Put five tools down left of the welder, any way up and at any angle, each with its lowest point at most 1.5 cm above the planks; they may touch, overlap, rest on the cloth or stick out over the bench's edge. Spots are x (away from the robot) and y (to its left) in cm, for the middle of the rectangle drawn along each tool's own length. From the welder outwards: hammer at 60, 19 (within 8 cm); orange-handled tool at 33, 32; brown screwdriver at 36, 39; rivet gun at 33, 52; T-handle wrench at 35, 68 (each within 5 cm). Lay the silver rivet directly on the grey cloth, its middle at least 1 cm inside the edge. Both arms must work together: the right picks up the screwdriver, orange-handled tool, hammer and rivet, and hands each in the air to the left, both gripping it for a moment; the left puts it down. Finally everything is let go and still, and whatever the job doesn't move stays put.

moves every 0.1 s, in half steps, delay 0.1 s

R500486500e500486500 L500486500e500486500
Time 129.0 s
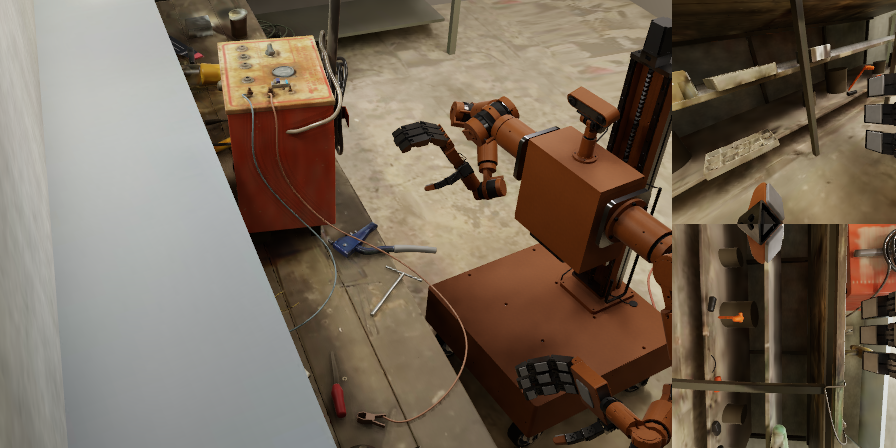C539 R570866769429560463568543440114e635861856 L637907550418536455444470577121e717889556 E500517

R500472500e497470501 L499468502e498472499
R500466500e497464501 L499462502e498464499
R501466498e500464500 L500464500e500464500
R501466498e500464500 L500462500e500464500
R498466499e497464501 L500462500e500464500
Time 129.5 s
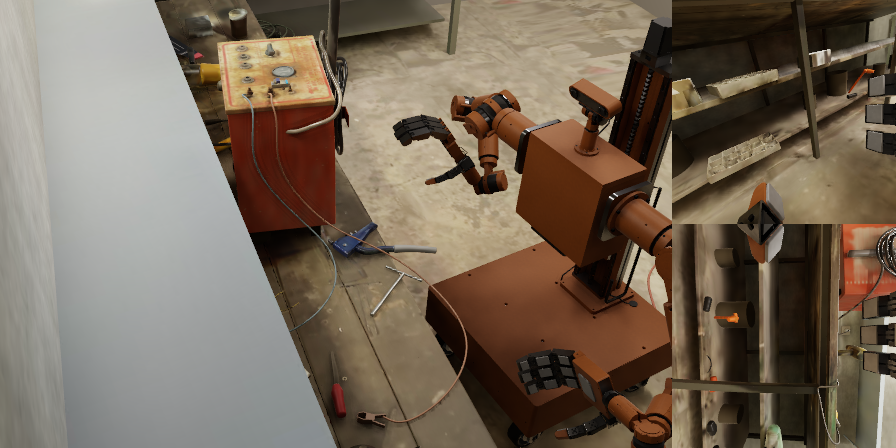C539 R570859769429560463568543440114e636855856 L637899550418536455444470577121e717882556 E500517

R498464499e497464501 L500464500e500464500
R500464500e499464502 L499464502e500466500
R500466500e500464500 L499464502e500466500
R500466500e500464500 L500464500e498464499
R500464500e497464501 L500462500e498464499
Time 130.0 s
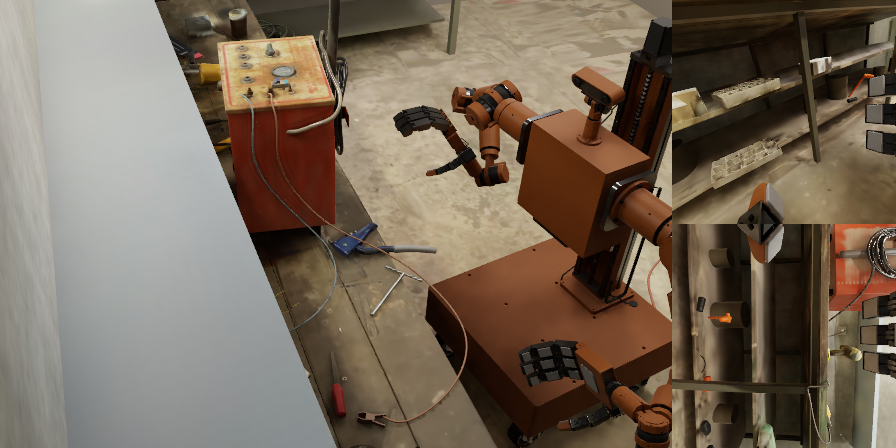C539 R571850769429560463568543440114e636846856 L637890550418536455444470577121e717873556 E500517

R500466500e497464501 L499462502e498464499
R501466498e500466500 L499464502e500464500
R501466498e500464500 L500464500e500464500
R498466499e500464500 L500464500e498464499
R498464499e497464501 L500462500e498466499
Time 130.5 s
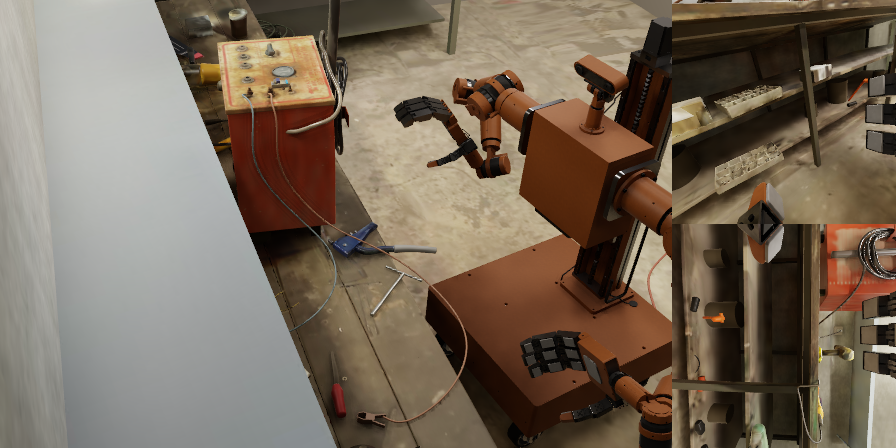C539 R570841769429560463568543440114e636837856 L637881550418536455444470577121e717865556 E500517

R500466500e497464501 L500462500e498466499
R500466500e500464500 L499464502e500464500
R500466500e500464500 L499464502e500464500
R501466498e497464501 L500464500e500464500
R501466498e497464501 L500462500e498466499
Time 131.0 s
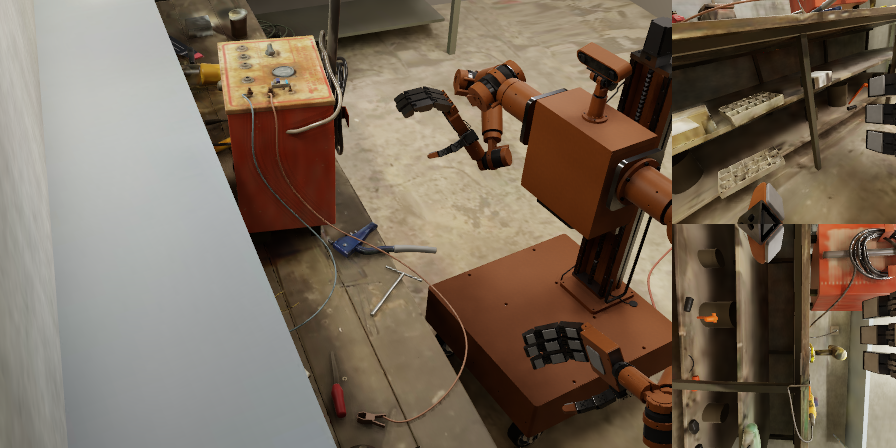C539 R570832769429560463568543440114e636828856 L637872550418536455444470577121e717856556 E500517

R500464500e499464502 L499462502e497466501
R500468500e499462497 L499464502e500460504
R498464499e499460497 L500462500e500458504
R498464499e498462499 L500462500e499462502
R500466500e497464501 L500464500e500464500
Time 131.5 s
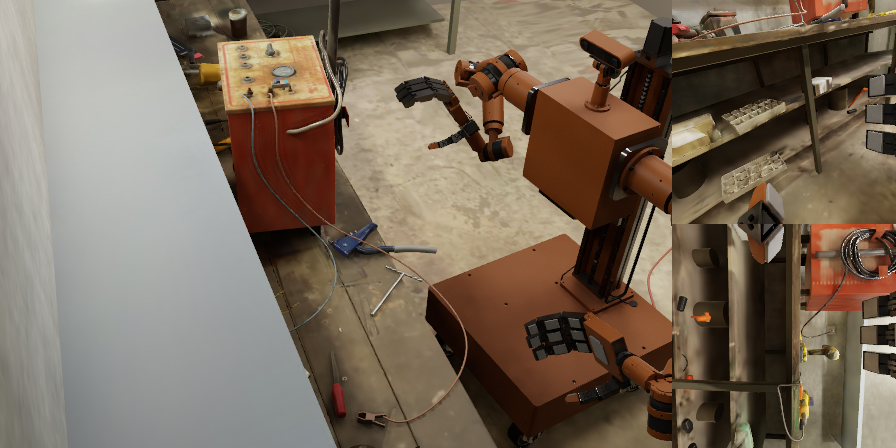C539 R570823769429560463568543440114e636820856 L637863550418536455444470577121e717847555 E500517

R500466500e499464502 L500464500e500464500
R500464500e500464500 L499464502e500466500
R501464498e500464500 L499462502e500466500
R501466498e498466499 L500462500e500464500
R500466500e497464501 L500464500e500464500
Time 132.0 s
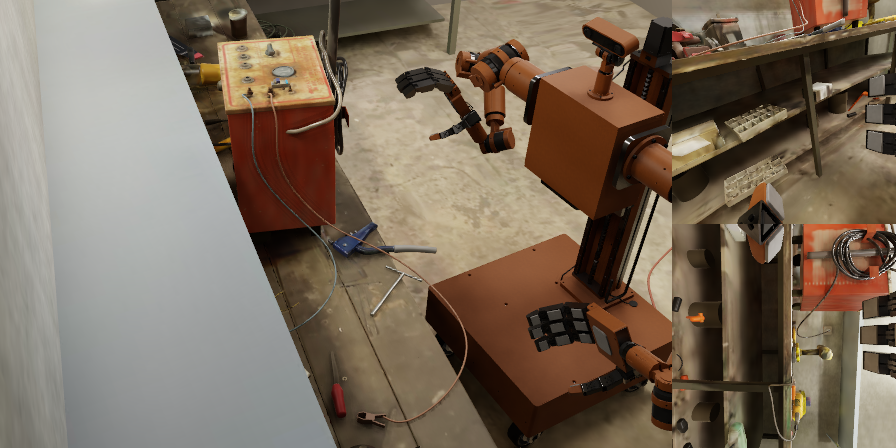C539 R570815769429561463568543440114e636811856 L637855550418536455444470577121e717838556 E500517

R500466500e497464501 L500464500e499466502
R498466499e500464500 L499462502e499466502
R498466499e500464500 L499464502e500464500
R500466500e497464501 L500464500e500464500
R501466498e497464501 L500462500e500466500
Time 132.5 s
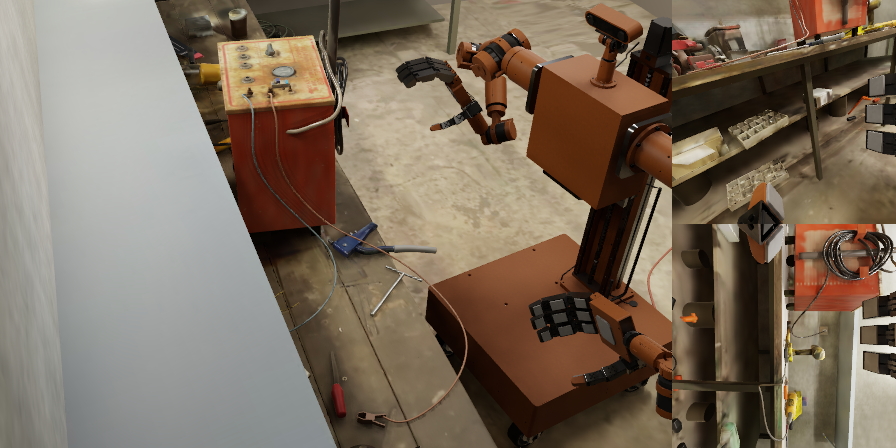C539 R570806769429560463568543440114e636802856 L637846550418536455444470577121e717830556 E500517

R501464498e500464500 L500462500e500466500
R500468500e499462497 L499464502e500460504
R500464500e499460497 L499462502e500458504
R500464500e498462499 L500464500e499462502
R500466500e497464501 L502464501e499464502
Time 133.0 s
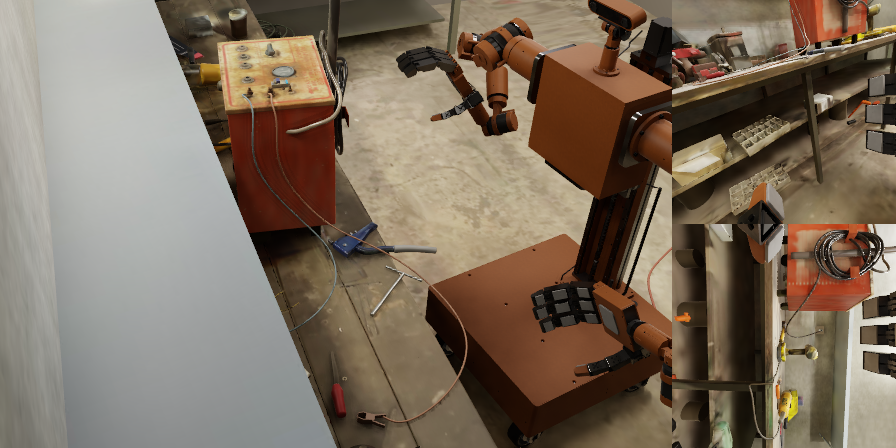C539 R570797769429560463568543440114e636793856 L637837550418535455444470577121e717821555 E500517

R501466498e498464499 L502464501e500466500
R498466499e500464500 L499464502e500464500
R498466499e500464500 L499464502e500464500
R500464500e499464502 L500462500e498464499
R500464500e497464501 L500462500e498466499
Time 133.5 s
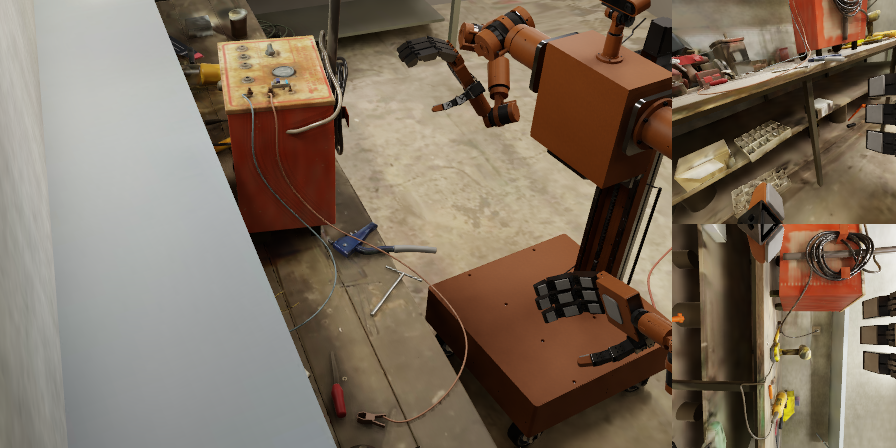C539 R570789769429561463568543440114e636785856 L637829550418536455444470577121e717812556 E500517

R500466500e497464501 L500464500e500464500
R501466498e500466500 L500464500e500464500
R501466498e500464500 L499462502e500464500
R500466500e497464501 L499462502e500466500
R500464500e497464501 L500464500e500466500
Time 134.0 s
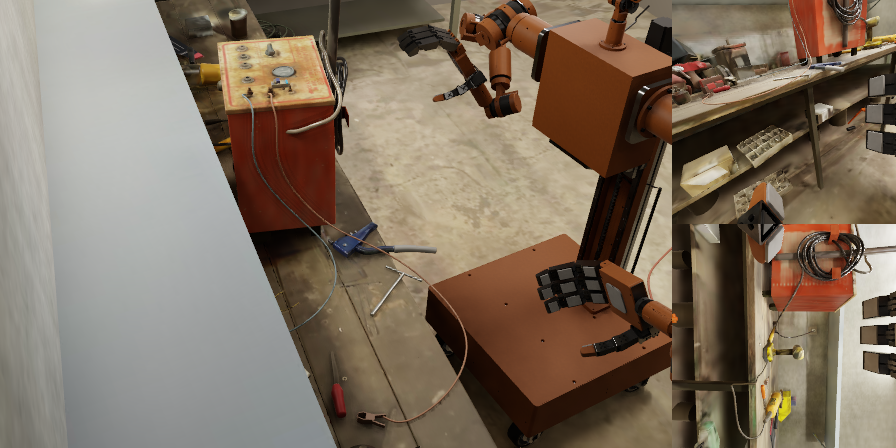C539 R571780769430560463568542440114e636776856 L637820550419536455444470577121e717803556 E500517

R498468499e499462497 L500466500e498462504
R498464499e499460497 L500462500e498458504
R501464498e498462499 L499462502e499462502
R501466498e498464499 L499464502e500464500
R500466500e499464502 L500464500e500466500
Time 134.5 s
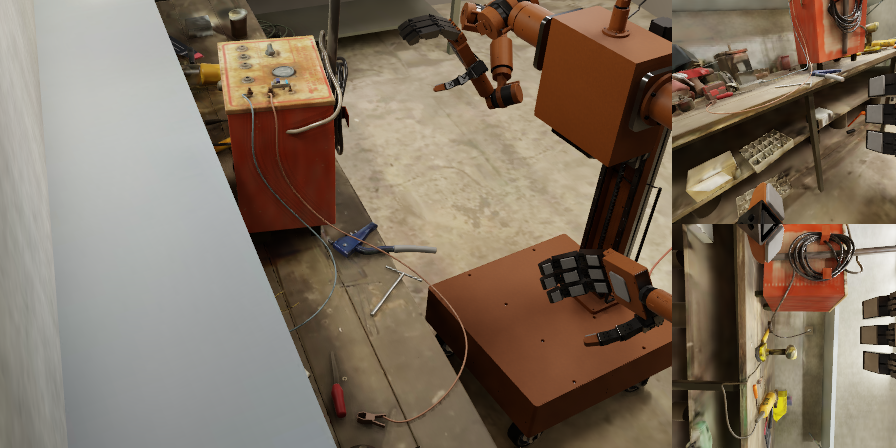C539 R570771768429560463568543440114e635768856 L637811550418536455444470578121e717795556 E500517

R500466500e499464502 L500462500e498466499
R500480500e498474499 L499476502e500474504
R500490500e498484499 L499488502e500484504
Re499494497 Le500494504
Re499496497 Le500494504
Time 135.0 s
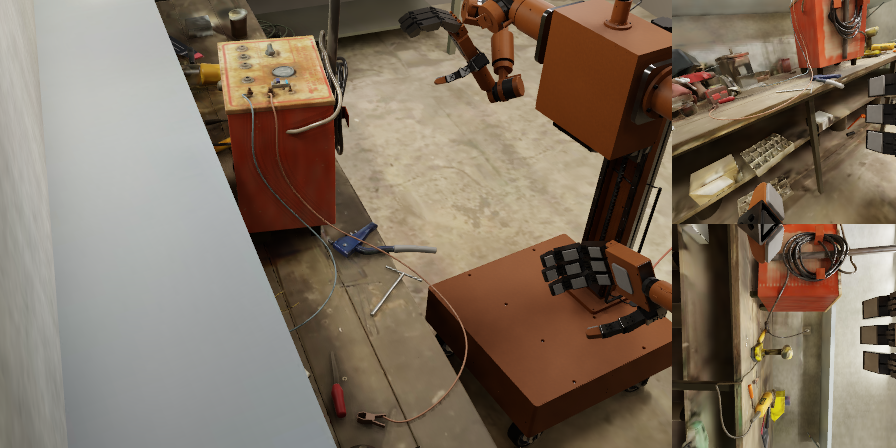C539 R570767769429561463568542440114e636762857 L637807550418536455444470577121e717790555 E500517

Re499496497 Le500494504
Re499496497 Le501494503
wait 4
R500486500e500486500 L500486500e500486500
R500472500e500472500 L500472500e500472500
R500466500e500464500 L500464500e500464500
R500464500e500464500 L500464500e500464500
R500464500e500464500 L500464500e500464500
R500466500e498466499 L500466500e500466500
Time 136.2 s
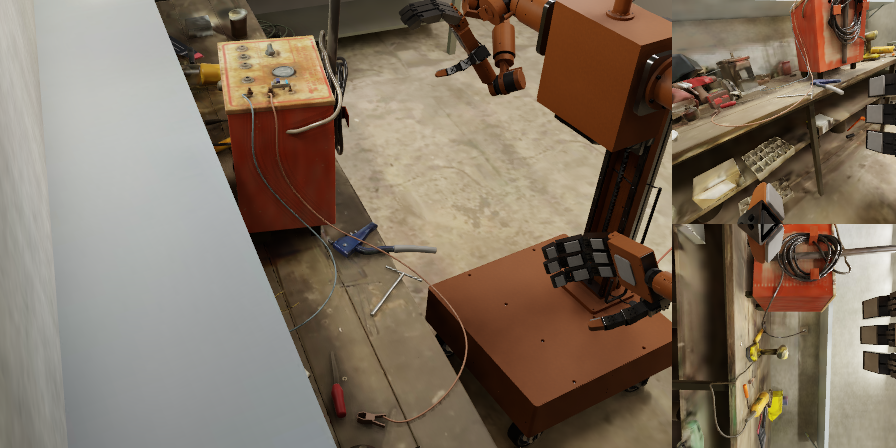C539 R570759769430561463568542440114e636756857 L637799550418536455444470577121e717784555 E500517

R500480500e500480500 L500480500e500480500
R500494500e500494500 L500494500e500494500
Re500500500 Le500498500
Re500500500 Le500498500
Re500498500 Le500500500
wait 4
E425615
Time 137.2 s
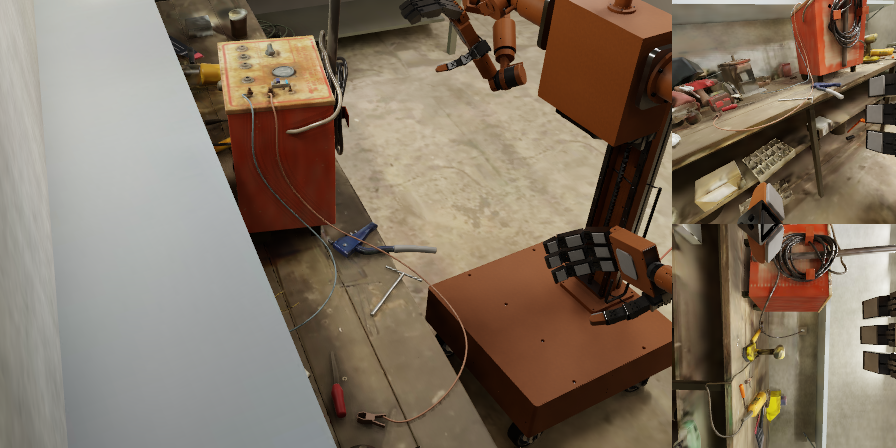C539 R570756769430561463568542440114e636753857 L637796550418536455444470577121e717781555 E497522

E425615
E472568
E497516
hold
hold
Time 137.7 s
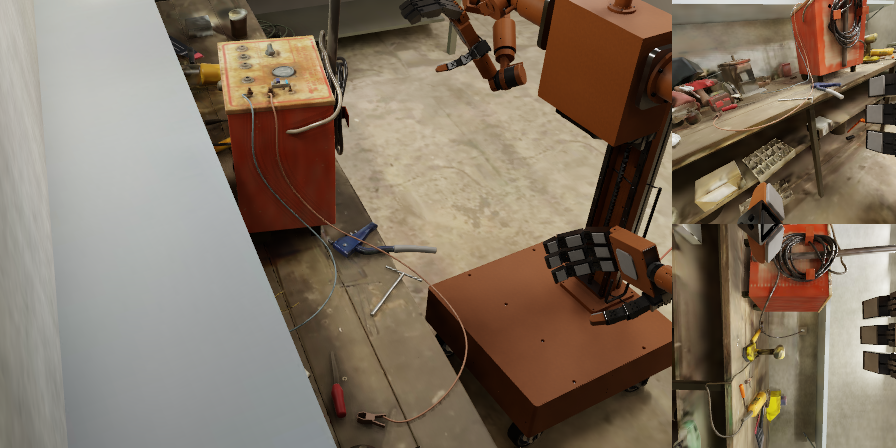C539 R570756769430561463568542440114e636753857 L637796550418536455444470577121e718782557 E485540

L493502504505488497487
L485506511509478496487
L477510517512468494496e530522532
L477512521514462491493e531526542
L472512522520454492495
L469516526522450493493
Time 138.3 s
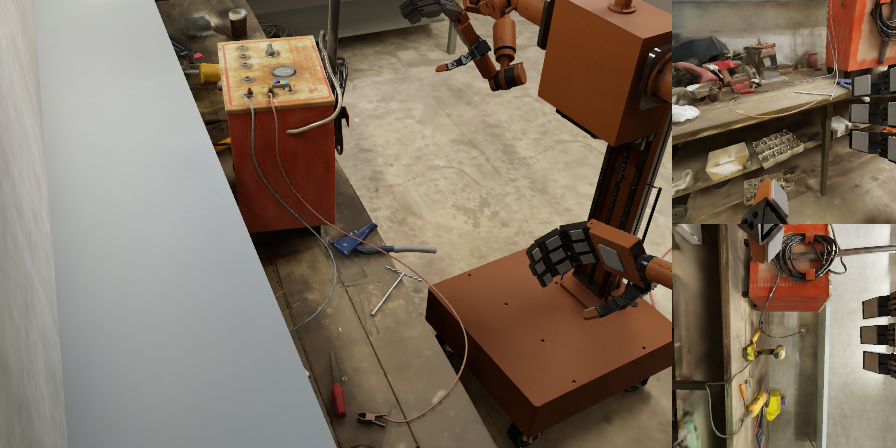C539 R571756769430561463568542440114e636753857 L631799554439548437421467551093e721787567 E485540

L471516518522448495495
L476514517524448495493
L479514512525446498495
L484514509525446500494
L489512504526448502495
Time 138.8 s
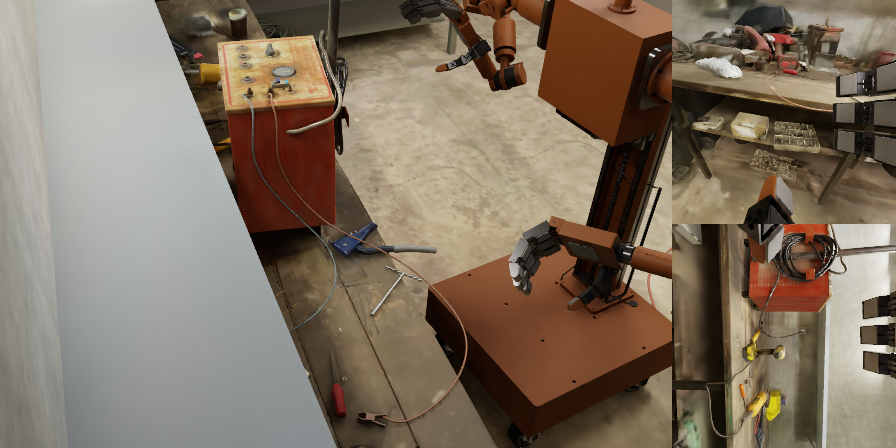C539 R571756769430561463568542440114e636753857 L625803558476565428406465499082e721796593 E485540

L493510503526448504493
L498510500525448506495
L505510497525448508493
L512508493526446510495
L518506492524448514493
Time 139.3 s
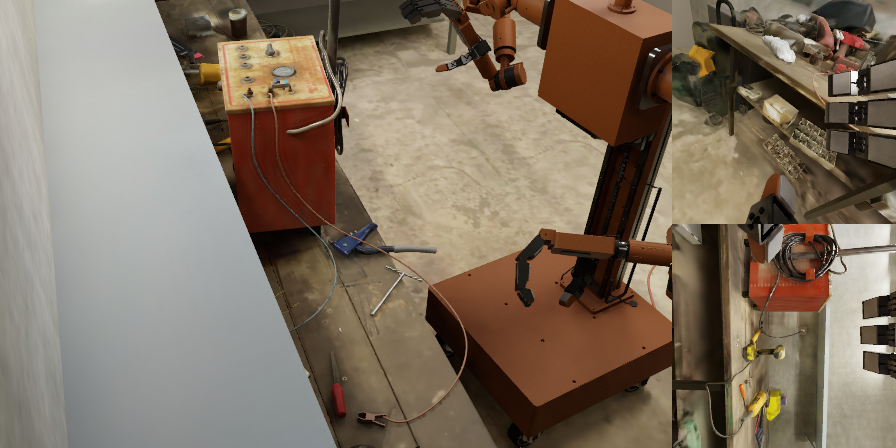C539 R571756769430561463568542440114e636753857 L625805557504581441423465447059e720794625 E485540

L528504492523448516494
L535504492525448518493e493432618
L541500493522448521494e585436583
R500496500 L553500494520450521493
L557502493518454521500
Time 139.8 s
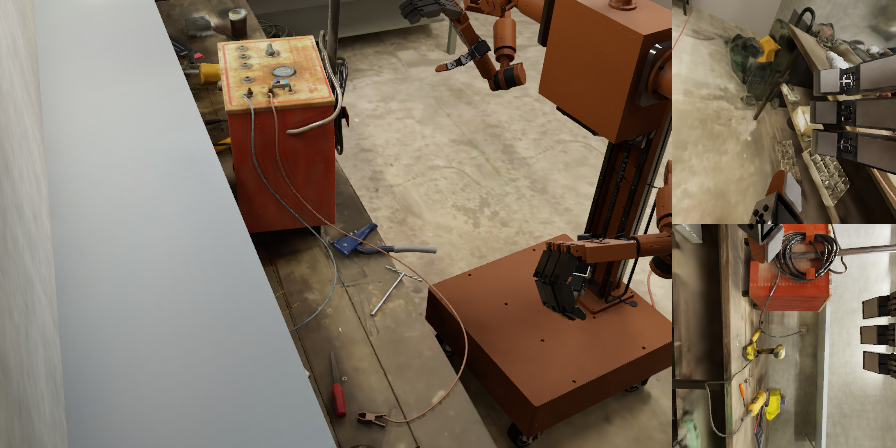C539 R570756769429561463568543440114e636752856 L635805554512591461463468413045e723780652 E485540

L553498494516458520500e569450540
L546500498514468518500
L537500500510474517500
L520500501506486510500
L503500505505498503500
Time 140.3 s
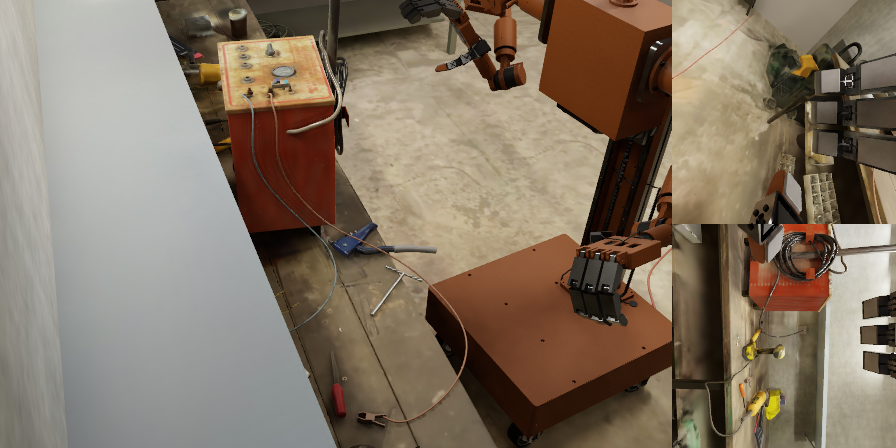C539 R570756769429561463568543440114e636751856 L645805553508596472493472404045e735771661 E485540

hold
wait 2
B504497497
B507493495
B511490493
B513487492
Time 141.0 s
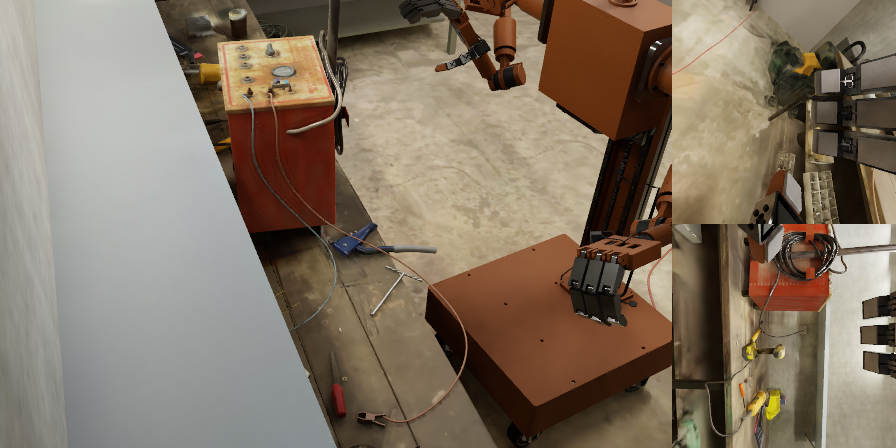C539 R569756769429561464568543440114e636751856 L643805553508596472492473404045e734770661 E485540

B514486492
B514486491
B514486491
B514486491
B514486491
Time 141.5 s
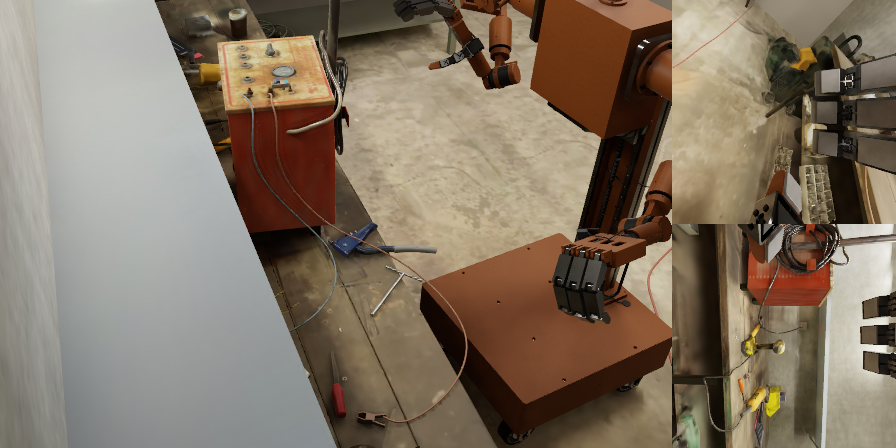C539 R565756773429561465566543439114e633751858 L635805556508596472490473404045e728770662 E485540

B514486491
B514486491
B514486491
B514486491
B514486491
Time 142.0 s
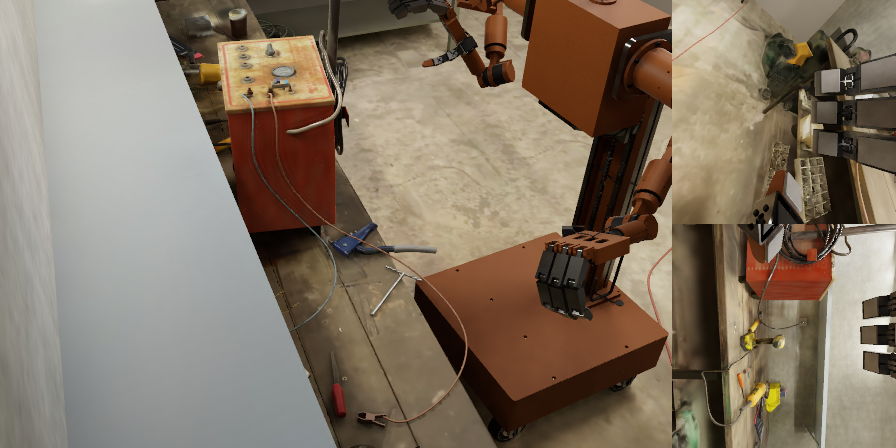C539 R561756777428561466565543437114e630751861 L626805559507596472489473404045e721770663 E485540

B514486492
B514486491
B514486491
B514486491
B514486491
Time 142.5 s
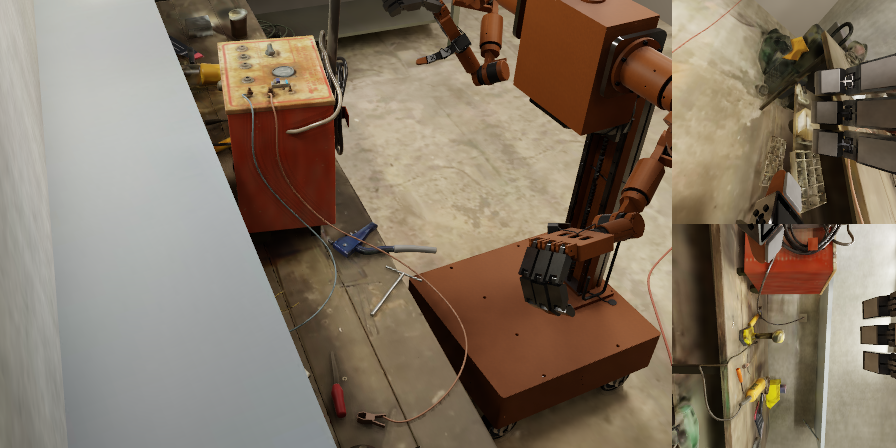C539 R556756781427561468564543436114e627751864 L618805561506596472487473405045e715770664 E485540

B514486491
B514485491
B514485491
B514485491
B514486491
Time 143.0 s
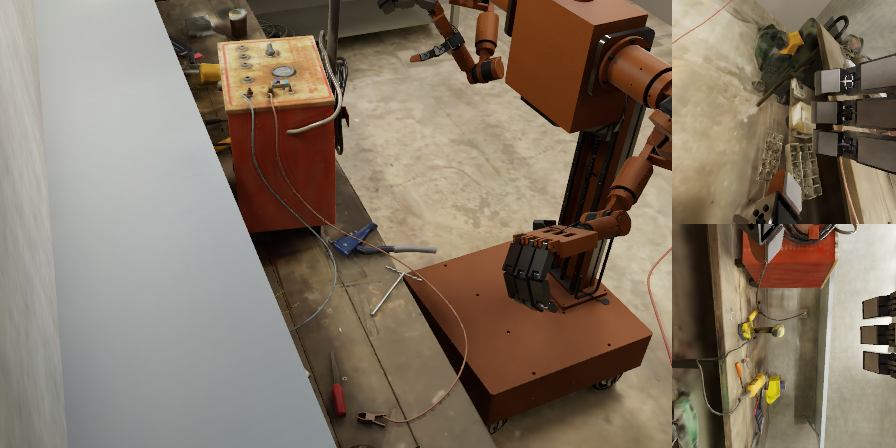C539 R552756786427561469563543435114e625751867 L609805565506596472485473405045e708770665 E485540

B514486491
B514486491
B514486491
B515486491
B515486491
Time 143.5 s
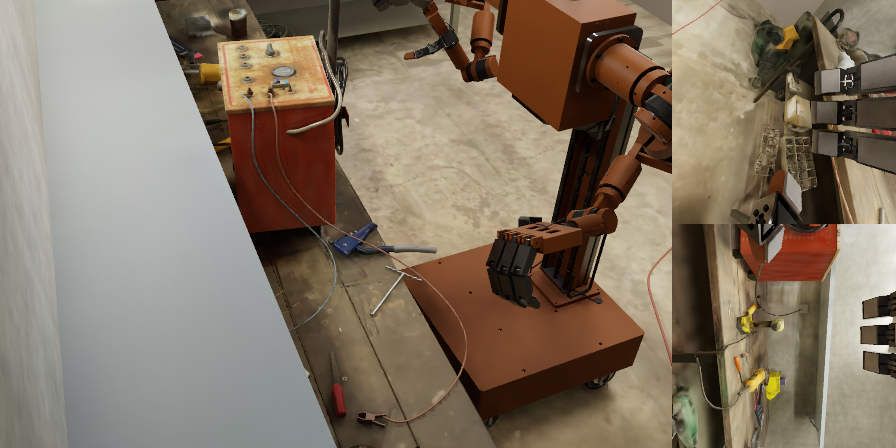C539 R548756790426561471562543434114e622751870 L601805568505596471483473405045e702770667 E485540

B515486491
B514486491
B514486492
B514486492
B514486491
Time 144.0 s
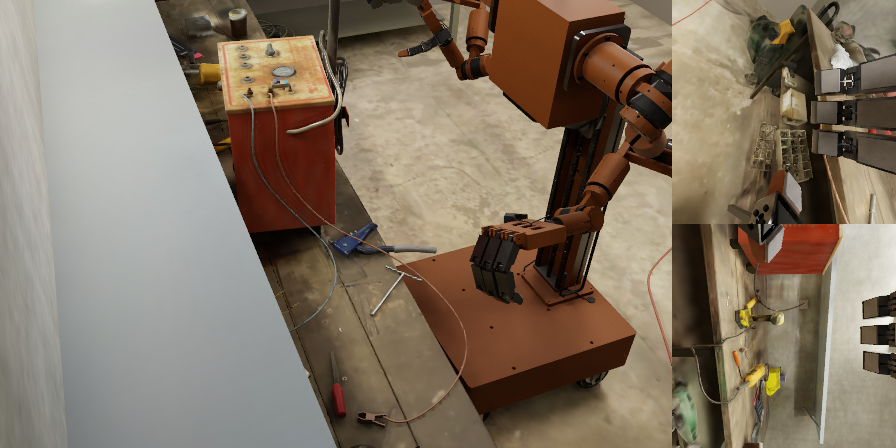C539 R544756794426561472560543433114e620751873 L593805571505596471481473406045e695770668 E485540

B514486491
B514486491
B514486491
B514486491
B514486491
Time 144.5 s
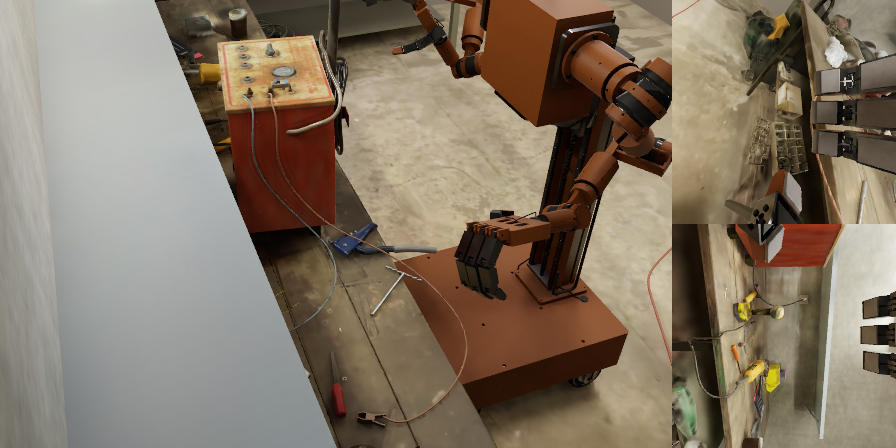C539 R540756799425561473559543431114e617751876 L585805575504596471480473406045e689770670 E485540

B514486491
B514486491
B514486491
B514486491
B514486492
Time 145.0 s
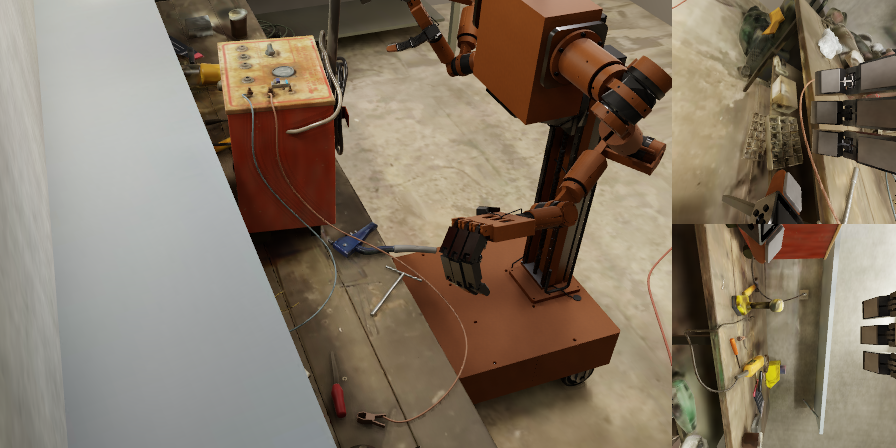C539 R536756803425561475558543430114e615751879 L576805578504596471478473406045e683770671 E485540

B515486492
B515486491
B515486491
B514486491
B514486491
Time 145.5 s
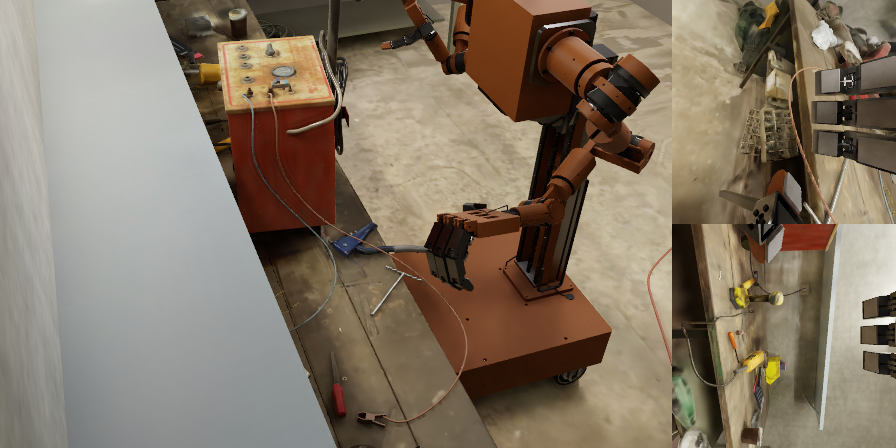C539 R532756808424561476556543429114e612751882 L568805582503596471476473407045e676770673 E485540

B514486491
B514486491
B514486491
B514486491
B514486491
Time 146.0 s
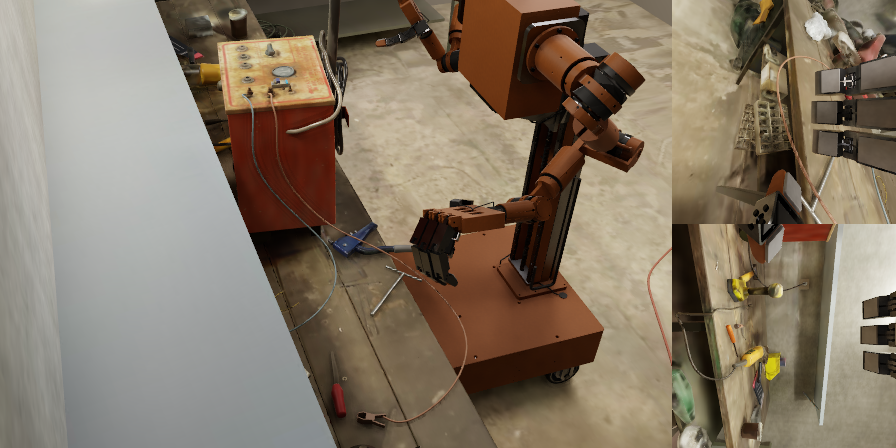C539 R528756812424561478555543428114e610751885 L560805586503596471474473407045e670770675 E485540

B514486491
B514486491
B515486491
B515486491
B515486491
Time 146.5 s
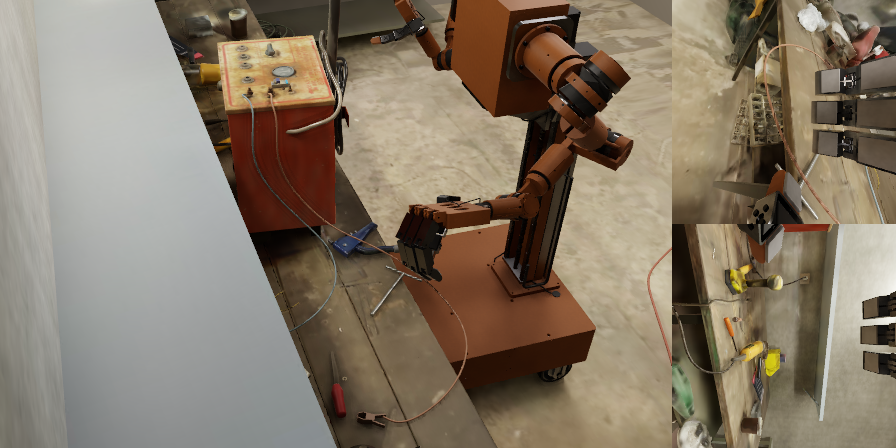C539 R525756817423561479554543427114e608751888 L552805590502596471473473408045e664770677 E485540

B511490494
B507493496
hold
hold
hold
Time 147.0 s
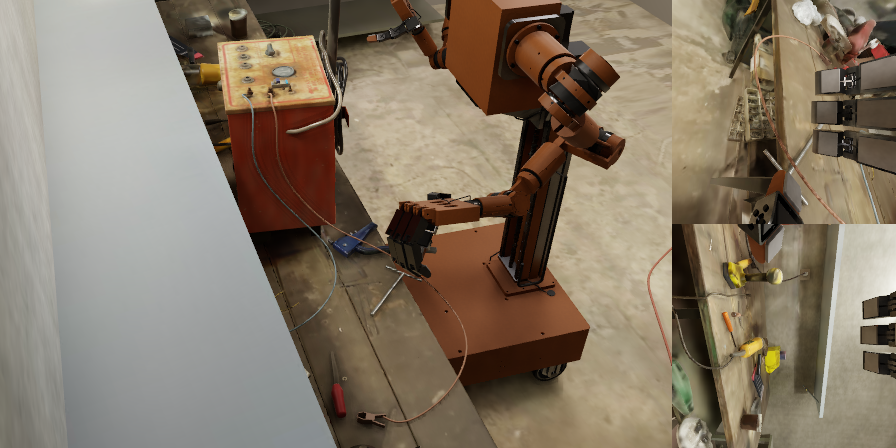C539 R523756820423561480553543427114e606751890 L548805593502596471472473408045e660770678 E485540

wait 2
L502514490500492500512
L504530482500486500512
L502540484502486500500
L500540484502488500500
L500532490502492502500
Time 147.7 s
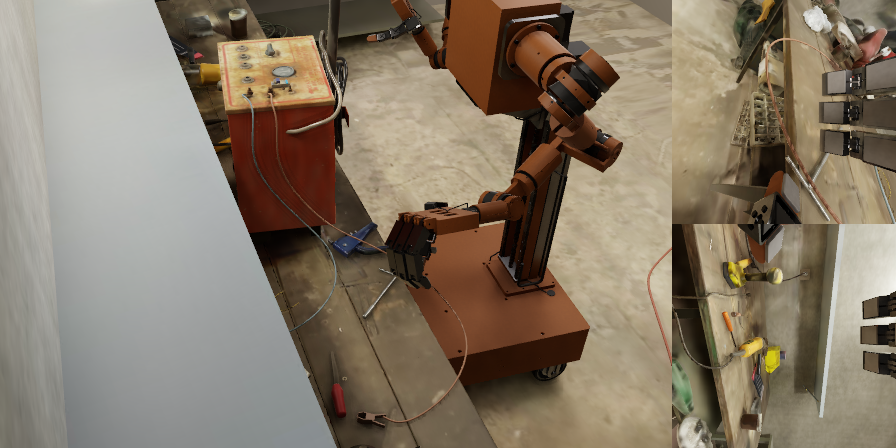C539 R523756820423561480553543427114e606751890 L549813589506595471481472406056e659771678 E485540

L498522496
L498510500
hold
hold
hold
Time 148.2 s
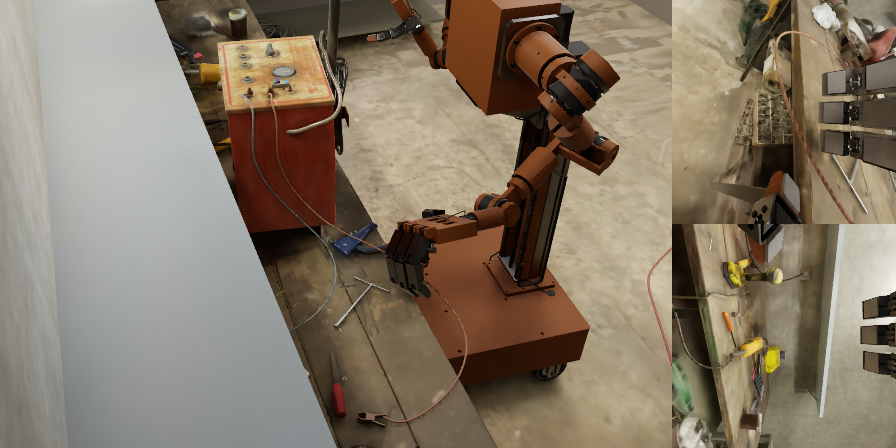C539 R523756820423561480553543427114e606751890 L549816589506596471482473405056e657772678 E485540

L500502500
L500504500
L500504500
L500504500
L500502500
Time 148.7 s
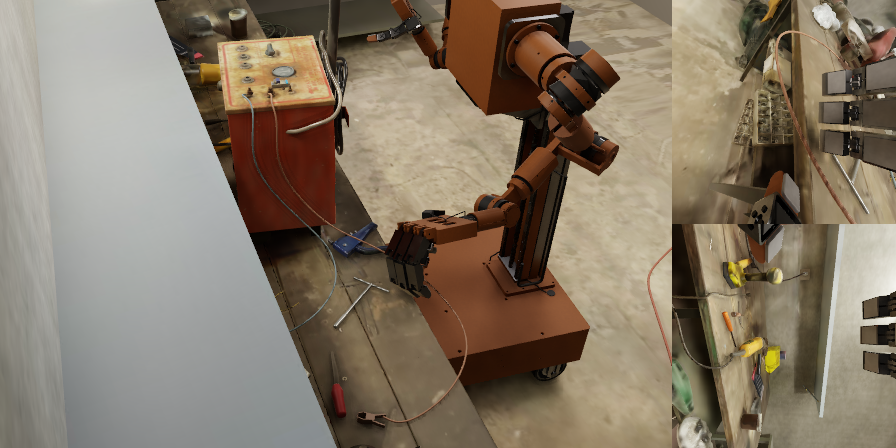C539 R523756820423561480553543427114e606751890 L549817589505596471482473406056e657772678 E485540

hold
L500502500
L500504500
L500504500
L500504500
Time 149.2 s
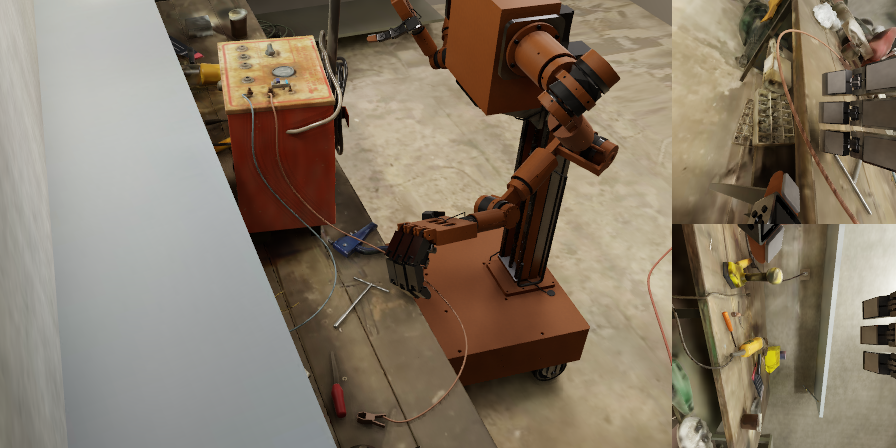C539 R523756820423561480553543427114e606751890 L549818589505596471482472406056e656772677 E485540

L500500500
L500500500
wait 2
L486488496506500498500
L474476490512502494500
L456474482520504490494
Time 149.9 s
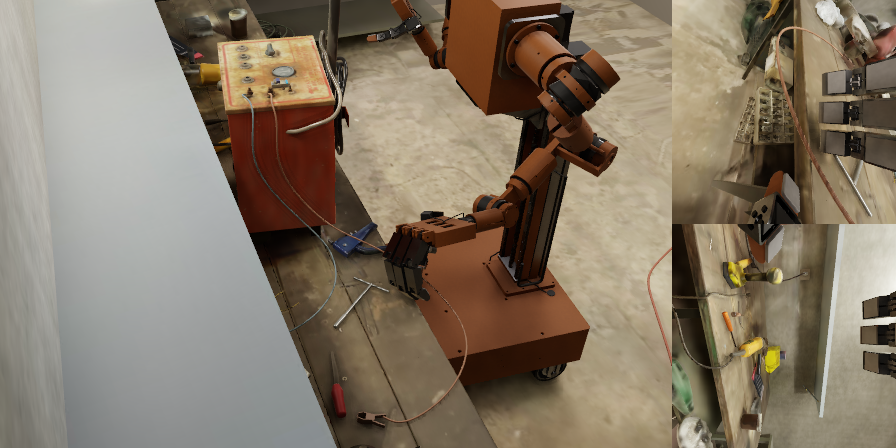C539 R523756820423561480553543427114e606751890 L546816588507597476481478404056e656775673 E485540

L440472478524504488494
L440484476522504488500e488560394
L442492476520504490500
L458500482514504494500
L470502488504502496500
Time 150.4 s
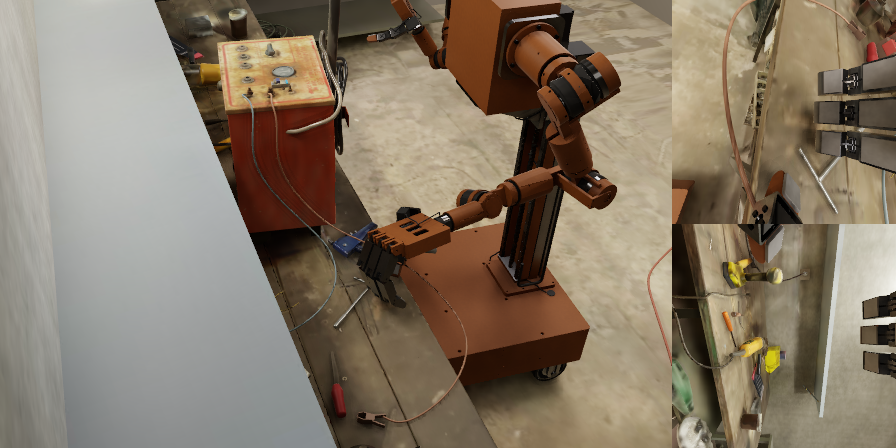C539 R523756820423561480553543427114e606751890 L532812582515599495477498403049e654786653 E485540

L486502494
Le504502486
Le506500488
L502500494
hold
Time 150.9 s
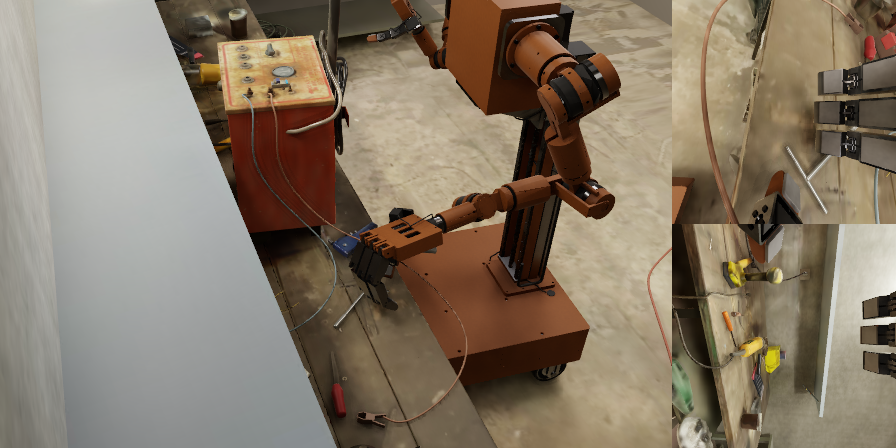C539 R523756820423561480553543427114e607751890 L529813582515599496477499403049e652788647 E485540

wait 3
L500500502
L502502502
L502502500
L502504502
L502504502
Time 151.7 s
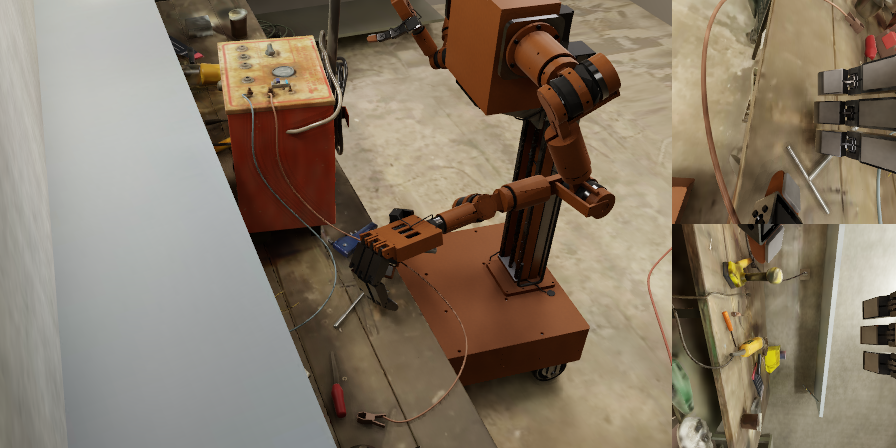C539 R523756820423561480553543427114e607751890 L530813582515599495476499403049e652788648 E485540

L502504502
hold
L500504500
L500504500
L500504500
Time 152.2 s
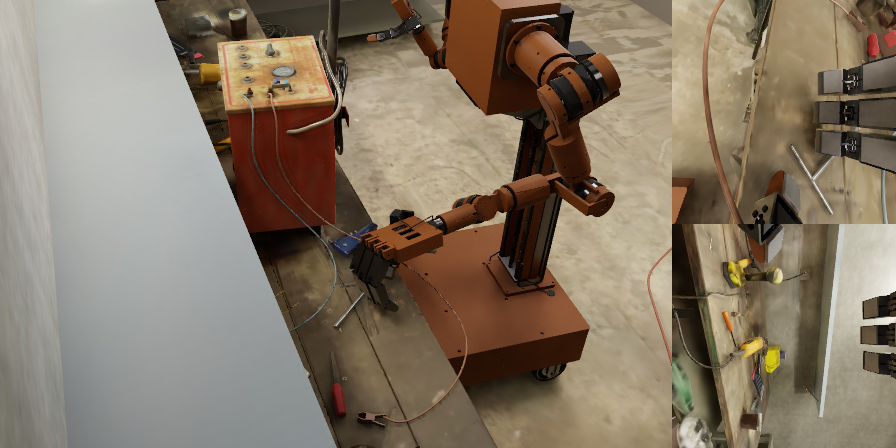C539 R523756820423561480553543427114e607751890 L530815582516599495476499403049e652788649 E485540

L500504500
L500504500
L500504500
hold
hold
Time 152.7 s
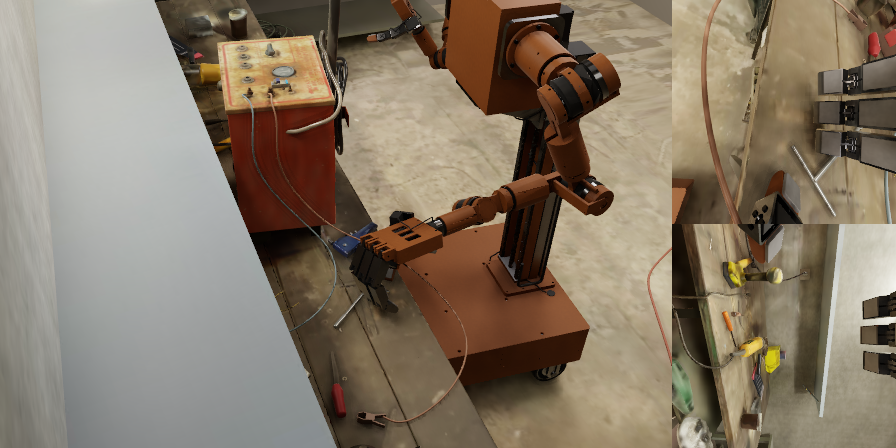C539 R523756820423561480553543427114e607751890 L530816582515599495476499403049e652787651 E485540

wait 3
L510500508
L518500514
L516502514
L514502512
L516500512
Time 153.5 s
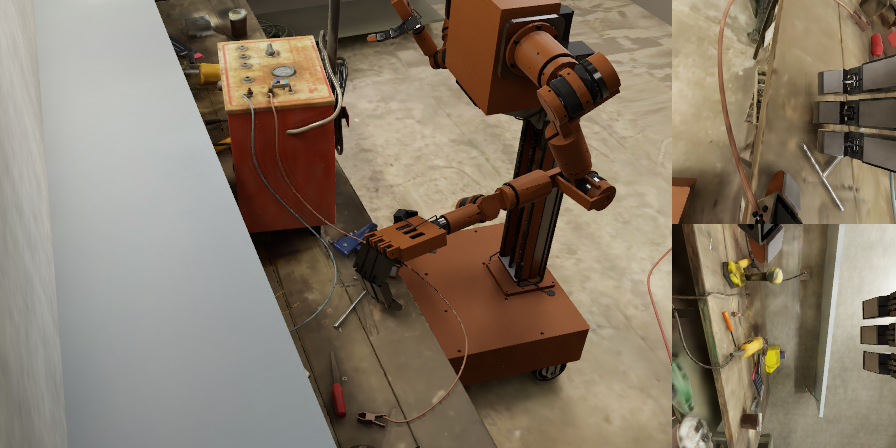C539 R523756820423561480553543427114e607751890 L533816585515599495476499403049e654785654 E485540

L518500512
L516500512
L510500508
L508500508
L510498508
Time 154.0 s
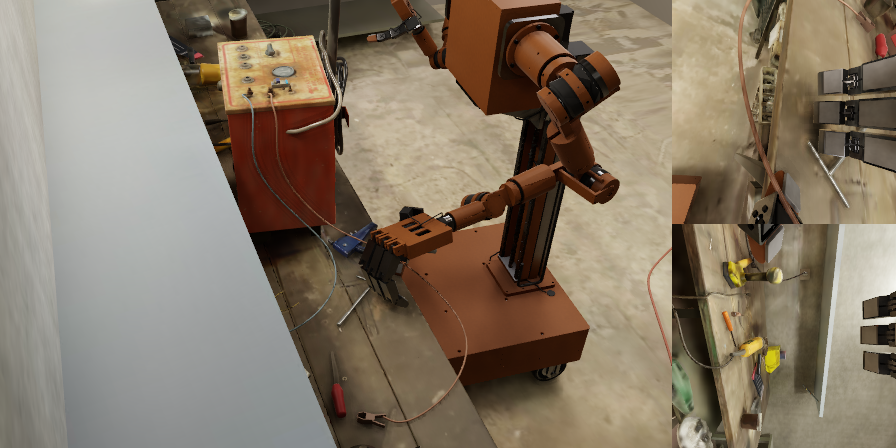C539 R523756820423561480553543427114e607751890 L536816588515599495476499403049e657783659 E485540

L510498508
L510500508
L510500506
L508500506
L506500506
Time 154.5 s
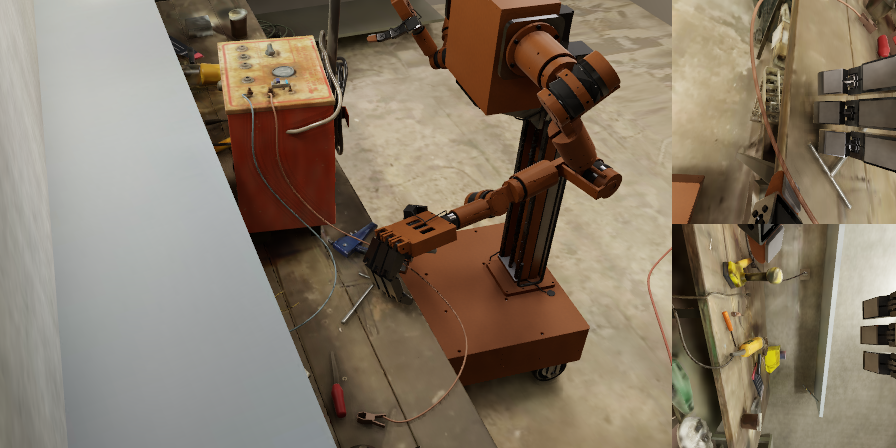C539 R523756820423561480553543427114e607751890 L539816589515599495476499403049e658781661 E485540

L504498504
L504498504500500500494
L504500504500500500494
L504500504
L504498504
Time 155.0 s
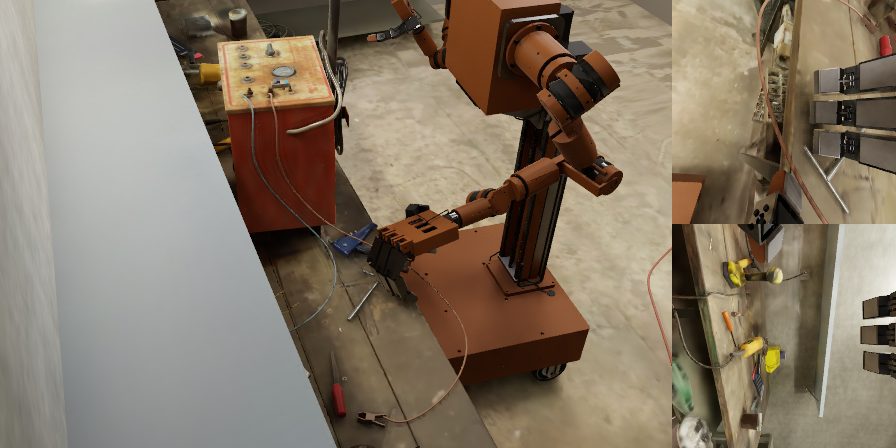C539 R523756820423561480553543427114e607751890 L540816590516599495477499403043e659780663 E485540

L504500504
L504500502
L504498502
hold
L502500504500500500495
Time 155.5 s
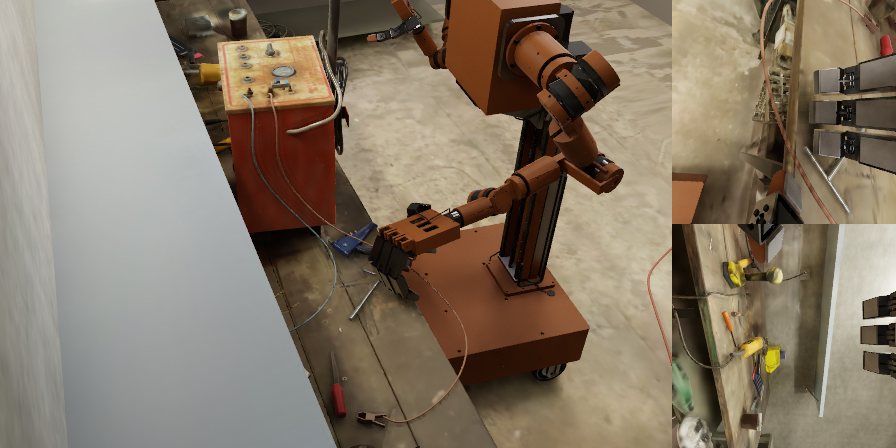C539 R523756820423561480553543427114e607751890 L541816591516599495476499403043e659779665 E485540

L502500504500500500495
L502500504
L502500504
L502498504
L500500502
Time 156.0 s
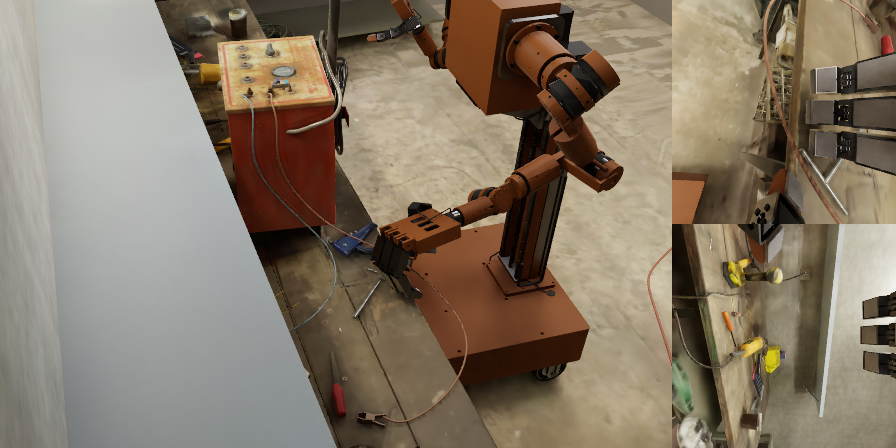C539 R523756820423561480553543427114e607751890 L541816593515599496476500403037e659778666 E485540

L498502502
hold
hold
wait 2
L500494500500500500514
L498490500500500500514
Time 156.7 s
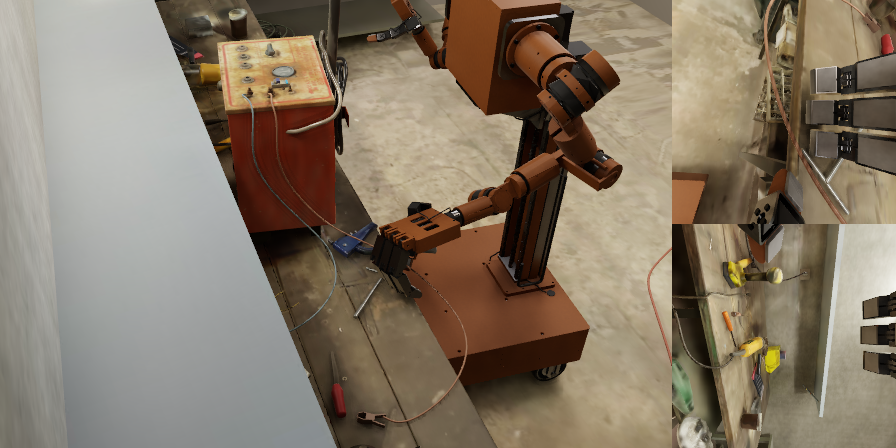C539 R523756820423561480553543427114e607751890 L541816593515599496476499403046e659778668 E485540

L496492506500500500507
L496498510
L494500512
L496502510
L498504510
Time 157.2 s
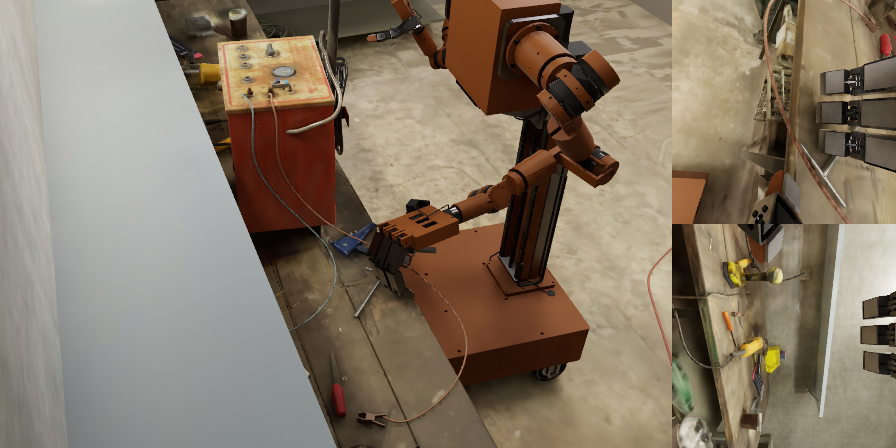C539 R523756820423561480553543427114e607751890 L540816595516599495477499403053e657777670 E485540

L500502506500500500491
L502502502500500500491
L502502502500500500492e510500492
L504500502500500500490e512500492
L504502504502500502495
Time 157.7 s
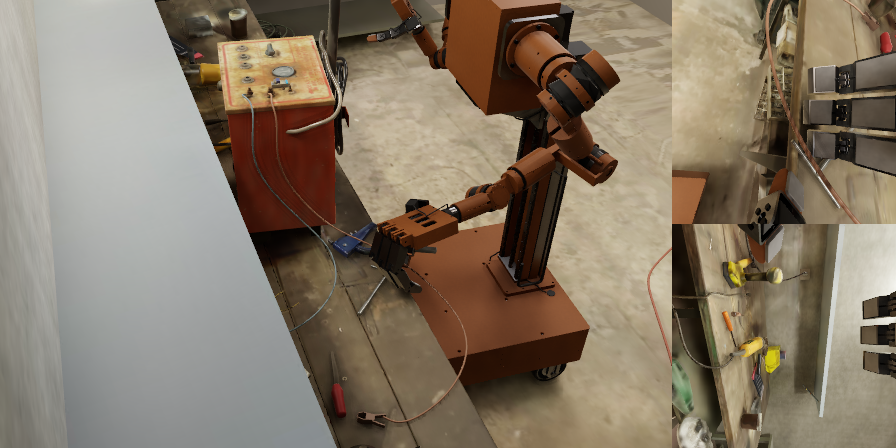C539 R523756820423561480553543427114e607751890 L541817596516599496477499403035e657776672 E485540

L504506502500500500492
L502506502500500500494
L500506500500500500494
L500506500
L500504500500500500495
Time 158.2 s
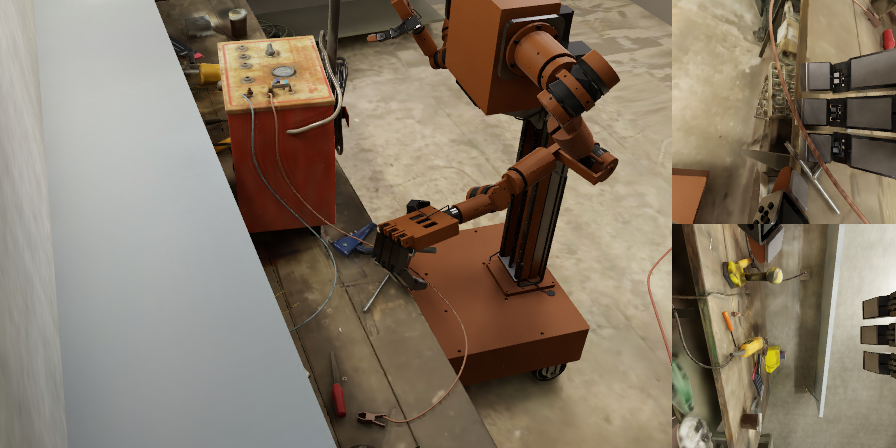C539 R523756820423561480553543427114e607751890 L541818597516599495476499403018e657775672 E485540

L502504500
L500504500
L500504500e506502492
L500504500e508502490
L498502502
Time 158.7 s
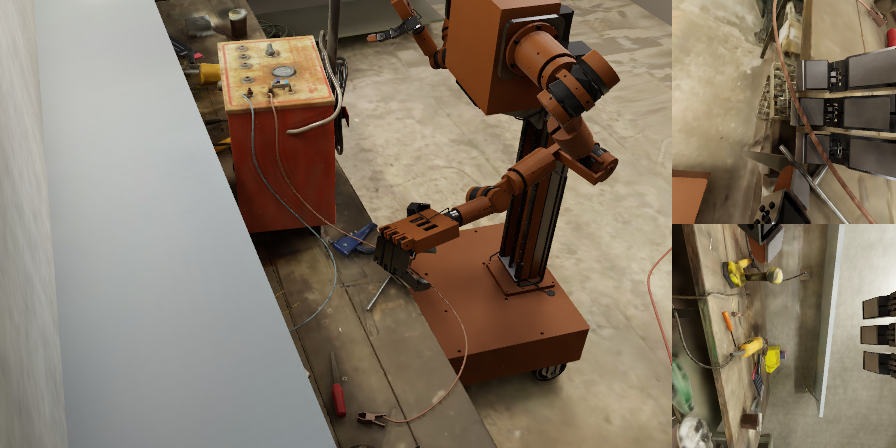C539 R523756820423561480553543427114e607751890 L542820596516599496477499403013e657776672 E485540

L500502500
L500504498
L500504500
L500504500
L500504500
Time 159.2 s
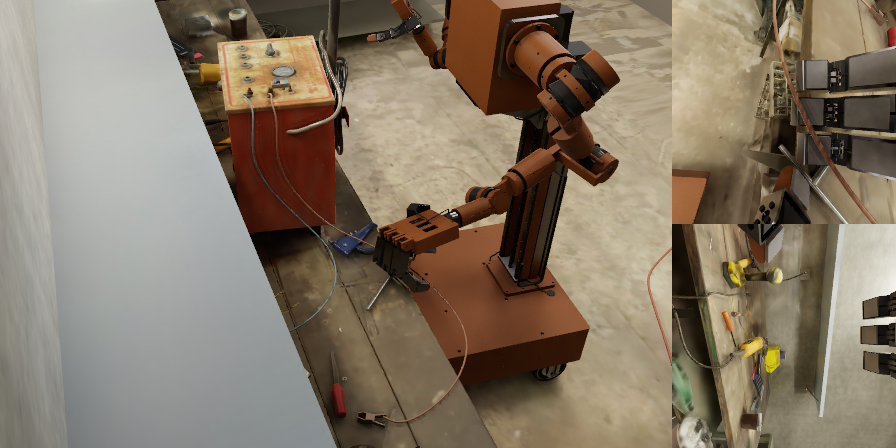C539 R523756820423561480553543427114e607751890 L541821596516599495476499403013e657776672 E485540

hold
hold
hold
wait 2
L500500500500500500488
L500498500500500500488
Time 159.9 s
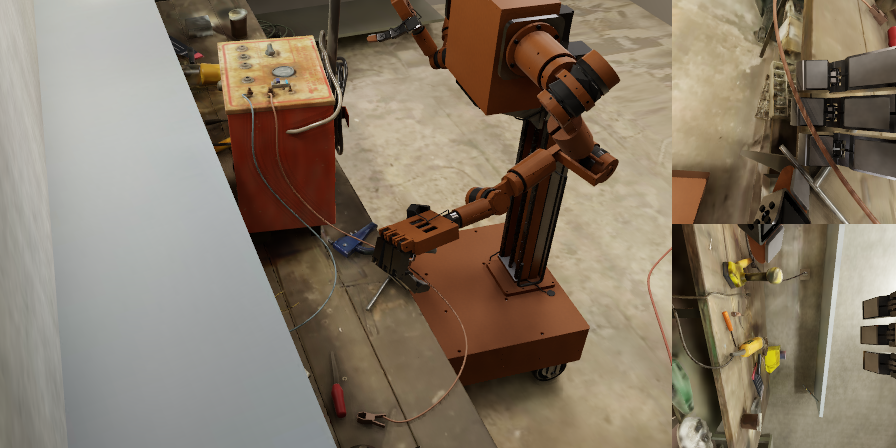C539 R523756820423561480553543427114e607751890 L542821596516599495476499403000e657776672 E485540

hold
hold
L498492498
L498488496
L494480490
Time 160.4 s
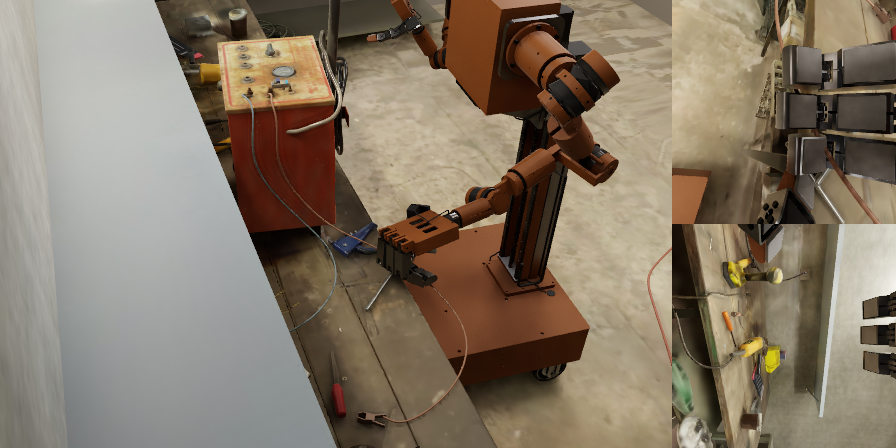C539 R523756820423561480553543427114e606751890 L542821596516599496477500403000e657777670 E485540

L490474486
L486472476
L484472468
L492482480
L500494490494500498500
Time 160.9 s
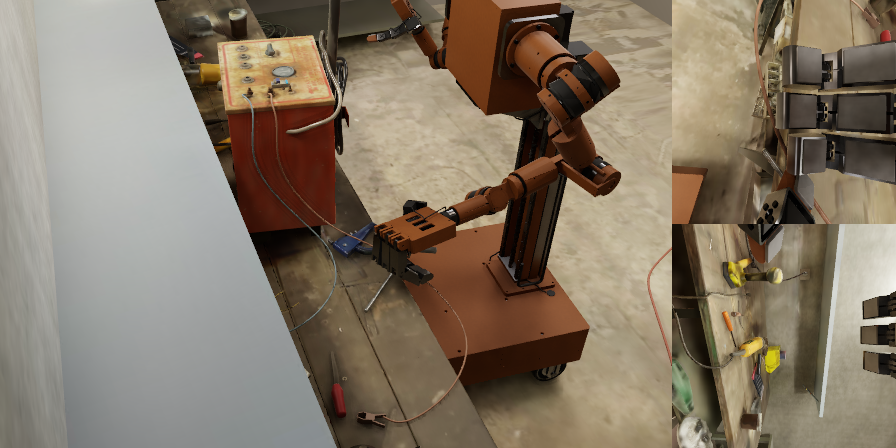C539 R523756820423561480553543427114e606751890 L538814591515599496477500403000e658781663 E485540

hold
hold
hold
hold
L494498490502512500514
L488496480502522500512
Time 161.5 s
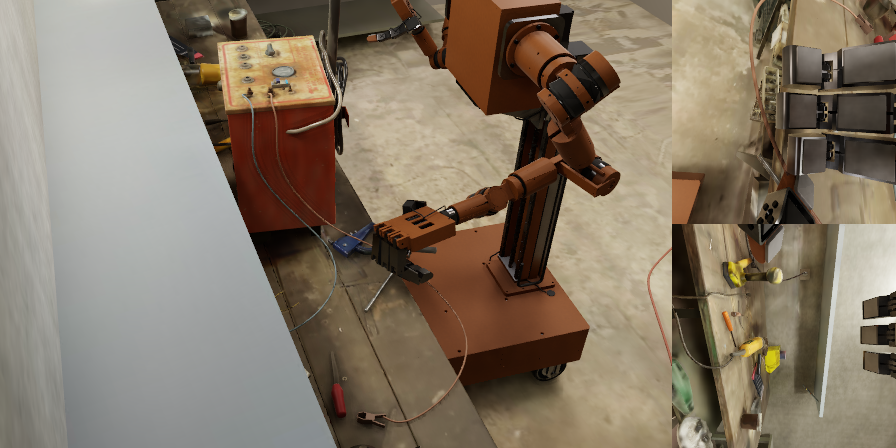C539 R523756820423561480553543427114e606751890 L537814591515599497473501404010e660781652 E485540

L484494464502534498515
L476492458504542500511
L474490452502546500513
L472490452504548498512
L472490454504548498513
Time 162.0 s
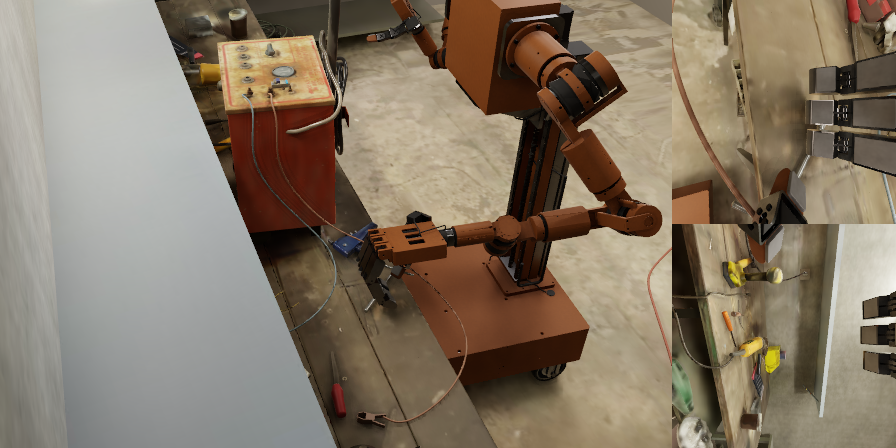C539 R523756820423561480553543427114e606751890 L532813580514599496440505420036e668779601 E485540

L474492456504548500512e450458386
L478496462504540500500e442482436
L480502466500532498500
L486506480502520500500
L492508488502512500500e468512502
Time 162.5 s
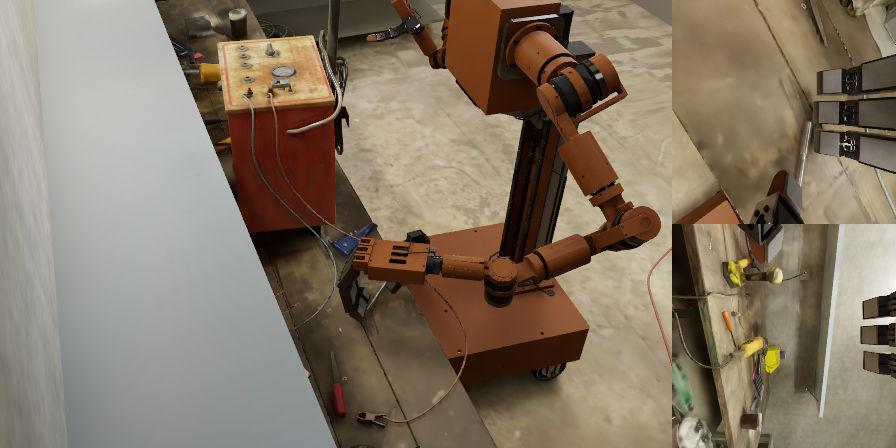C539 R523756820423561480553543427114e606751890 L526813570513599494417508444047e657772577 E485540

L496506496e480514510
hold
hold
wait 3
L498502500
L496502502
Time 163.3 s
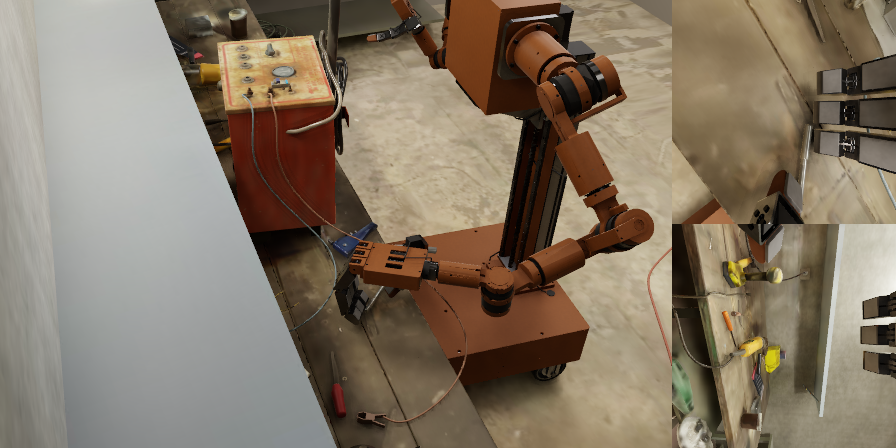C539 R523756820423561480553543427114e607751890 L525814570513599495416509447047e653773577 E485540

L496502502e492514516
L498504502e492516518
L498504502
L496502502
L496502502
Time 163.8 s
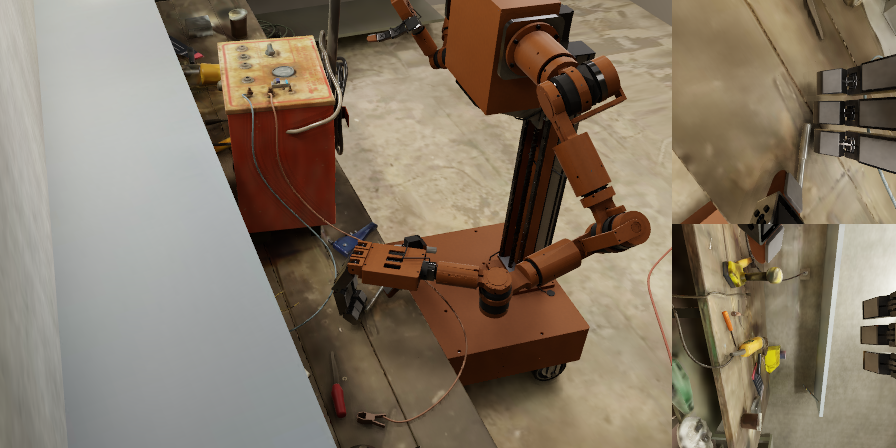C539 R523756820423561480553543427114e607751890 L524814570513599495416509447047e652775579 E485540

hold
L500502500
L500504500
L500504500
L500504502
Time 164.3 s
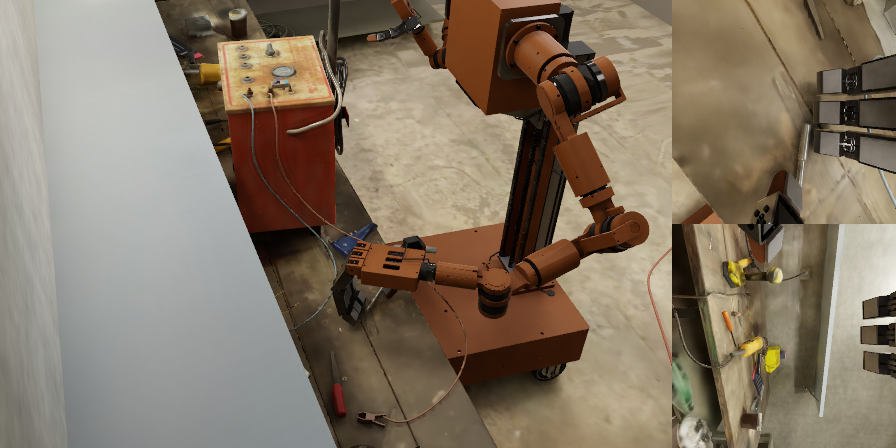C539 R523756820423561480553543427114e607751890 L524815570513599495416509447047e651776580 E485540

L500504500e496508510
L500500500
L500500500
hold
hold
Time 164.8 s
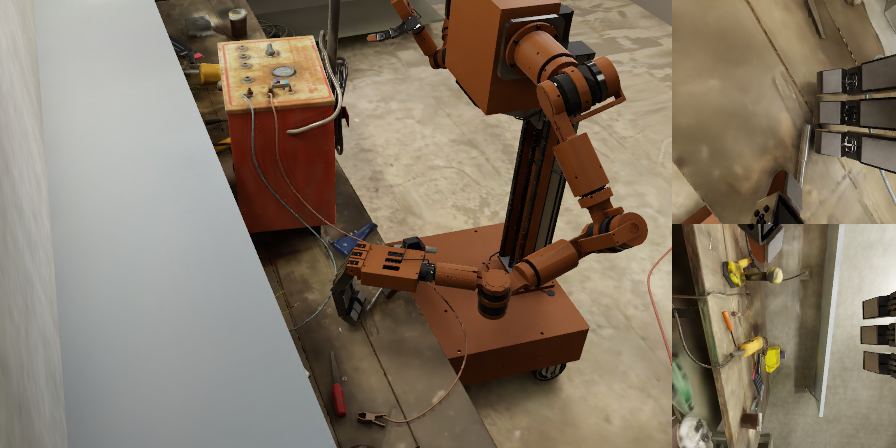C539 R523756820423561480553543427114e607751890 L524816570513599495416508447047e651776581 E485540

L510500494
L522500488
L518502492
L518502492
L522500490
L522500490
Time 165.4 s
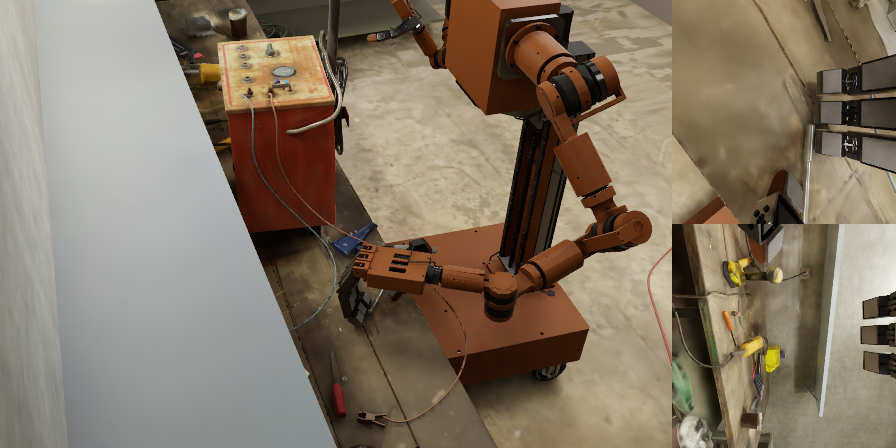C539 R523756820423561480553543426114e607751890 L528816568513599496416508447047e654776581 E485540

L524500490
L526500490
L528502492
L518500496e506506512
L516500498e506508514
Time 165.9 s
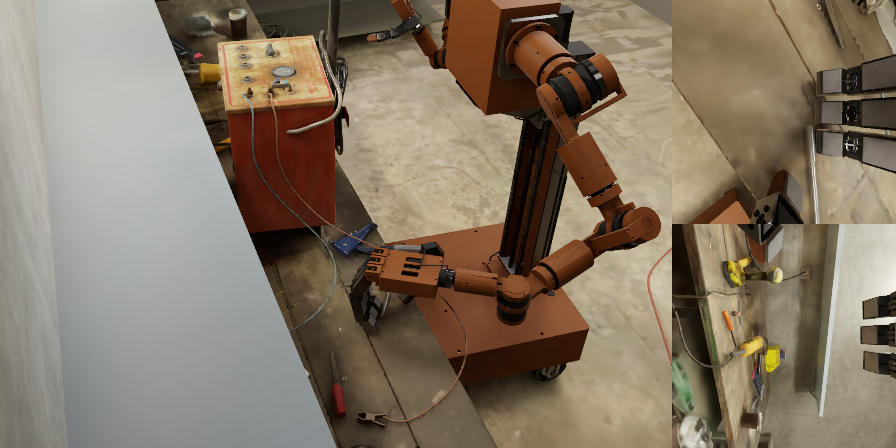C539 R523756820423561480553543426114e607751890 L535816566513599495416509447047e658775582 E485540

L520500496
L522500496
L516502496
L514502498
L516500500
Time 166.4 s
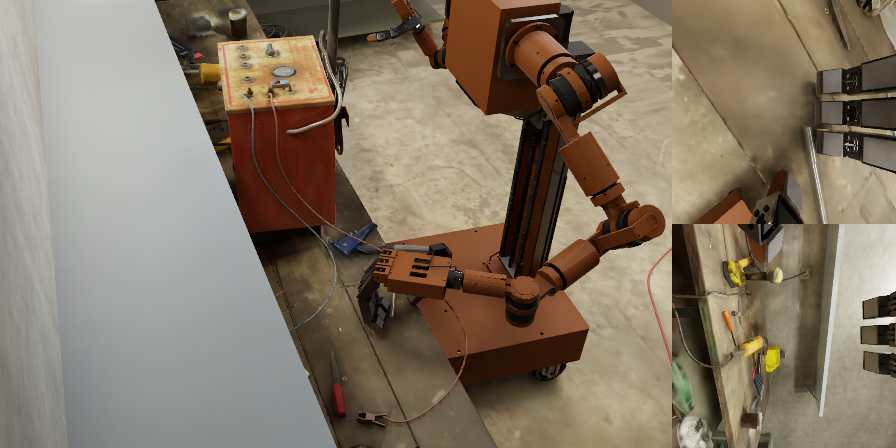C539 R523756820423561480553543426114e607751890 L539816565513599495416508447047e661776584 E485540

L516500500
L514500498e504506512
L508500500e500508512
L498498500
L492496500
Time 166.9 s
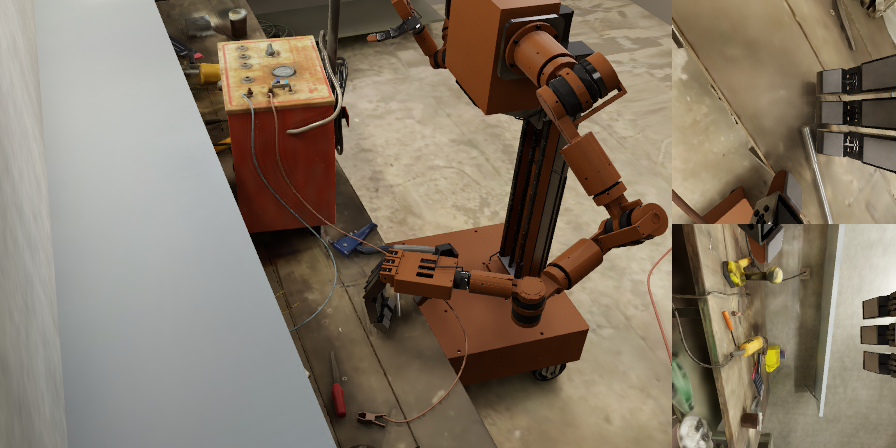C539 R523756820423561480553543426114e607751890 L542816565513599495416509447047e662776585 E485540

L492496500
L494496500
L490484508
L486474514
L490484508
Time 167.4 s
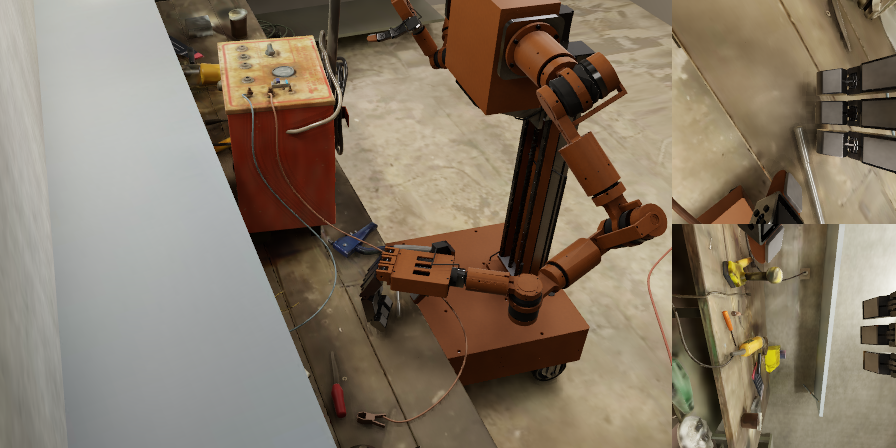C539 R523756820423561480553543426114e607751890 L539813567513599496416509447047e661776585 E485540

L498496502
hold
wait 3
L498500520494504512500
L498500538488506524500
L500502562486510536500
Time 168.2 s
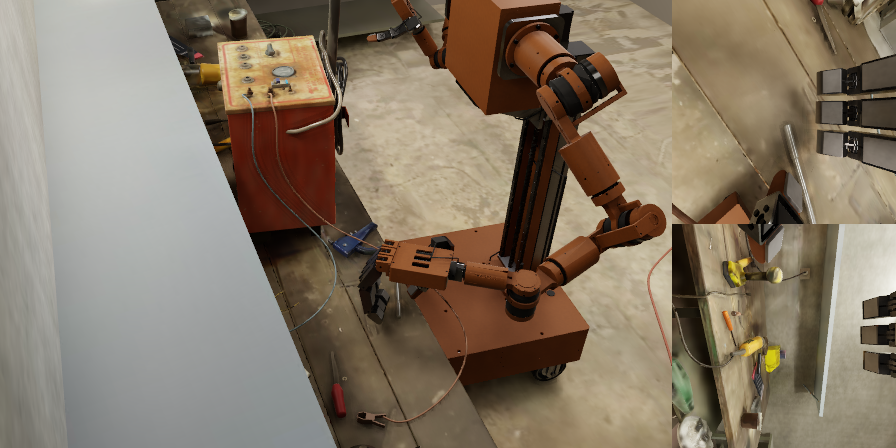C539 R523756820423561480553543426114e607751890 L538812570504599490414498449047e661779590 E485540

L498504574482514544500
L498506568486512538500
L500512556490510532500e474528570
L500514536494506520500e474520548
L498514518498502508500
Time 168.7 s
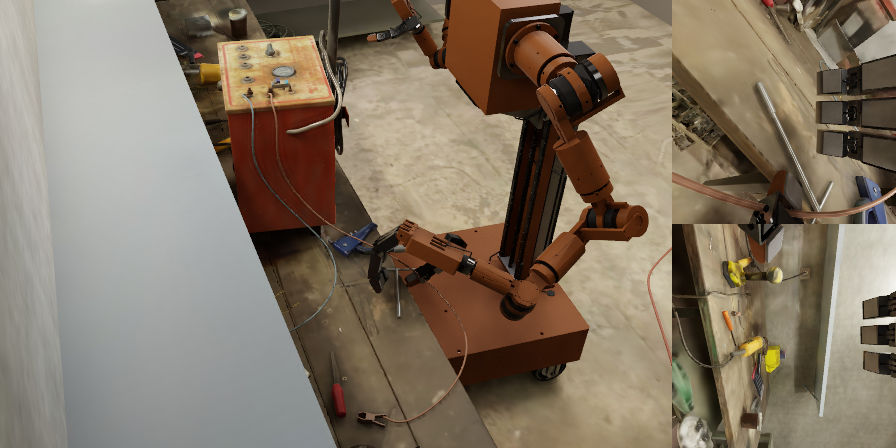C539 R523756820423561480553543426114e607751890 L538815586472593478415465460047e658787608 E485540

L498508506
hold
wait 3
L500502498
L500504498
L500500500
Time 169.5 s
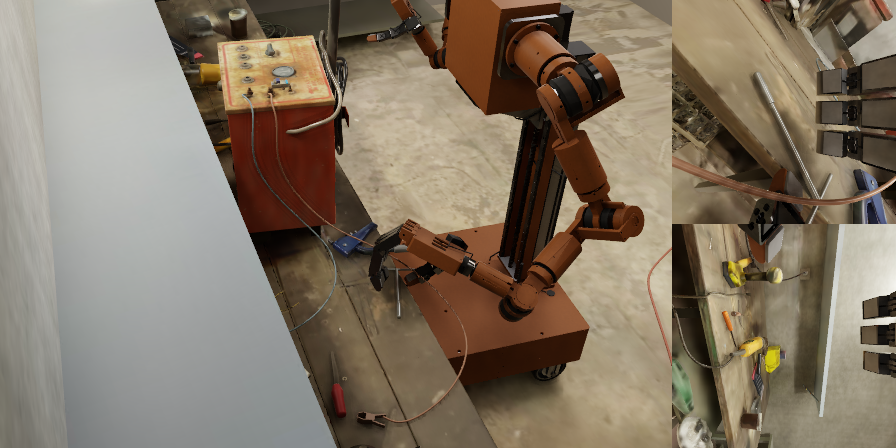C539 R523756820423561480553543427114e606751890 L539816586471593478416464460047e657788611 E485540

L500500500
L502500500
L502498500
hold
hold
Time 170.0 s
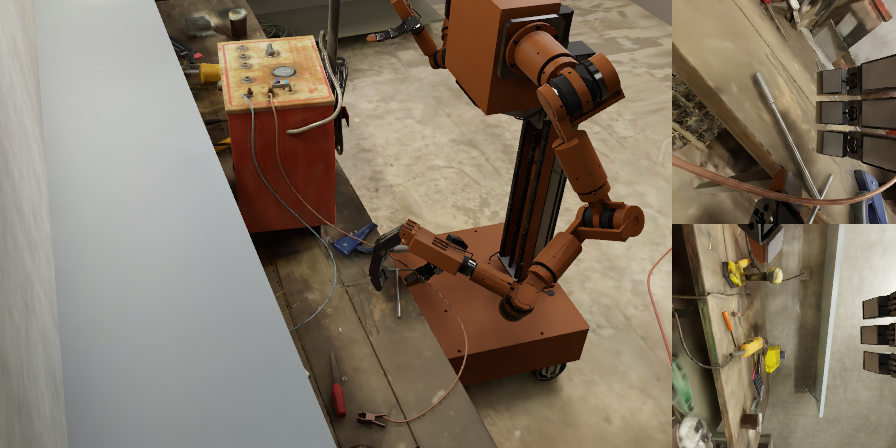C539 R523756820423561480553543427114e606751890 L539816586471593478416464460047e657788611 E485540

hold
L502500502
L504500502
L504500502
L504500500
L504500500
L504500502e492504512
L504500502e492504512
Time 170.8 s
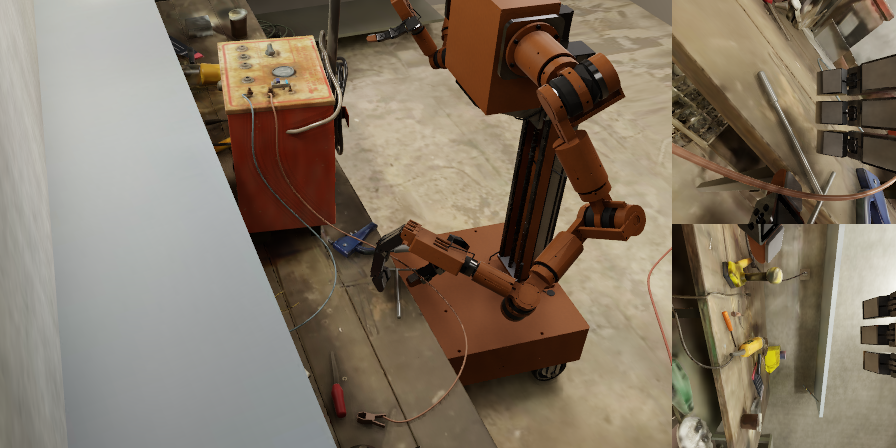C539 R523756820423561480553543427114e606751890 L540817586471593478416464460047e658788612 E485540

L504502502
L500502500
L500504500
hold
hold
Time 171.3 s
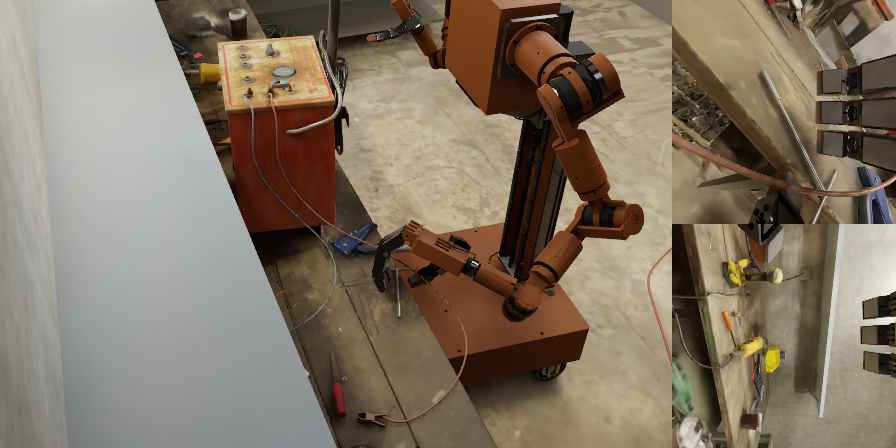C539 R523756820423561480553543427114e606751890 L541817587471593477416464460047e657789613 E485540

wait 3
L500502500
L500504500
L500504500
hold
L500502500
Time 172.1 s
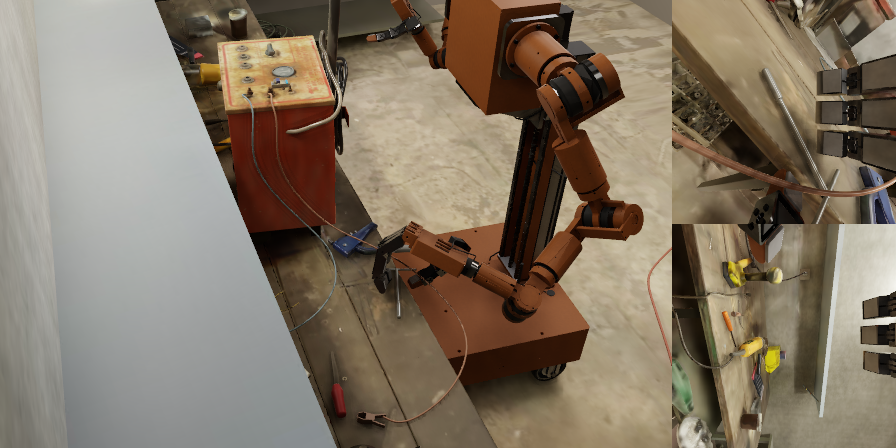C539 R523756820423561480553543427114e606751890 L541818587471593477416464460047e657789613 E485540

L500504500
L500504500
hold
L500502500
L500500500
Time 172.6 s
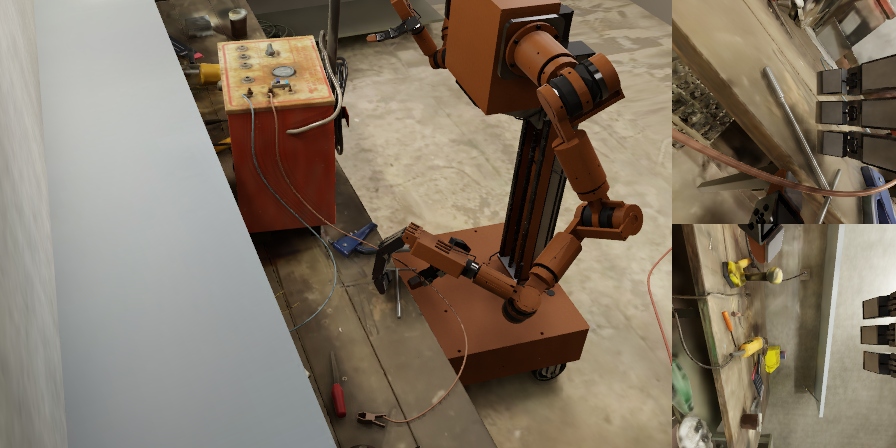C539 R523756820423561480553543427114e606751890 L541819586471593477416463460047e657789613 E485540

L500500500
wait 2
L500500500500500500490
L500498500498500500490
L500498500498500500495
L500498500500500500493
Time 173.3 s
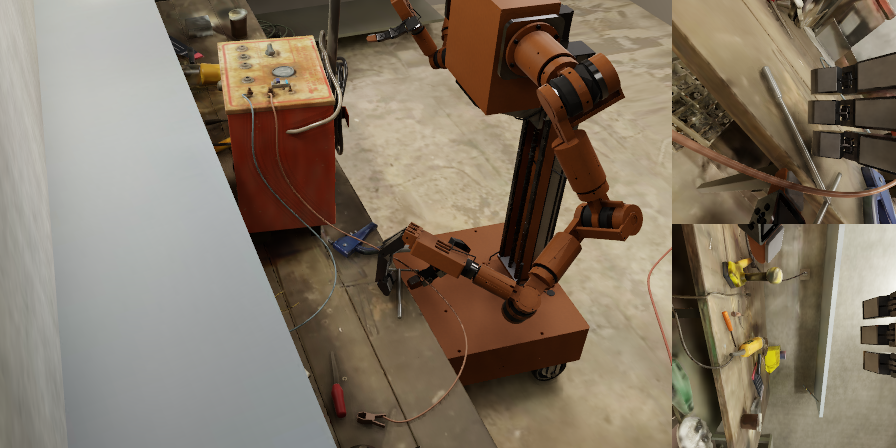C539 R523756820423561480553543427114e606751890 L540819587470593477416463460028e657789613 E485540

L500498500500500500496
L500500500500500500494
hold
hold
hold
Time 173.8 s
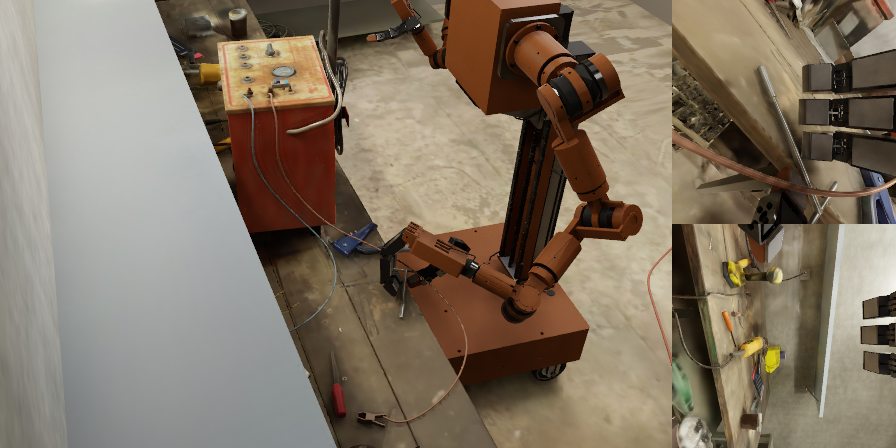C539 R523756820423561480553543427114e606751890 L540819587470593477416463460023e657789613 E485540

hold
L500500498500500500495
L500502500500500500495
L500502500500500500496
L500502500500500500494
L500504500
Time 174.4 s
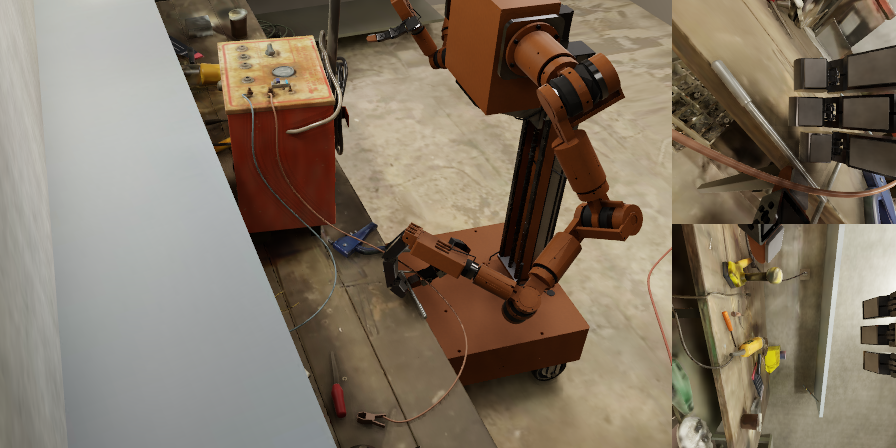C539 R523756820423561480553543427114e606751890 L540819586471593477416463460011e657789613 E485540

hold
hold
hold
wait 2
L500500500500500500491
L500500500500500500491
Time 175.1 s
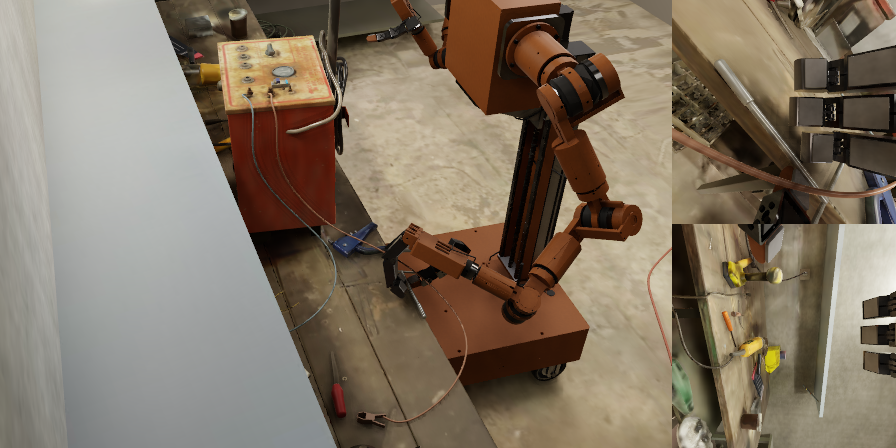C539 R523756820423561480553543427114e606751890 L541820587471593477416463460000e657789613 E485540

hold
hold
hold
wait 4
L498494500
L498488500
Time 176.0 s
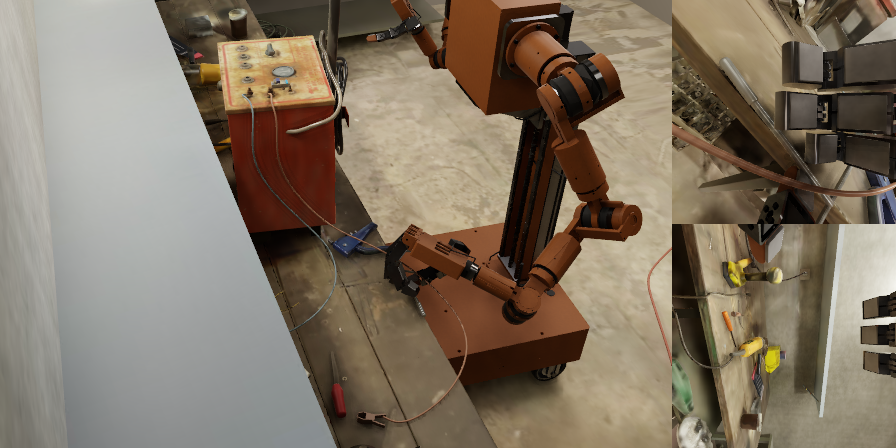C539 R523756820423561480553543427114e606751890 L540820587471593477416464460000e656789613 E485540

L494482498
L490476496
L480472492
L472470488
L470466488
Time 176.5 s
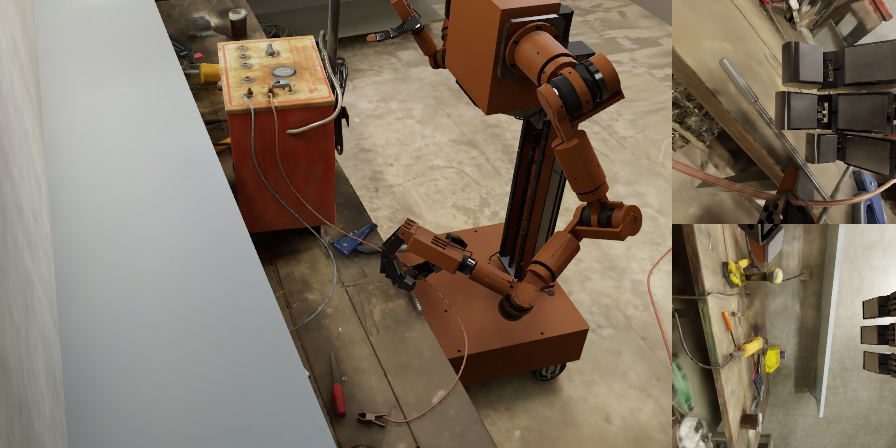C539 R523756820423561480553543427114e606751890 L536814585471593477416464460000e655789612 E485540

L468466488
L482480492
L496494498
hold
hold
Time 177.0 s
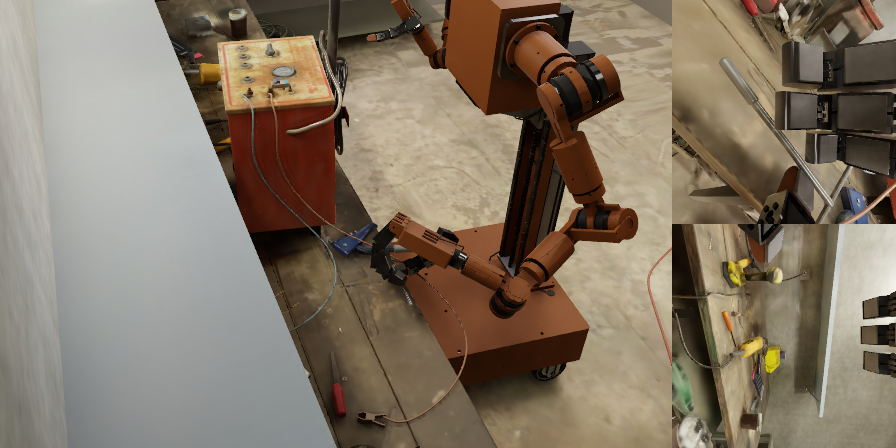C539 R523756820423561480553543427114e606751890 L532809583470593477416463460000e653789609 E485540

L506494472502492500500
L510486446502486500500
L516482418502478498500
L522484402504472498500
L526486384504468496500
L530490370504464494500
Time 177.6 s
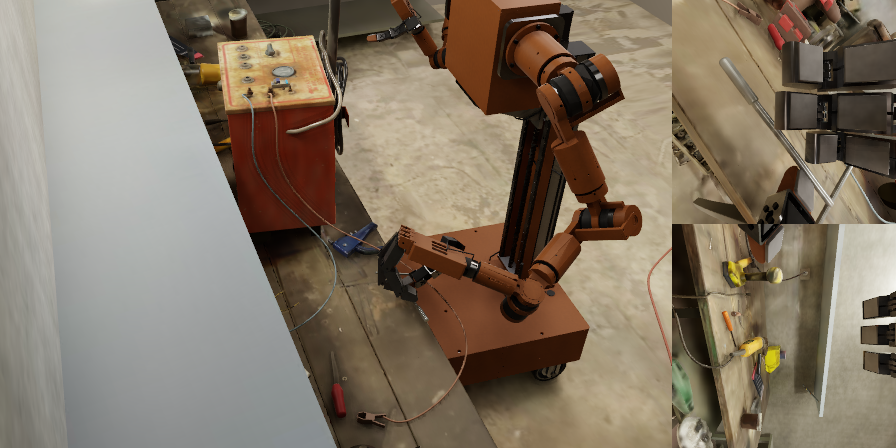C539 R523756820423561480553543427114e606751890 L537805562478594474426467442000e654789608 E485540

L532496364504462494500e484504498
L534500368504462494500e478504496
L536502368502462494500
L536502366504462496500
L536502368504462496500
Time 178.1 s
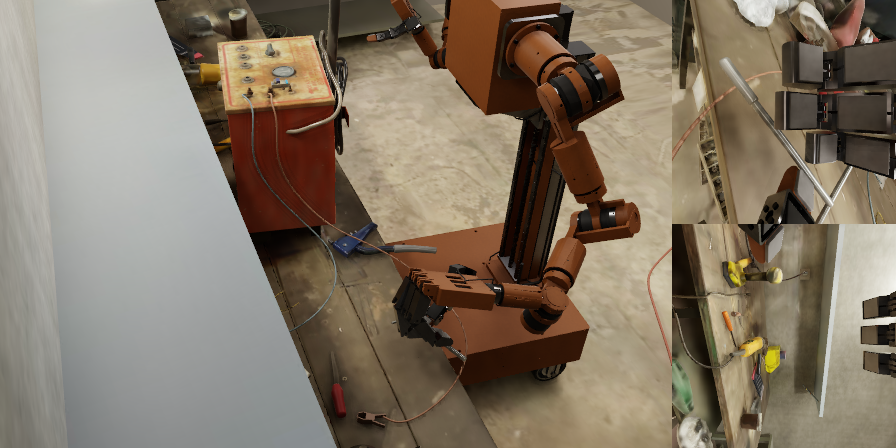C539 R523756820423561480553543427114e606751890 L547806525493596473450473418000e650789605 E485540

L538498368504462496500
L538500372506464496500
L538500374506464498500
L534510394504470498500
L528518412502476498500
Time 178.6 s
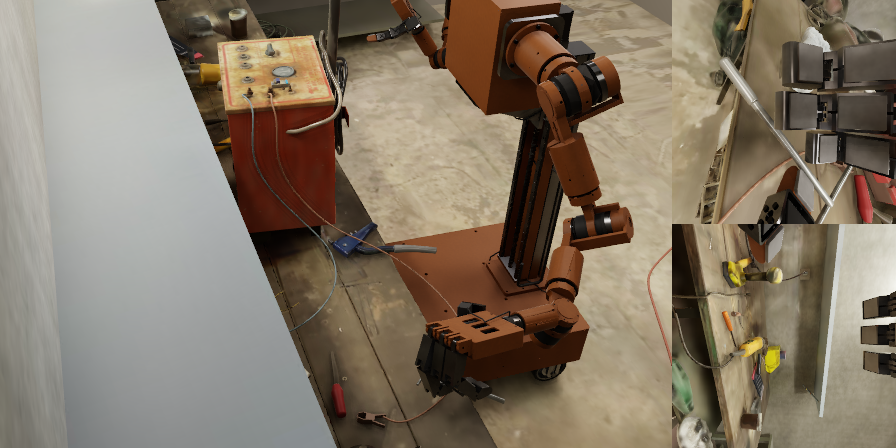C539 R523756820423561480553543427114e606751890 L558807492505597476479478405000e643788598 E485540

L518526438502482500500
L510530460502488500500
L506532482502494500500
L500530496
L498520500
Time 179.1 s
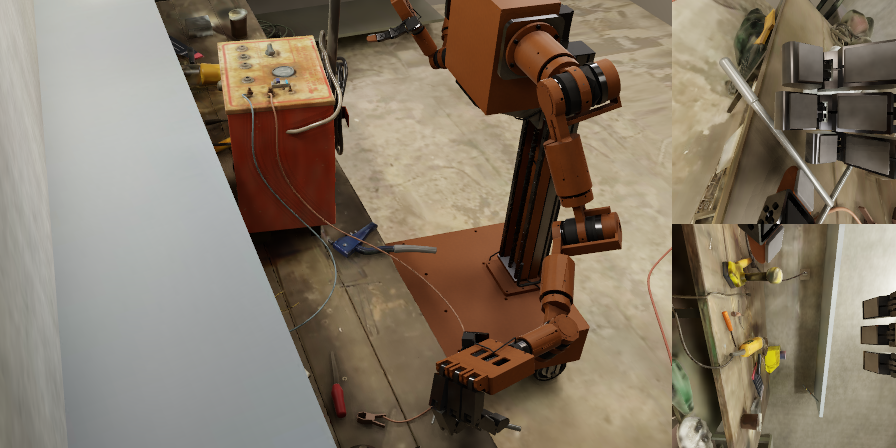C539 R523756820423561480553543427114e606751890 L561815482508597478488479403000e636787594 E485540

L498516500
L500506500500500500522
L498496500500500502522
L500492500500500500520
L500490500500500500510
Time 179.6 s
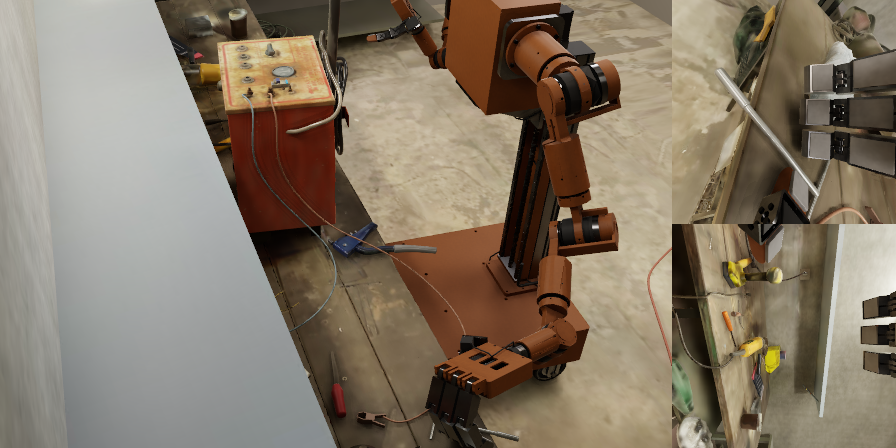C539 R523756820423561480553543427114e606751890 L560816482507597478489479403034e635787595 E485540

L500494500
Le510498498
hold
hold
hold
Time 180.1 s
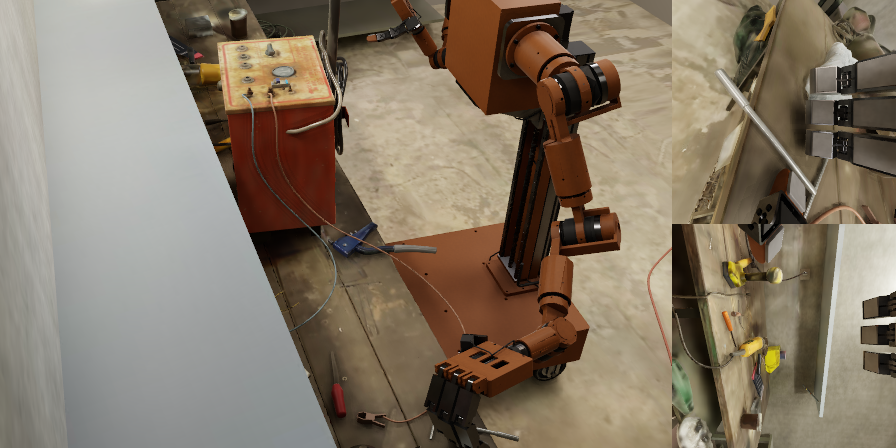C539 R523756820423561480553543427114e606751890 L560816482507597478489479403035e637787595 E485540

hold
L498482502
L498466504
L492462518500498498500
L484460530502496496500
L474466550504492496500
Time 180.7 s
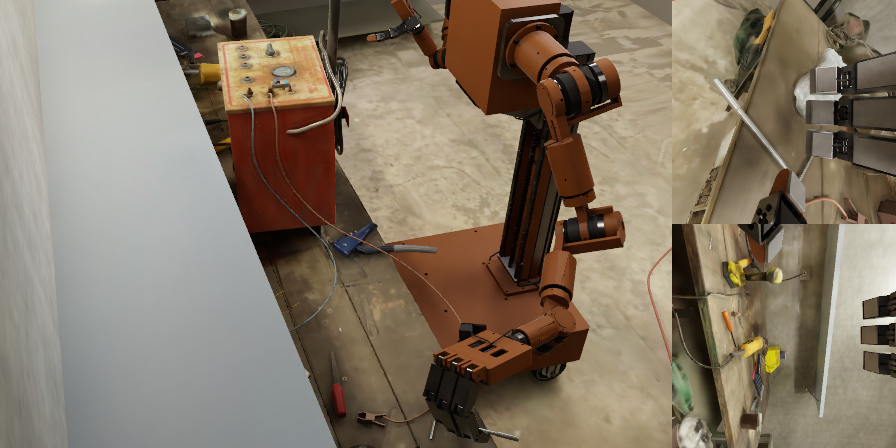C539 R523756820423561480553543427114e606751890 L558807486508597479490480403034e640788598 E485540

L466476568504488494500
L458492586504484494505
L454504598506482494505
L454508610506482494500
L458508612504482492500
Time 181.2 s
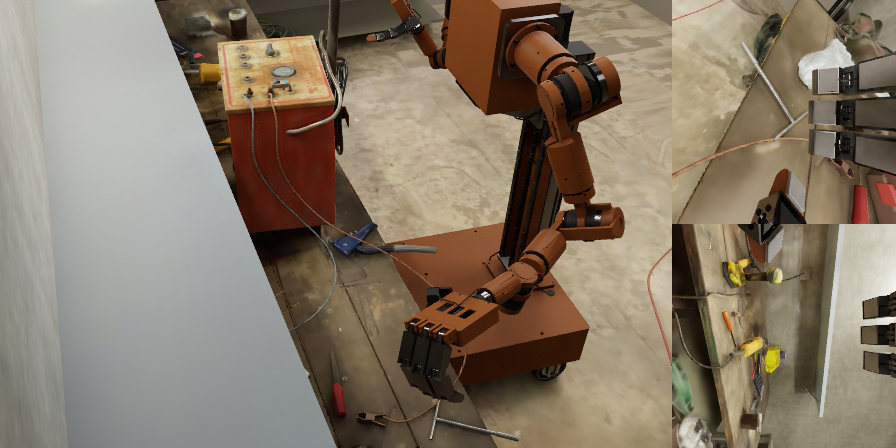C539 R523756820423561480553543427114e606751890 L546805509515598485503485401039e644791612 E485540

L462506614506482494500e526496516
L466504618504482494500
L468502620504484496500
L468498622504484498500
L474498624502484500505e448496630
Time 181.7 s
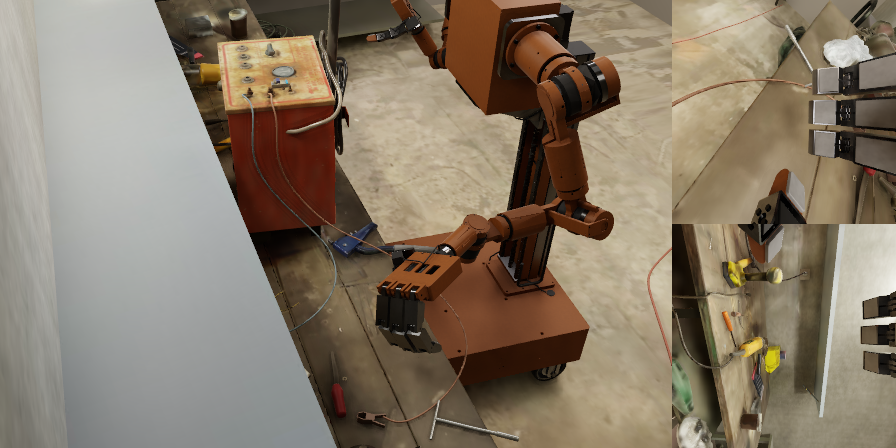C539 R523756820423561480553543427114e606751890 L537806542522597492518488402039e642791628 E485540

L476498626502484500505e460486622
L482498628502486498500
L482496628502490500500
L484498626504492502500
L486496626504492504500
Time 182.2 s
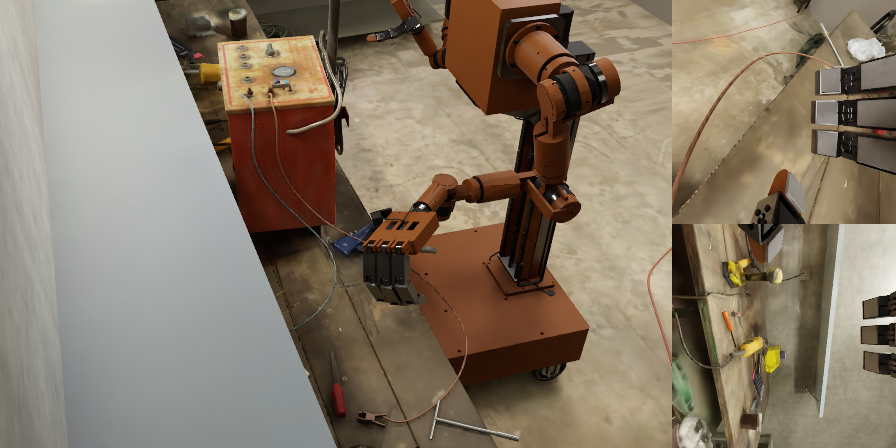C539 R523756820423561480553543427114e606751890 L531805576521598497529491405043e635788652 E485540

L490496626504492504500e500488524
L492496624502494504500e500492514
L492500608502498506500
L496502590502498506500
L498508566
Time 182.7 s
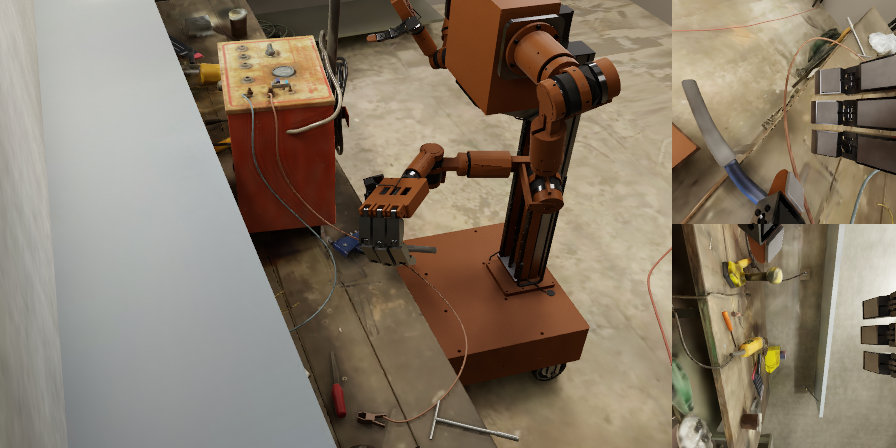C539 R523756820423561480553543427114e606751890 L528805607516599501534495406043e635785659 E485540

L500512546500498502500e490508476
L500506522e490512468
hold
hold
hold
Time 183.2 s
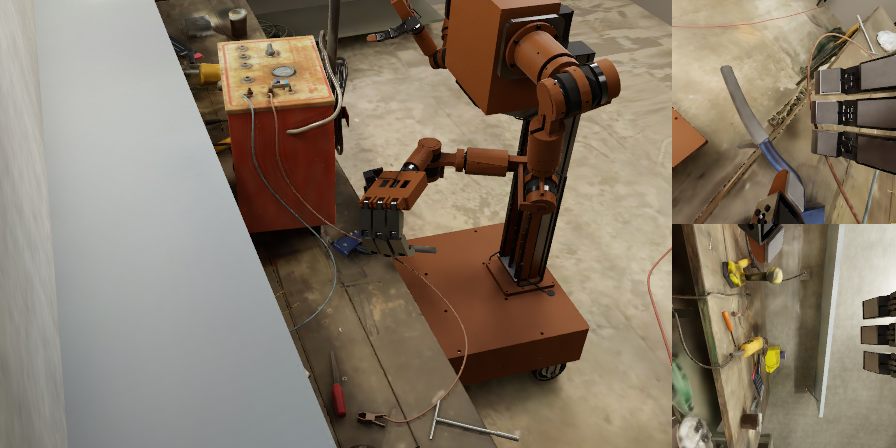C539 R523756820423561480553543427114e606751890 L528807613516599501534496406043e633786658 E485540

hold
L500510504
L500518510
L500526506
L500530502e492514460
L502518500e492512462
L500504498
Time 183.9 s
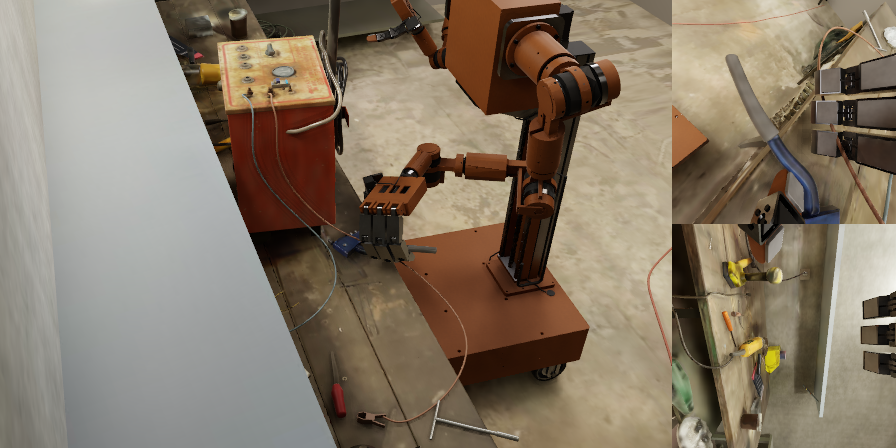C539 R523756820423561480553543427114e606751890 L529813614516599501534496406043e633787654 E485540

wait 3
L500500500
L500502500
L500504500
L500504500e492506474
L500504500e490508468
L498504498
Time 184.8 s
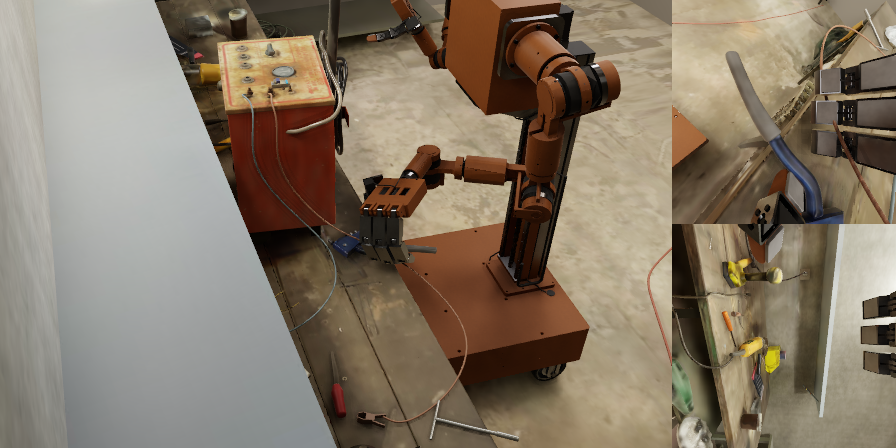C539 R523756820423561480553543427114e606751890 L529814614515599501535496406043e632788650 E485540

L500504500
L500504500
L500504500e494504482
Le492504478
L500502498
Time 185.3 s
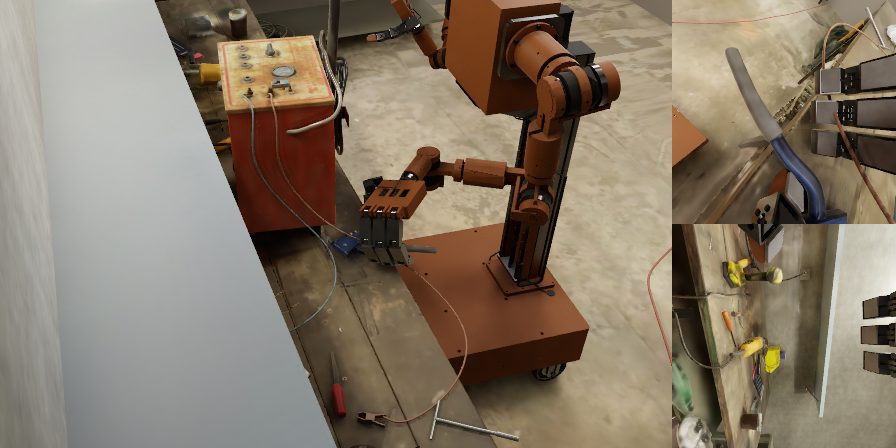C539 R523756820423561480553543427114e606751890 L528815614515599501535496406043e631789647 E485540

L500504498
L500504500
L500504502
L500504500e492502484
L500504500e492502480
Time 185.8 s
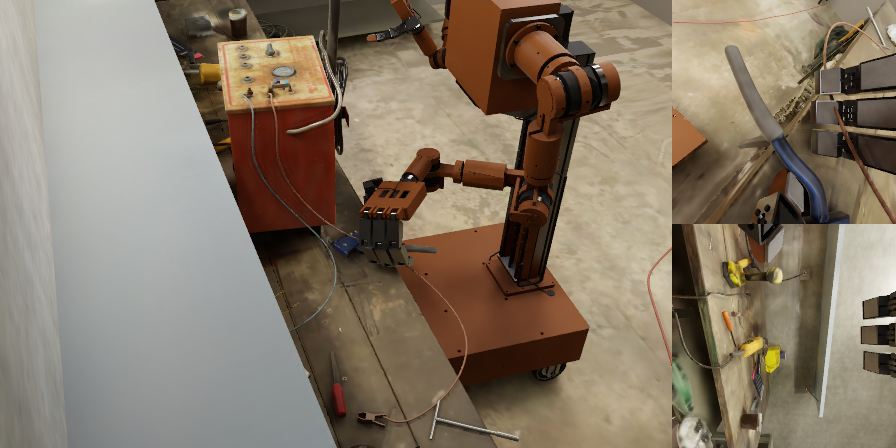C539 R523756820423561480553543427114e606751890 L529816614516599501535495406043e630789646 E485540

L500500500
L500500500
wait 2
L500502500500500500489
L500504500500500500489
L500506500500500500495
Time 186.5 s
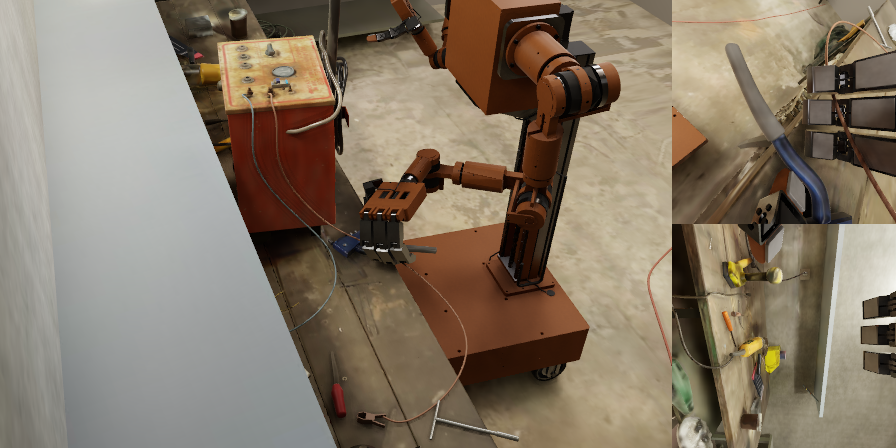C539 R523756820423561480553543427114e606751890 L529817614515599501535496406033e629789644 E485540

L500508500500500500492
L500504500500500500491
L500502500500500500491
L500500500500500500490e494502488
L500498500500500500487e494502488
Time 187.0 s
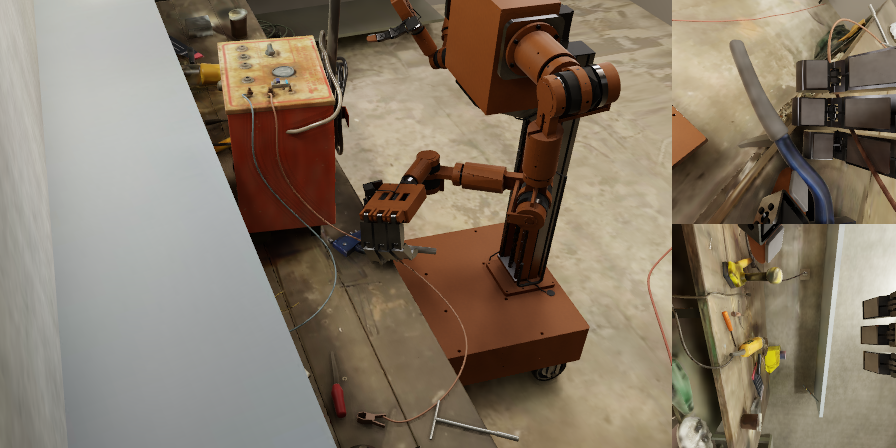C539 R523756820423561480553543427114e606751890 L529818614515599501535496406000e629789643 E485540

hold
hold
hold
L500494500
L502488500
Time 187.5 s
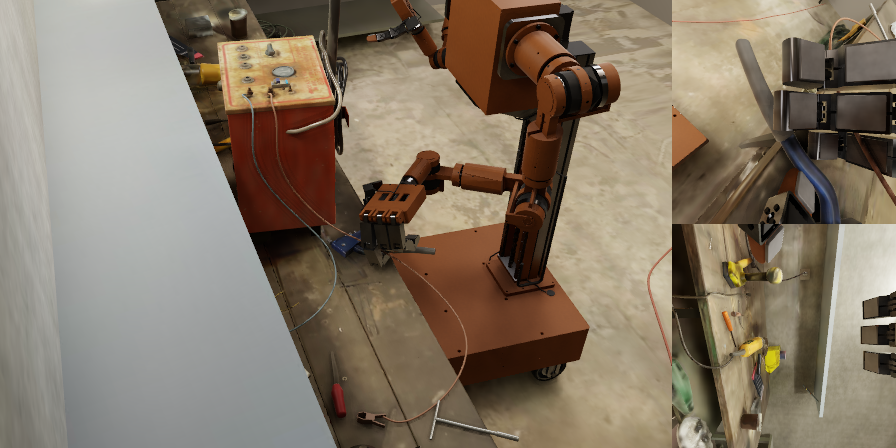C539 R523756820423561480553543427114e606751890 L529818614516599501534495406000e629789642 E485540

L504476500
L506466498
L512456500
L516450500
L508470500
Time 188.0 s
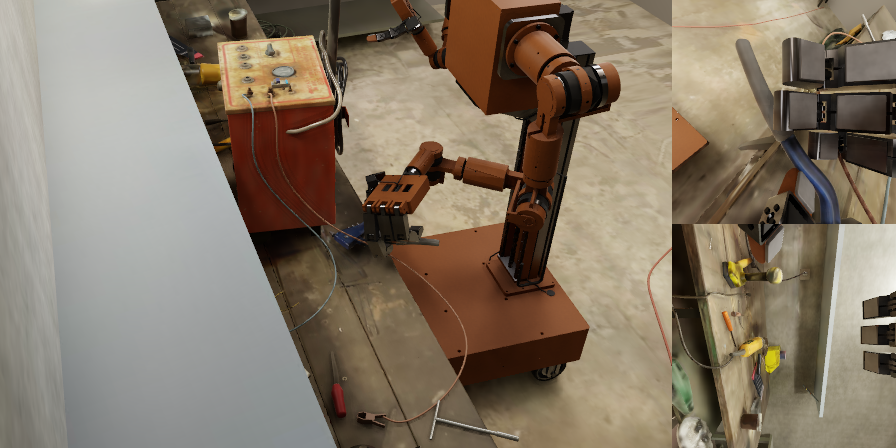C539 R523756820423561480553543427114e606751890 L531808614516599501535495406000e630790642 E485540

L500494500
L500500502
hold
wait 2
R482510506510494492492 L504490474500496502500
R462522512518488486492 L508482448500494504500
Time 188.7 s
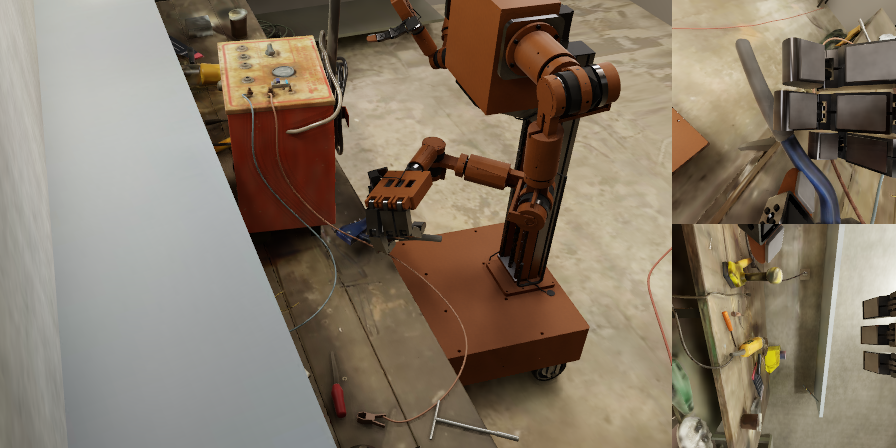C539 R522757820425563480555543429105e604747892 L532807613515599502535496406000e631790640 E485540

R444532518526484478495 L512476424498492506500
R432538524532482472492 L514474410498490506500
R416544530536482466492 L516480390496490504500
R402546532536482460491 L516484378494492506500
R392546532534486458491 L518494372494494504500e526502450
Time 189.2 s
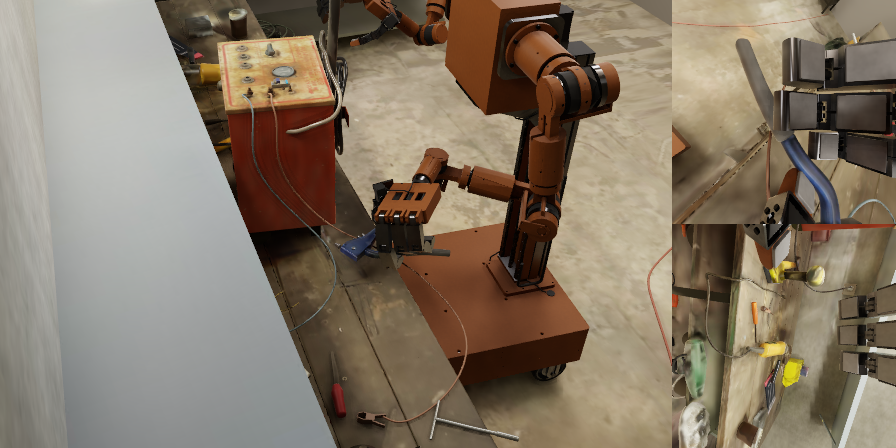C539 R502768827449586490578541452090e591725902 L535801586510600500543495410000e633791629 E485540

R388540530532490458489 L520504372494496500500e528500454
R386538522530496456491 L522512372496498496500
R386532516528500456489 L520514370496500496500
R394532506526500456489 L522512372500502496500
R402534498528500456486 L526508370502502494500e530486438
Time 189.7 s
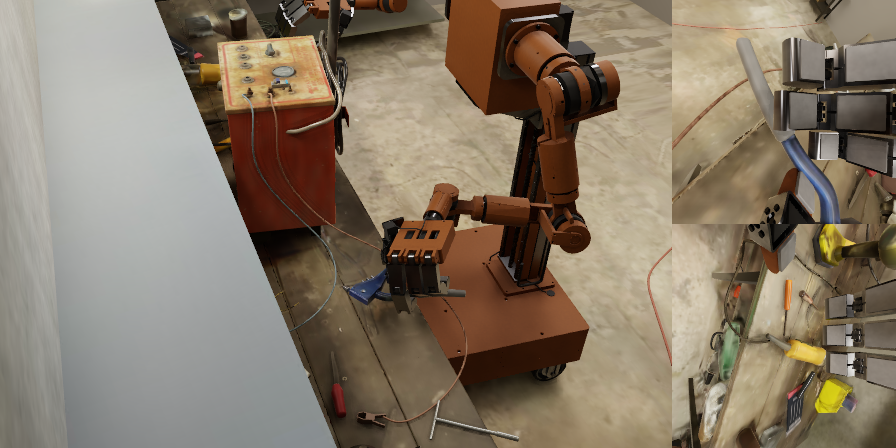C539 R471779832488598515592517464051e579712904 L541804551512599497544492411000e641790612 E485540

R420536486522488462491 L526508374504504496500e532474448
R460516476508490474489e476576488 L514504430
R458518478508480478500e440574480 L518502430504502496500
R468508482510494478500 L510502448
R456520484518486484500e432584462 L514510446504502498500
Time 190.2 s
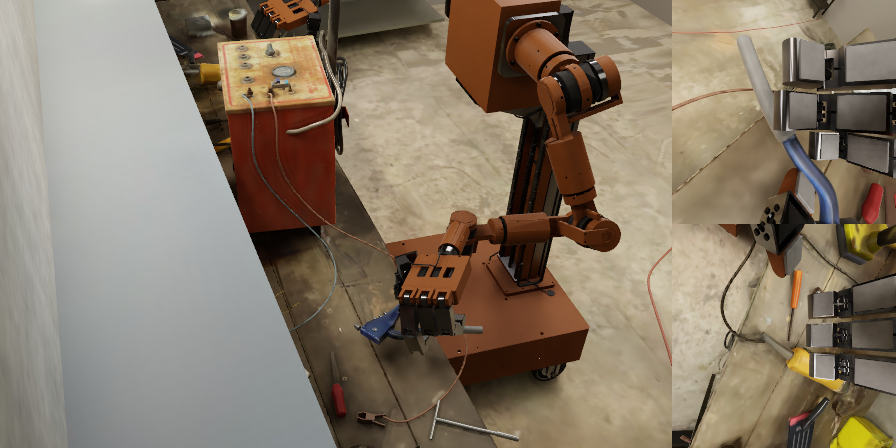C539 R458785828508596526597498475041e569733899 L547805527515599499543492410000e647785600 E485540

R446538472516472478500e400590444 L514522430506506500500
R450538458496462488500 L518530436e518488478
R460534450478460498500 L514534456502502498500e510496494
R468538458470470504500 L506532478
R468542472468478512500 L502530494
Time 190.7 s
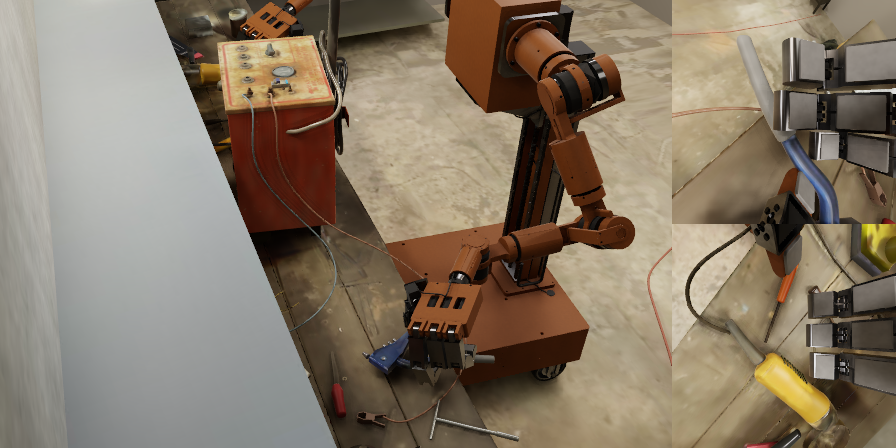C539 R446797820505596526600493505041e552752885 L550813515516599503540496409000e650782594 E485540

R476542484472488512500 L500522500
R484538492478494510500 L500516500
R490532496488498506500 L498508500
R496526498
R500512498
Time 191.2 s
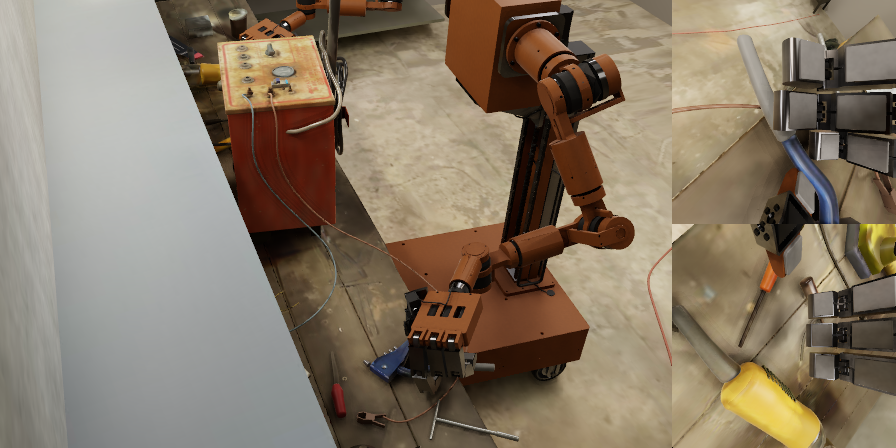C539 R441807819496599511599502511041e547761875 L550817515516599502540496408000e650783595 E485540

hold
hold
hold
hold
R506512508500500502496 L500500500500500500526
R512526516 L500500500500500500526
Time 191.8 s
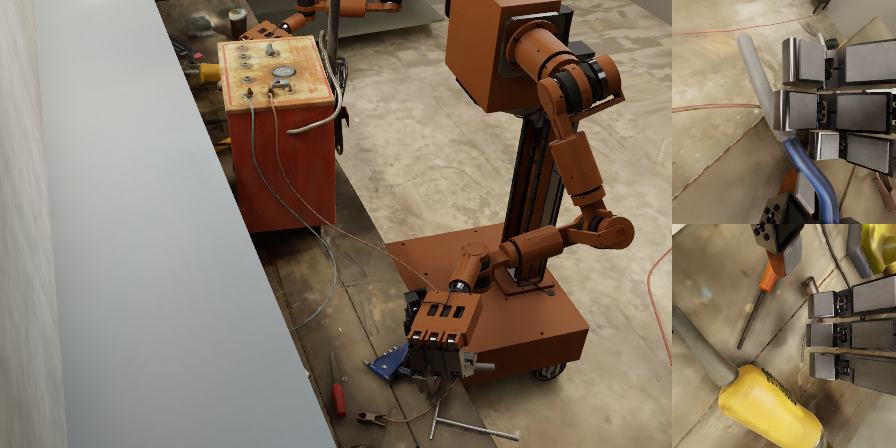C539 R442808819495599511599504511036e547762875 L550816515516599502540495408016e650783595 E485540

R516532520 L500496500500500500520
R516532518 L502496500500500500509
R508518510 L502494498500500500507
R502504500 L500490500500500500507
L500470500
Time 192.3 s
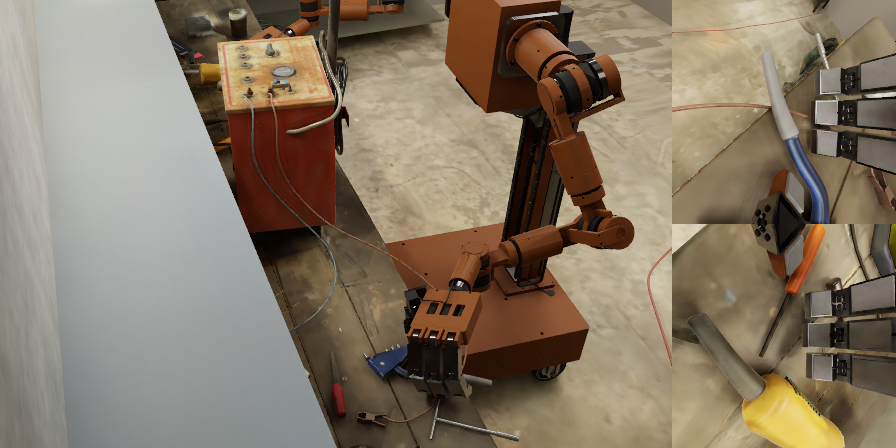C539 R445815823496599511599503511036e549763874 L549815515515599502540496408043e650782594 E485540

L500452500
L504438502
L508430506
L506458504e500502504
L500492502e498506510
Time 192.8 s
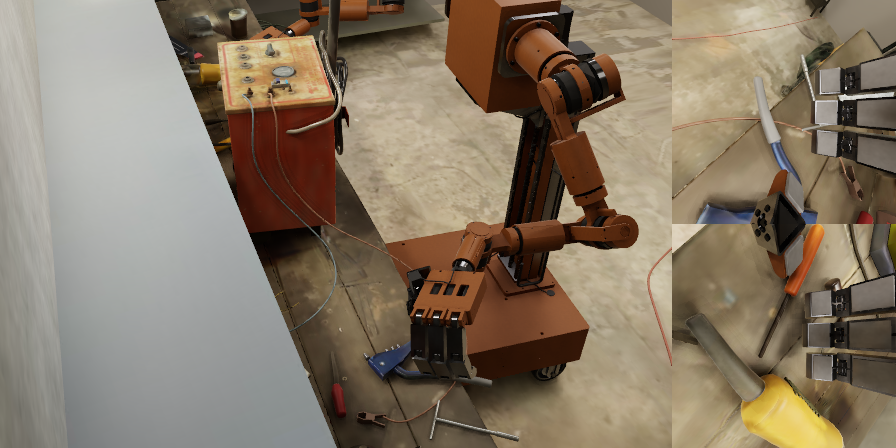C539 R445814823496599511599503511036e549763874 L550800515515599501540495408043e650782592 E485540

hold
hold
R500502502
R500504500
R500504500
R500504500
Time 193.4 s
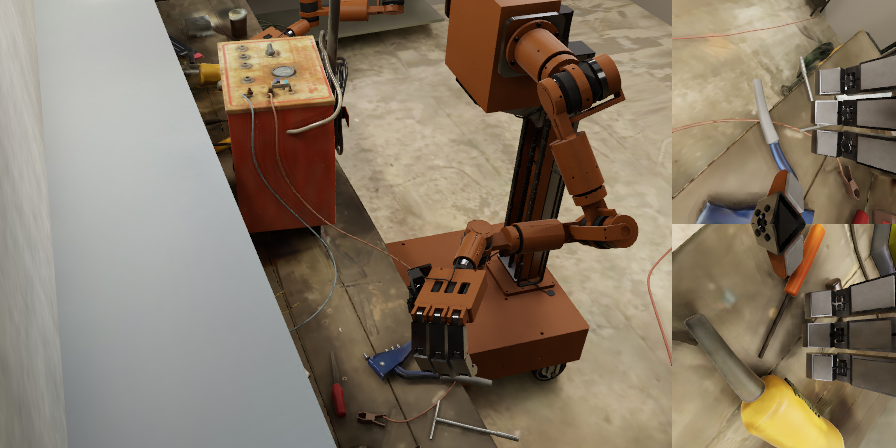C539 R445815823496599511599503511036e549763874 L550800515515599502540496408043e650782593 E485540

hold
hold
R500502500
R500504500
R500504500
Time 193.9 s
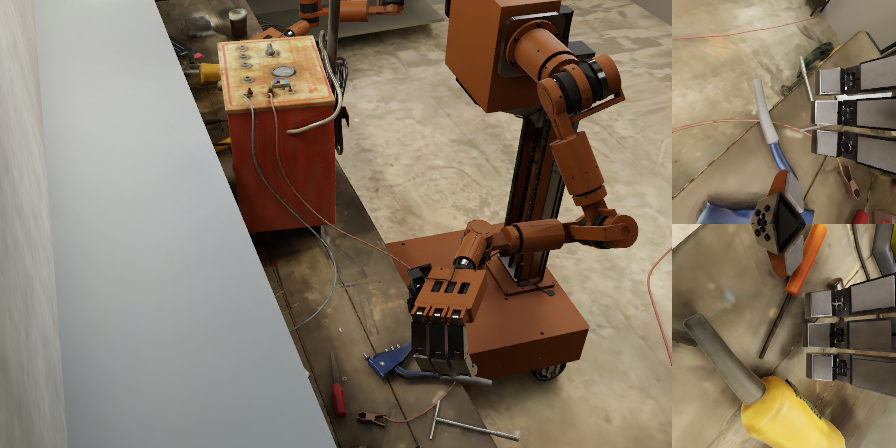C539 R445816823496599511599503511036e549763874 L550800515515599502540496408043e650782593 E485540

R500504500
R500504500
R500504500
R500504500
R500504500
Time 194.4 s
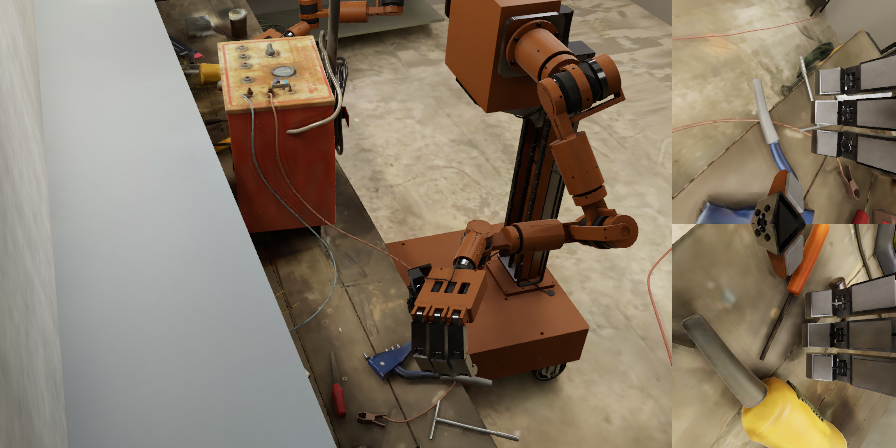C539 R444817823495599511599503511036e548764873 L550800515515599502540496408043e650782593 E485540

hold
hold
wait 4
R500502500
R500506500500500500489
R500508500500500500489
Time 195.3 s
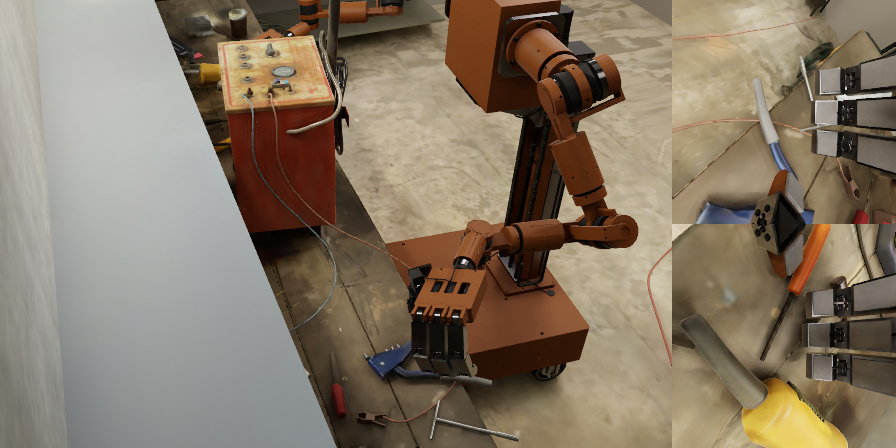C539 R444817823495599511599503511023e548764873 L550800515515599502540496408043e650782593 E485540

R500504500500500500492
R500500498500500500490
R500500500500500500490
R500500500500500500487
hold
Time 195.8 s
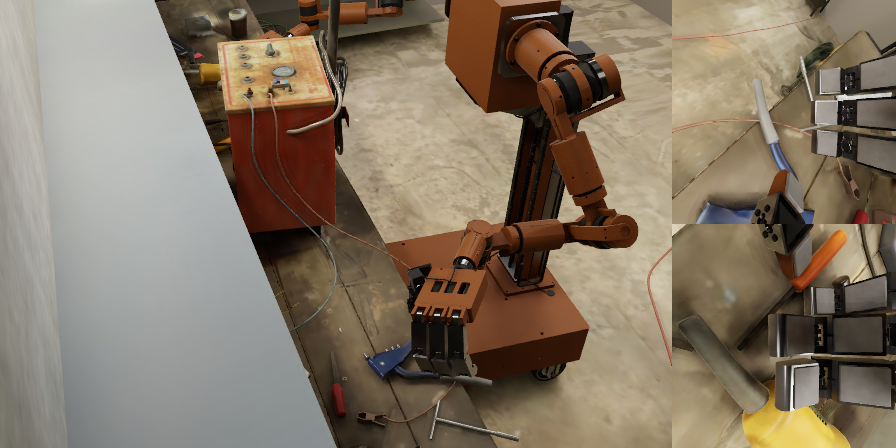C539 R444818823495599511599504511000e548764872 L550800515515599502540496408043e650782593 E485540

hold
hold
R500494500
R500488500
R500472500
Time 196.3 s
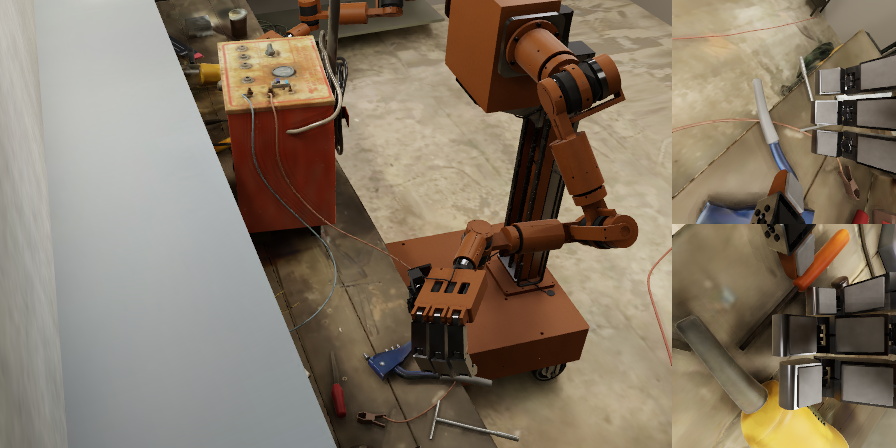C539 R444817822495599511599504511000e548764873 L550800515515599502540496408043e650782593 E485540

R500460502
R500454502
R500446502
R500468502
R500492502
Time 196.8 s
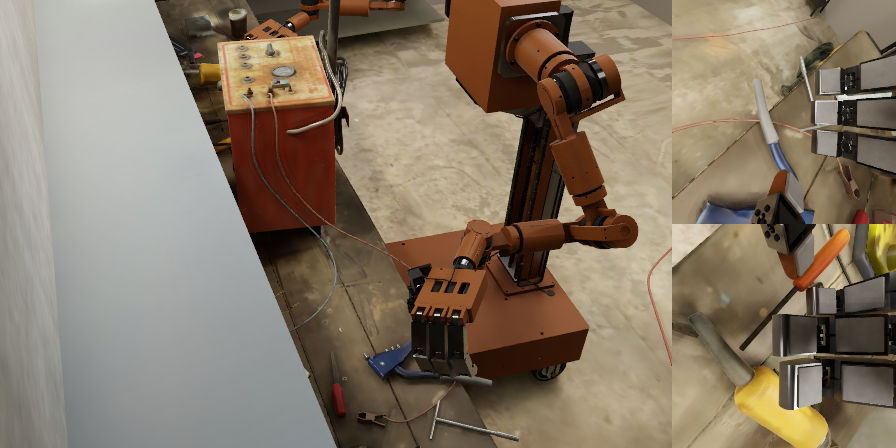C539 R444806822495599511599504511000e551761877 L550800515515599502540496408043e651782593 E485540

hold
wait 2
R516496480492500496500 L492500508496512500500
R534492458484500490500 L484502516492522498500
R552486440476500486500 L480506526490532498500
R562484428470502484500 L474506536488540500500
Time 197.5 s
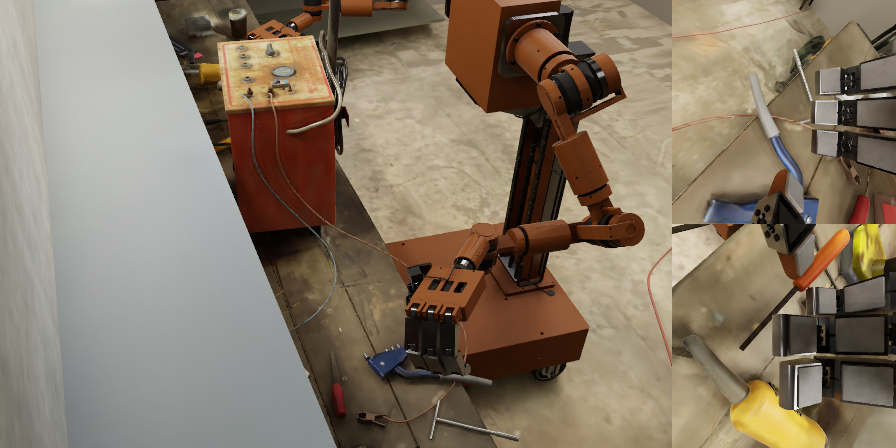C539 R451805815501600501599498511000e556762878 L547801519514599496526492404043e657778591 E485540

R574482416466502478500 L476508550484548498500
R582480406464502474500 L476506560482552498500e566460480
R584478402464502472500 L484506572480552496500e562438456
R584478400466502472500 L490504580480552496500
R584478400470504470500 L496498590478554498500
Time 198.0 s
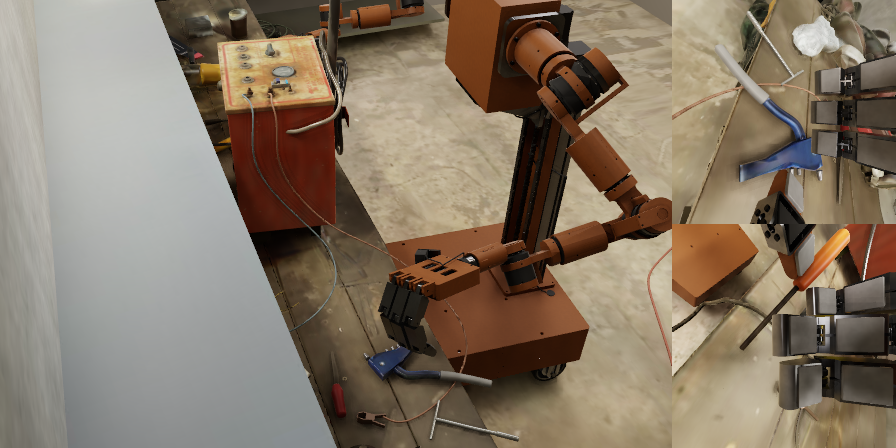C539 R472799789524592469597479513000e569768877 L540802537506597478480479404044e671764580 E485540

R584476400470504468500 L502494600476554500500
R584476398472502468500 L506490608478552502500
R582480398476502466500 L510490614480552502500
R582484400480500464500 L514488618480552504500
R584484398482498462500 L518486618480552506500
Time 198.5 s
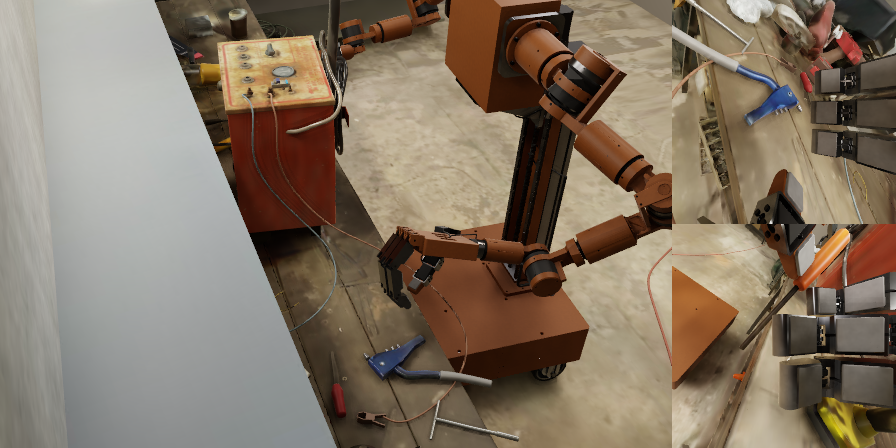C539 R494793762548570448587454518000e580773873 L541799566487591461439461431043e672740560 E485540

R586486400484496462500 L520484620482550508500
R586488400486496462500e510518478 L522484620482550510500
R588492400490492460500 L524482620484550514500e444464464
R590492398492490460500 L526482622486550516500e422464460
R588496402494486460500 L530482620488548518500
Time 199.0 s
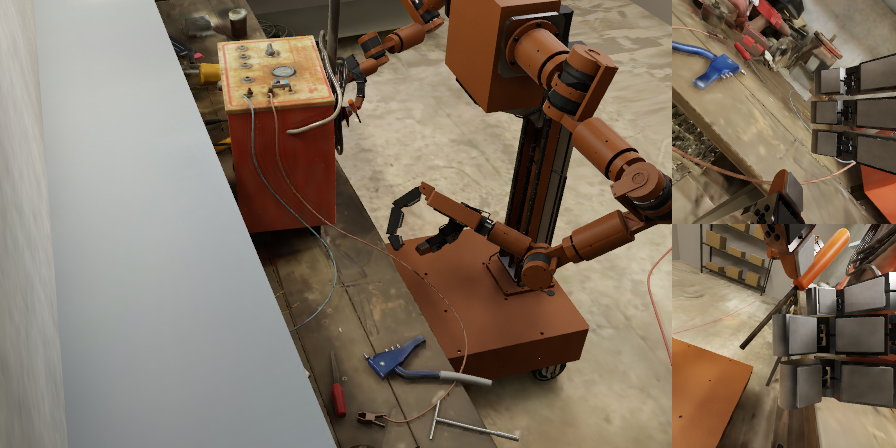C539 R518790735572541444563428529000e579777867 L547794598458581460421445472043e659730551 E485540

R590498402494484456500 L536484620490546518500
R590502400496482454500 L538482618492546518500e400484480
R592506398498478454500e412516446 L540482618494546520500e400492486
R588506400498476452500e406514434 L542480616496544520500
R586512402500474450500 L546480614496542518500
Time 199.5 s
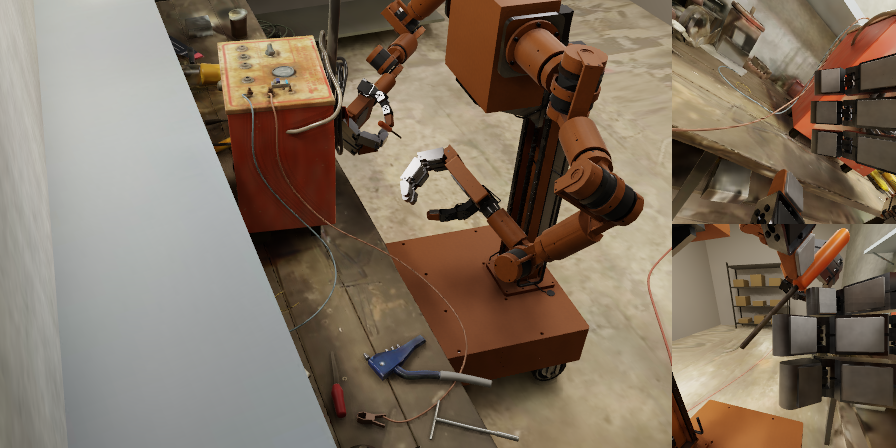C539 R543791708591502459520411540000e561781855 L556789629430568477429430510043e635726545 E485540

R588510402500474446500 L548478612496540518500
R588508402500472446500 L550474612498540520500
R582506412500474452500 L546474600498536518500
R572502424502476458500e476506410 L542478588498530516500
R558500442502480466500e514516428 L532482570500522514500
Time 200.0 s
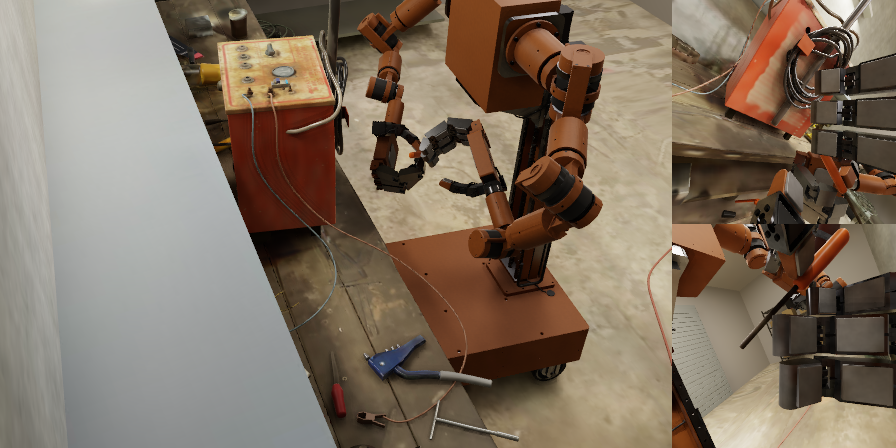C539 R565795684590461481470412537000e545783833 L568782657416554502450420532043e618729547 E485540

R542494452500486466500 L528486556500518510500
R526490474500494480500 L516492530500510504500
R504492492500500492500 L504498508e486496504
hold
hold
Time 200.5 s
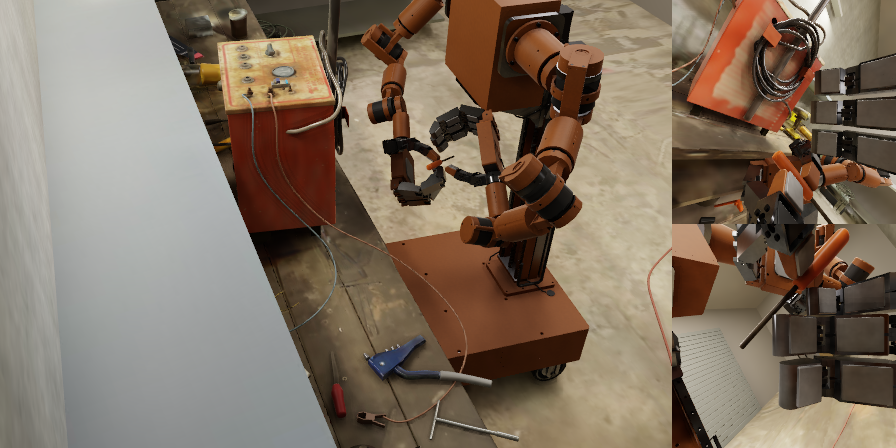C539 R571794678584448486455418534000e548785823 L572780665414550510456418536043e610731549 E485540

hold
hold
L482510506502502498500
L464520512504502496500
L458524514504502496500
L458526516
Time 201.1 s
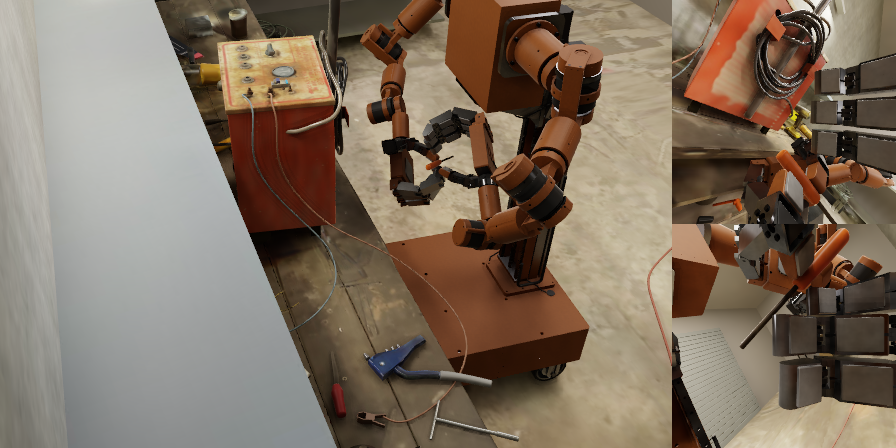C539 R571794678584448487455418534000e547785823 L566784666415552511455418535043e606733552 E485540

L468520512502502498500
L480514508
L492506504502500500460
L498502502500500500460
hold
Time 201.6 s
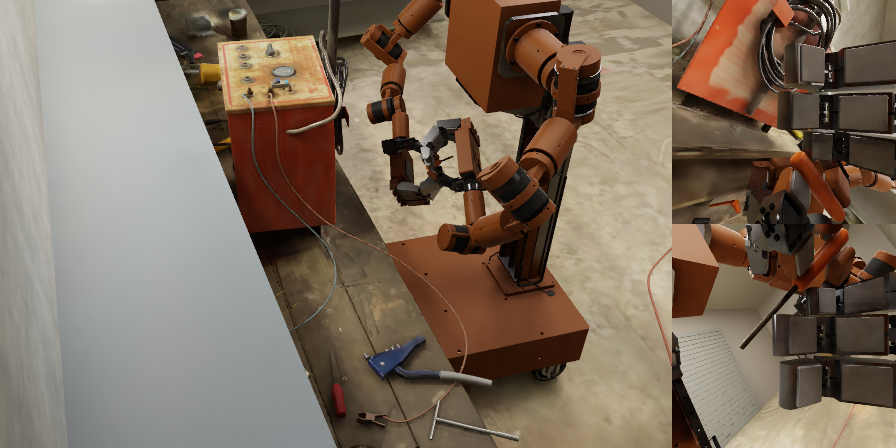C539 R571794678584448487455418534000e547785823 L560788668415552512454418535000e600737555 E485540

hold
hold
hold
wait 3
L502498500500500500528
L502498500500500500528
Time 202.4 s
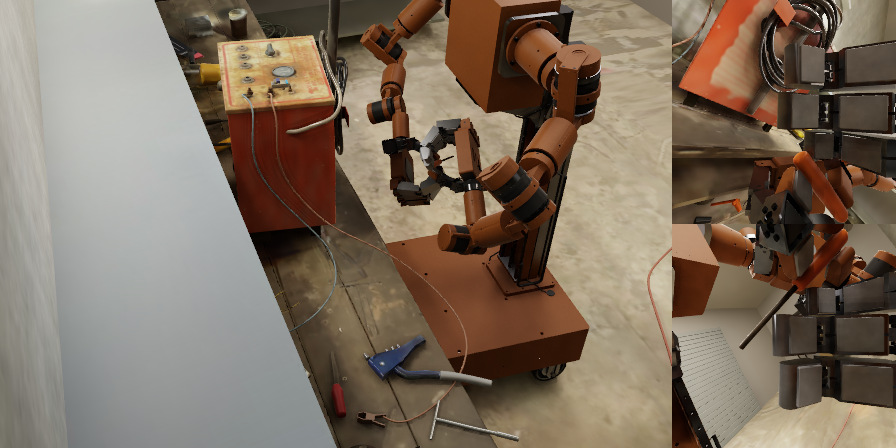C539 R571794678584448487455418534000e547785823 L561787668416553512454418535021e600737555 E485540

L502502500500500500510
L502502502
L502502504
L502502502
L504502502
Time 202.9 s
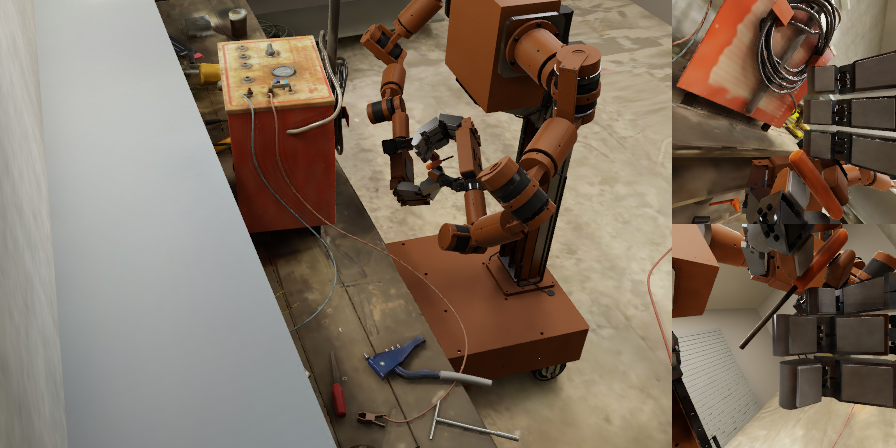C539 R571794678584448487455418534000e547785823 L561787669416552512454418535031e600737555 E485540

L502502504
L502502504
L502500504
L502500502500500500471
L500500500500500500471
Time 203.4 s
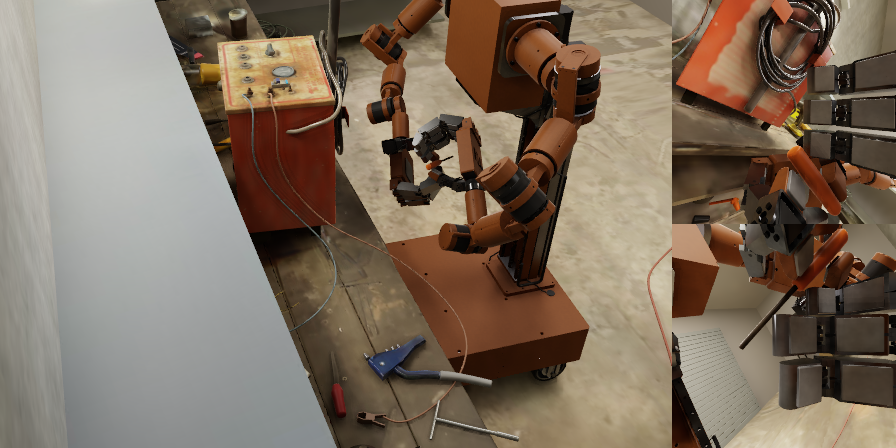C539 R571794678584448487455418534000e547785823 L561788669416552512454418535000e600737556 E485540

hold
hold
hold
hold
hold
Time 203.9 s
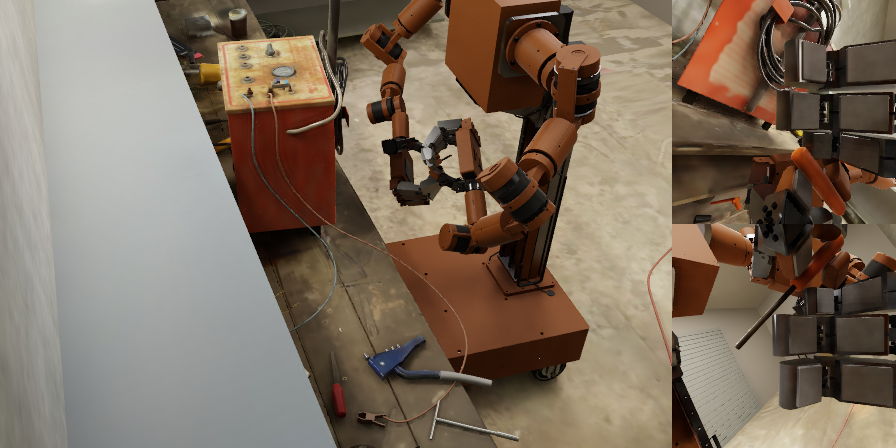C539 R571794678584448487455418534000e548785823 L561788669416552512454418535000e600738556 E485540

R498502500500500500522
R498502502500500500522
R496502502500500500521e518508502
R494504502500500500512e524510500
R482508506 L504496496
R474512510500502500500 L506492490500498498500
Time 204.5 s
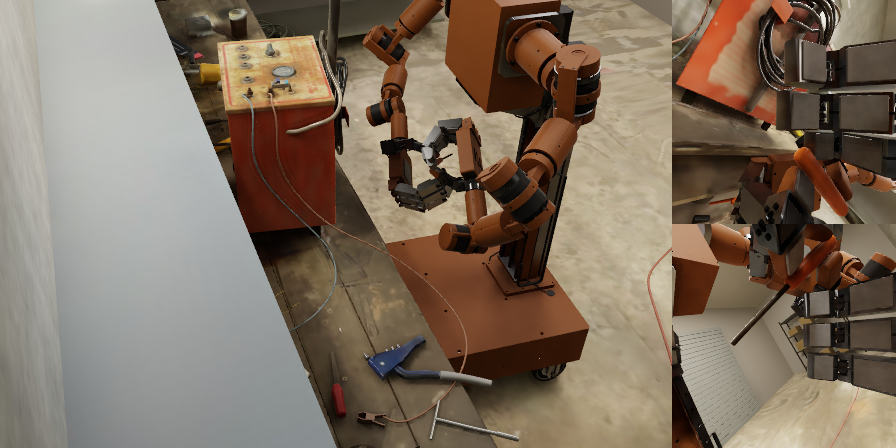C539 R569795679584448487454418535037e550786825 L562788670416552513454418535000e602737555 E485540

R462506524496506510500e512502528 L502492470502490494500
R456498538494510518500e530508544 L498494450504486490500
R446484556494518524500 L488496424504478486500
R440478572492522534500 L480498406504472482500
R430474584494526544505 L472506388504466478500
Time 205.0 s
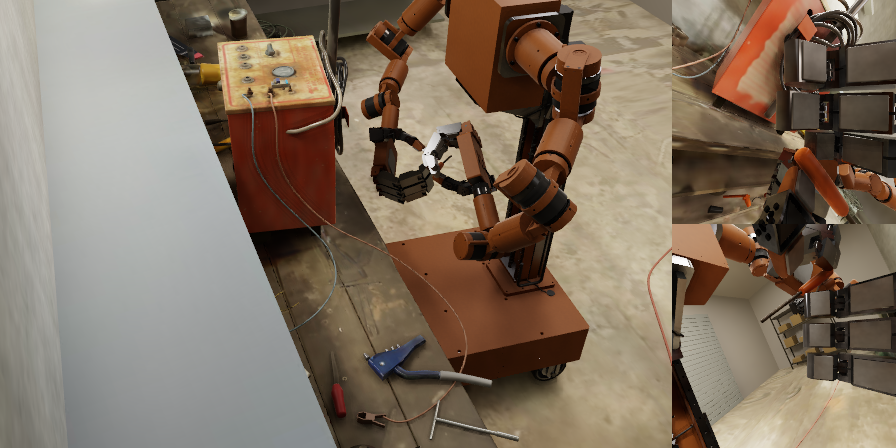C539 R557793691591464479476413543037e557786837 L561787654421561501441423524000e614733550 E485540

R426464592494530550505 L466512374504460476500
R416470594496534550500 L464518370504458474500
R414480590500534548500 L462518372504458474500
R408486588504536548500 L462520372504456476500
R404494586508536548500 L462520372506456476500
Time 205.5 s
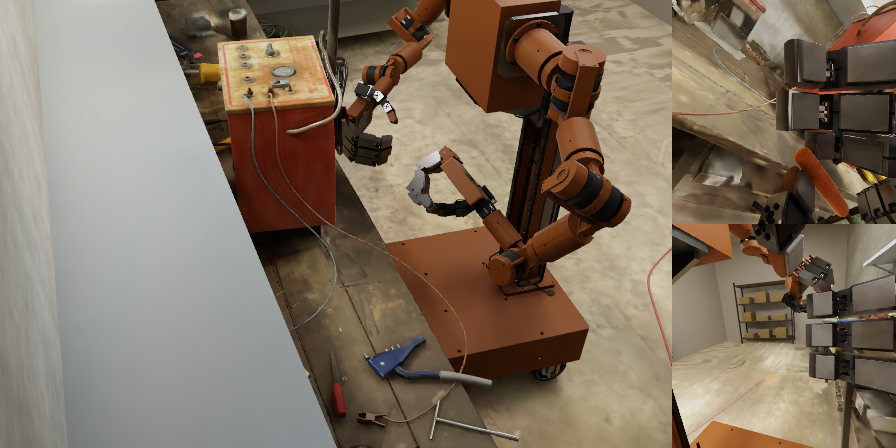C539 R534786715587506451531416544040e577784854 L551791620442578478420440494000e636726545 E485540

R398498584510538546500 L462520372510456474500e556478504
R400506582514540544500 L460518370512454474500e540476504
R402512582518540540505 L462520374514454474500
R404516582520540538505 L464520376516456474500
R406520582526542534500 L466526382516456474500
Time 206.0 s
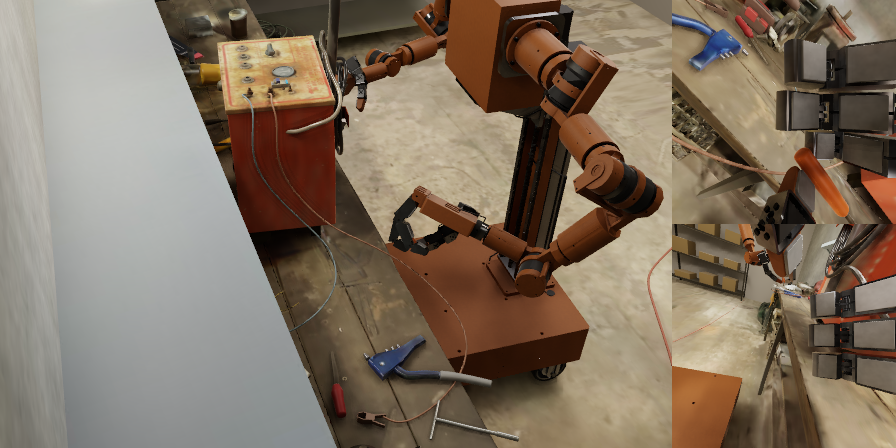C539 R506788737553546429574434512044e597783852 L543798586476593472419465454000e647721546 E485540

R408522584528542528500 L468532388516456474500
R412524588530542524500 L478538406516460474500
R416524590534544520500e556504404 L484538422514464476500
R422526594538544514500e548502396 L488534442512472480500
R426530600542544510500 L492528456510478484500
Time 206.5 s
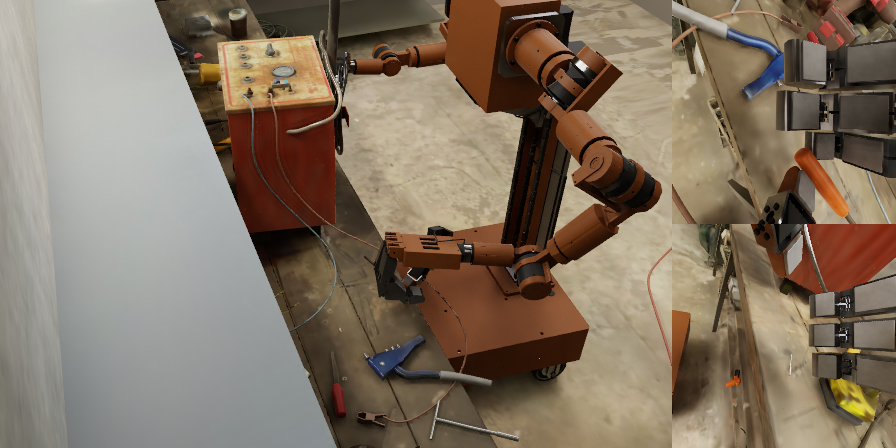C539 R482795762511577437581457461044e611783832 L537808562507598480435489425000e646718545 E485540

R434524602540542504500 L496514478506488492500
R440522606542540500500 L500504496
R446518608542540494500
R450514610542540490500
R460508608540538484500
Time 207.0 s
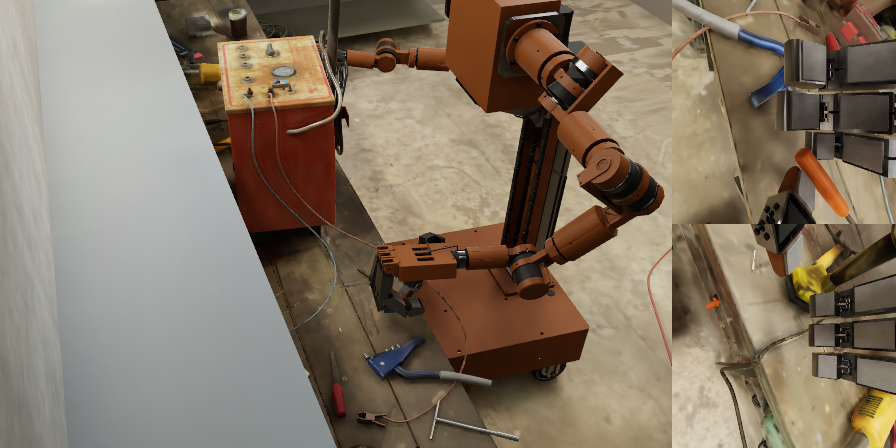C539 R467801791495596473558481421044e611783807 L536809559511598483439493421000e647720546 E485540

R466506606540538480500
R468506590534532482500
R468508572528526484500e436490434
R464514546520520488500e436490448
R460518530518514490500
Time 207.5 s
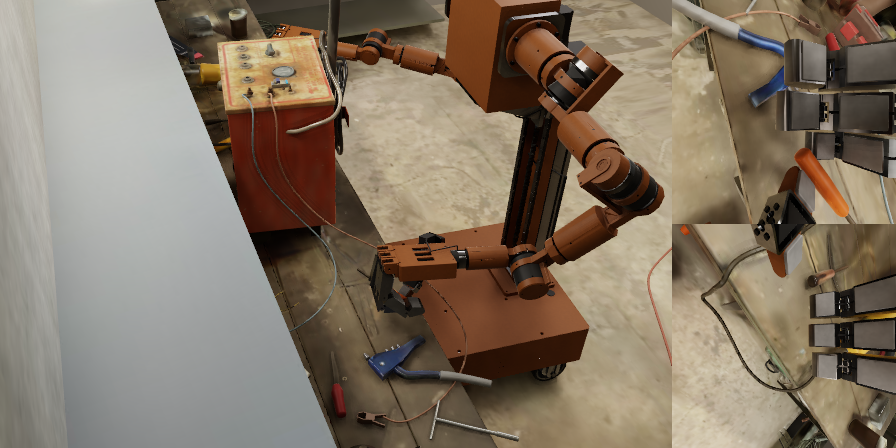C539 R457803813506600502532500405045e597780786 L536809559511598483439494421000e647720546 E485540

R460522510512506492500
R458524492
R464520488e464490480
R472516488
R486508494
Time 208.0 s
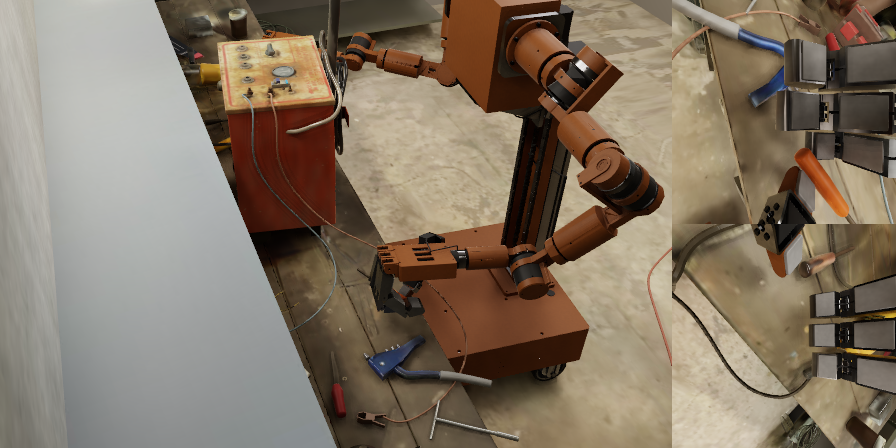C539 R448809812510599506530502405045e586778779 L536809559511598483439494421000e647720546 E485540

hold
hold
hold
hold
hold
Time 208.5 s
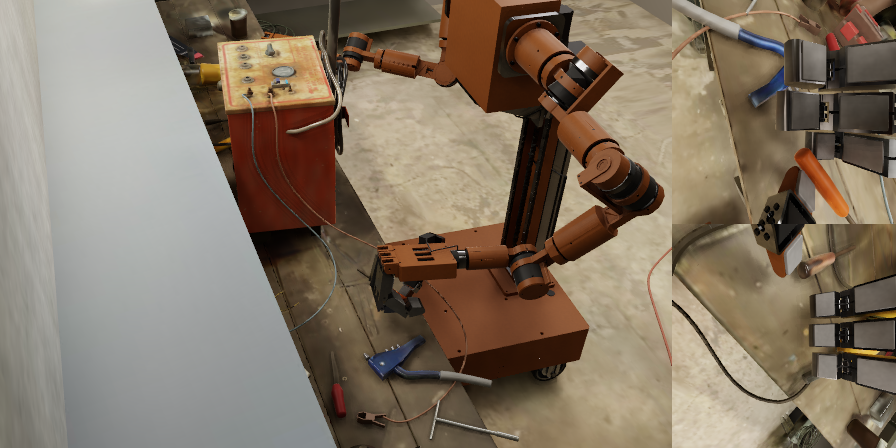C539 R447810813511599506529503404045e584778778 L536809559511598483439494421000e647720546 E485540

hold
hold
hold
hold
R488506494 L500512504
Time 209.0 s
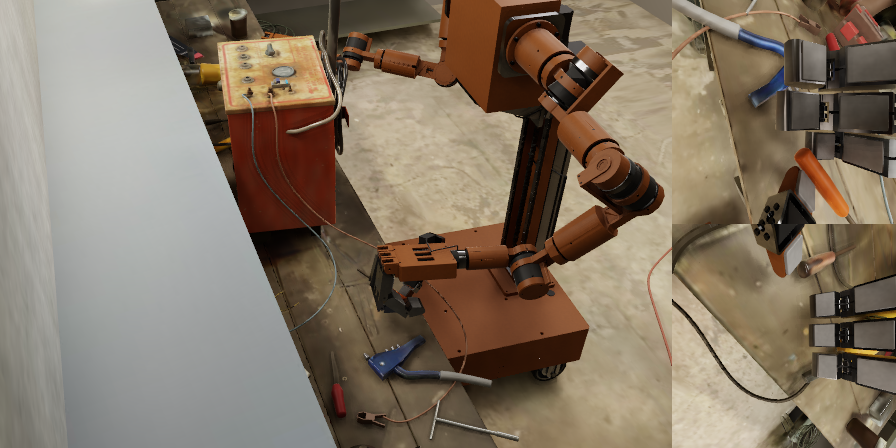C539 R448810813511599507529503404045e583779779 L536809559511598483439494421000e647721546 E485540

R476512490500504500500 L500524508
R470514488 L504530504
R468514498508506498500e468536566 L506536512e588602558
R472512496e470530562 L504524506e616612568
R476512494e476510544 L514516494e602582564
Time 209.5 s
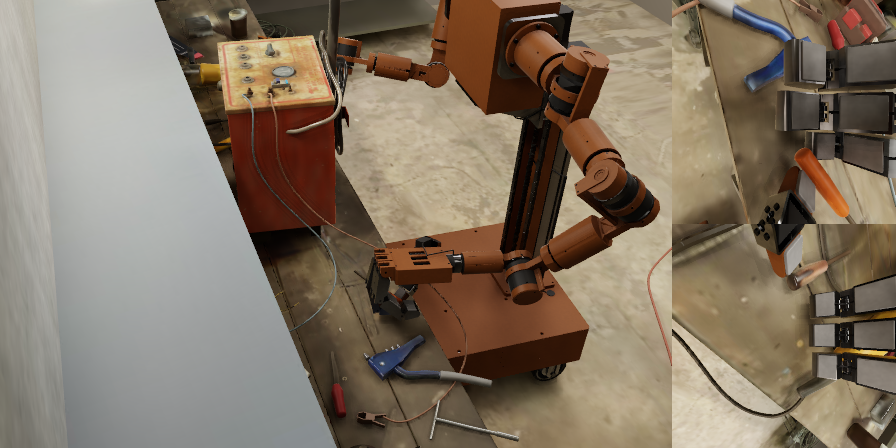C539 R440813810511599506525503403044e577783785 L534816564510598484437494422000e649729547 E485540

R482510498e480490538 L518506488498498496528e568538552
R486504500 L516506492500498496528e544520542
R488502500 L510504502500500498518e528514532
R490506494e488498530 L502498500500500500507e514504526
R494502498e492492538 L500474500e494464508
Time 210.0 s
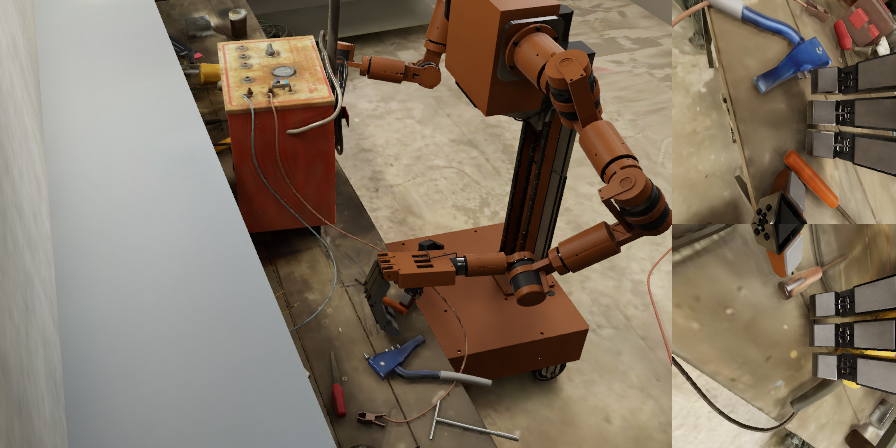C539 R436815808511599505526502403044e572787795 L537816561511598483439494421038e659735550 E485540

R498498504 L500452500e460416484
L500432498e352330458
L504416496e330300460
R502504504e516486444 L508454496e306304454
R500500508e542476366 L508496498e276306444
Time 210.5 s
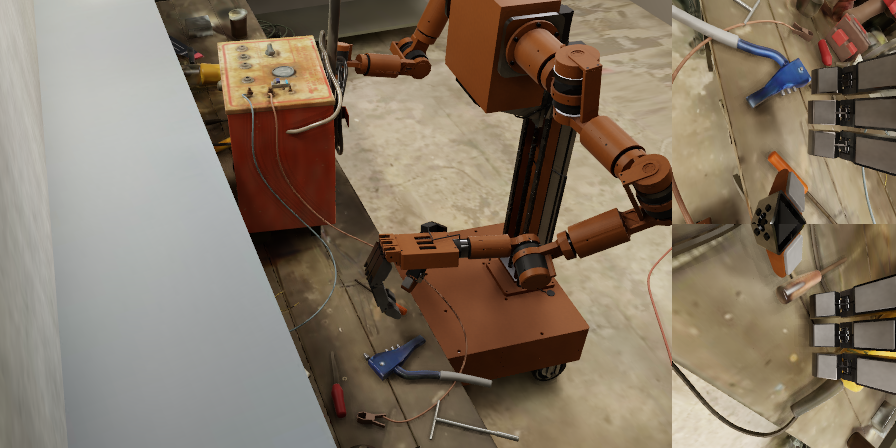C539 R434813809509599506525504403044e568789810 L537801561510598483439492421038e665730551 E485540

R508512496e524484428 L506508504e268308442
R504504496e508494478 Le268310442
Re504496486 Le268310442
Re504496486 Le268310442
Re504496484 Le268310442
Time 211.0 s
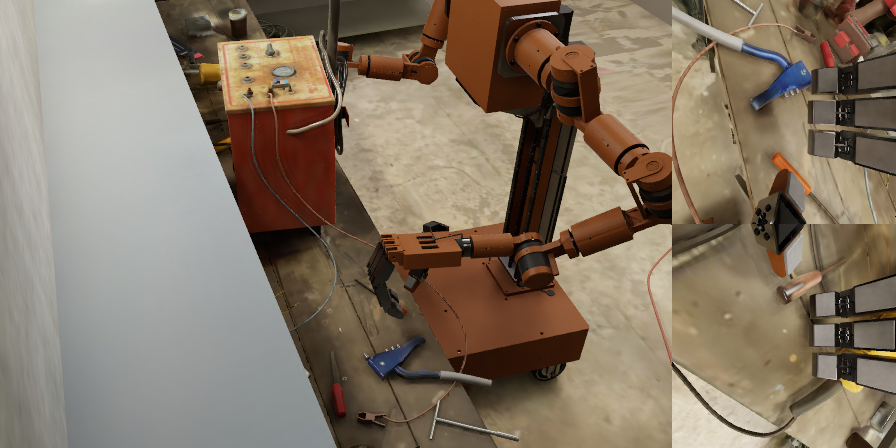C539 R436815808511599506526503404044e571787799 L538802561511598483439494421038e666730552 E485540

Re504496484 Le268310442
Re504496486 Le268310442
R498502502
R498502504
R498500504
R498502504
R498502504
R498500504e494504516
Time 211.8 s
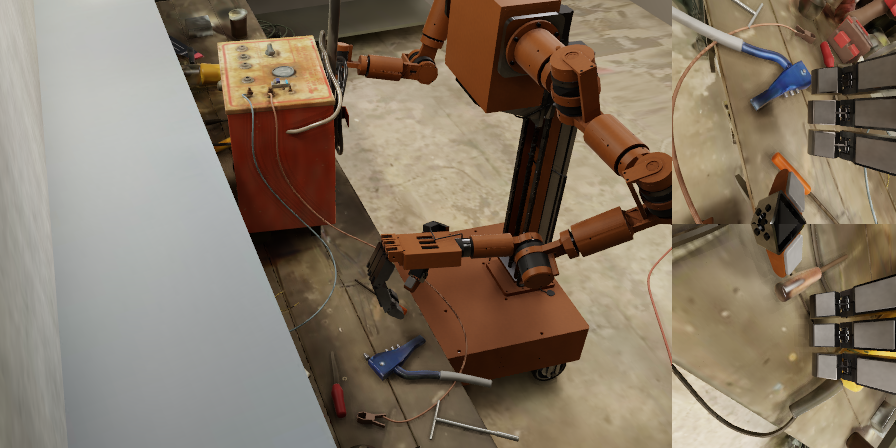C539 R435815809511599506526503403044e571787799 L538802561511598483439494421038e666730552 E485540

R498502504500502500500e494504518
R498504504
R500500500
R500500500
hold
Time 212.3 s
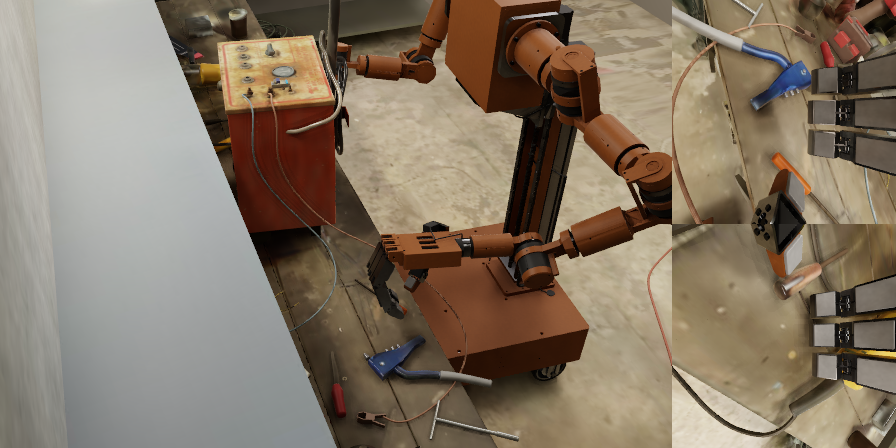C539 R435816810511599506525503403044e570787801 L538802561511598483439494421038e666730552 E485540

hold
R500500500500500500493
R500502500500500500493
R500504500500500500493
R500506500500500500491
R500504500500500500492
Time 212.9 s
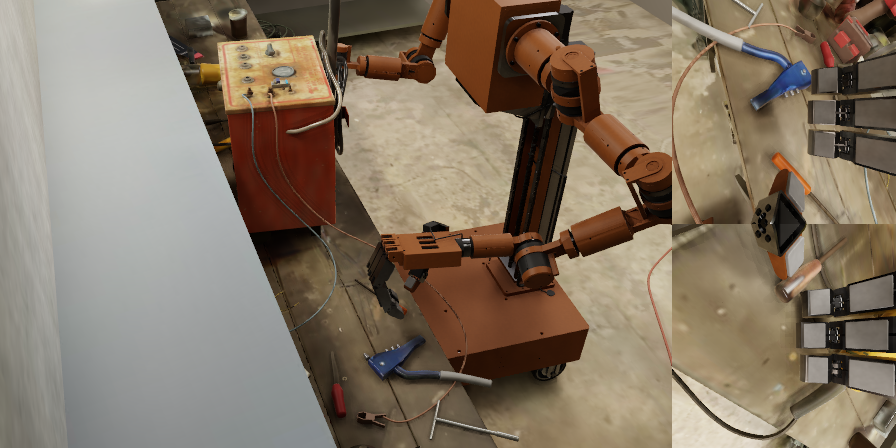C539 R435817810511599505525502403027e570787802 L538802561511598483439494421038e666730552 E485540

R500500500500500500490
R500500500500500500486
R500500500500500500485
hold
hold
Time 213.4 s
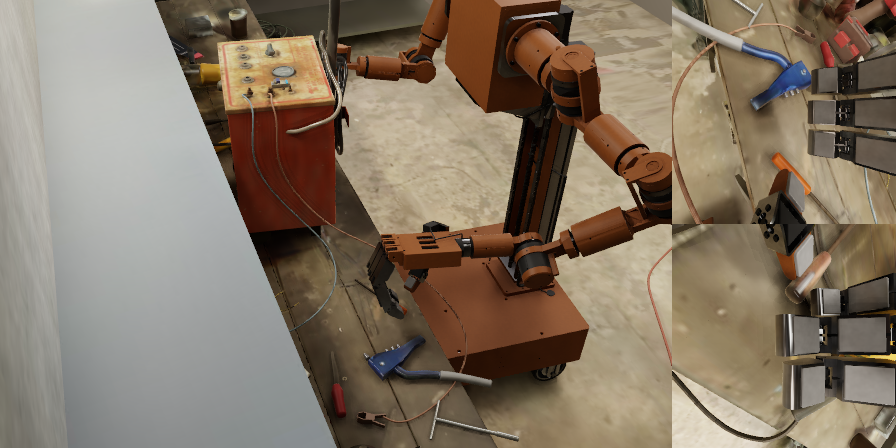C539 R435817810511599505525502403000e570787802 L538802561511598483439494421038e666730552 E485540

hold
R500494500
R500490500
R510482510
R522478520
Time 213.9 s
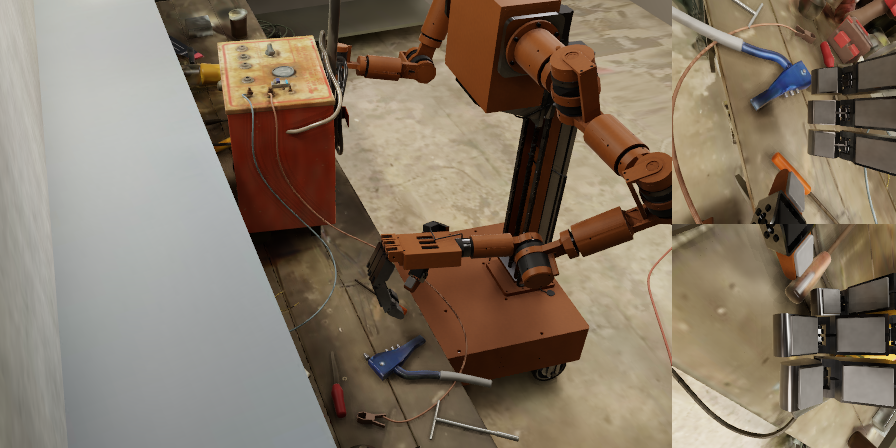C539 R435814810510599506525503403000e572788803 L538802561511598483439494421038e666730552 E485540

R540464534e538508522
R556452544e550510534
R536472526
R510496506
hold
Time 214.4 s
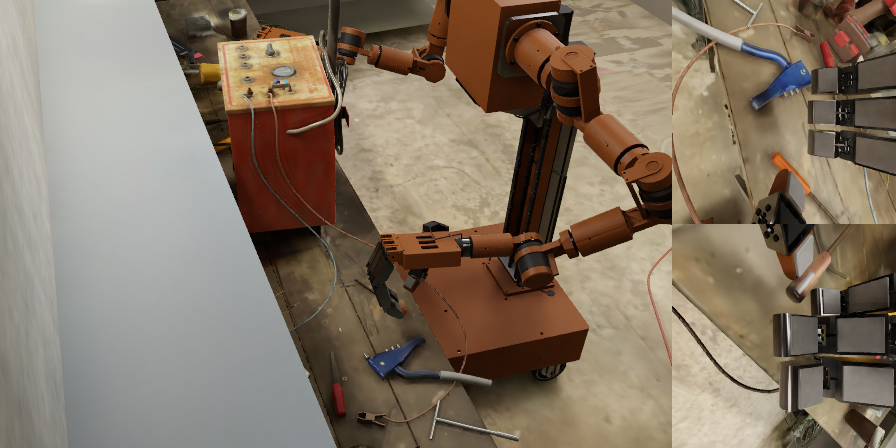C539 R444807819511599505524503403000e580789806 L538802561511598483439494421038e665730552 E485540

hold
hold
R518496480492494502500 L500498514498504504500
R536492460484486506500 L502500532494508508500
R554492442478480508500 L504498548492512510500
R566490430472478510500 L506496558492516512500
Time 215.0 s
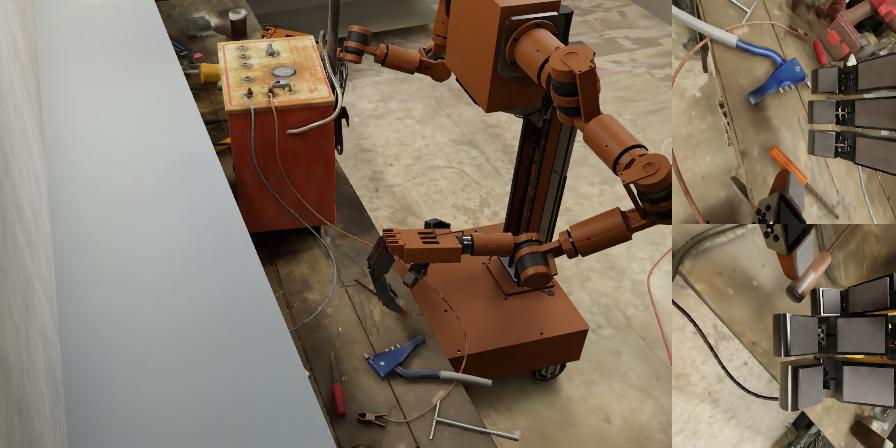C539 R451806811507600496533494406000e588789810 L538802567505598479435488425038e664730551 E485540

R576486416466474510500 L508496566492518516500
R584484406464468508500e586488568 L510494574490520516500
R582480400462466508500e574484574 L514490576490522516500
R578480400464466506500 L516486576492524518500
R576480396462464504500 L518484576492524518500e474494492
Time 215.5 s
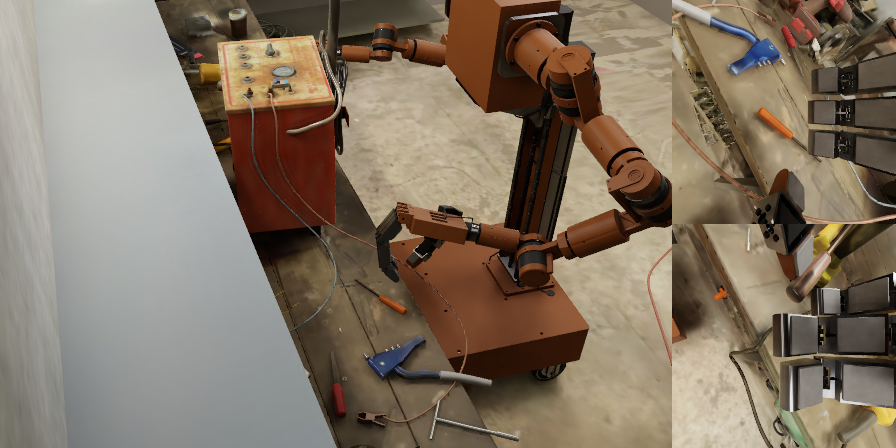C539 R471800785504593463559468426000e608786824 L541799586485595472425471440038e661731550 E485540

R572478392460464502500 L520482574492524516500e470492490
R568476390462462500500 L516476572492526518500
R566476388462460498500 L518478570492526518500
R568476392462460492500 L522480572492528518500
R570478394464460488500 L524482574492528518500
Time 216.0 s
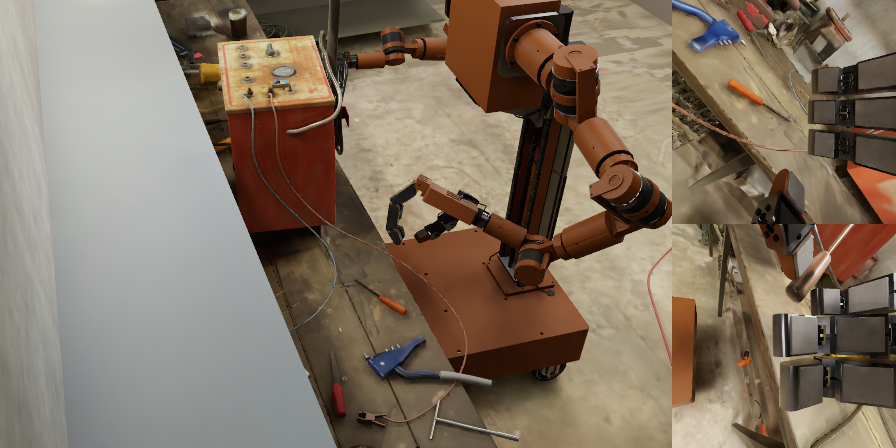C539 R490794755524572435578446468000e610783838 L546794606463589472419455462038e654731549 E485540

R576478396464458482500 L524482574492530518500
R582480400466458478500e422502566 L522482572492530516500
R590482408470460472500 L522480570492530516500
R594488412474460470500 L522480570492530518500
R598488414476462464500 L520482568492530518500
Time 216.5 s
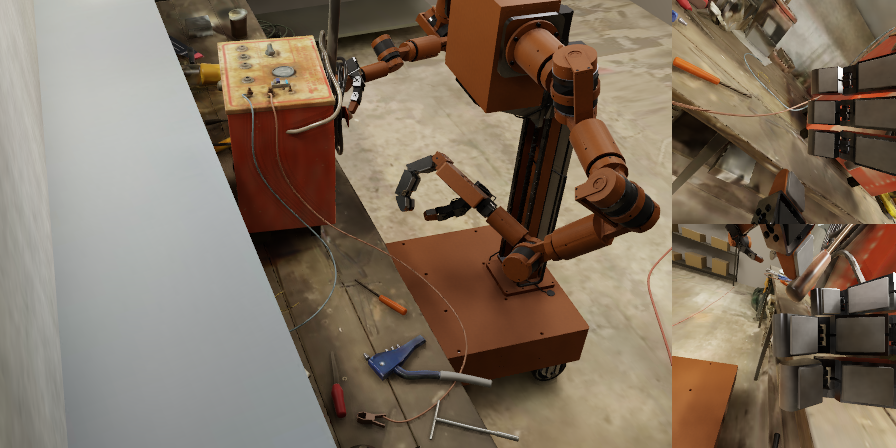C539 R513788727563540434565426518000e590784852 L553790626443579479421440489038e647732547 E485540

R600490416480462460500 L522482568494532518500
R600494416486462456500 L522480566494532518500
R600496416490464454500 L520478566492530518500
R600502418492466452500 L522478564492530518500e438492496
R600506416496468450500 L524478564494532516500e430490496
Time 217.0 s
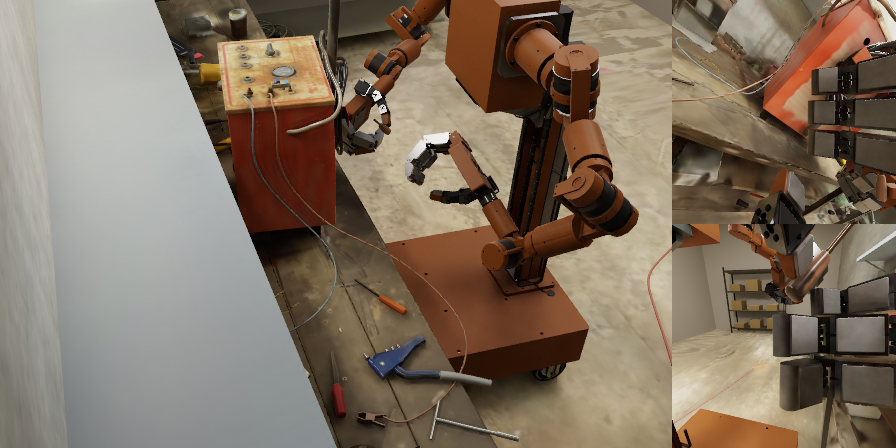C539 R541788705591498458519412544000e565784850 L559785643427568493432428515038e636733547 E485540

R598510414500468450500 L526478562494532516500
R596516414504468448500e408494418 L528478560494532518500
R584518424506472454500 L526482550496528516500
R574520432506476460500 L524482544496526514500
R556518446506480466500 L520486534496522510500e442480504
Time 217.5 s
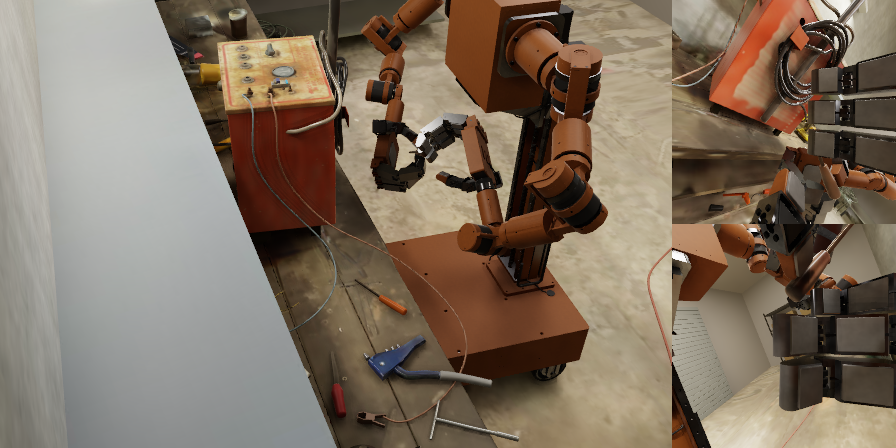C539 R565793684588458481467414539000e548784833 L565780658418557511450421535038e621731547 E485540

R546512456506484472500 L516490526496516508500e446478506
R524500474504494482500 L508494514498508504500
R504496494500500494500 L502498504
hold
hold
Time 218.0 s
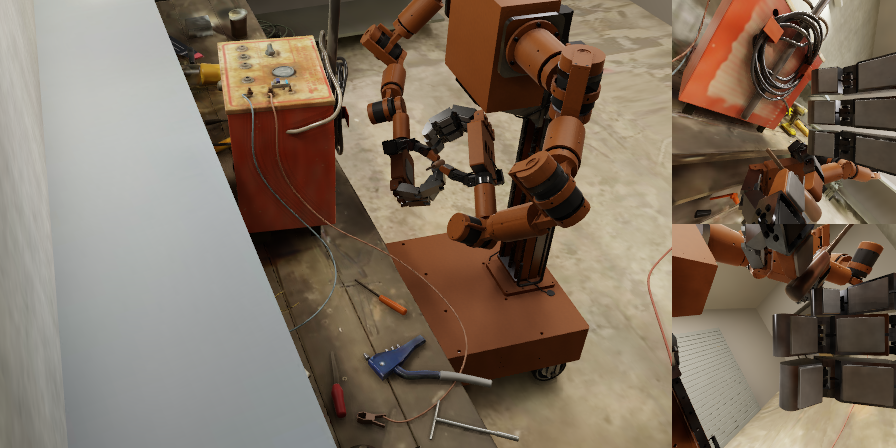C539 R571794678584448486455418535000e547785823 L568778662417554517456419539038e614730548 E485540

hold
hold
L486510504502498500500
L470522510502494502500
L466526514502494500500
L464528514502496498500
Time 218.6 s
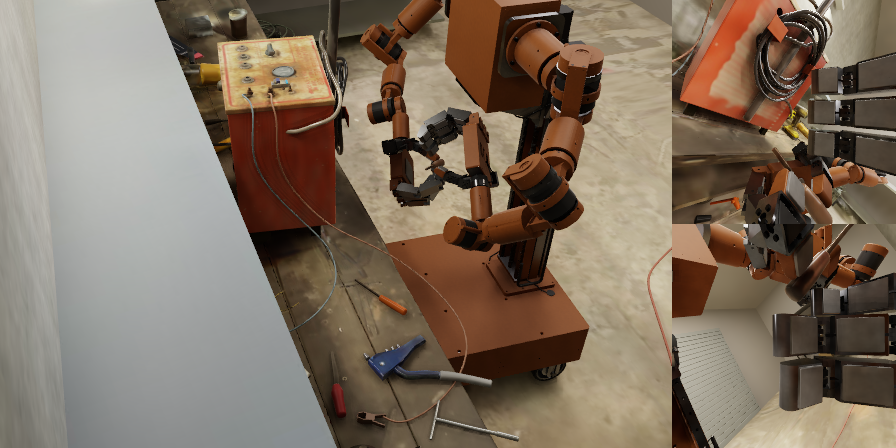C539 R571794678584448486455418535000e547785823 L562782663416553515455419537038e611733550 E485540

L472522510
L482514508
L492506504502500500464
L500502502502500500464
hold
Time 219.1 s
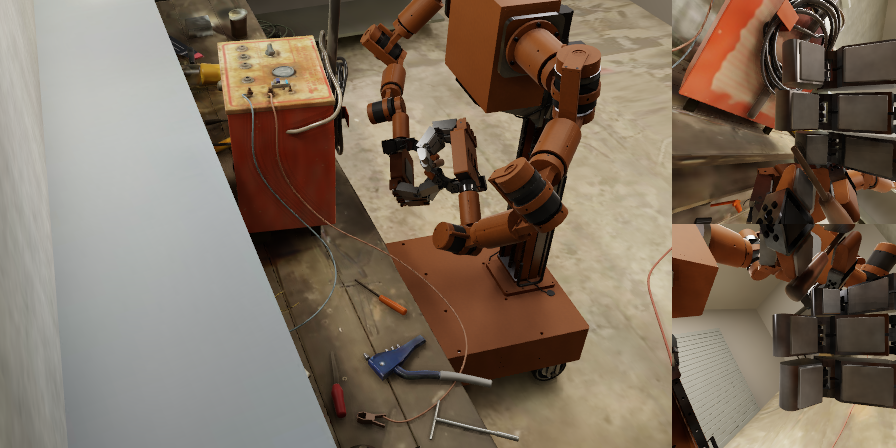C539 R571794678584448486455418535000e547785823 L558785664416553514455418536000e606736553 E485540

hold
hold
hold
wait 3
L500500500500500500523
L500502498500500500523
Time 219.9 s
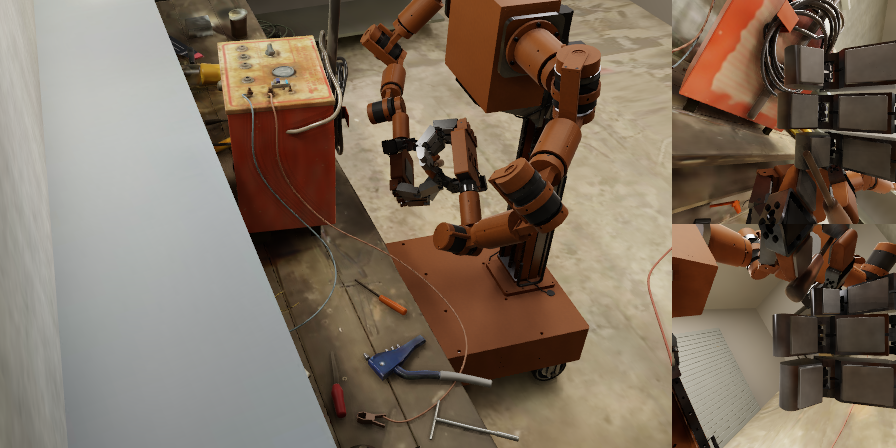C539 R571794678584448486455418535000e547785823 L558785665416553514455418535016e606737553 E485540

L502502498500500500516
L502502498500500500506
L508496498494494506500
L514492500490486512500
L518490500490484512500
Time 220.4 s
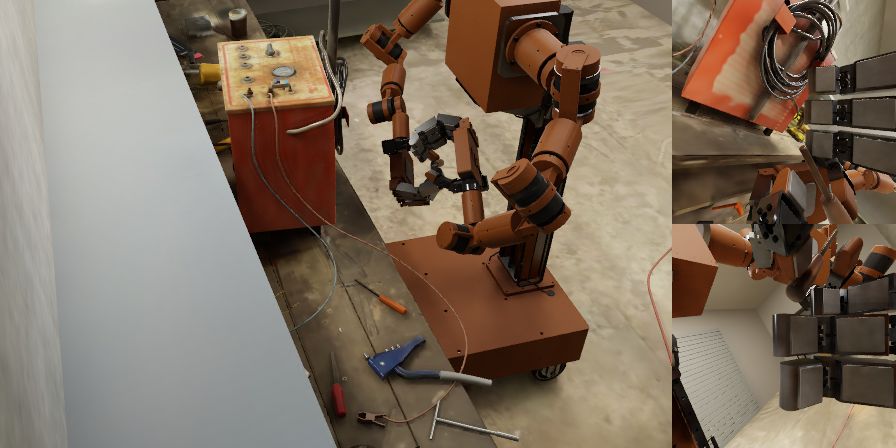C539 R571794678584448486455418535000e547785823 L560785665413549508457417536032e609736552 E485540

L518492498492484510500
L516490498492484510500
L516492498490484510500
L510496500494492506500
hold
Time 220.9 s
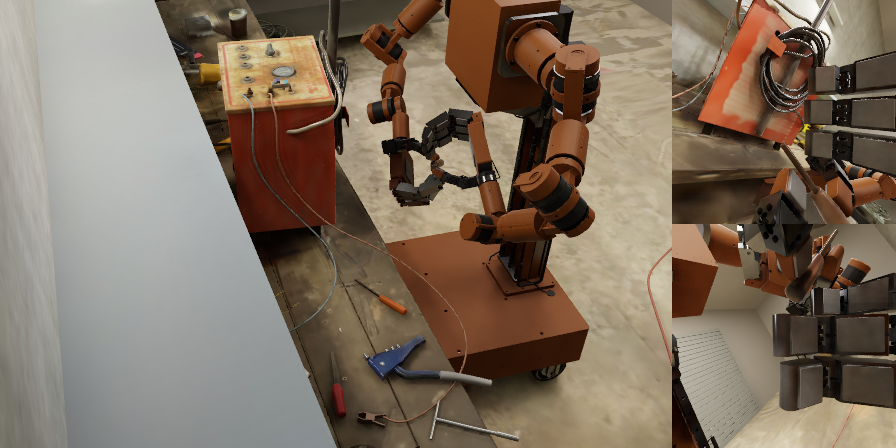C539 R571794678584448486455418535000e547785823 L564782664409541494460416537032e618736549 E485540

hold
hold
L500500500500500500487
L500498500500500500487
hold
hold
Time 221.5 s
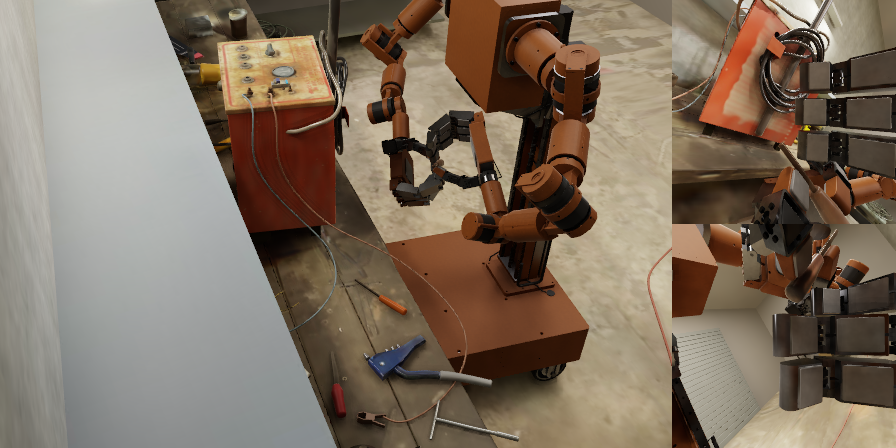C539 R571794678584448486455418535000e547785823 L564782664409541494460416537018e619736549 E485540

hold
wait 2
L500500500500500500491
L500500500500500500491
L500500500500500500505
hold
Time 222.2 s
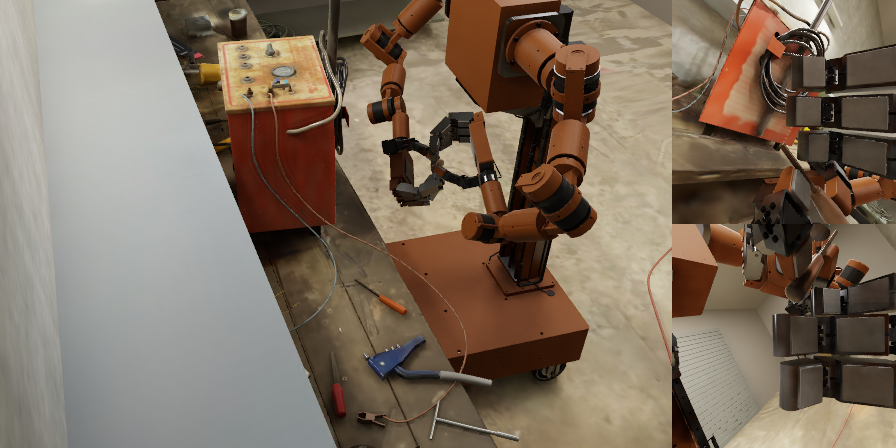C539 R571794678584448486455418535000e547785823 L564782664409541494460416537006e619736549 E485540

hold
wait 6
L500500500500500500496
hold
hold
hold
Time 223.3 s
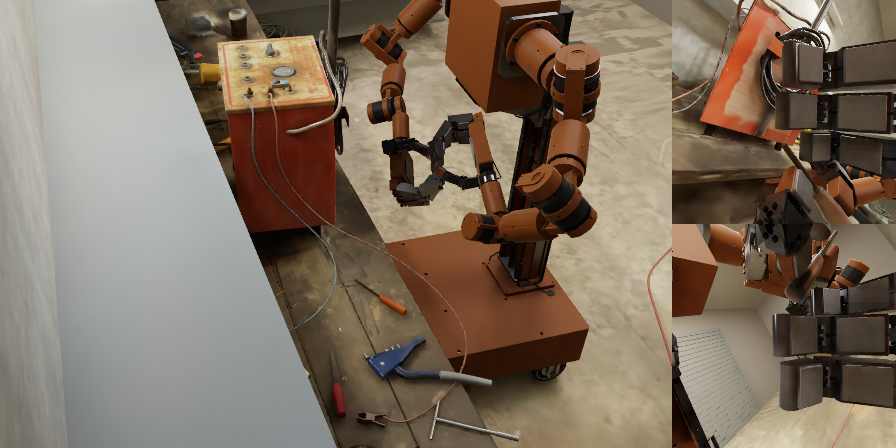C539 R571794678584448486455418535000e547785823 L563783664409541493460416537000e619736549 E485540

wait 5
R500500500500500500522
R500500500500500500522
R500500500500498500506
hold
hold
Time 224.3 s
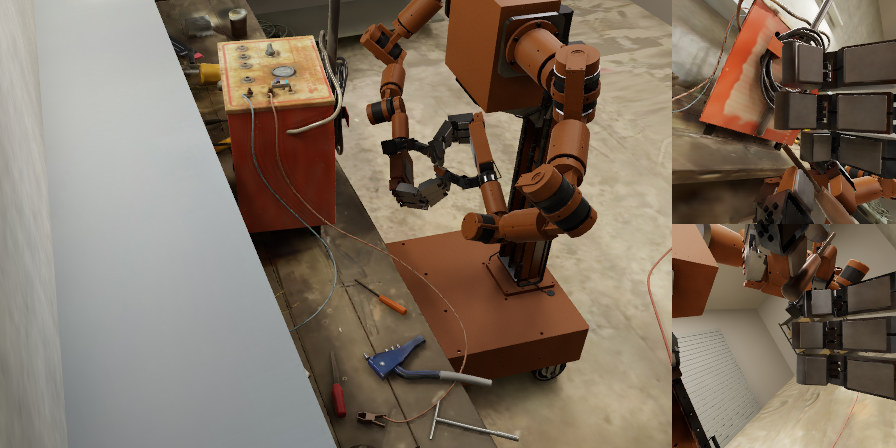C539 R571794678584448487454418534022e547785823 L563783664409541493460416537000e619736549 E485540

hold
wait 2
R500500500500500500510
R498500500500500500510
hold
Re512506502
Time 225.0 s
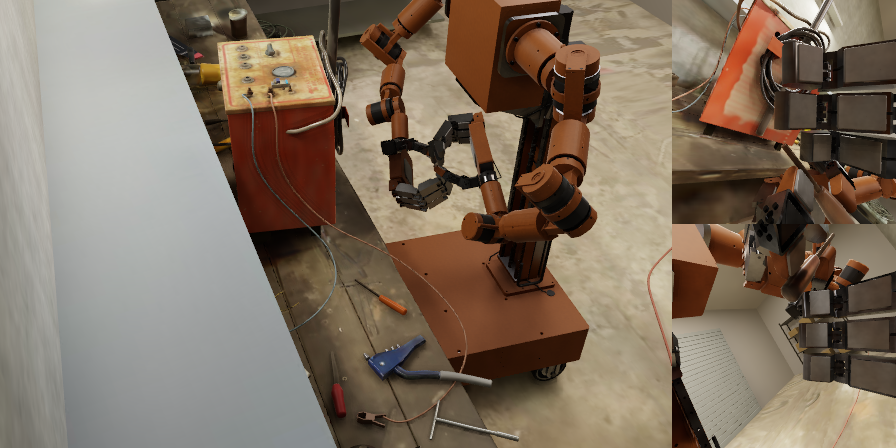C539 R570794678584447487454418534031e547785823 L563783664409541493460416537000e619736549 E485540

Re512506502
hold
hold
hold
R496504502500500500511
R492506502500502500511
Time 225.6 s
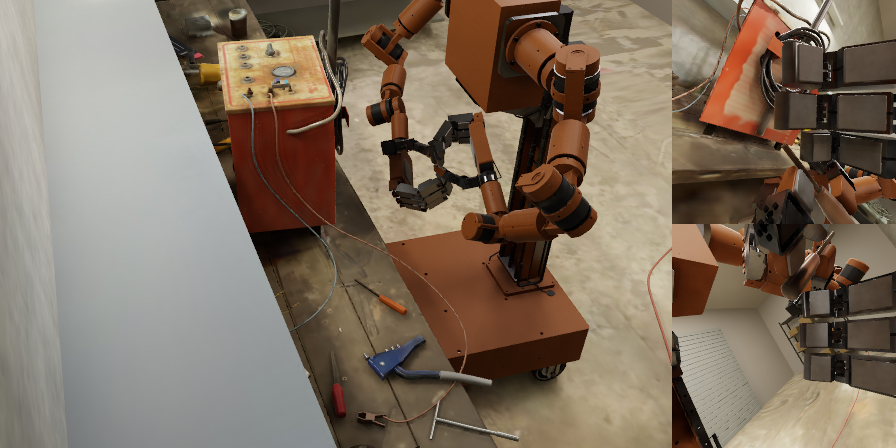C539 R570794678584447487454418534040e548786824 L564783664409541493459416537000e620736549 E485540

R482510506e510504504 L504496498
R476516510502500504500e504502506 L508494498
R470510516502502510513 L504498488500496498500
R470506524502502520513 L500500476502494496500
R468498536500504534514e536510536 L494502458504490494500
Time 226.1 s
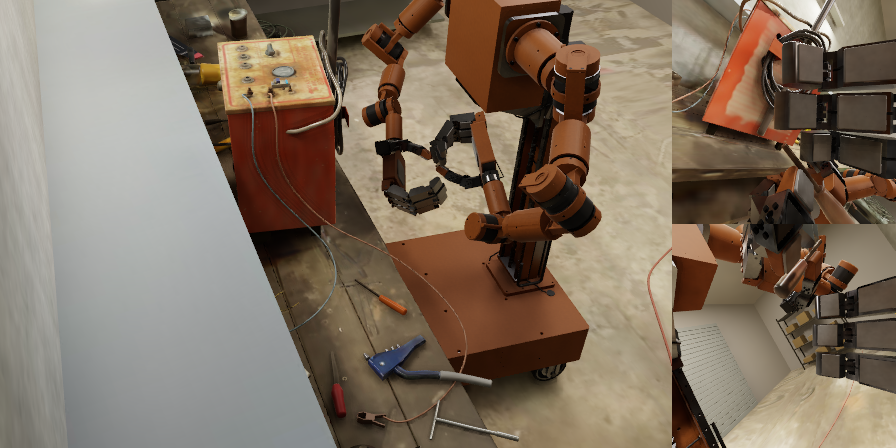C539 R564798682588455485462414534053e550786827 L565782662410543492457417536000e623735548 E485540

R466490544500506544513e552514544 L486506444506486492500
R464480550498510550513 L476510426506482488500
R464474554494510560512 L470514414508478486500
R460478554492512562512 L468514406508476486500
R456482554490514560510 L468512404508476484500
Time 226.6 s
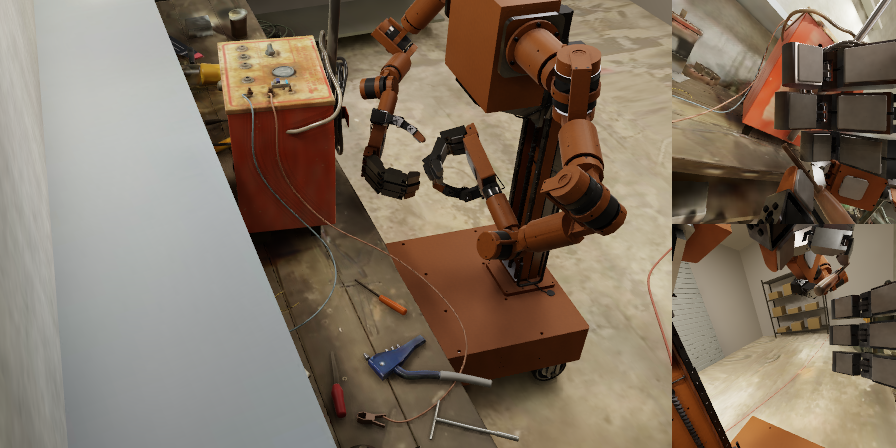C539 R555792695598502478511409539084e561787839 L559785642418554481443421522000e636732547 E485540

R456490552490518558510 L468510404506476484500
R454498550492522558510 L468508404506474484500
R456508552498528554509 L468508402506472484500
R454516554502532552507 L468508402506472482500e560490510
R452522556508534548500 L468508402506472482500
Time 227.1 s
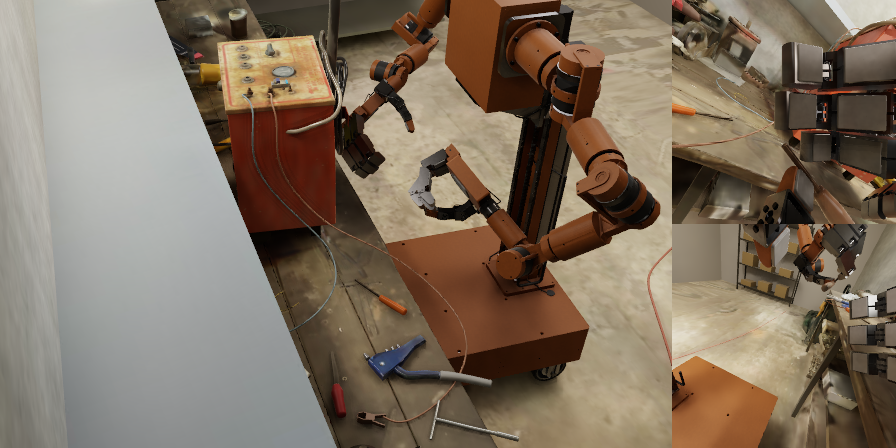C539 R542793709576550457564431533101e584786848 L551789616435568466427431501000e652730548 E485540

R448528558514536546500 L466506402506472482500
R442526564520538542500 L466508402506470482500
R438528570524540538500 L466510400506470482500
R428526574532538532500 L468514404508470482500
R422522578538538526500 L468516404510470482500
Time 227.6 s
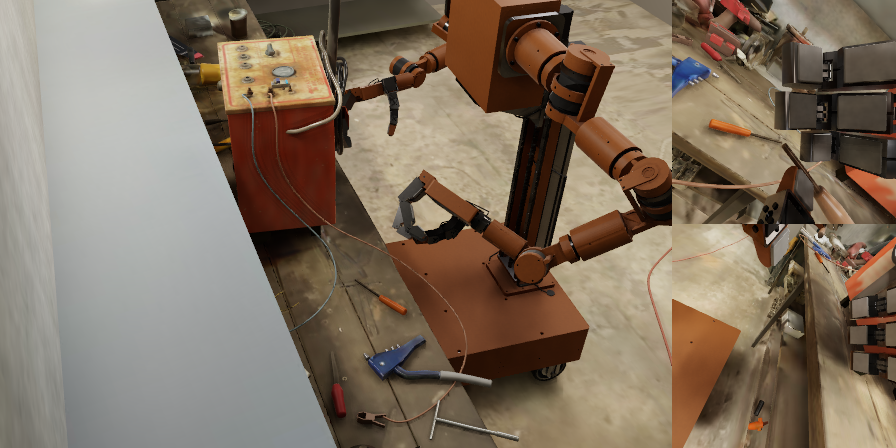C539 R525801727533582454591460493101e613782842 L542791590459580457420446475000e665731552 E485540

R412516576540536520500e552488434 L470524408512470480500
R404510572542532514500e518502432 L472530410514470480500
R396508554538526506500 L470528414514470484500
R390504536534520500500 L468530416514468484500
R390500510524514496500 L466528418516468486500
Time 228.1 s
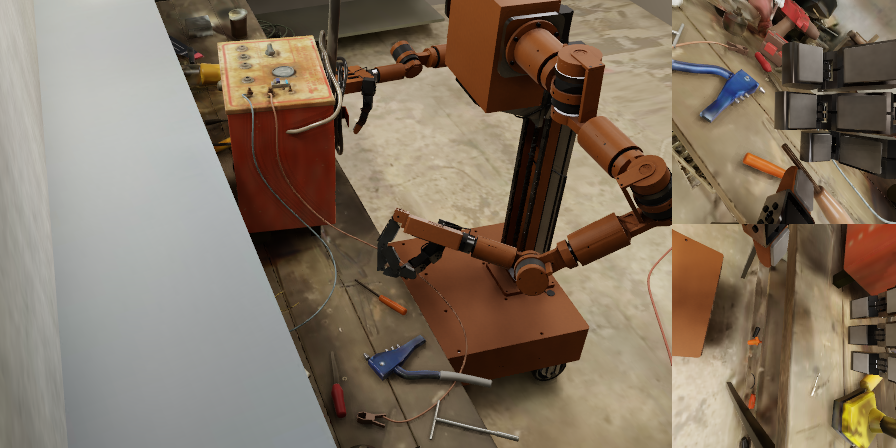C539 R498804744514597481588479457101e614783828 L533798566485590459424463447000e661731550 E485540

R394502496516510494500 L468530422518470488500
R406502482508504494500 L472530430516472490500
R412502476502502494500 L474526438514474492500
R428502476 L480522456514480496500
R442502482502502498500 L484518466512484496500e462492490
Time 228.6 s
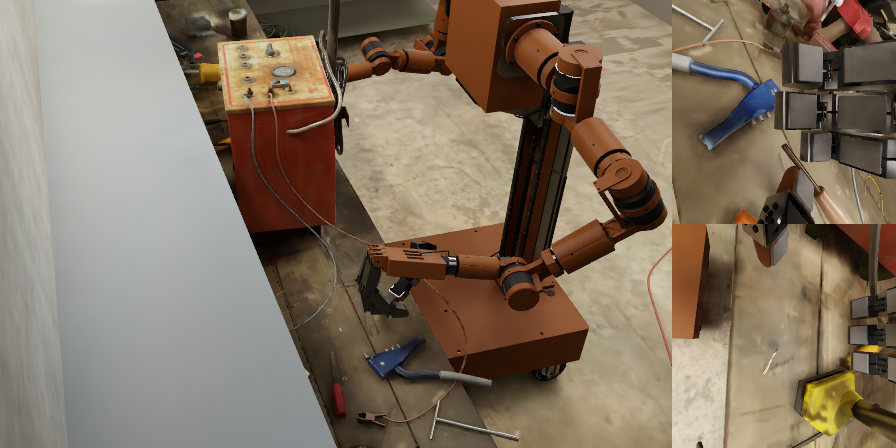C539 R474805740518598488584478451101e588791821 L526805547501595470437477425000e652731548 E485540

R456502486 L492510480506492498500e476490494
R464500490e458500494 L496496494
R480498494e474500502
R494498500
hold
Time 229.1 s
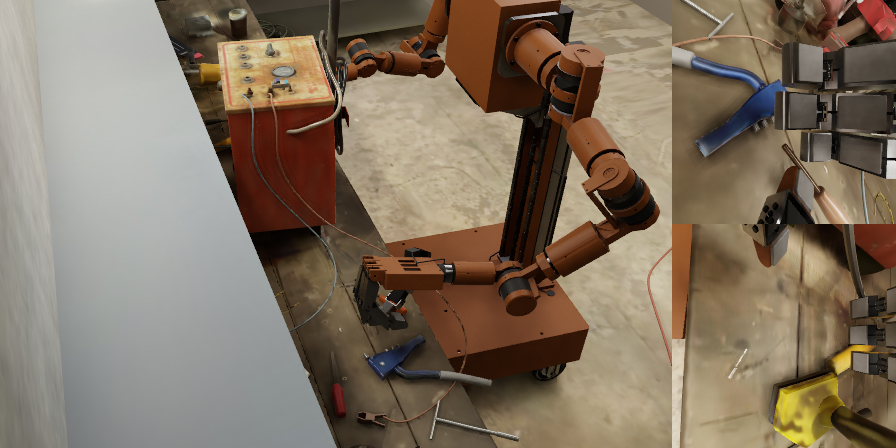C539 R467805738518598488584478451101e579791817 L525807545504596473440480423000e648730547 E485540

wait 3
R492502492500504500500 L502516500
R486504484500506500500 L504530500
R482504480500508500500 L506536500
R480504480498508500500 L506536500
R482504486 L504524502
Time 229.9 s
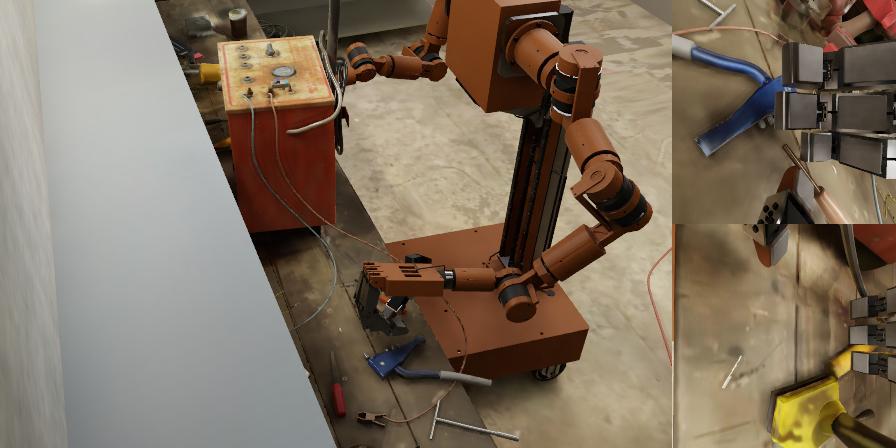C539 R464807734518598488581478446101e580790810 L526813545503596473440480423000e644731546 E485540

R486502490500504500500 L502516502
R488502494 L500508500500500500518
R488502496e490498492 L500502500500500500518
R488500496 L500496500500500500514
R488500496500502500500 L500494500500498500506
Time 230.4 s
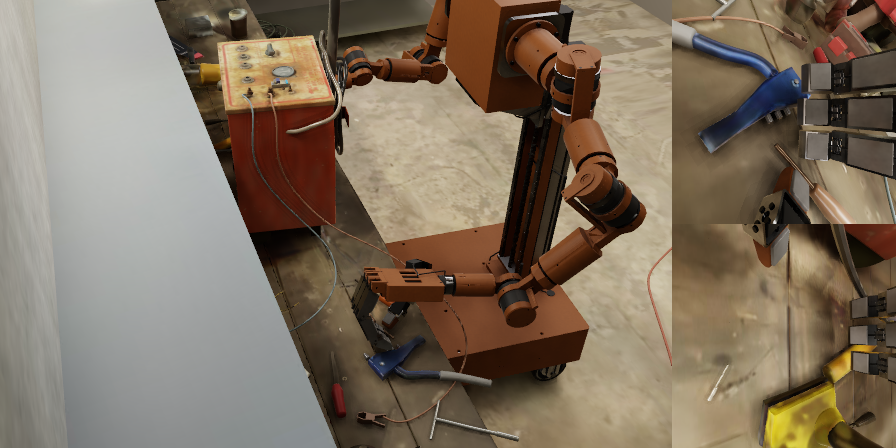C539 R460808732518597487580478445101e579789804 L526816545503596473440480423026e643731547 E485540

R490500496 L500476500
R494500498 L500456500
L506438498
L512426498
L508454496
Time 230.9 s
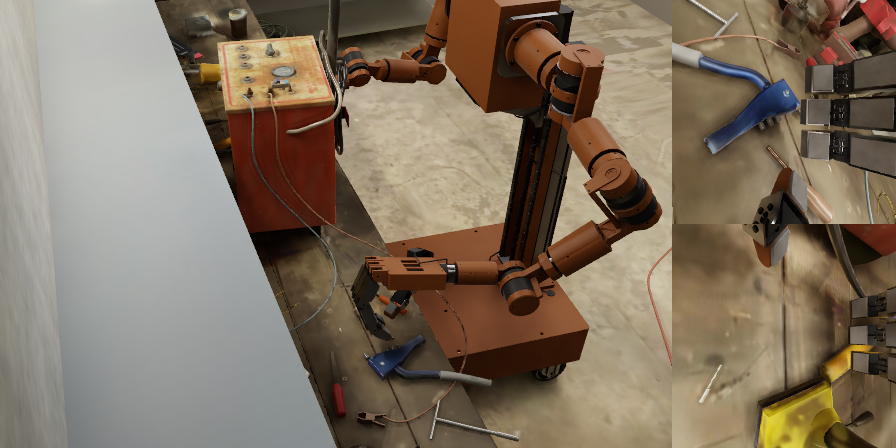C539 R459808732518598487580478444101e578789803 L527803546504596473440481422026e651730547 E485540

L502488496
hold
hold
hold
R498500500e502498496
R498500504e500500500
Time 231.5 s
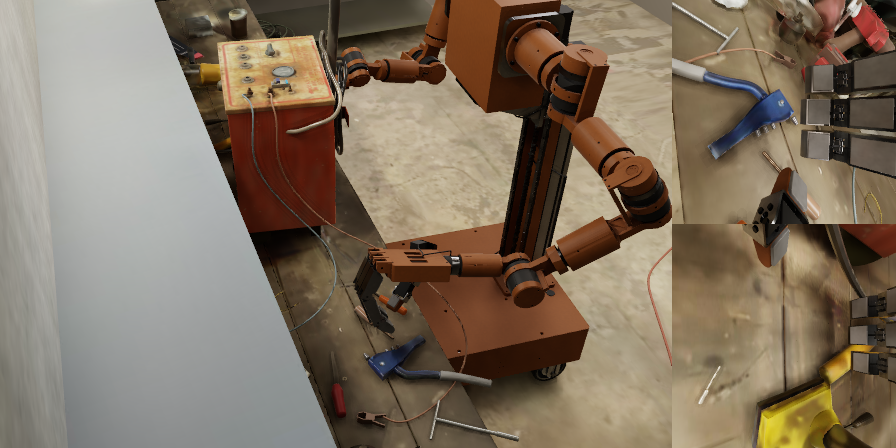C539 R458808732518598487580478444101e578789803 L528801545503596473441480422026e656730549 E485540

R500500504
R498502504
R498500504
R498500504
R498500504e488502518
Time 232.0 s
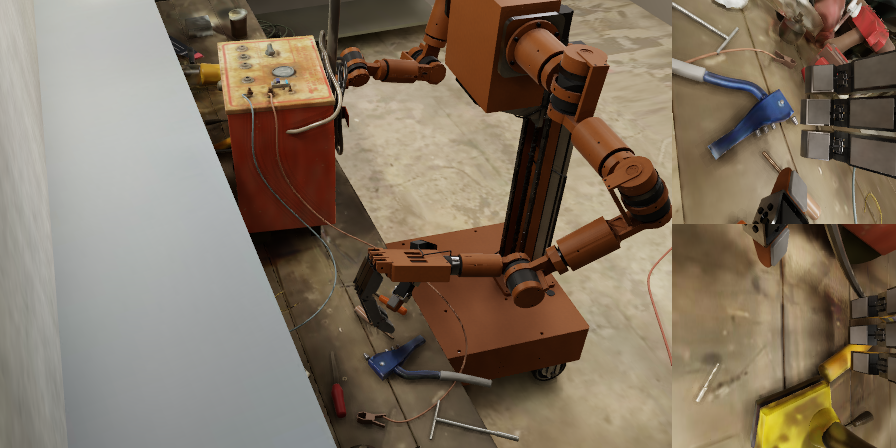C539 R458808732518598487580478444101e577789804 L528801545503596473441480422026e656730549 E485540

R498500504e488504520
R498502506502498500500
R500502504
R500504502
R500504502e506498494
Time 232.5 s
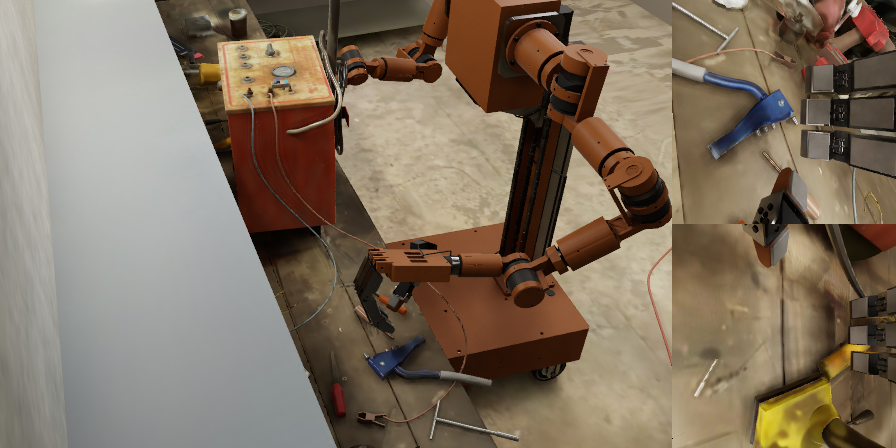C539 R457808734518597487580477445101e575790807 L528801545503596473441480422026e656730549 E485540

R498504502
hold
R500502500
R500504500
R500506500
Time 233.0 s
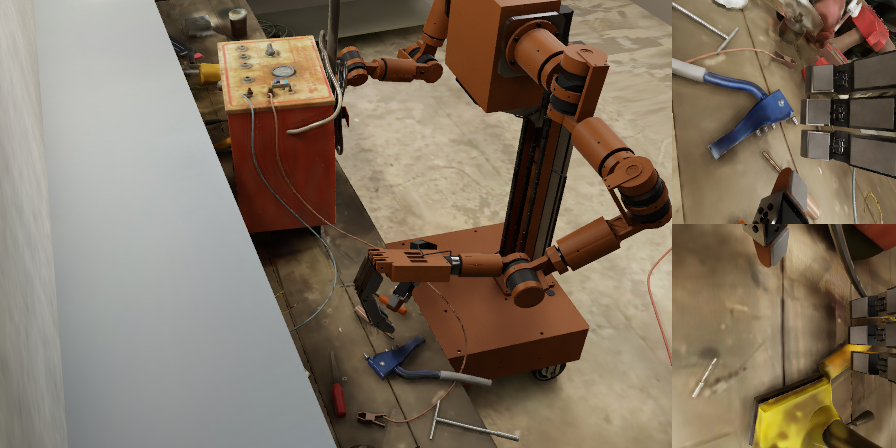C539 R457809734518597487581478445101e576789806 L528801545503596473441480422026e656730549 E485540

R500504500
hold
R502504500
R500504500
R500504500
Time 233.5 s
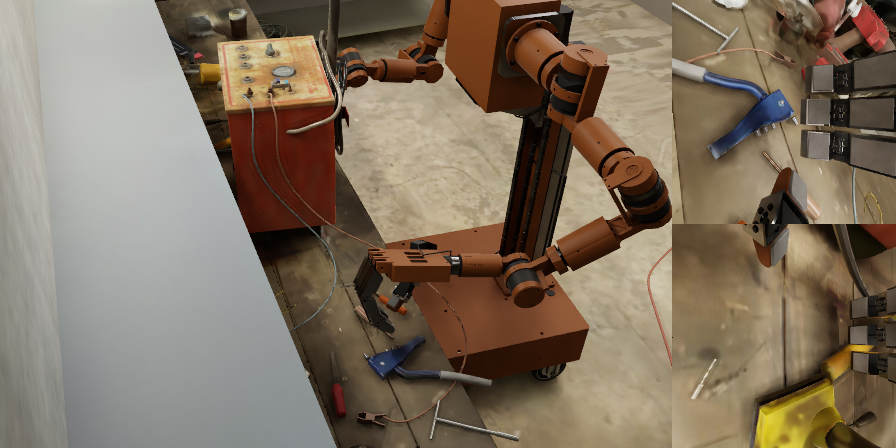C539 R457810734518598487581478445101e576789806 L528801545503596473441480422026e656730549 E485540

R500500500
R500500500
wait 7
R502502498
R504502496500498500500
R510500498500492500500
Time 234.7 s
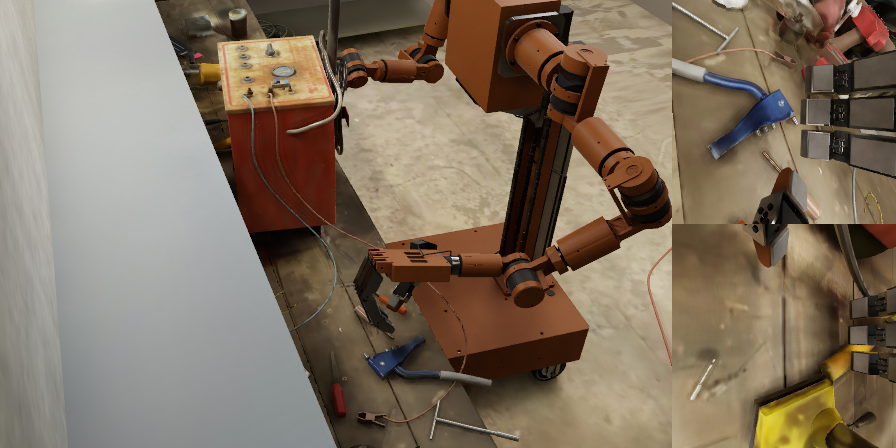C539 R457811733518598487581478445100e575790808 L528801545503596473441480422026e656730549 E485540

R516500500500486500500
R518500498500484500500
R516502500500486500500
R516502500500488500500
R514502502500492500500
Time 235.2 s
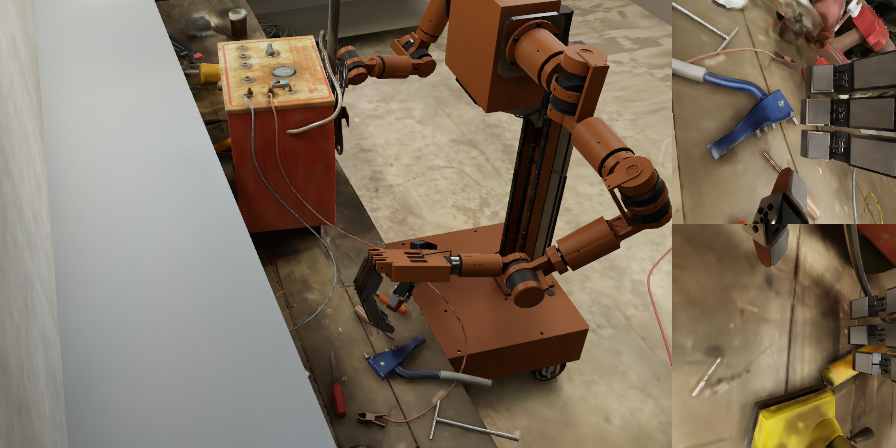C539 R462811733519598490587478456101e571790819 L528801545503596473441480422026e656730549 E485540

R512502502
R512500500498496500500
R512500500
R510502502500498500500
R508504500
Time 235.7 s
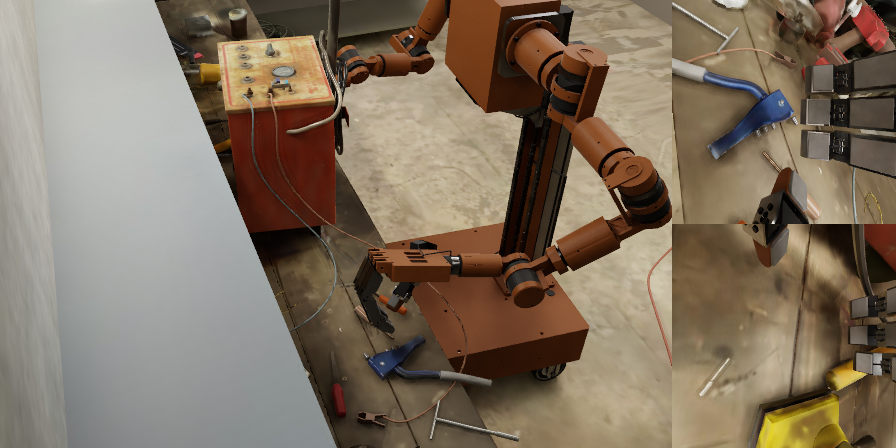C539 R465811733520597490588478459101e571790824 L528801545503596473441480422026e656730549 E485540

R506504500500498500500
R506504500e498500512
R508502502
R506500502
R504502502
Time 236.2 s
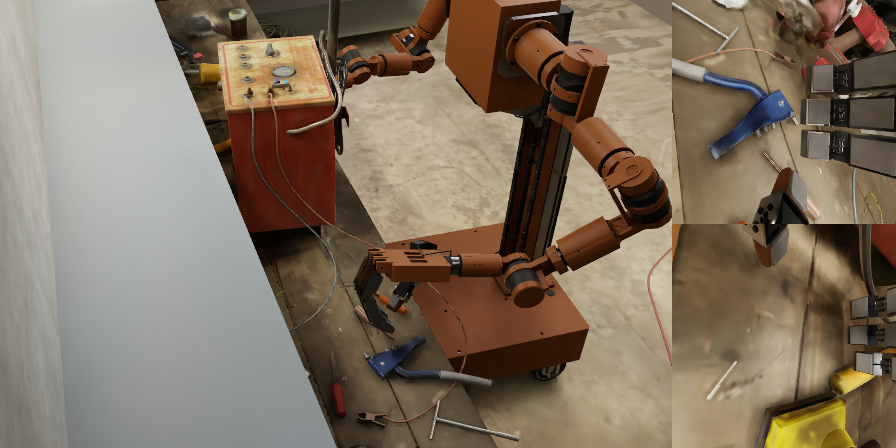C539 R467812733520597490589477460101e571790826 L528801545503596473441480422026e656730549 E485540

R504504502500498500500
R506504500
R504504500
R504504500
R504502502
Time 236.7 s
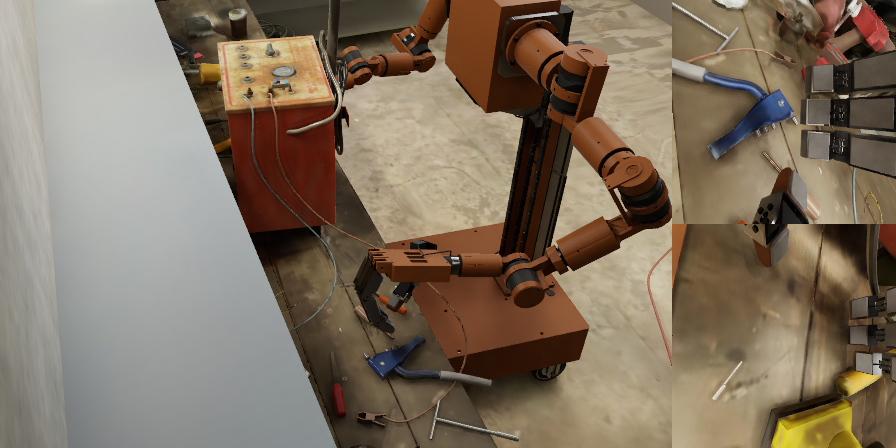C539 R468814734520597490589477460101e572790827 L528801545503596473441480422026e656730549 E485540

R504504502
R504504502
R506504500
R504502500500498500500
R504500500
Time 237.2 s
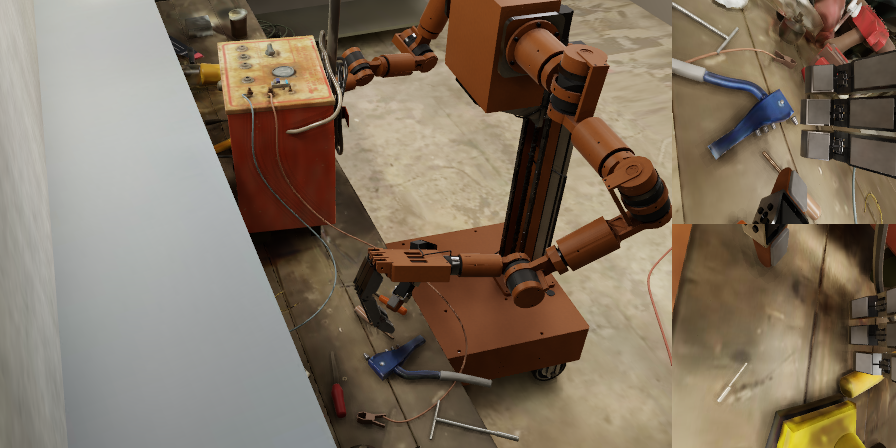C539 R469814734520597490589478461101e574791827 L528801545503596473441480422026e656730549 E485540

hold
hold
R500502500
hold
hold
hold
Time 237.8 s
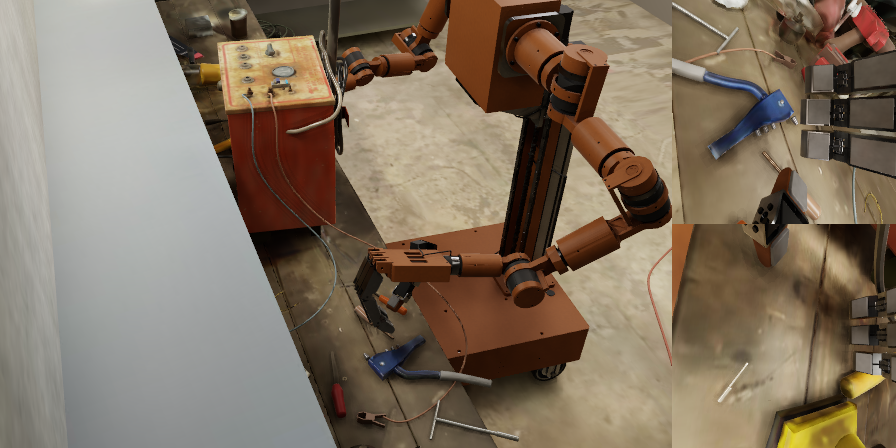C539 R469815734520598490589478461101e572790827 L528801545503596473441480422026e656730549 E485540

hold
R500500500
R496484498
R492468496500502502500
R478462492502504502485
R464458490502506500485
R448466486500510500490
R436478484498512502488
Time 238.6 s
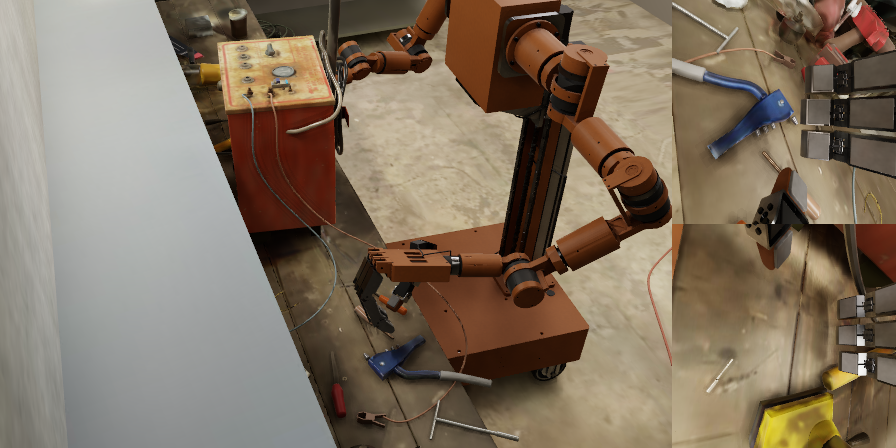C539 R462806732519598490588478457071e567790822 L528801545503596473441480422026e656730549 E485540

R434488484500512502492
R436496484500510500489e460488454
R448500486500508500500e466488466
R456502492502508502500
R470504494
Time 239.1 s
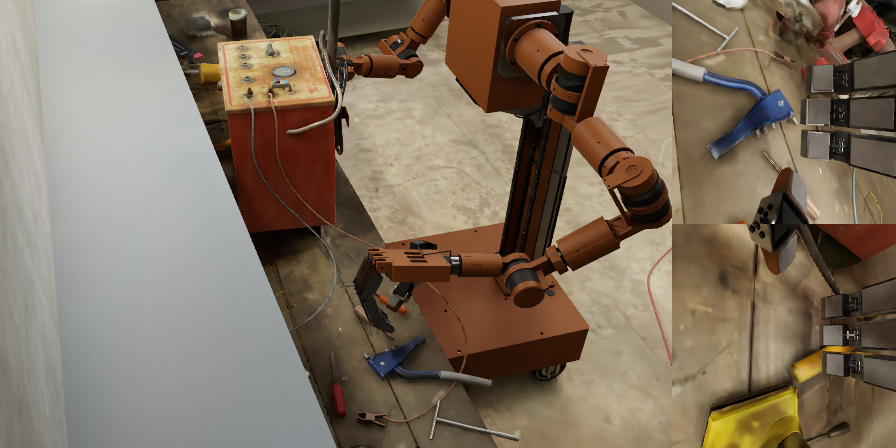C539 R447807728518598489583478449061e560788811 L528801545503596473441480422026e656730549 E485540

R484506494
R492502498
hold
hold
hold
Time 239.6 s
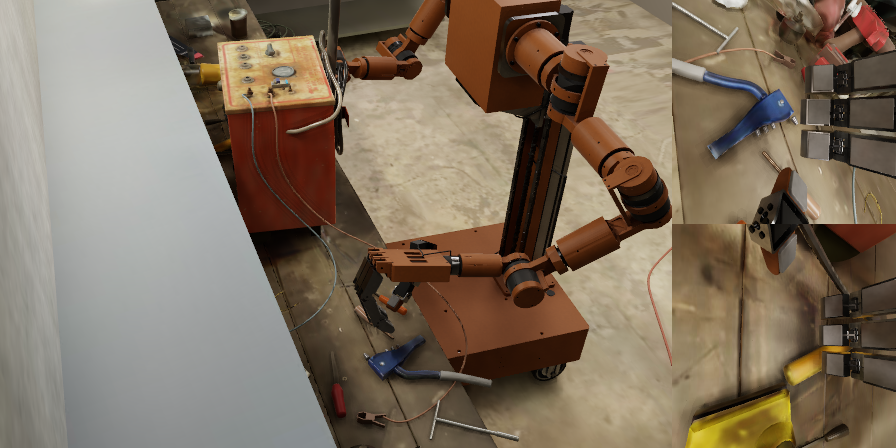C539 R445807728518598488583479449061e559787808 L528801545503596473441480422026e656730549 E485540

hold
R498500500500502500500
R496500502
R496500502
R496498502
R496498502500502500500
R496500502
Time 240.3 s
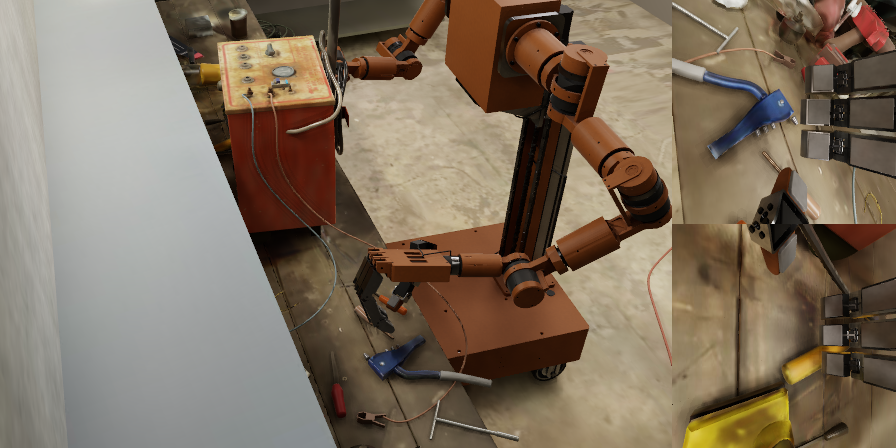C539 R444807728518598488582479447061e559787807 L528801545503596473441480422026e656730549 E485540

R496500502
R496498502
R498500502
R500504500
R500506500
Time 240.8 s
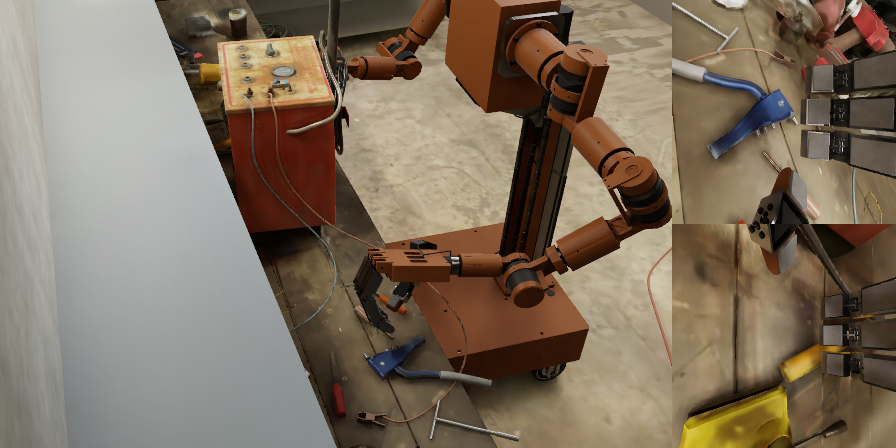C539 R443807728518598488582479447061e558787807 L528801545503596473441480422026e656730549 E485540

R500504500
R500504500
R500504500
R500504500
R500504500
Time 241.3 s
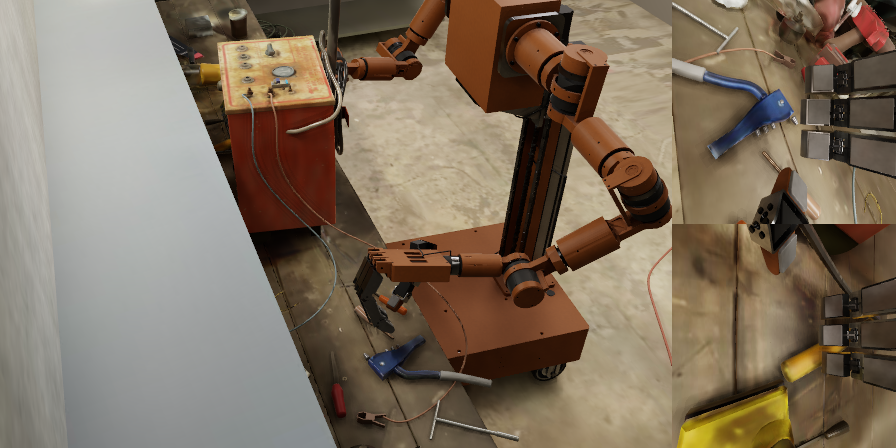C539 R443808729518598488582479447061e559787807 L528801545503596473441480422026e656730549 E485540

R500504500
R500506500
R500506500
R500504500
hold
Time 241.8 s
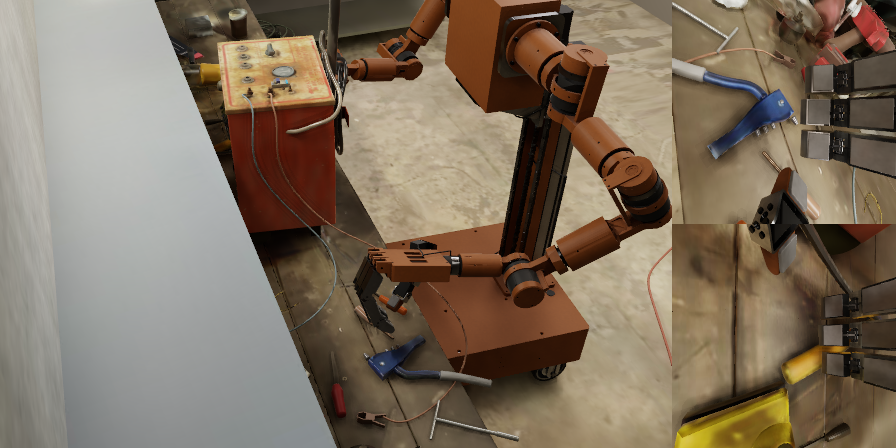C539 R443809728517598488582479447061e559787806 L528801545503596473441480422026e656730549 E485540

R500504502
R500500500
R500500500
hold
hold
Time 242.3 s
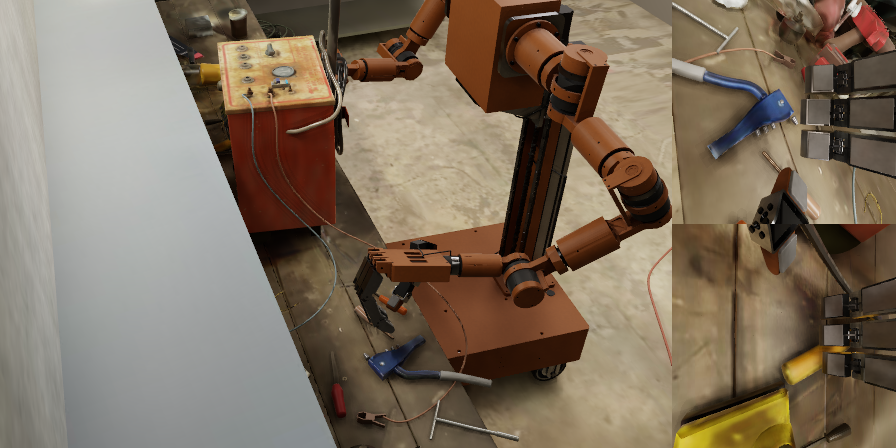C539 R443809728517598488582479447061e559787806 L528801545503596473441480422026e656730549 E485540

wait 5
R500502500
hold
R504502500
R508502502
R516502500498498498500
R520500500498496498500
R512500502
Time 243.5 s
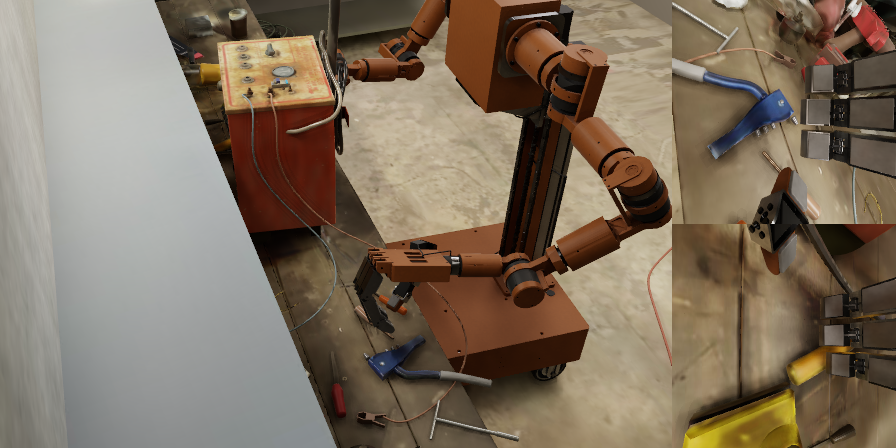C539 R445810729518598487583478448062e561787808 L528801545503596473441480422026e656730549 E485540

R512502500500498500500
R516502500500496500500
R518502500
R514502500500498500500
R512502500500496500500
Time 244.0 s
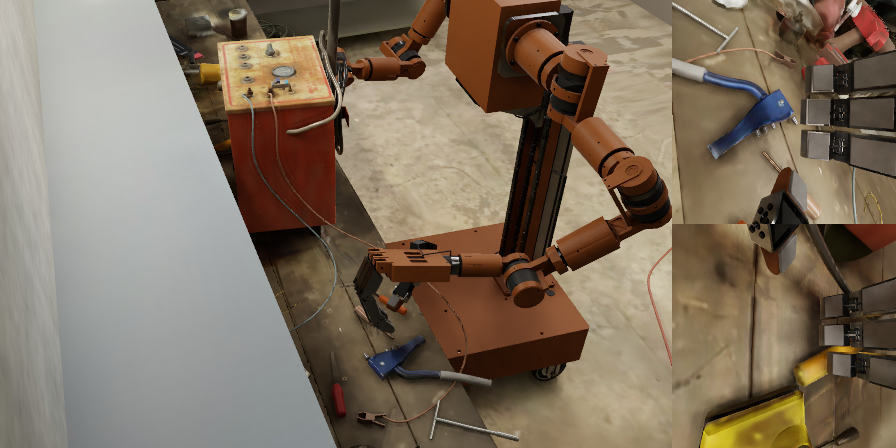C539 R449810729518598488584478450062e562788811 L528801545503596473441480422026e656730549 E485540

R512502500
R510502500
R510502500500498500500
R510500500e498500516
R508500500
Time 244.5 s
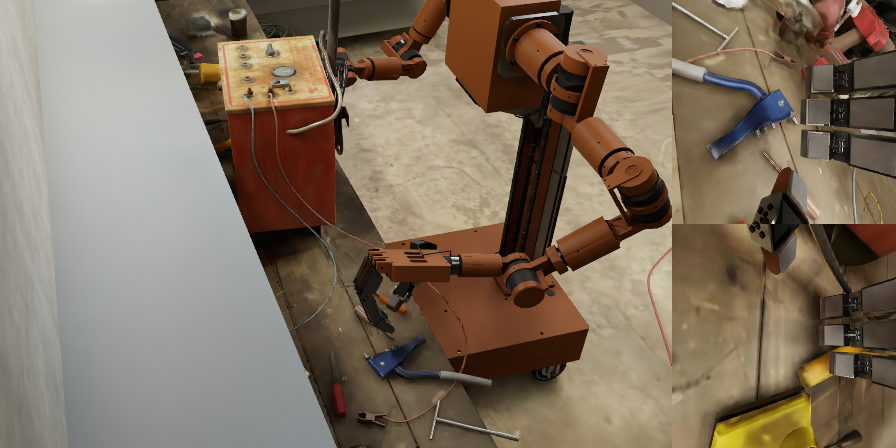C539 R452811729518598488585478452062e563789814 L528801545503596473441480422026e656730549 E485540

R506502502500498500500
R508502500
R508502500
R506502498500498500500
R504500498
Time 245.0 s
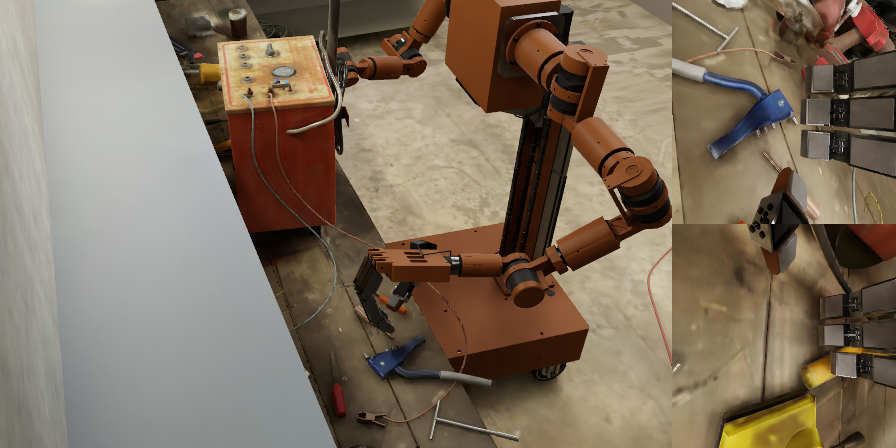C539 R453811730518598489586479453062e563789816 L528801545503596473441480422026e656730549 E485540

R506500500
R506500500
R504502500500498500500
R504500500
R506500500
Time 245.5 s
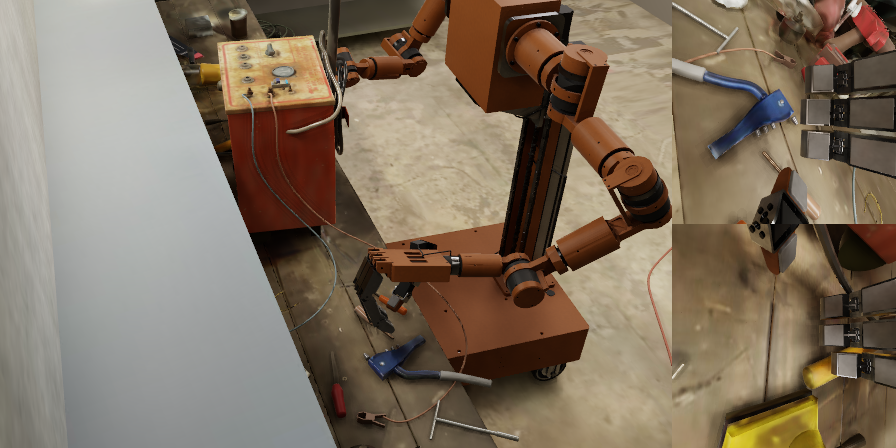C539 R454811730518598489586479454062e564789817 L528801545503596473441480422026e656730549 E485540

R506502498
R506502498500498500500
R506500500
hold
hold
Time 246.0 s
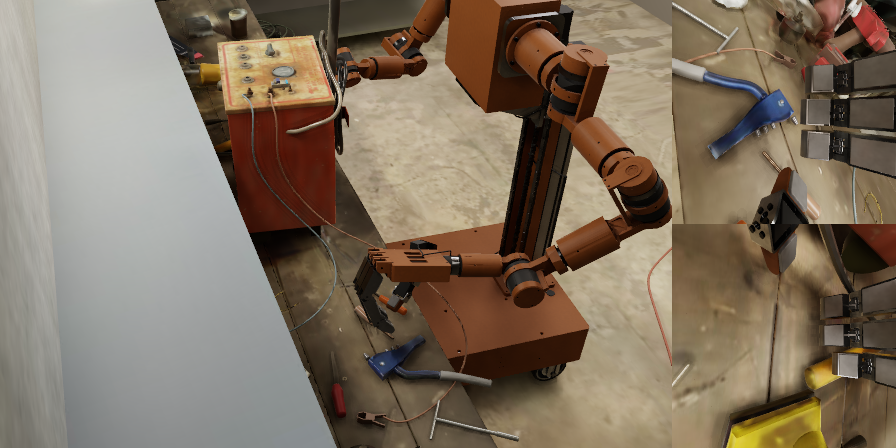C539 R456812730518598489587479455062e564789818 L528801545503596473441480422026e656730549 E485540

hold
R500500500
R500502500
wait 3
R500502500
R502486502502498498509
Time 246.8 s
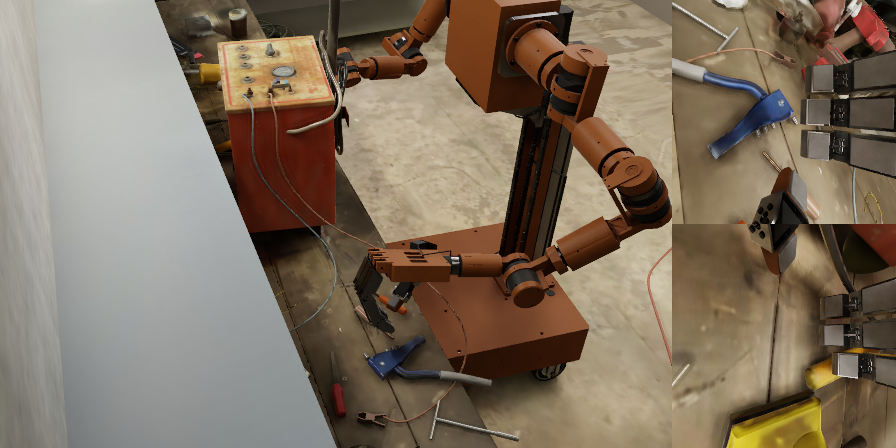C539 R456812730518598489587479455062e562789819 L528801545503596473441480422026e656730549 E485540

R502468504504498498509
R500458510510494494521
R502454516518492490520
R494458522524490486514
R488464524526488484509
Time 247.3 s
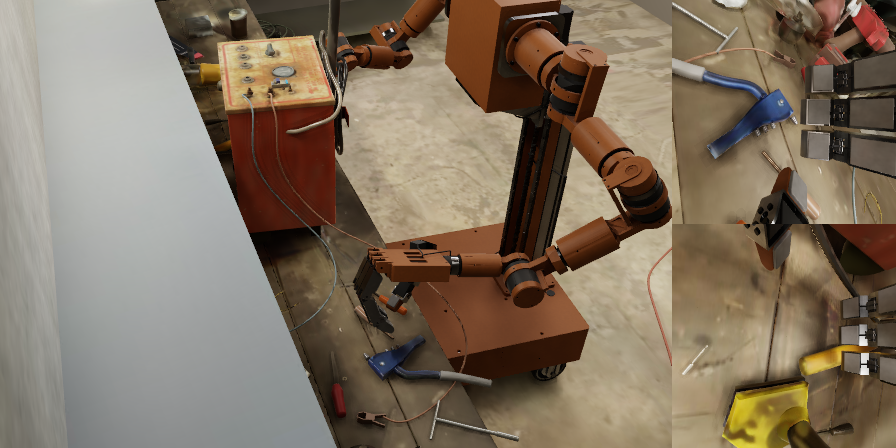C539 R457803733527596503587477457096e548783824 L528801545503596473441480422026e656730549 E485540

R478466526526488484512
R472468524526490482510
R470470522524490484509
R468472520522490484508e428440484
R472478516518492486500
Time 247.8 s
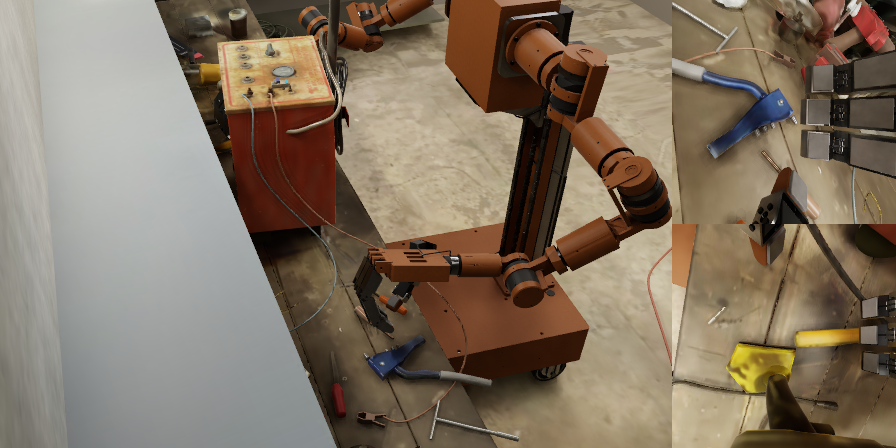C539 R450796740540587529588473460114e526771825 L528801545503596473441480422026e656730549 E485540

R480480512514494490500
R490488504506498496500
R496496498
R498498500
hold
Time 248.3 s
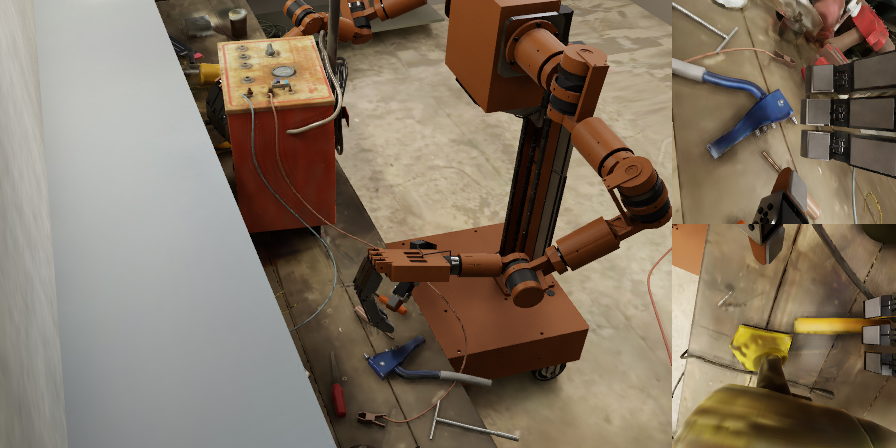C539 R447794742543583535587472460114e519764822 L528801545503596473441480422026e656730549 E485540

hold
B505501500
B510501500
B515501500
B518500500
B520500500
B520499500
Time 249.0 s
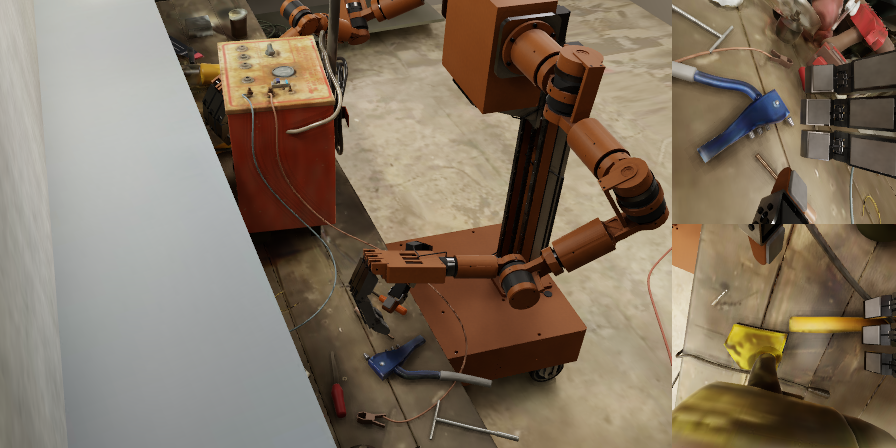C539 R443794740543583535587472460114e516764821 L524801544503596473441480422026e652730547 E485540

B520499500
B520499500
B520499500
B520499500
B520499500
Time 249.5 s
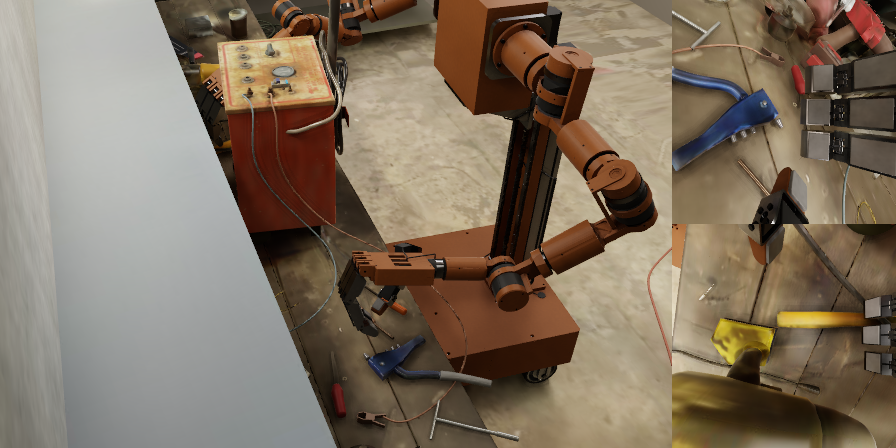C539 R437794739543583535587472460114e510764819 L518801542503596473441480422026e646730546 E485540

B520499500
B520499500
B519499500
B519500500
B519500500
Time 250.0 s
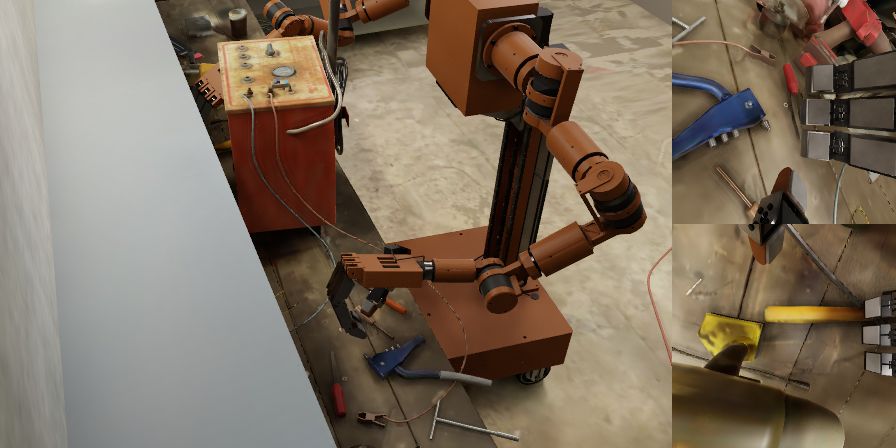C539 R431794737543583535587472460114e504764818 L512801541503596473441480422026e641730544 E485540

B520500500
B515499500
B510499500
B505499500
hold
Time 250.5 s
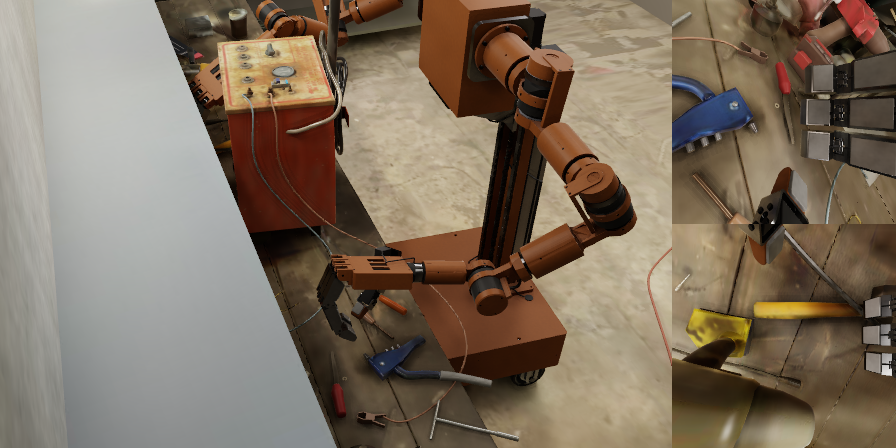C539 R427794736543583535587472460114e499764816 L508801539503596473441480422026e636730543 E485540

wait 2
R488500498
R476500494498502500500
R464498490496506498500
R456498488498508498500e496492458
R452498482496510498500e498492448
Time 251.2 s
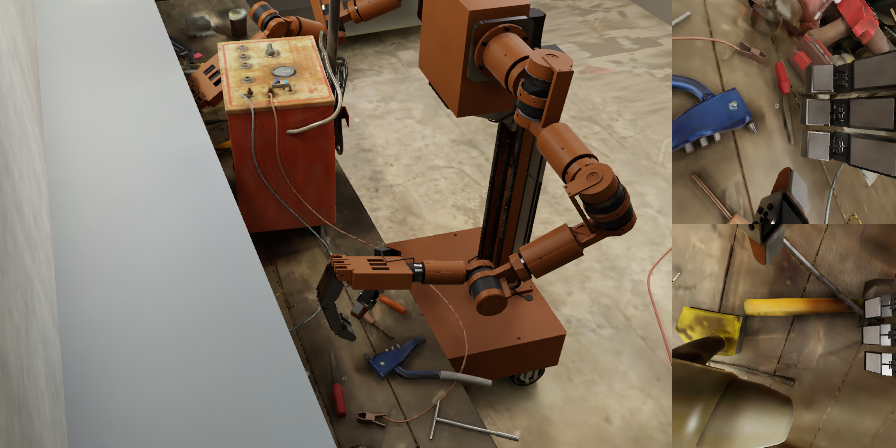C539 R420794735545583533586471457114e497761812 L508801539503596473441480422026e636730543 E485540

R452500476494510498500
R454502474494510498500
R456500472494512496500
R466500478496510498500e500486452
R476500482496506500500e506492458
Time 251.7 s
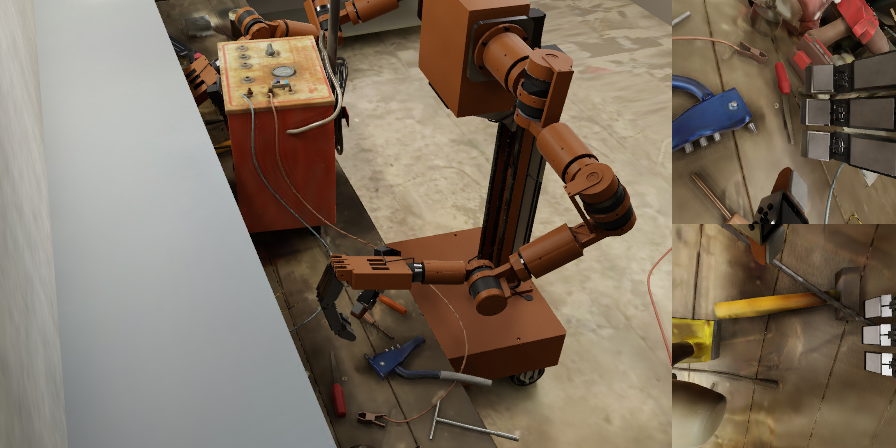C539 R408795729550583525580467450114e495758802 L508801539503596473441480422026e636730543 E485540

R488502488
R498500496
hold
hold
R500510502
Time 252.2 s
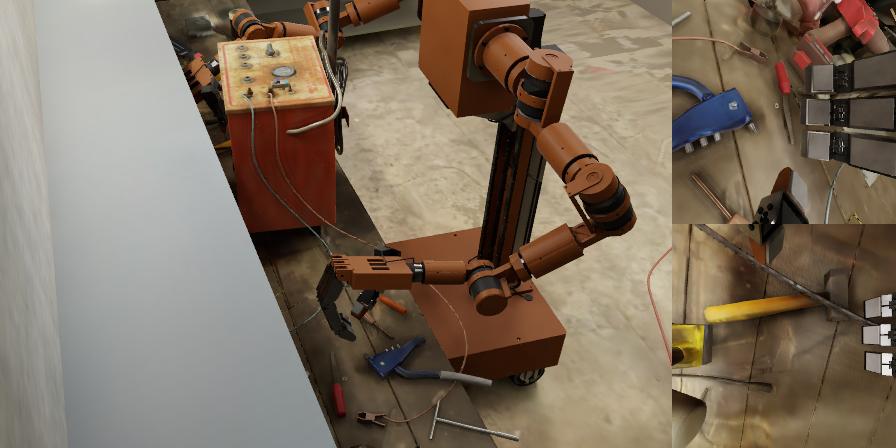C539 R406795727550583523579465450114e496757798 L508801539503596473441480422026e636730543 E485540

R500522502
R504530502
R508532504
R516526508e524524494
R522520510e526528496
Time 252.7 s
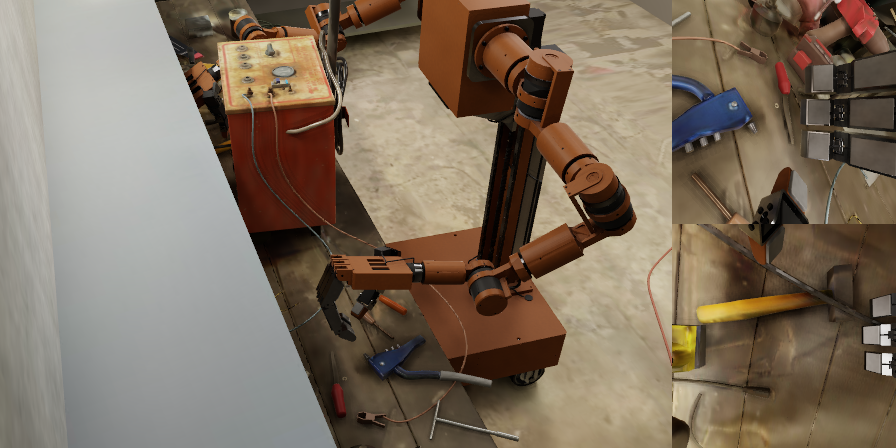C539 R407800728549584522580466450114e499761798 L508801539503596473441480422026e636730543 E485540

R528514510
R532506512
R536504510
R536504510
R540504508
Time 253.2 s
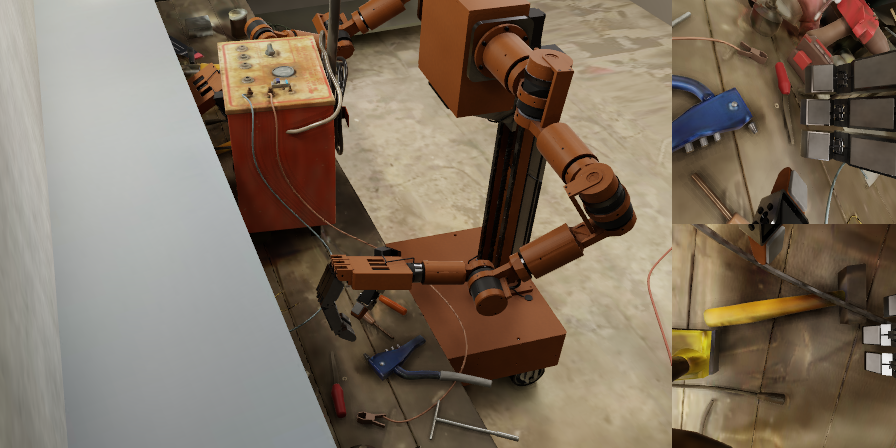C539 R416801729549584522580466451114e505767800 L508801539503596473441480422026e636730543 E485540

R542504504
R544506504e528524500
R544506504e528524502
R542506504
R540504504
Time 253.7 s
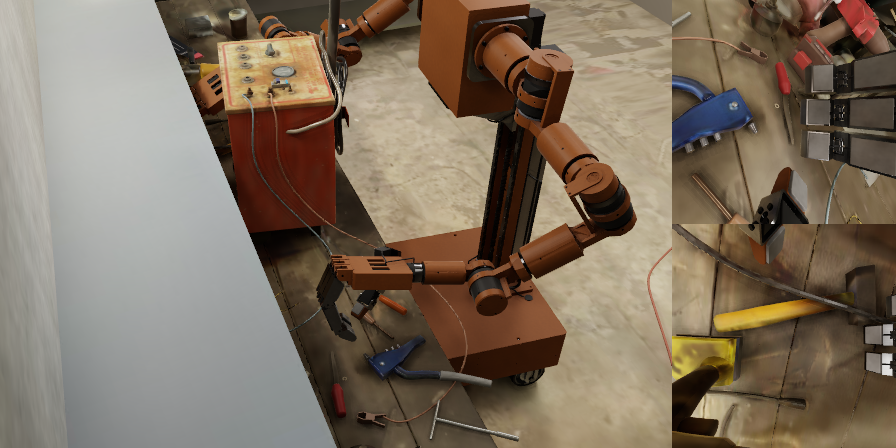C539 R426801731549585522580467450114e511773802 L508801539503596473441480422026e636730543 E485540

R532504504
R528504502
R516504502
R506504502
R504504500
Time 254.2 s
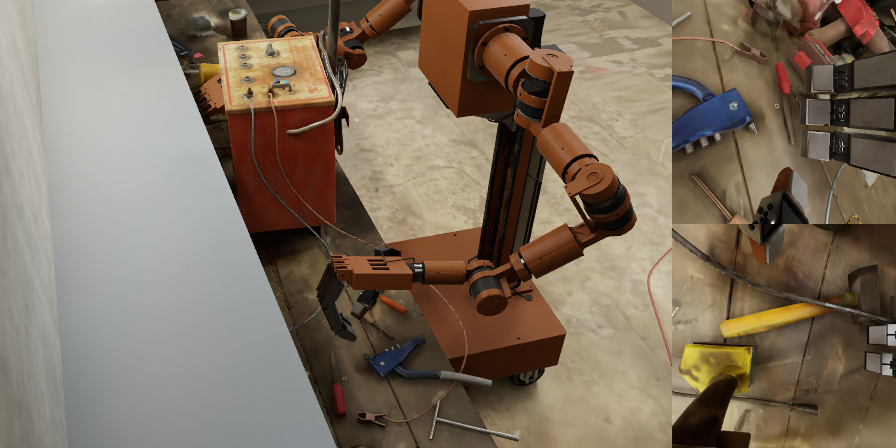C539 R431801731549585522580467451114e513775803 L508801539503596473441480422026e636730543 E485540

R504504500
R502504500
R502504502
R504502502
R504502500
R502504500
R502504500
R504502500
R504504502
R502504502
hold
R494502500
R484502500
R474500498
R468500498
R466498498
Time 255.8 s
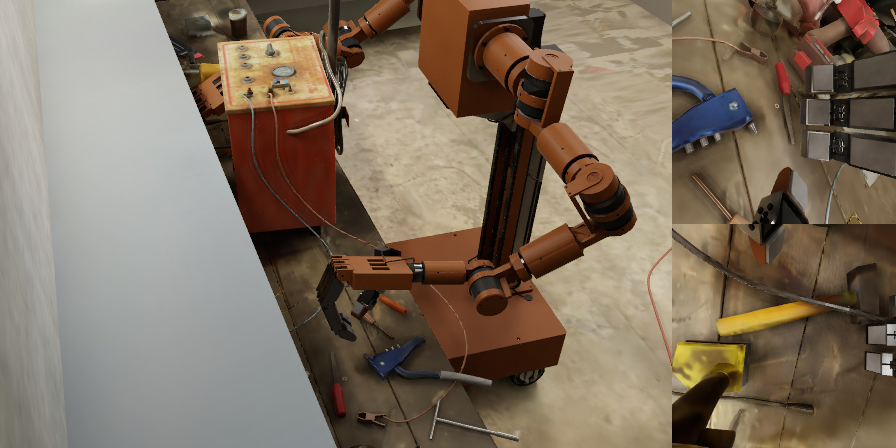C539 R426802730550584522580466450114e511773802 L508801539503596473441480422026e636730543 E485540

R464498498
R470498498
R478498498
R490500500
hold
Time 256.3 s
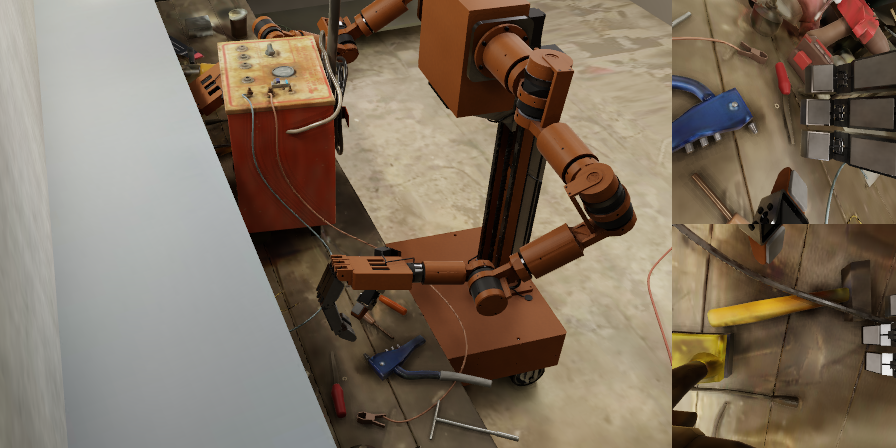C539 R419801731550584522580466450114e507769801 L508801539503596473441480422026e636730543 E485540

hold
hold
R498490500
R498478502
R498466502502496500500
R496458504502494500500
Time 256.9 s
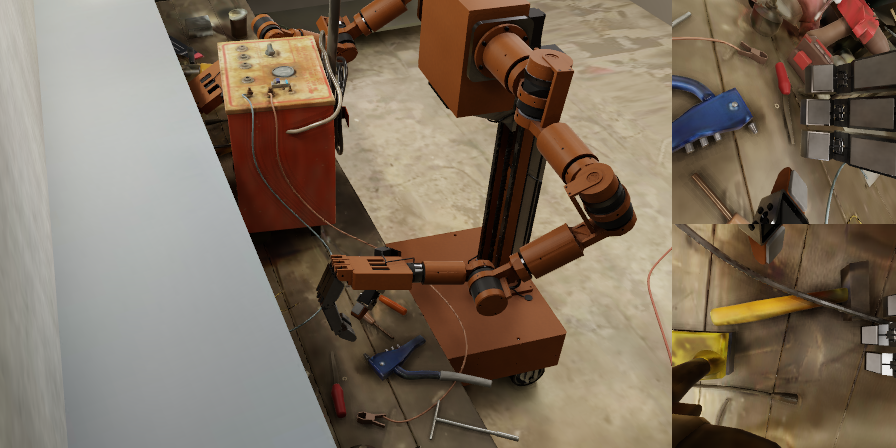C539 R420798731550583524580466451114e505768801 L508801539503596473441480422026e636730543 E485540

R496450504502494500500
R496446506502494502500
R498454504
R498462502502496500500e494488486
R500480502e500494486
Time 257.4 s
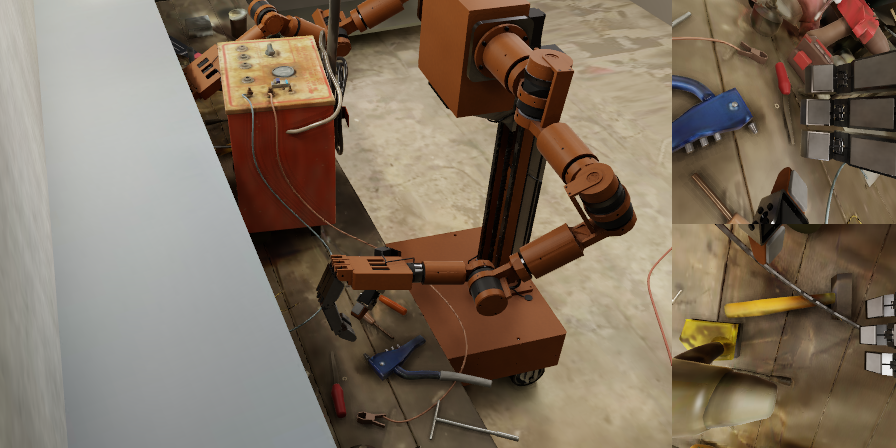C539 R418786732548583528583468454114e501764800 L508801539503596473441480422026e636730543 E485540

R500494498
hold
hold
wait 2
R500504514502498500500
R496508528506496500500
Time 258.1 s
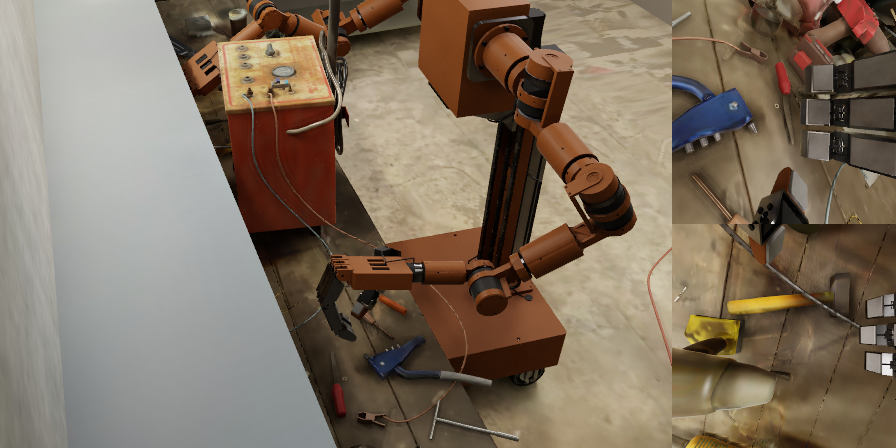C539 R419785732548583529583468455114e501763800 L508801539503596473441480422026e636730543 E485540

R494512542508494498500
R492512552510492498500
R494518550510492498500
R494522544508492498500e506508512
R496530530506496498500e512514506
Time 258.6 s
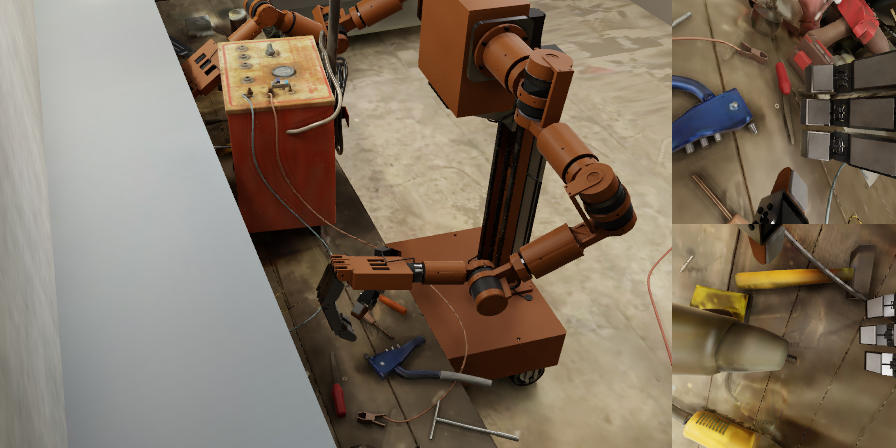C539 R416790745546579540586471458114e500764805 L508801539503596473441480422026e636730543 E485540

R502538518
R500538508
R496538498
R490528490
R484520484
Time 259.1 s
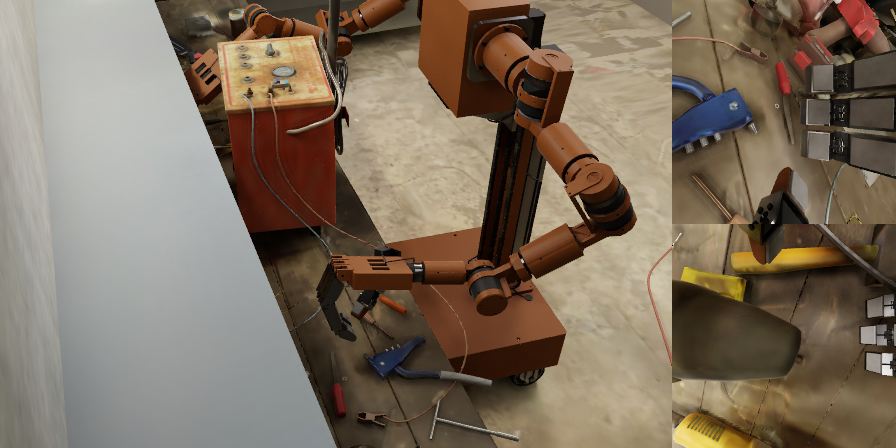C539 R415799747547578540586470458114e503766805 L508801539503596473441480422026e636730543 E485540

R480512474496502500500
R478504470494504500500
R484500470496506502500e500492468
R488502468496506500500e504496466
R498504468494508500500
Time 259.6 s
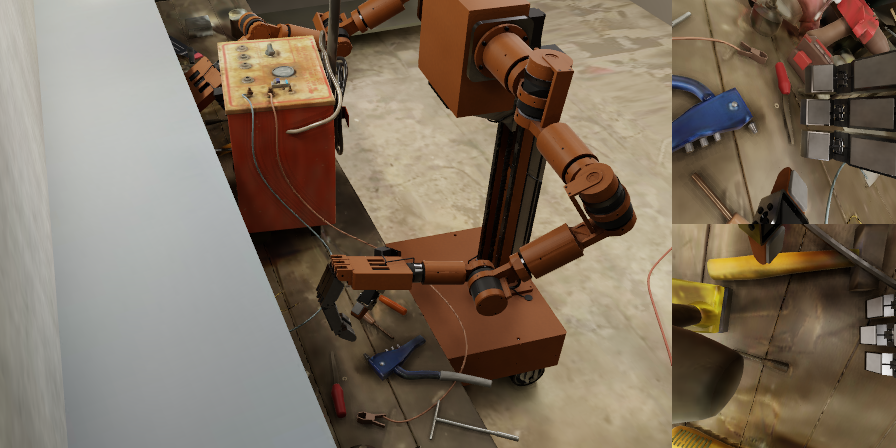C539 R411801739548580536584469456114e502765800 L508801539503596473441480422026e636730543 E485540

R506502468492510500500
R510502470494508500500
R514504472494508500500
R516504476494508502500
R516504478494506502500
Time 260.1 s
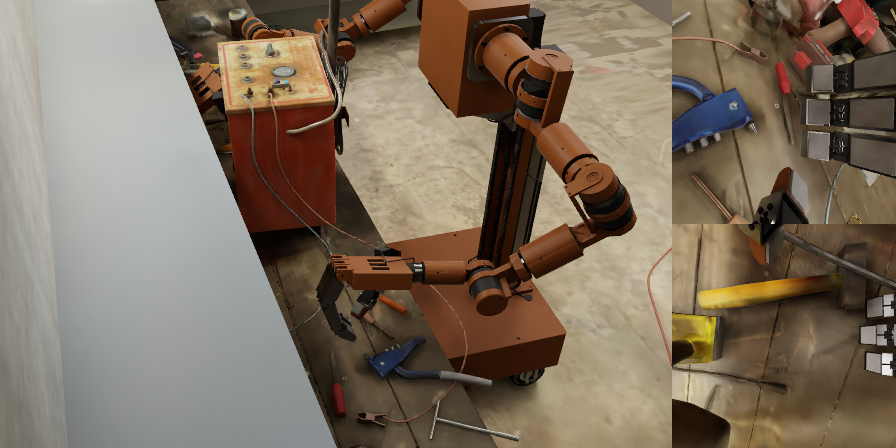C539 R414802732551582527580466451114e505766795 L508801539503596473441480422026e636730543 E485540

R512504482496504502500
R510502486496504500500
R506500492
hold
hold
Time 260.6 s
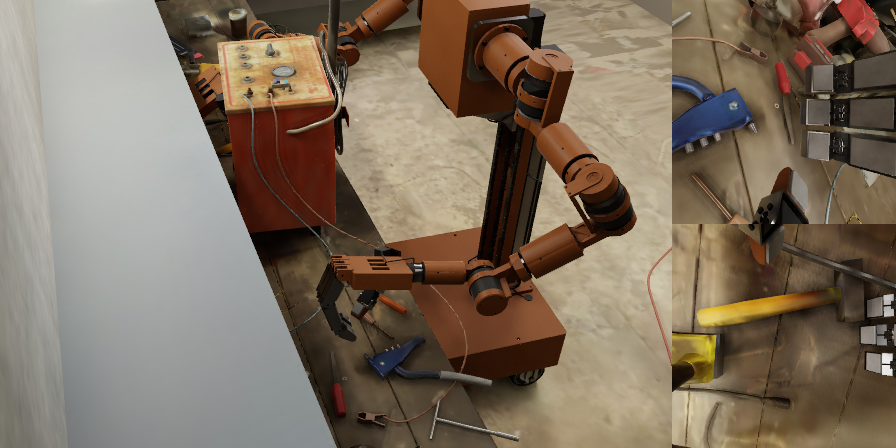C539 R416803728551583523579465450114e508768793 L508801539503596473441480422026e636730543 E485540

hold
R508502504
R514502506
R522502508
R528502510
R532502510
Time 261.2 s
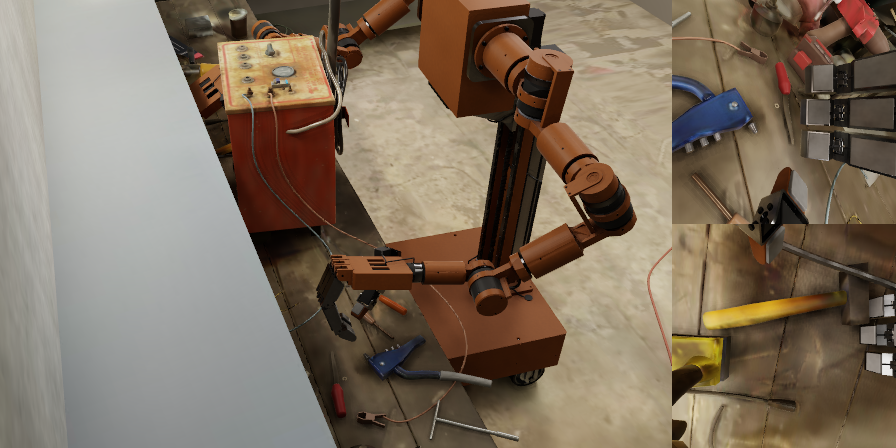C539 R420802729551583522579465450114e511771795 L508801539503596473441480422026e636730543 E485540

R536502508
R538502508
R540502508
R540502508
R540502506
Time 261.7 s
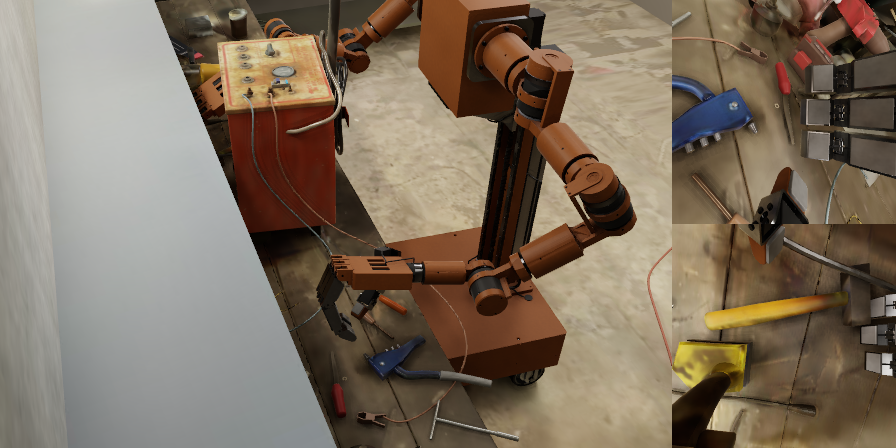C539 R430802731551583522579465450114e517776797 L508801539503596473441480422026e636730543 E485540

R534502504
R526502504
R514500504
R504500502
hold
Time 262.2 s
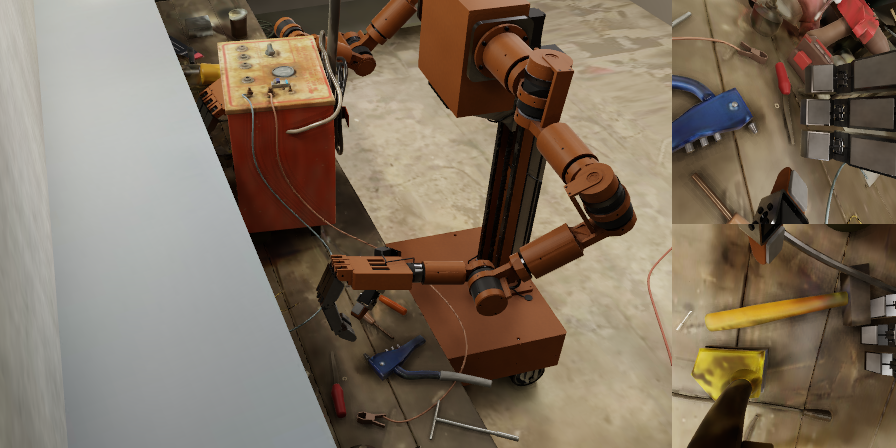C539 R436802732551583522579465450114e520778798 L508801539503596473441480422026e636730543 E485540

hold
R492500496
R484500492
R484500488496500498500
R486500484492500498500
R500502486492500498500
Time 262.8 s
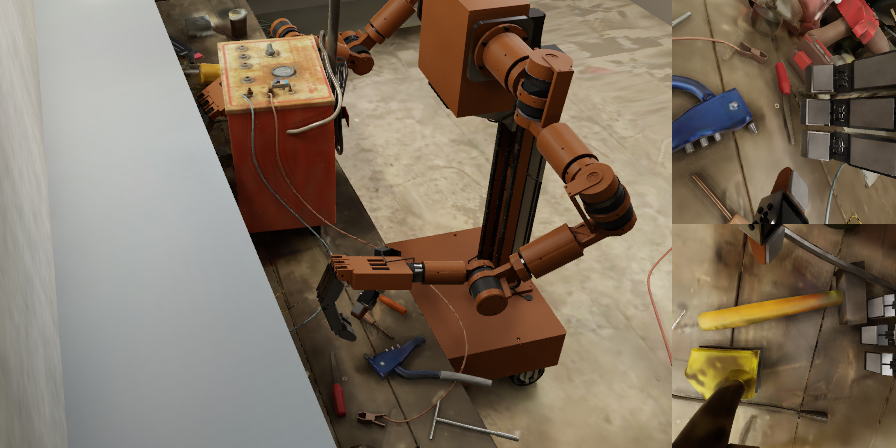C539 R433803731552583520579463451114e520778798 L508801539503596473441480422026e636730543 E485540

R512500490494500498500
R522500498
R526500506
R528502510
R530502512
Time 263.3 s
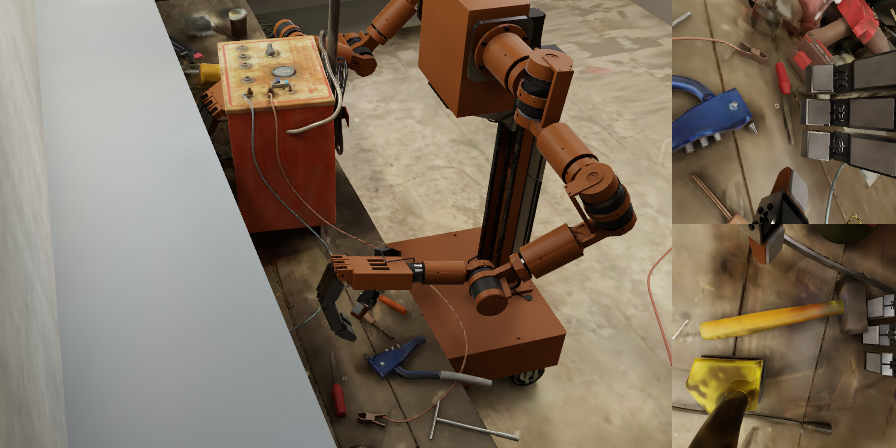C539 R438803730552583518579461452114e523779798 L508801539503596473441480422026e636730543 E485540

R530502512
R530502510
R526500508
R522500506
R512502502
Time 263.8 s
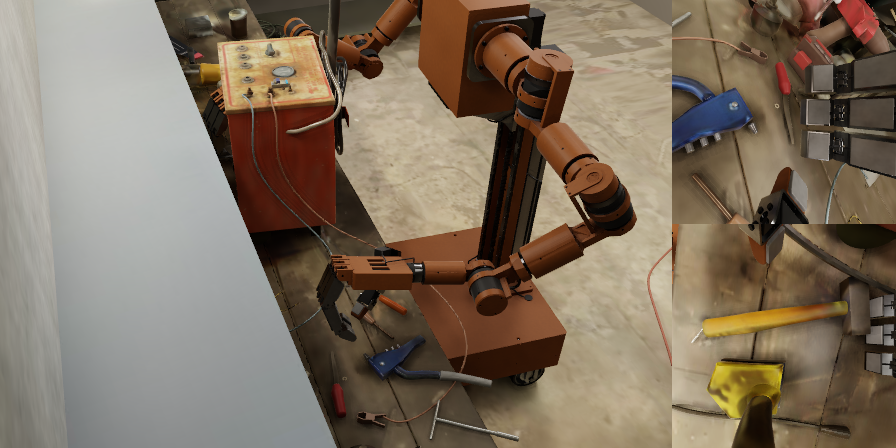C539 R445803732552583518579461452114e527782801 L508801539503596473441480422026e636730543 E485540

Re496500508
Re492498508
hold
hold
hold
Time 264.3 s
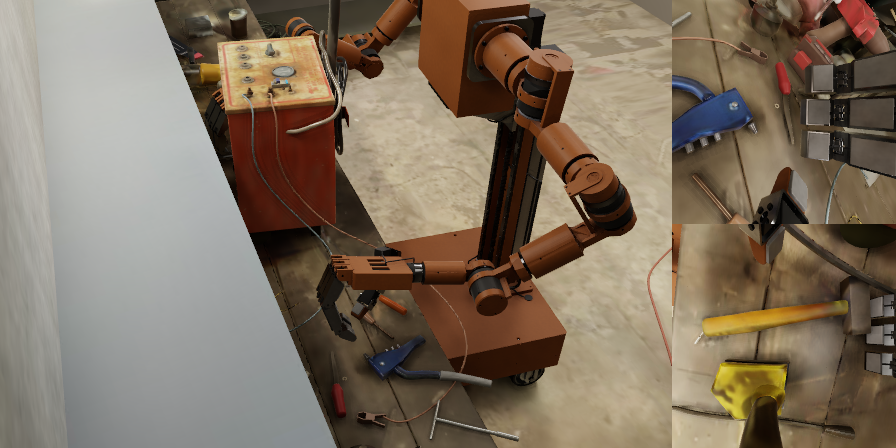C539 R445803733553583517578461452114e526782802 L508801539503596473441480422026e636730543 E485540

R494500504504496500500
R486500506506494502500
R478496514510490504500
R472494522516486506500
R472488530518484506500
R474482538518484504500
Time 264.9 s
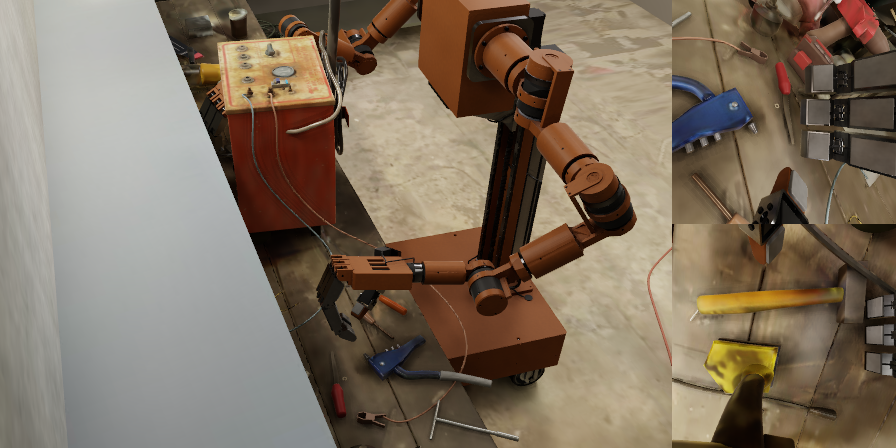C539 R440802737547582533585469457114e520779805 L508801539503596473441480422026e636730543 E485540

R484474540518484504500
R492468540516486504500
R514470536512488502500
R532472532510488502500
R546488530508490502500
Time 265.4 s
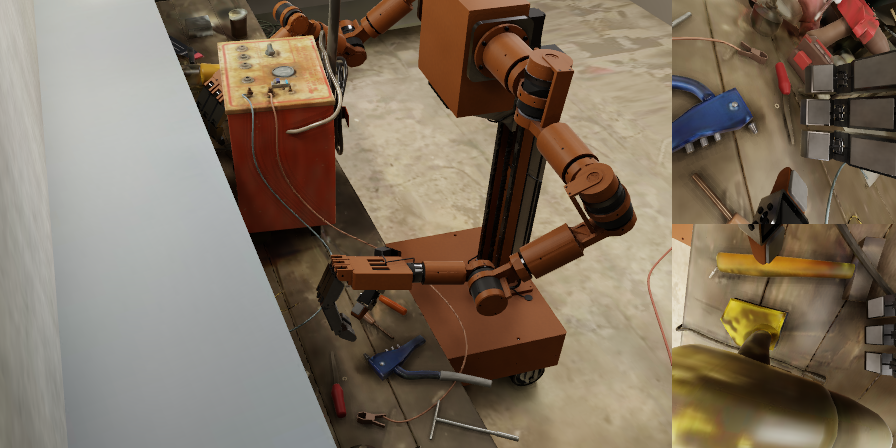C539 R441794747539578550591477465114e515777810 L508801539503596473441480422026e636730543 E485540

R554500526508492502500
R554512524506494500500
R550520524502496498500e526516540
R542524520e526514536
R536526516500500498500
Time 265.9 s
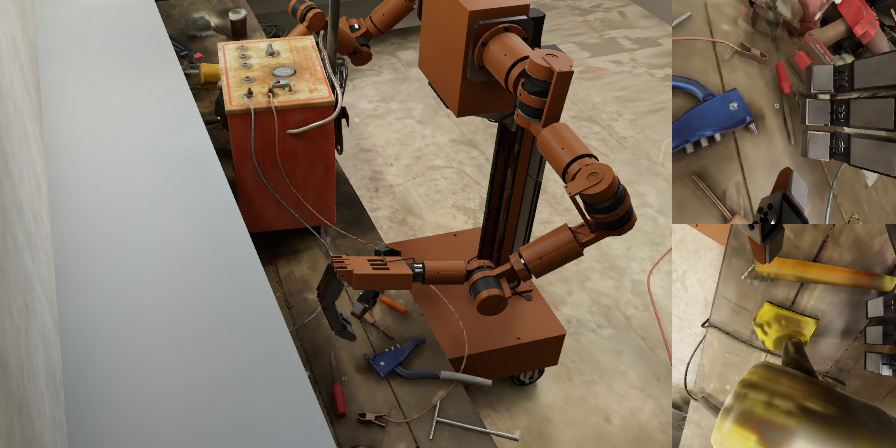C539 R454797754536576554592479468114e520780817 L508801539503596473441480422026e636730543 E485540

R530520502496502496500
R524512490494504496500
R520506482492506496500
R516504480492506494500
R512502480494506494500
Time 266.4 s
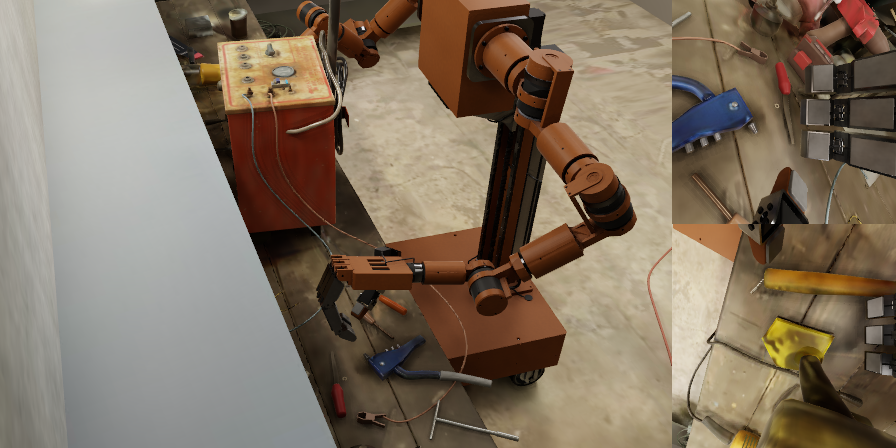C539 R460800752541577549590474466114e525783819 L508801539503596473441480422026e636730543 E485540

R512500480494506496500
R510500484494504496500
R508500488494502496500
R504500492
hold
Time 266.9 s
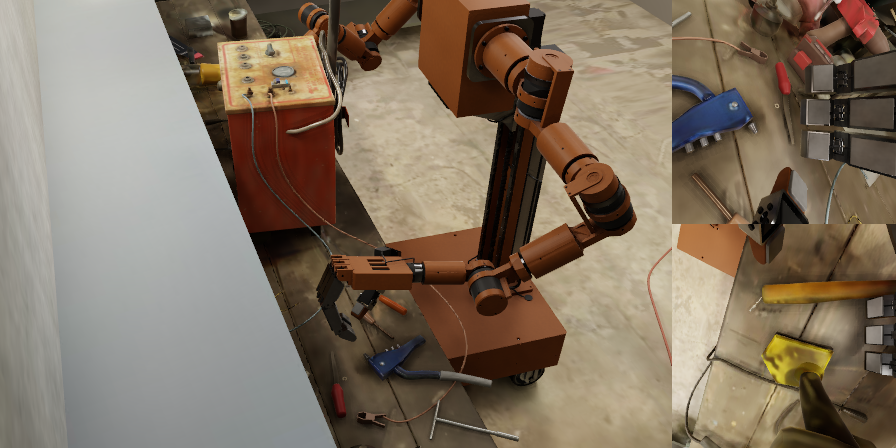C539 R462801748545578544588469464114e526783816 L508801539503596473441480422026e636730543 E485540

hold
hold
R500496506502500502500
R498492512504498502500
R500478516504498504500
R504466518504498506500
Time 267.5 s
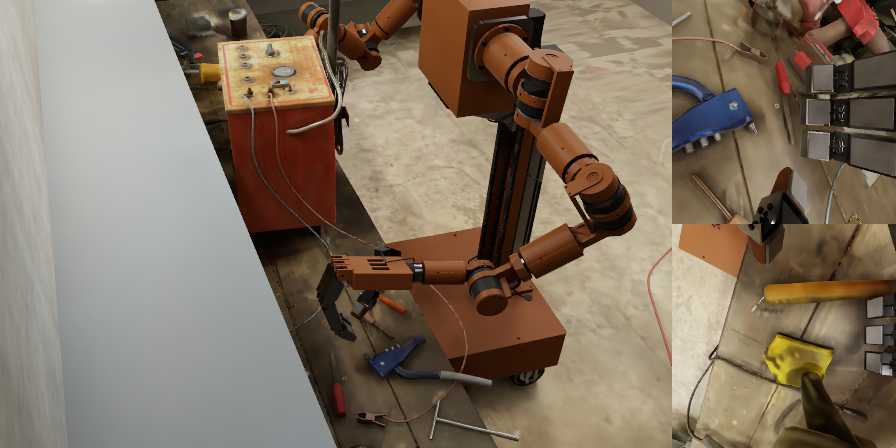C539 R463799750544577546589470465114e526783816 L508801539503596473441480422026e636730543 E485540

R506464514504498506500
R506464510
R504480504
R500494502
hold
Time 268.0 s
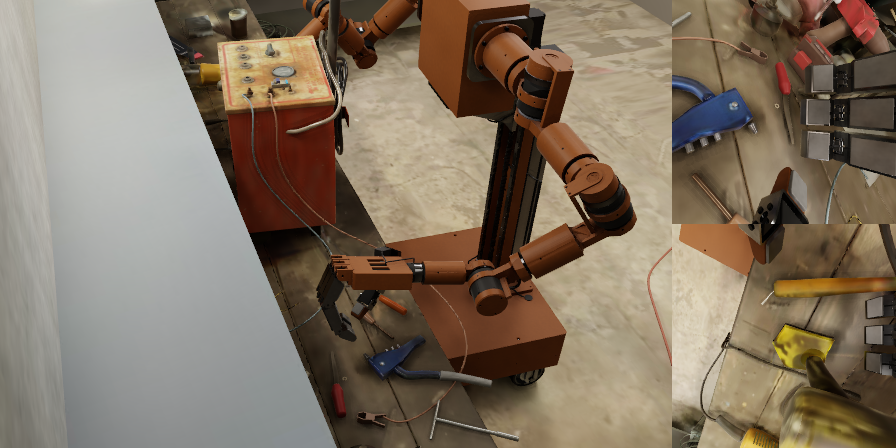C539 R464792752541578547590474465114e523782816 L508801539503596473441480422026e637730543 E485540

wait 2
B496499500
B491499500
B486499500
B482500500
B481500500
B480501500
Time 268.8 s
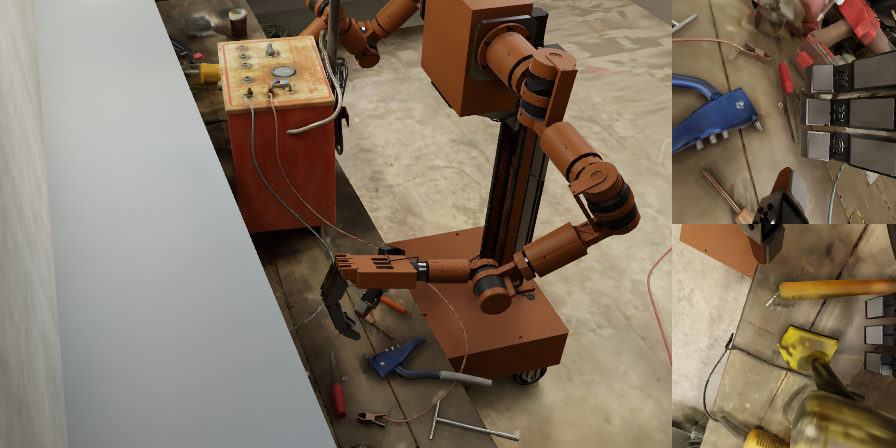C539 R467792753541578547590474465114e526782817 L511801540503596473441480422026e640730544 E485540

B480501500
B480501500
B480501500
B480501500
B480501500
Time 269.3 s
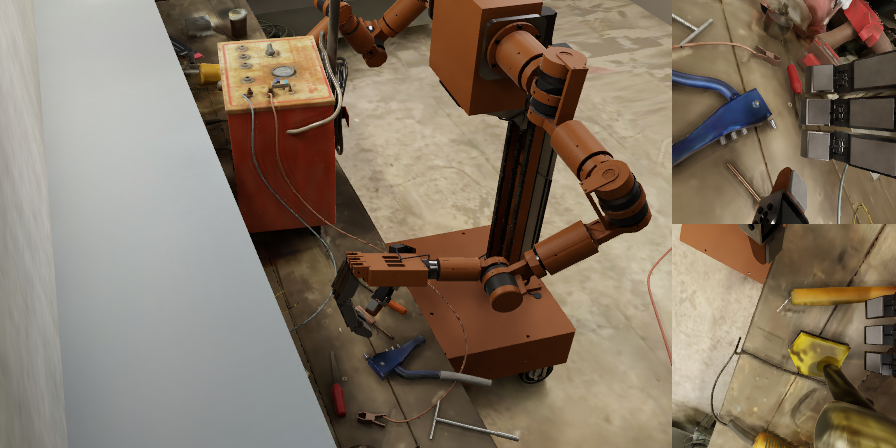C539 R473792755541578547590474465114e532782819 L517801542503596473441480422026e646730546 E485540

B480501500
B480501500
B481500500
B481500500
B481500500
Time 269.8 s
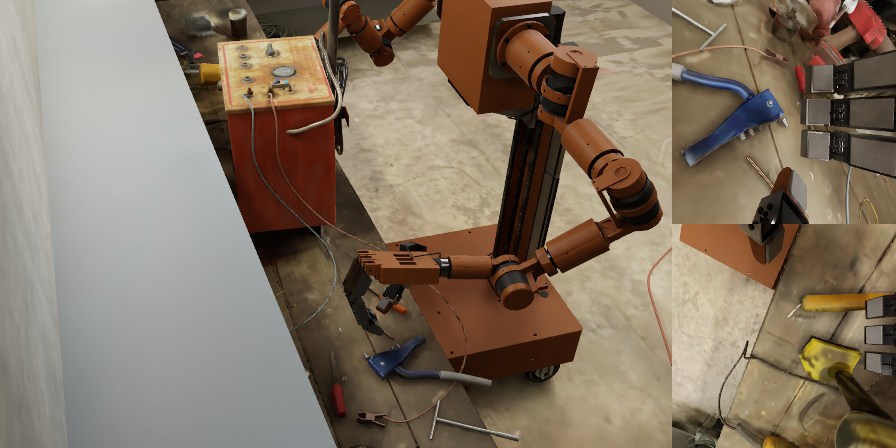C539 R479792756541578547590474465114e538782821 L523801544503596473441480422026e651730548 E485540

B480501500
B485501500
B490501500
B495501500
hold
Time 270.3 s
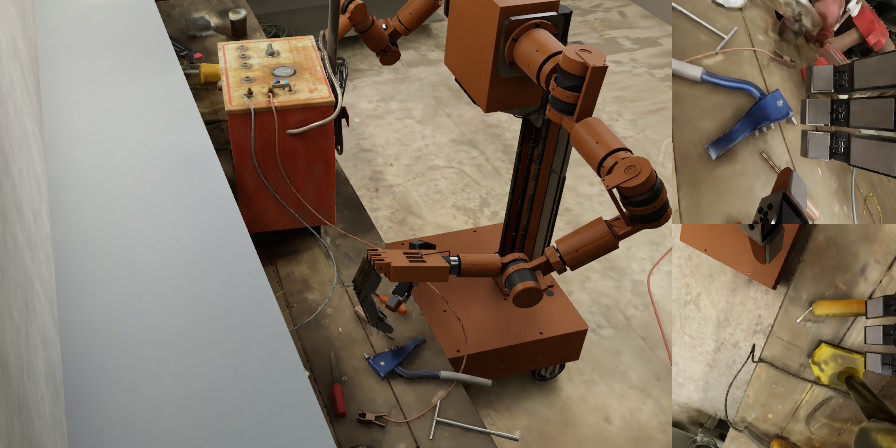C539 R483792758541578547590474465114e544782821 L527801545503596473441480422026e656730549 E485540

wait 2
R510504496500512506500
R518506492498526510500
R524510490494538516500
R530514486492546520500
R524514490494552522500
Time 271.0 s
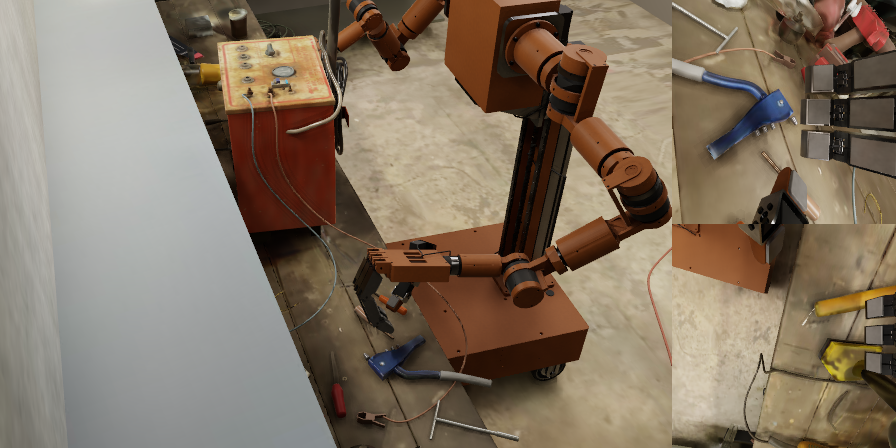C539 R488794756544584532579481442114e554786816 L527801545503596473441480422026e656730549 E485540

R522516486492554522500
R514520484492556524500
R508522484492556524500
R502526486492550522500
R498528486494548520500
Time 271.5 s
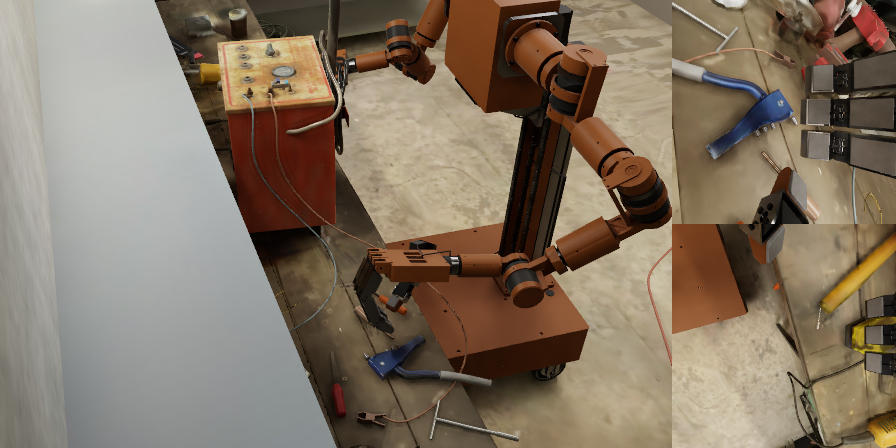C539 R491800751533594502544487411114e571789803 L528801545503596473441480422026e656730549 E485540

R496528488496538516500
R496526490496528512500
R498514496498514506500e488496488
Re486500502
hold
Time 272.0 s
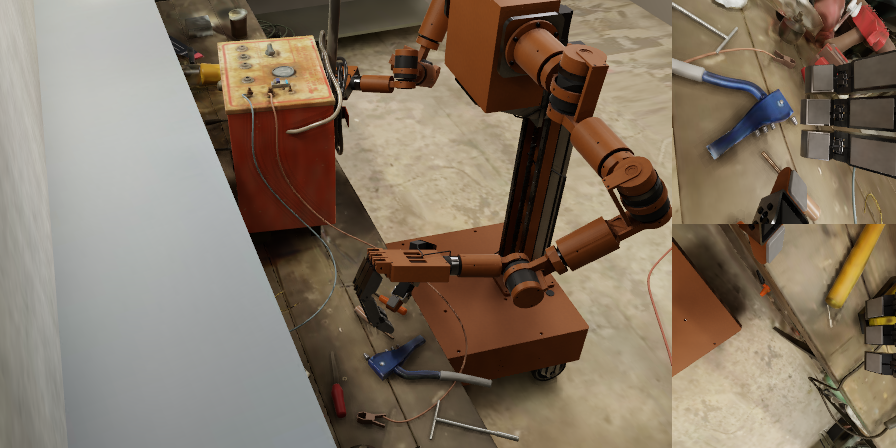C539 R491805749525597493525487404114e573788795 L528801545503596473441480422026e656730549 E485540

hold
hold
R504514494
R508528488
R506530494
R502528500
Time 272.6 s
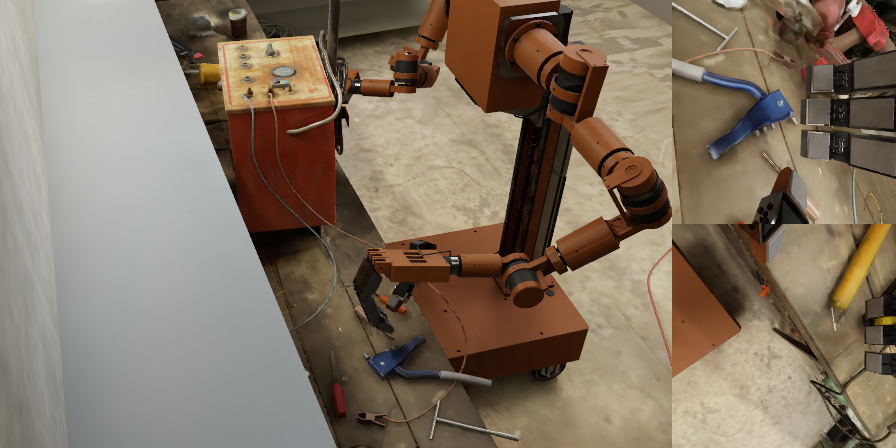C539 R492810747524597493525486404114e572788796 L528801545503596473441480422026e656730549 E485540

R500518500e482502512
R500510500e476500510
R490502500502498502493
R484498500502496502493
R476496500502496502489
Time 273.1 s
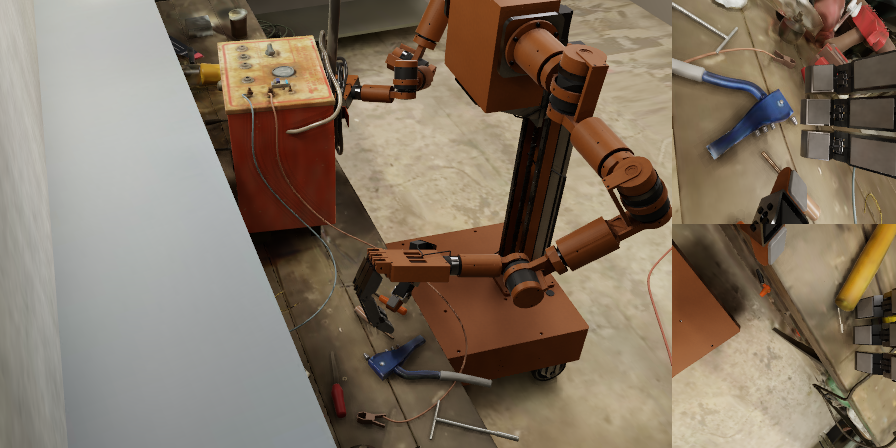C539 R490813747524597494526488404109e569788798 L528801545503596473441480422026e656730549 E485540

R468496502504496502487
R466498502504496502489
R466500502504496502486e466496510
R470502500504496502490e466496510
R468500500504496504487
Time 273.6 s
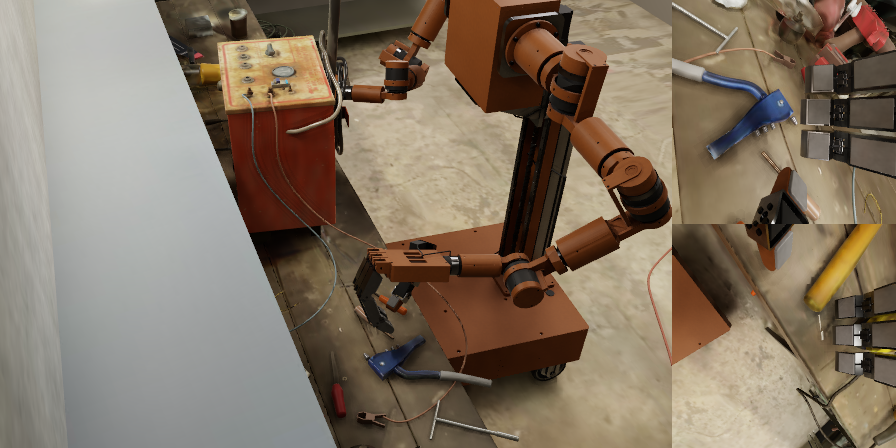C539 R481812748522598498530492405067e563787799 L528801545503596473441480422026e656730549 E485540

R470504498504496502488
R472504498504496502487
R474506498502496502490
R474506500502496502487
R486504498502496500489
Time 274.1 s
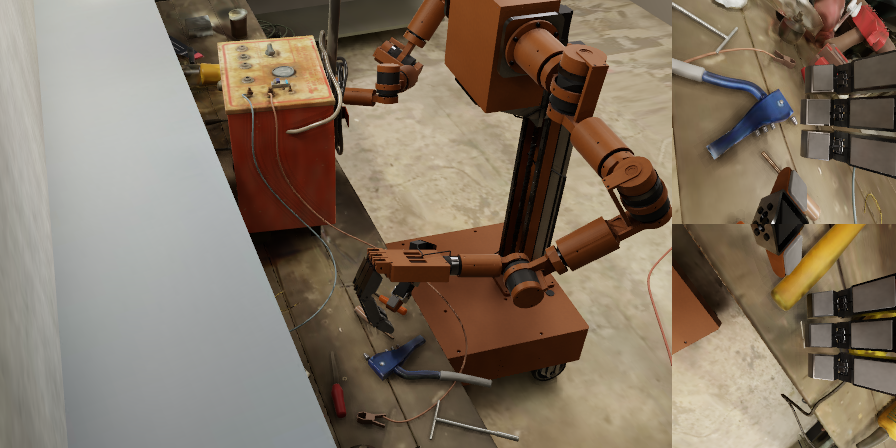C539 R474814747520598502534495406042e559786800 L528801545503596473441480422026e656730549 E485540

R496500500500498500486
R500498500500500500492
R500498500500500500490
hold
hold
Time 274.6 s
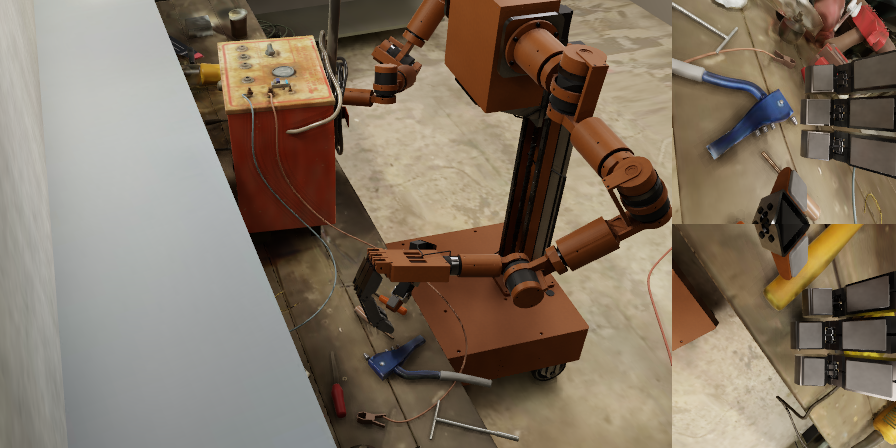C539 R474813747520598502535495406016e558787801 L528801545503596473441480422026e656730549 E485540

hold
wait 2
R502498498504496508526
R506496496506490514526
R508498496508486516516
R506500498508486516509
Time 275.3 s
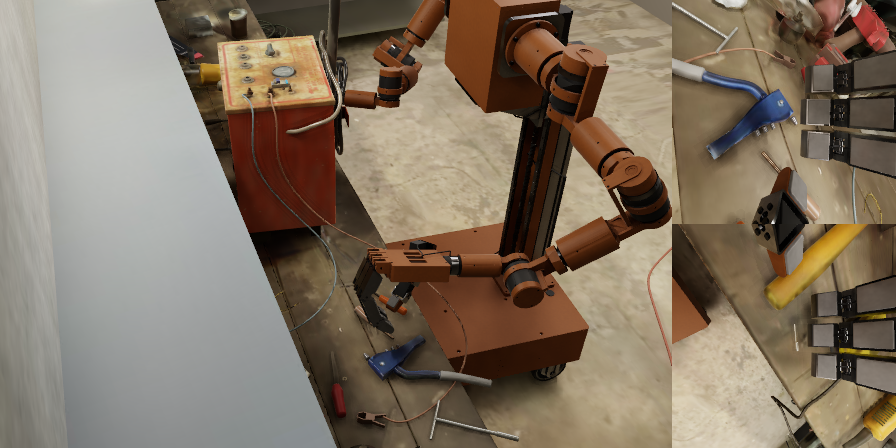C539 R475813746511599507541502409050e559787803 L528801545503596473441480422026e656730549 E485540

R502506500504492508500
R502512502
R500508500500500500490e516502496
R500506500500500500491e518502492
R502506500500500500488
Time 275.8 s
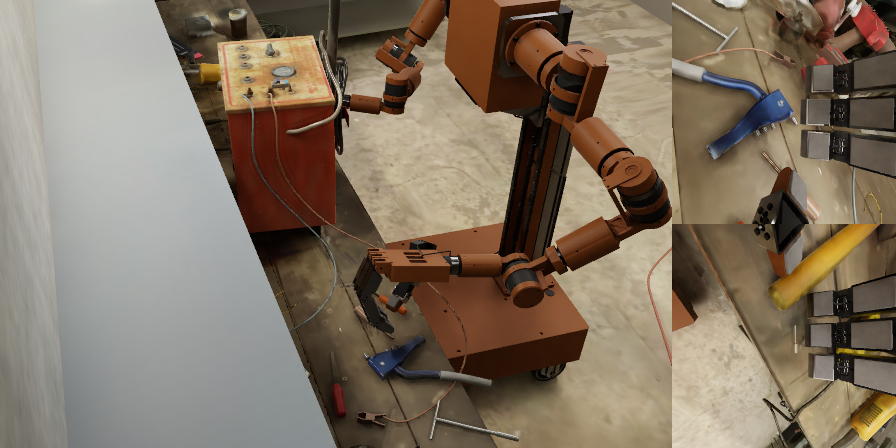C539 R475815746507599509544505410042e561789807 L528801545503596473441480422026e656730549 E485540

R500506500500500500486
R500502500500500500487
R500500500500500500483
hold
hold
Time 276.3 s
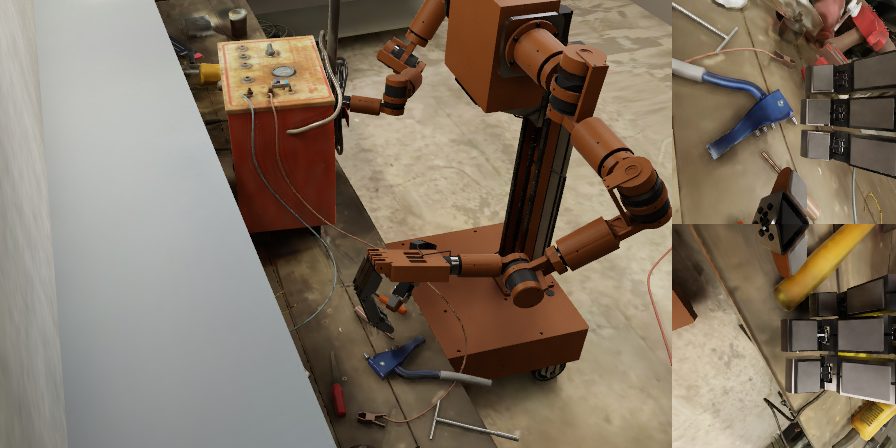C539 R475816747507599510544506410011e563789807 L528801545503596473441480422026e656730549 E485540

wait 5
R510498504
R520496508
R534496516
R546496522
R558498528e552510524
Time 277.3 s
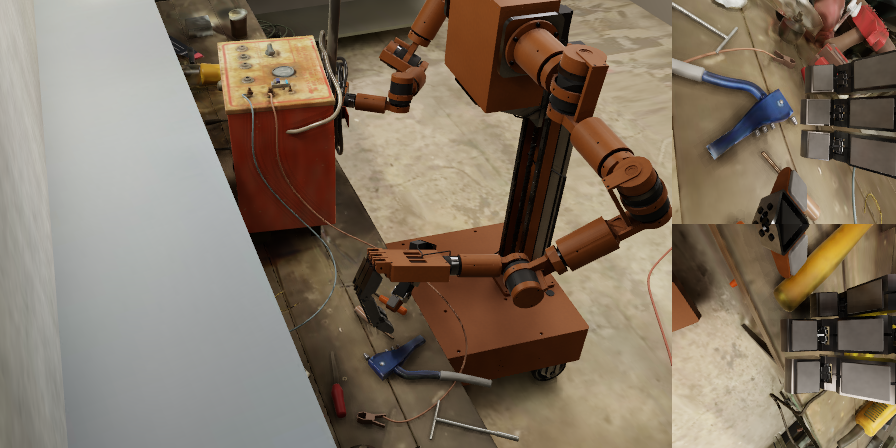C539 R482815749507599509544505410010e567790810 L527801545503596473441480422026e656730549 E485540

R564500530e562510526
R560502528
R554506526
R538506520
R528504514e536500508
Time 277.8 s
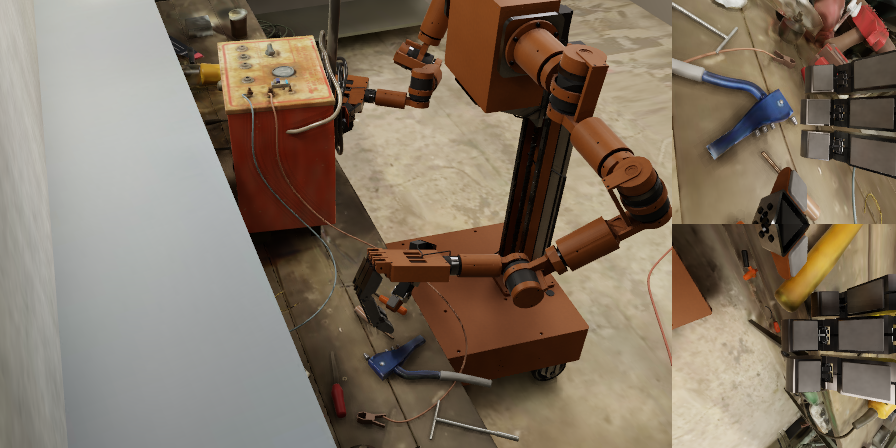C539 R496816756508599508544504410010e578792816 L527801545503596473441480422026e656730549 E485540

R514502508e528500500
R504502504
hold
hold
R500498500502502500528
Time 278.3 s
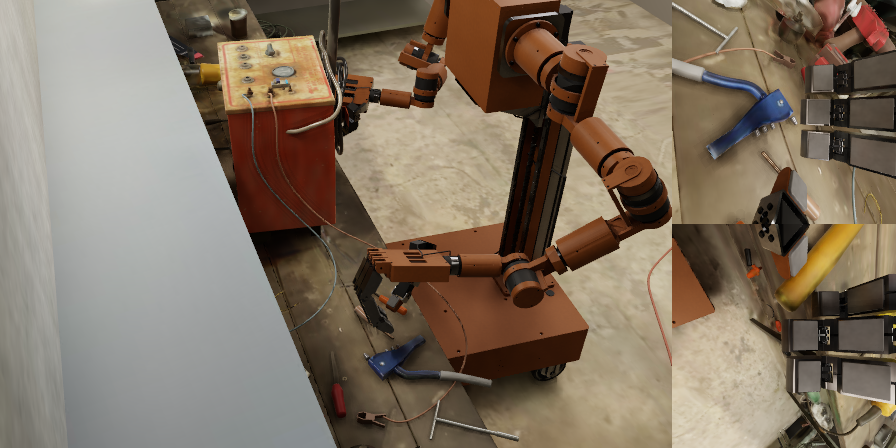C539 R498816757507599509544505410010e582792817 L527801545503596473441480422026e656730549 E485540

R500496500502500500528
R500490500500500500526
R500486500500500500519
R490490490498502500500e506498482
R478494482496504498500e500498470
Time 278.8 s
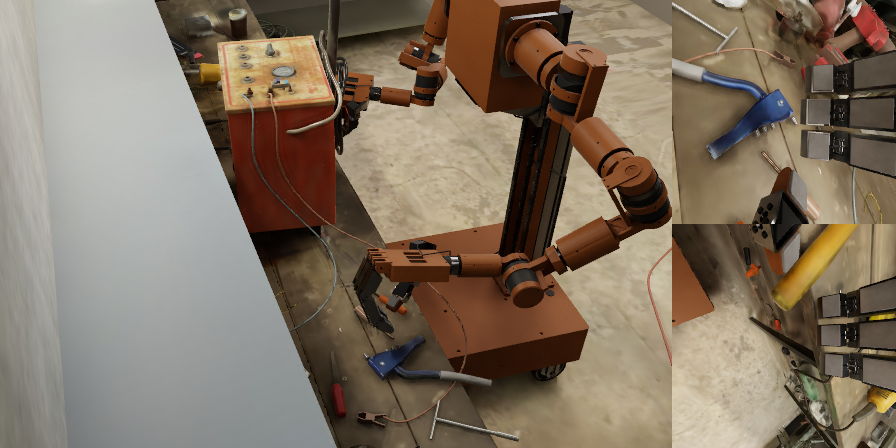C539 R497813756507599509543505410055e581792815 L527801545503596473441480422026e656730549 E485540

R466496472494504496500
R458496466494506494500
R464496470494504494500
R472496474496504496500
R484496486
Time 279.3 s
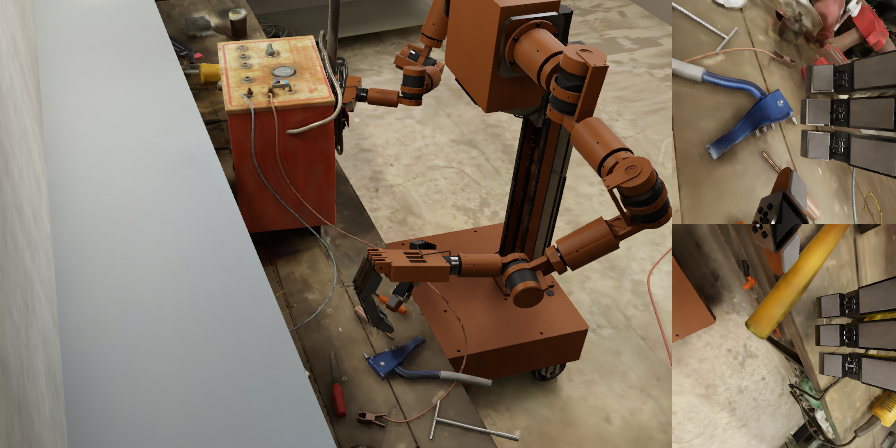C539 R488813749512599504540499408056e578791806 L527801545503596473441480422026e656730549 E485540

R496498496
hold
hold
R500506498
R500514496
R500512498500500500486
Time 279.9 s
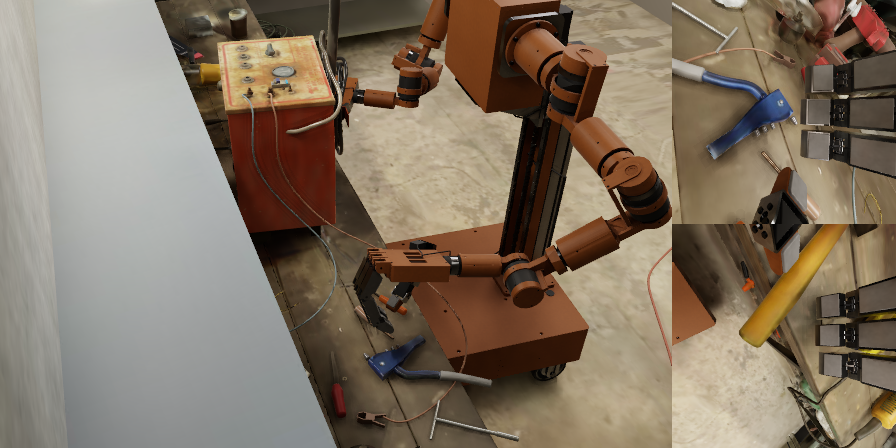C539 R487814748512599504539499408056e576790804 L527801545503596473441480422026e656730549 E485540

R500506500500500500486
R500506500500500500487
R500506500500500500485
R500504500500500500479e490500506
R500502500500500500476e490500506
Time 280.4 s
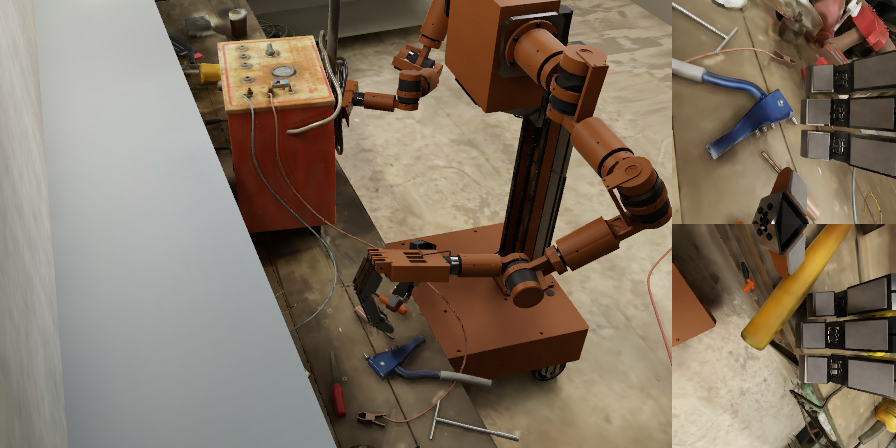C539 R487816748512599504539499408000e576790804 L527801545503596473441480422026e656730549 E485540

hold
hold
hold
R502492504
R504488508
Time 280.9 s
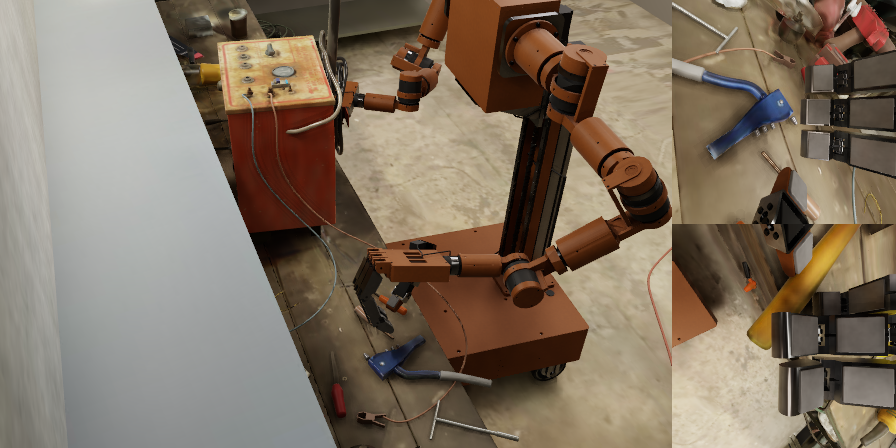C539 R488815748512599505539499408000e576790806 L527801545503596473441480422026e656730549 E485540

R520486524
R532484542
R540480550
R544478552
R534478536
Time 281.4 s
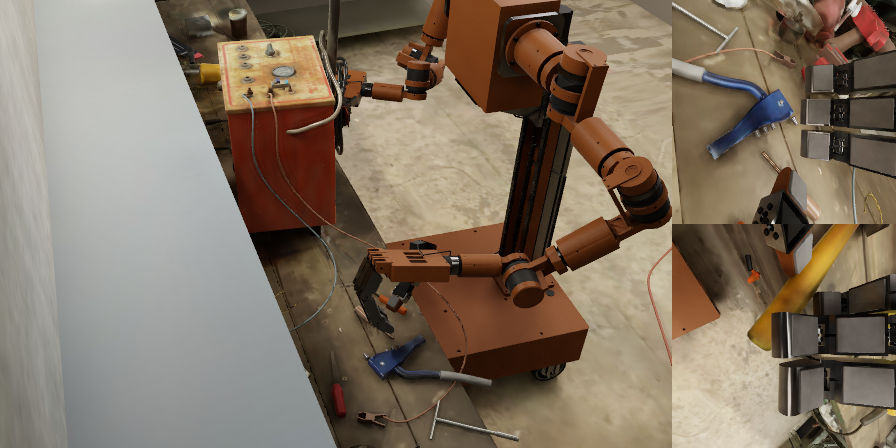C539 R496810759513599504539499408000e581792812 L528801545503596473441480422026e656730549 E485540

R522478522
R510486510
R502496502
hold
hold
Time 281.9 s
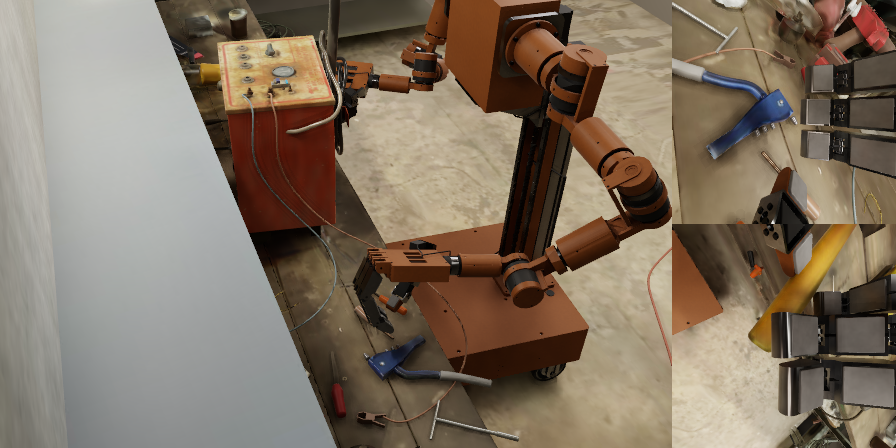C539 R499808762513599504539499408000e584792816 L527801545503596473441480422026e656730549 E485540

hold
hold
hold
hold
R502486506498496500500 L506498512496508500505
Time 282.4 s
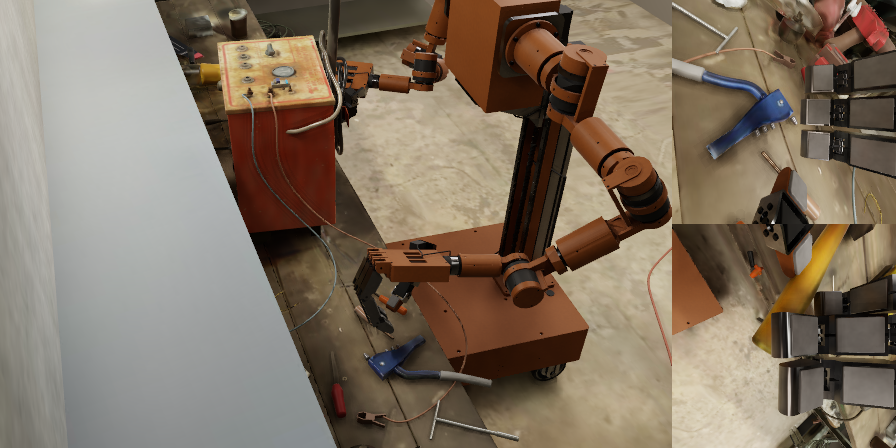C539 R499808762513599504539499408000e584792819 L527801545503596473441480422026e657731549 E485540

R504476510498492502500 L510496524492512502505
R506470514498482502500 L514492536486518504500
R508468516498474502500 L516492546484522504500
R512472518494462502500 L520492554480524506505
R516480520494456502500e796416482 L524490560480528508505
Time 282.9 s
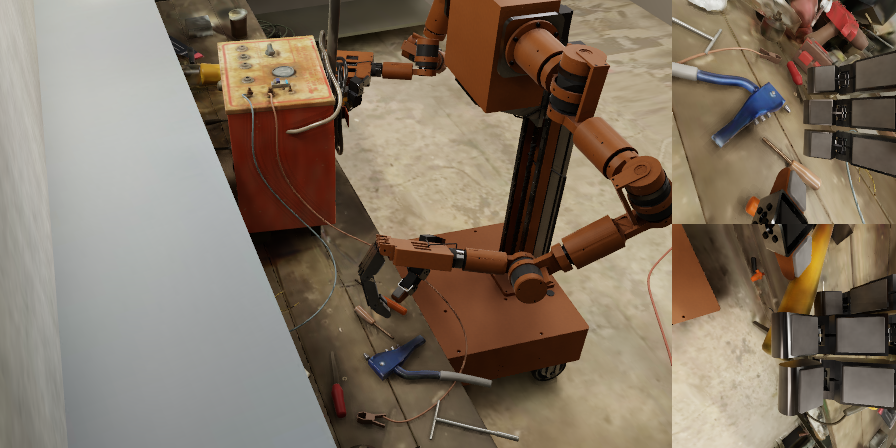C539 R501800764510599503558497418000e593789825 L531800556495592461429469437035e660731550 E485540

R512488512496474498500e856388364 L516494536490516504500
R520506528496468500500e858316295 L516494536488516506500
R520518546502472494500e730354362 L512494528492512504500
R532516556498460492500e608422512 L516494540490516506500
R530486552482452496500e528470616 L522492558482524510500
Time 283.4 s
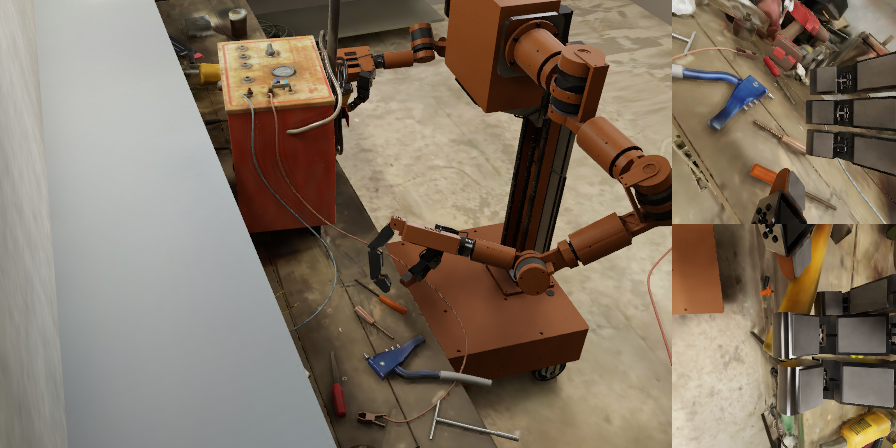C539 R506802759516599505576491436000e626777821 L535797566483587454422459452035e664731552 E485540

R524458550472444498500e470494686 L528490572482528512500
R530450532466438492500e422504724 L528490572482528514506
R542448508460430484500e376502746 L528490570482526514506
R556454474456428472500e346502726 L528488572484526514500
R570464448458428462500e326498690 L528490572486526516500
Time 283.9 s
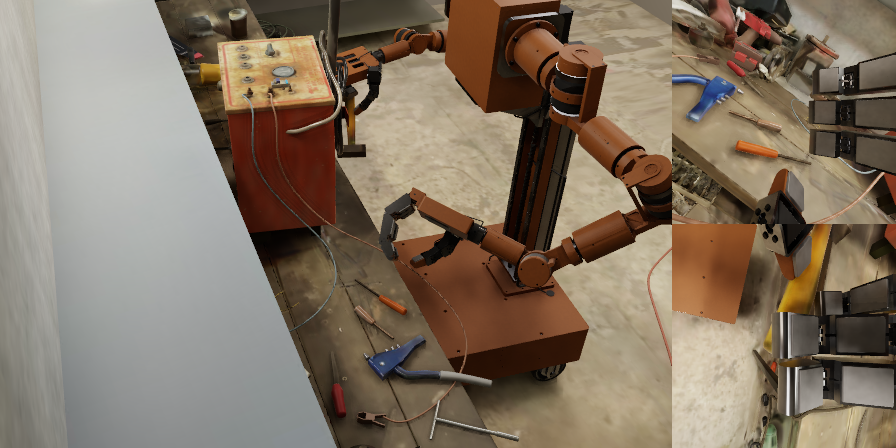C539 R513800759525597495592475468000e618777843 L542795585460575447420443481040e665730552 E485540

R576478430464440454500e340502620 L530488572486526518505
R570490422472456454500e376512542 L532488572488528518505
R556500426480470458500 L534486570488528518500
R554500422480478454500 L536486570490526518500
R554500418482482450500 L538484566492526520500
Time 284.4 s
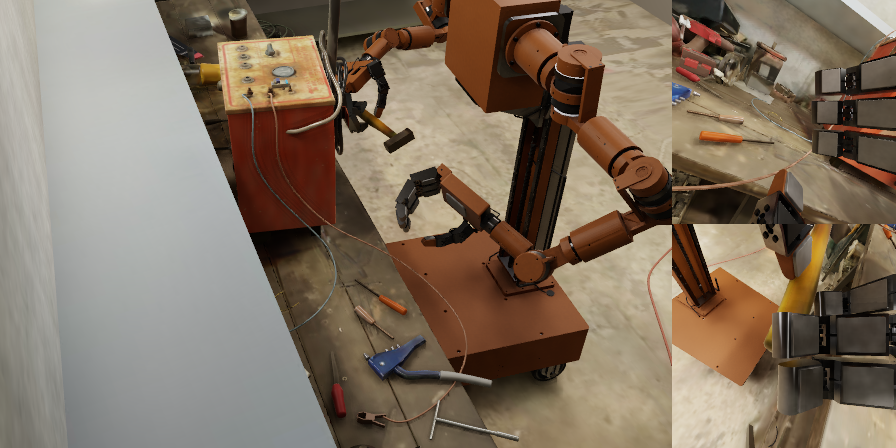C539 R530798739564576489577437513000e590782856 L551791604435559452430429508044e663730551 E485540

R554500416484484448500 L540484566492526520500
R552498418486488450500 L540484566494526520505
R554498420488490448500 L540484564494526520505
R552496420488494446500 L542484566496526520500
R552496422490498446500e502514436 L542484566498526520500
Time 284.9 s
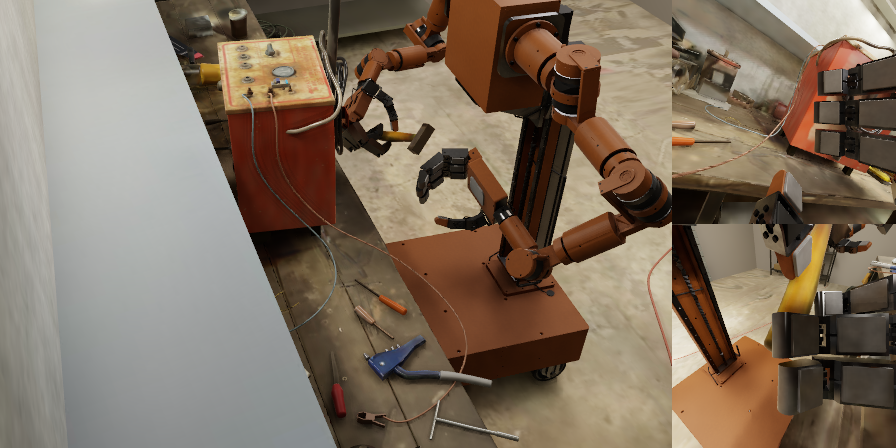C539 R544799717593534489535411529000e585789838 L562786622415541467449418527048e656731549 E485540

R552494424494500446500e508510438 L540484566500524520500
R550496426496500446500 L538486568500524522500
R550494424496504446500 L532490570500524520500
R552492424496506446500 L528492572502524520500
R552492426496506446500 L522494574502522520500e416522502
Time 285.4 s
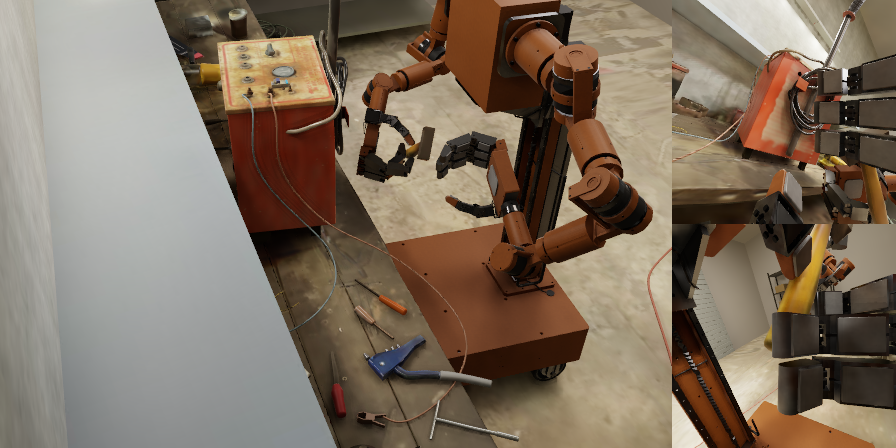C539 R557798697597483485488406533000e590790821 L571783640403523488474410536048e642734548 E485540

R552490428496506446500 L516496576502520520500
R546490434498508452500 L510498570502518518500
R542490440498508456500 L508498562504516514500
R534492454498506464500 L504500550502512512500
R526494464498506472500 L502500542502510510500
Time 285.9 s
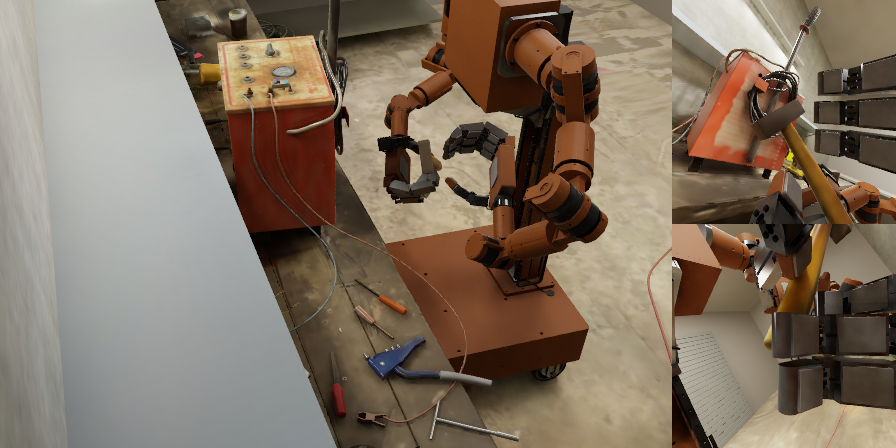C539 R569796681579443480452421537000e601788808 L573782657400507503495407536049e625740550 E485540

R514496480500504486500 L500500522502504504500
R504496494e494502504 L500500506
Re488504508 Le490494500
Le490494500
hold
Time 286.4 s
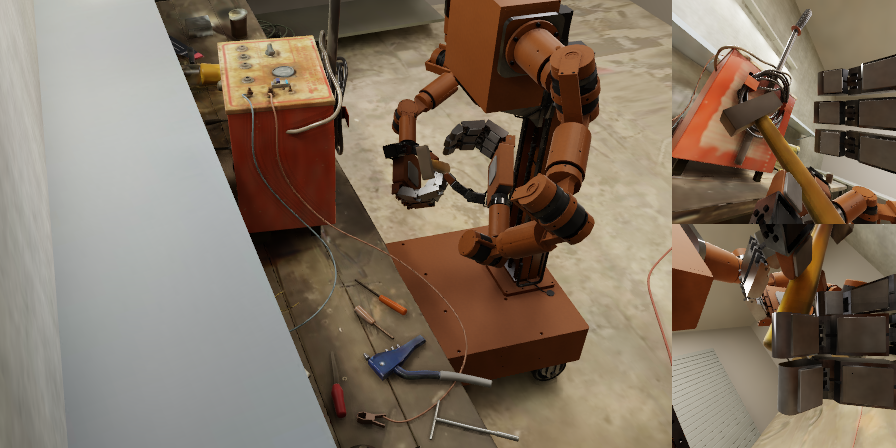C539 R571796678575438478448424538000e603787806 L574782660400505505497407536048e619742551 E485540

hold
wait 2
L484498506494500504500
L468496510486500508500
L458496510486500508500
L456496512490502508500
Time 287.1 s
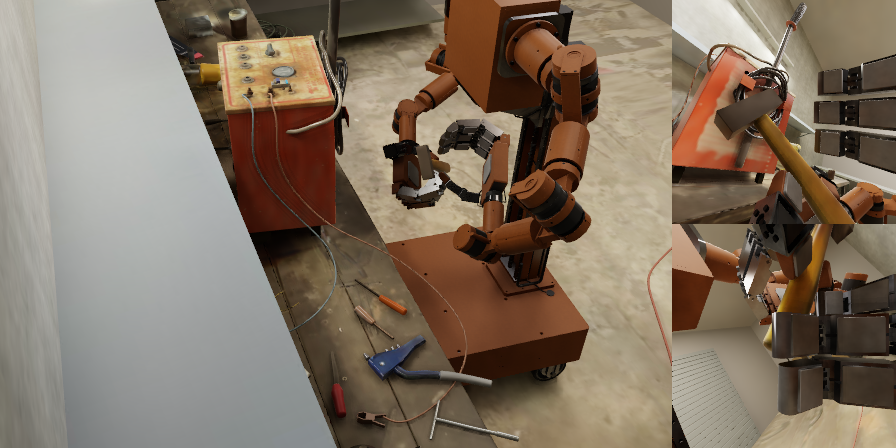C539 R571796678575438478448424538000e603787806 L568782662400502505500409542049e617740551 E485540

L466498508494500504500
L476500504
L488500502500500502460e476494504
L496500502500500500460e482494502
L498502500500500500496
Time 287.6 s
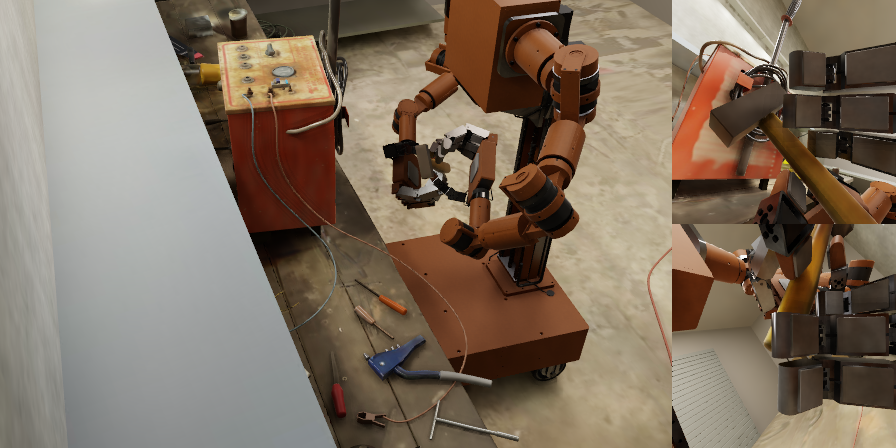C539 R571796678575438478448423538000e603787806 L562782663400499504502411545007e611739552 E485540

hold
hold
hold
hold
hold
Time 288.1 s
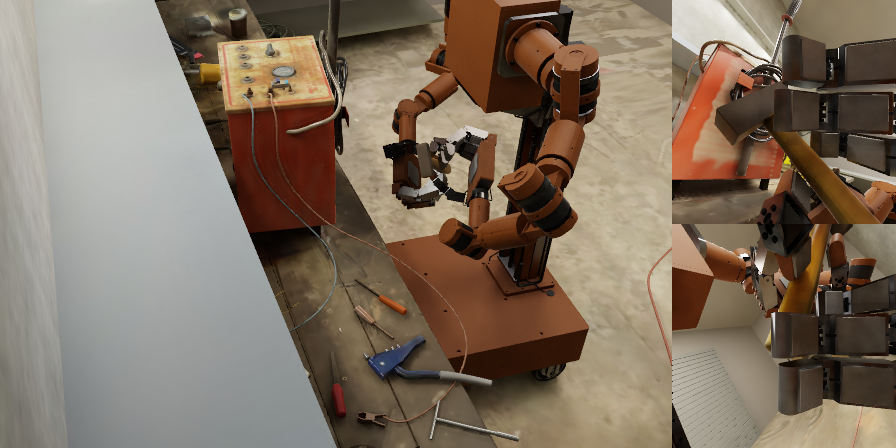C539 R571796678576438479448423538000e603787806 L561782663400499504503411545000e611739552 E485540

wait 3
R498502500500500500533
R496502500500500500533
R498500500500500500511
hold
hold
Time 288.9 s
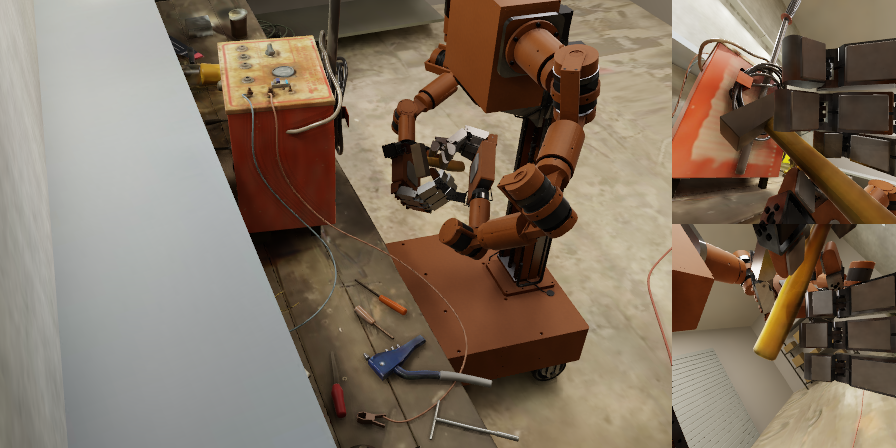C539 R570795678575438478448424538035e603787806 L562782663400499505503411545000e611739552 E485540

hold
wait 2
R496504502500500500519
R492508504500500500519
R486514508 L504498496
R478518512 L508496492500498498500
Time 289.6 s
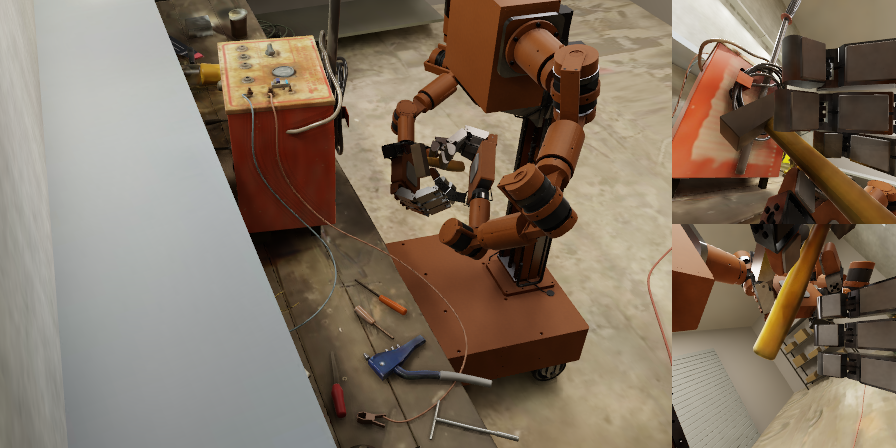C539 R569796679575438479448424538051e601788808 L562782663400499505503411545000e612738551 E485540

R472518532498500510510e474510532 L498492476498494496500
R466516548498502520510e474512546 L486488462498488496500
R462512568500504530511 L470480438500480496500
R460506586500502540511 L460476422500476492500
R462498600498504548511 L448470404500470492500
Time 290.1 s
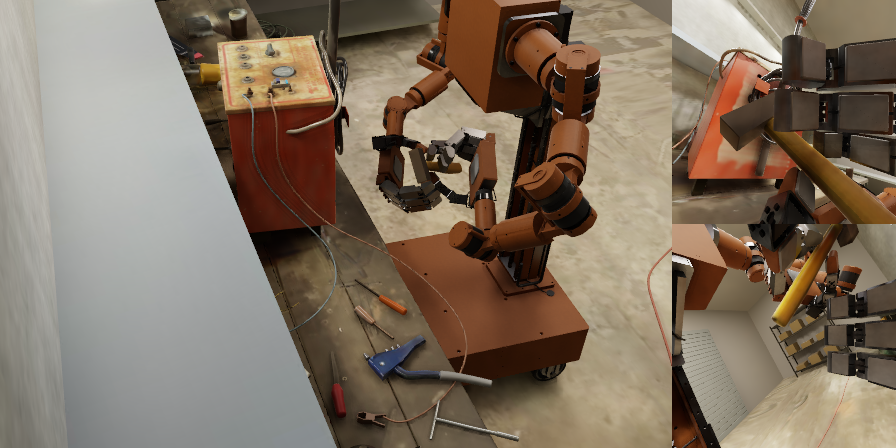C539 R561800693588456479467414539071e597789820 L558779650400505492491411545000e623734548 E485540

R464490608498504554511 L440466392500464492500
R464488608498504556511 L440466386502460492500
R462488606498506556510 L444468384504458494500e584484500
R460488602500508556510 L448476382506454494500e578494508
R460488600500508556509 L448480382508452492500
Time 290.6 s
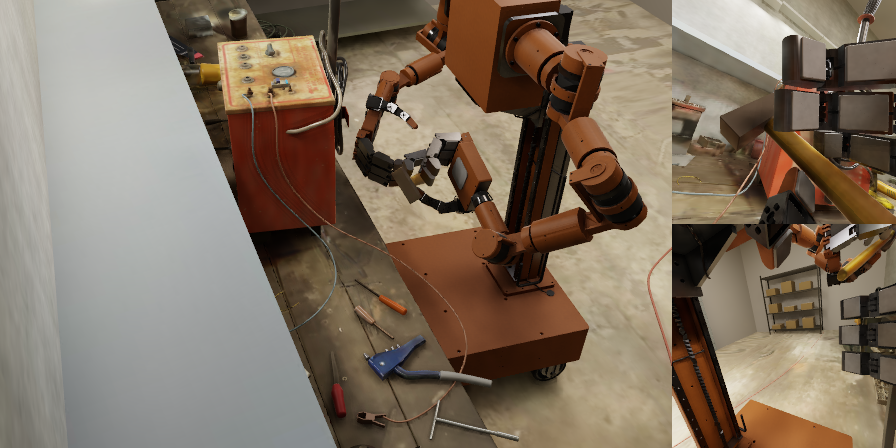C539 R551798722597509475519411541096e599786842 L543771620411513456469412535000e644729546 E485540

R458488600502508554511 L450488382510452492500
R454488600502510552510 L450496382512450494500
R448494602506512552509e554474512 L448510390516450492500
R444498600510514550508e554478498 L446522398518450488500
R436508598514516550500 L438532412524454486500
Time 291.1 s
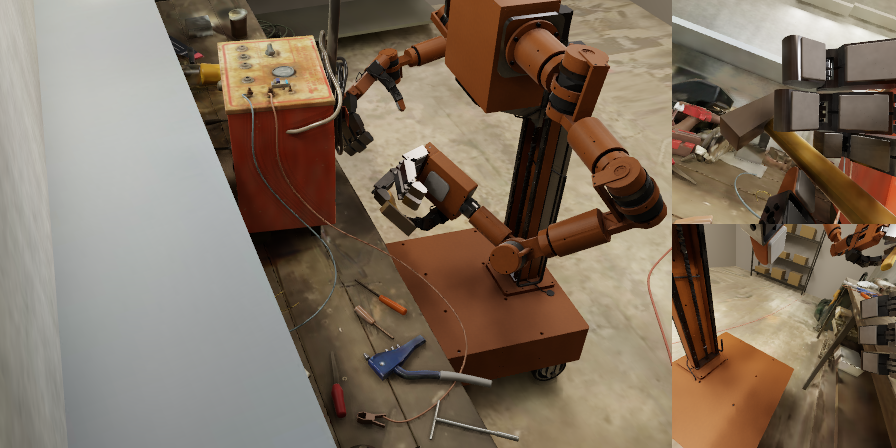C539 R536797749575558470566431531114e609780851 L529771589442526422453412506000e647730547 E485540

R430512598518516548500 L430538422528454488500
R424518596524518546500 L418546436530456486500
R422526592528520544500e520500470 L408550446534460486500
R418530588530518540500e510508464 L396550456534464484500
R416534586534518538500 L388546466534466484500
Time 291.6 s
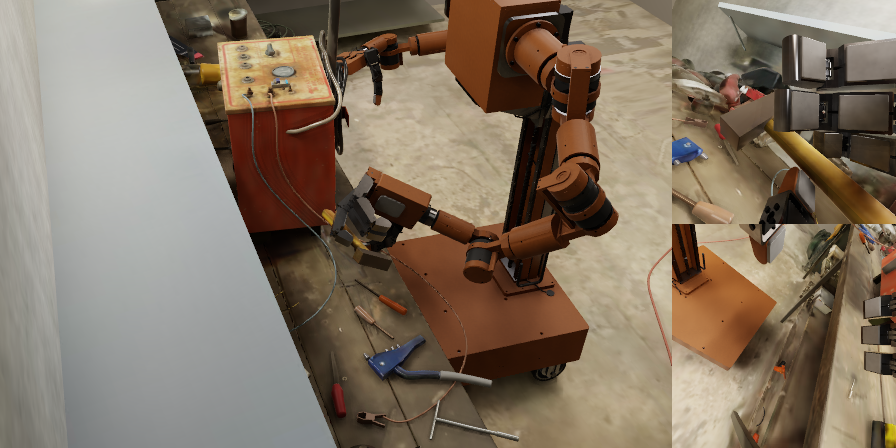C539 R516803774537590479593463506114e615777848 L506782571480553417449423463000e623734548 E485540

R424532576534518532500 L384542470536470482500
R432528566530516526500 L384542474538472482500e382492536
R444524554526512522500e492512472 L386542480538476480500e380478540
R456518544520510518500e494512470 L388540486538478478500
R478508522510506508500 L406538494536482478500
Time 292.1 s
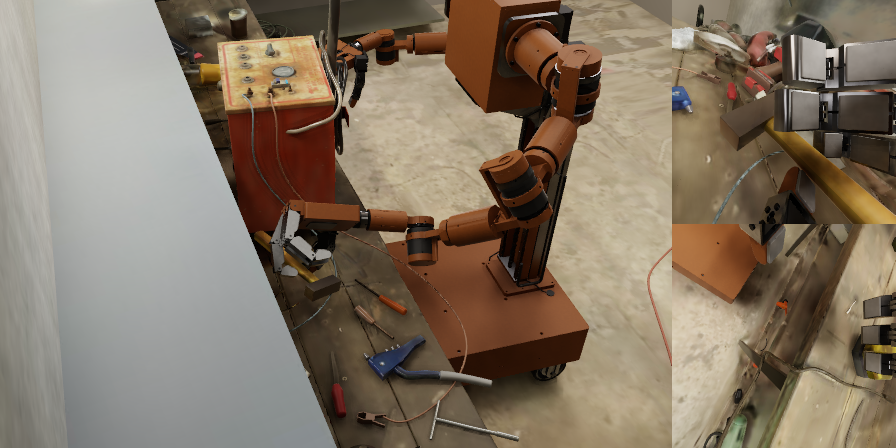C539 R498811792511599502598489486114e614779844 L475793564512578439452451427000e595735557 E485540

R496502504 L420538502536486480500
L438532508530490484500e440478536
L452524512524494488500e450480532
L474510508512498494500
L494502504
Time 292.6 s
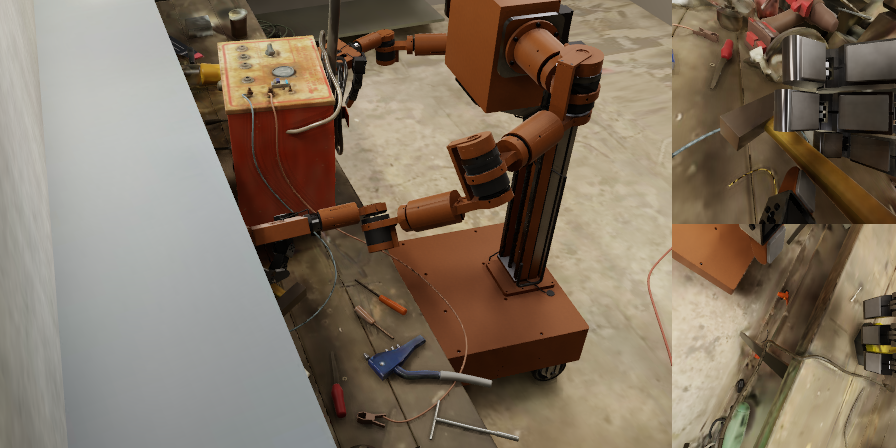C539 R498811793511599503598489485114e614780842 L460801566527588460453476415000e580733566 E485540

hold
hold
hold
L496520498
L492542496
L492550494
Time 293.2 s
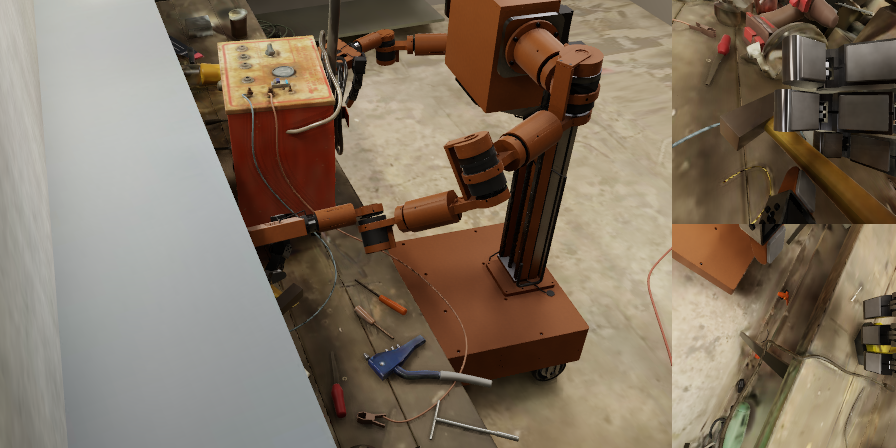C539 R498811793511599503598489485114e614780842 L459804564526588461454476415000e579734568 E485540

L492552498
L496530500
L500508500
hold
hold
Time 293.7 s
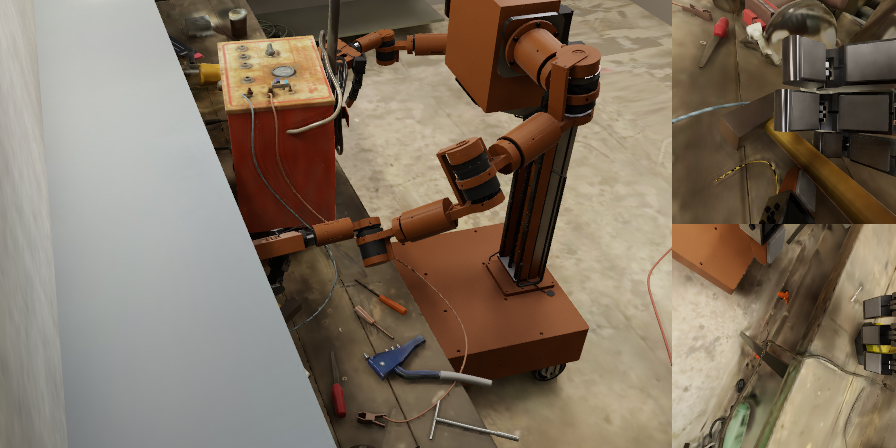C539 R498811793511599503598489485114e614780842 L458812564527588461453476415000e578739571 E485540

hold
L500502500
L500504500
L500504500
L500504500
L500504500
L502504500
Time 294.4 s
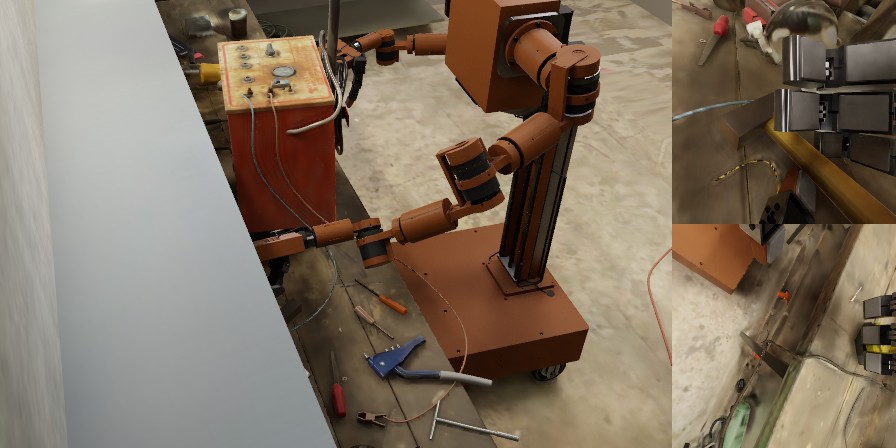C539 R498811793511599503598489485114e614780842 L458813564527588461453476415000e578740571 E485540

L500504500
L500504500
L500504500
L500506502
L500506500
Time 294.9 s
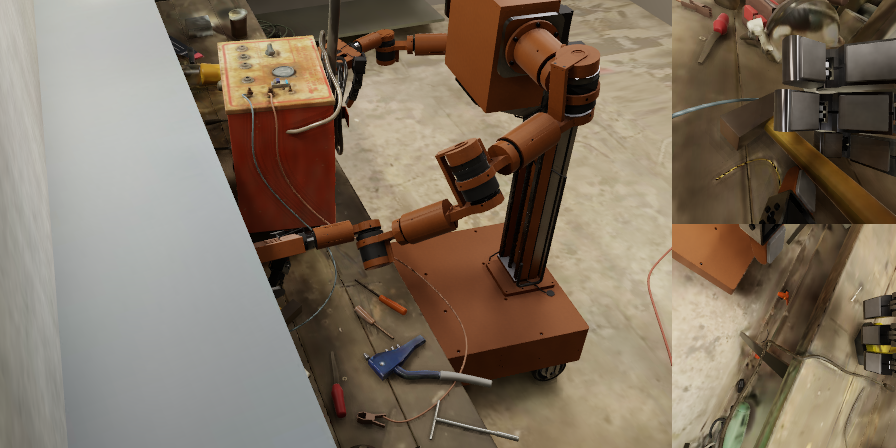C539 R498811793511599503598489485114e614780842 L458814564527588461453476415000e578740572 E485540

L500504500
L500504500
hold
hold
L500504500
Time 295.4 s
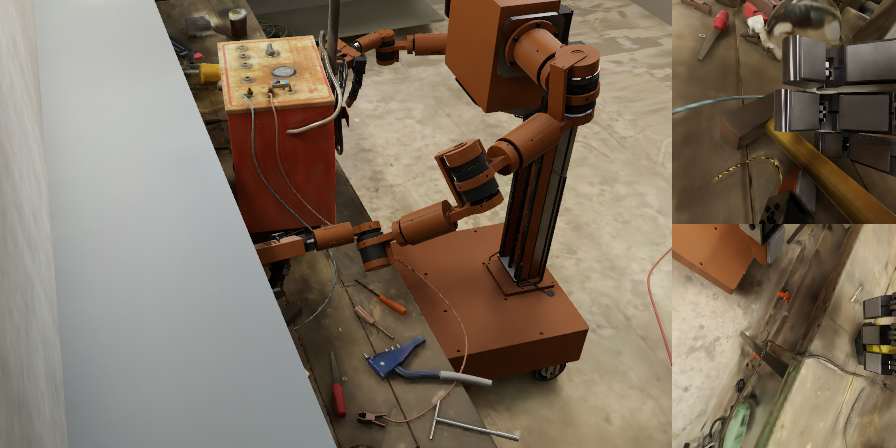C539 R498811793511599503598489485114e614780842 L458815564527588461453476415000e578741572 E485540

L500504500
L500504500
L500504500
L500506500
L500506500
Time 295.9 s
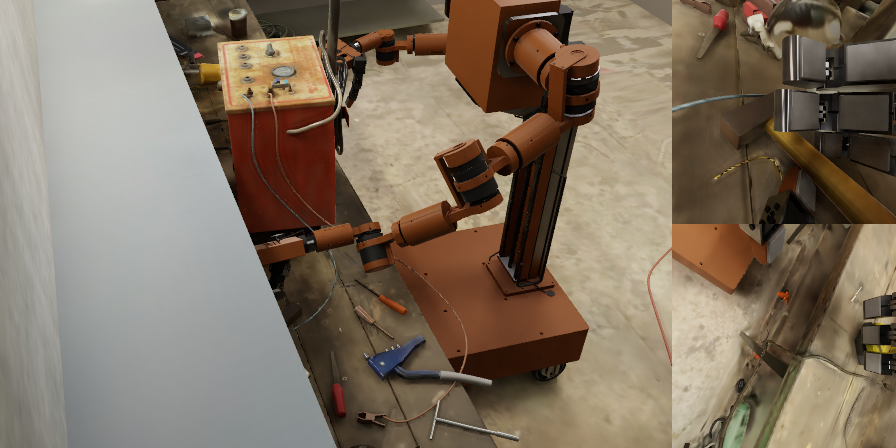C539 R498811793511599503598489485114e614780842 L458816564527588460453476415000e578742573 E485540

L500504500
L500504500
L500506500
L500506500
L500500500
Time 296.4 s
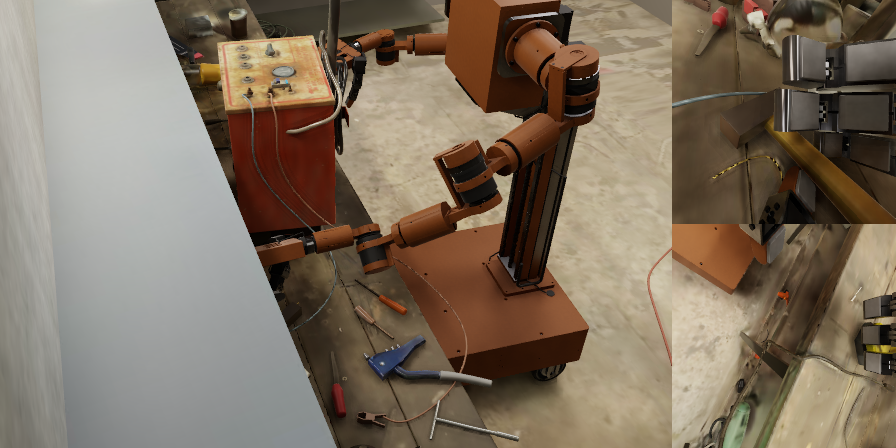C539 R498811793511599503598489485114e614780842 L458817564527588460453476415000e577742574 E485540

L500500500
hold
L502500500
hold
L502504500500500500526
L500508502500500500526
L500502500500500500530
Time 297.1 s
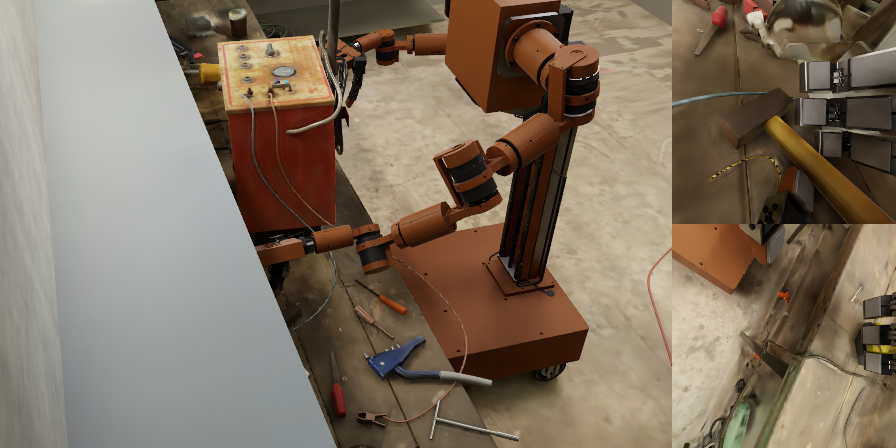C539 R498811793511599503598489485114e614780842 L457816564525588460454475415029e577742573 E485540

L502498500500500500520
L502478502500500500509
L502460502
L508434498
L518416496
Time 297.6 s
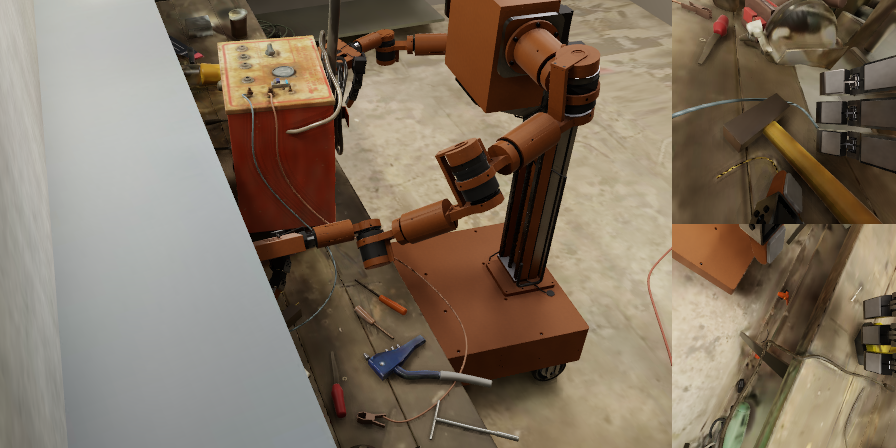C539 R498811793511599503598489485114e614780842 L459809565527587459453475416052e578739571 E485540

L512450498
L502486498
hold
hold
hold
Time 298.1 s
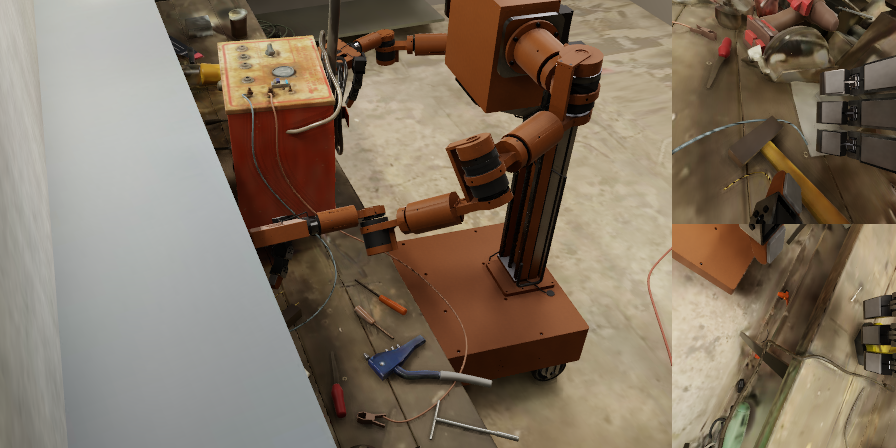C539 R498811793511599503598489485114e614780842 L460801563526588460454475415052e580733566 E485540

R496512498
R492524496
R490528496
R490528494
R494514496
hold
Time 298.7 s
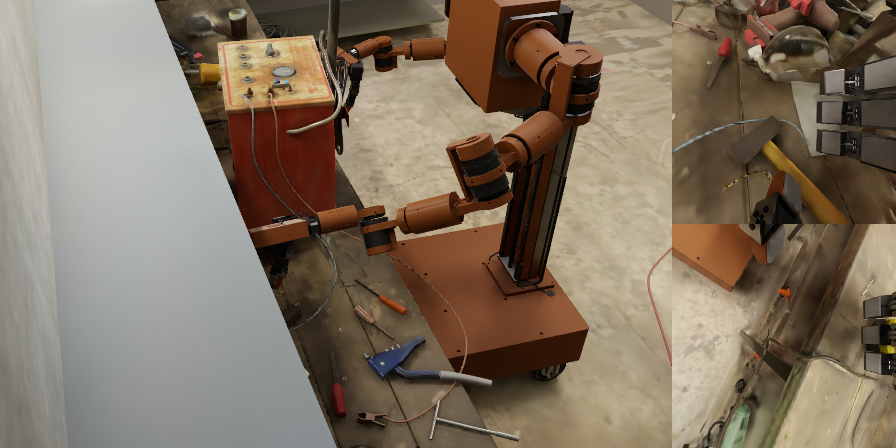C539 R495817793512599503598489484114e612782839 L460802564526588460454475415052e580733566 E485540

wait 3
R500502500
R500504500
R500506500
hold
R500502500
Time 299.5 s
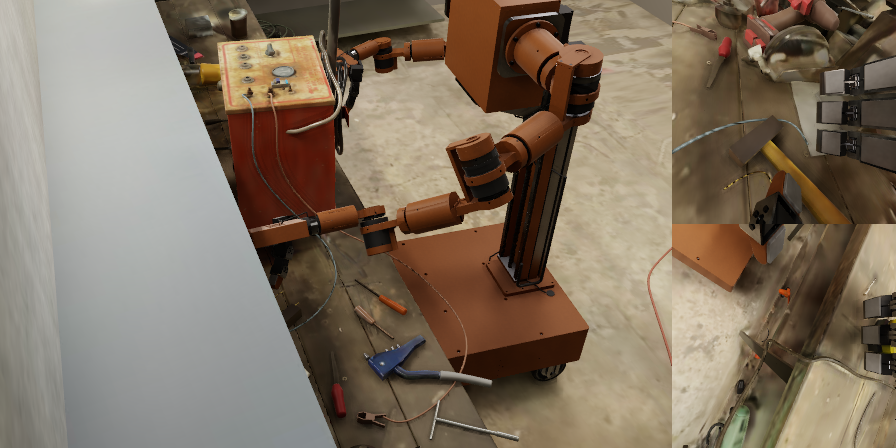C539 R495818793511599503598489484114e612782839 L460802564526588460454475415052e580733566 E485540

R500502500
R500504500
hold
R500504500
R500504500
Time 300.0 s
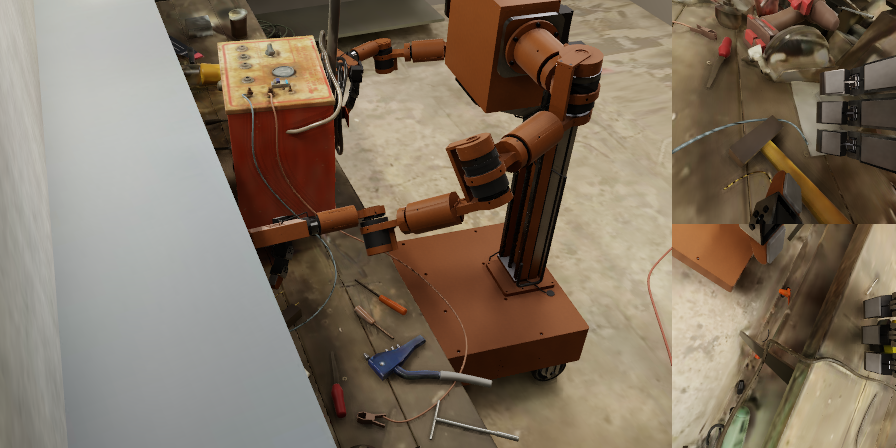C539 R495819793511599503598489484114e612782839 L460802564526588460454475415052e580733566 E485540

R500500500
hold
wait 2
R502500494
R506500490
R506500490
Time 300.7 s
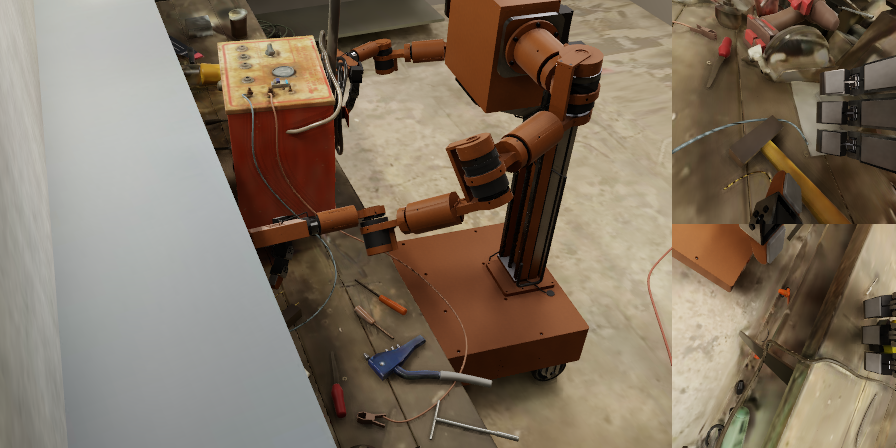C539 R496819792511599503598490484114e612782838 L460802564526588460454475415052e580733566 E485540

R506500490
R506500494
R506500496
R506500498
R508500498
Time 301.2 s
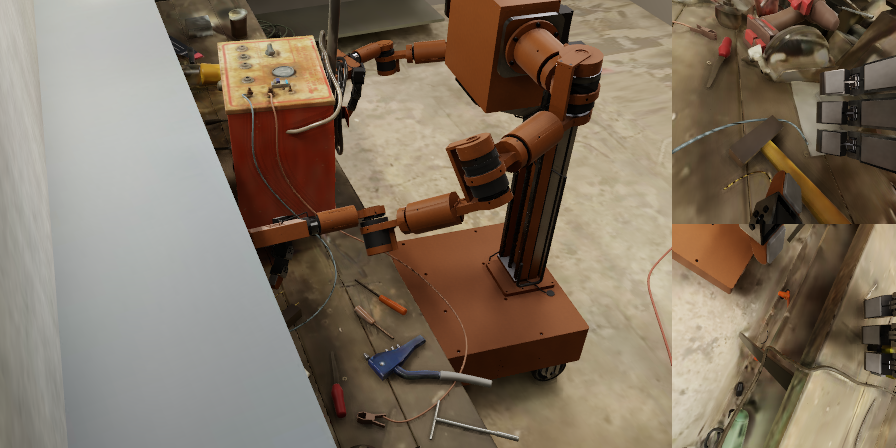C539 R497819790511599503598490485114e614782837 L460802564526588460454475415052e580733566 E485540

R504500498
hold
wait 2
R506500498
R510500494
R512500494
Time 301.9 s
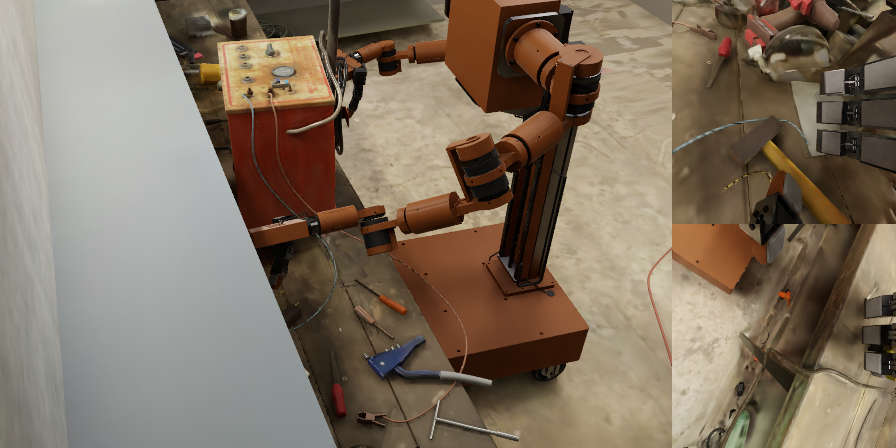C539 R499819789511599503598490484114e616781836 L460802564526588460454475415052e580733566 E485540

R514500496
R514500494
R512500494
R510500496
R508500496
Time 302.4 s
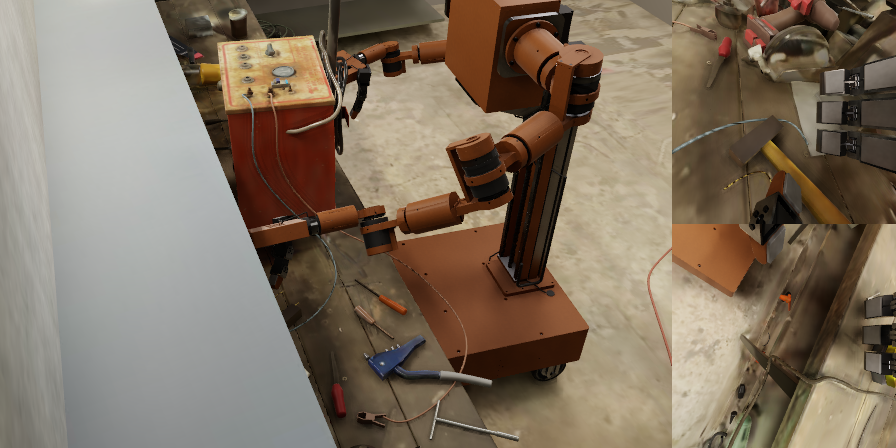C539 R502819788511599503598490484114e618780835 L460802564526588460454475415052e580733566 E485540

R506500496
hold
hold
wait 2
R498494502
R498488502
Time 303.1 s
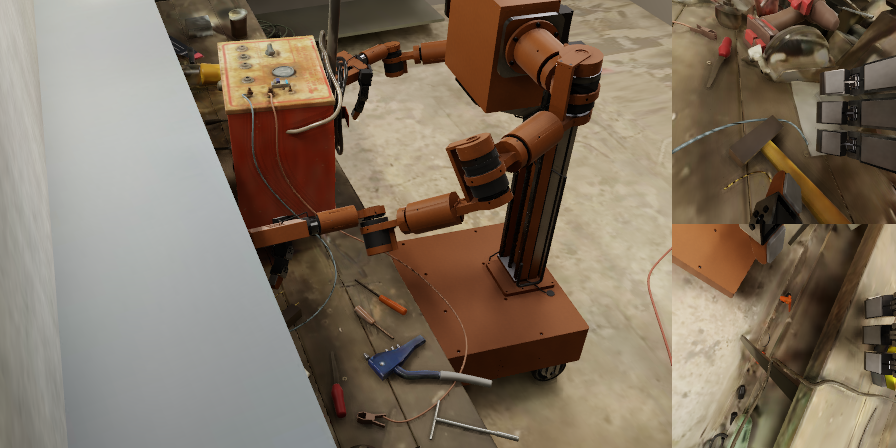C539 R503818787511599503598489484114e619780835 L460802564526588460454475415052e580733566 E485540

R500486490496500496500
R500488480492500492500
R498496476
R498500474
R500500484
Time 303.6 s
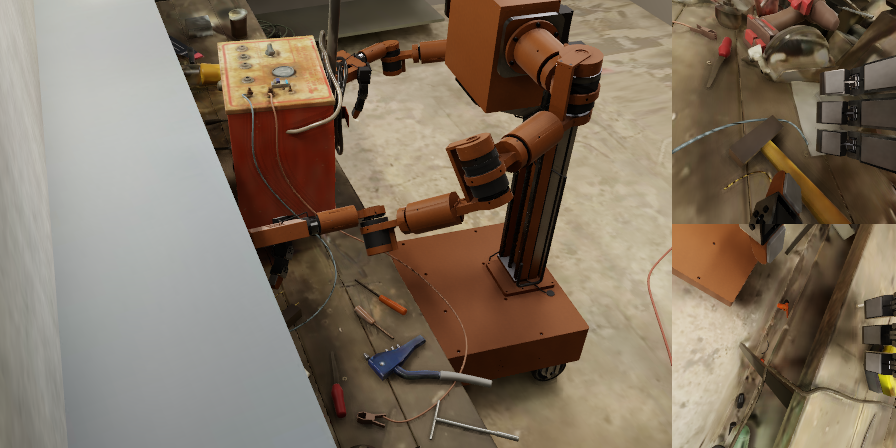C539 R503816783515599499598485485114e618780835 L460802564526588460454475415052e580733566 E485540

R500500496
hold
hold
R500502500
R500504500
R498504500
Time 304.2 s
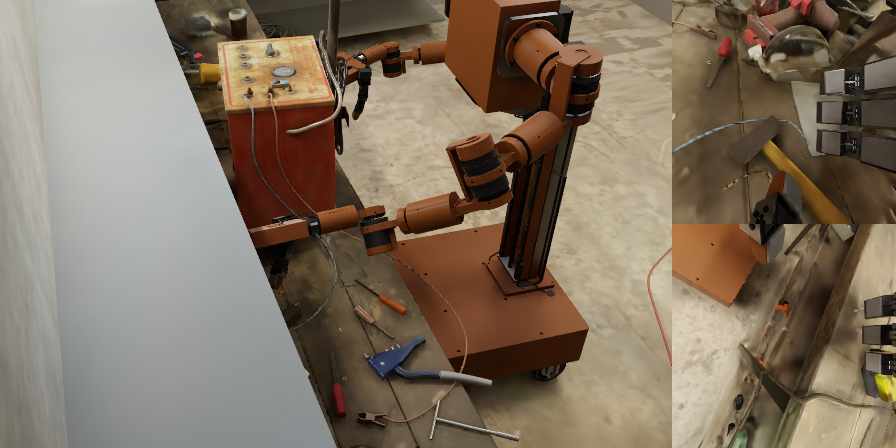C539 R503817782515599500598485485114e618780834 L460802564526588460454475415052e580733566 E485540

hold
R500502500
R500504500
R500504498
R500504500
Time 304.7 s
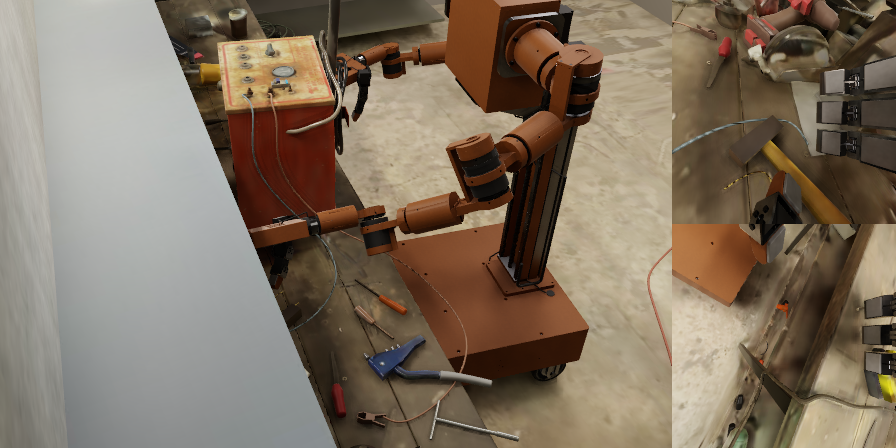C539 R502818782515599500598485485114e618780834 L460802564526588460454475415052e580733566 E485540

R500504500
R500504500
hold
hold
hold
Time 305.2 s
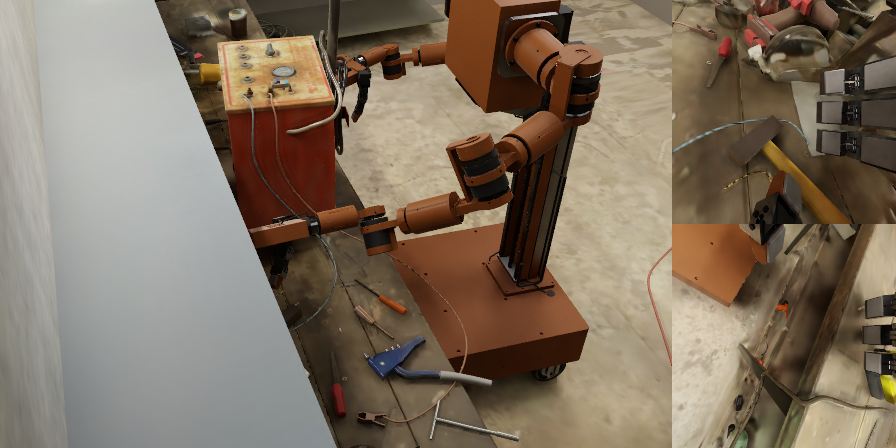C539 R502818782515599499598485485114e618780833 L460802564526588460454475415052e580733566 E485540

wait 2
R504500506
R506500510
R504500508
R504500508
R506500510
R506500510
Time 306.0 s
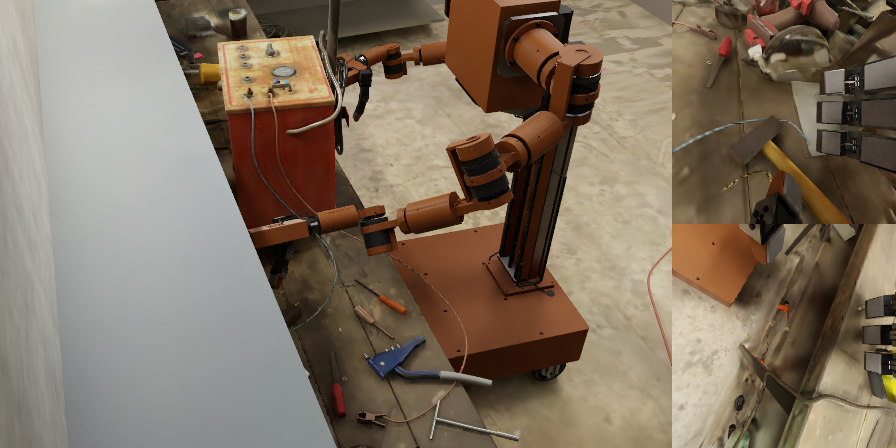C539 R504818783515599499598485485114e619780834 L460802564526588460454475415052e580733566 E485540

R504500508
R504500508
R504500508
R502500506
R502500504
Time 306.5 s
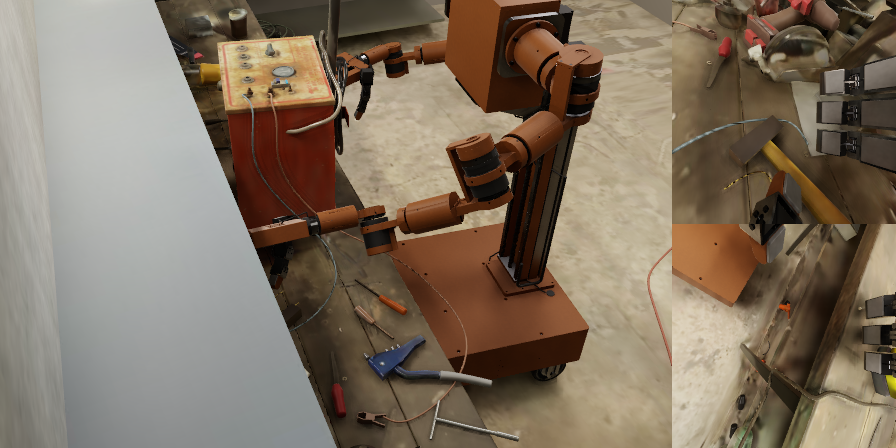C539 R505818785515599499598485485114e620779835 L460802564526588460454475415052e580733566 E485540

R504500504
R504500506
R502498506
R502498504
R502500504
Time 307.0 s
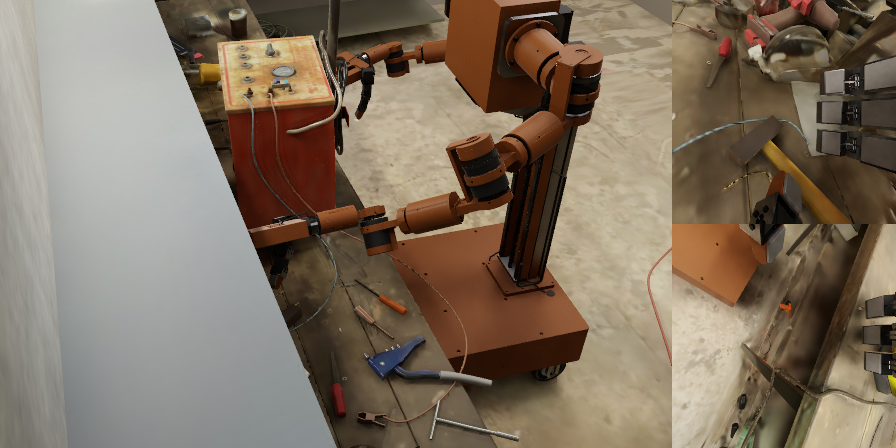C539 R506818786515599499598485485114e621779835 L460802564526588460454475415052e580733566 E485540

R502500504
R502500504
R502500504
R502500504
R502500506
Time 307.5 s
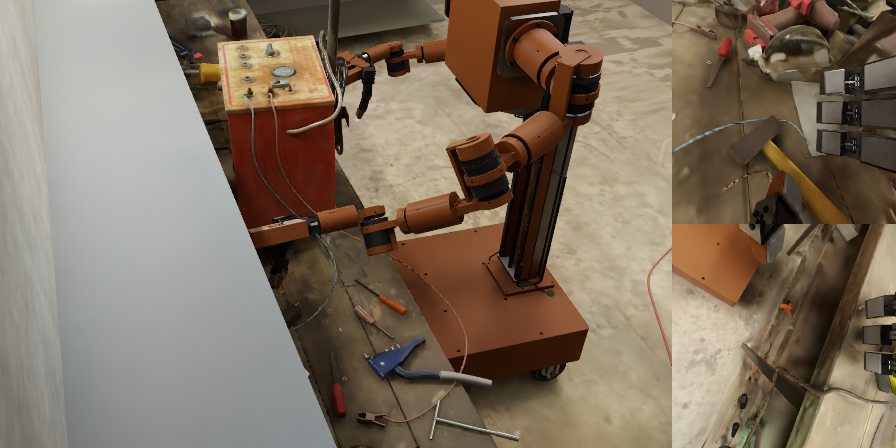C539 R506818787515599499598485485114e621778835 L460802564526588460454475415052e580733566 E485540

R502500506
R502500504
hold
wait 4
R502496504
R506496510
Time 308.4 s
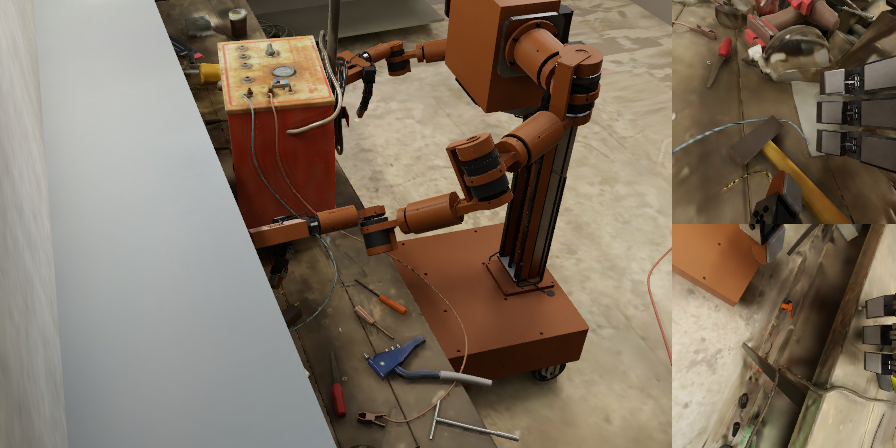C539 R507818789515599499598485485114e622778836 L460802564526588460454475415052e580733566 E485540

R506498512
R506500510
R506500506
R504500504
R500498502
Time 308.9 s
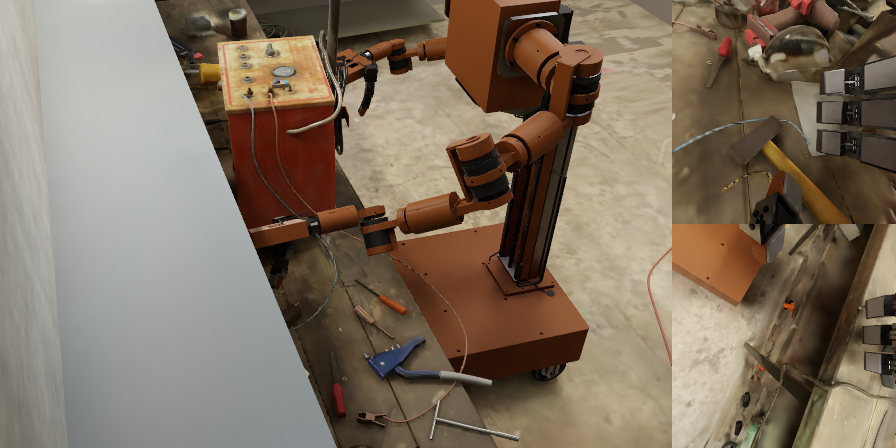C539 R508818791515599499598485485114e623777837 L460802564526588460454475415052e580733566 E485540

R498494500
R500492498
R500492498
R500486498
R498480500
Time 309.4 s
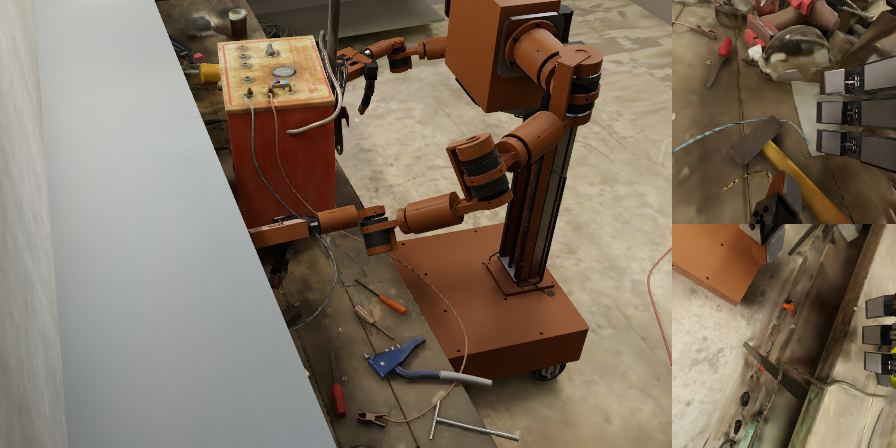C539 R508816791515599499598485485114e623777837 L460802564526588460454475415052e580733566 E485540

R500488500
hold
hold
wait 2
R488498492494500506480
R476498484490502512480
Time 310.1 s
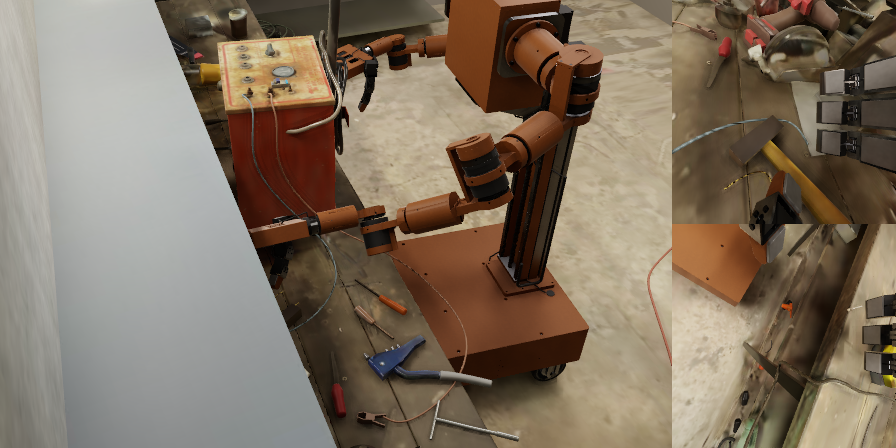C539 R507814790513599498598487486092e622777836 L460802564526588460454475415052e580733566 E485540

R468498474484502518485
R460494466478502522481
R458494464478502524483
R456492464478502524480
R456490466476502524484
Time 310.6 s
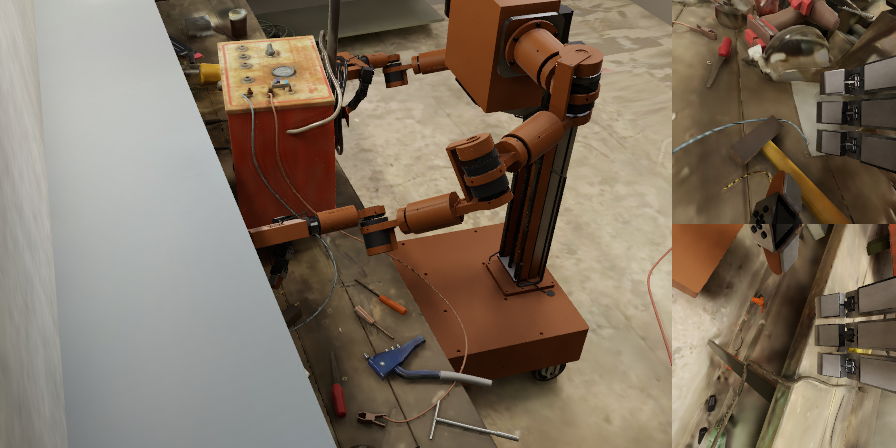C539 R497814782493598482599505484057e614783823 L460802564526588460454475415052e580733566 E485540

R456492466478502524480e442520444
R462498470478502524490e438518450
R462498472478502526488
R472502480482500520500
R482506488486500514500
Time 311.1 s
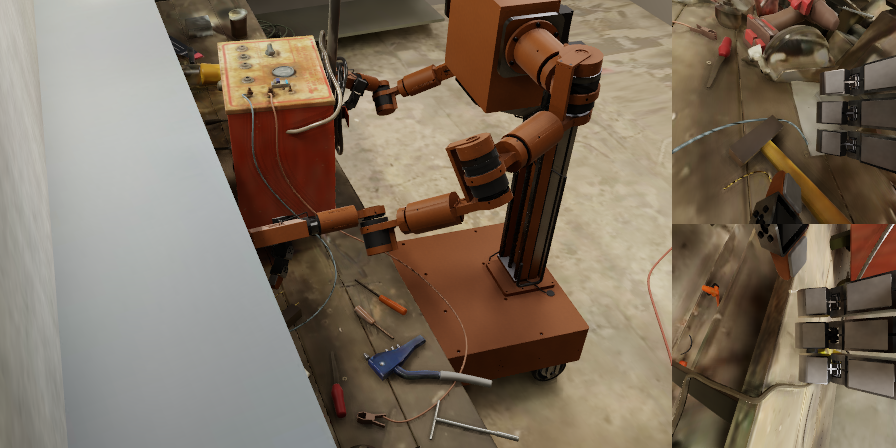C539 R487813775471589464595523480024e601787814 L460802564526588460454475415052e580733566 E485540

R490502494492500508500
hold
hold
hold
hold
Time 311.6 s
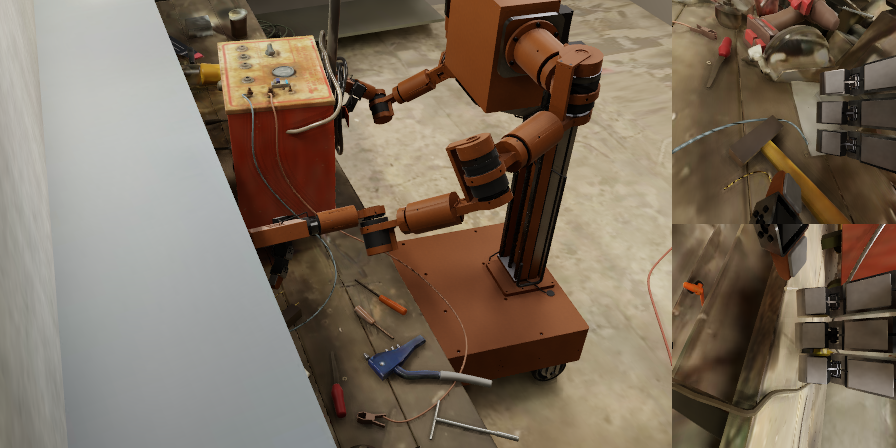C539 R486814774468586461594525479024e595788813 L460802564526588460454475415052e580733566 E485540

R494506494
R490510490
R492512490
R494514492
R496508496
hold
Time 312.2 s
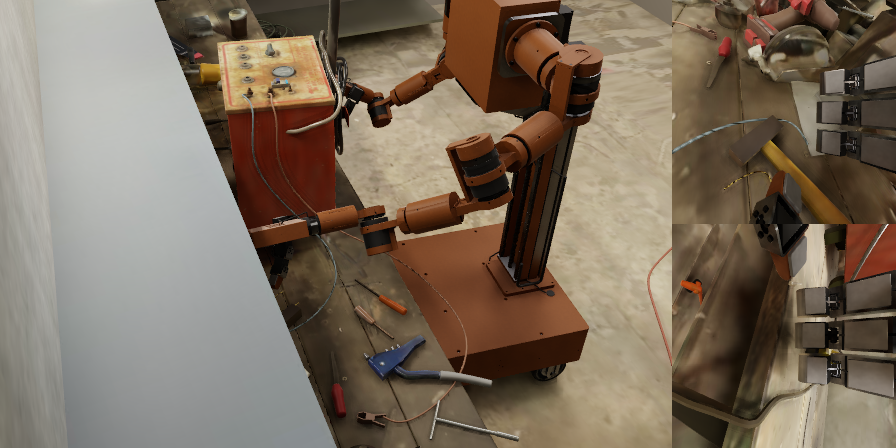C539 R484817773468586461594525479024e593788812 L460802564526588460454475415052e580733566 E485540

hold
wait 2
R500502500
R500504500
hold
R500502500
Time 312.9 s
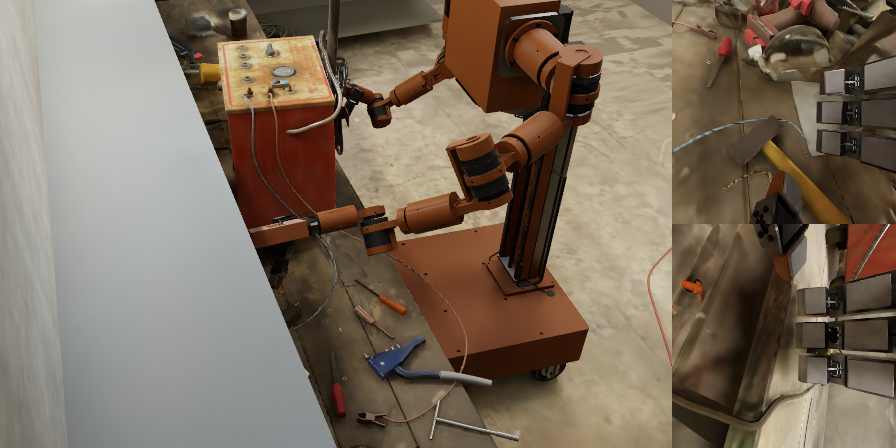C539 R484817773468586461594525479024e592789812 L460802564526588460454475415052e580733566 E485540

R500504500
hold
R500504500
R500500500
R500500500
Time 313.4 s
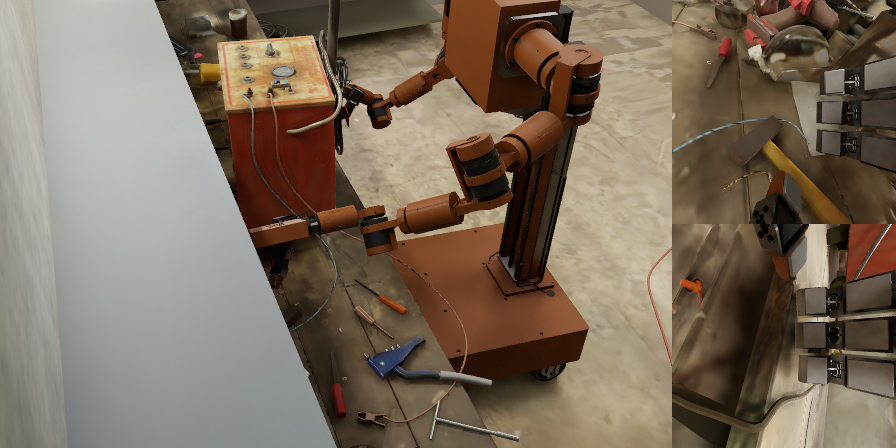C539 R484818773468586461594526479024e592789812 L460802564526588460454475415052e580733566 E485540

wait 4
R504498498
R506498496
R500498490
R494500486
R498500492
hold
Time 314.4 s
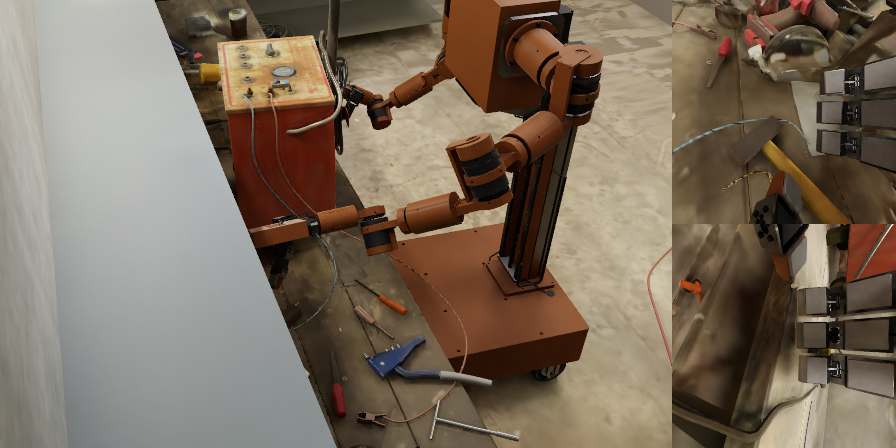C539 R484818771468586461594526479024e592789811 L460802564526588460454475415052e580733566 E485540

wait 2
R496500496
R492500492
R492498492
R494500494
R498500496
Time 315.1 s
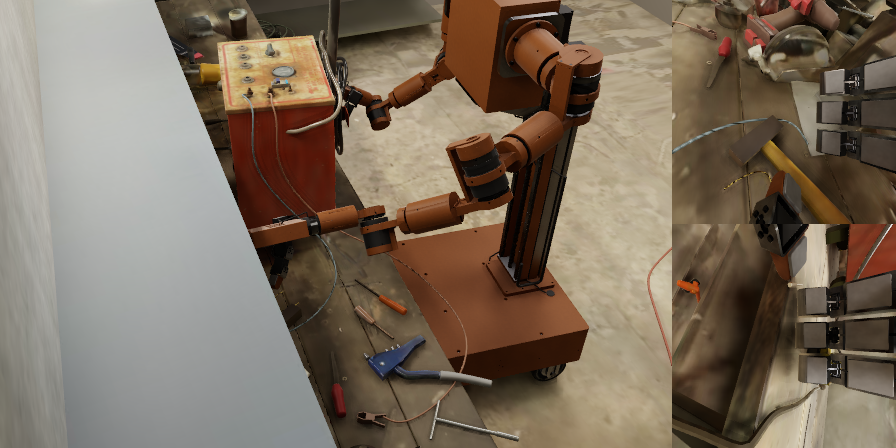C539 R482818770468586461594526479024e591789811 L460802564526588460454475415052e580733566 E485540

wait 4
R498500498
hold
R500500500500500500494
R500500500500500500494
hold
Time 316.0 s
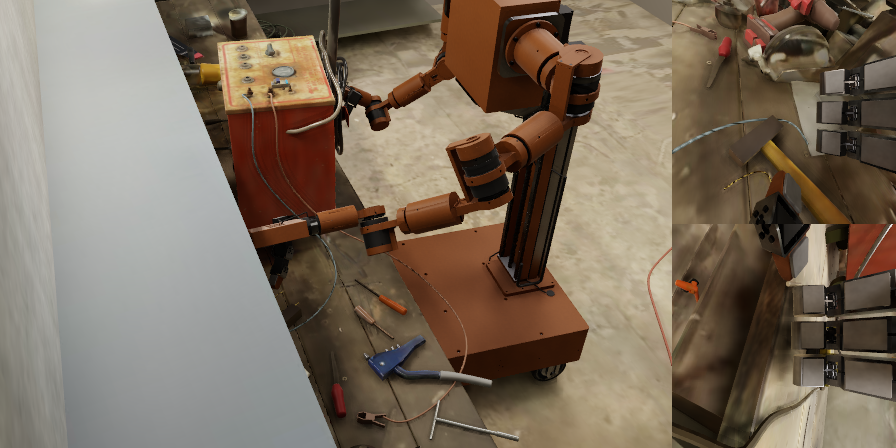C539 R482818769468586461594526479017e591789811 L460802564526588460454475415052e580733566 E485540

hold
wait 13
R500498500500500500495
R500498500500500500495
hold
hold
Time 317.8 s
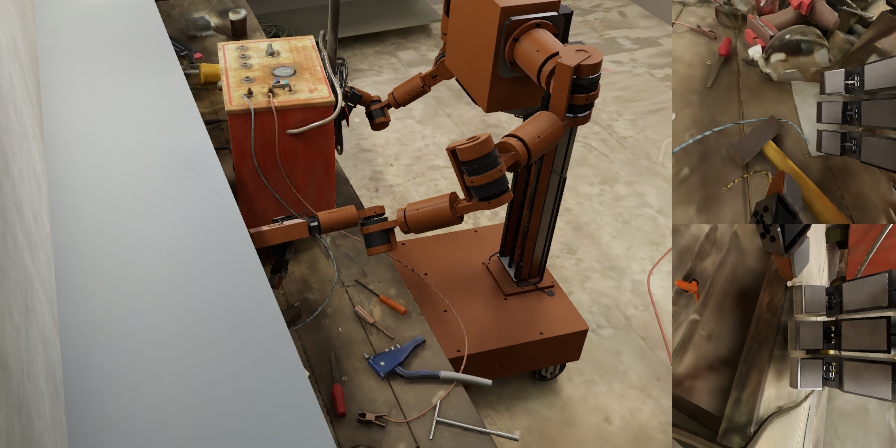C539 R482818769468586461594526479011e591789810 L460802564526588460454475415052e580733566 E485540

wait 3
R500498500
R500496500
R500496500
R500496500
hold
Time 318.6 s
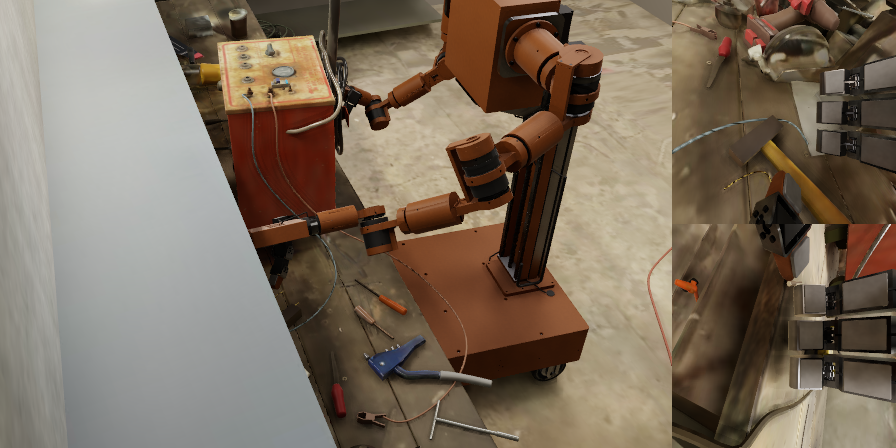C539 R482817769468586461594526479010e591789810 L460802564526588460454475415052e580733566 E485540

hold
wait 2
R498490498 L506484500494500498500
R498482498 L514468498488500498500
R498474496 L526460498480500498496
R498470494502498498500 L534456496470498498500
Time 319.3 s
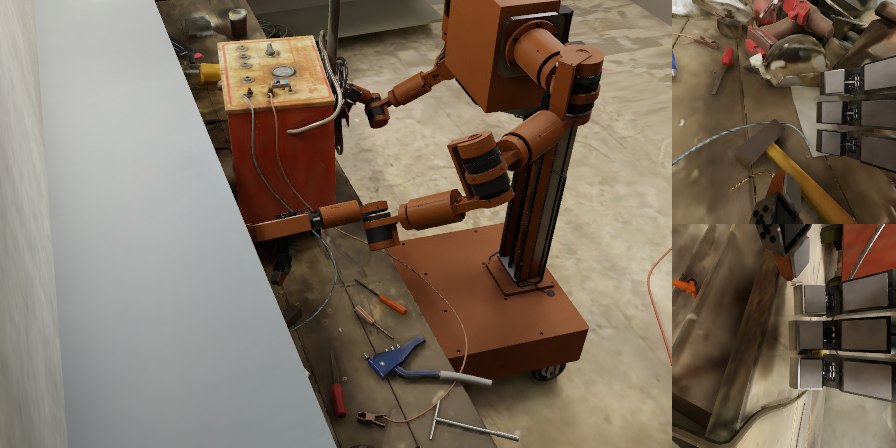C539 R481813769468586461594526479010e592788810 L463797564528583451453467418047e581731565 E485540

R500468492502492498500 L548456496460498498500
R502466492504490498500 L558454498450498496500
R506470492506486496500 L562454500448498496496
R510474492506482494500 L564454500446500498500e512516494
R512478492508482494500 L564450504446502498500e520524492
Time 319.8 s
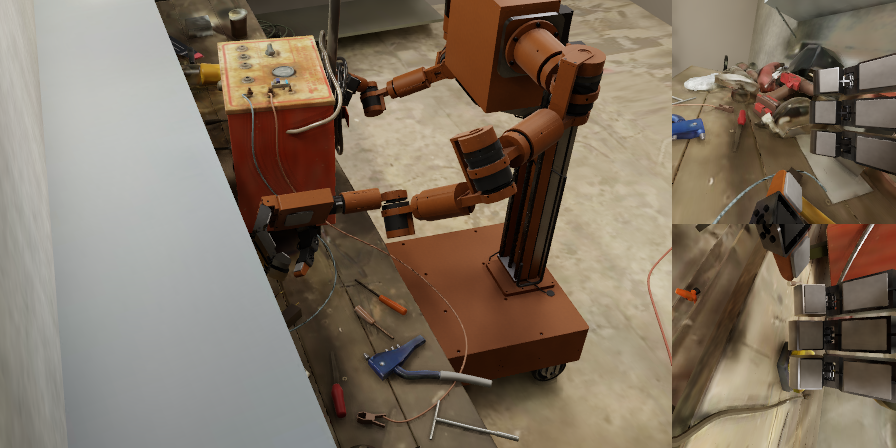C539 R483805766476589460597522491010e593789813 L478784563530551419452435441043e582728563 E485540

R512478492508482494500e488502518 L564452508446502498500
R512478492508480494500e484504518 L566450512446504500496
R512478490508480496500 L566448516446506502500
R508478492508482496500 L570450522446506504500e522516490
R508478494508482496500 L574450526444506504500e528518488
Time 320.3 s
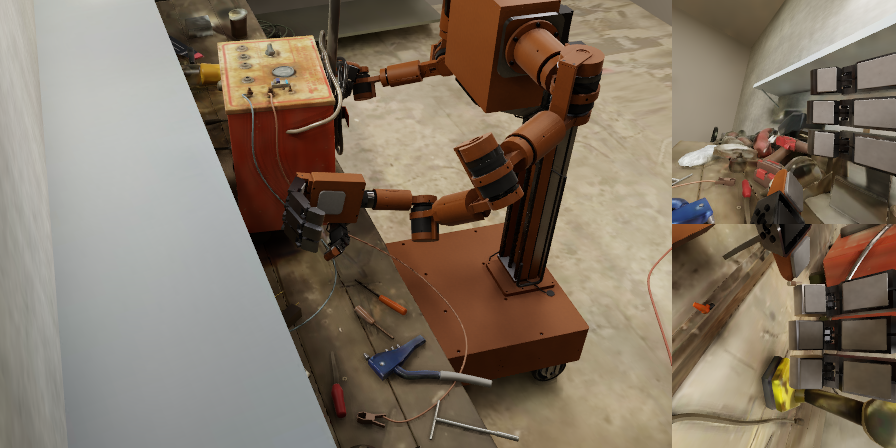C539 R486799763489592463598516510010e589789819 L497769567528503404451414484038e585731561 E485540

R506478494510482496500 L578456534446508504496
R504480494510482496500 L582460538446510506500
R502480494508482498500 L588468548446510508500
R502480494508482498500 L590472554448510508500
R502478496508482498500 L592482564450512506495e536530492
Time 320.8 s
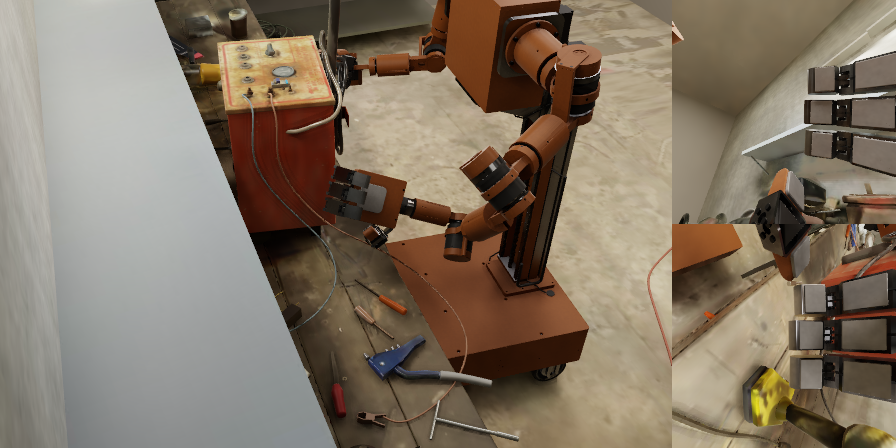C539 R488793761499595469595511528010e580790827 L520759578522454414457416533033e591736560 E485540

R500480496508484498500 L594490572452512506495e540534492
R498480496508484498500 L588500582456512506500
R498480496508484498500 L580508586460512504500
R496480496508484498500 L570516596462512502500
R494482498508484500500 L558522604464514500500e514542516
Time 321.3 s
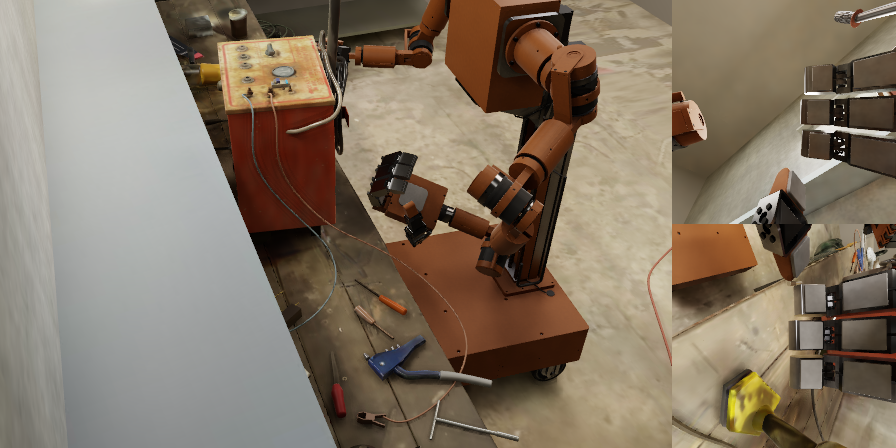C539 R488788760506597476590506543010e568788831 L543759601517423438465437569027e596744561 E485540

R492482498508484500500 L542528610468514496496e514542518
R494480498508484500500e448488496 L530530612472514496500
R492480498508486500500e450486494 L514530614476514494500
R492482496506486500500 L502528618478512492500
R490480498506484500500 L490528618480512492500e492534532
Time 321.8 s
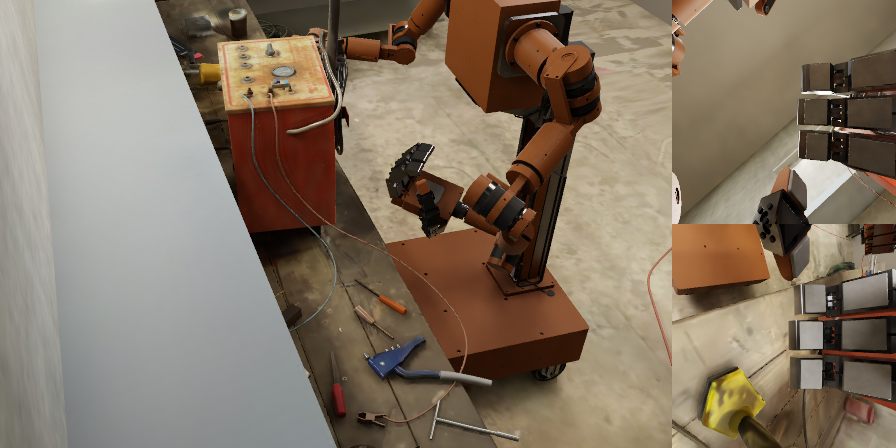C539 R486783759509598483583502556010e554785832 L549766632508408461473460588022e595754569 E485540

R490482498508484500500 L484528616482514492500e494532532
R488482498508486500500 L478526616484514492500
R490482500508486500500 L474526616484514490500
R488480500506486500500 L470524618484514490500
R486480498506486502500 L466524616486514492500e480524546
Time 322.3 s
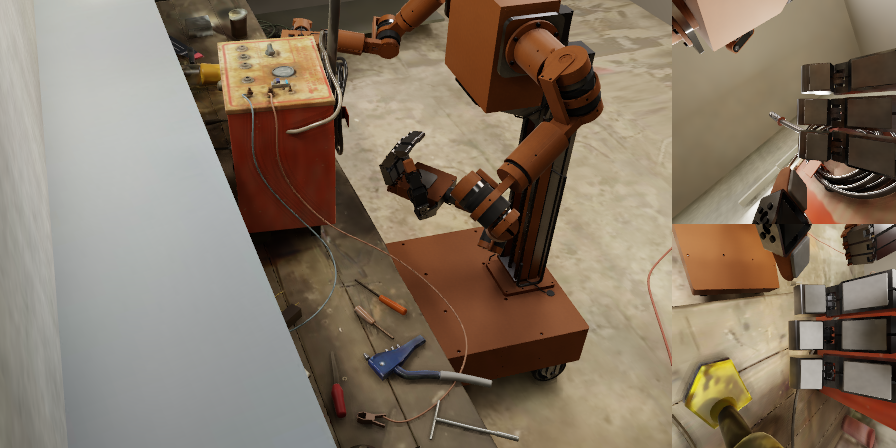C539 R484778758512599492574497567010e541779831 L543773663496403476482477596022e589761580 E485540

R486482498508486502500 L464522614488514492500e484522544
R486482500508486500500 L464520614488514490500
R486482500506486500500 L462520614488514492500
R486482500506484502500 L460520614488514492500
R486480500506484502500 L460518614486514492500
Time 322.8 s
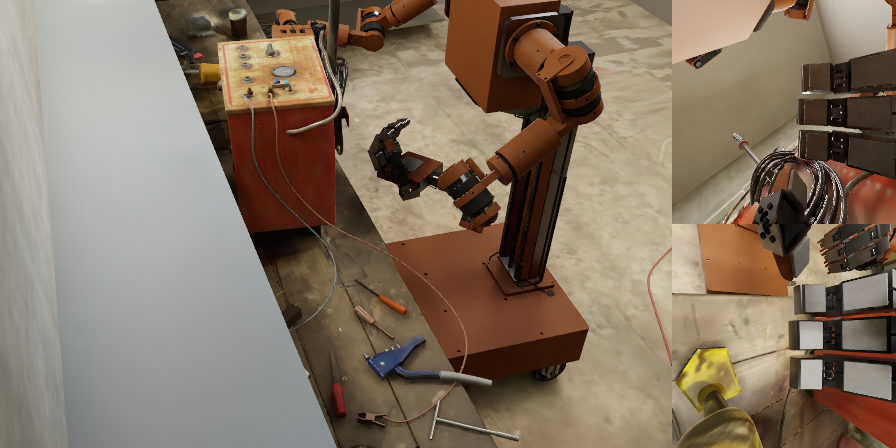C539 R480774758512599500564492577010e528770828 L533779694486401489494490599022e581765595 E485540

R486480500506486502500 L462518614486514492500e474504560
R486482500506488502500 L464516604490512494500e480504556
R488484500506488502500 L468514592492512494500
R490488498506490502500 L476510574492510496500
R492490498504492502500 L480508558494508496500
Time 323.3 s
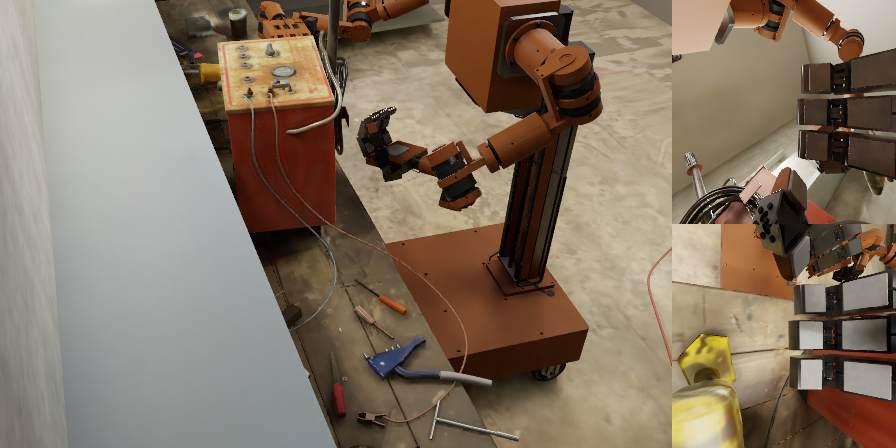C539 R477770758510599507555489583010e518762825 L524783720481402502505501600022e574765609 E485540

R496494500 L490504532
L498500508
hold
hold
R506500488 B502496498
R512500476 B504492495
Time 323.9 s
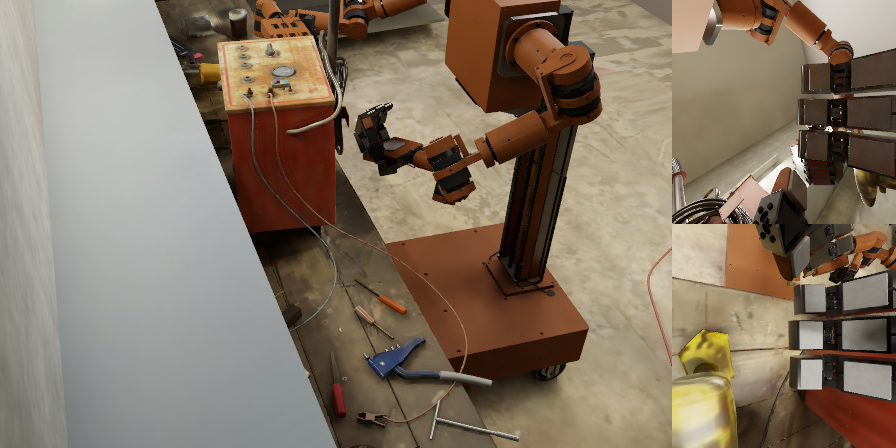C539 R477769757509599508553489584010e516760824 L523784725480402503507502600022e571764613 E485540

R514500472500498500500 B506487493
R512500474 B508484493
R512500474500498500500 B509483492
R514500472 B509483491
R514500472500496498500 B509483491
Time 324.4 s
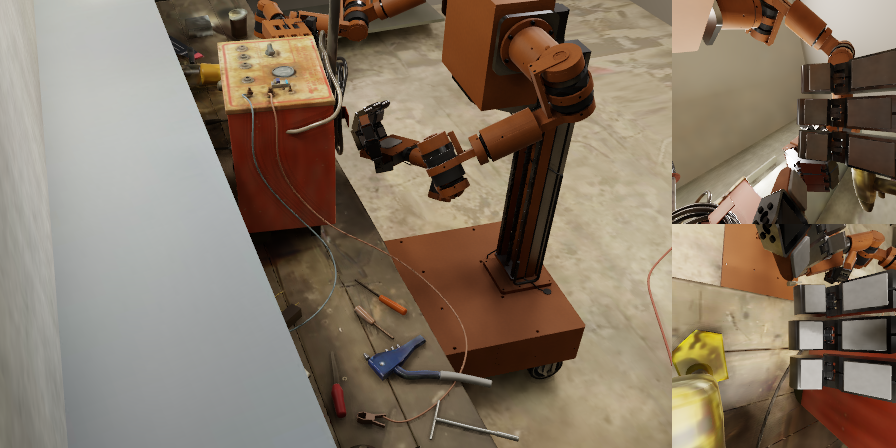C539 R478769756509599508553489584010e516761825 L520784730480402503509502600022e567764617 E485540

R514500474 B509483491
R514500474 B509483490
R513500472500498502500 B510483491
R513500472 B510484491
R513500474 B510484490
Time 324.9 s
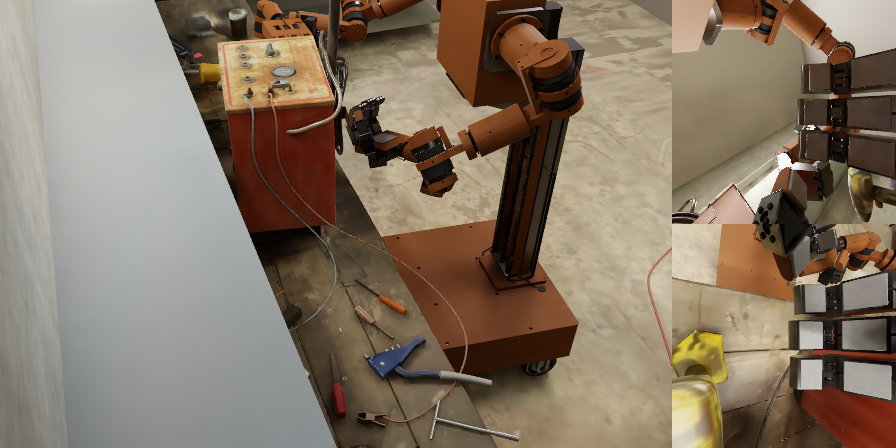C539 R478769756509599508553489584010e515763827 L516784736480402504511502599022e561764623 E485540

R513500474500498500500 B509484491
R513500473e503502474 B509483491
R513500473500496498500 B509483490
R515500471 B509483490
R515500471 B510483491
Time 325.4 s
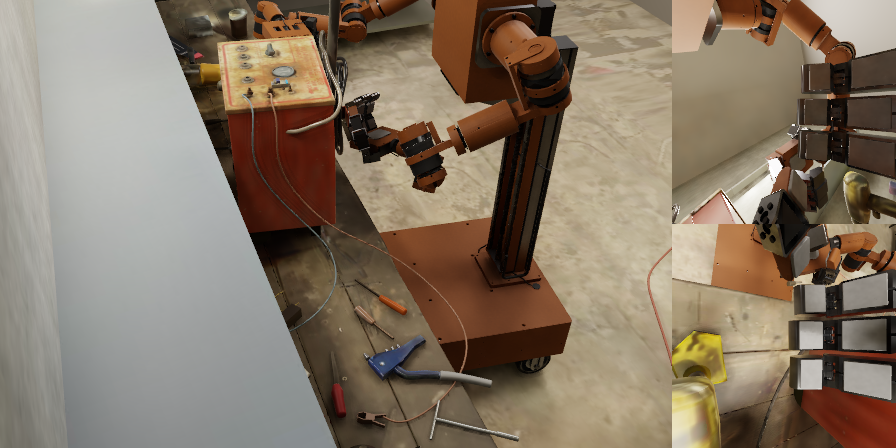C539 R478769756510599508552488584010e515764828 L512784742480402504513502599022e555764628 E485540

R513500473500498502500 B510483491
R512500473 B510483491
R514500473500498500500 B509483491
R514500473 B509484490
R512500473500498500500 B509484490
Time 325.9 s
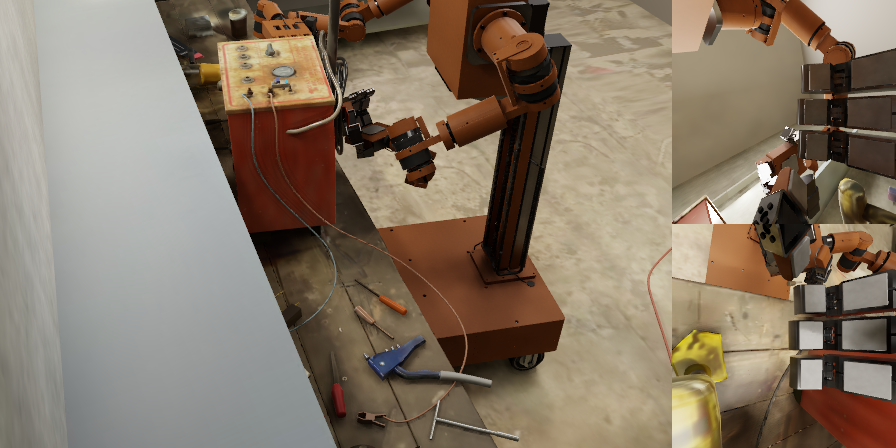C539 R478769755509599508553488584010e514765831 L509784749480402504514502599022e549764634 E485540

R512500473500496500500 B509484490
R514500473 B510483490
R514500473 B510483491
R507498483 B508487493
R502500496 B505492495
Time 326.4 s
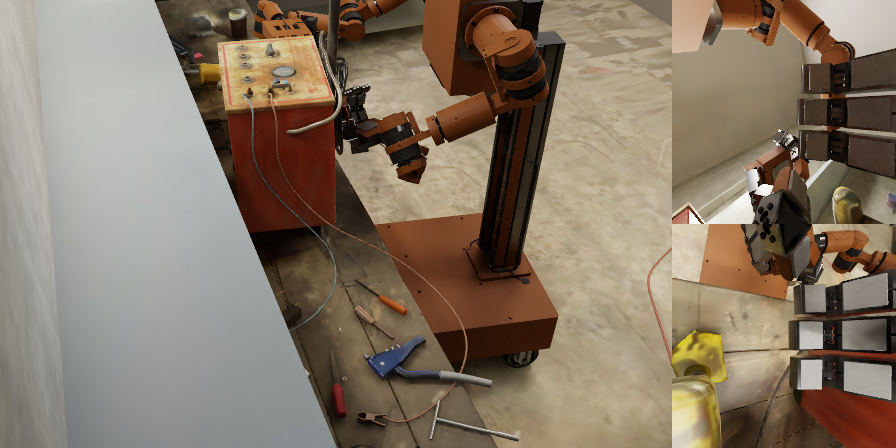C539 R478769756510599508553488584010e514765833 L505784755480402505516502599022e544764639 E485540

hold
hold
hold
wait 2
R501500510 B501499506
R502500518500504500500 B501499511
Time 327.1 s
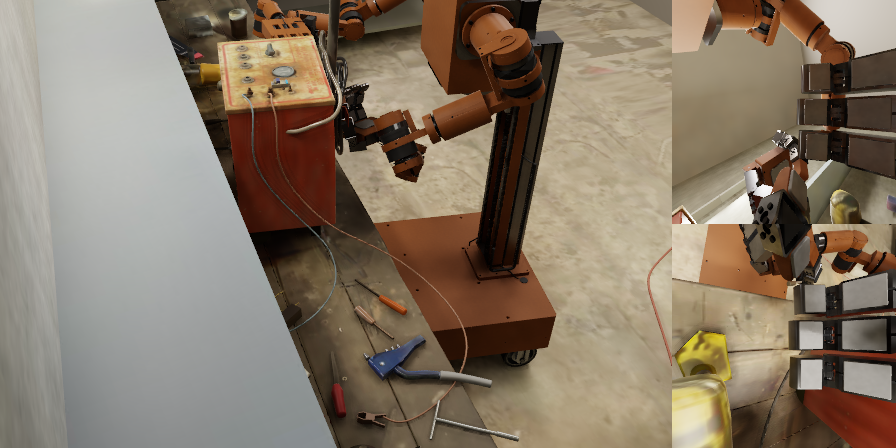C539 R477769758510599508554488584010e513766835 L505784756480402505517502599022e543764640 E485540

R502500522 B501499516
R502500522500504500500 B501499519
R502498522500506500500 B501499521
R502500522500506500500 B501499522
R502500522500506500500 B501499523
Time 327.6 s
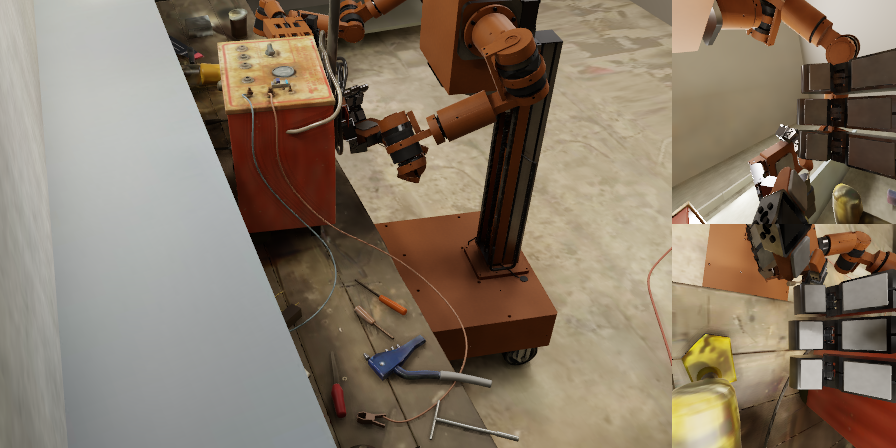C539 R478770759510599508554488583010e513768836 L505784753480402504514502599022e546764639 E485540

R501500514 B501499517
B501500512
B501500507
hold
hold
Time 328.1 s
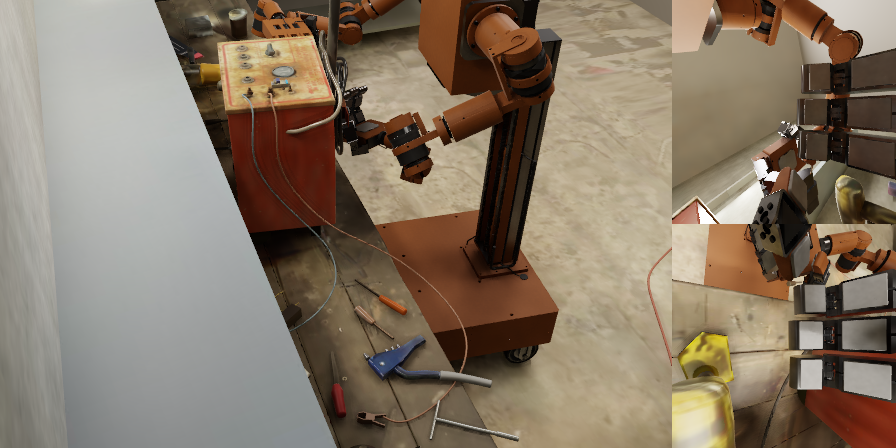C539 R478770758509599508553488584010e512770836 L504784751480402504511502599022e549763637 E485540

hold
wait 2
L488492502500502500500
L476484503500504500500
L466478505500506500500
L458476505500506500500
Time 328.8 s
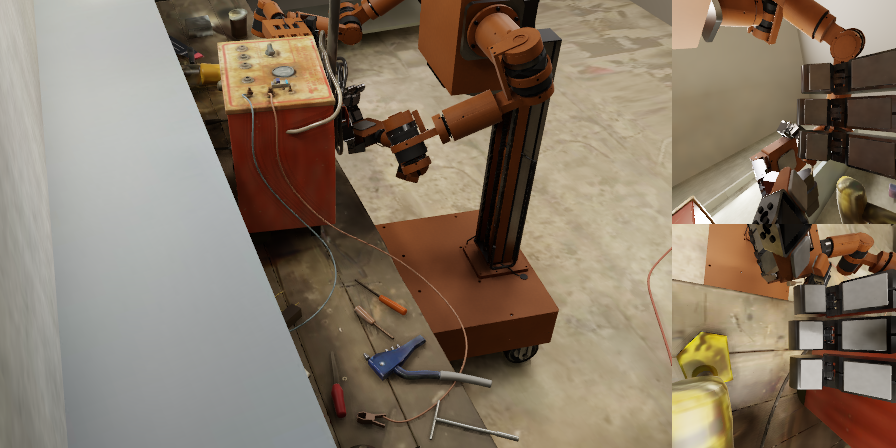C539 R478770758509599508553488584010e512770836 L500781752480402504514501599022e547760637 E485540

L454478506500506502500
L452480506
L458486505
L464492505
L474498505
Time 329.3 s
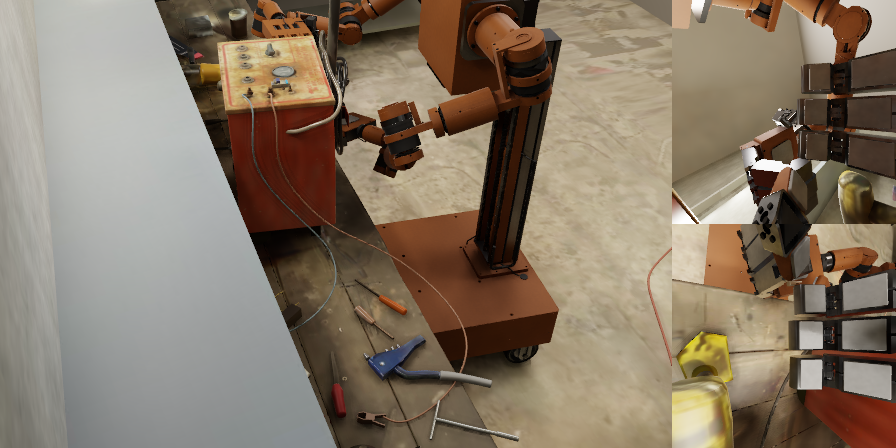C539 R478770758509599508553488584010e512770836 L488777752480402505516501599022e543755636 E485540

L480500505
L490498502
hold
hold
hold
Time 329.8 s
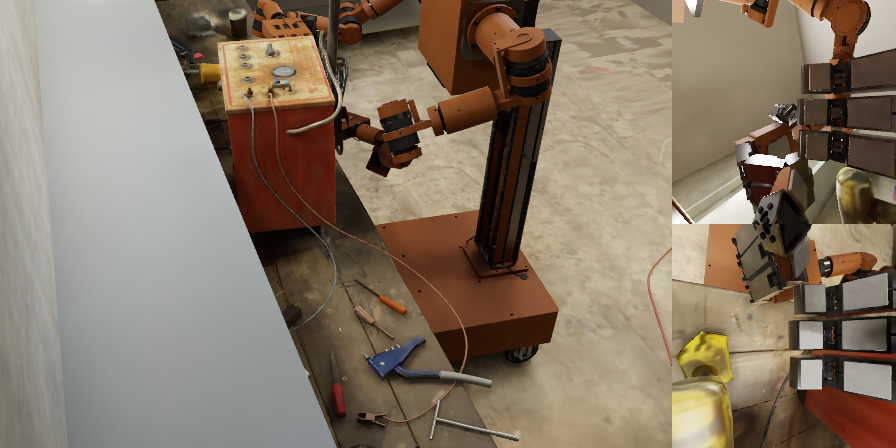C539 R478770758509599508553488584010e512770836 L485777753480402505515502599022e542754638 E485540

hold
L500500504
L498500506
L498500506
L498500504
L500500504
L500500504
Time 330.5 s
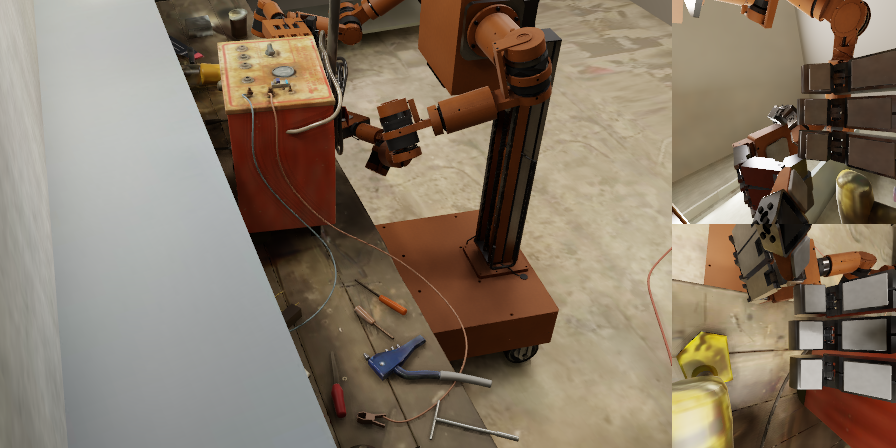C539 R478770758509599508553488584010e512770836 L485777754481402505516502599022e542754638 E485540

L498500504
hold
L498500502
L498498504
L498498504
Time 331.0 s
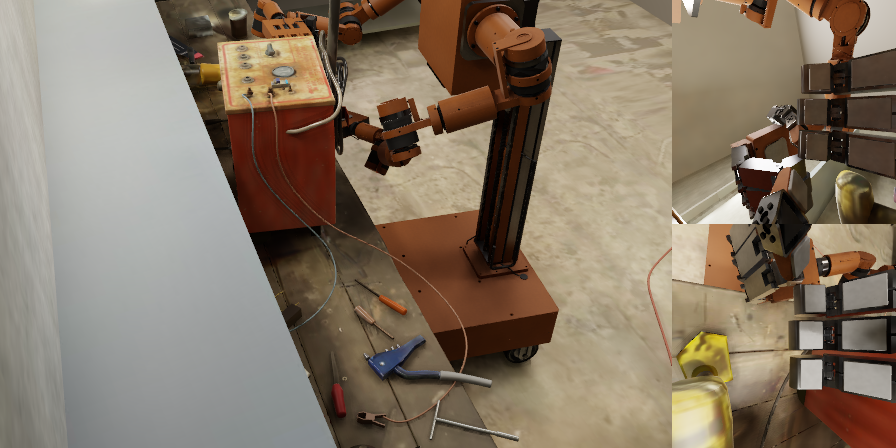C539 R478770758509599508553488584010e512770836 L485777755481402505516502599022e542754639 E485540

L496498502
L496498502
L498498504
hold
hold
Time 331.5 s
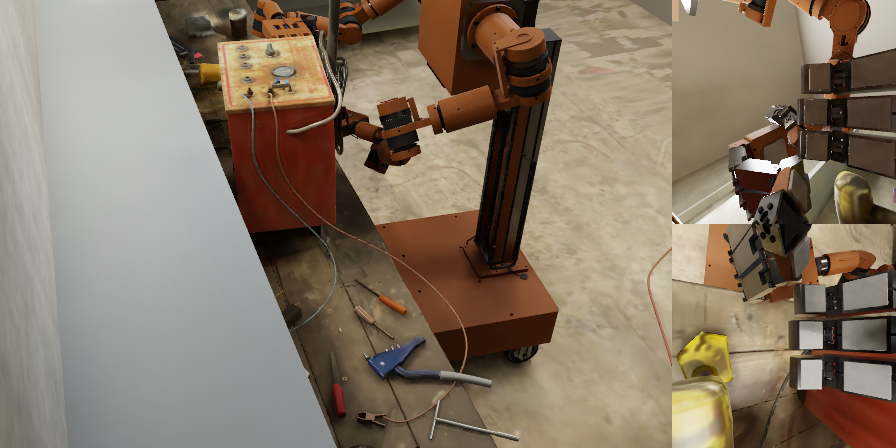C539 R478770758509599508553488584010e512770836 L484776756480402505516502599022e541754640 E485540

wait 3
L496498502
L492496506
L492494506
L496496504
L496496504
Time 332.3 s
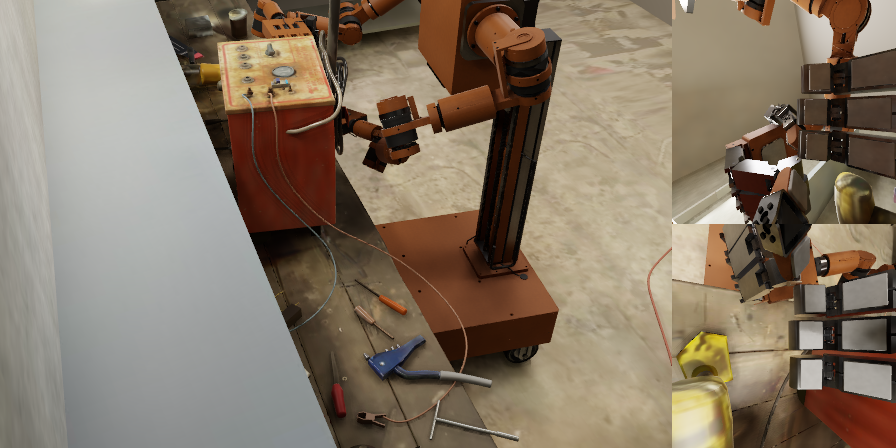C539 R478770758509599508553488584010e512770836 L483776757480402505516502599022e541754641 E485540

L496496504
L496496504
L496498504
L496498504
L496498504
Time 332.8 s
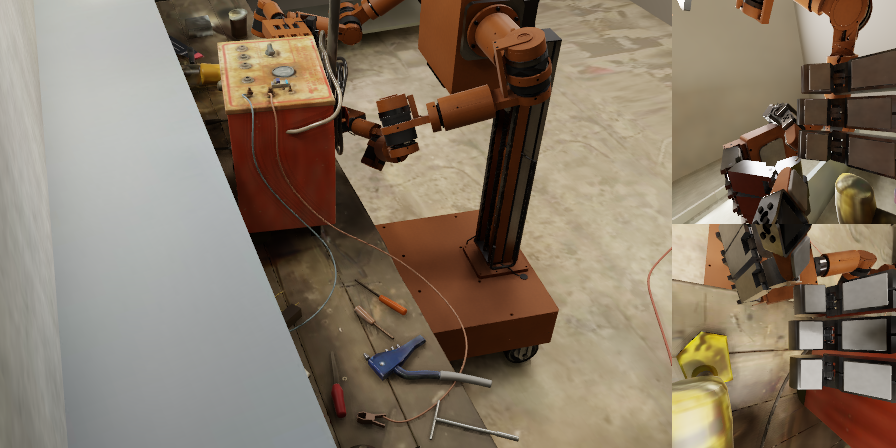C539 R478770758509599508553488584010e512770836 L482775758481402505516502599022e540753642 E485540

hold
L498498502
L498496502
L498496502
L496498502
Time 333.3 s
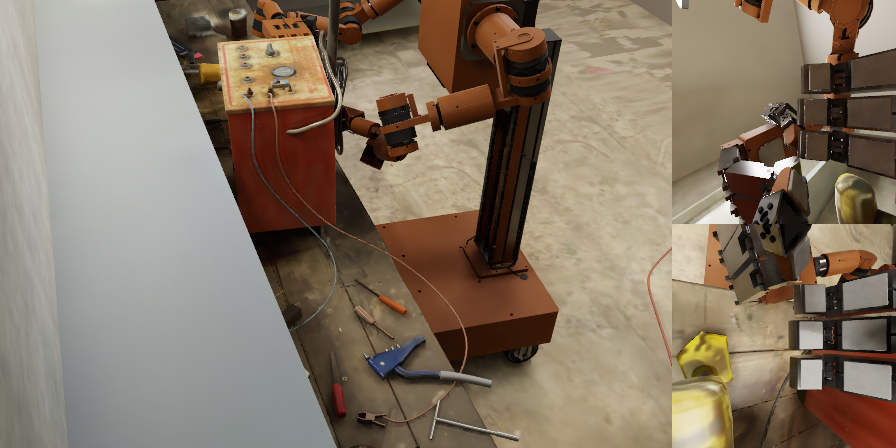C539 R478770758509599508553488584010e512770836 L481774758480402505516502599022e540753643 E485540

L496498504
L498498504
L498498502
L496498502
hold
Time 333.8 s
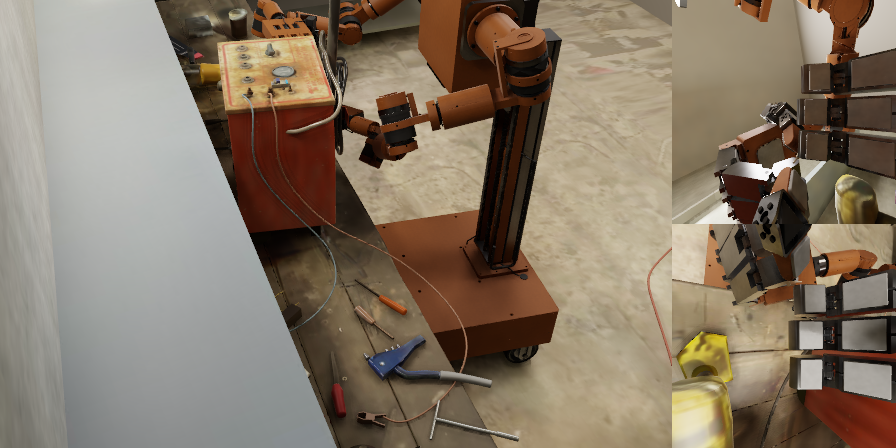C539 R478770758509599508553488584010e512770836 L480774759481402505516502599022e540753643 E485540

hold
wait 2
L500498502
L498498502
L496498502
L496498502
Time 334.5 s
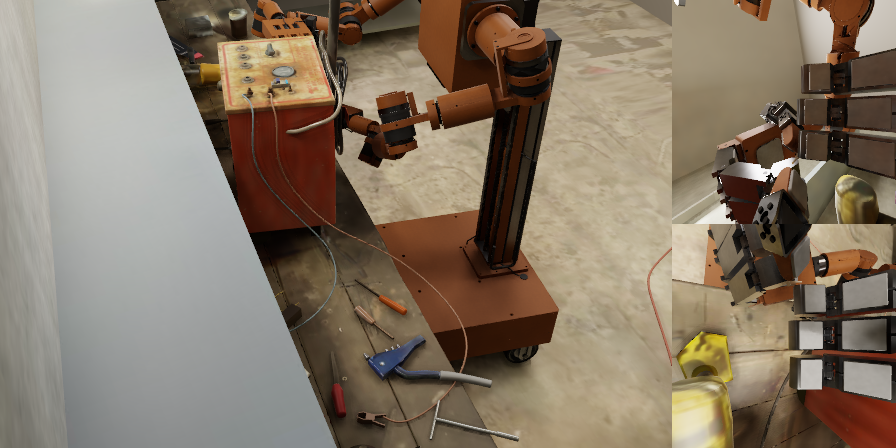C539 R478770758509599508553488584010e512770836 L480774760480402505516502599022e540752644 E485540

L498498502
L498496502500502500494
L498496502500502500494
L496496502
L496496504
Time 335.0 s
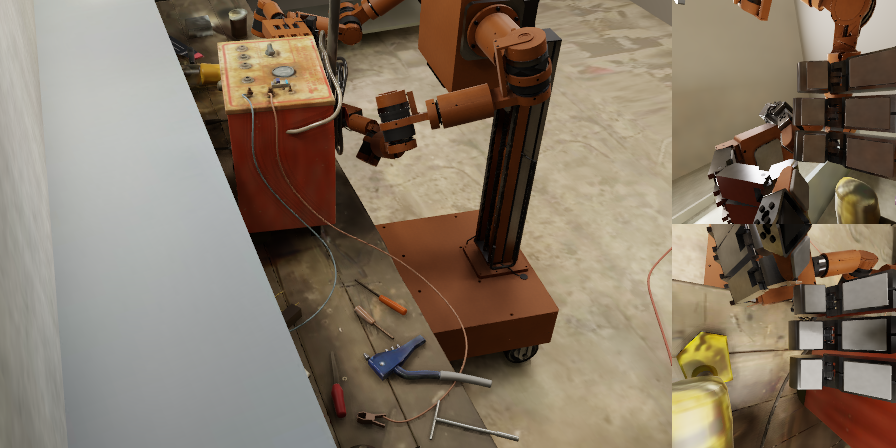C539 R478770758509599508553488584010e512770836 L479773760480402505517502599015e539752644 E485540

L498496502
hold
hold
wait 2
L502498498
L502496498
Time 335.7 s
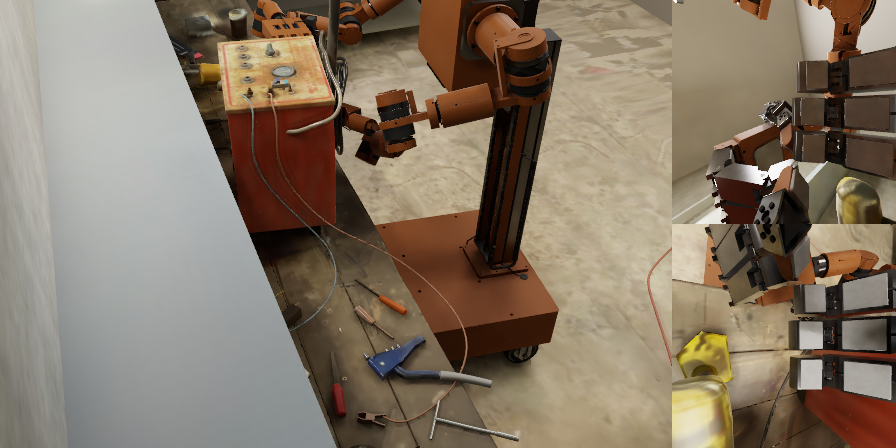C539 R478770758510599508553488584010e512770836 L479772761480402505517501599015e539751644 E485540

hold
hold
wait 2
L500500500500500500495
L500500500500500500495
hold
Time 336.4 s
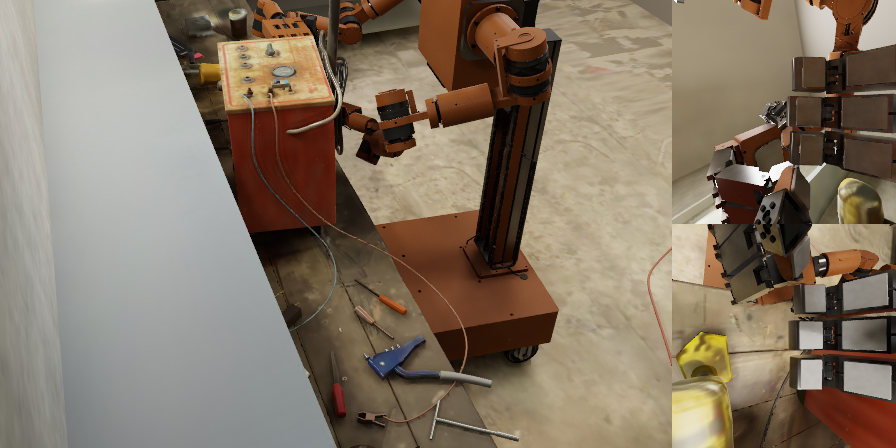C539 R478769758510599508553488584010e512770836 L479772761480402505517502599008e539751644 E485540

hold
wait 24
L502500498
L502502498
hold
hold
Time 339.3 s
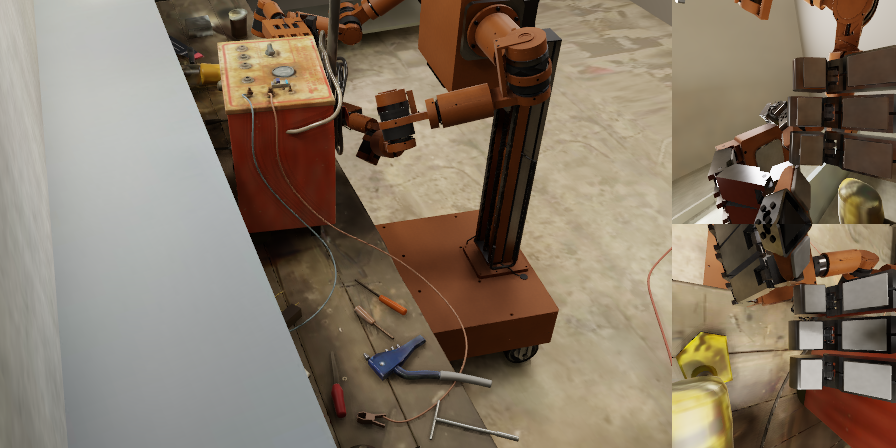C539 R478769758510599508553488584010e512770836 L479772760480402505517501599008e539751644 E485540

hold
hold
hold
hold
L500500498500500500508
L500500498500500500508
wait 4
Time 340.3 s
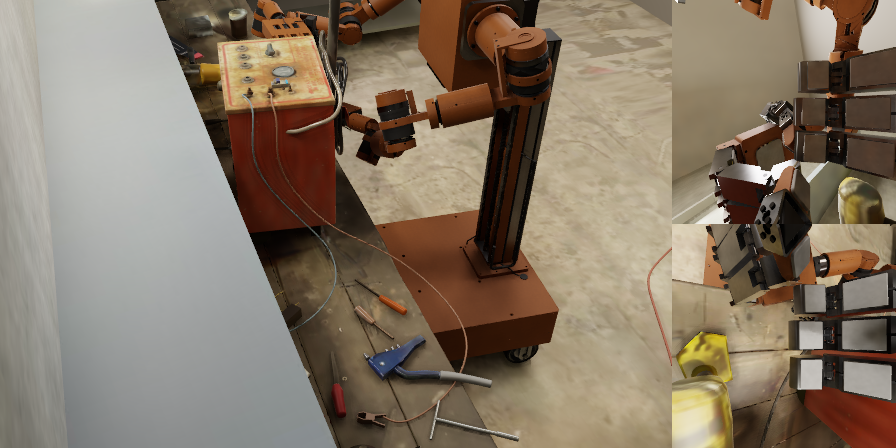C539 R478769758510599508553488584010e512770836 L479772760481402505517502599015e539751643 E485540

hold
L500500500500500500493
L500500500500500500493
L500500500500500500506
hold
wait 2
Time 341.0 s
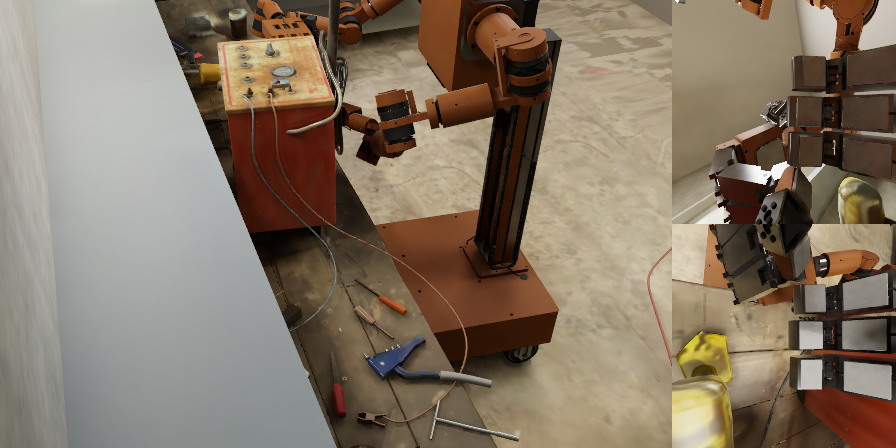C539 R478769758510599508553488584010e512770836 L479772760481402505517501599005e539751644 E485540

hold
hold
hold
hold
L498498502
L496498502
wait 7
L500498502
L498498504
hold
hold
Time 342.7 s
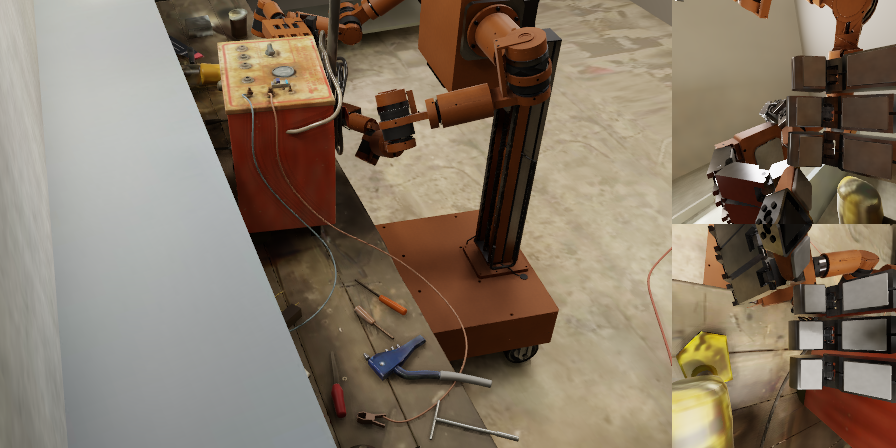C539 R478769758510599508553488584010e512770836 L478772760480402505517501599005e539751644 E485540

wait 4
R500500498500500500508
R500500498500500500508
hold
hold
hold
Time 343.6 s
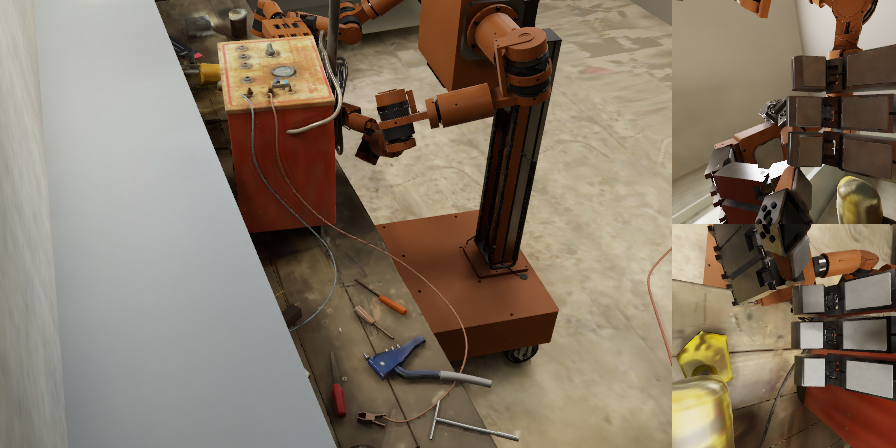C539 R478769758510599508553488584017e511770836 L478772760480402505517501599005e539751644 E485540

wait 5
R500498502
hold
R498496502
R498496502
hold
hold
hold
hold
R498496502
R496494504
R492490508
R490486510
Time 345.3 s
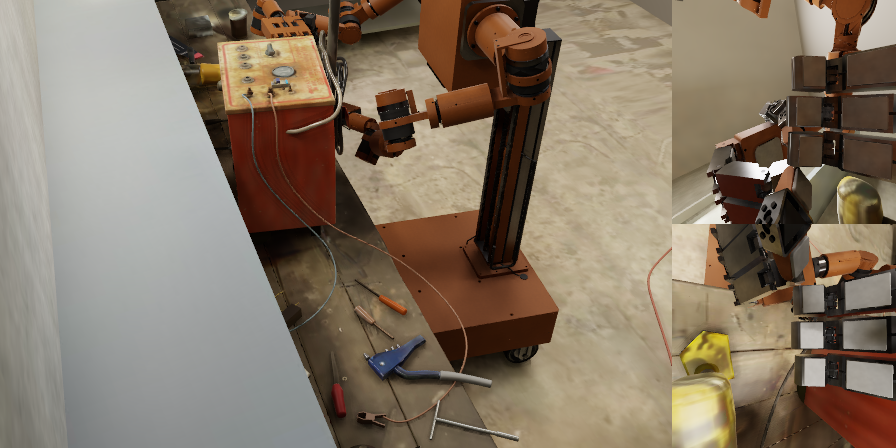C539 R477768759510599508553488584017e510769836 L478772760480402505517501599005e539751644 E485540

R486478514
R485472519
R490482510
R498496502
hold
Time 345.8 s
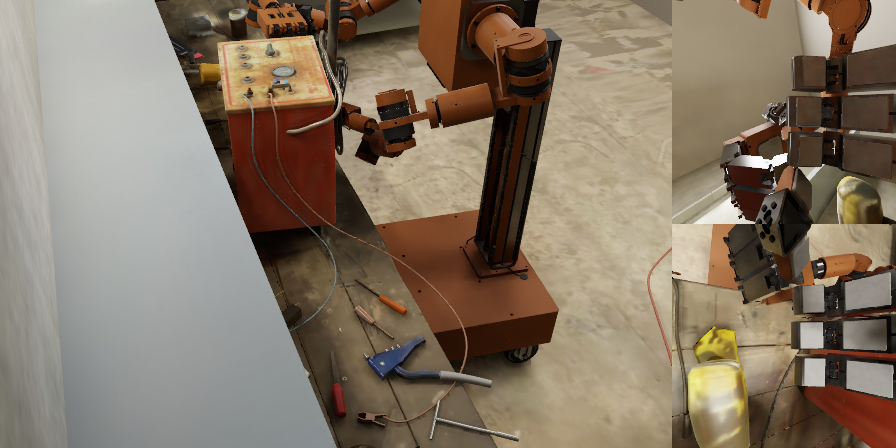C539 R474763762509599508554488584017e507766837 L478772760480402505517501599005e539751643 E485540

hold
R502492506500500500507 L508504494
R506482512500500500507 L514508488
R511474516500500500507 L527510479506500496500
R513470520500500500508 L537512473512500492500
R513470522 L551514458516500487500
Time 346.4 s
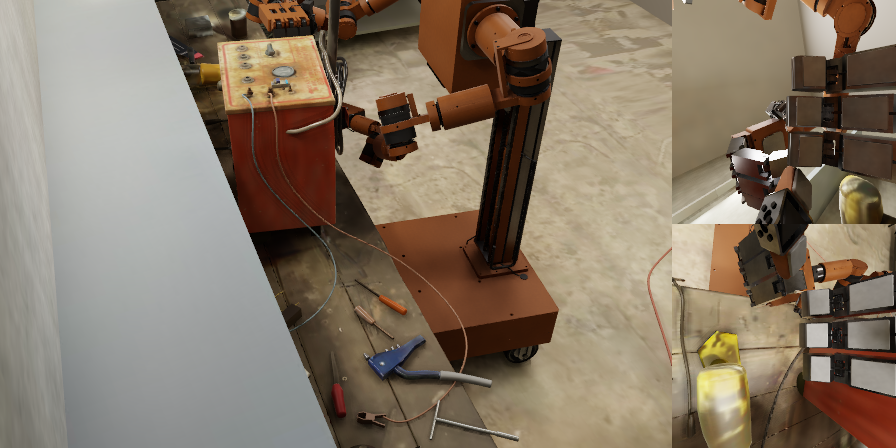C539 R476758765510599509553487584028e507766838 L484773757477403501517497599005e542754639 E485540

R511470522498500500505 L564514448521500485500
R509474518 L574514433527498481500
R508478514 L581512423531496479500e534524451
R504488506 L579508413535496477500e534520449
L575506407537496479500
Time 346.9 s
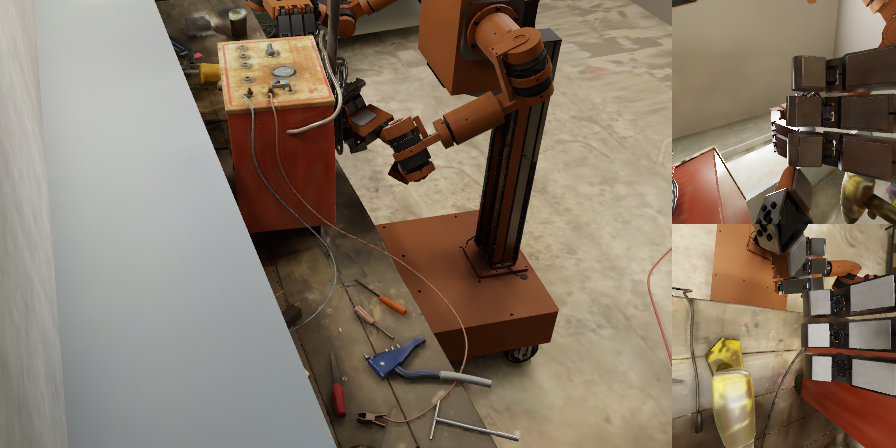C539 R479752769510599508553488584032e507765840 L503777738459412474511467594005e552762626 E485540

L569508400535492481500
L564508396533490481500
L556510390533490483500
L550512388532490487500
L546514386528488489500
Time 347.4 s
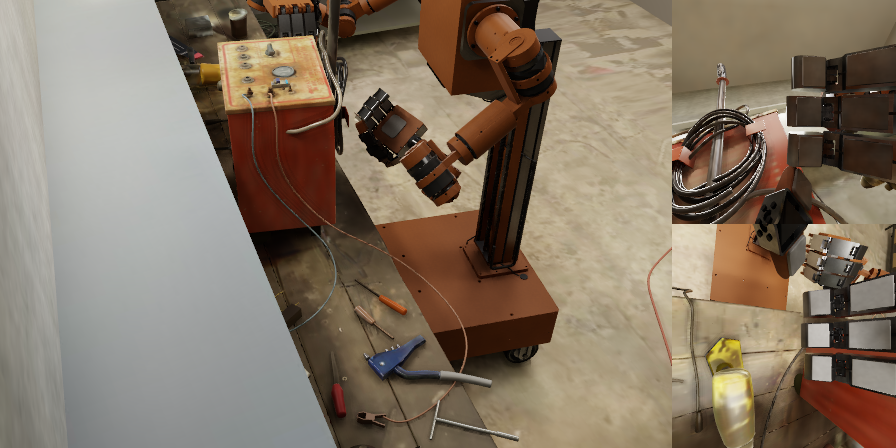C539 R479752769510599508553488584032e507765840 L519779709449434444496437578005e566766610 E485540

L542516384526488489500
Re502500490 L542514382524488489500
Re502500488 L540514383522488489500e570488436
L538516383522488489500e574482435
L540516383522490491500
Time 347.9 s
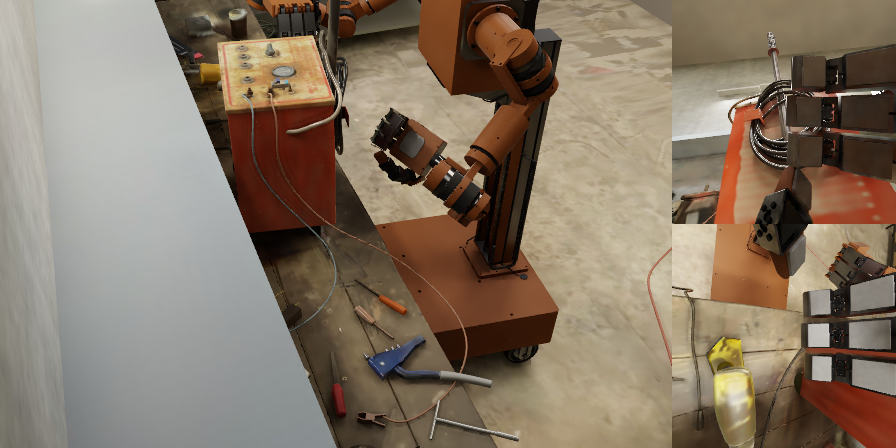C539 R478752769510599508553488584032e507765839 L530784678450455426480422560005e581764595 E485540

L536510381524490491500
L532508381524488489500
L528506379528488487500
L522504377532488487500e564452448
L514498379536486491500e564450452
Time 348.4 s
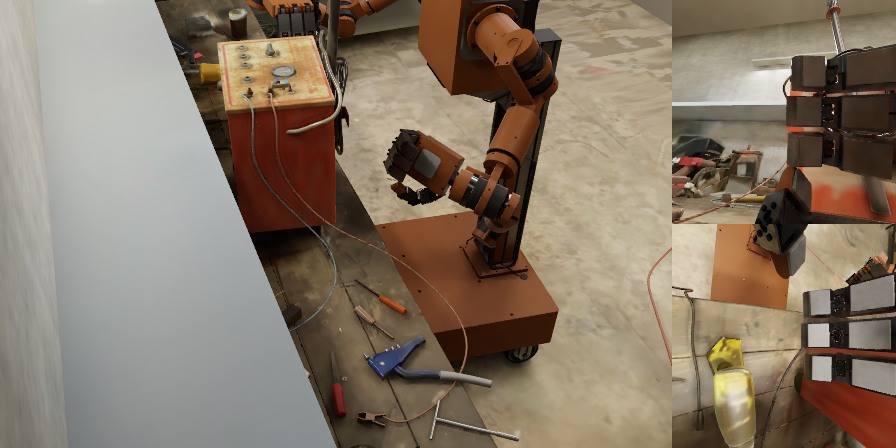C539 R478752769510599508553488584032e507765839 L538788646454484413465413535005e595754581 E485540

L508494382538486491500
L496488388542486491500
L486484392546484492500
L473482401546484496500
L465480409548484498500
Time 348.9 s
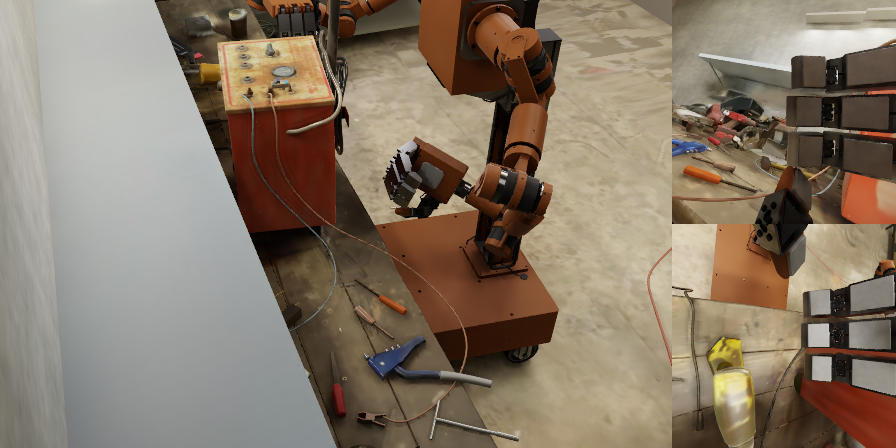C539 R478752769510599508553488584032e507765839 L536785617466526410456411491005e607741572 E485540

L455480415550484498500e544462485
L445478420548484500500e542468489
L435482422546482502500
L427486426548482502500
L418492429548482502500
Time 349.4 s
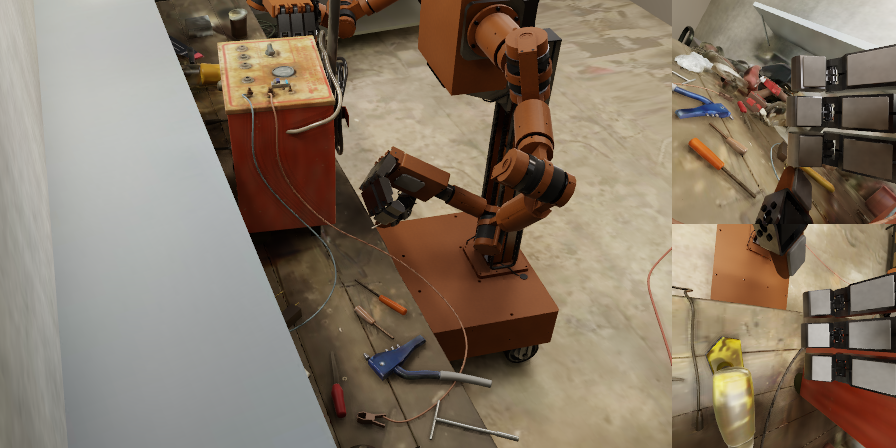C539 R478752769510599508553488584032e507765839 L520781596478566428460427445005e613733569 E485540

L412494429544482501500
L406502429542482499500e478500499
L402508429542480499500e464506501
L400516433540480499500
L400522437538480499500
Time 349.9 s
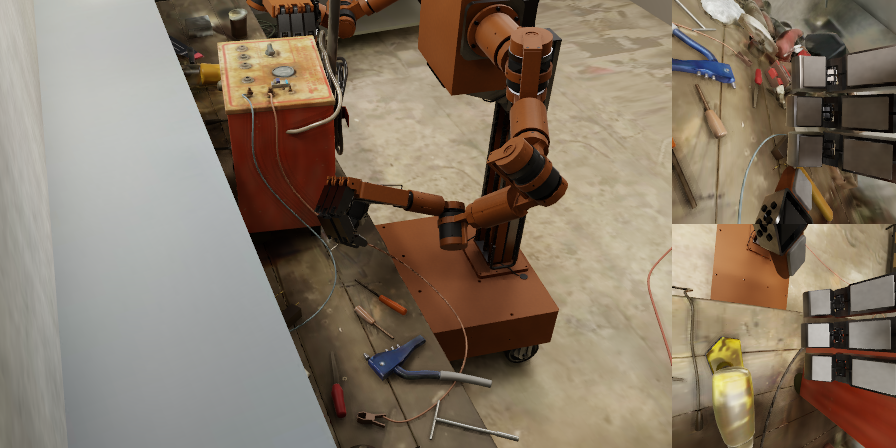C539 R478752769510599508553488584032e506765839 L495783577488590457473456414005e604732569 E485540

L398528441538482499500
L396534447538482499500
L397536455536482499500
L397538461538484501500
L411536471534486501500
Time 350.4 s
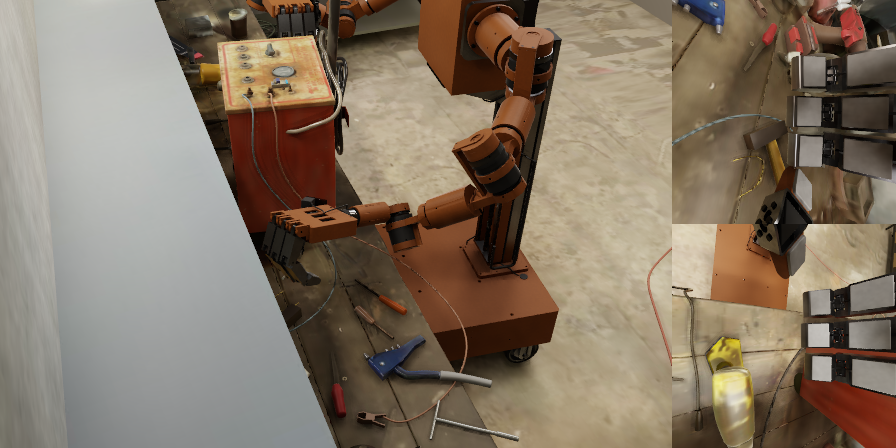C539 R478752769510599508553488584032e506765839 L466790563492599490489489401005e585733574 E485540

L423532476528488501500
L435526484524490501500
L446522492522492501500
L470512497514496502500
L494504500
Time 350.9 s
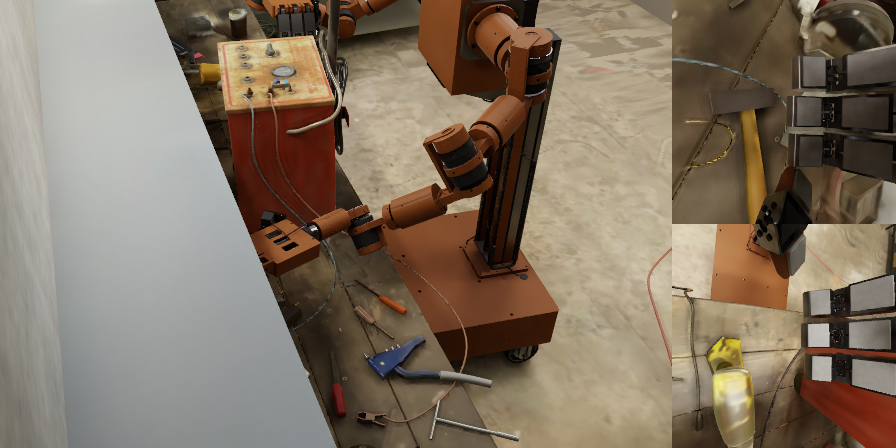C539 R478752769510599508553488584032e506765839 L451797559491599510497510401005e572736580 E485540

hold
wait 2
B502504500
B503509500
B505513500
B505517500
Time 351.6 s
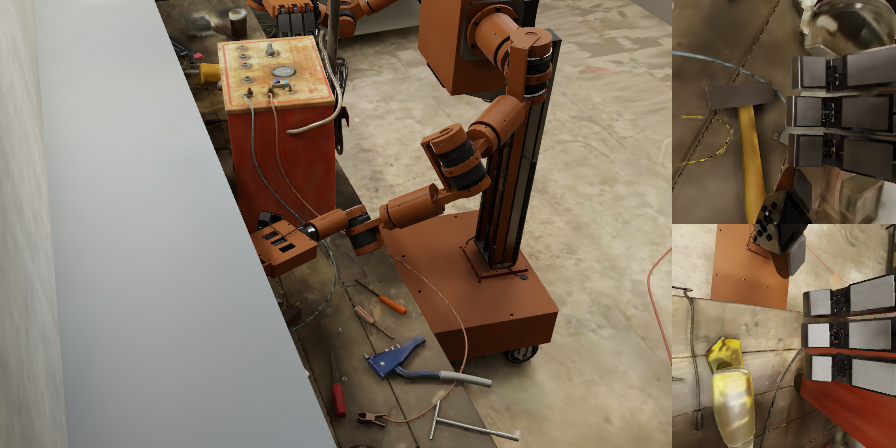C539 R478752768510599508553488584032e506765838 L450797558491599510497510401005e571736579 E485540

B506518500
B506519500
B506519500
B506519500
B505518500
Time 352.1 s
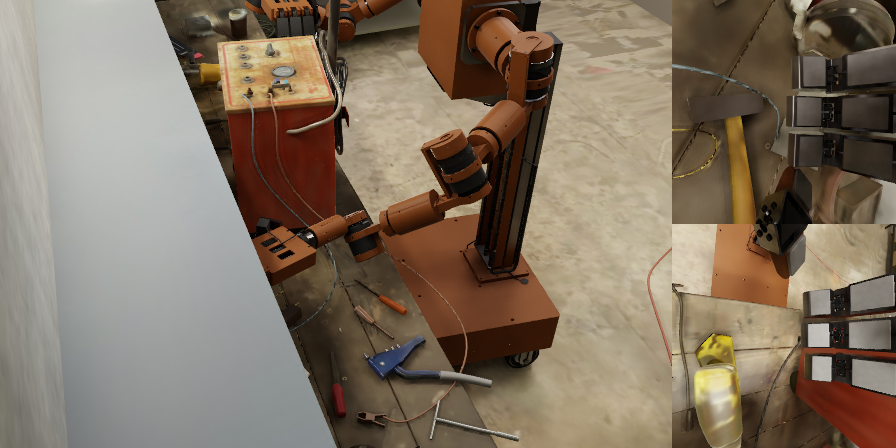C539 R478752762510599508553488584032e506765832 L450797552491599510497510401005e571736573 E485540

B505518500
B505518500
B506518500
B506519500
B504514500
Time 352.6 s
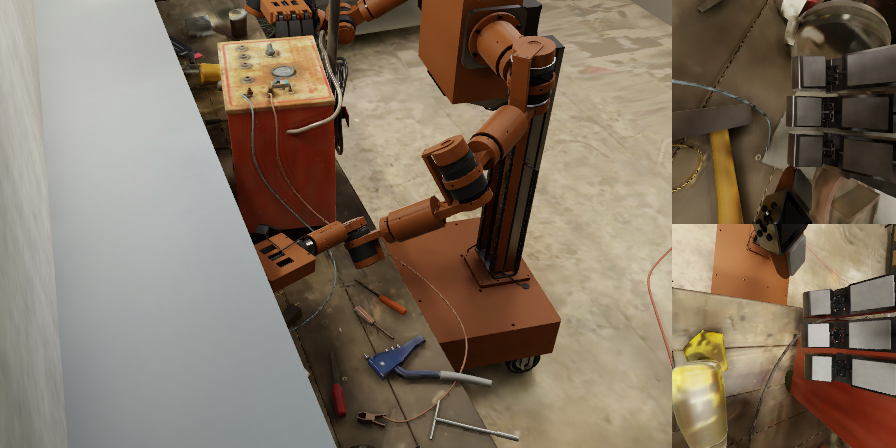C539 R477752756510599508553488584032e506765827 L450797546491599510497510401005e570736568 E485540

B503509500
B502505500
hold
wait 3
L498502500
L498504500
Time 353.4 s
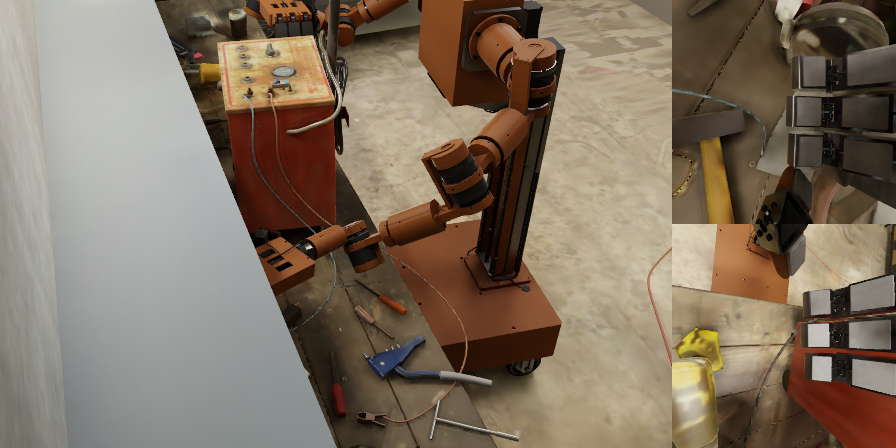C539 R477752754510599508553488584032e506765824 L450797544491599511497510401005e570736565 E485540

L498504498
L496502498
L498502498
L498504498e504512504
L498504498e502514504
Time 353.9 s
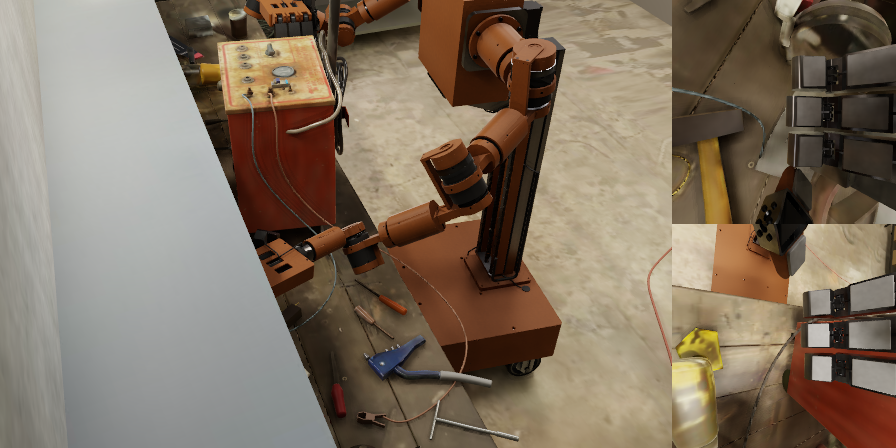C539 R477752754510599508553488584032e506765824 L449798544491599511497510401005e570737566 E485540

L498506500
L498504500
L498502498
L498502498
L498504498
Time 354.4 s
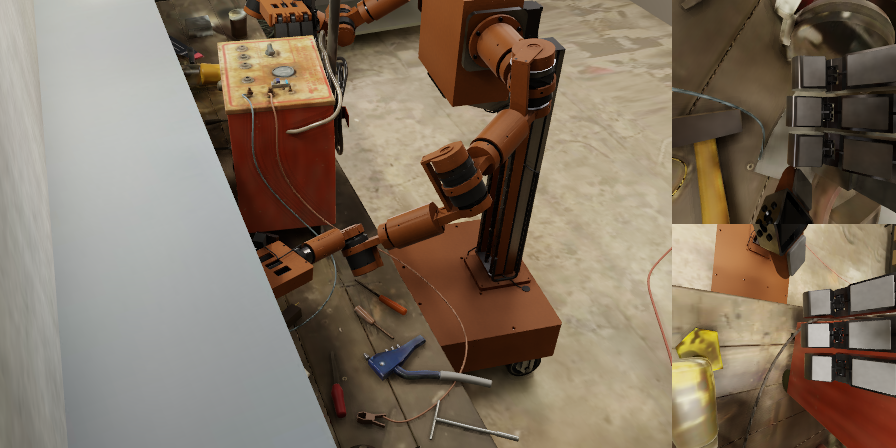C539 R477752754510599508553488584032e506765824 L448799543491599511497511401005e570738566 E485540

L498504498
L498504500
L498504500
L498504498
L496504498
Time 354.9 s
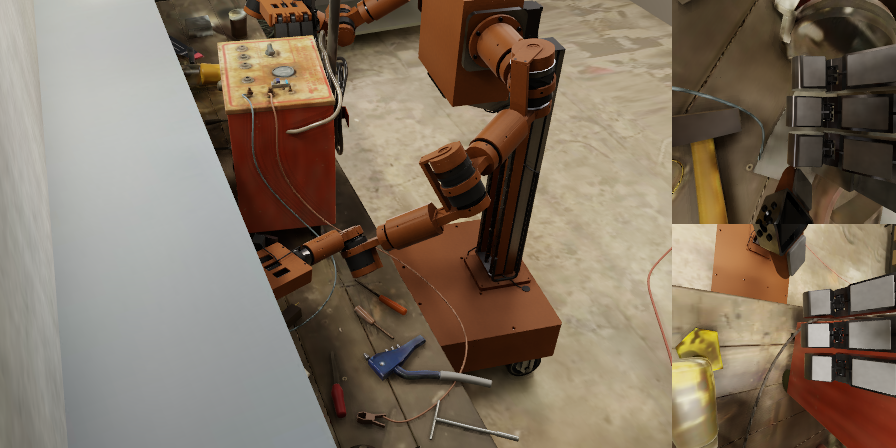C539 R477752754510599508553488584032e506765824 L448800543491599511497511401005e569739567 E485540

L496504498
L498504498
hold
L498502500
L498504498
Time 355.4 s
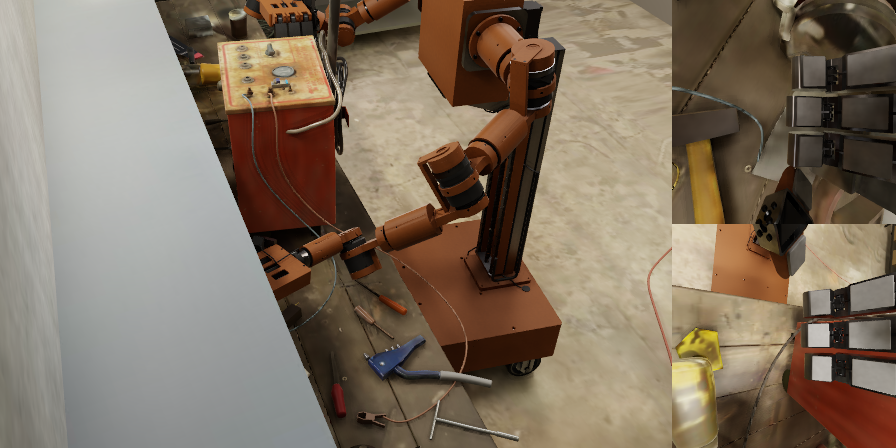C539 R477752754510599508553488584032e506765824 L447801542491599511497511401005e569739568 E485540

L498504498
L498504498
L498504500
L498504498
L496504498
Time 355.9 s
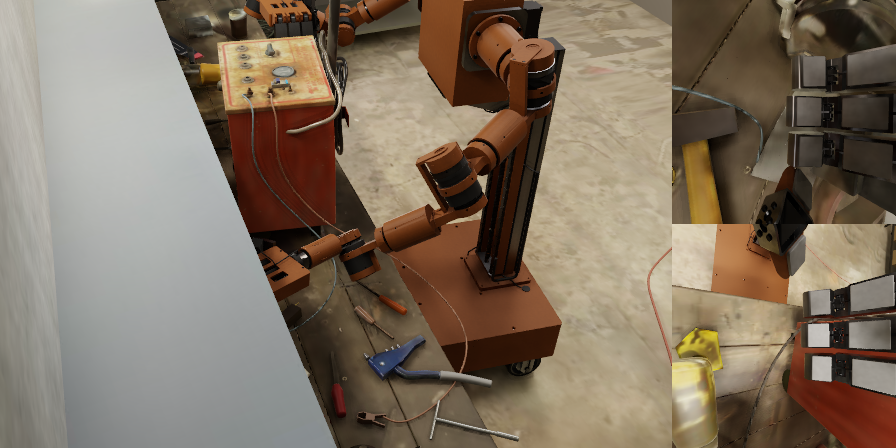C539 R477752754510599508553488584032e506765824 L447802542491599511497511401005e568740568 E485540

L498504498
L498504500
hold
L498502498
L498504498e502512504
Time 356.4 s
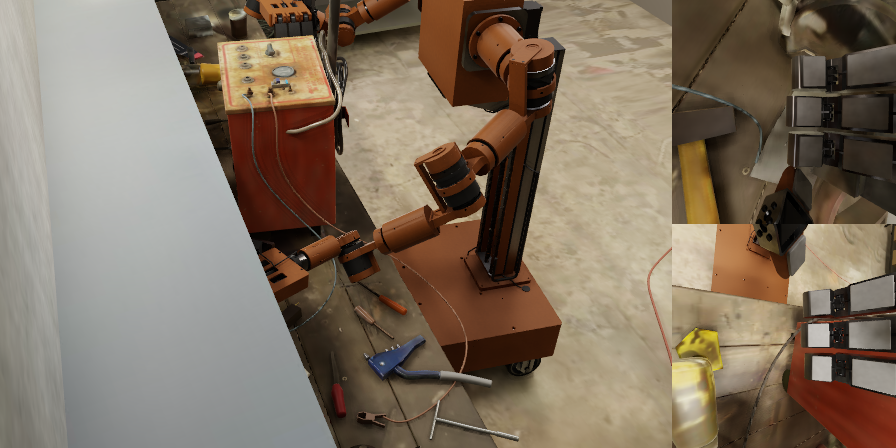C539 R477752754510599508553488584032e506765824 L446803542490599511497511401005e568741569 E485540

L498504498e502512504
L498504498
L498504498
L498504500
L498504498
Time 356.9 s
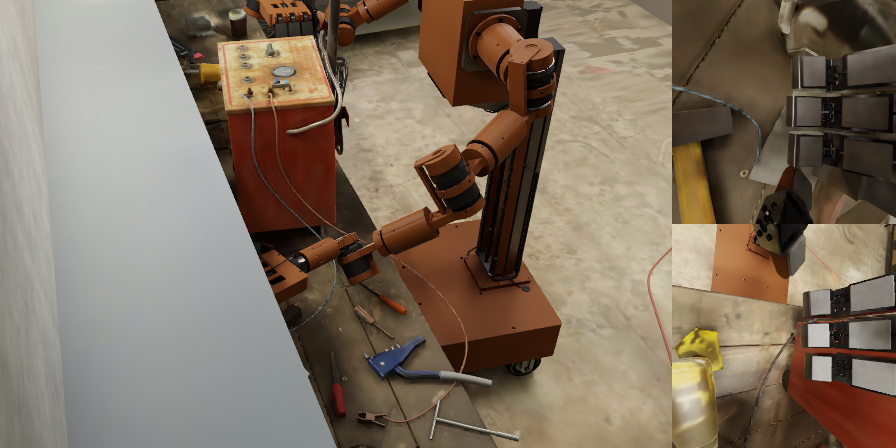C539 R477752754510599508553488584032e506765824 L445804541491599511497511401005e567742570 E485540

L498504498
L498504498
hold
L498502500
L496504498
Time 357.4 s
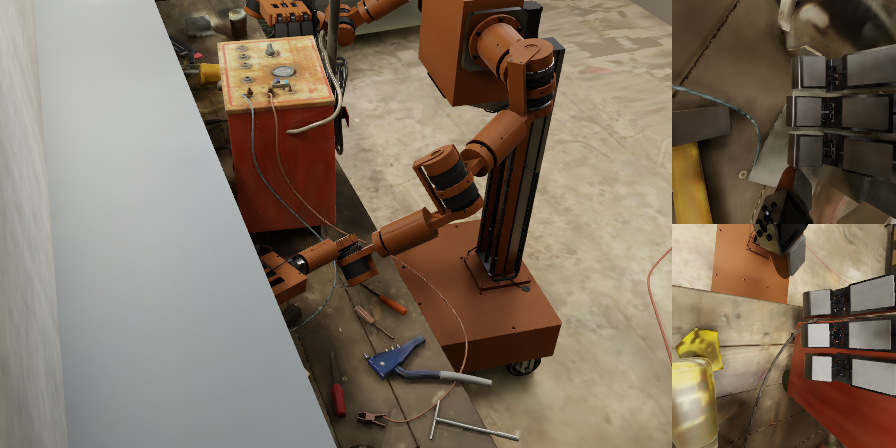C539 R477752754510599508553488584032e506765824 L445805541491599511497511401005e567743571 E485540

L496504498
L498504500
L498504498
L498502498
L498502498
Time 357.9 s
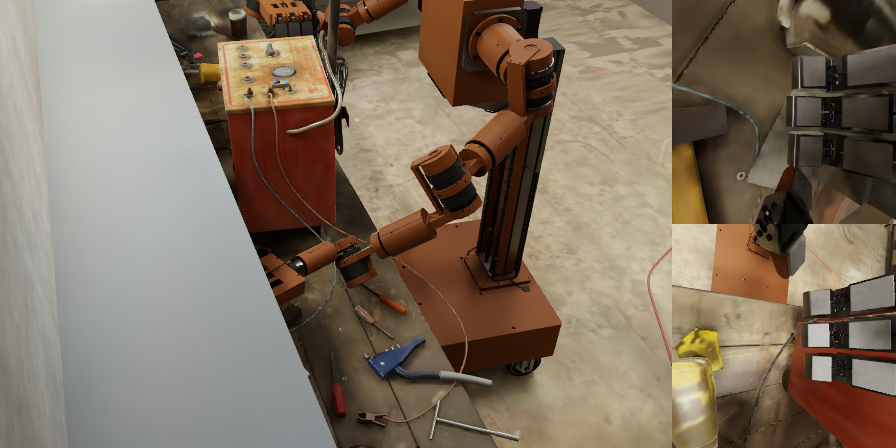C539 R477752754510599508553488584032e506765824 L444806540491599511497511401005e566743572 E485540

L498504498
L498504498
L498504500
L498504498
L498504498
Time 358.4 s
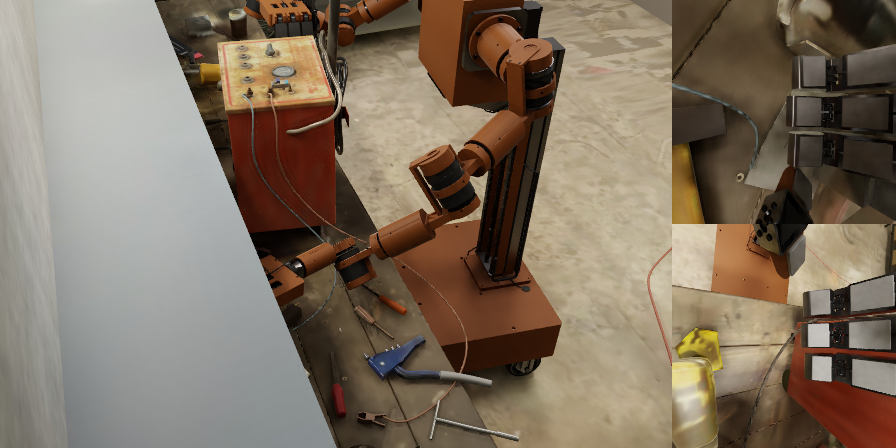C539 R477752754510599508553488584032e506765824 L444807540491599511497511401005e565744572 E485540

L498502498
L498504500
L498504498
L498504498
L498504498
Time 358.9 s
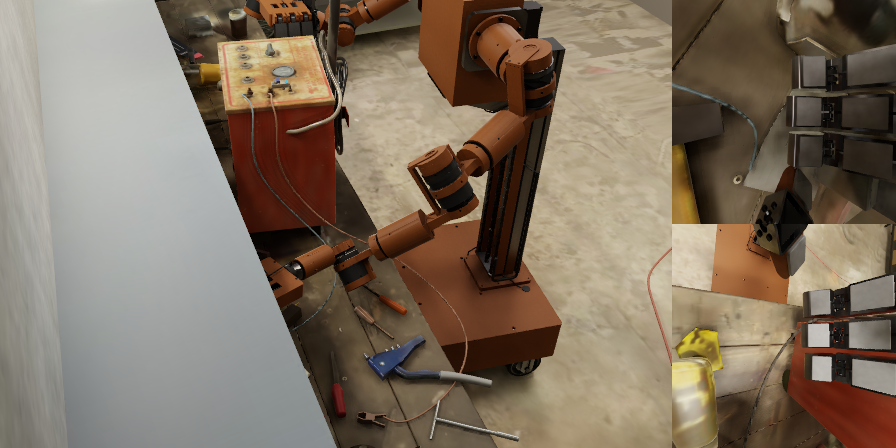C539 R477752754510599508553488584032e506765824 L443808540491599511497511401005e565745573 E485540

L496504500
L496504500e502512506
Le504512504
L500504500
L500504498
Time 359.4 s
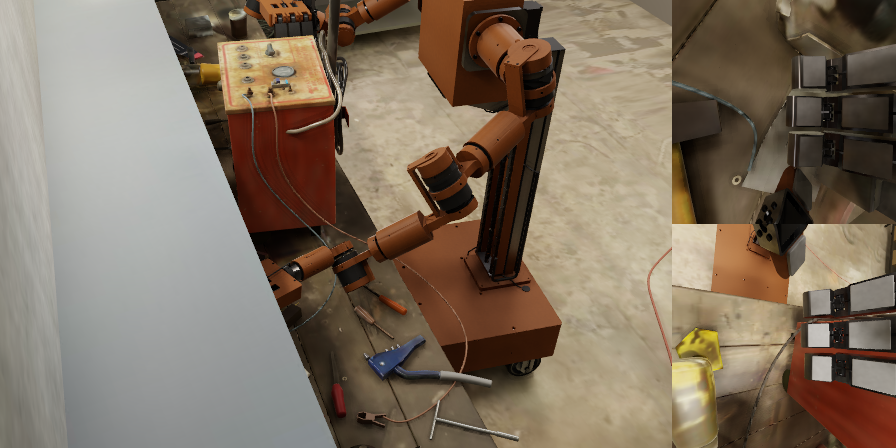C539 R477752754510599508553488584032e506765824 L443809539491599511497510401005e565747574 E485540

L500504498
L500504500
L500504500
L500506500
L500506500
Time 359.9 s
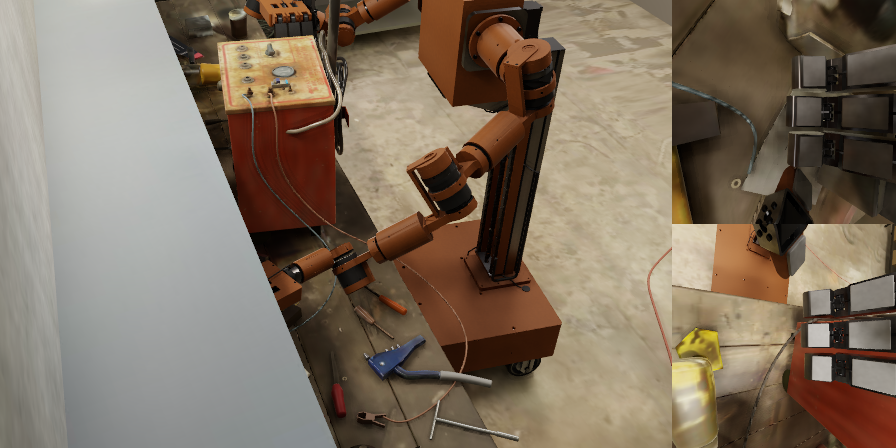C539 R477752754510599508553488584032e506765824 L442810539491599511497511401005e565747575 E485540

L500504500
L500504500
L500504500
L500504500
L500504502
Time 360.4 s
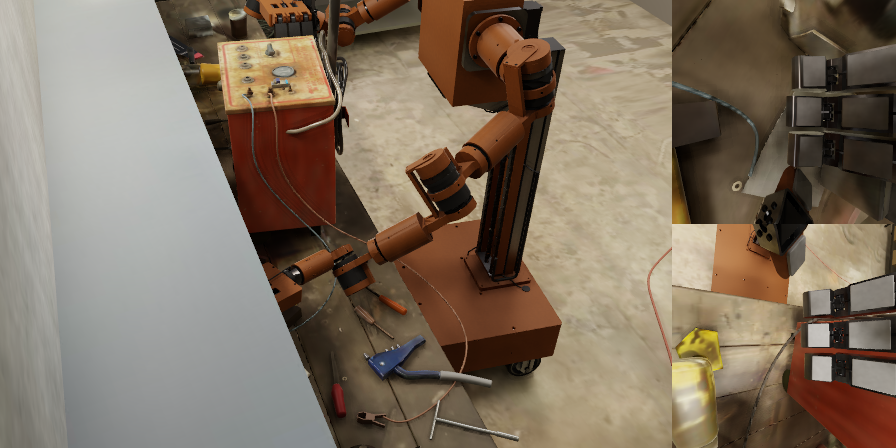C539 R477752754510599508553488584032e506765824 L442811539491599511497511401005e564748576 E485540

L500504502
L500504500
L500504500
L500504500
L500504500
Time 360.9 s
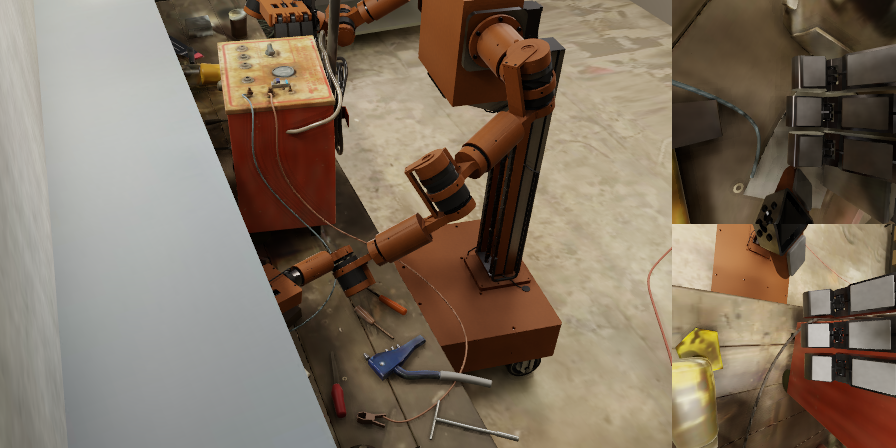C539 R477752754510599508553488584032e506765824 L442812539491599511497511401005e564749577 E485540

L500504500
L500504500
L500504500
L500506500
L500504500
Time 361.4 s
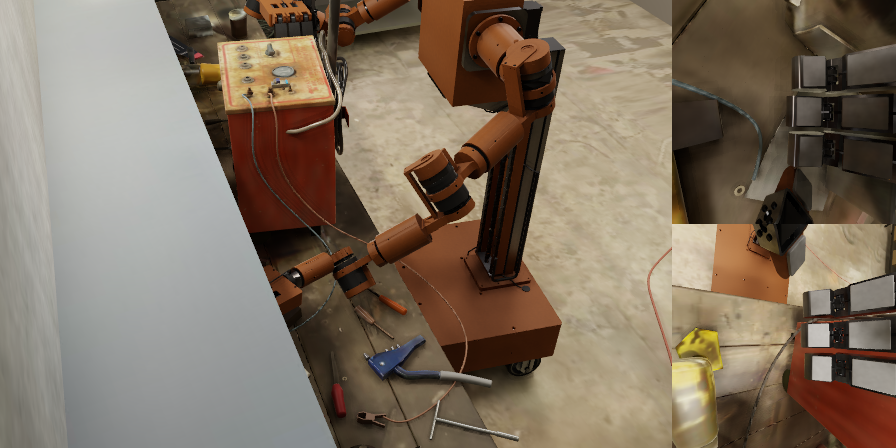C539 R477752754510599508553488584032e506765824 L443813539490599511497511401005e564750577 E485540

L500504500
L500504500
hold
hold
hold
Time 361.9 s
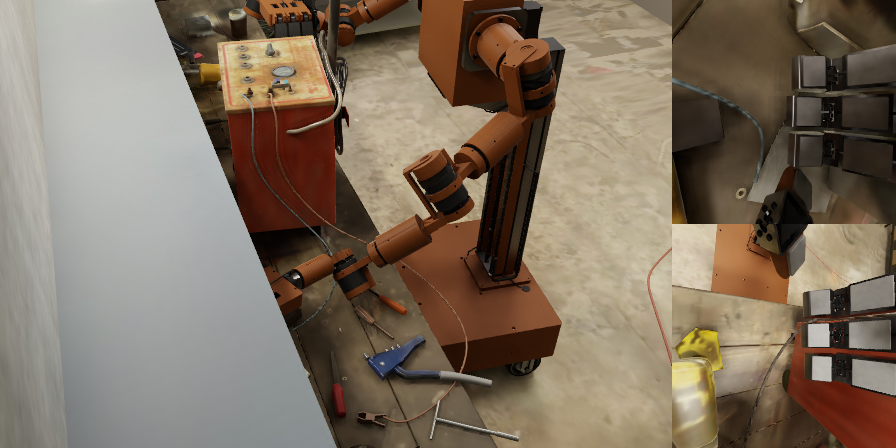C539 R477752754510599508553488584032e506765824 L443814539491599511497511401005e564750578 E485540

hold
L500500498498500500514
L500500500500500500514
hold
hold
hold
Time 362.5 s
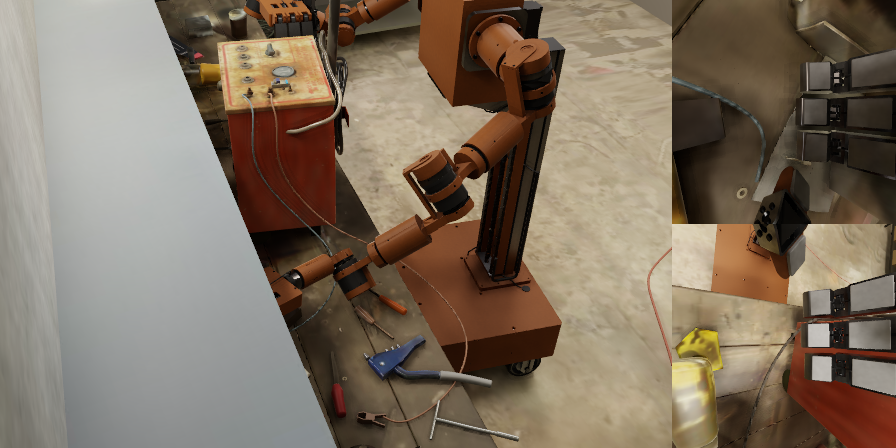C539 R477752754510599508553488584032e506765824 L443814540491599510496510401018e564750578 E485540

hold
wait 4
L502488500
L502478500
L506460506
L514446510
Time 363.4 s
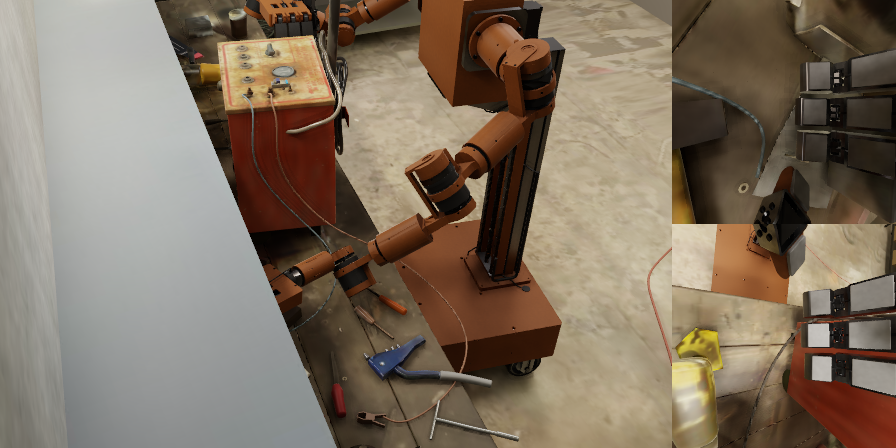C539 R477752754510599508553488584032e506765824 L444811541492599511496510401018e566747574 E485540

L525432515
L533422519
L537422521
L539428523e531450461
L537444521e523452469
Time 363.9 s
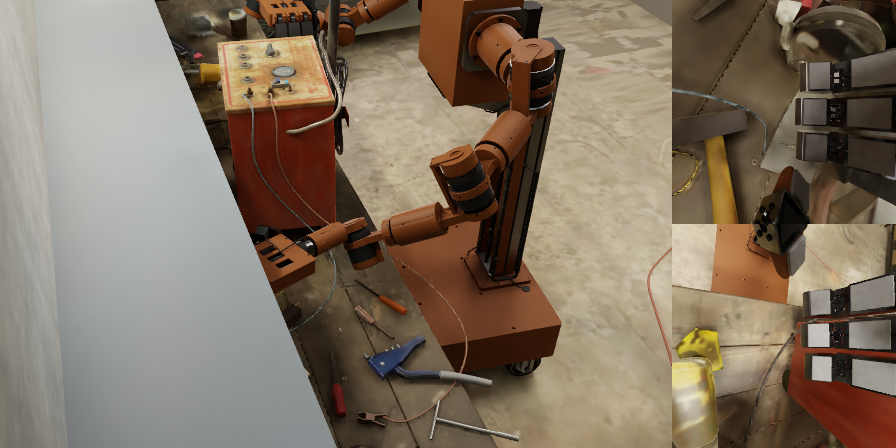C539 R477752754510599508553488584032e506765824 L452792547491599511496511401018e574738564 E485540

L531452515
L516474507
L504494500
hold
hold
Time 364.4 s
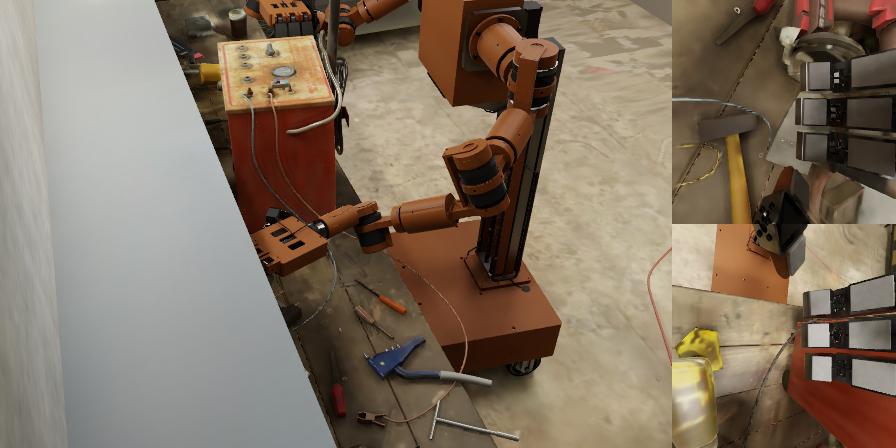C539 R477752754510599508553488584032e506765825 L456786549491599511497510401018e578733561 E485540

hold
B497497500
B494493500
B491490500
B489487500
B488485500
B488485500
B488485500
B487485500
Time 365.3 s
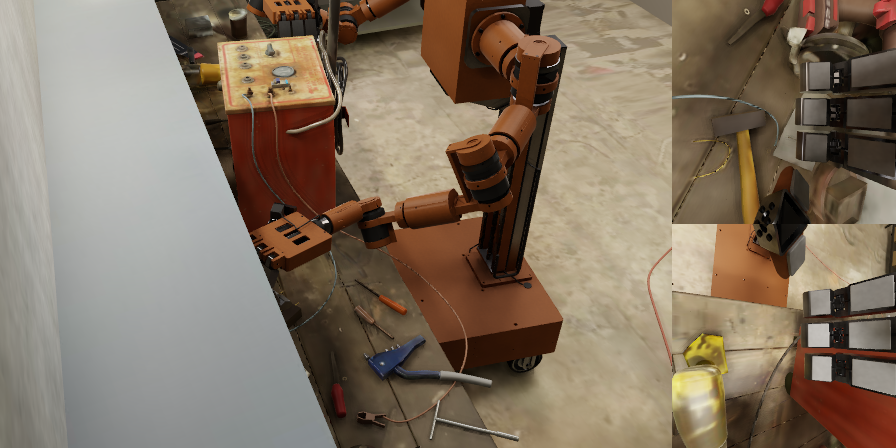C539 R480752759510599508553488584032e508765829 L459786554491599511496510401018e580733565 E485540

B487485500
B487485500
B488485500
B488484500
B488484500
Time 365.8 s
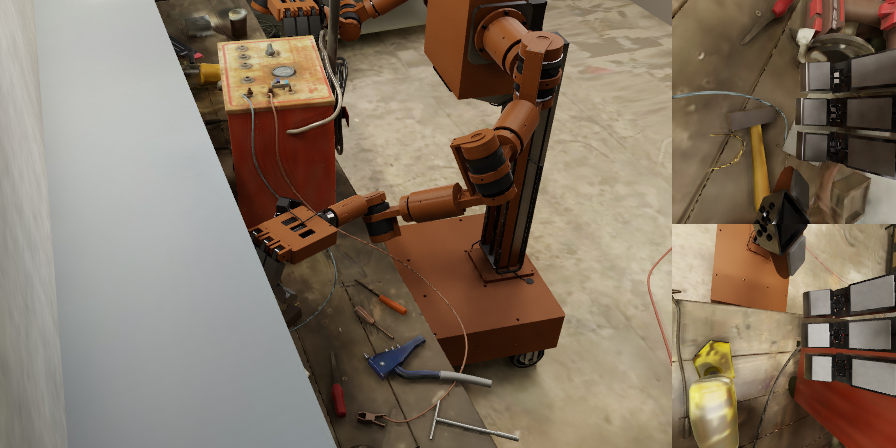C539 R483752764510599508553488584032e511765834 L462786559491599511496510401018e583733571 E485540

B488485500
B488485500
B488485500
B488485500
B487485500
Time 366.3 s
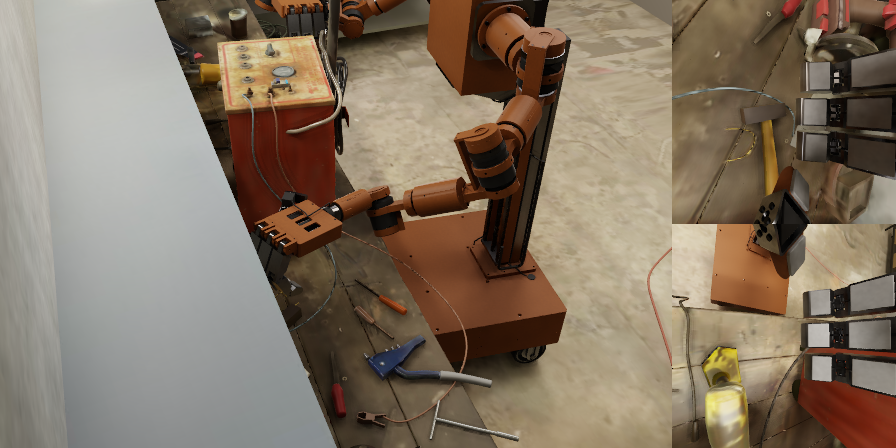C539 R485752770510599508553488584032e514765840 L464786564491599511496510401018e586733576 E485540

B487485500
B491488500
B494492500
B497496500
hold
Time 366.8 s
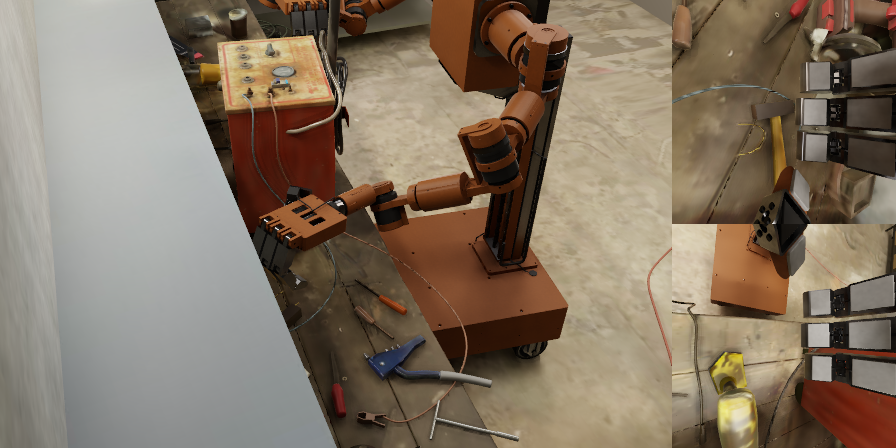C539 R487752774510599508553488584032e516765844 L466786568491599511496510401018e588733580 E485540

hold
hold
hold
hold
hold
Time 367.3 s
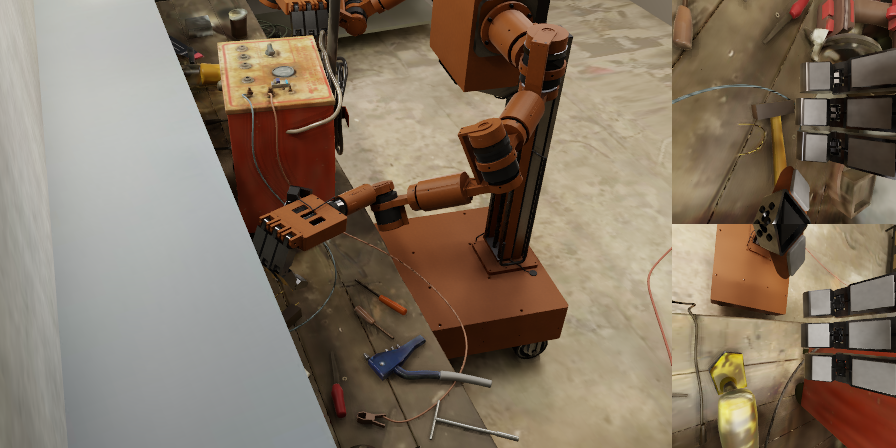C539 R487752774510599508553488584032e516765844 L466786568491599511496510401018e588733580 E485540

hold
hold
hold
hold
hold
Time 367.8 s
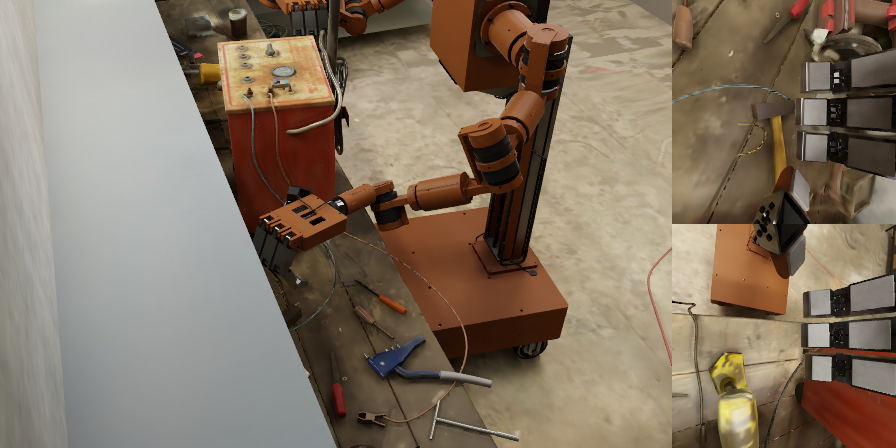C539 R487752774510599508553488584032e516765844 L466786568491599511496510401018e588733580 E485540

hold
hold
hold
hold
hold
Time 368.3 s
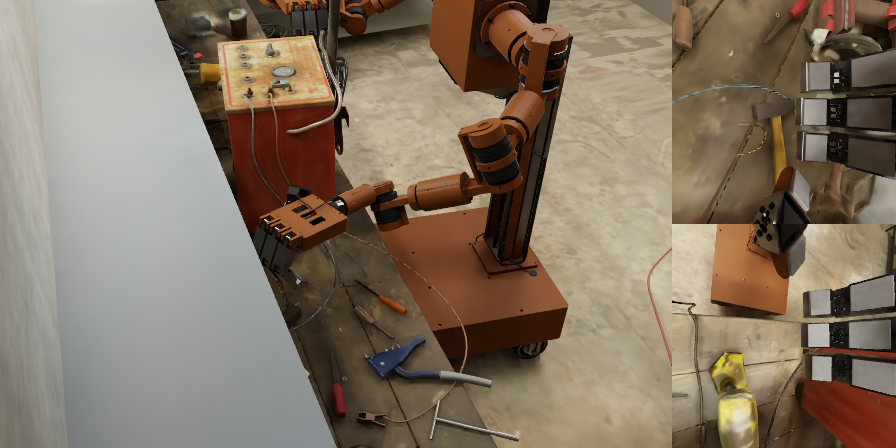C539 R487752774510599508553488584032e516765844 L466786568491599511496510401018e588733580 E485540

done
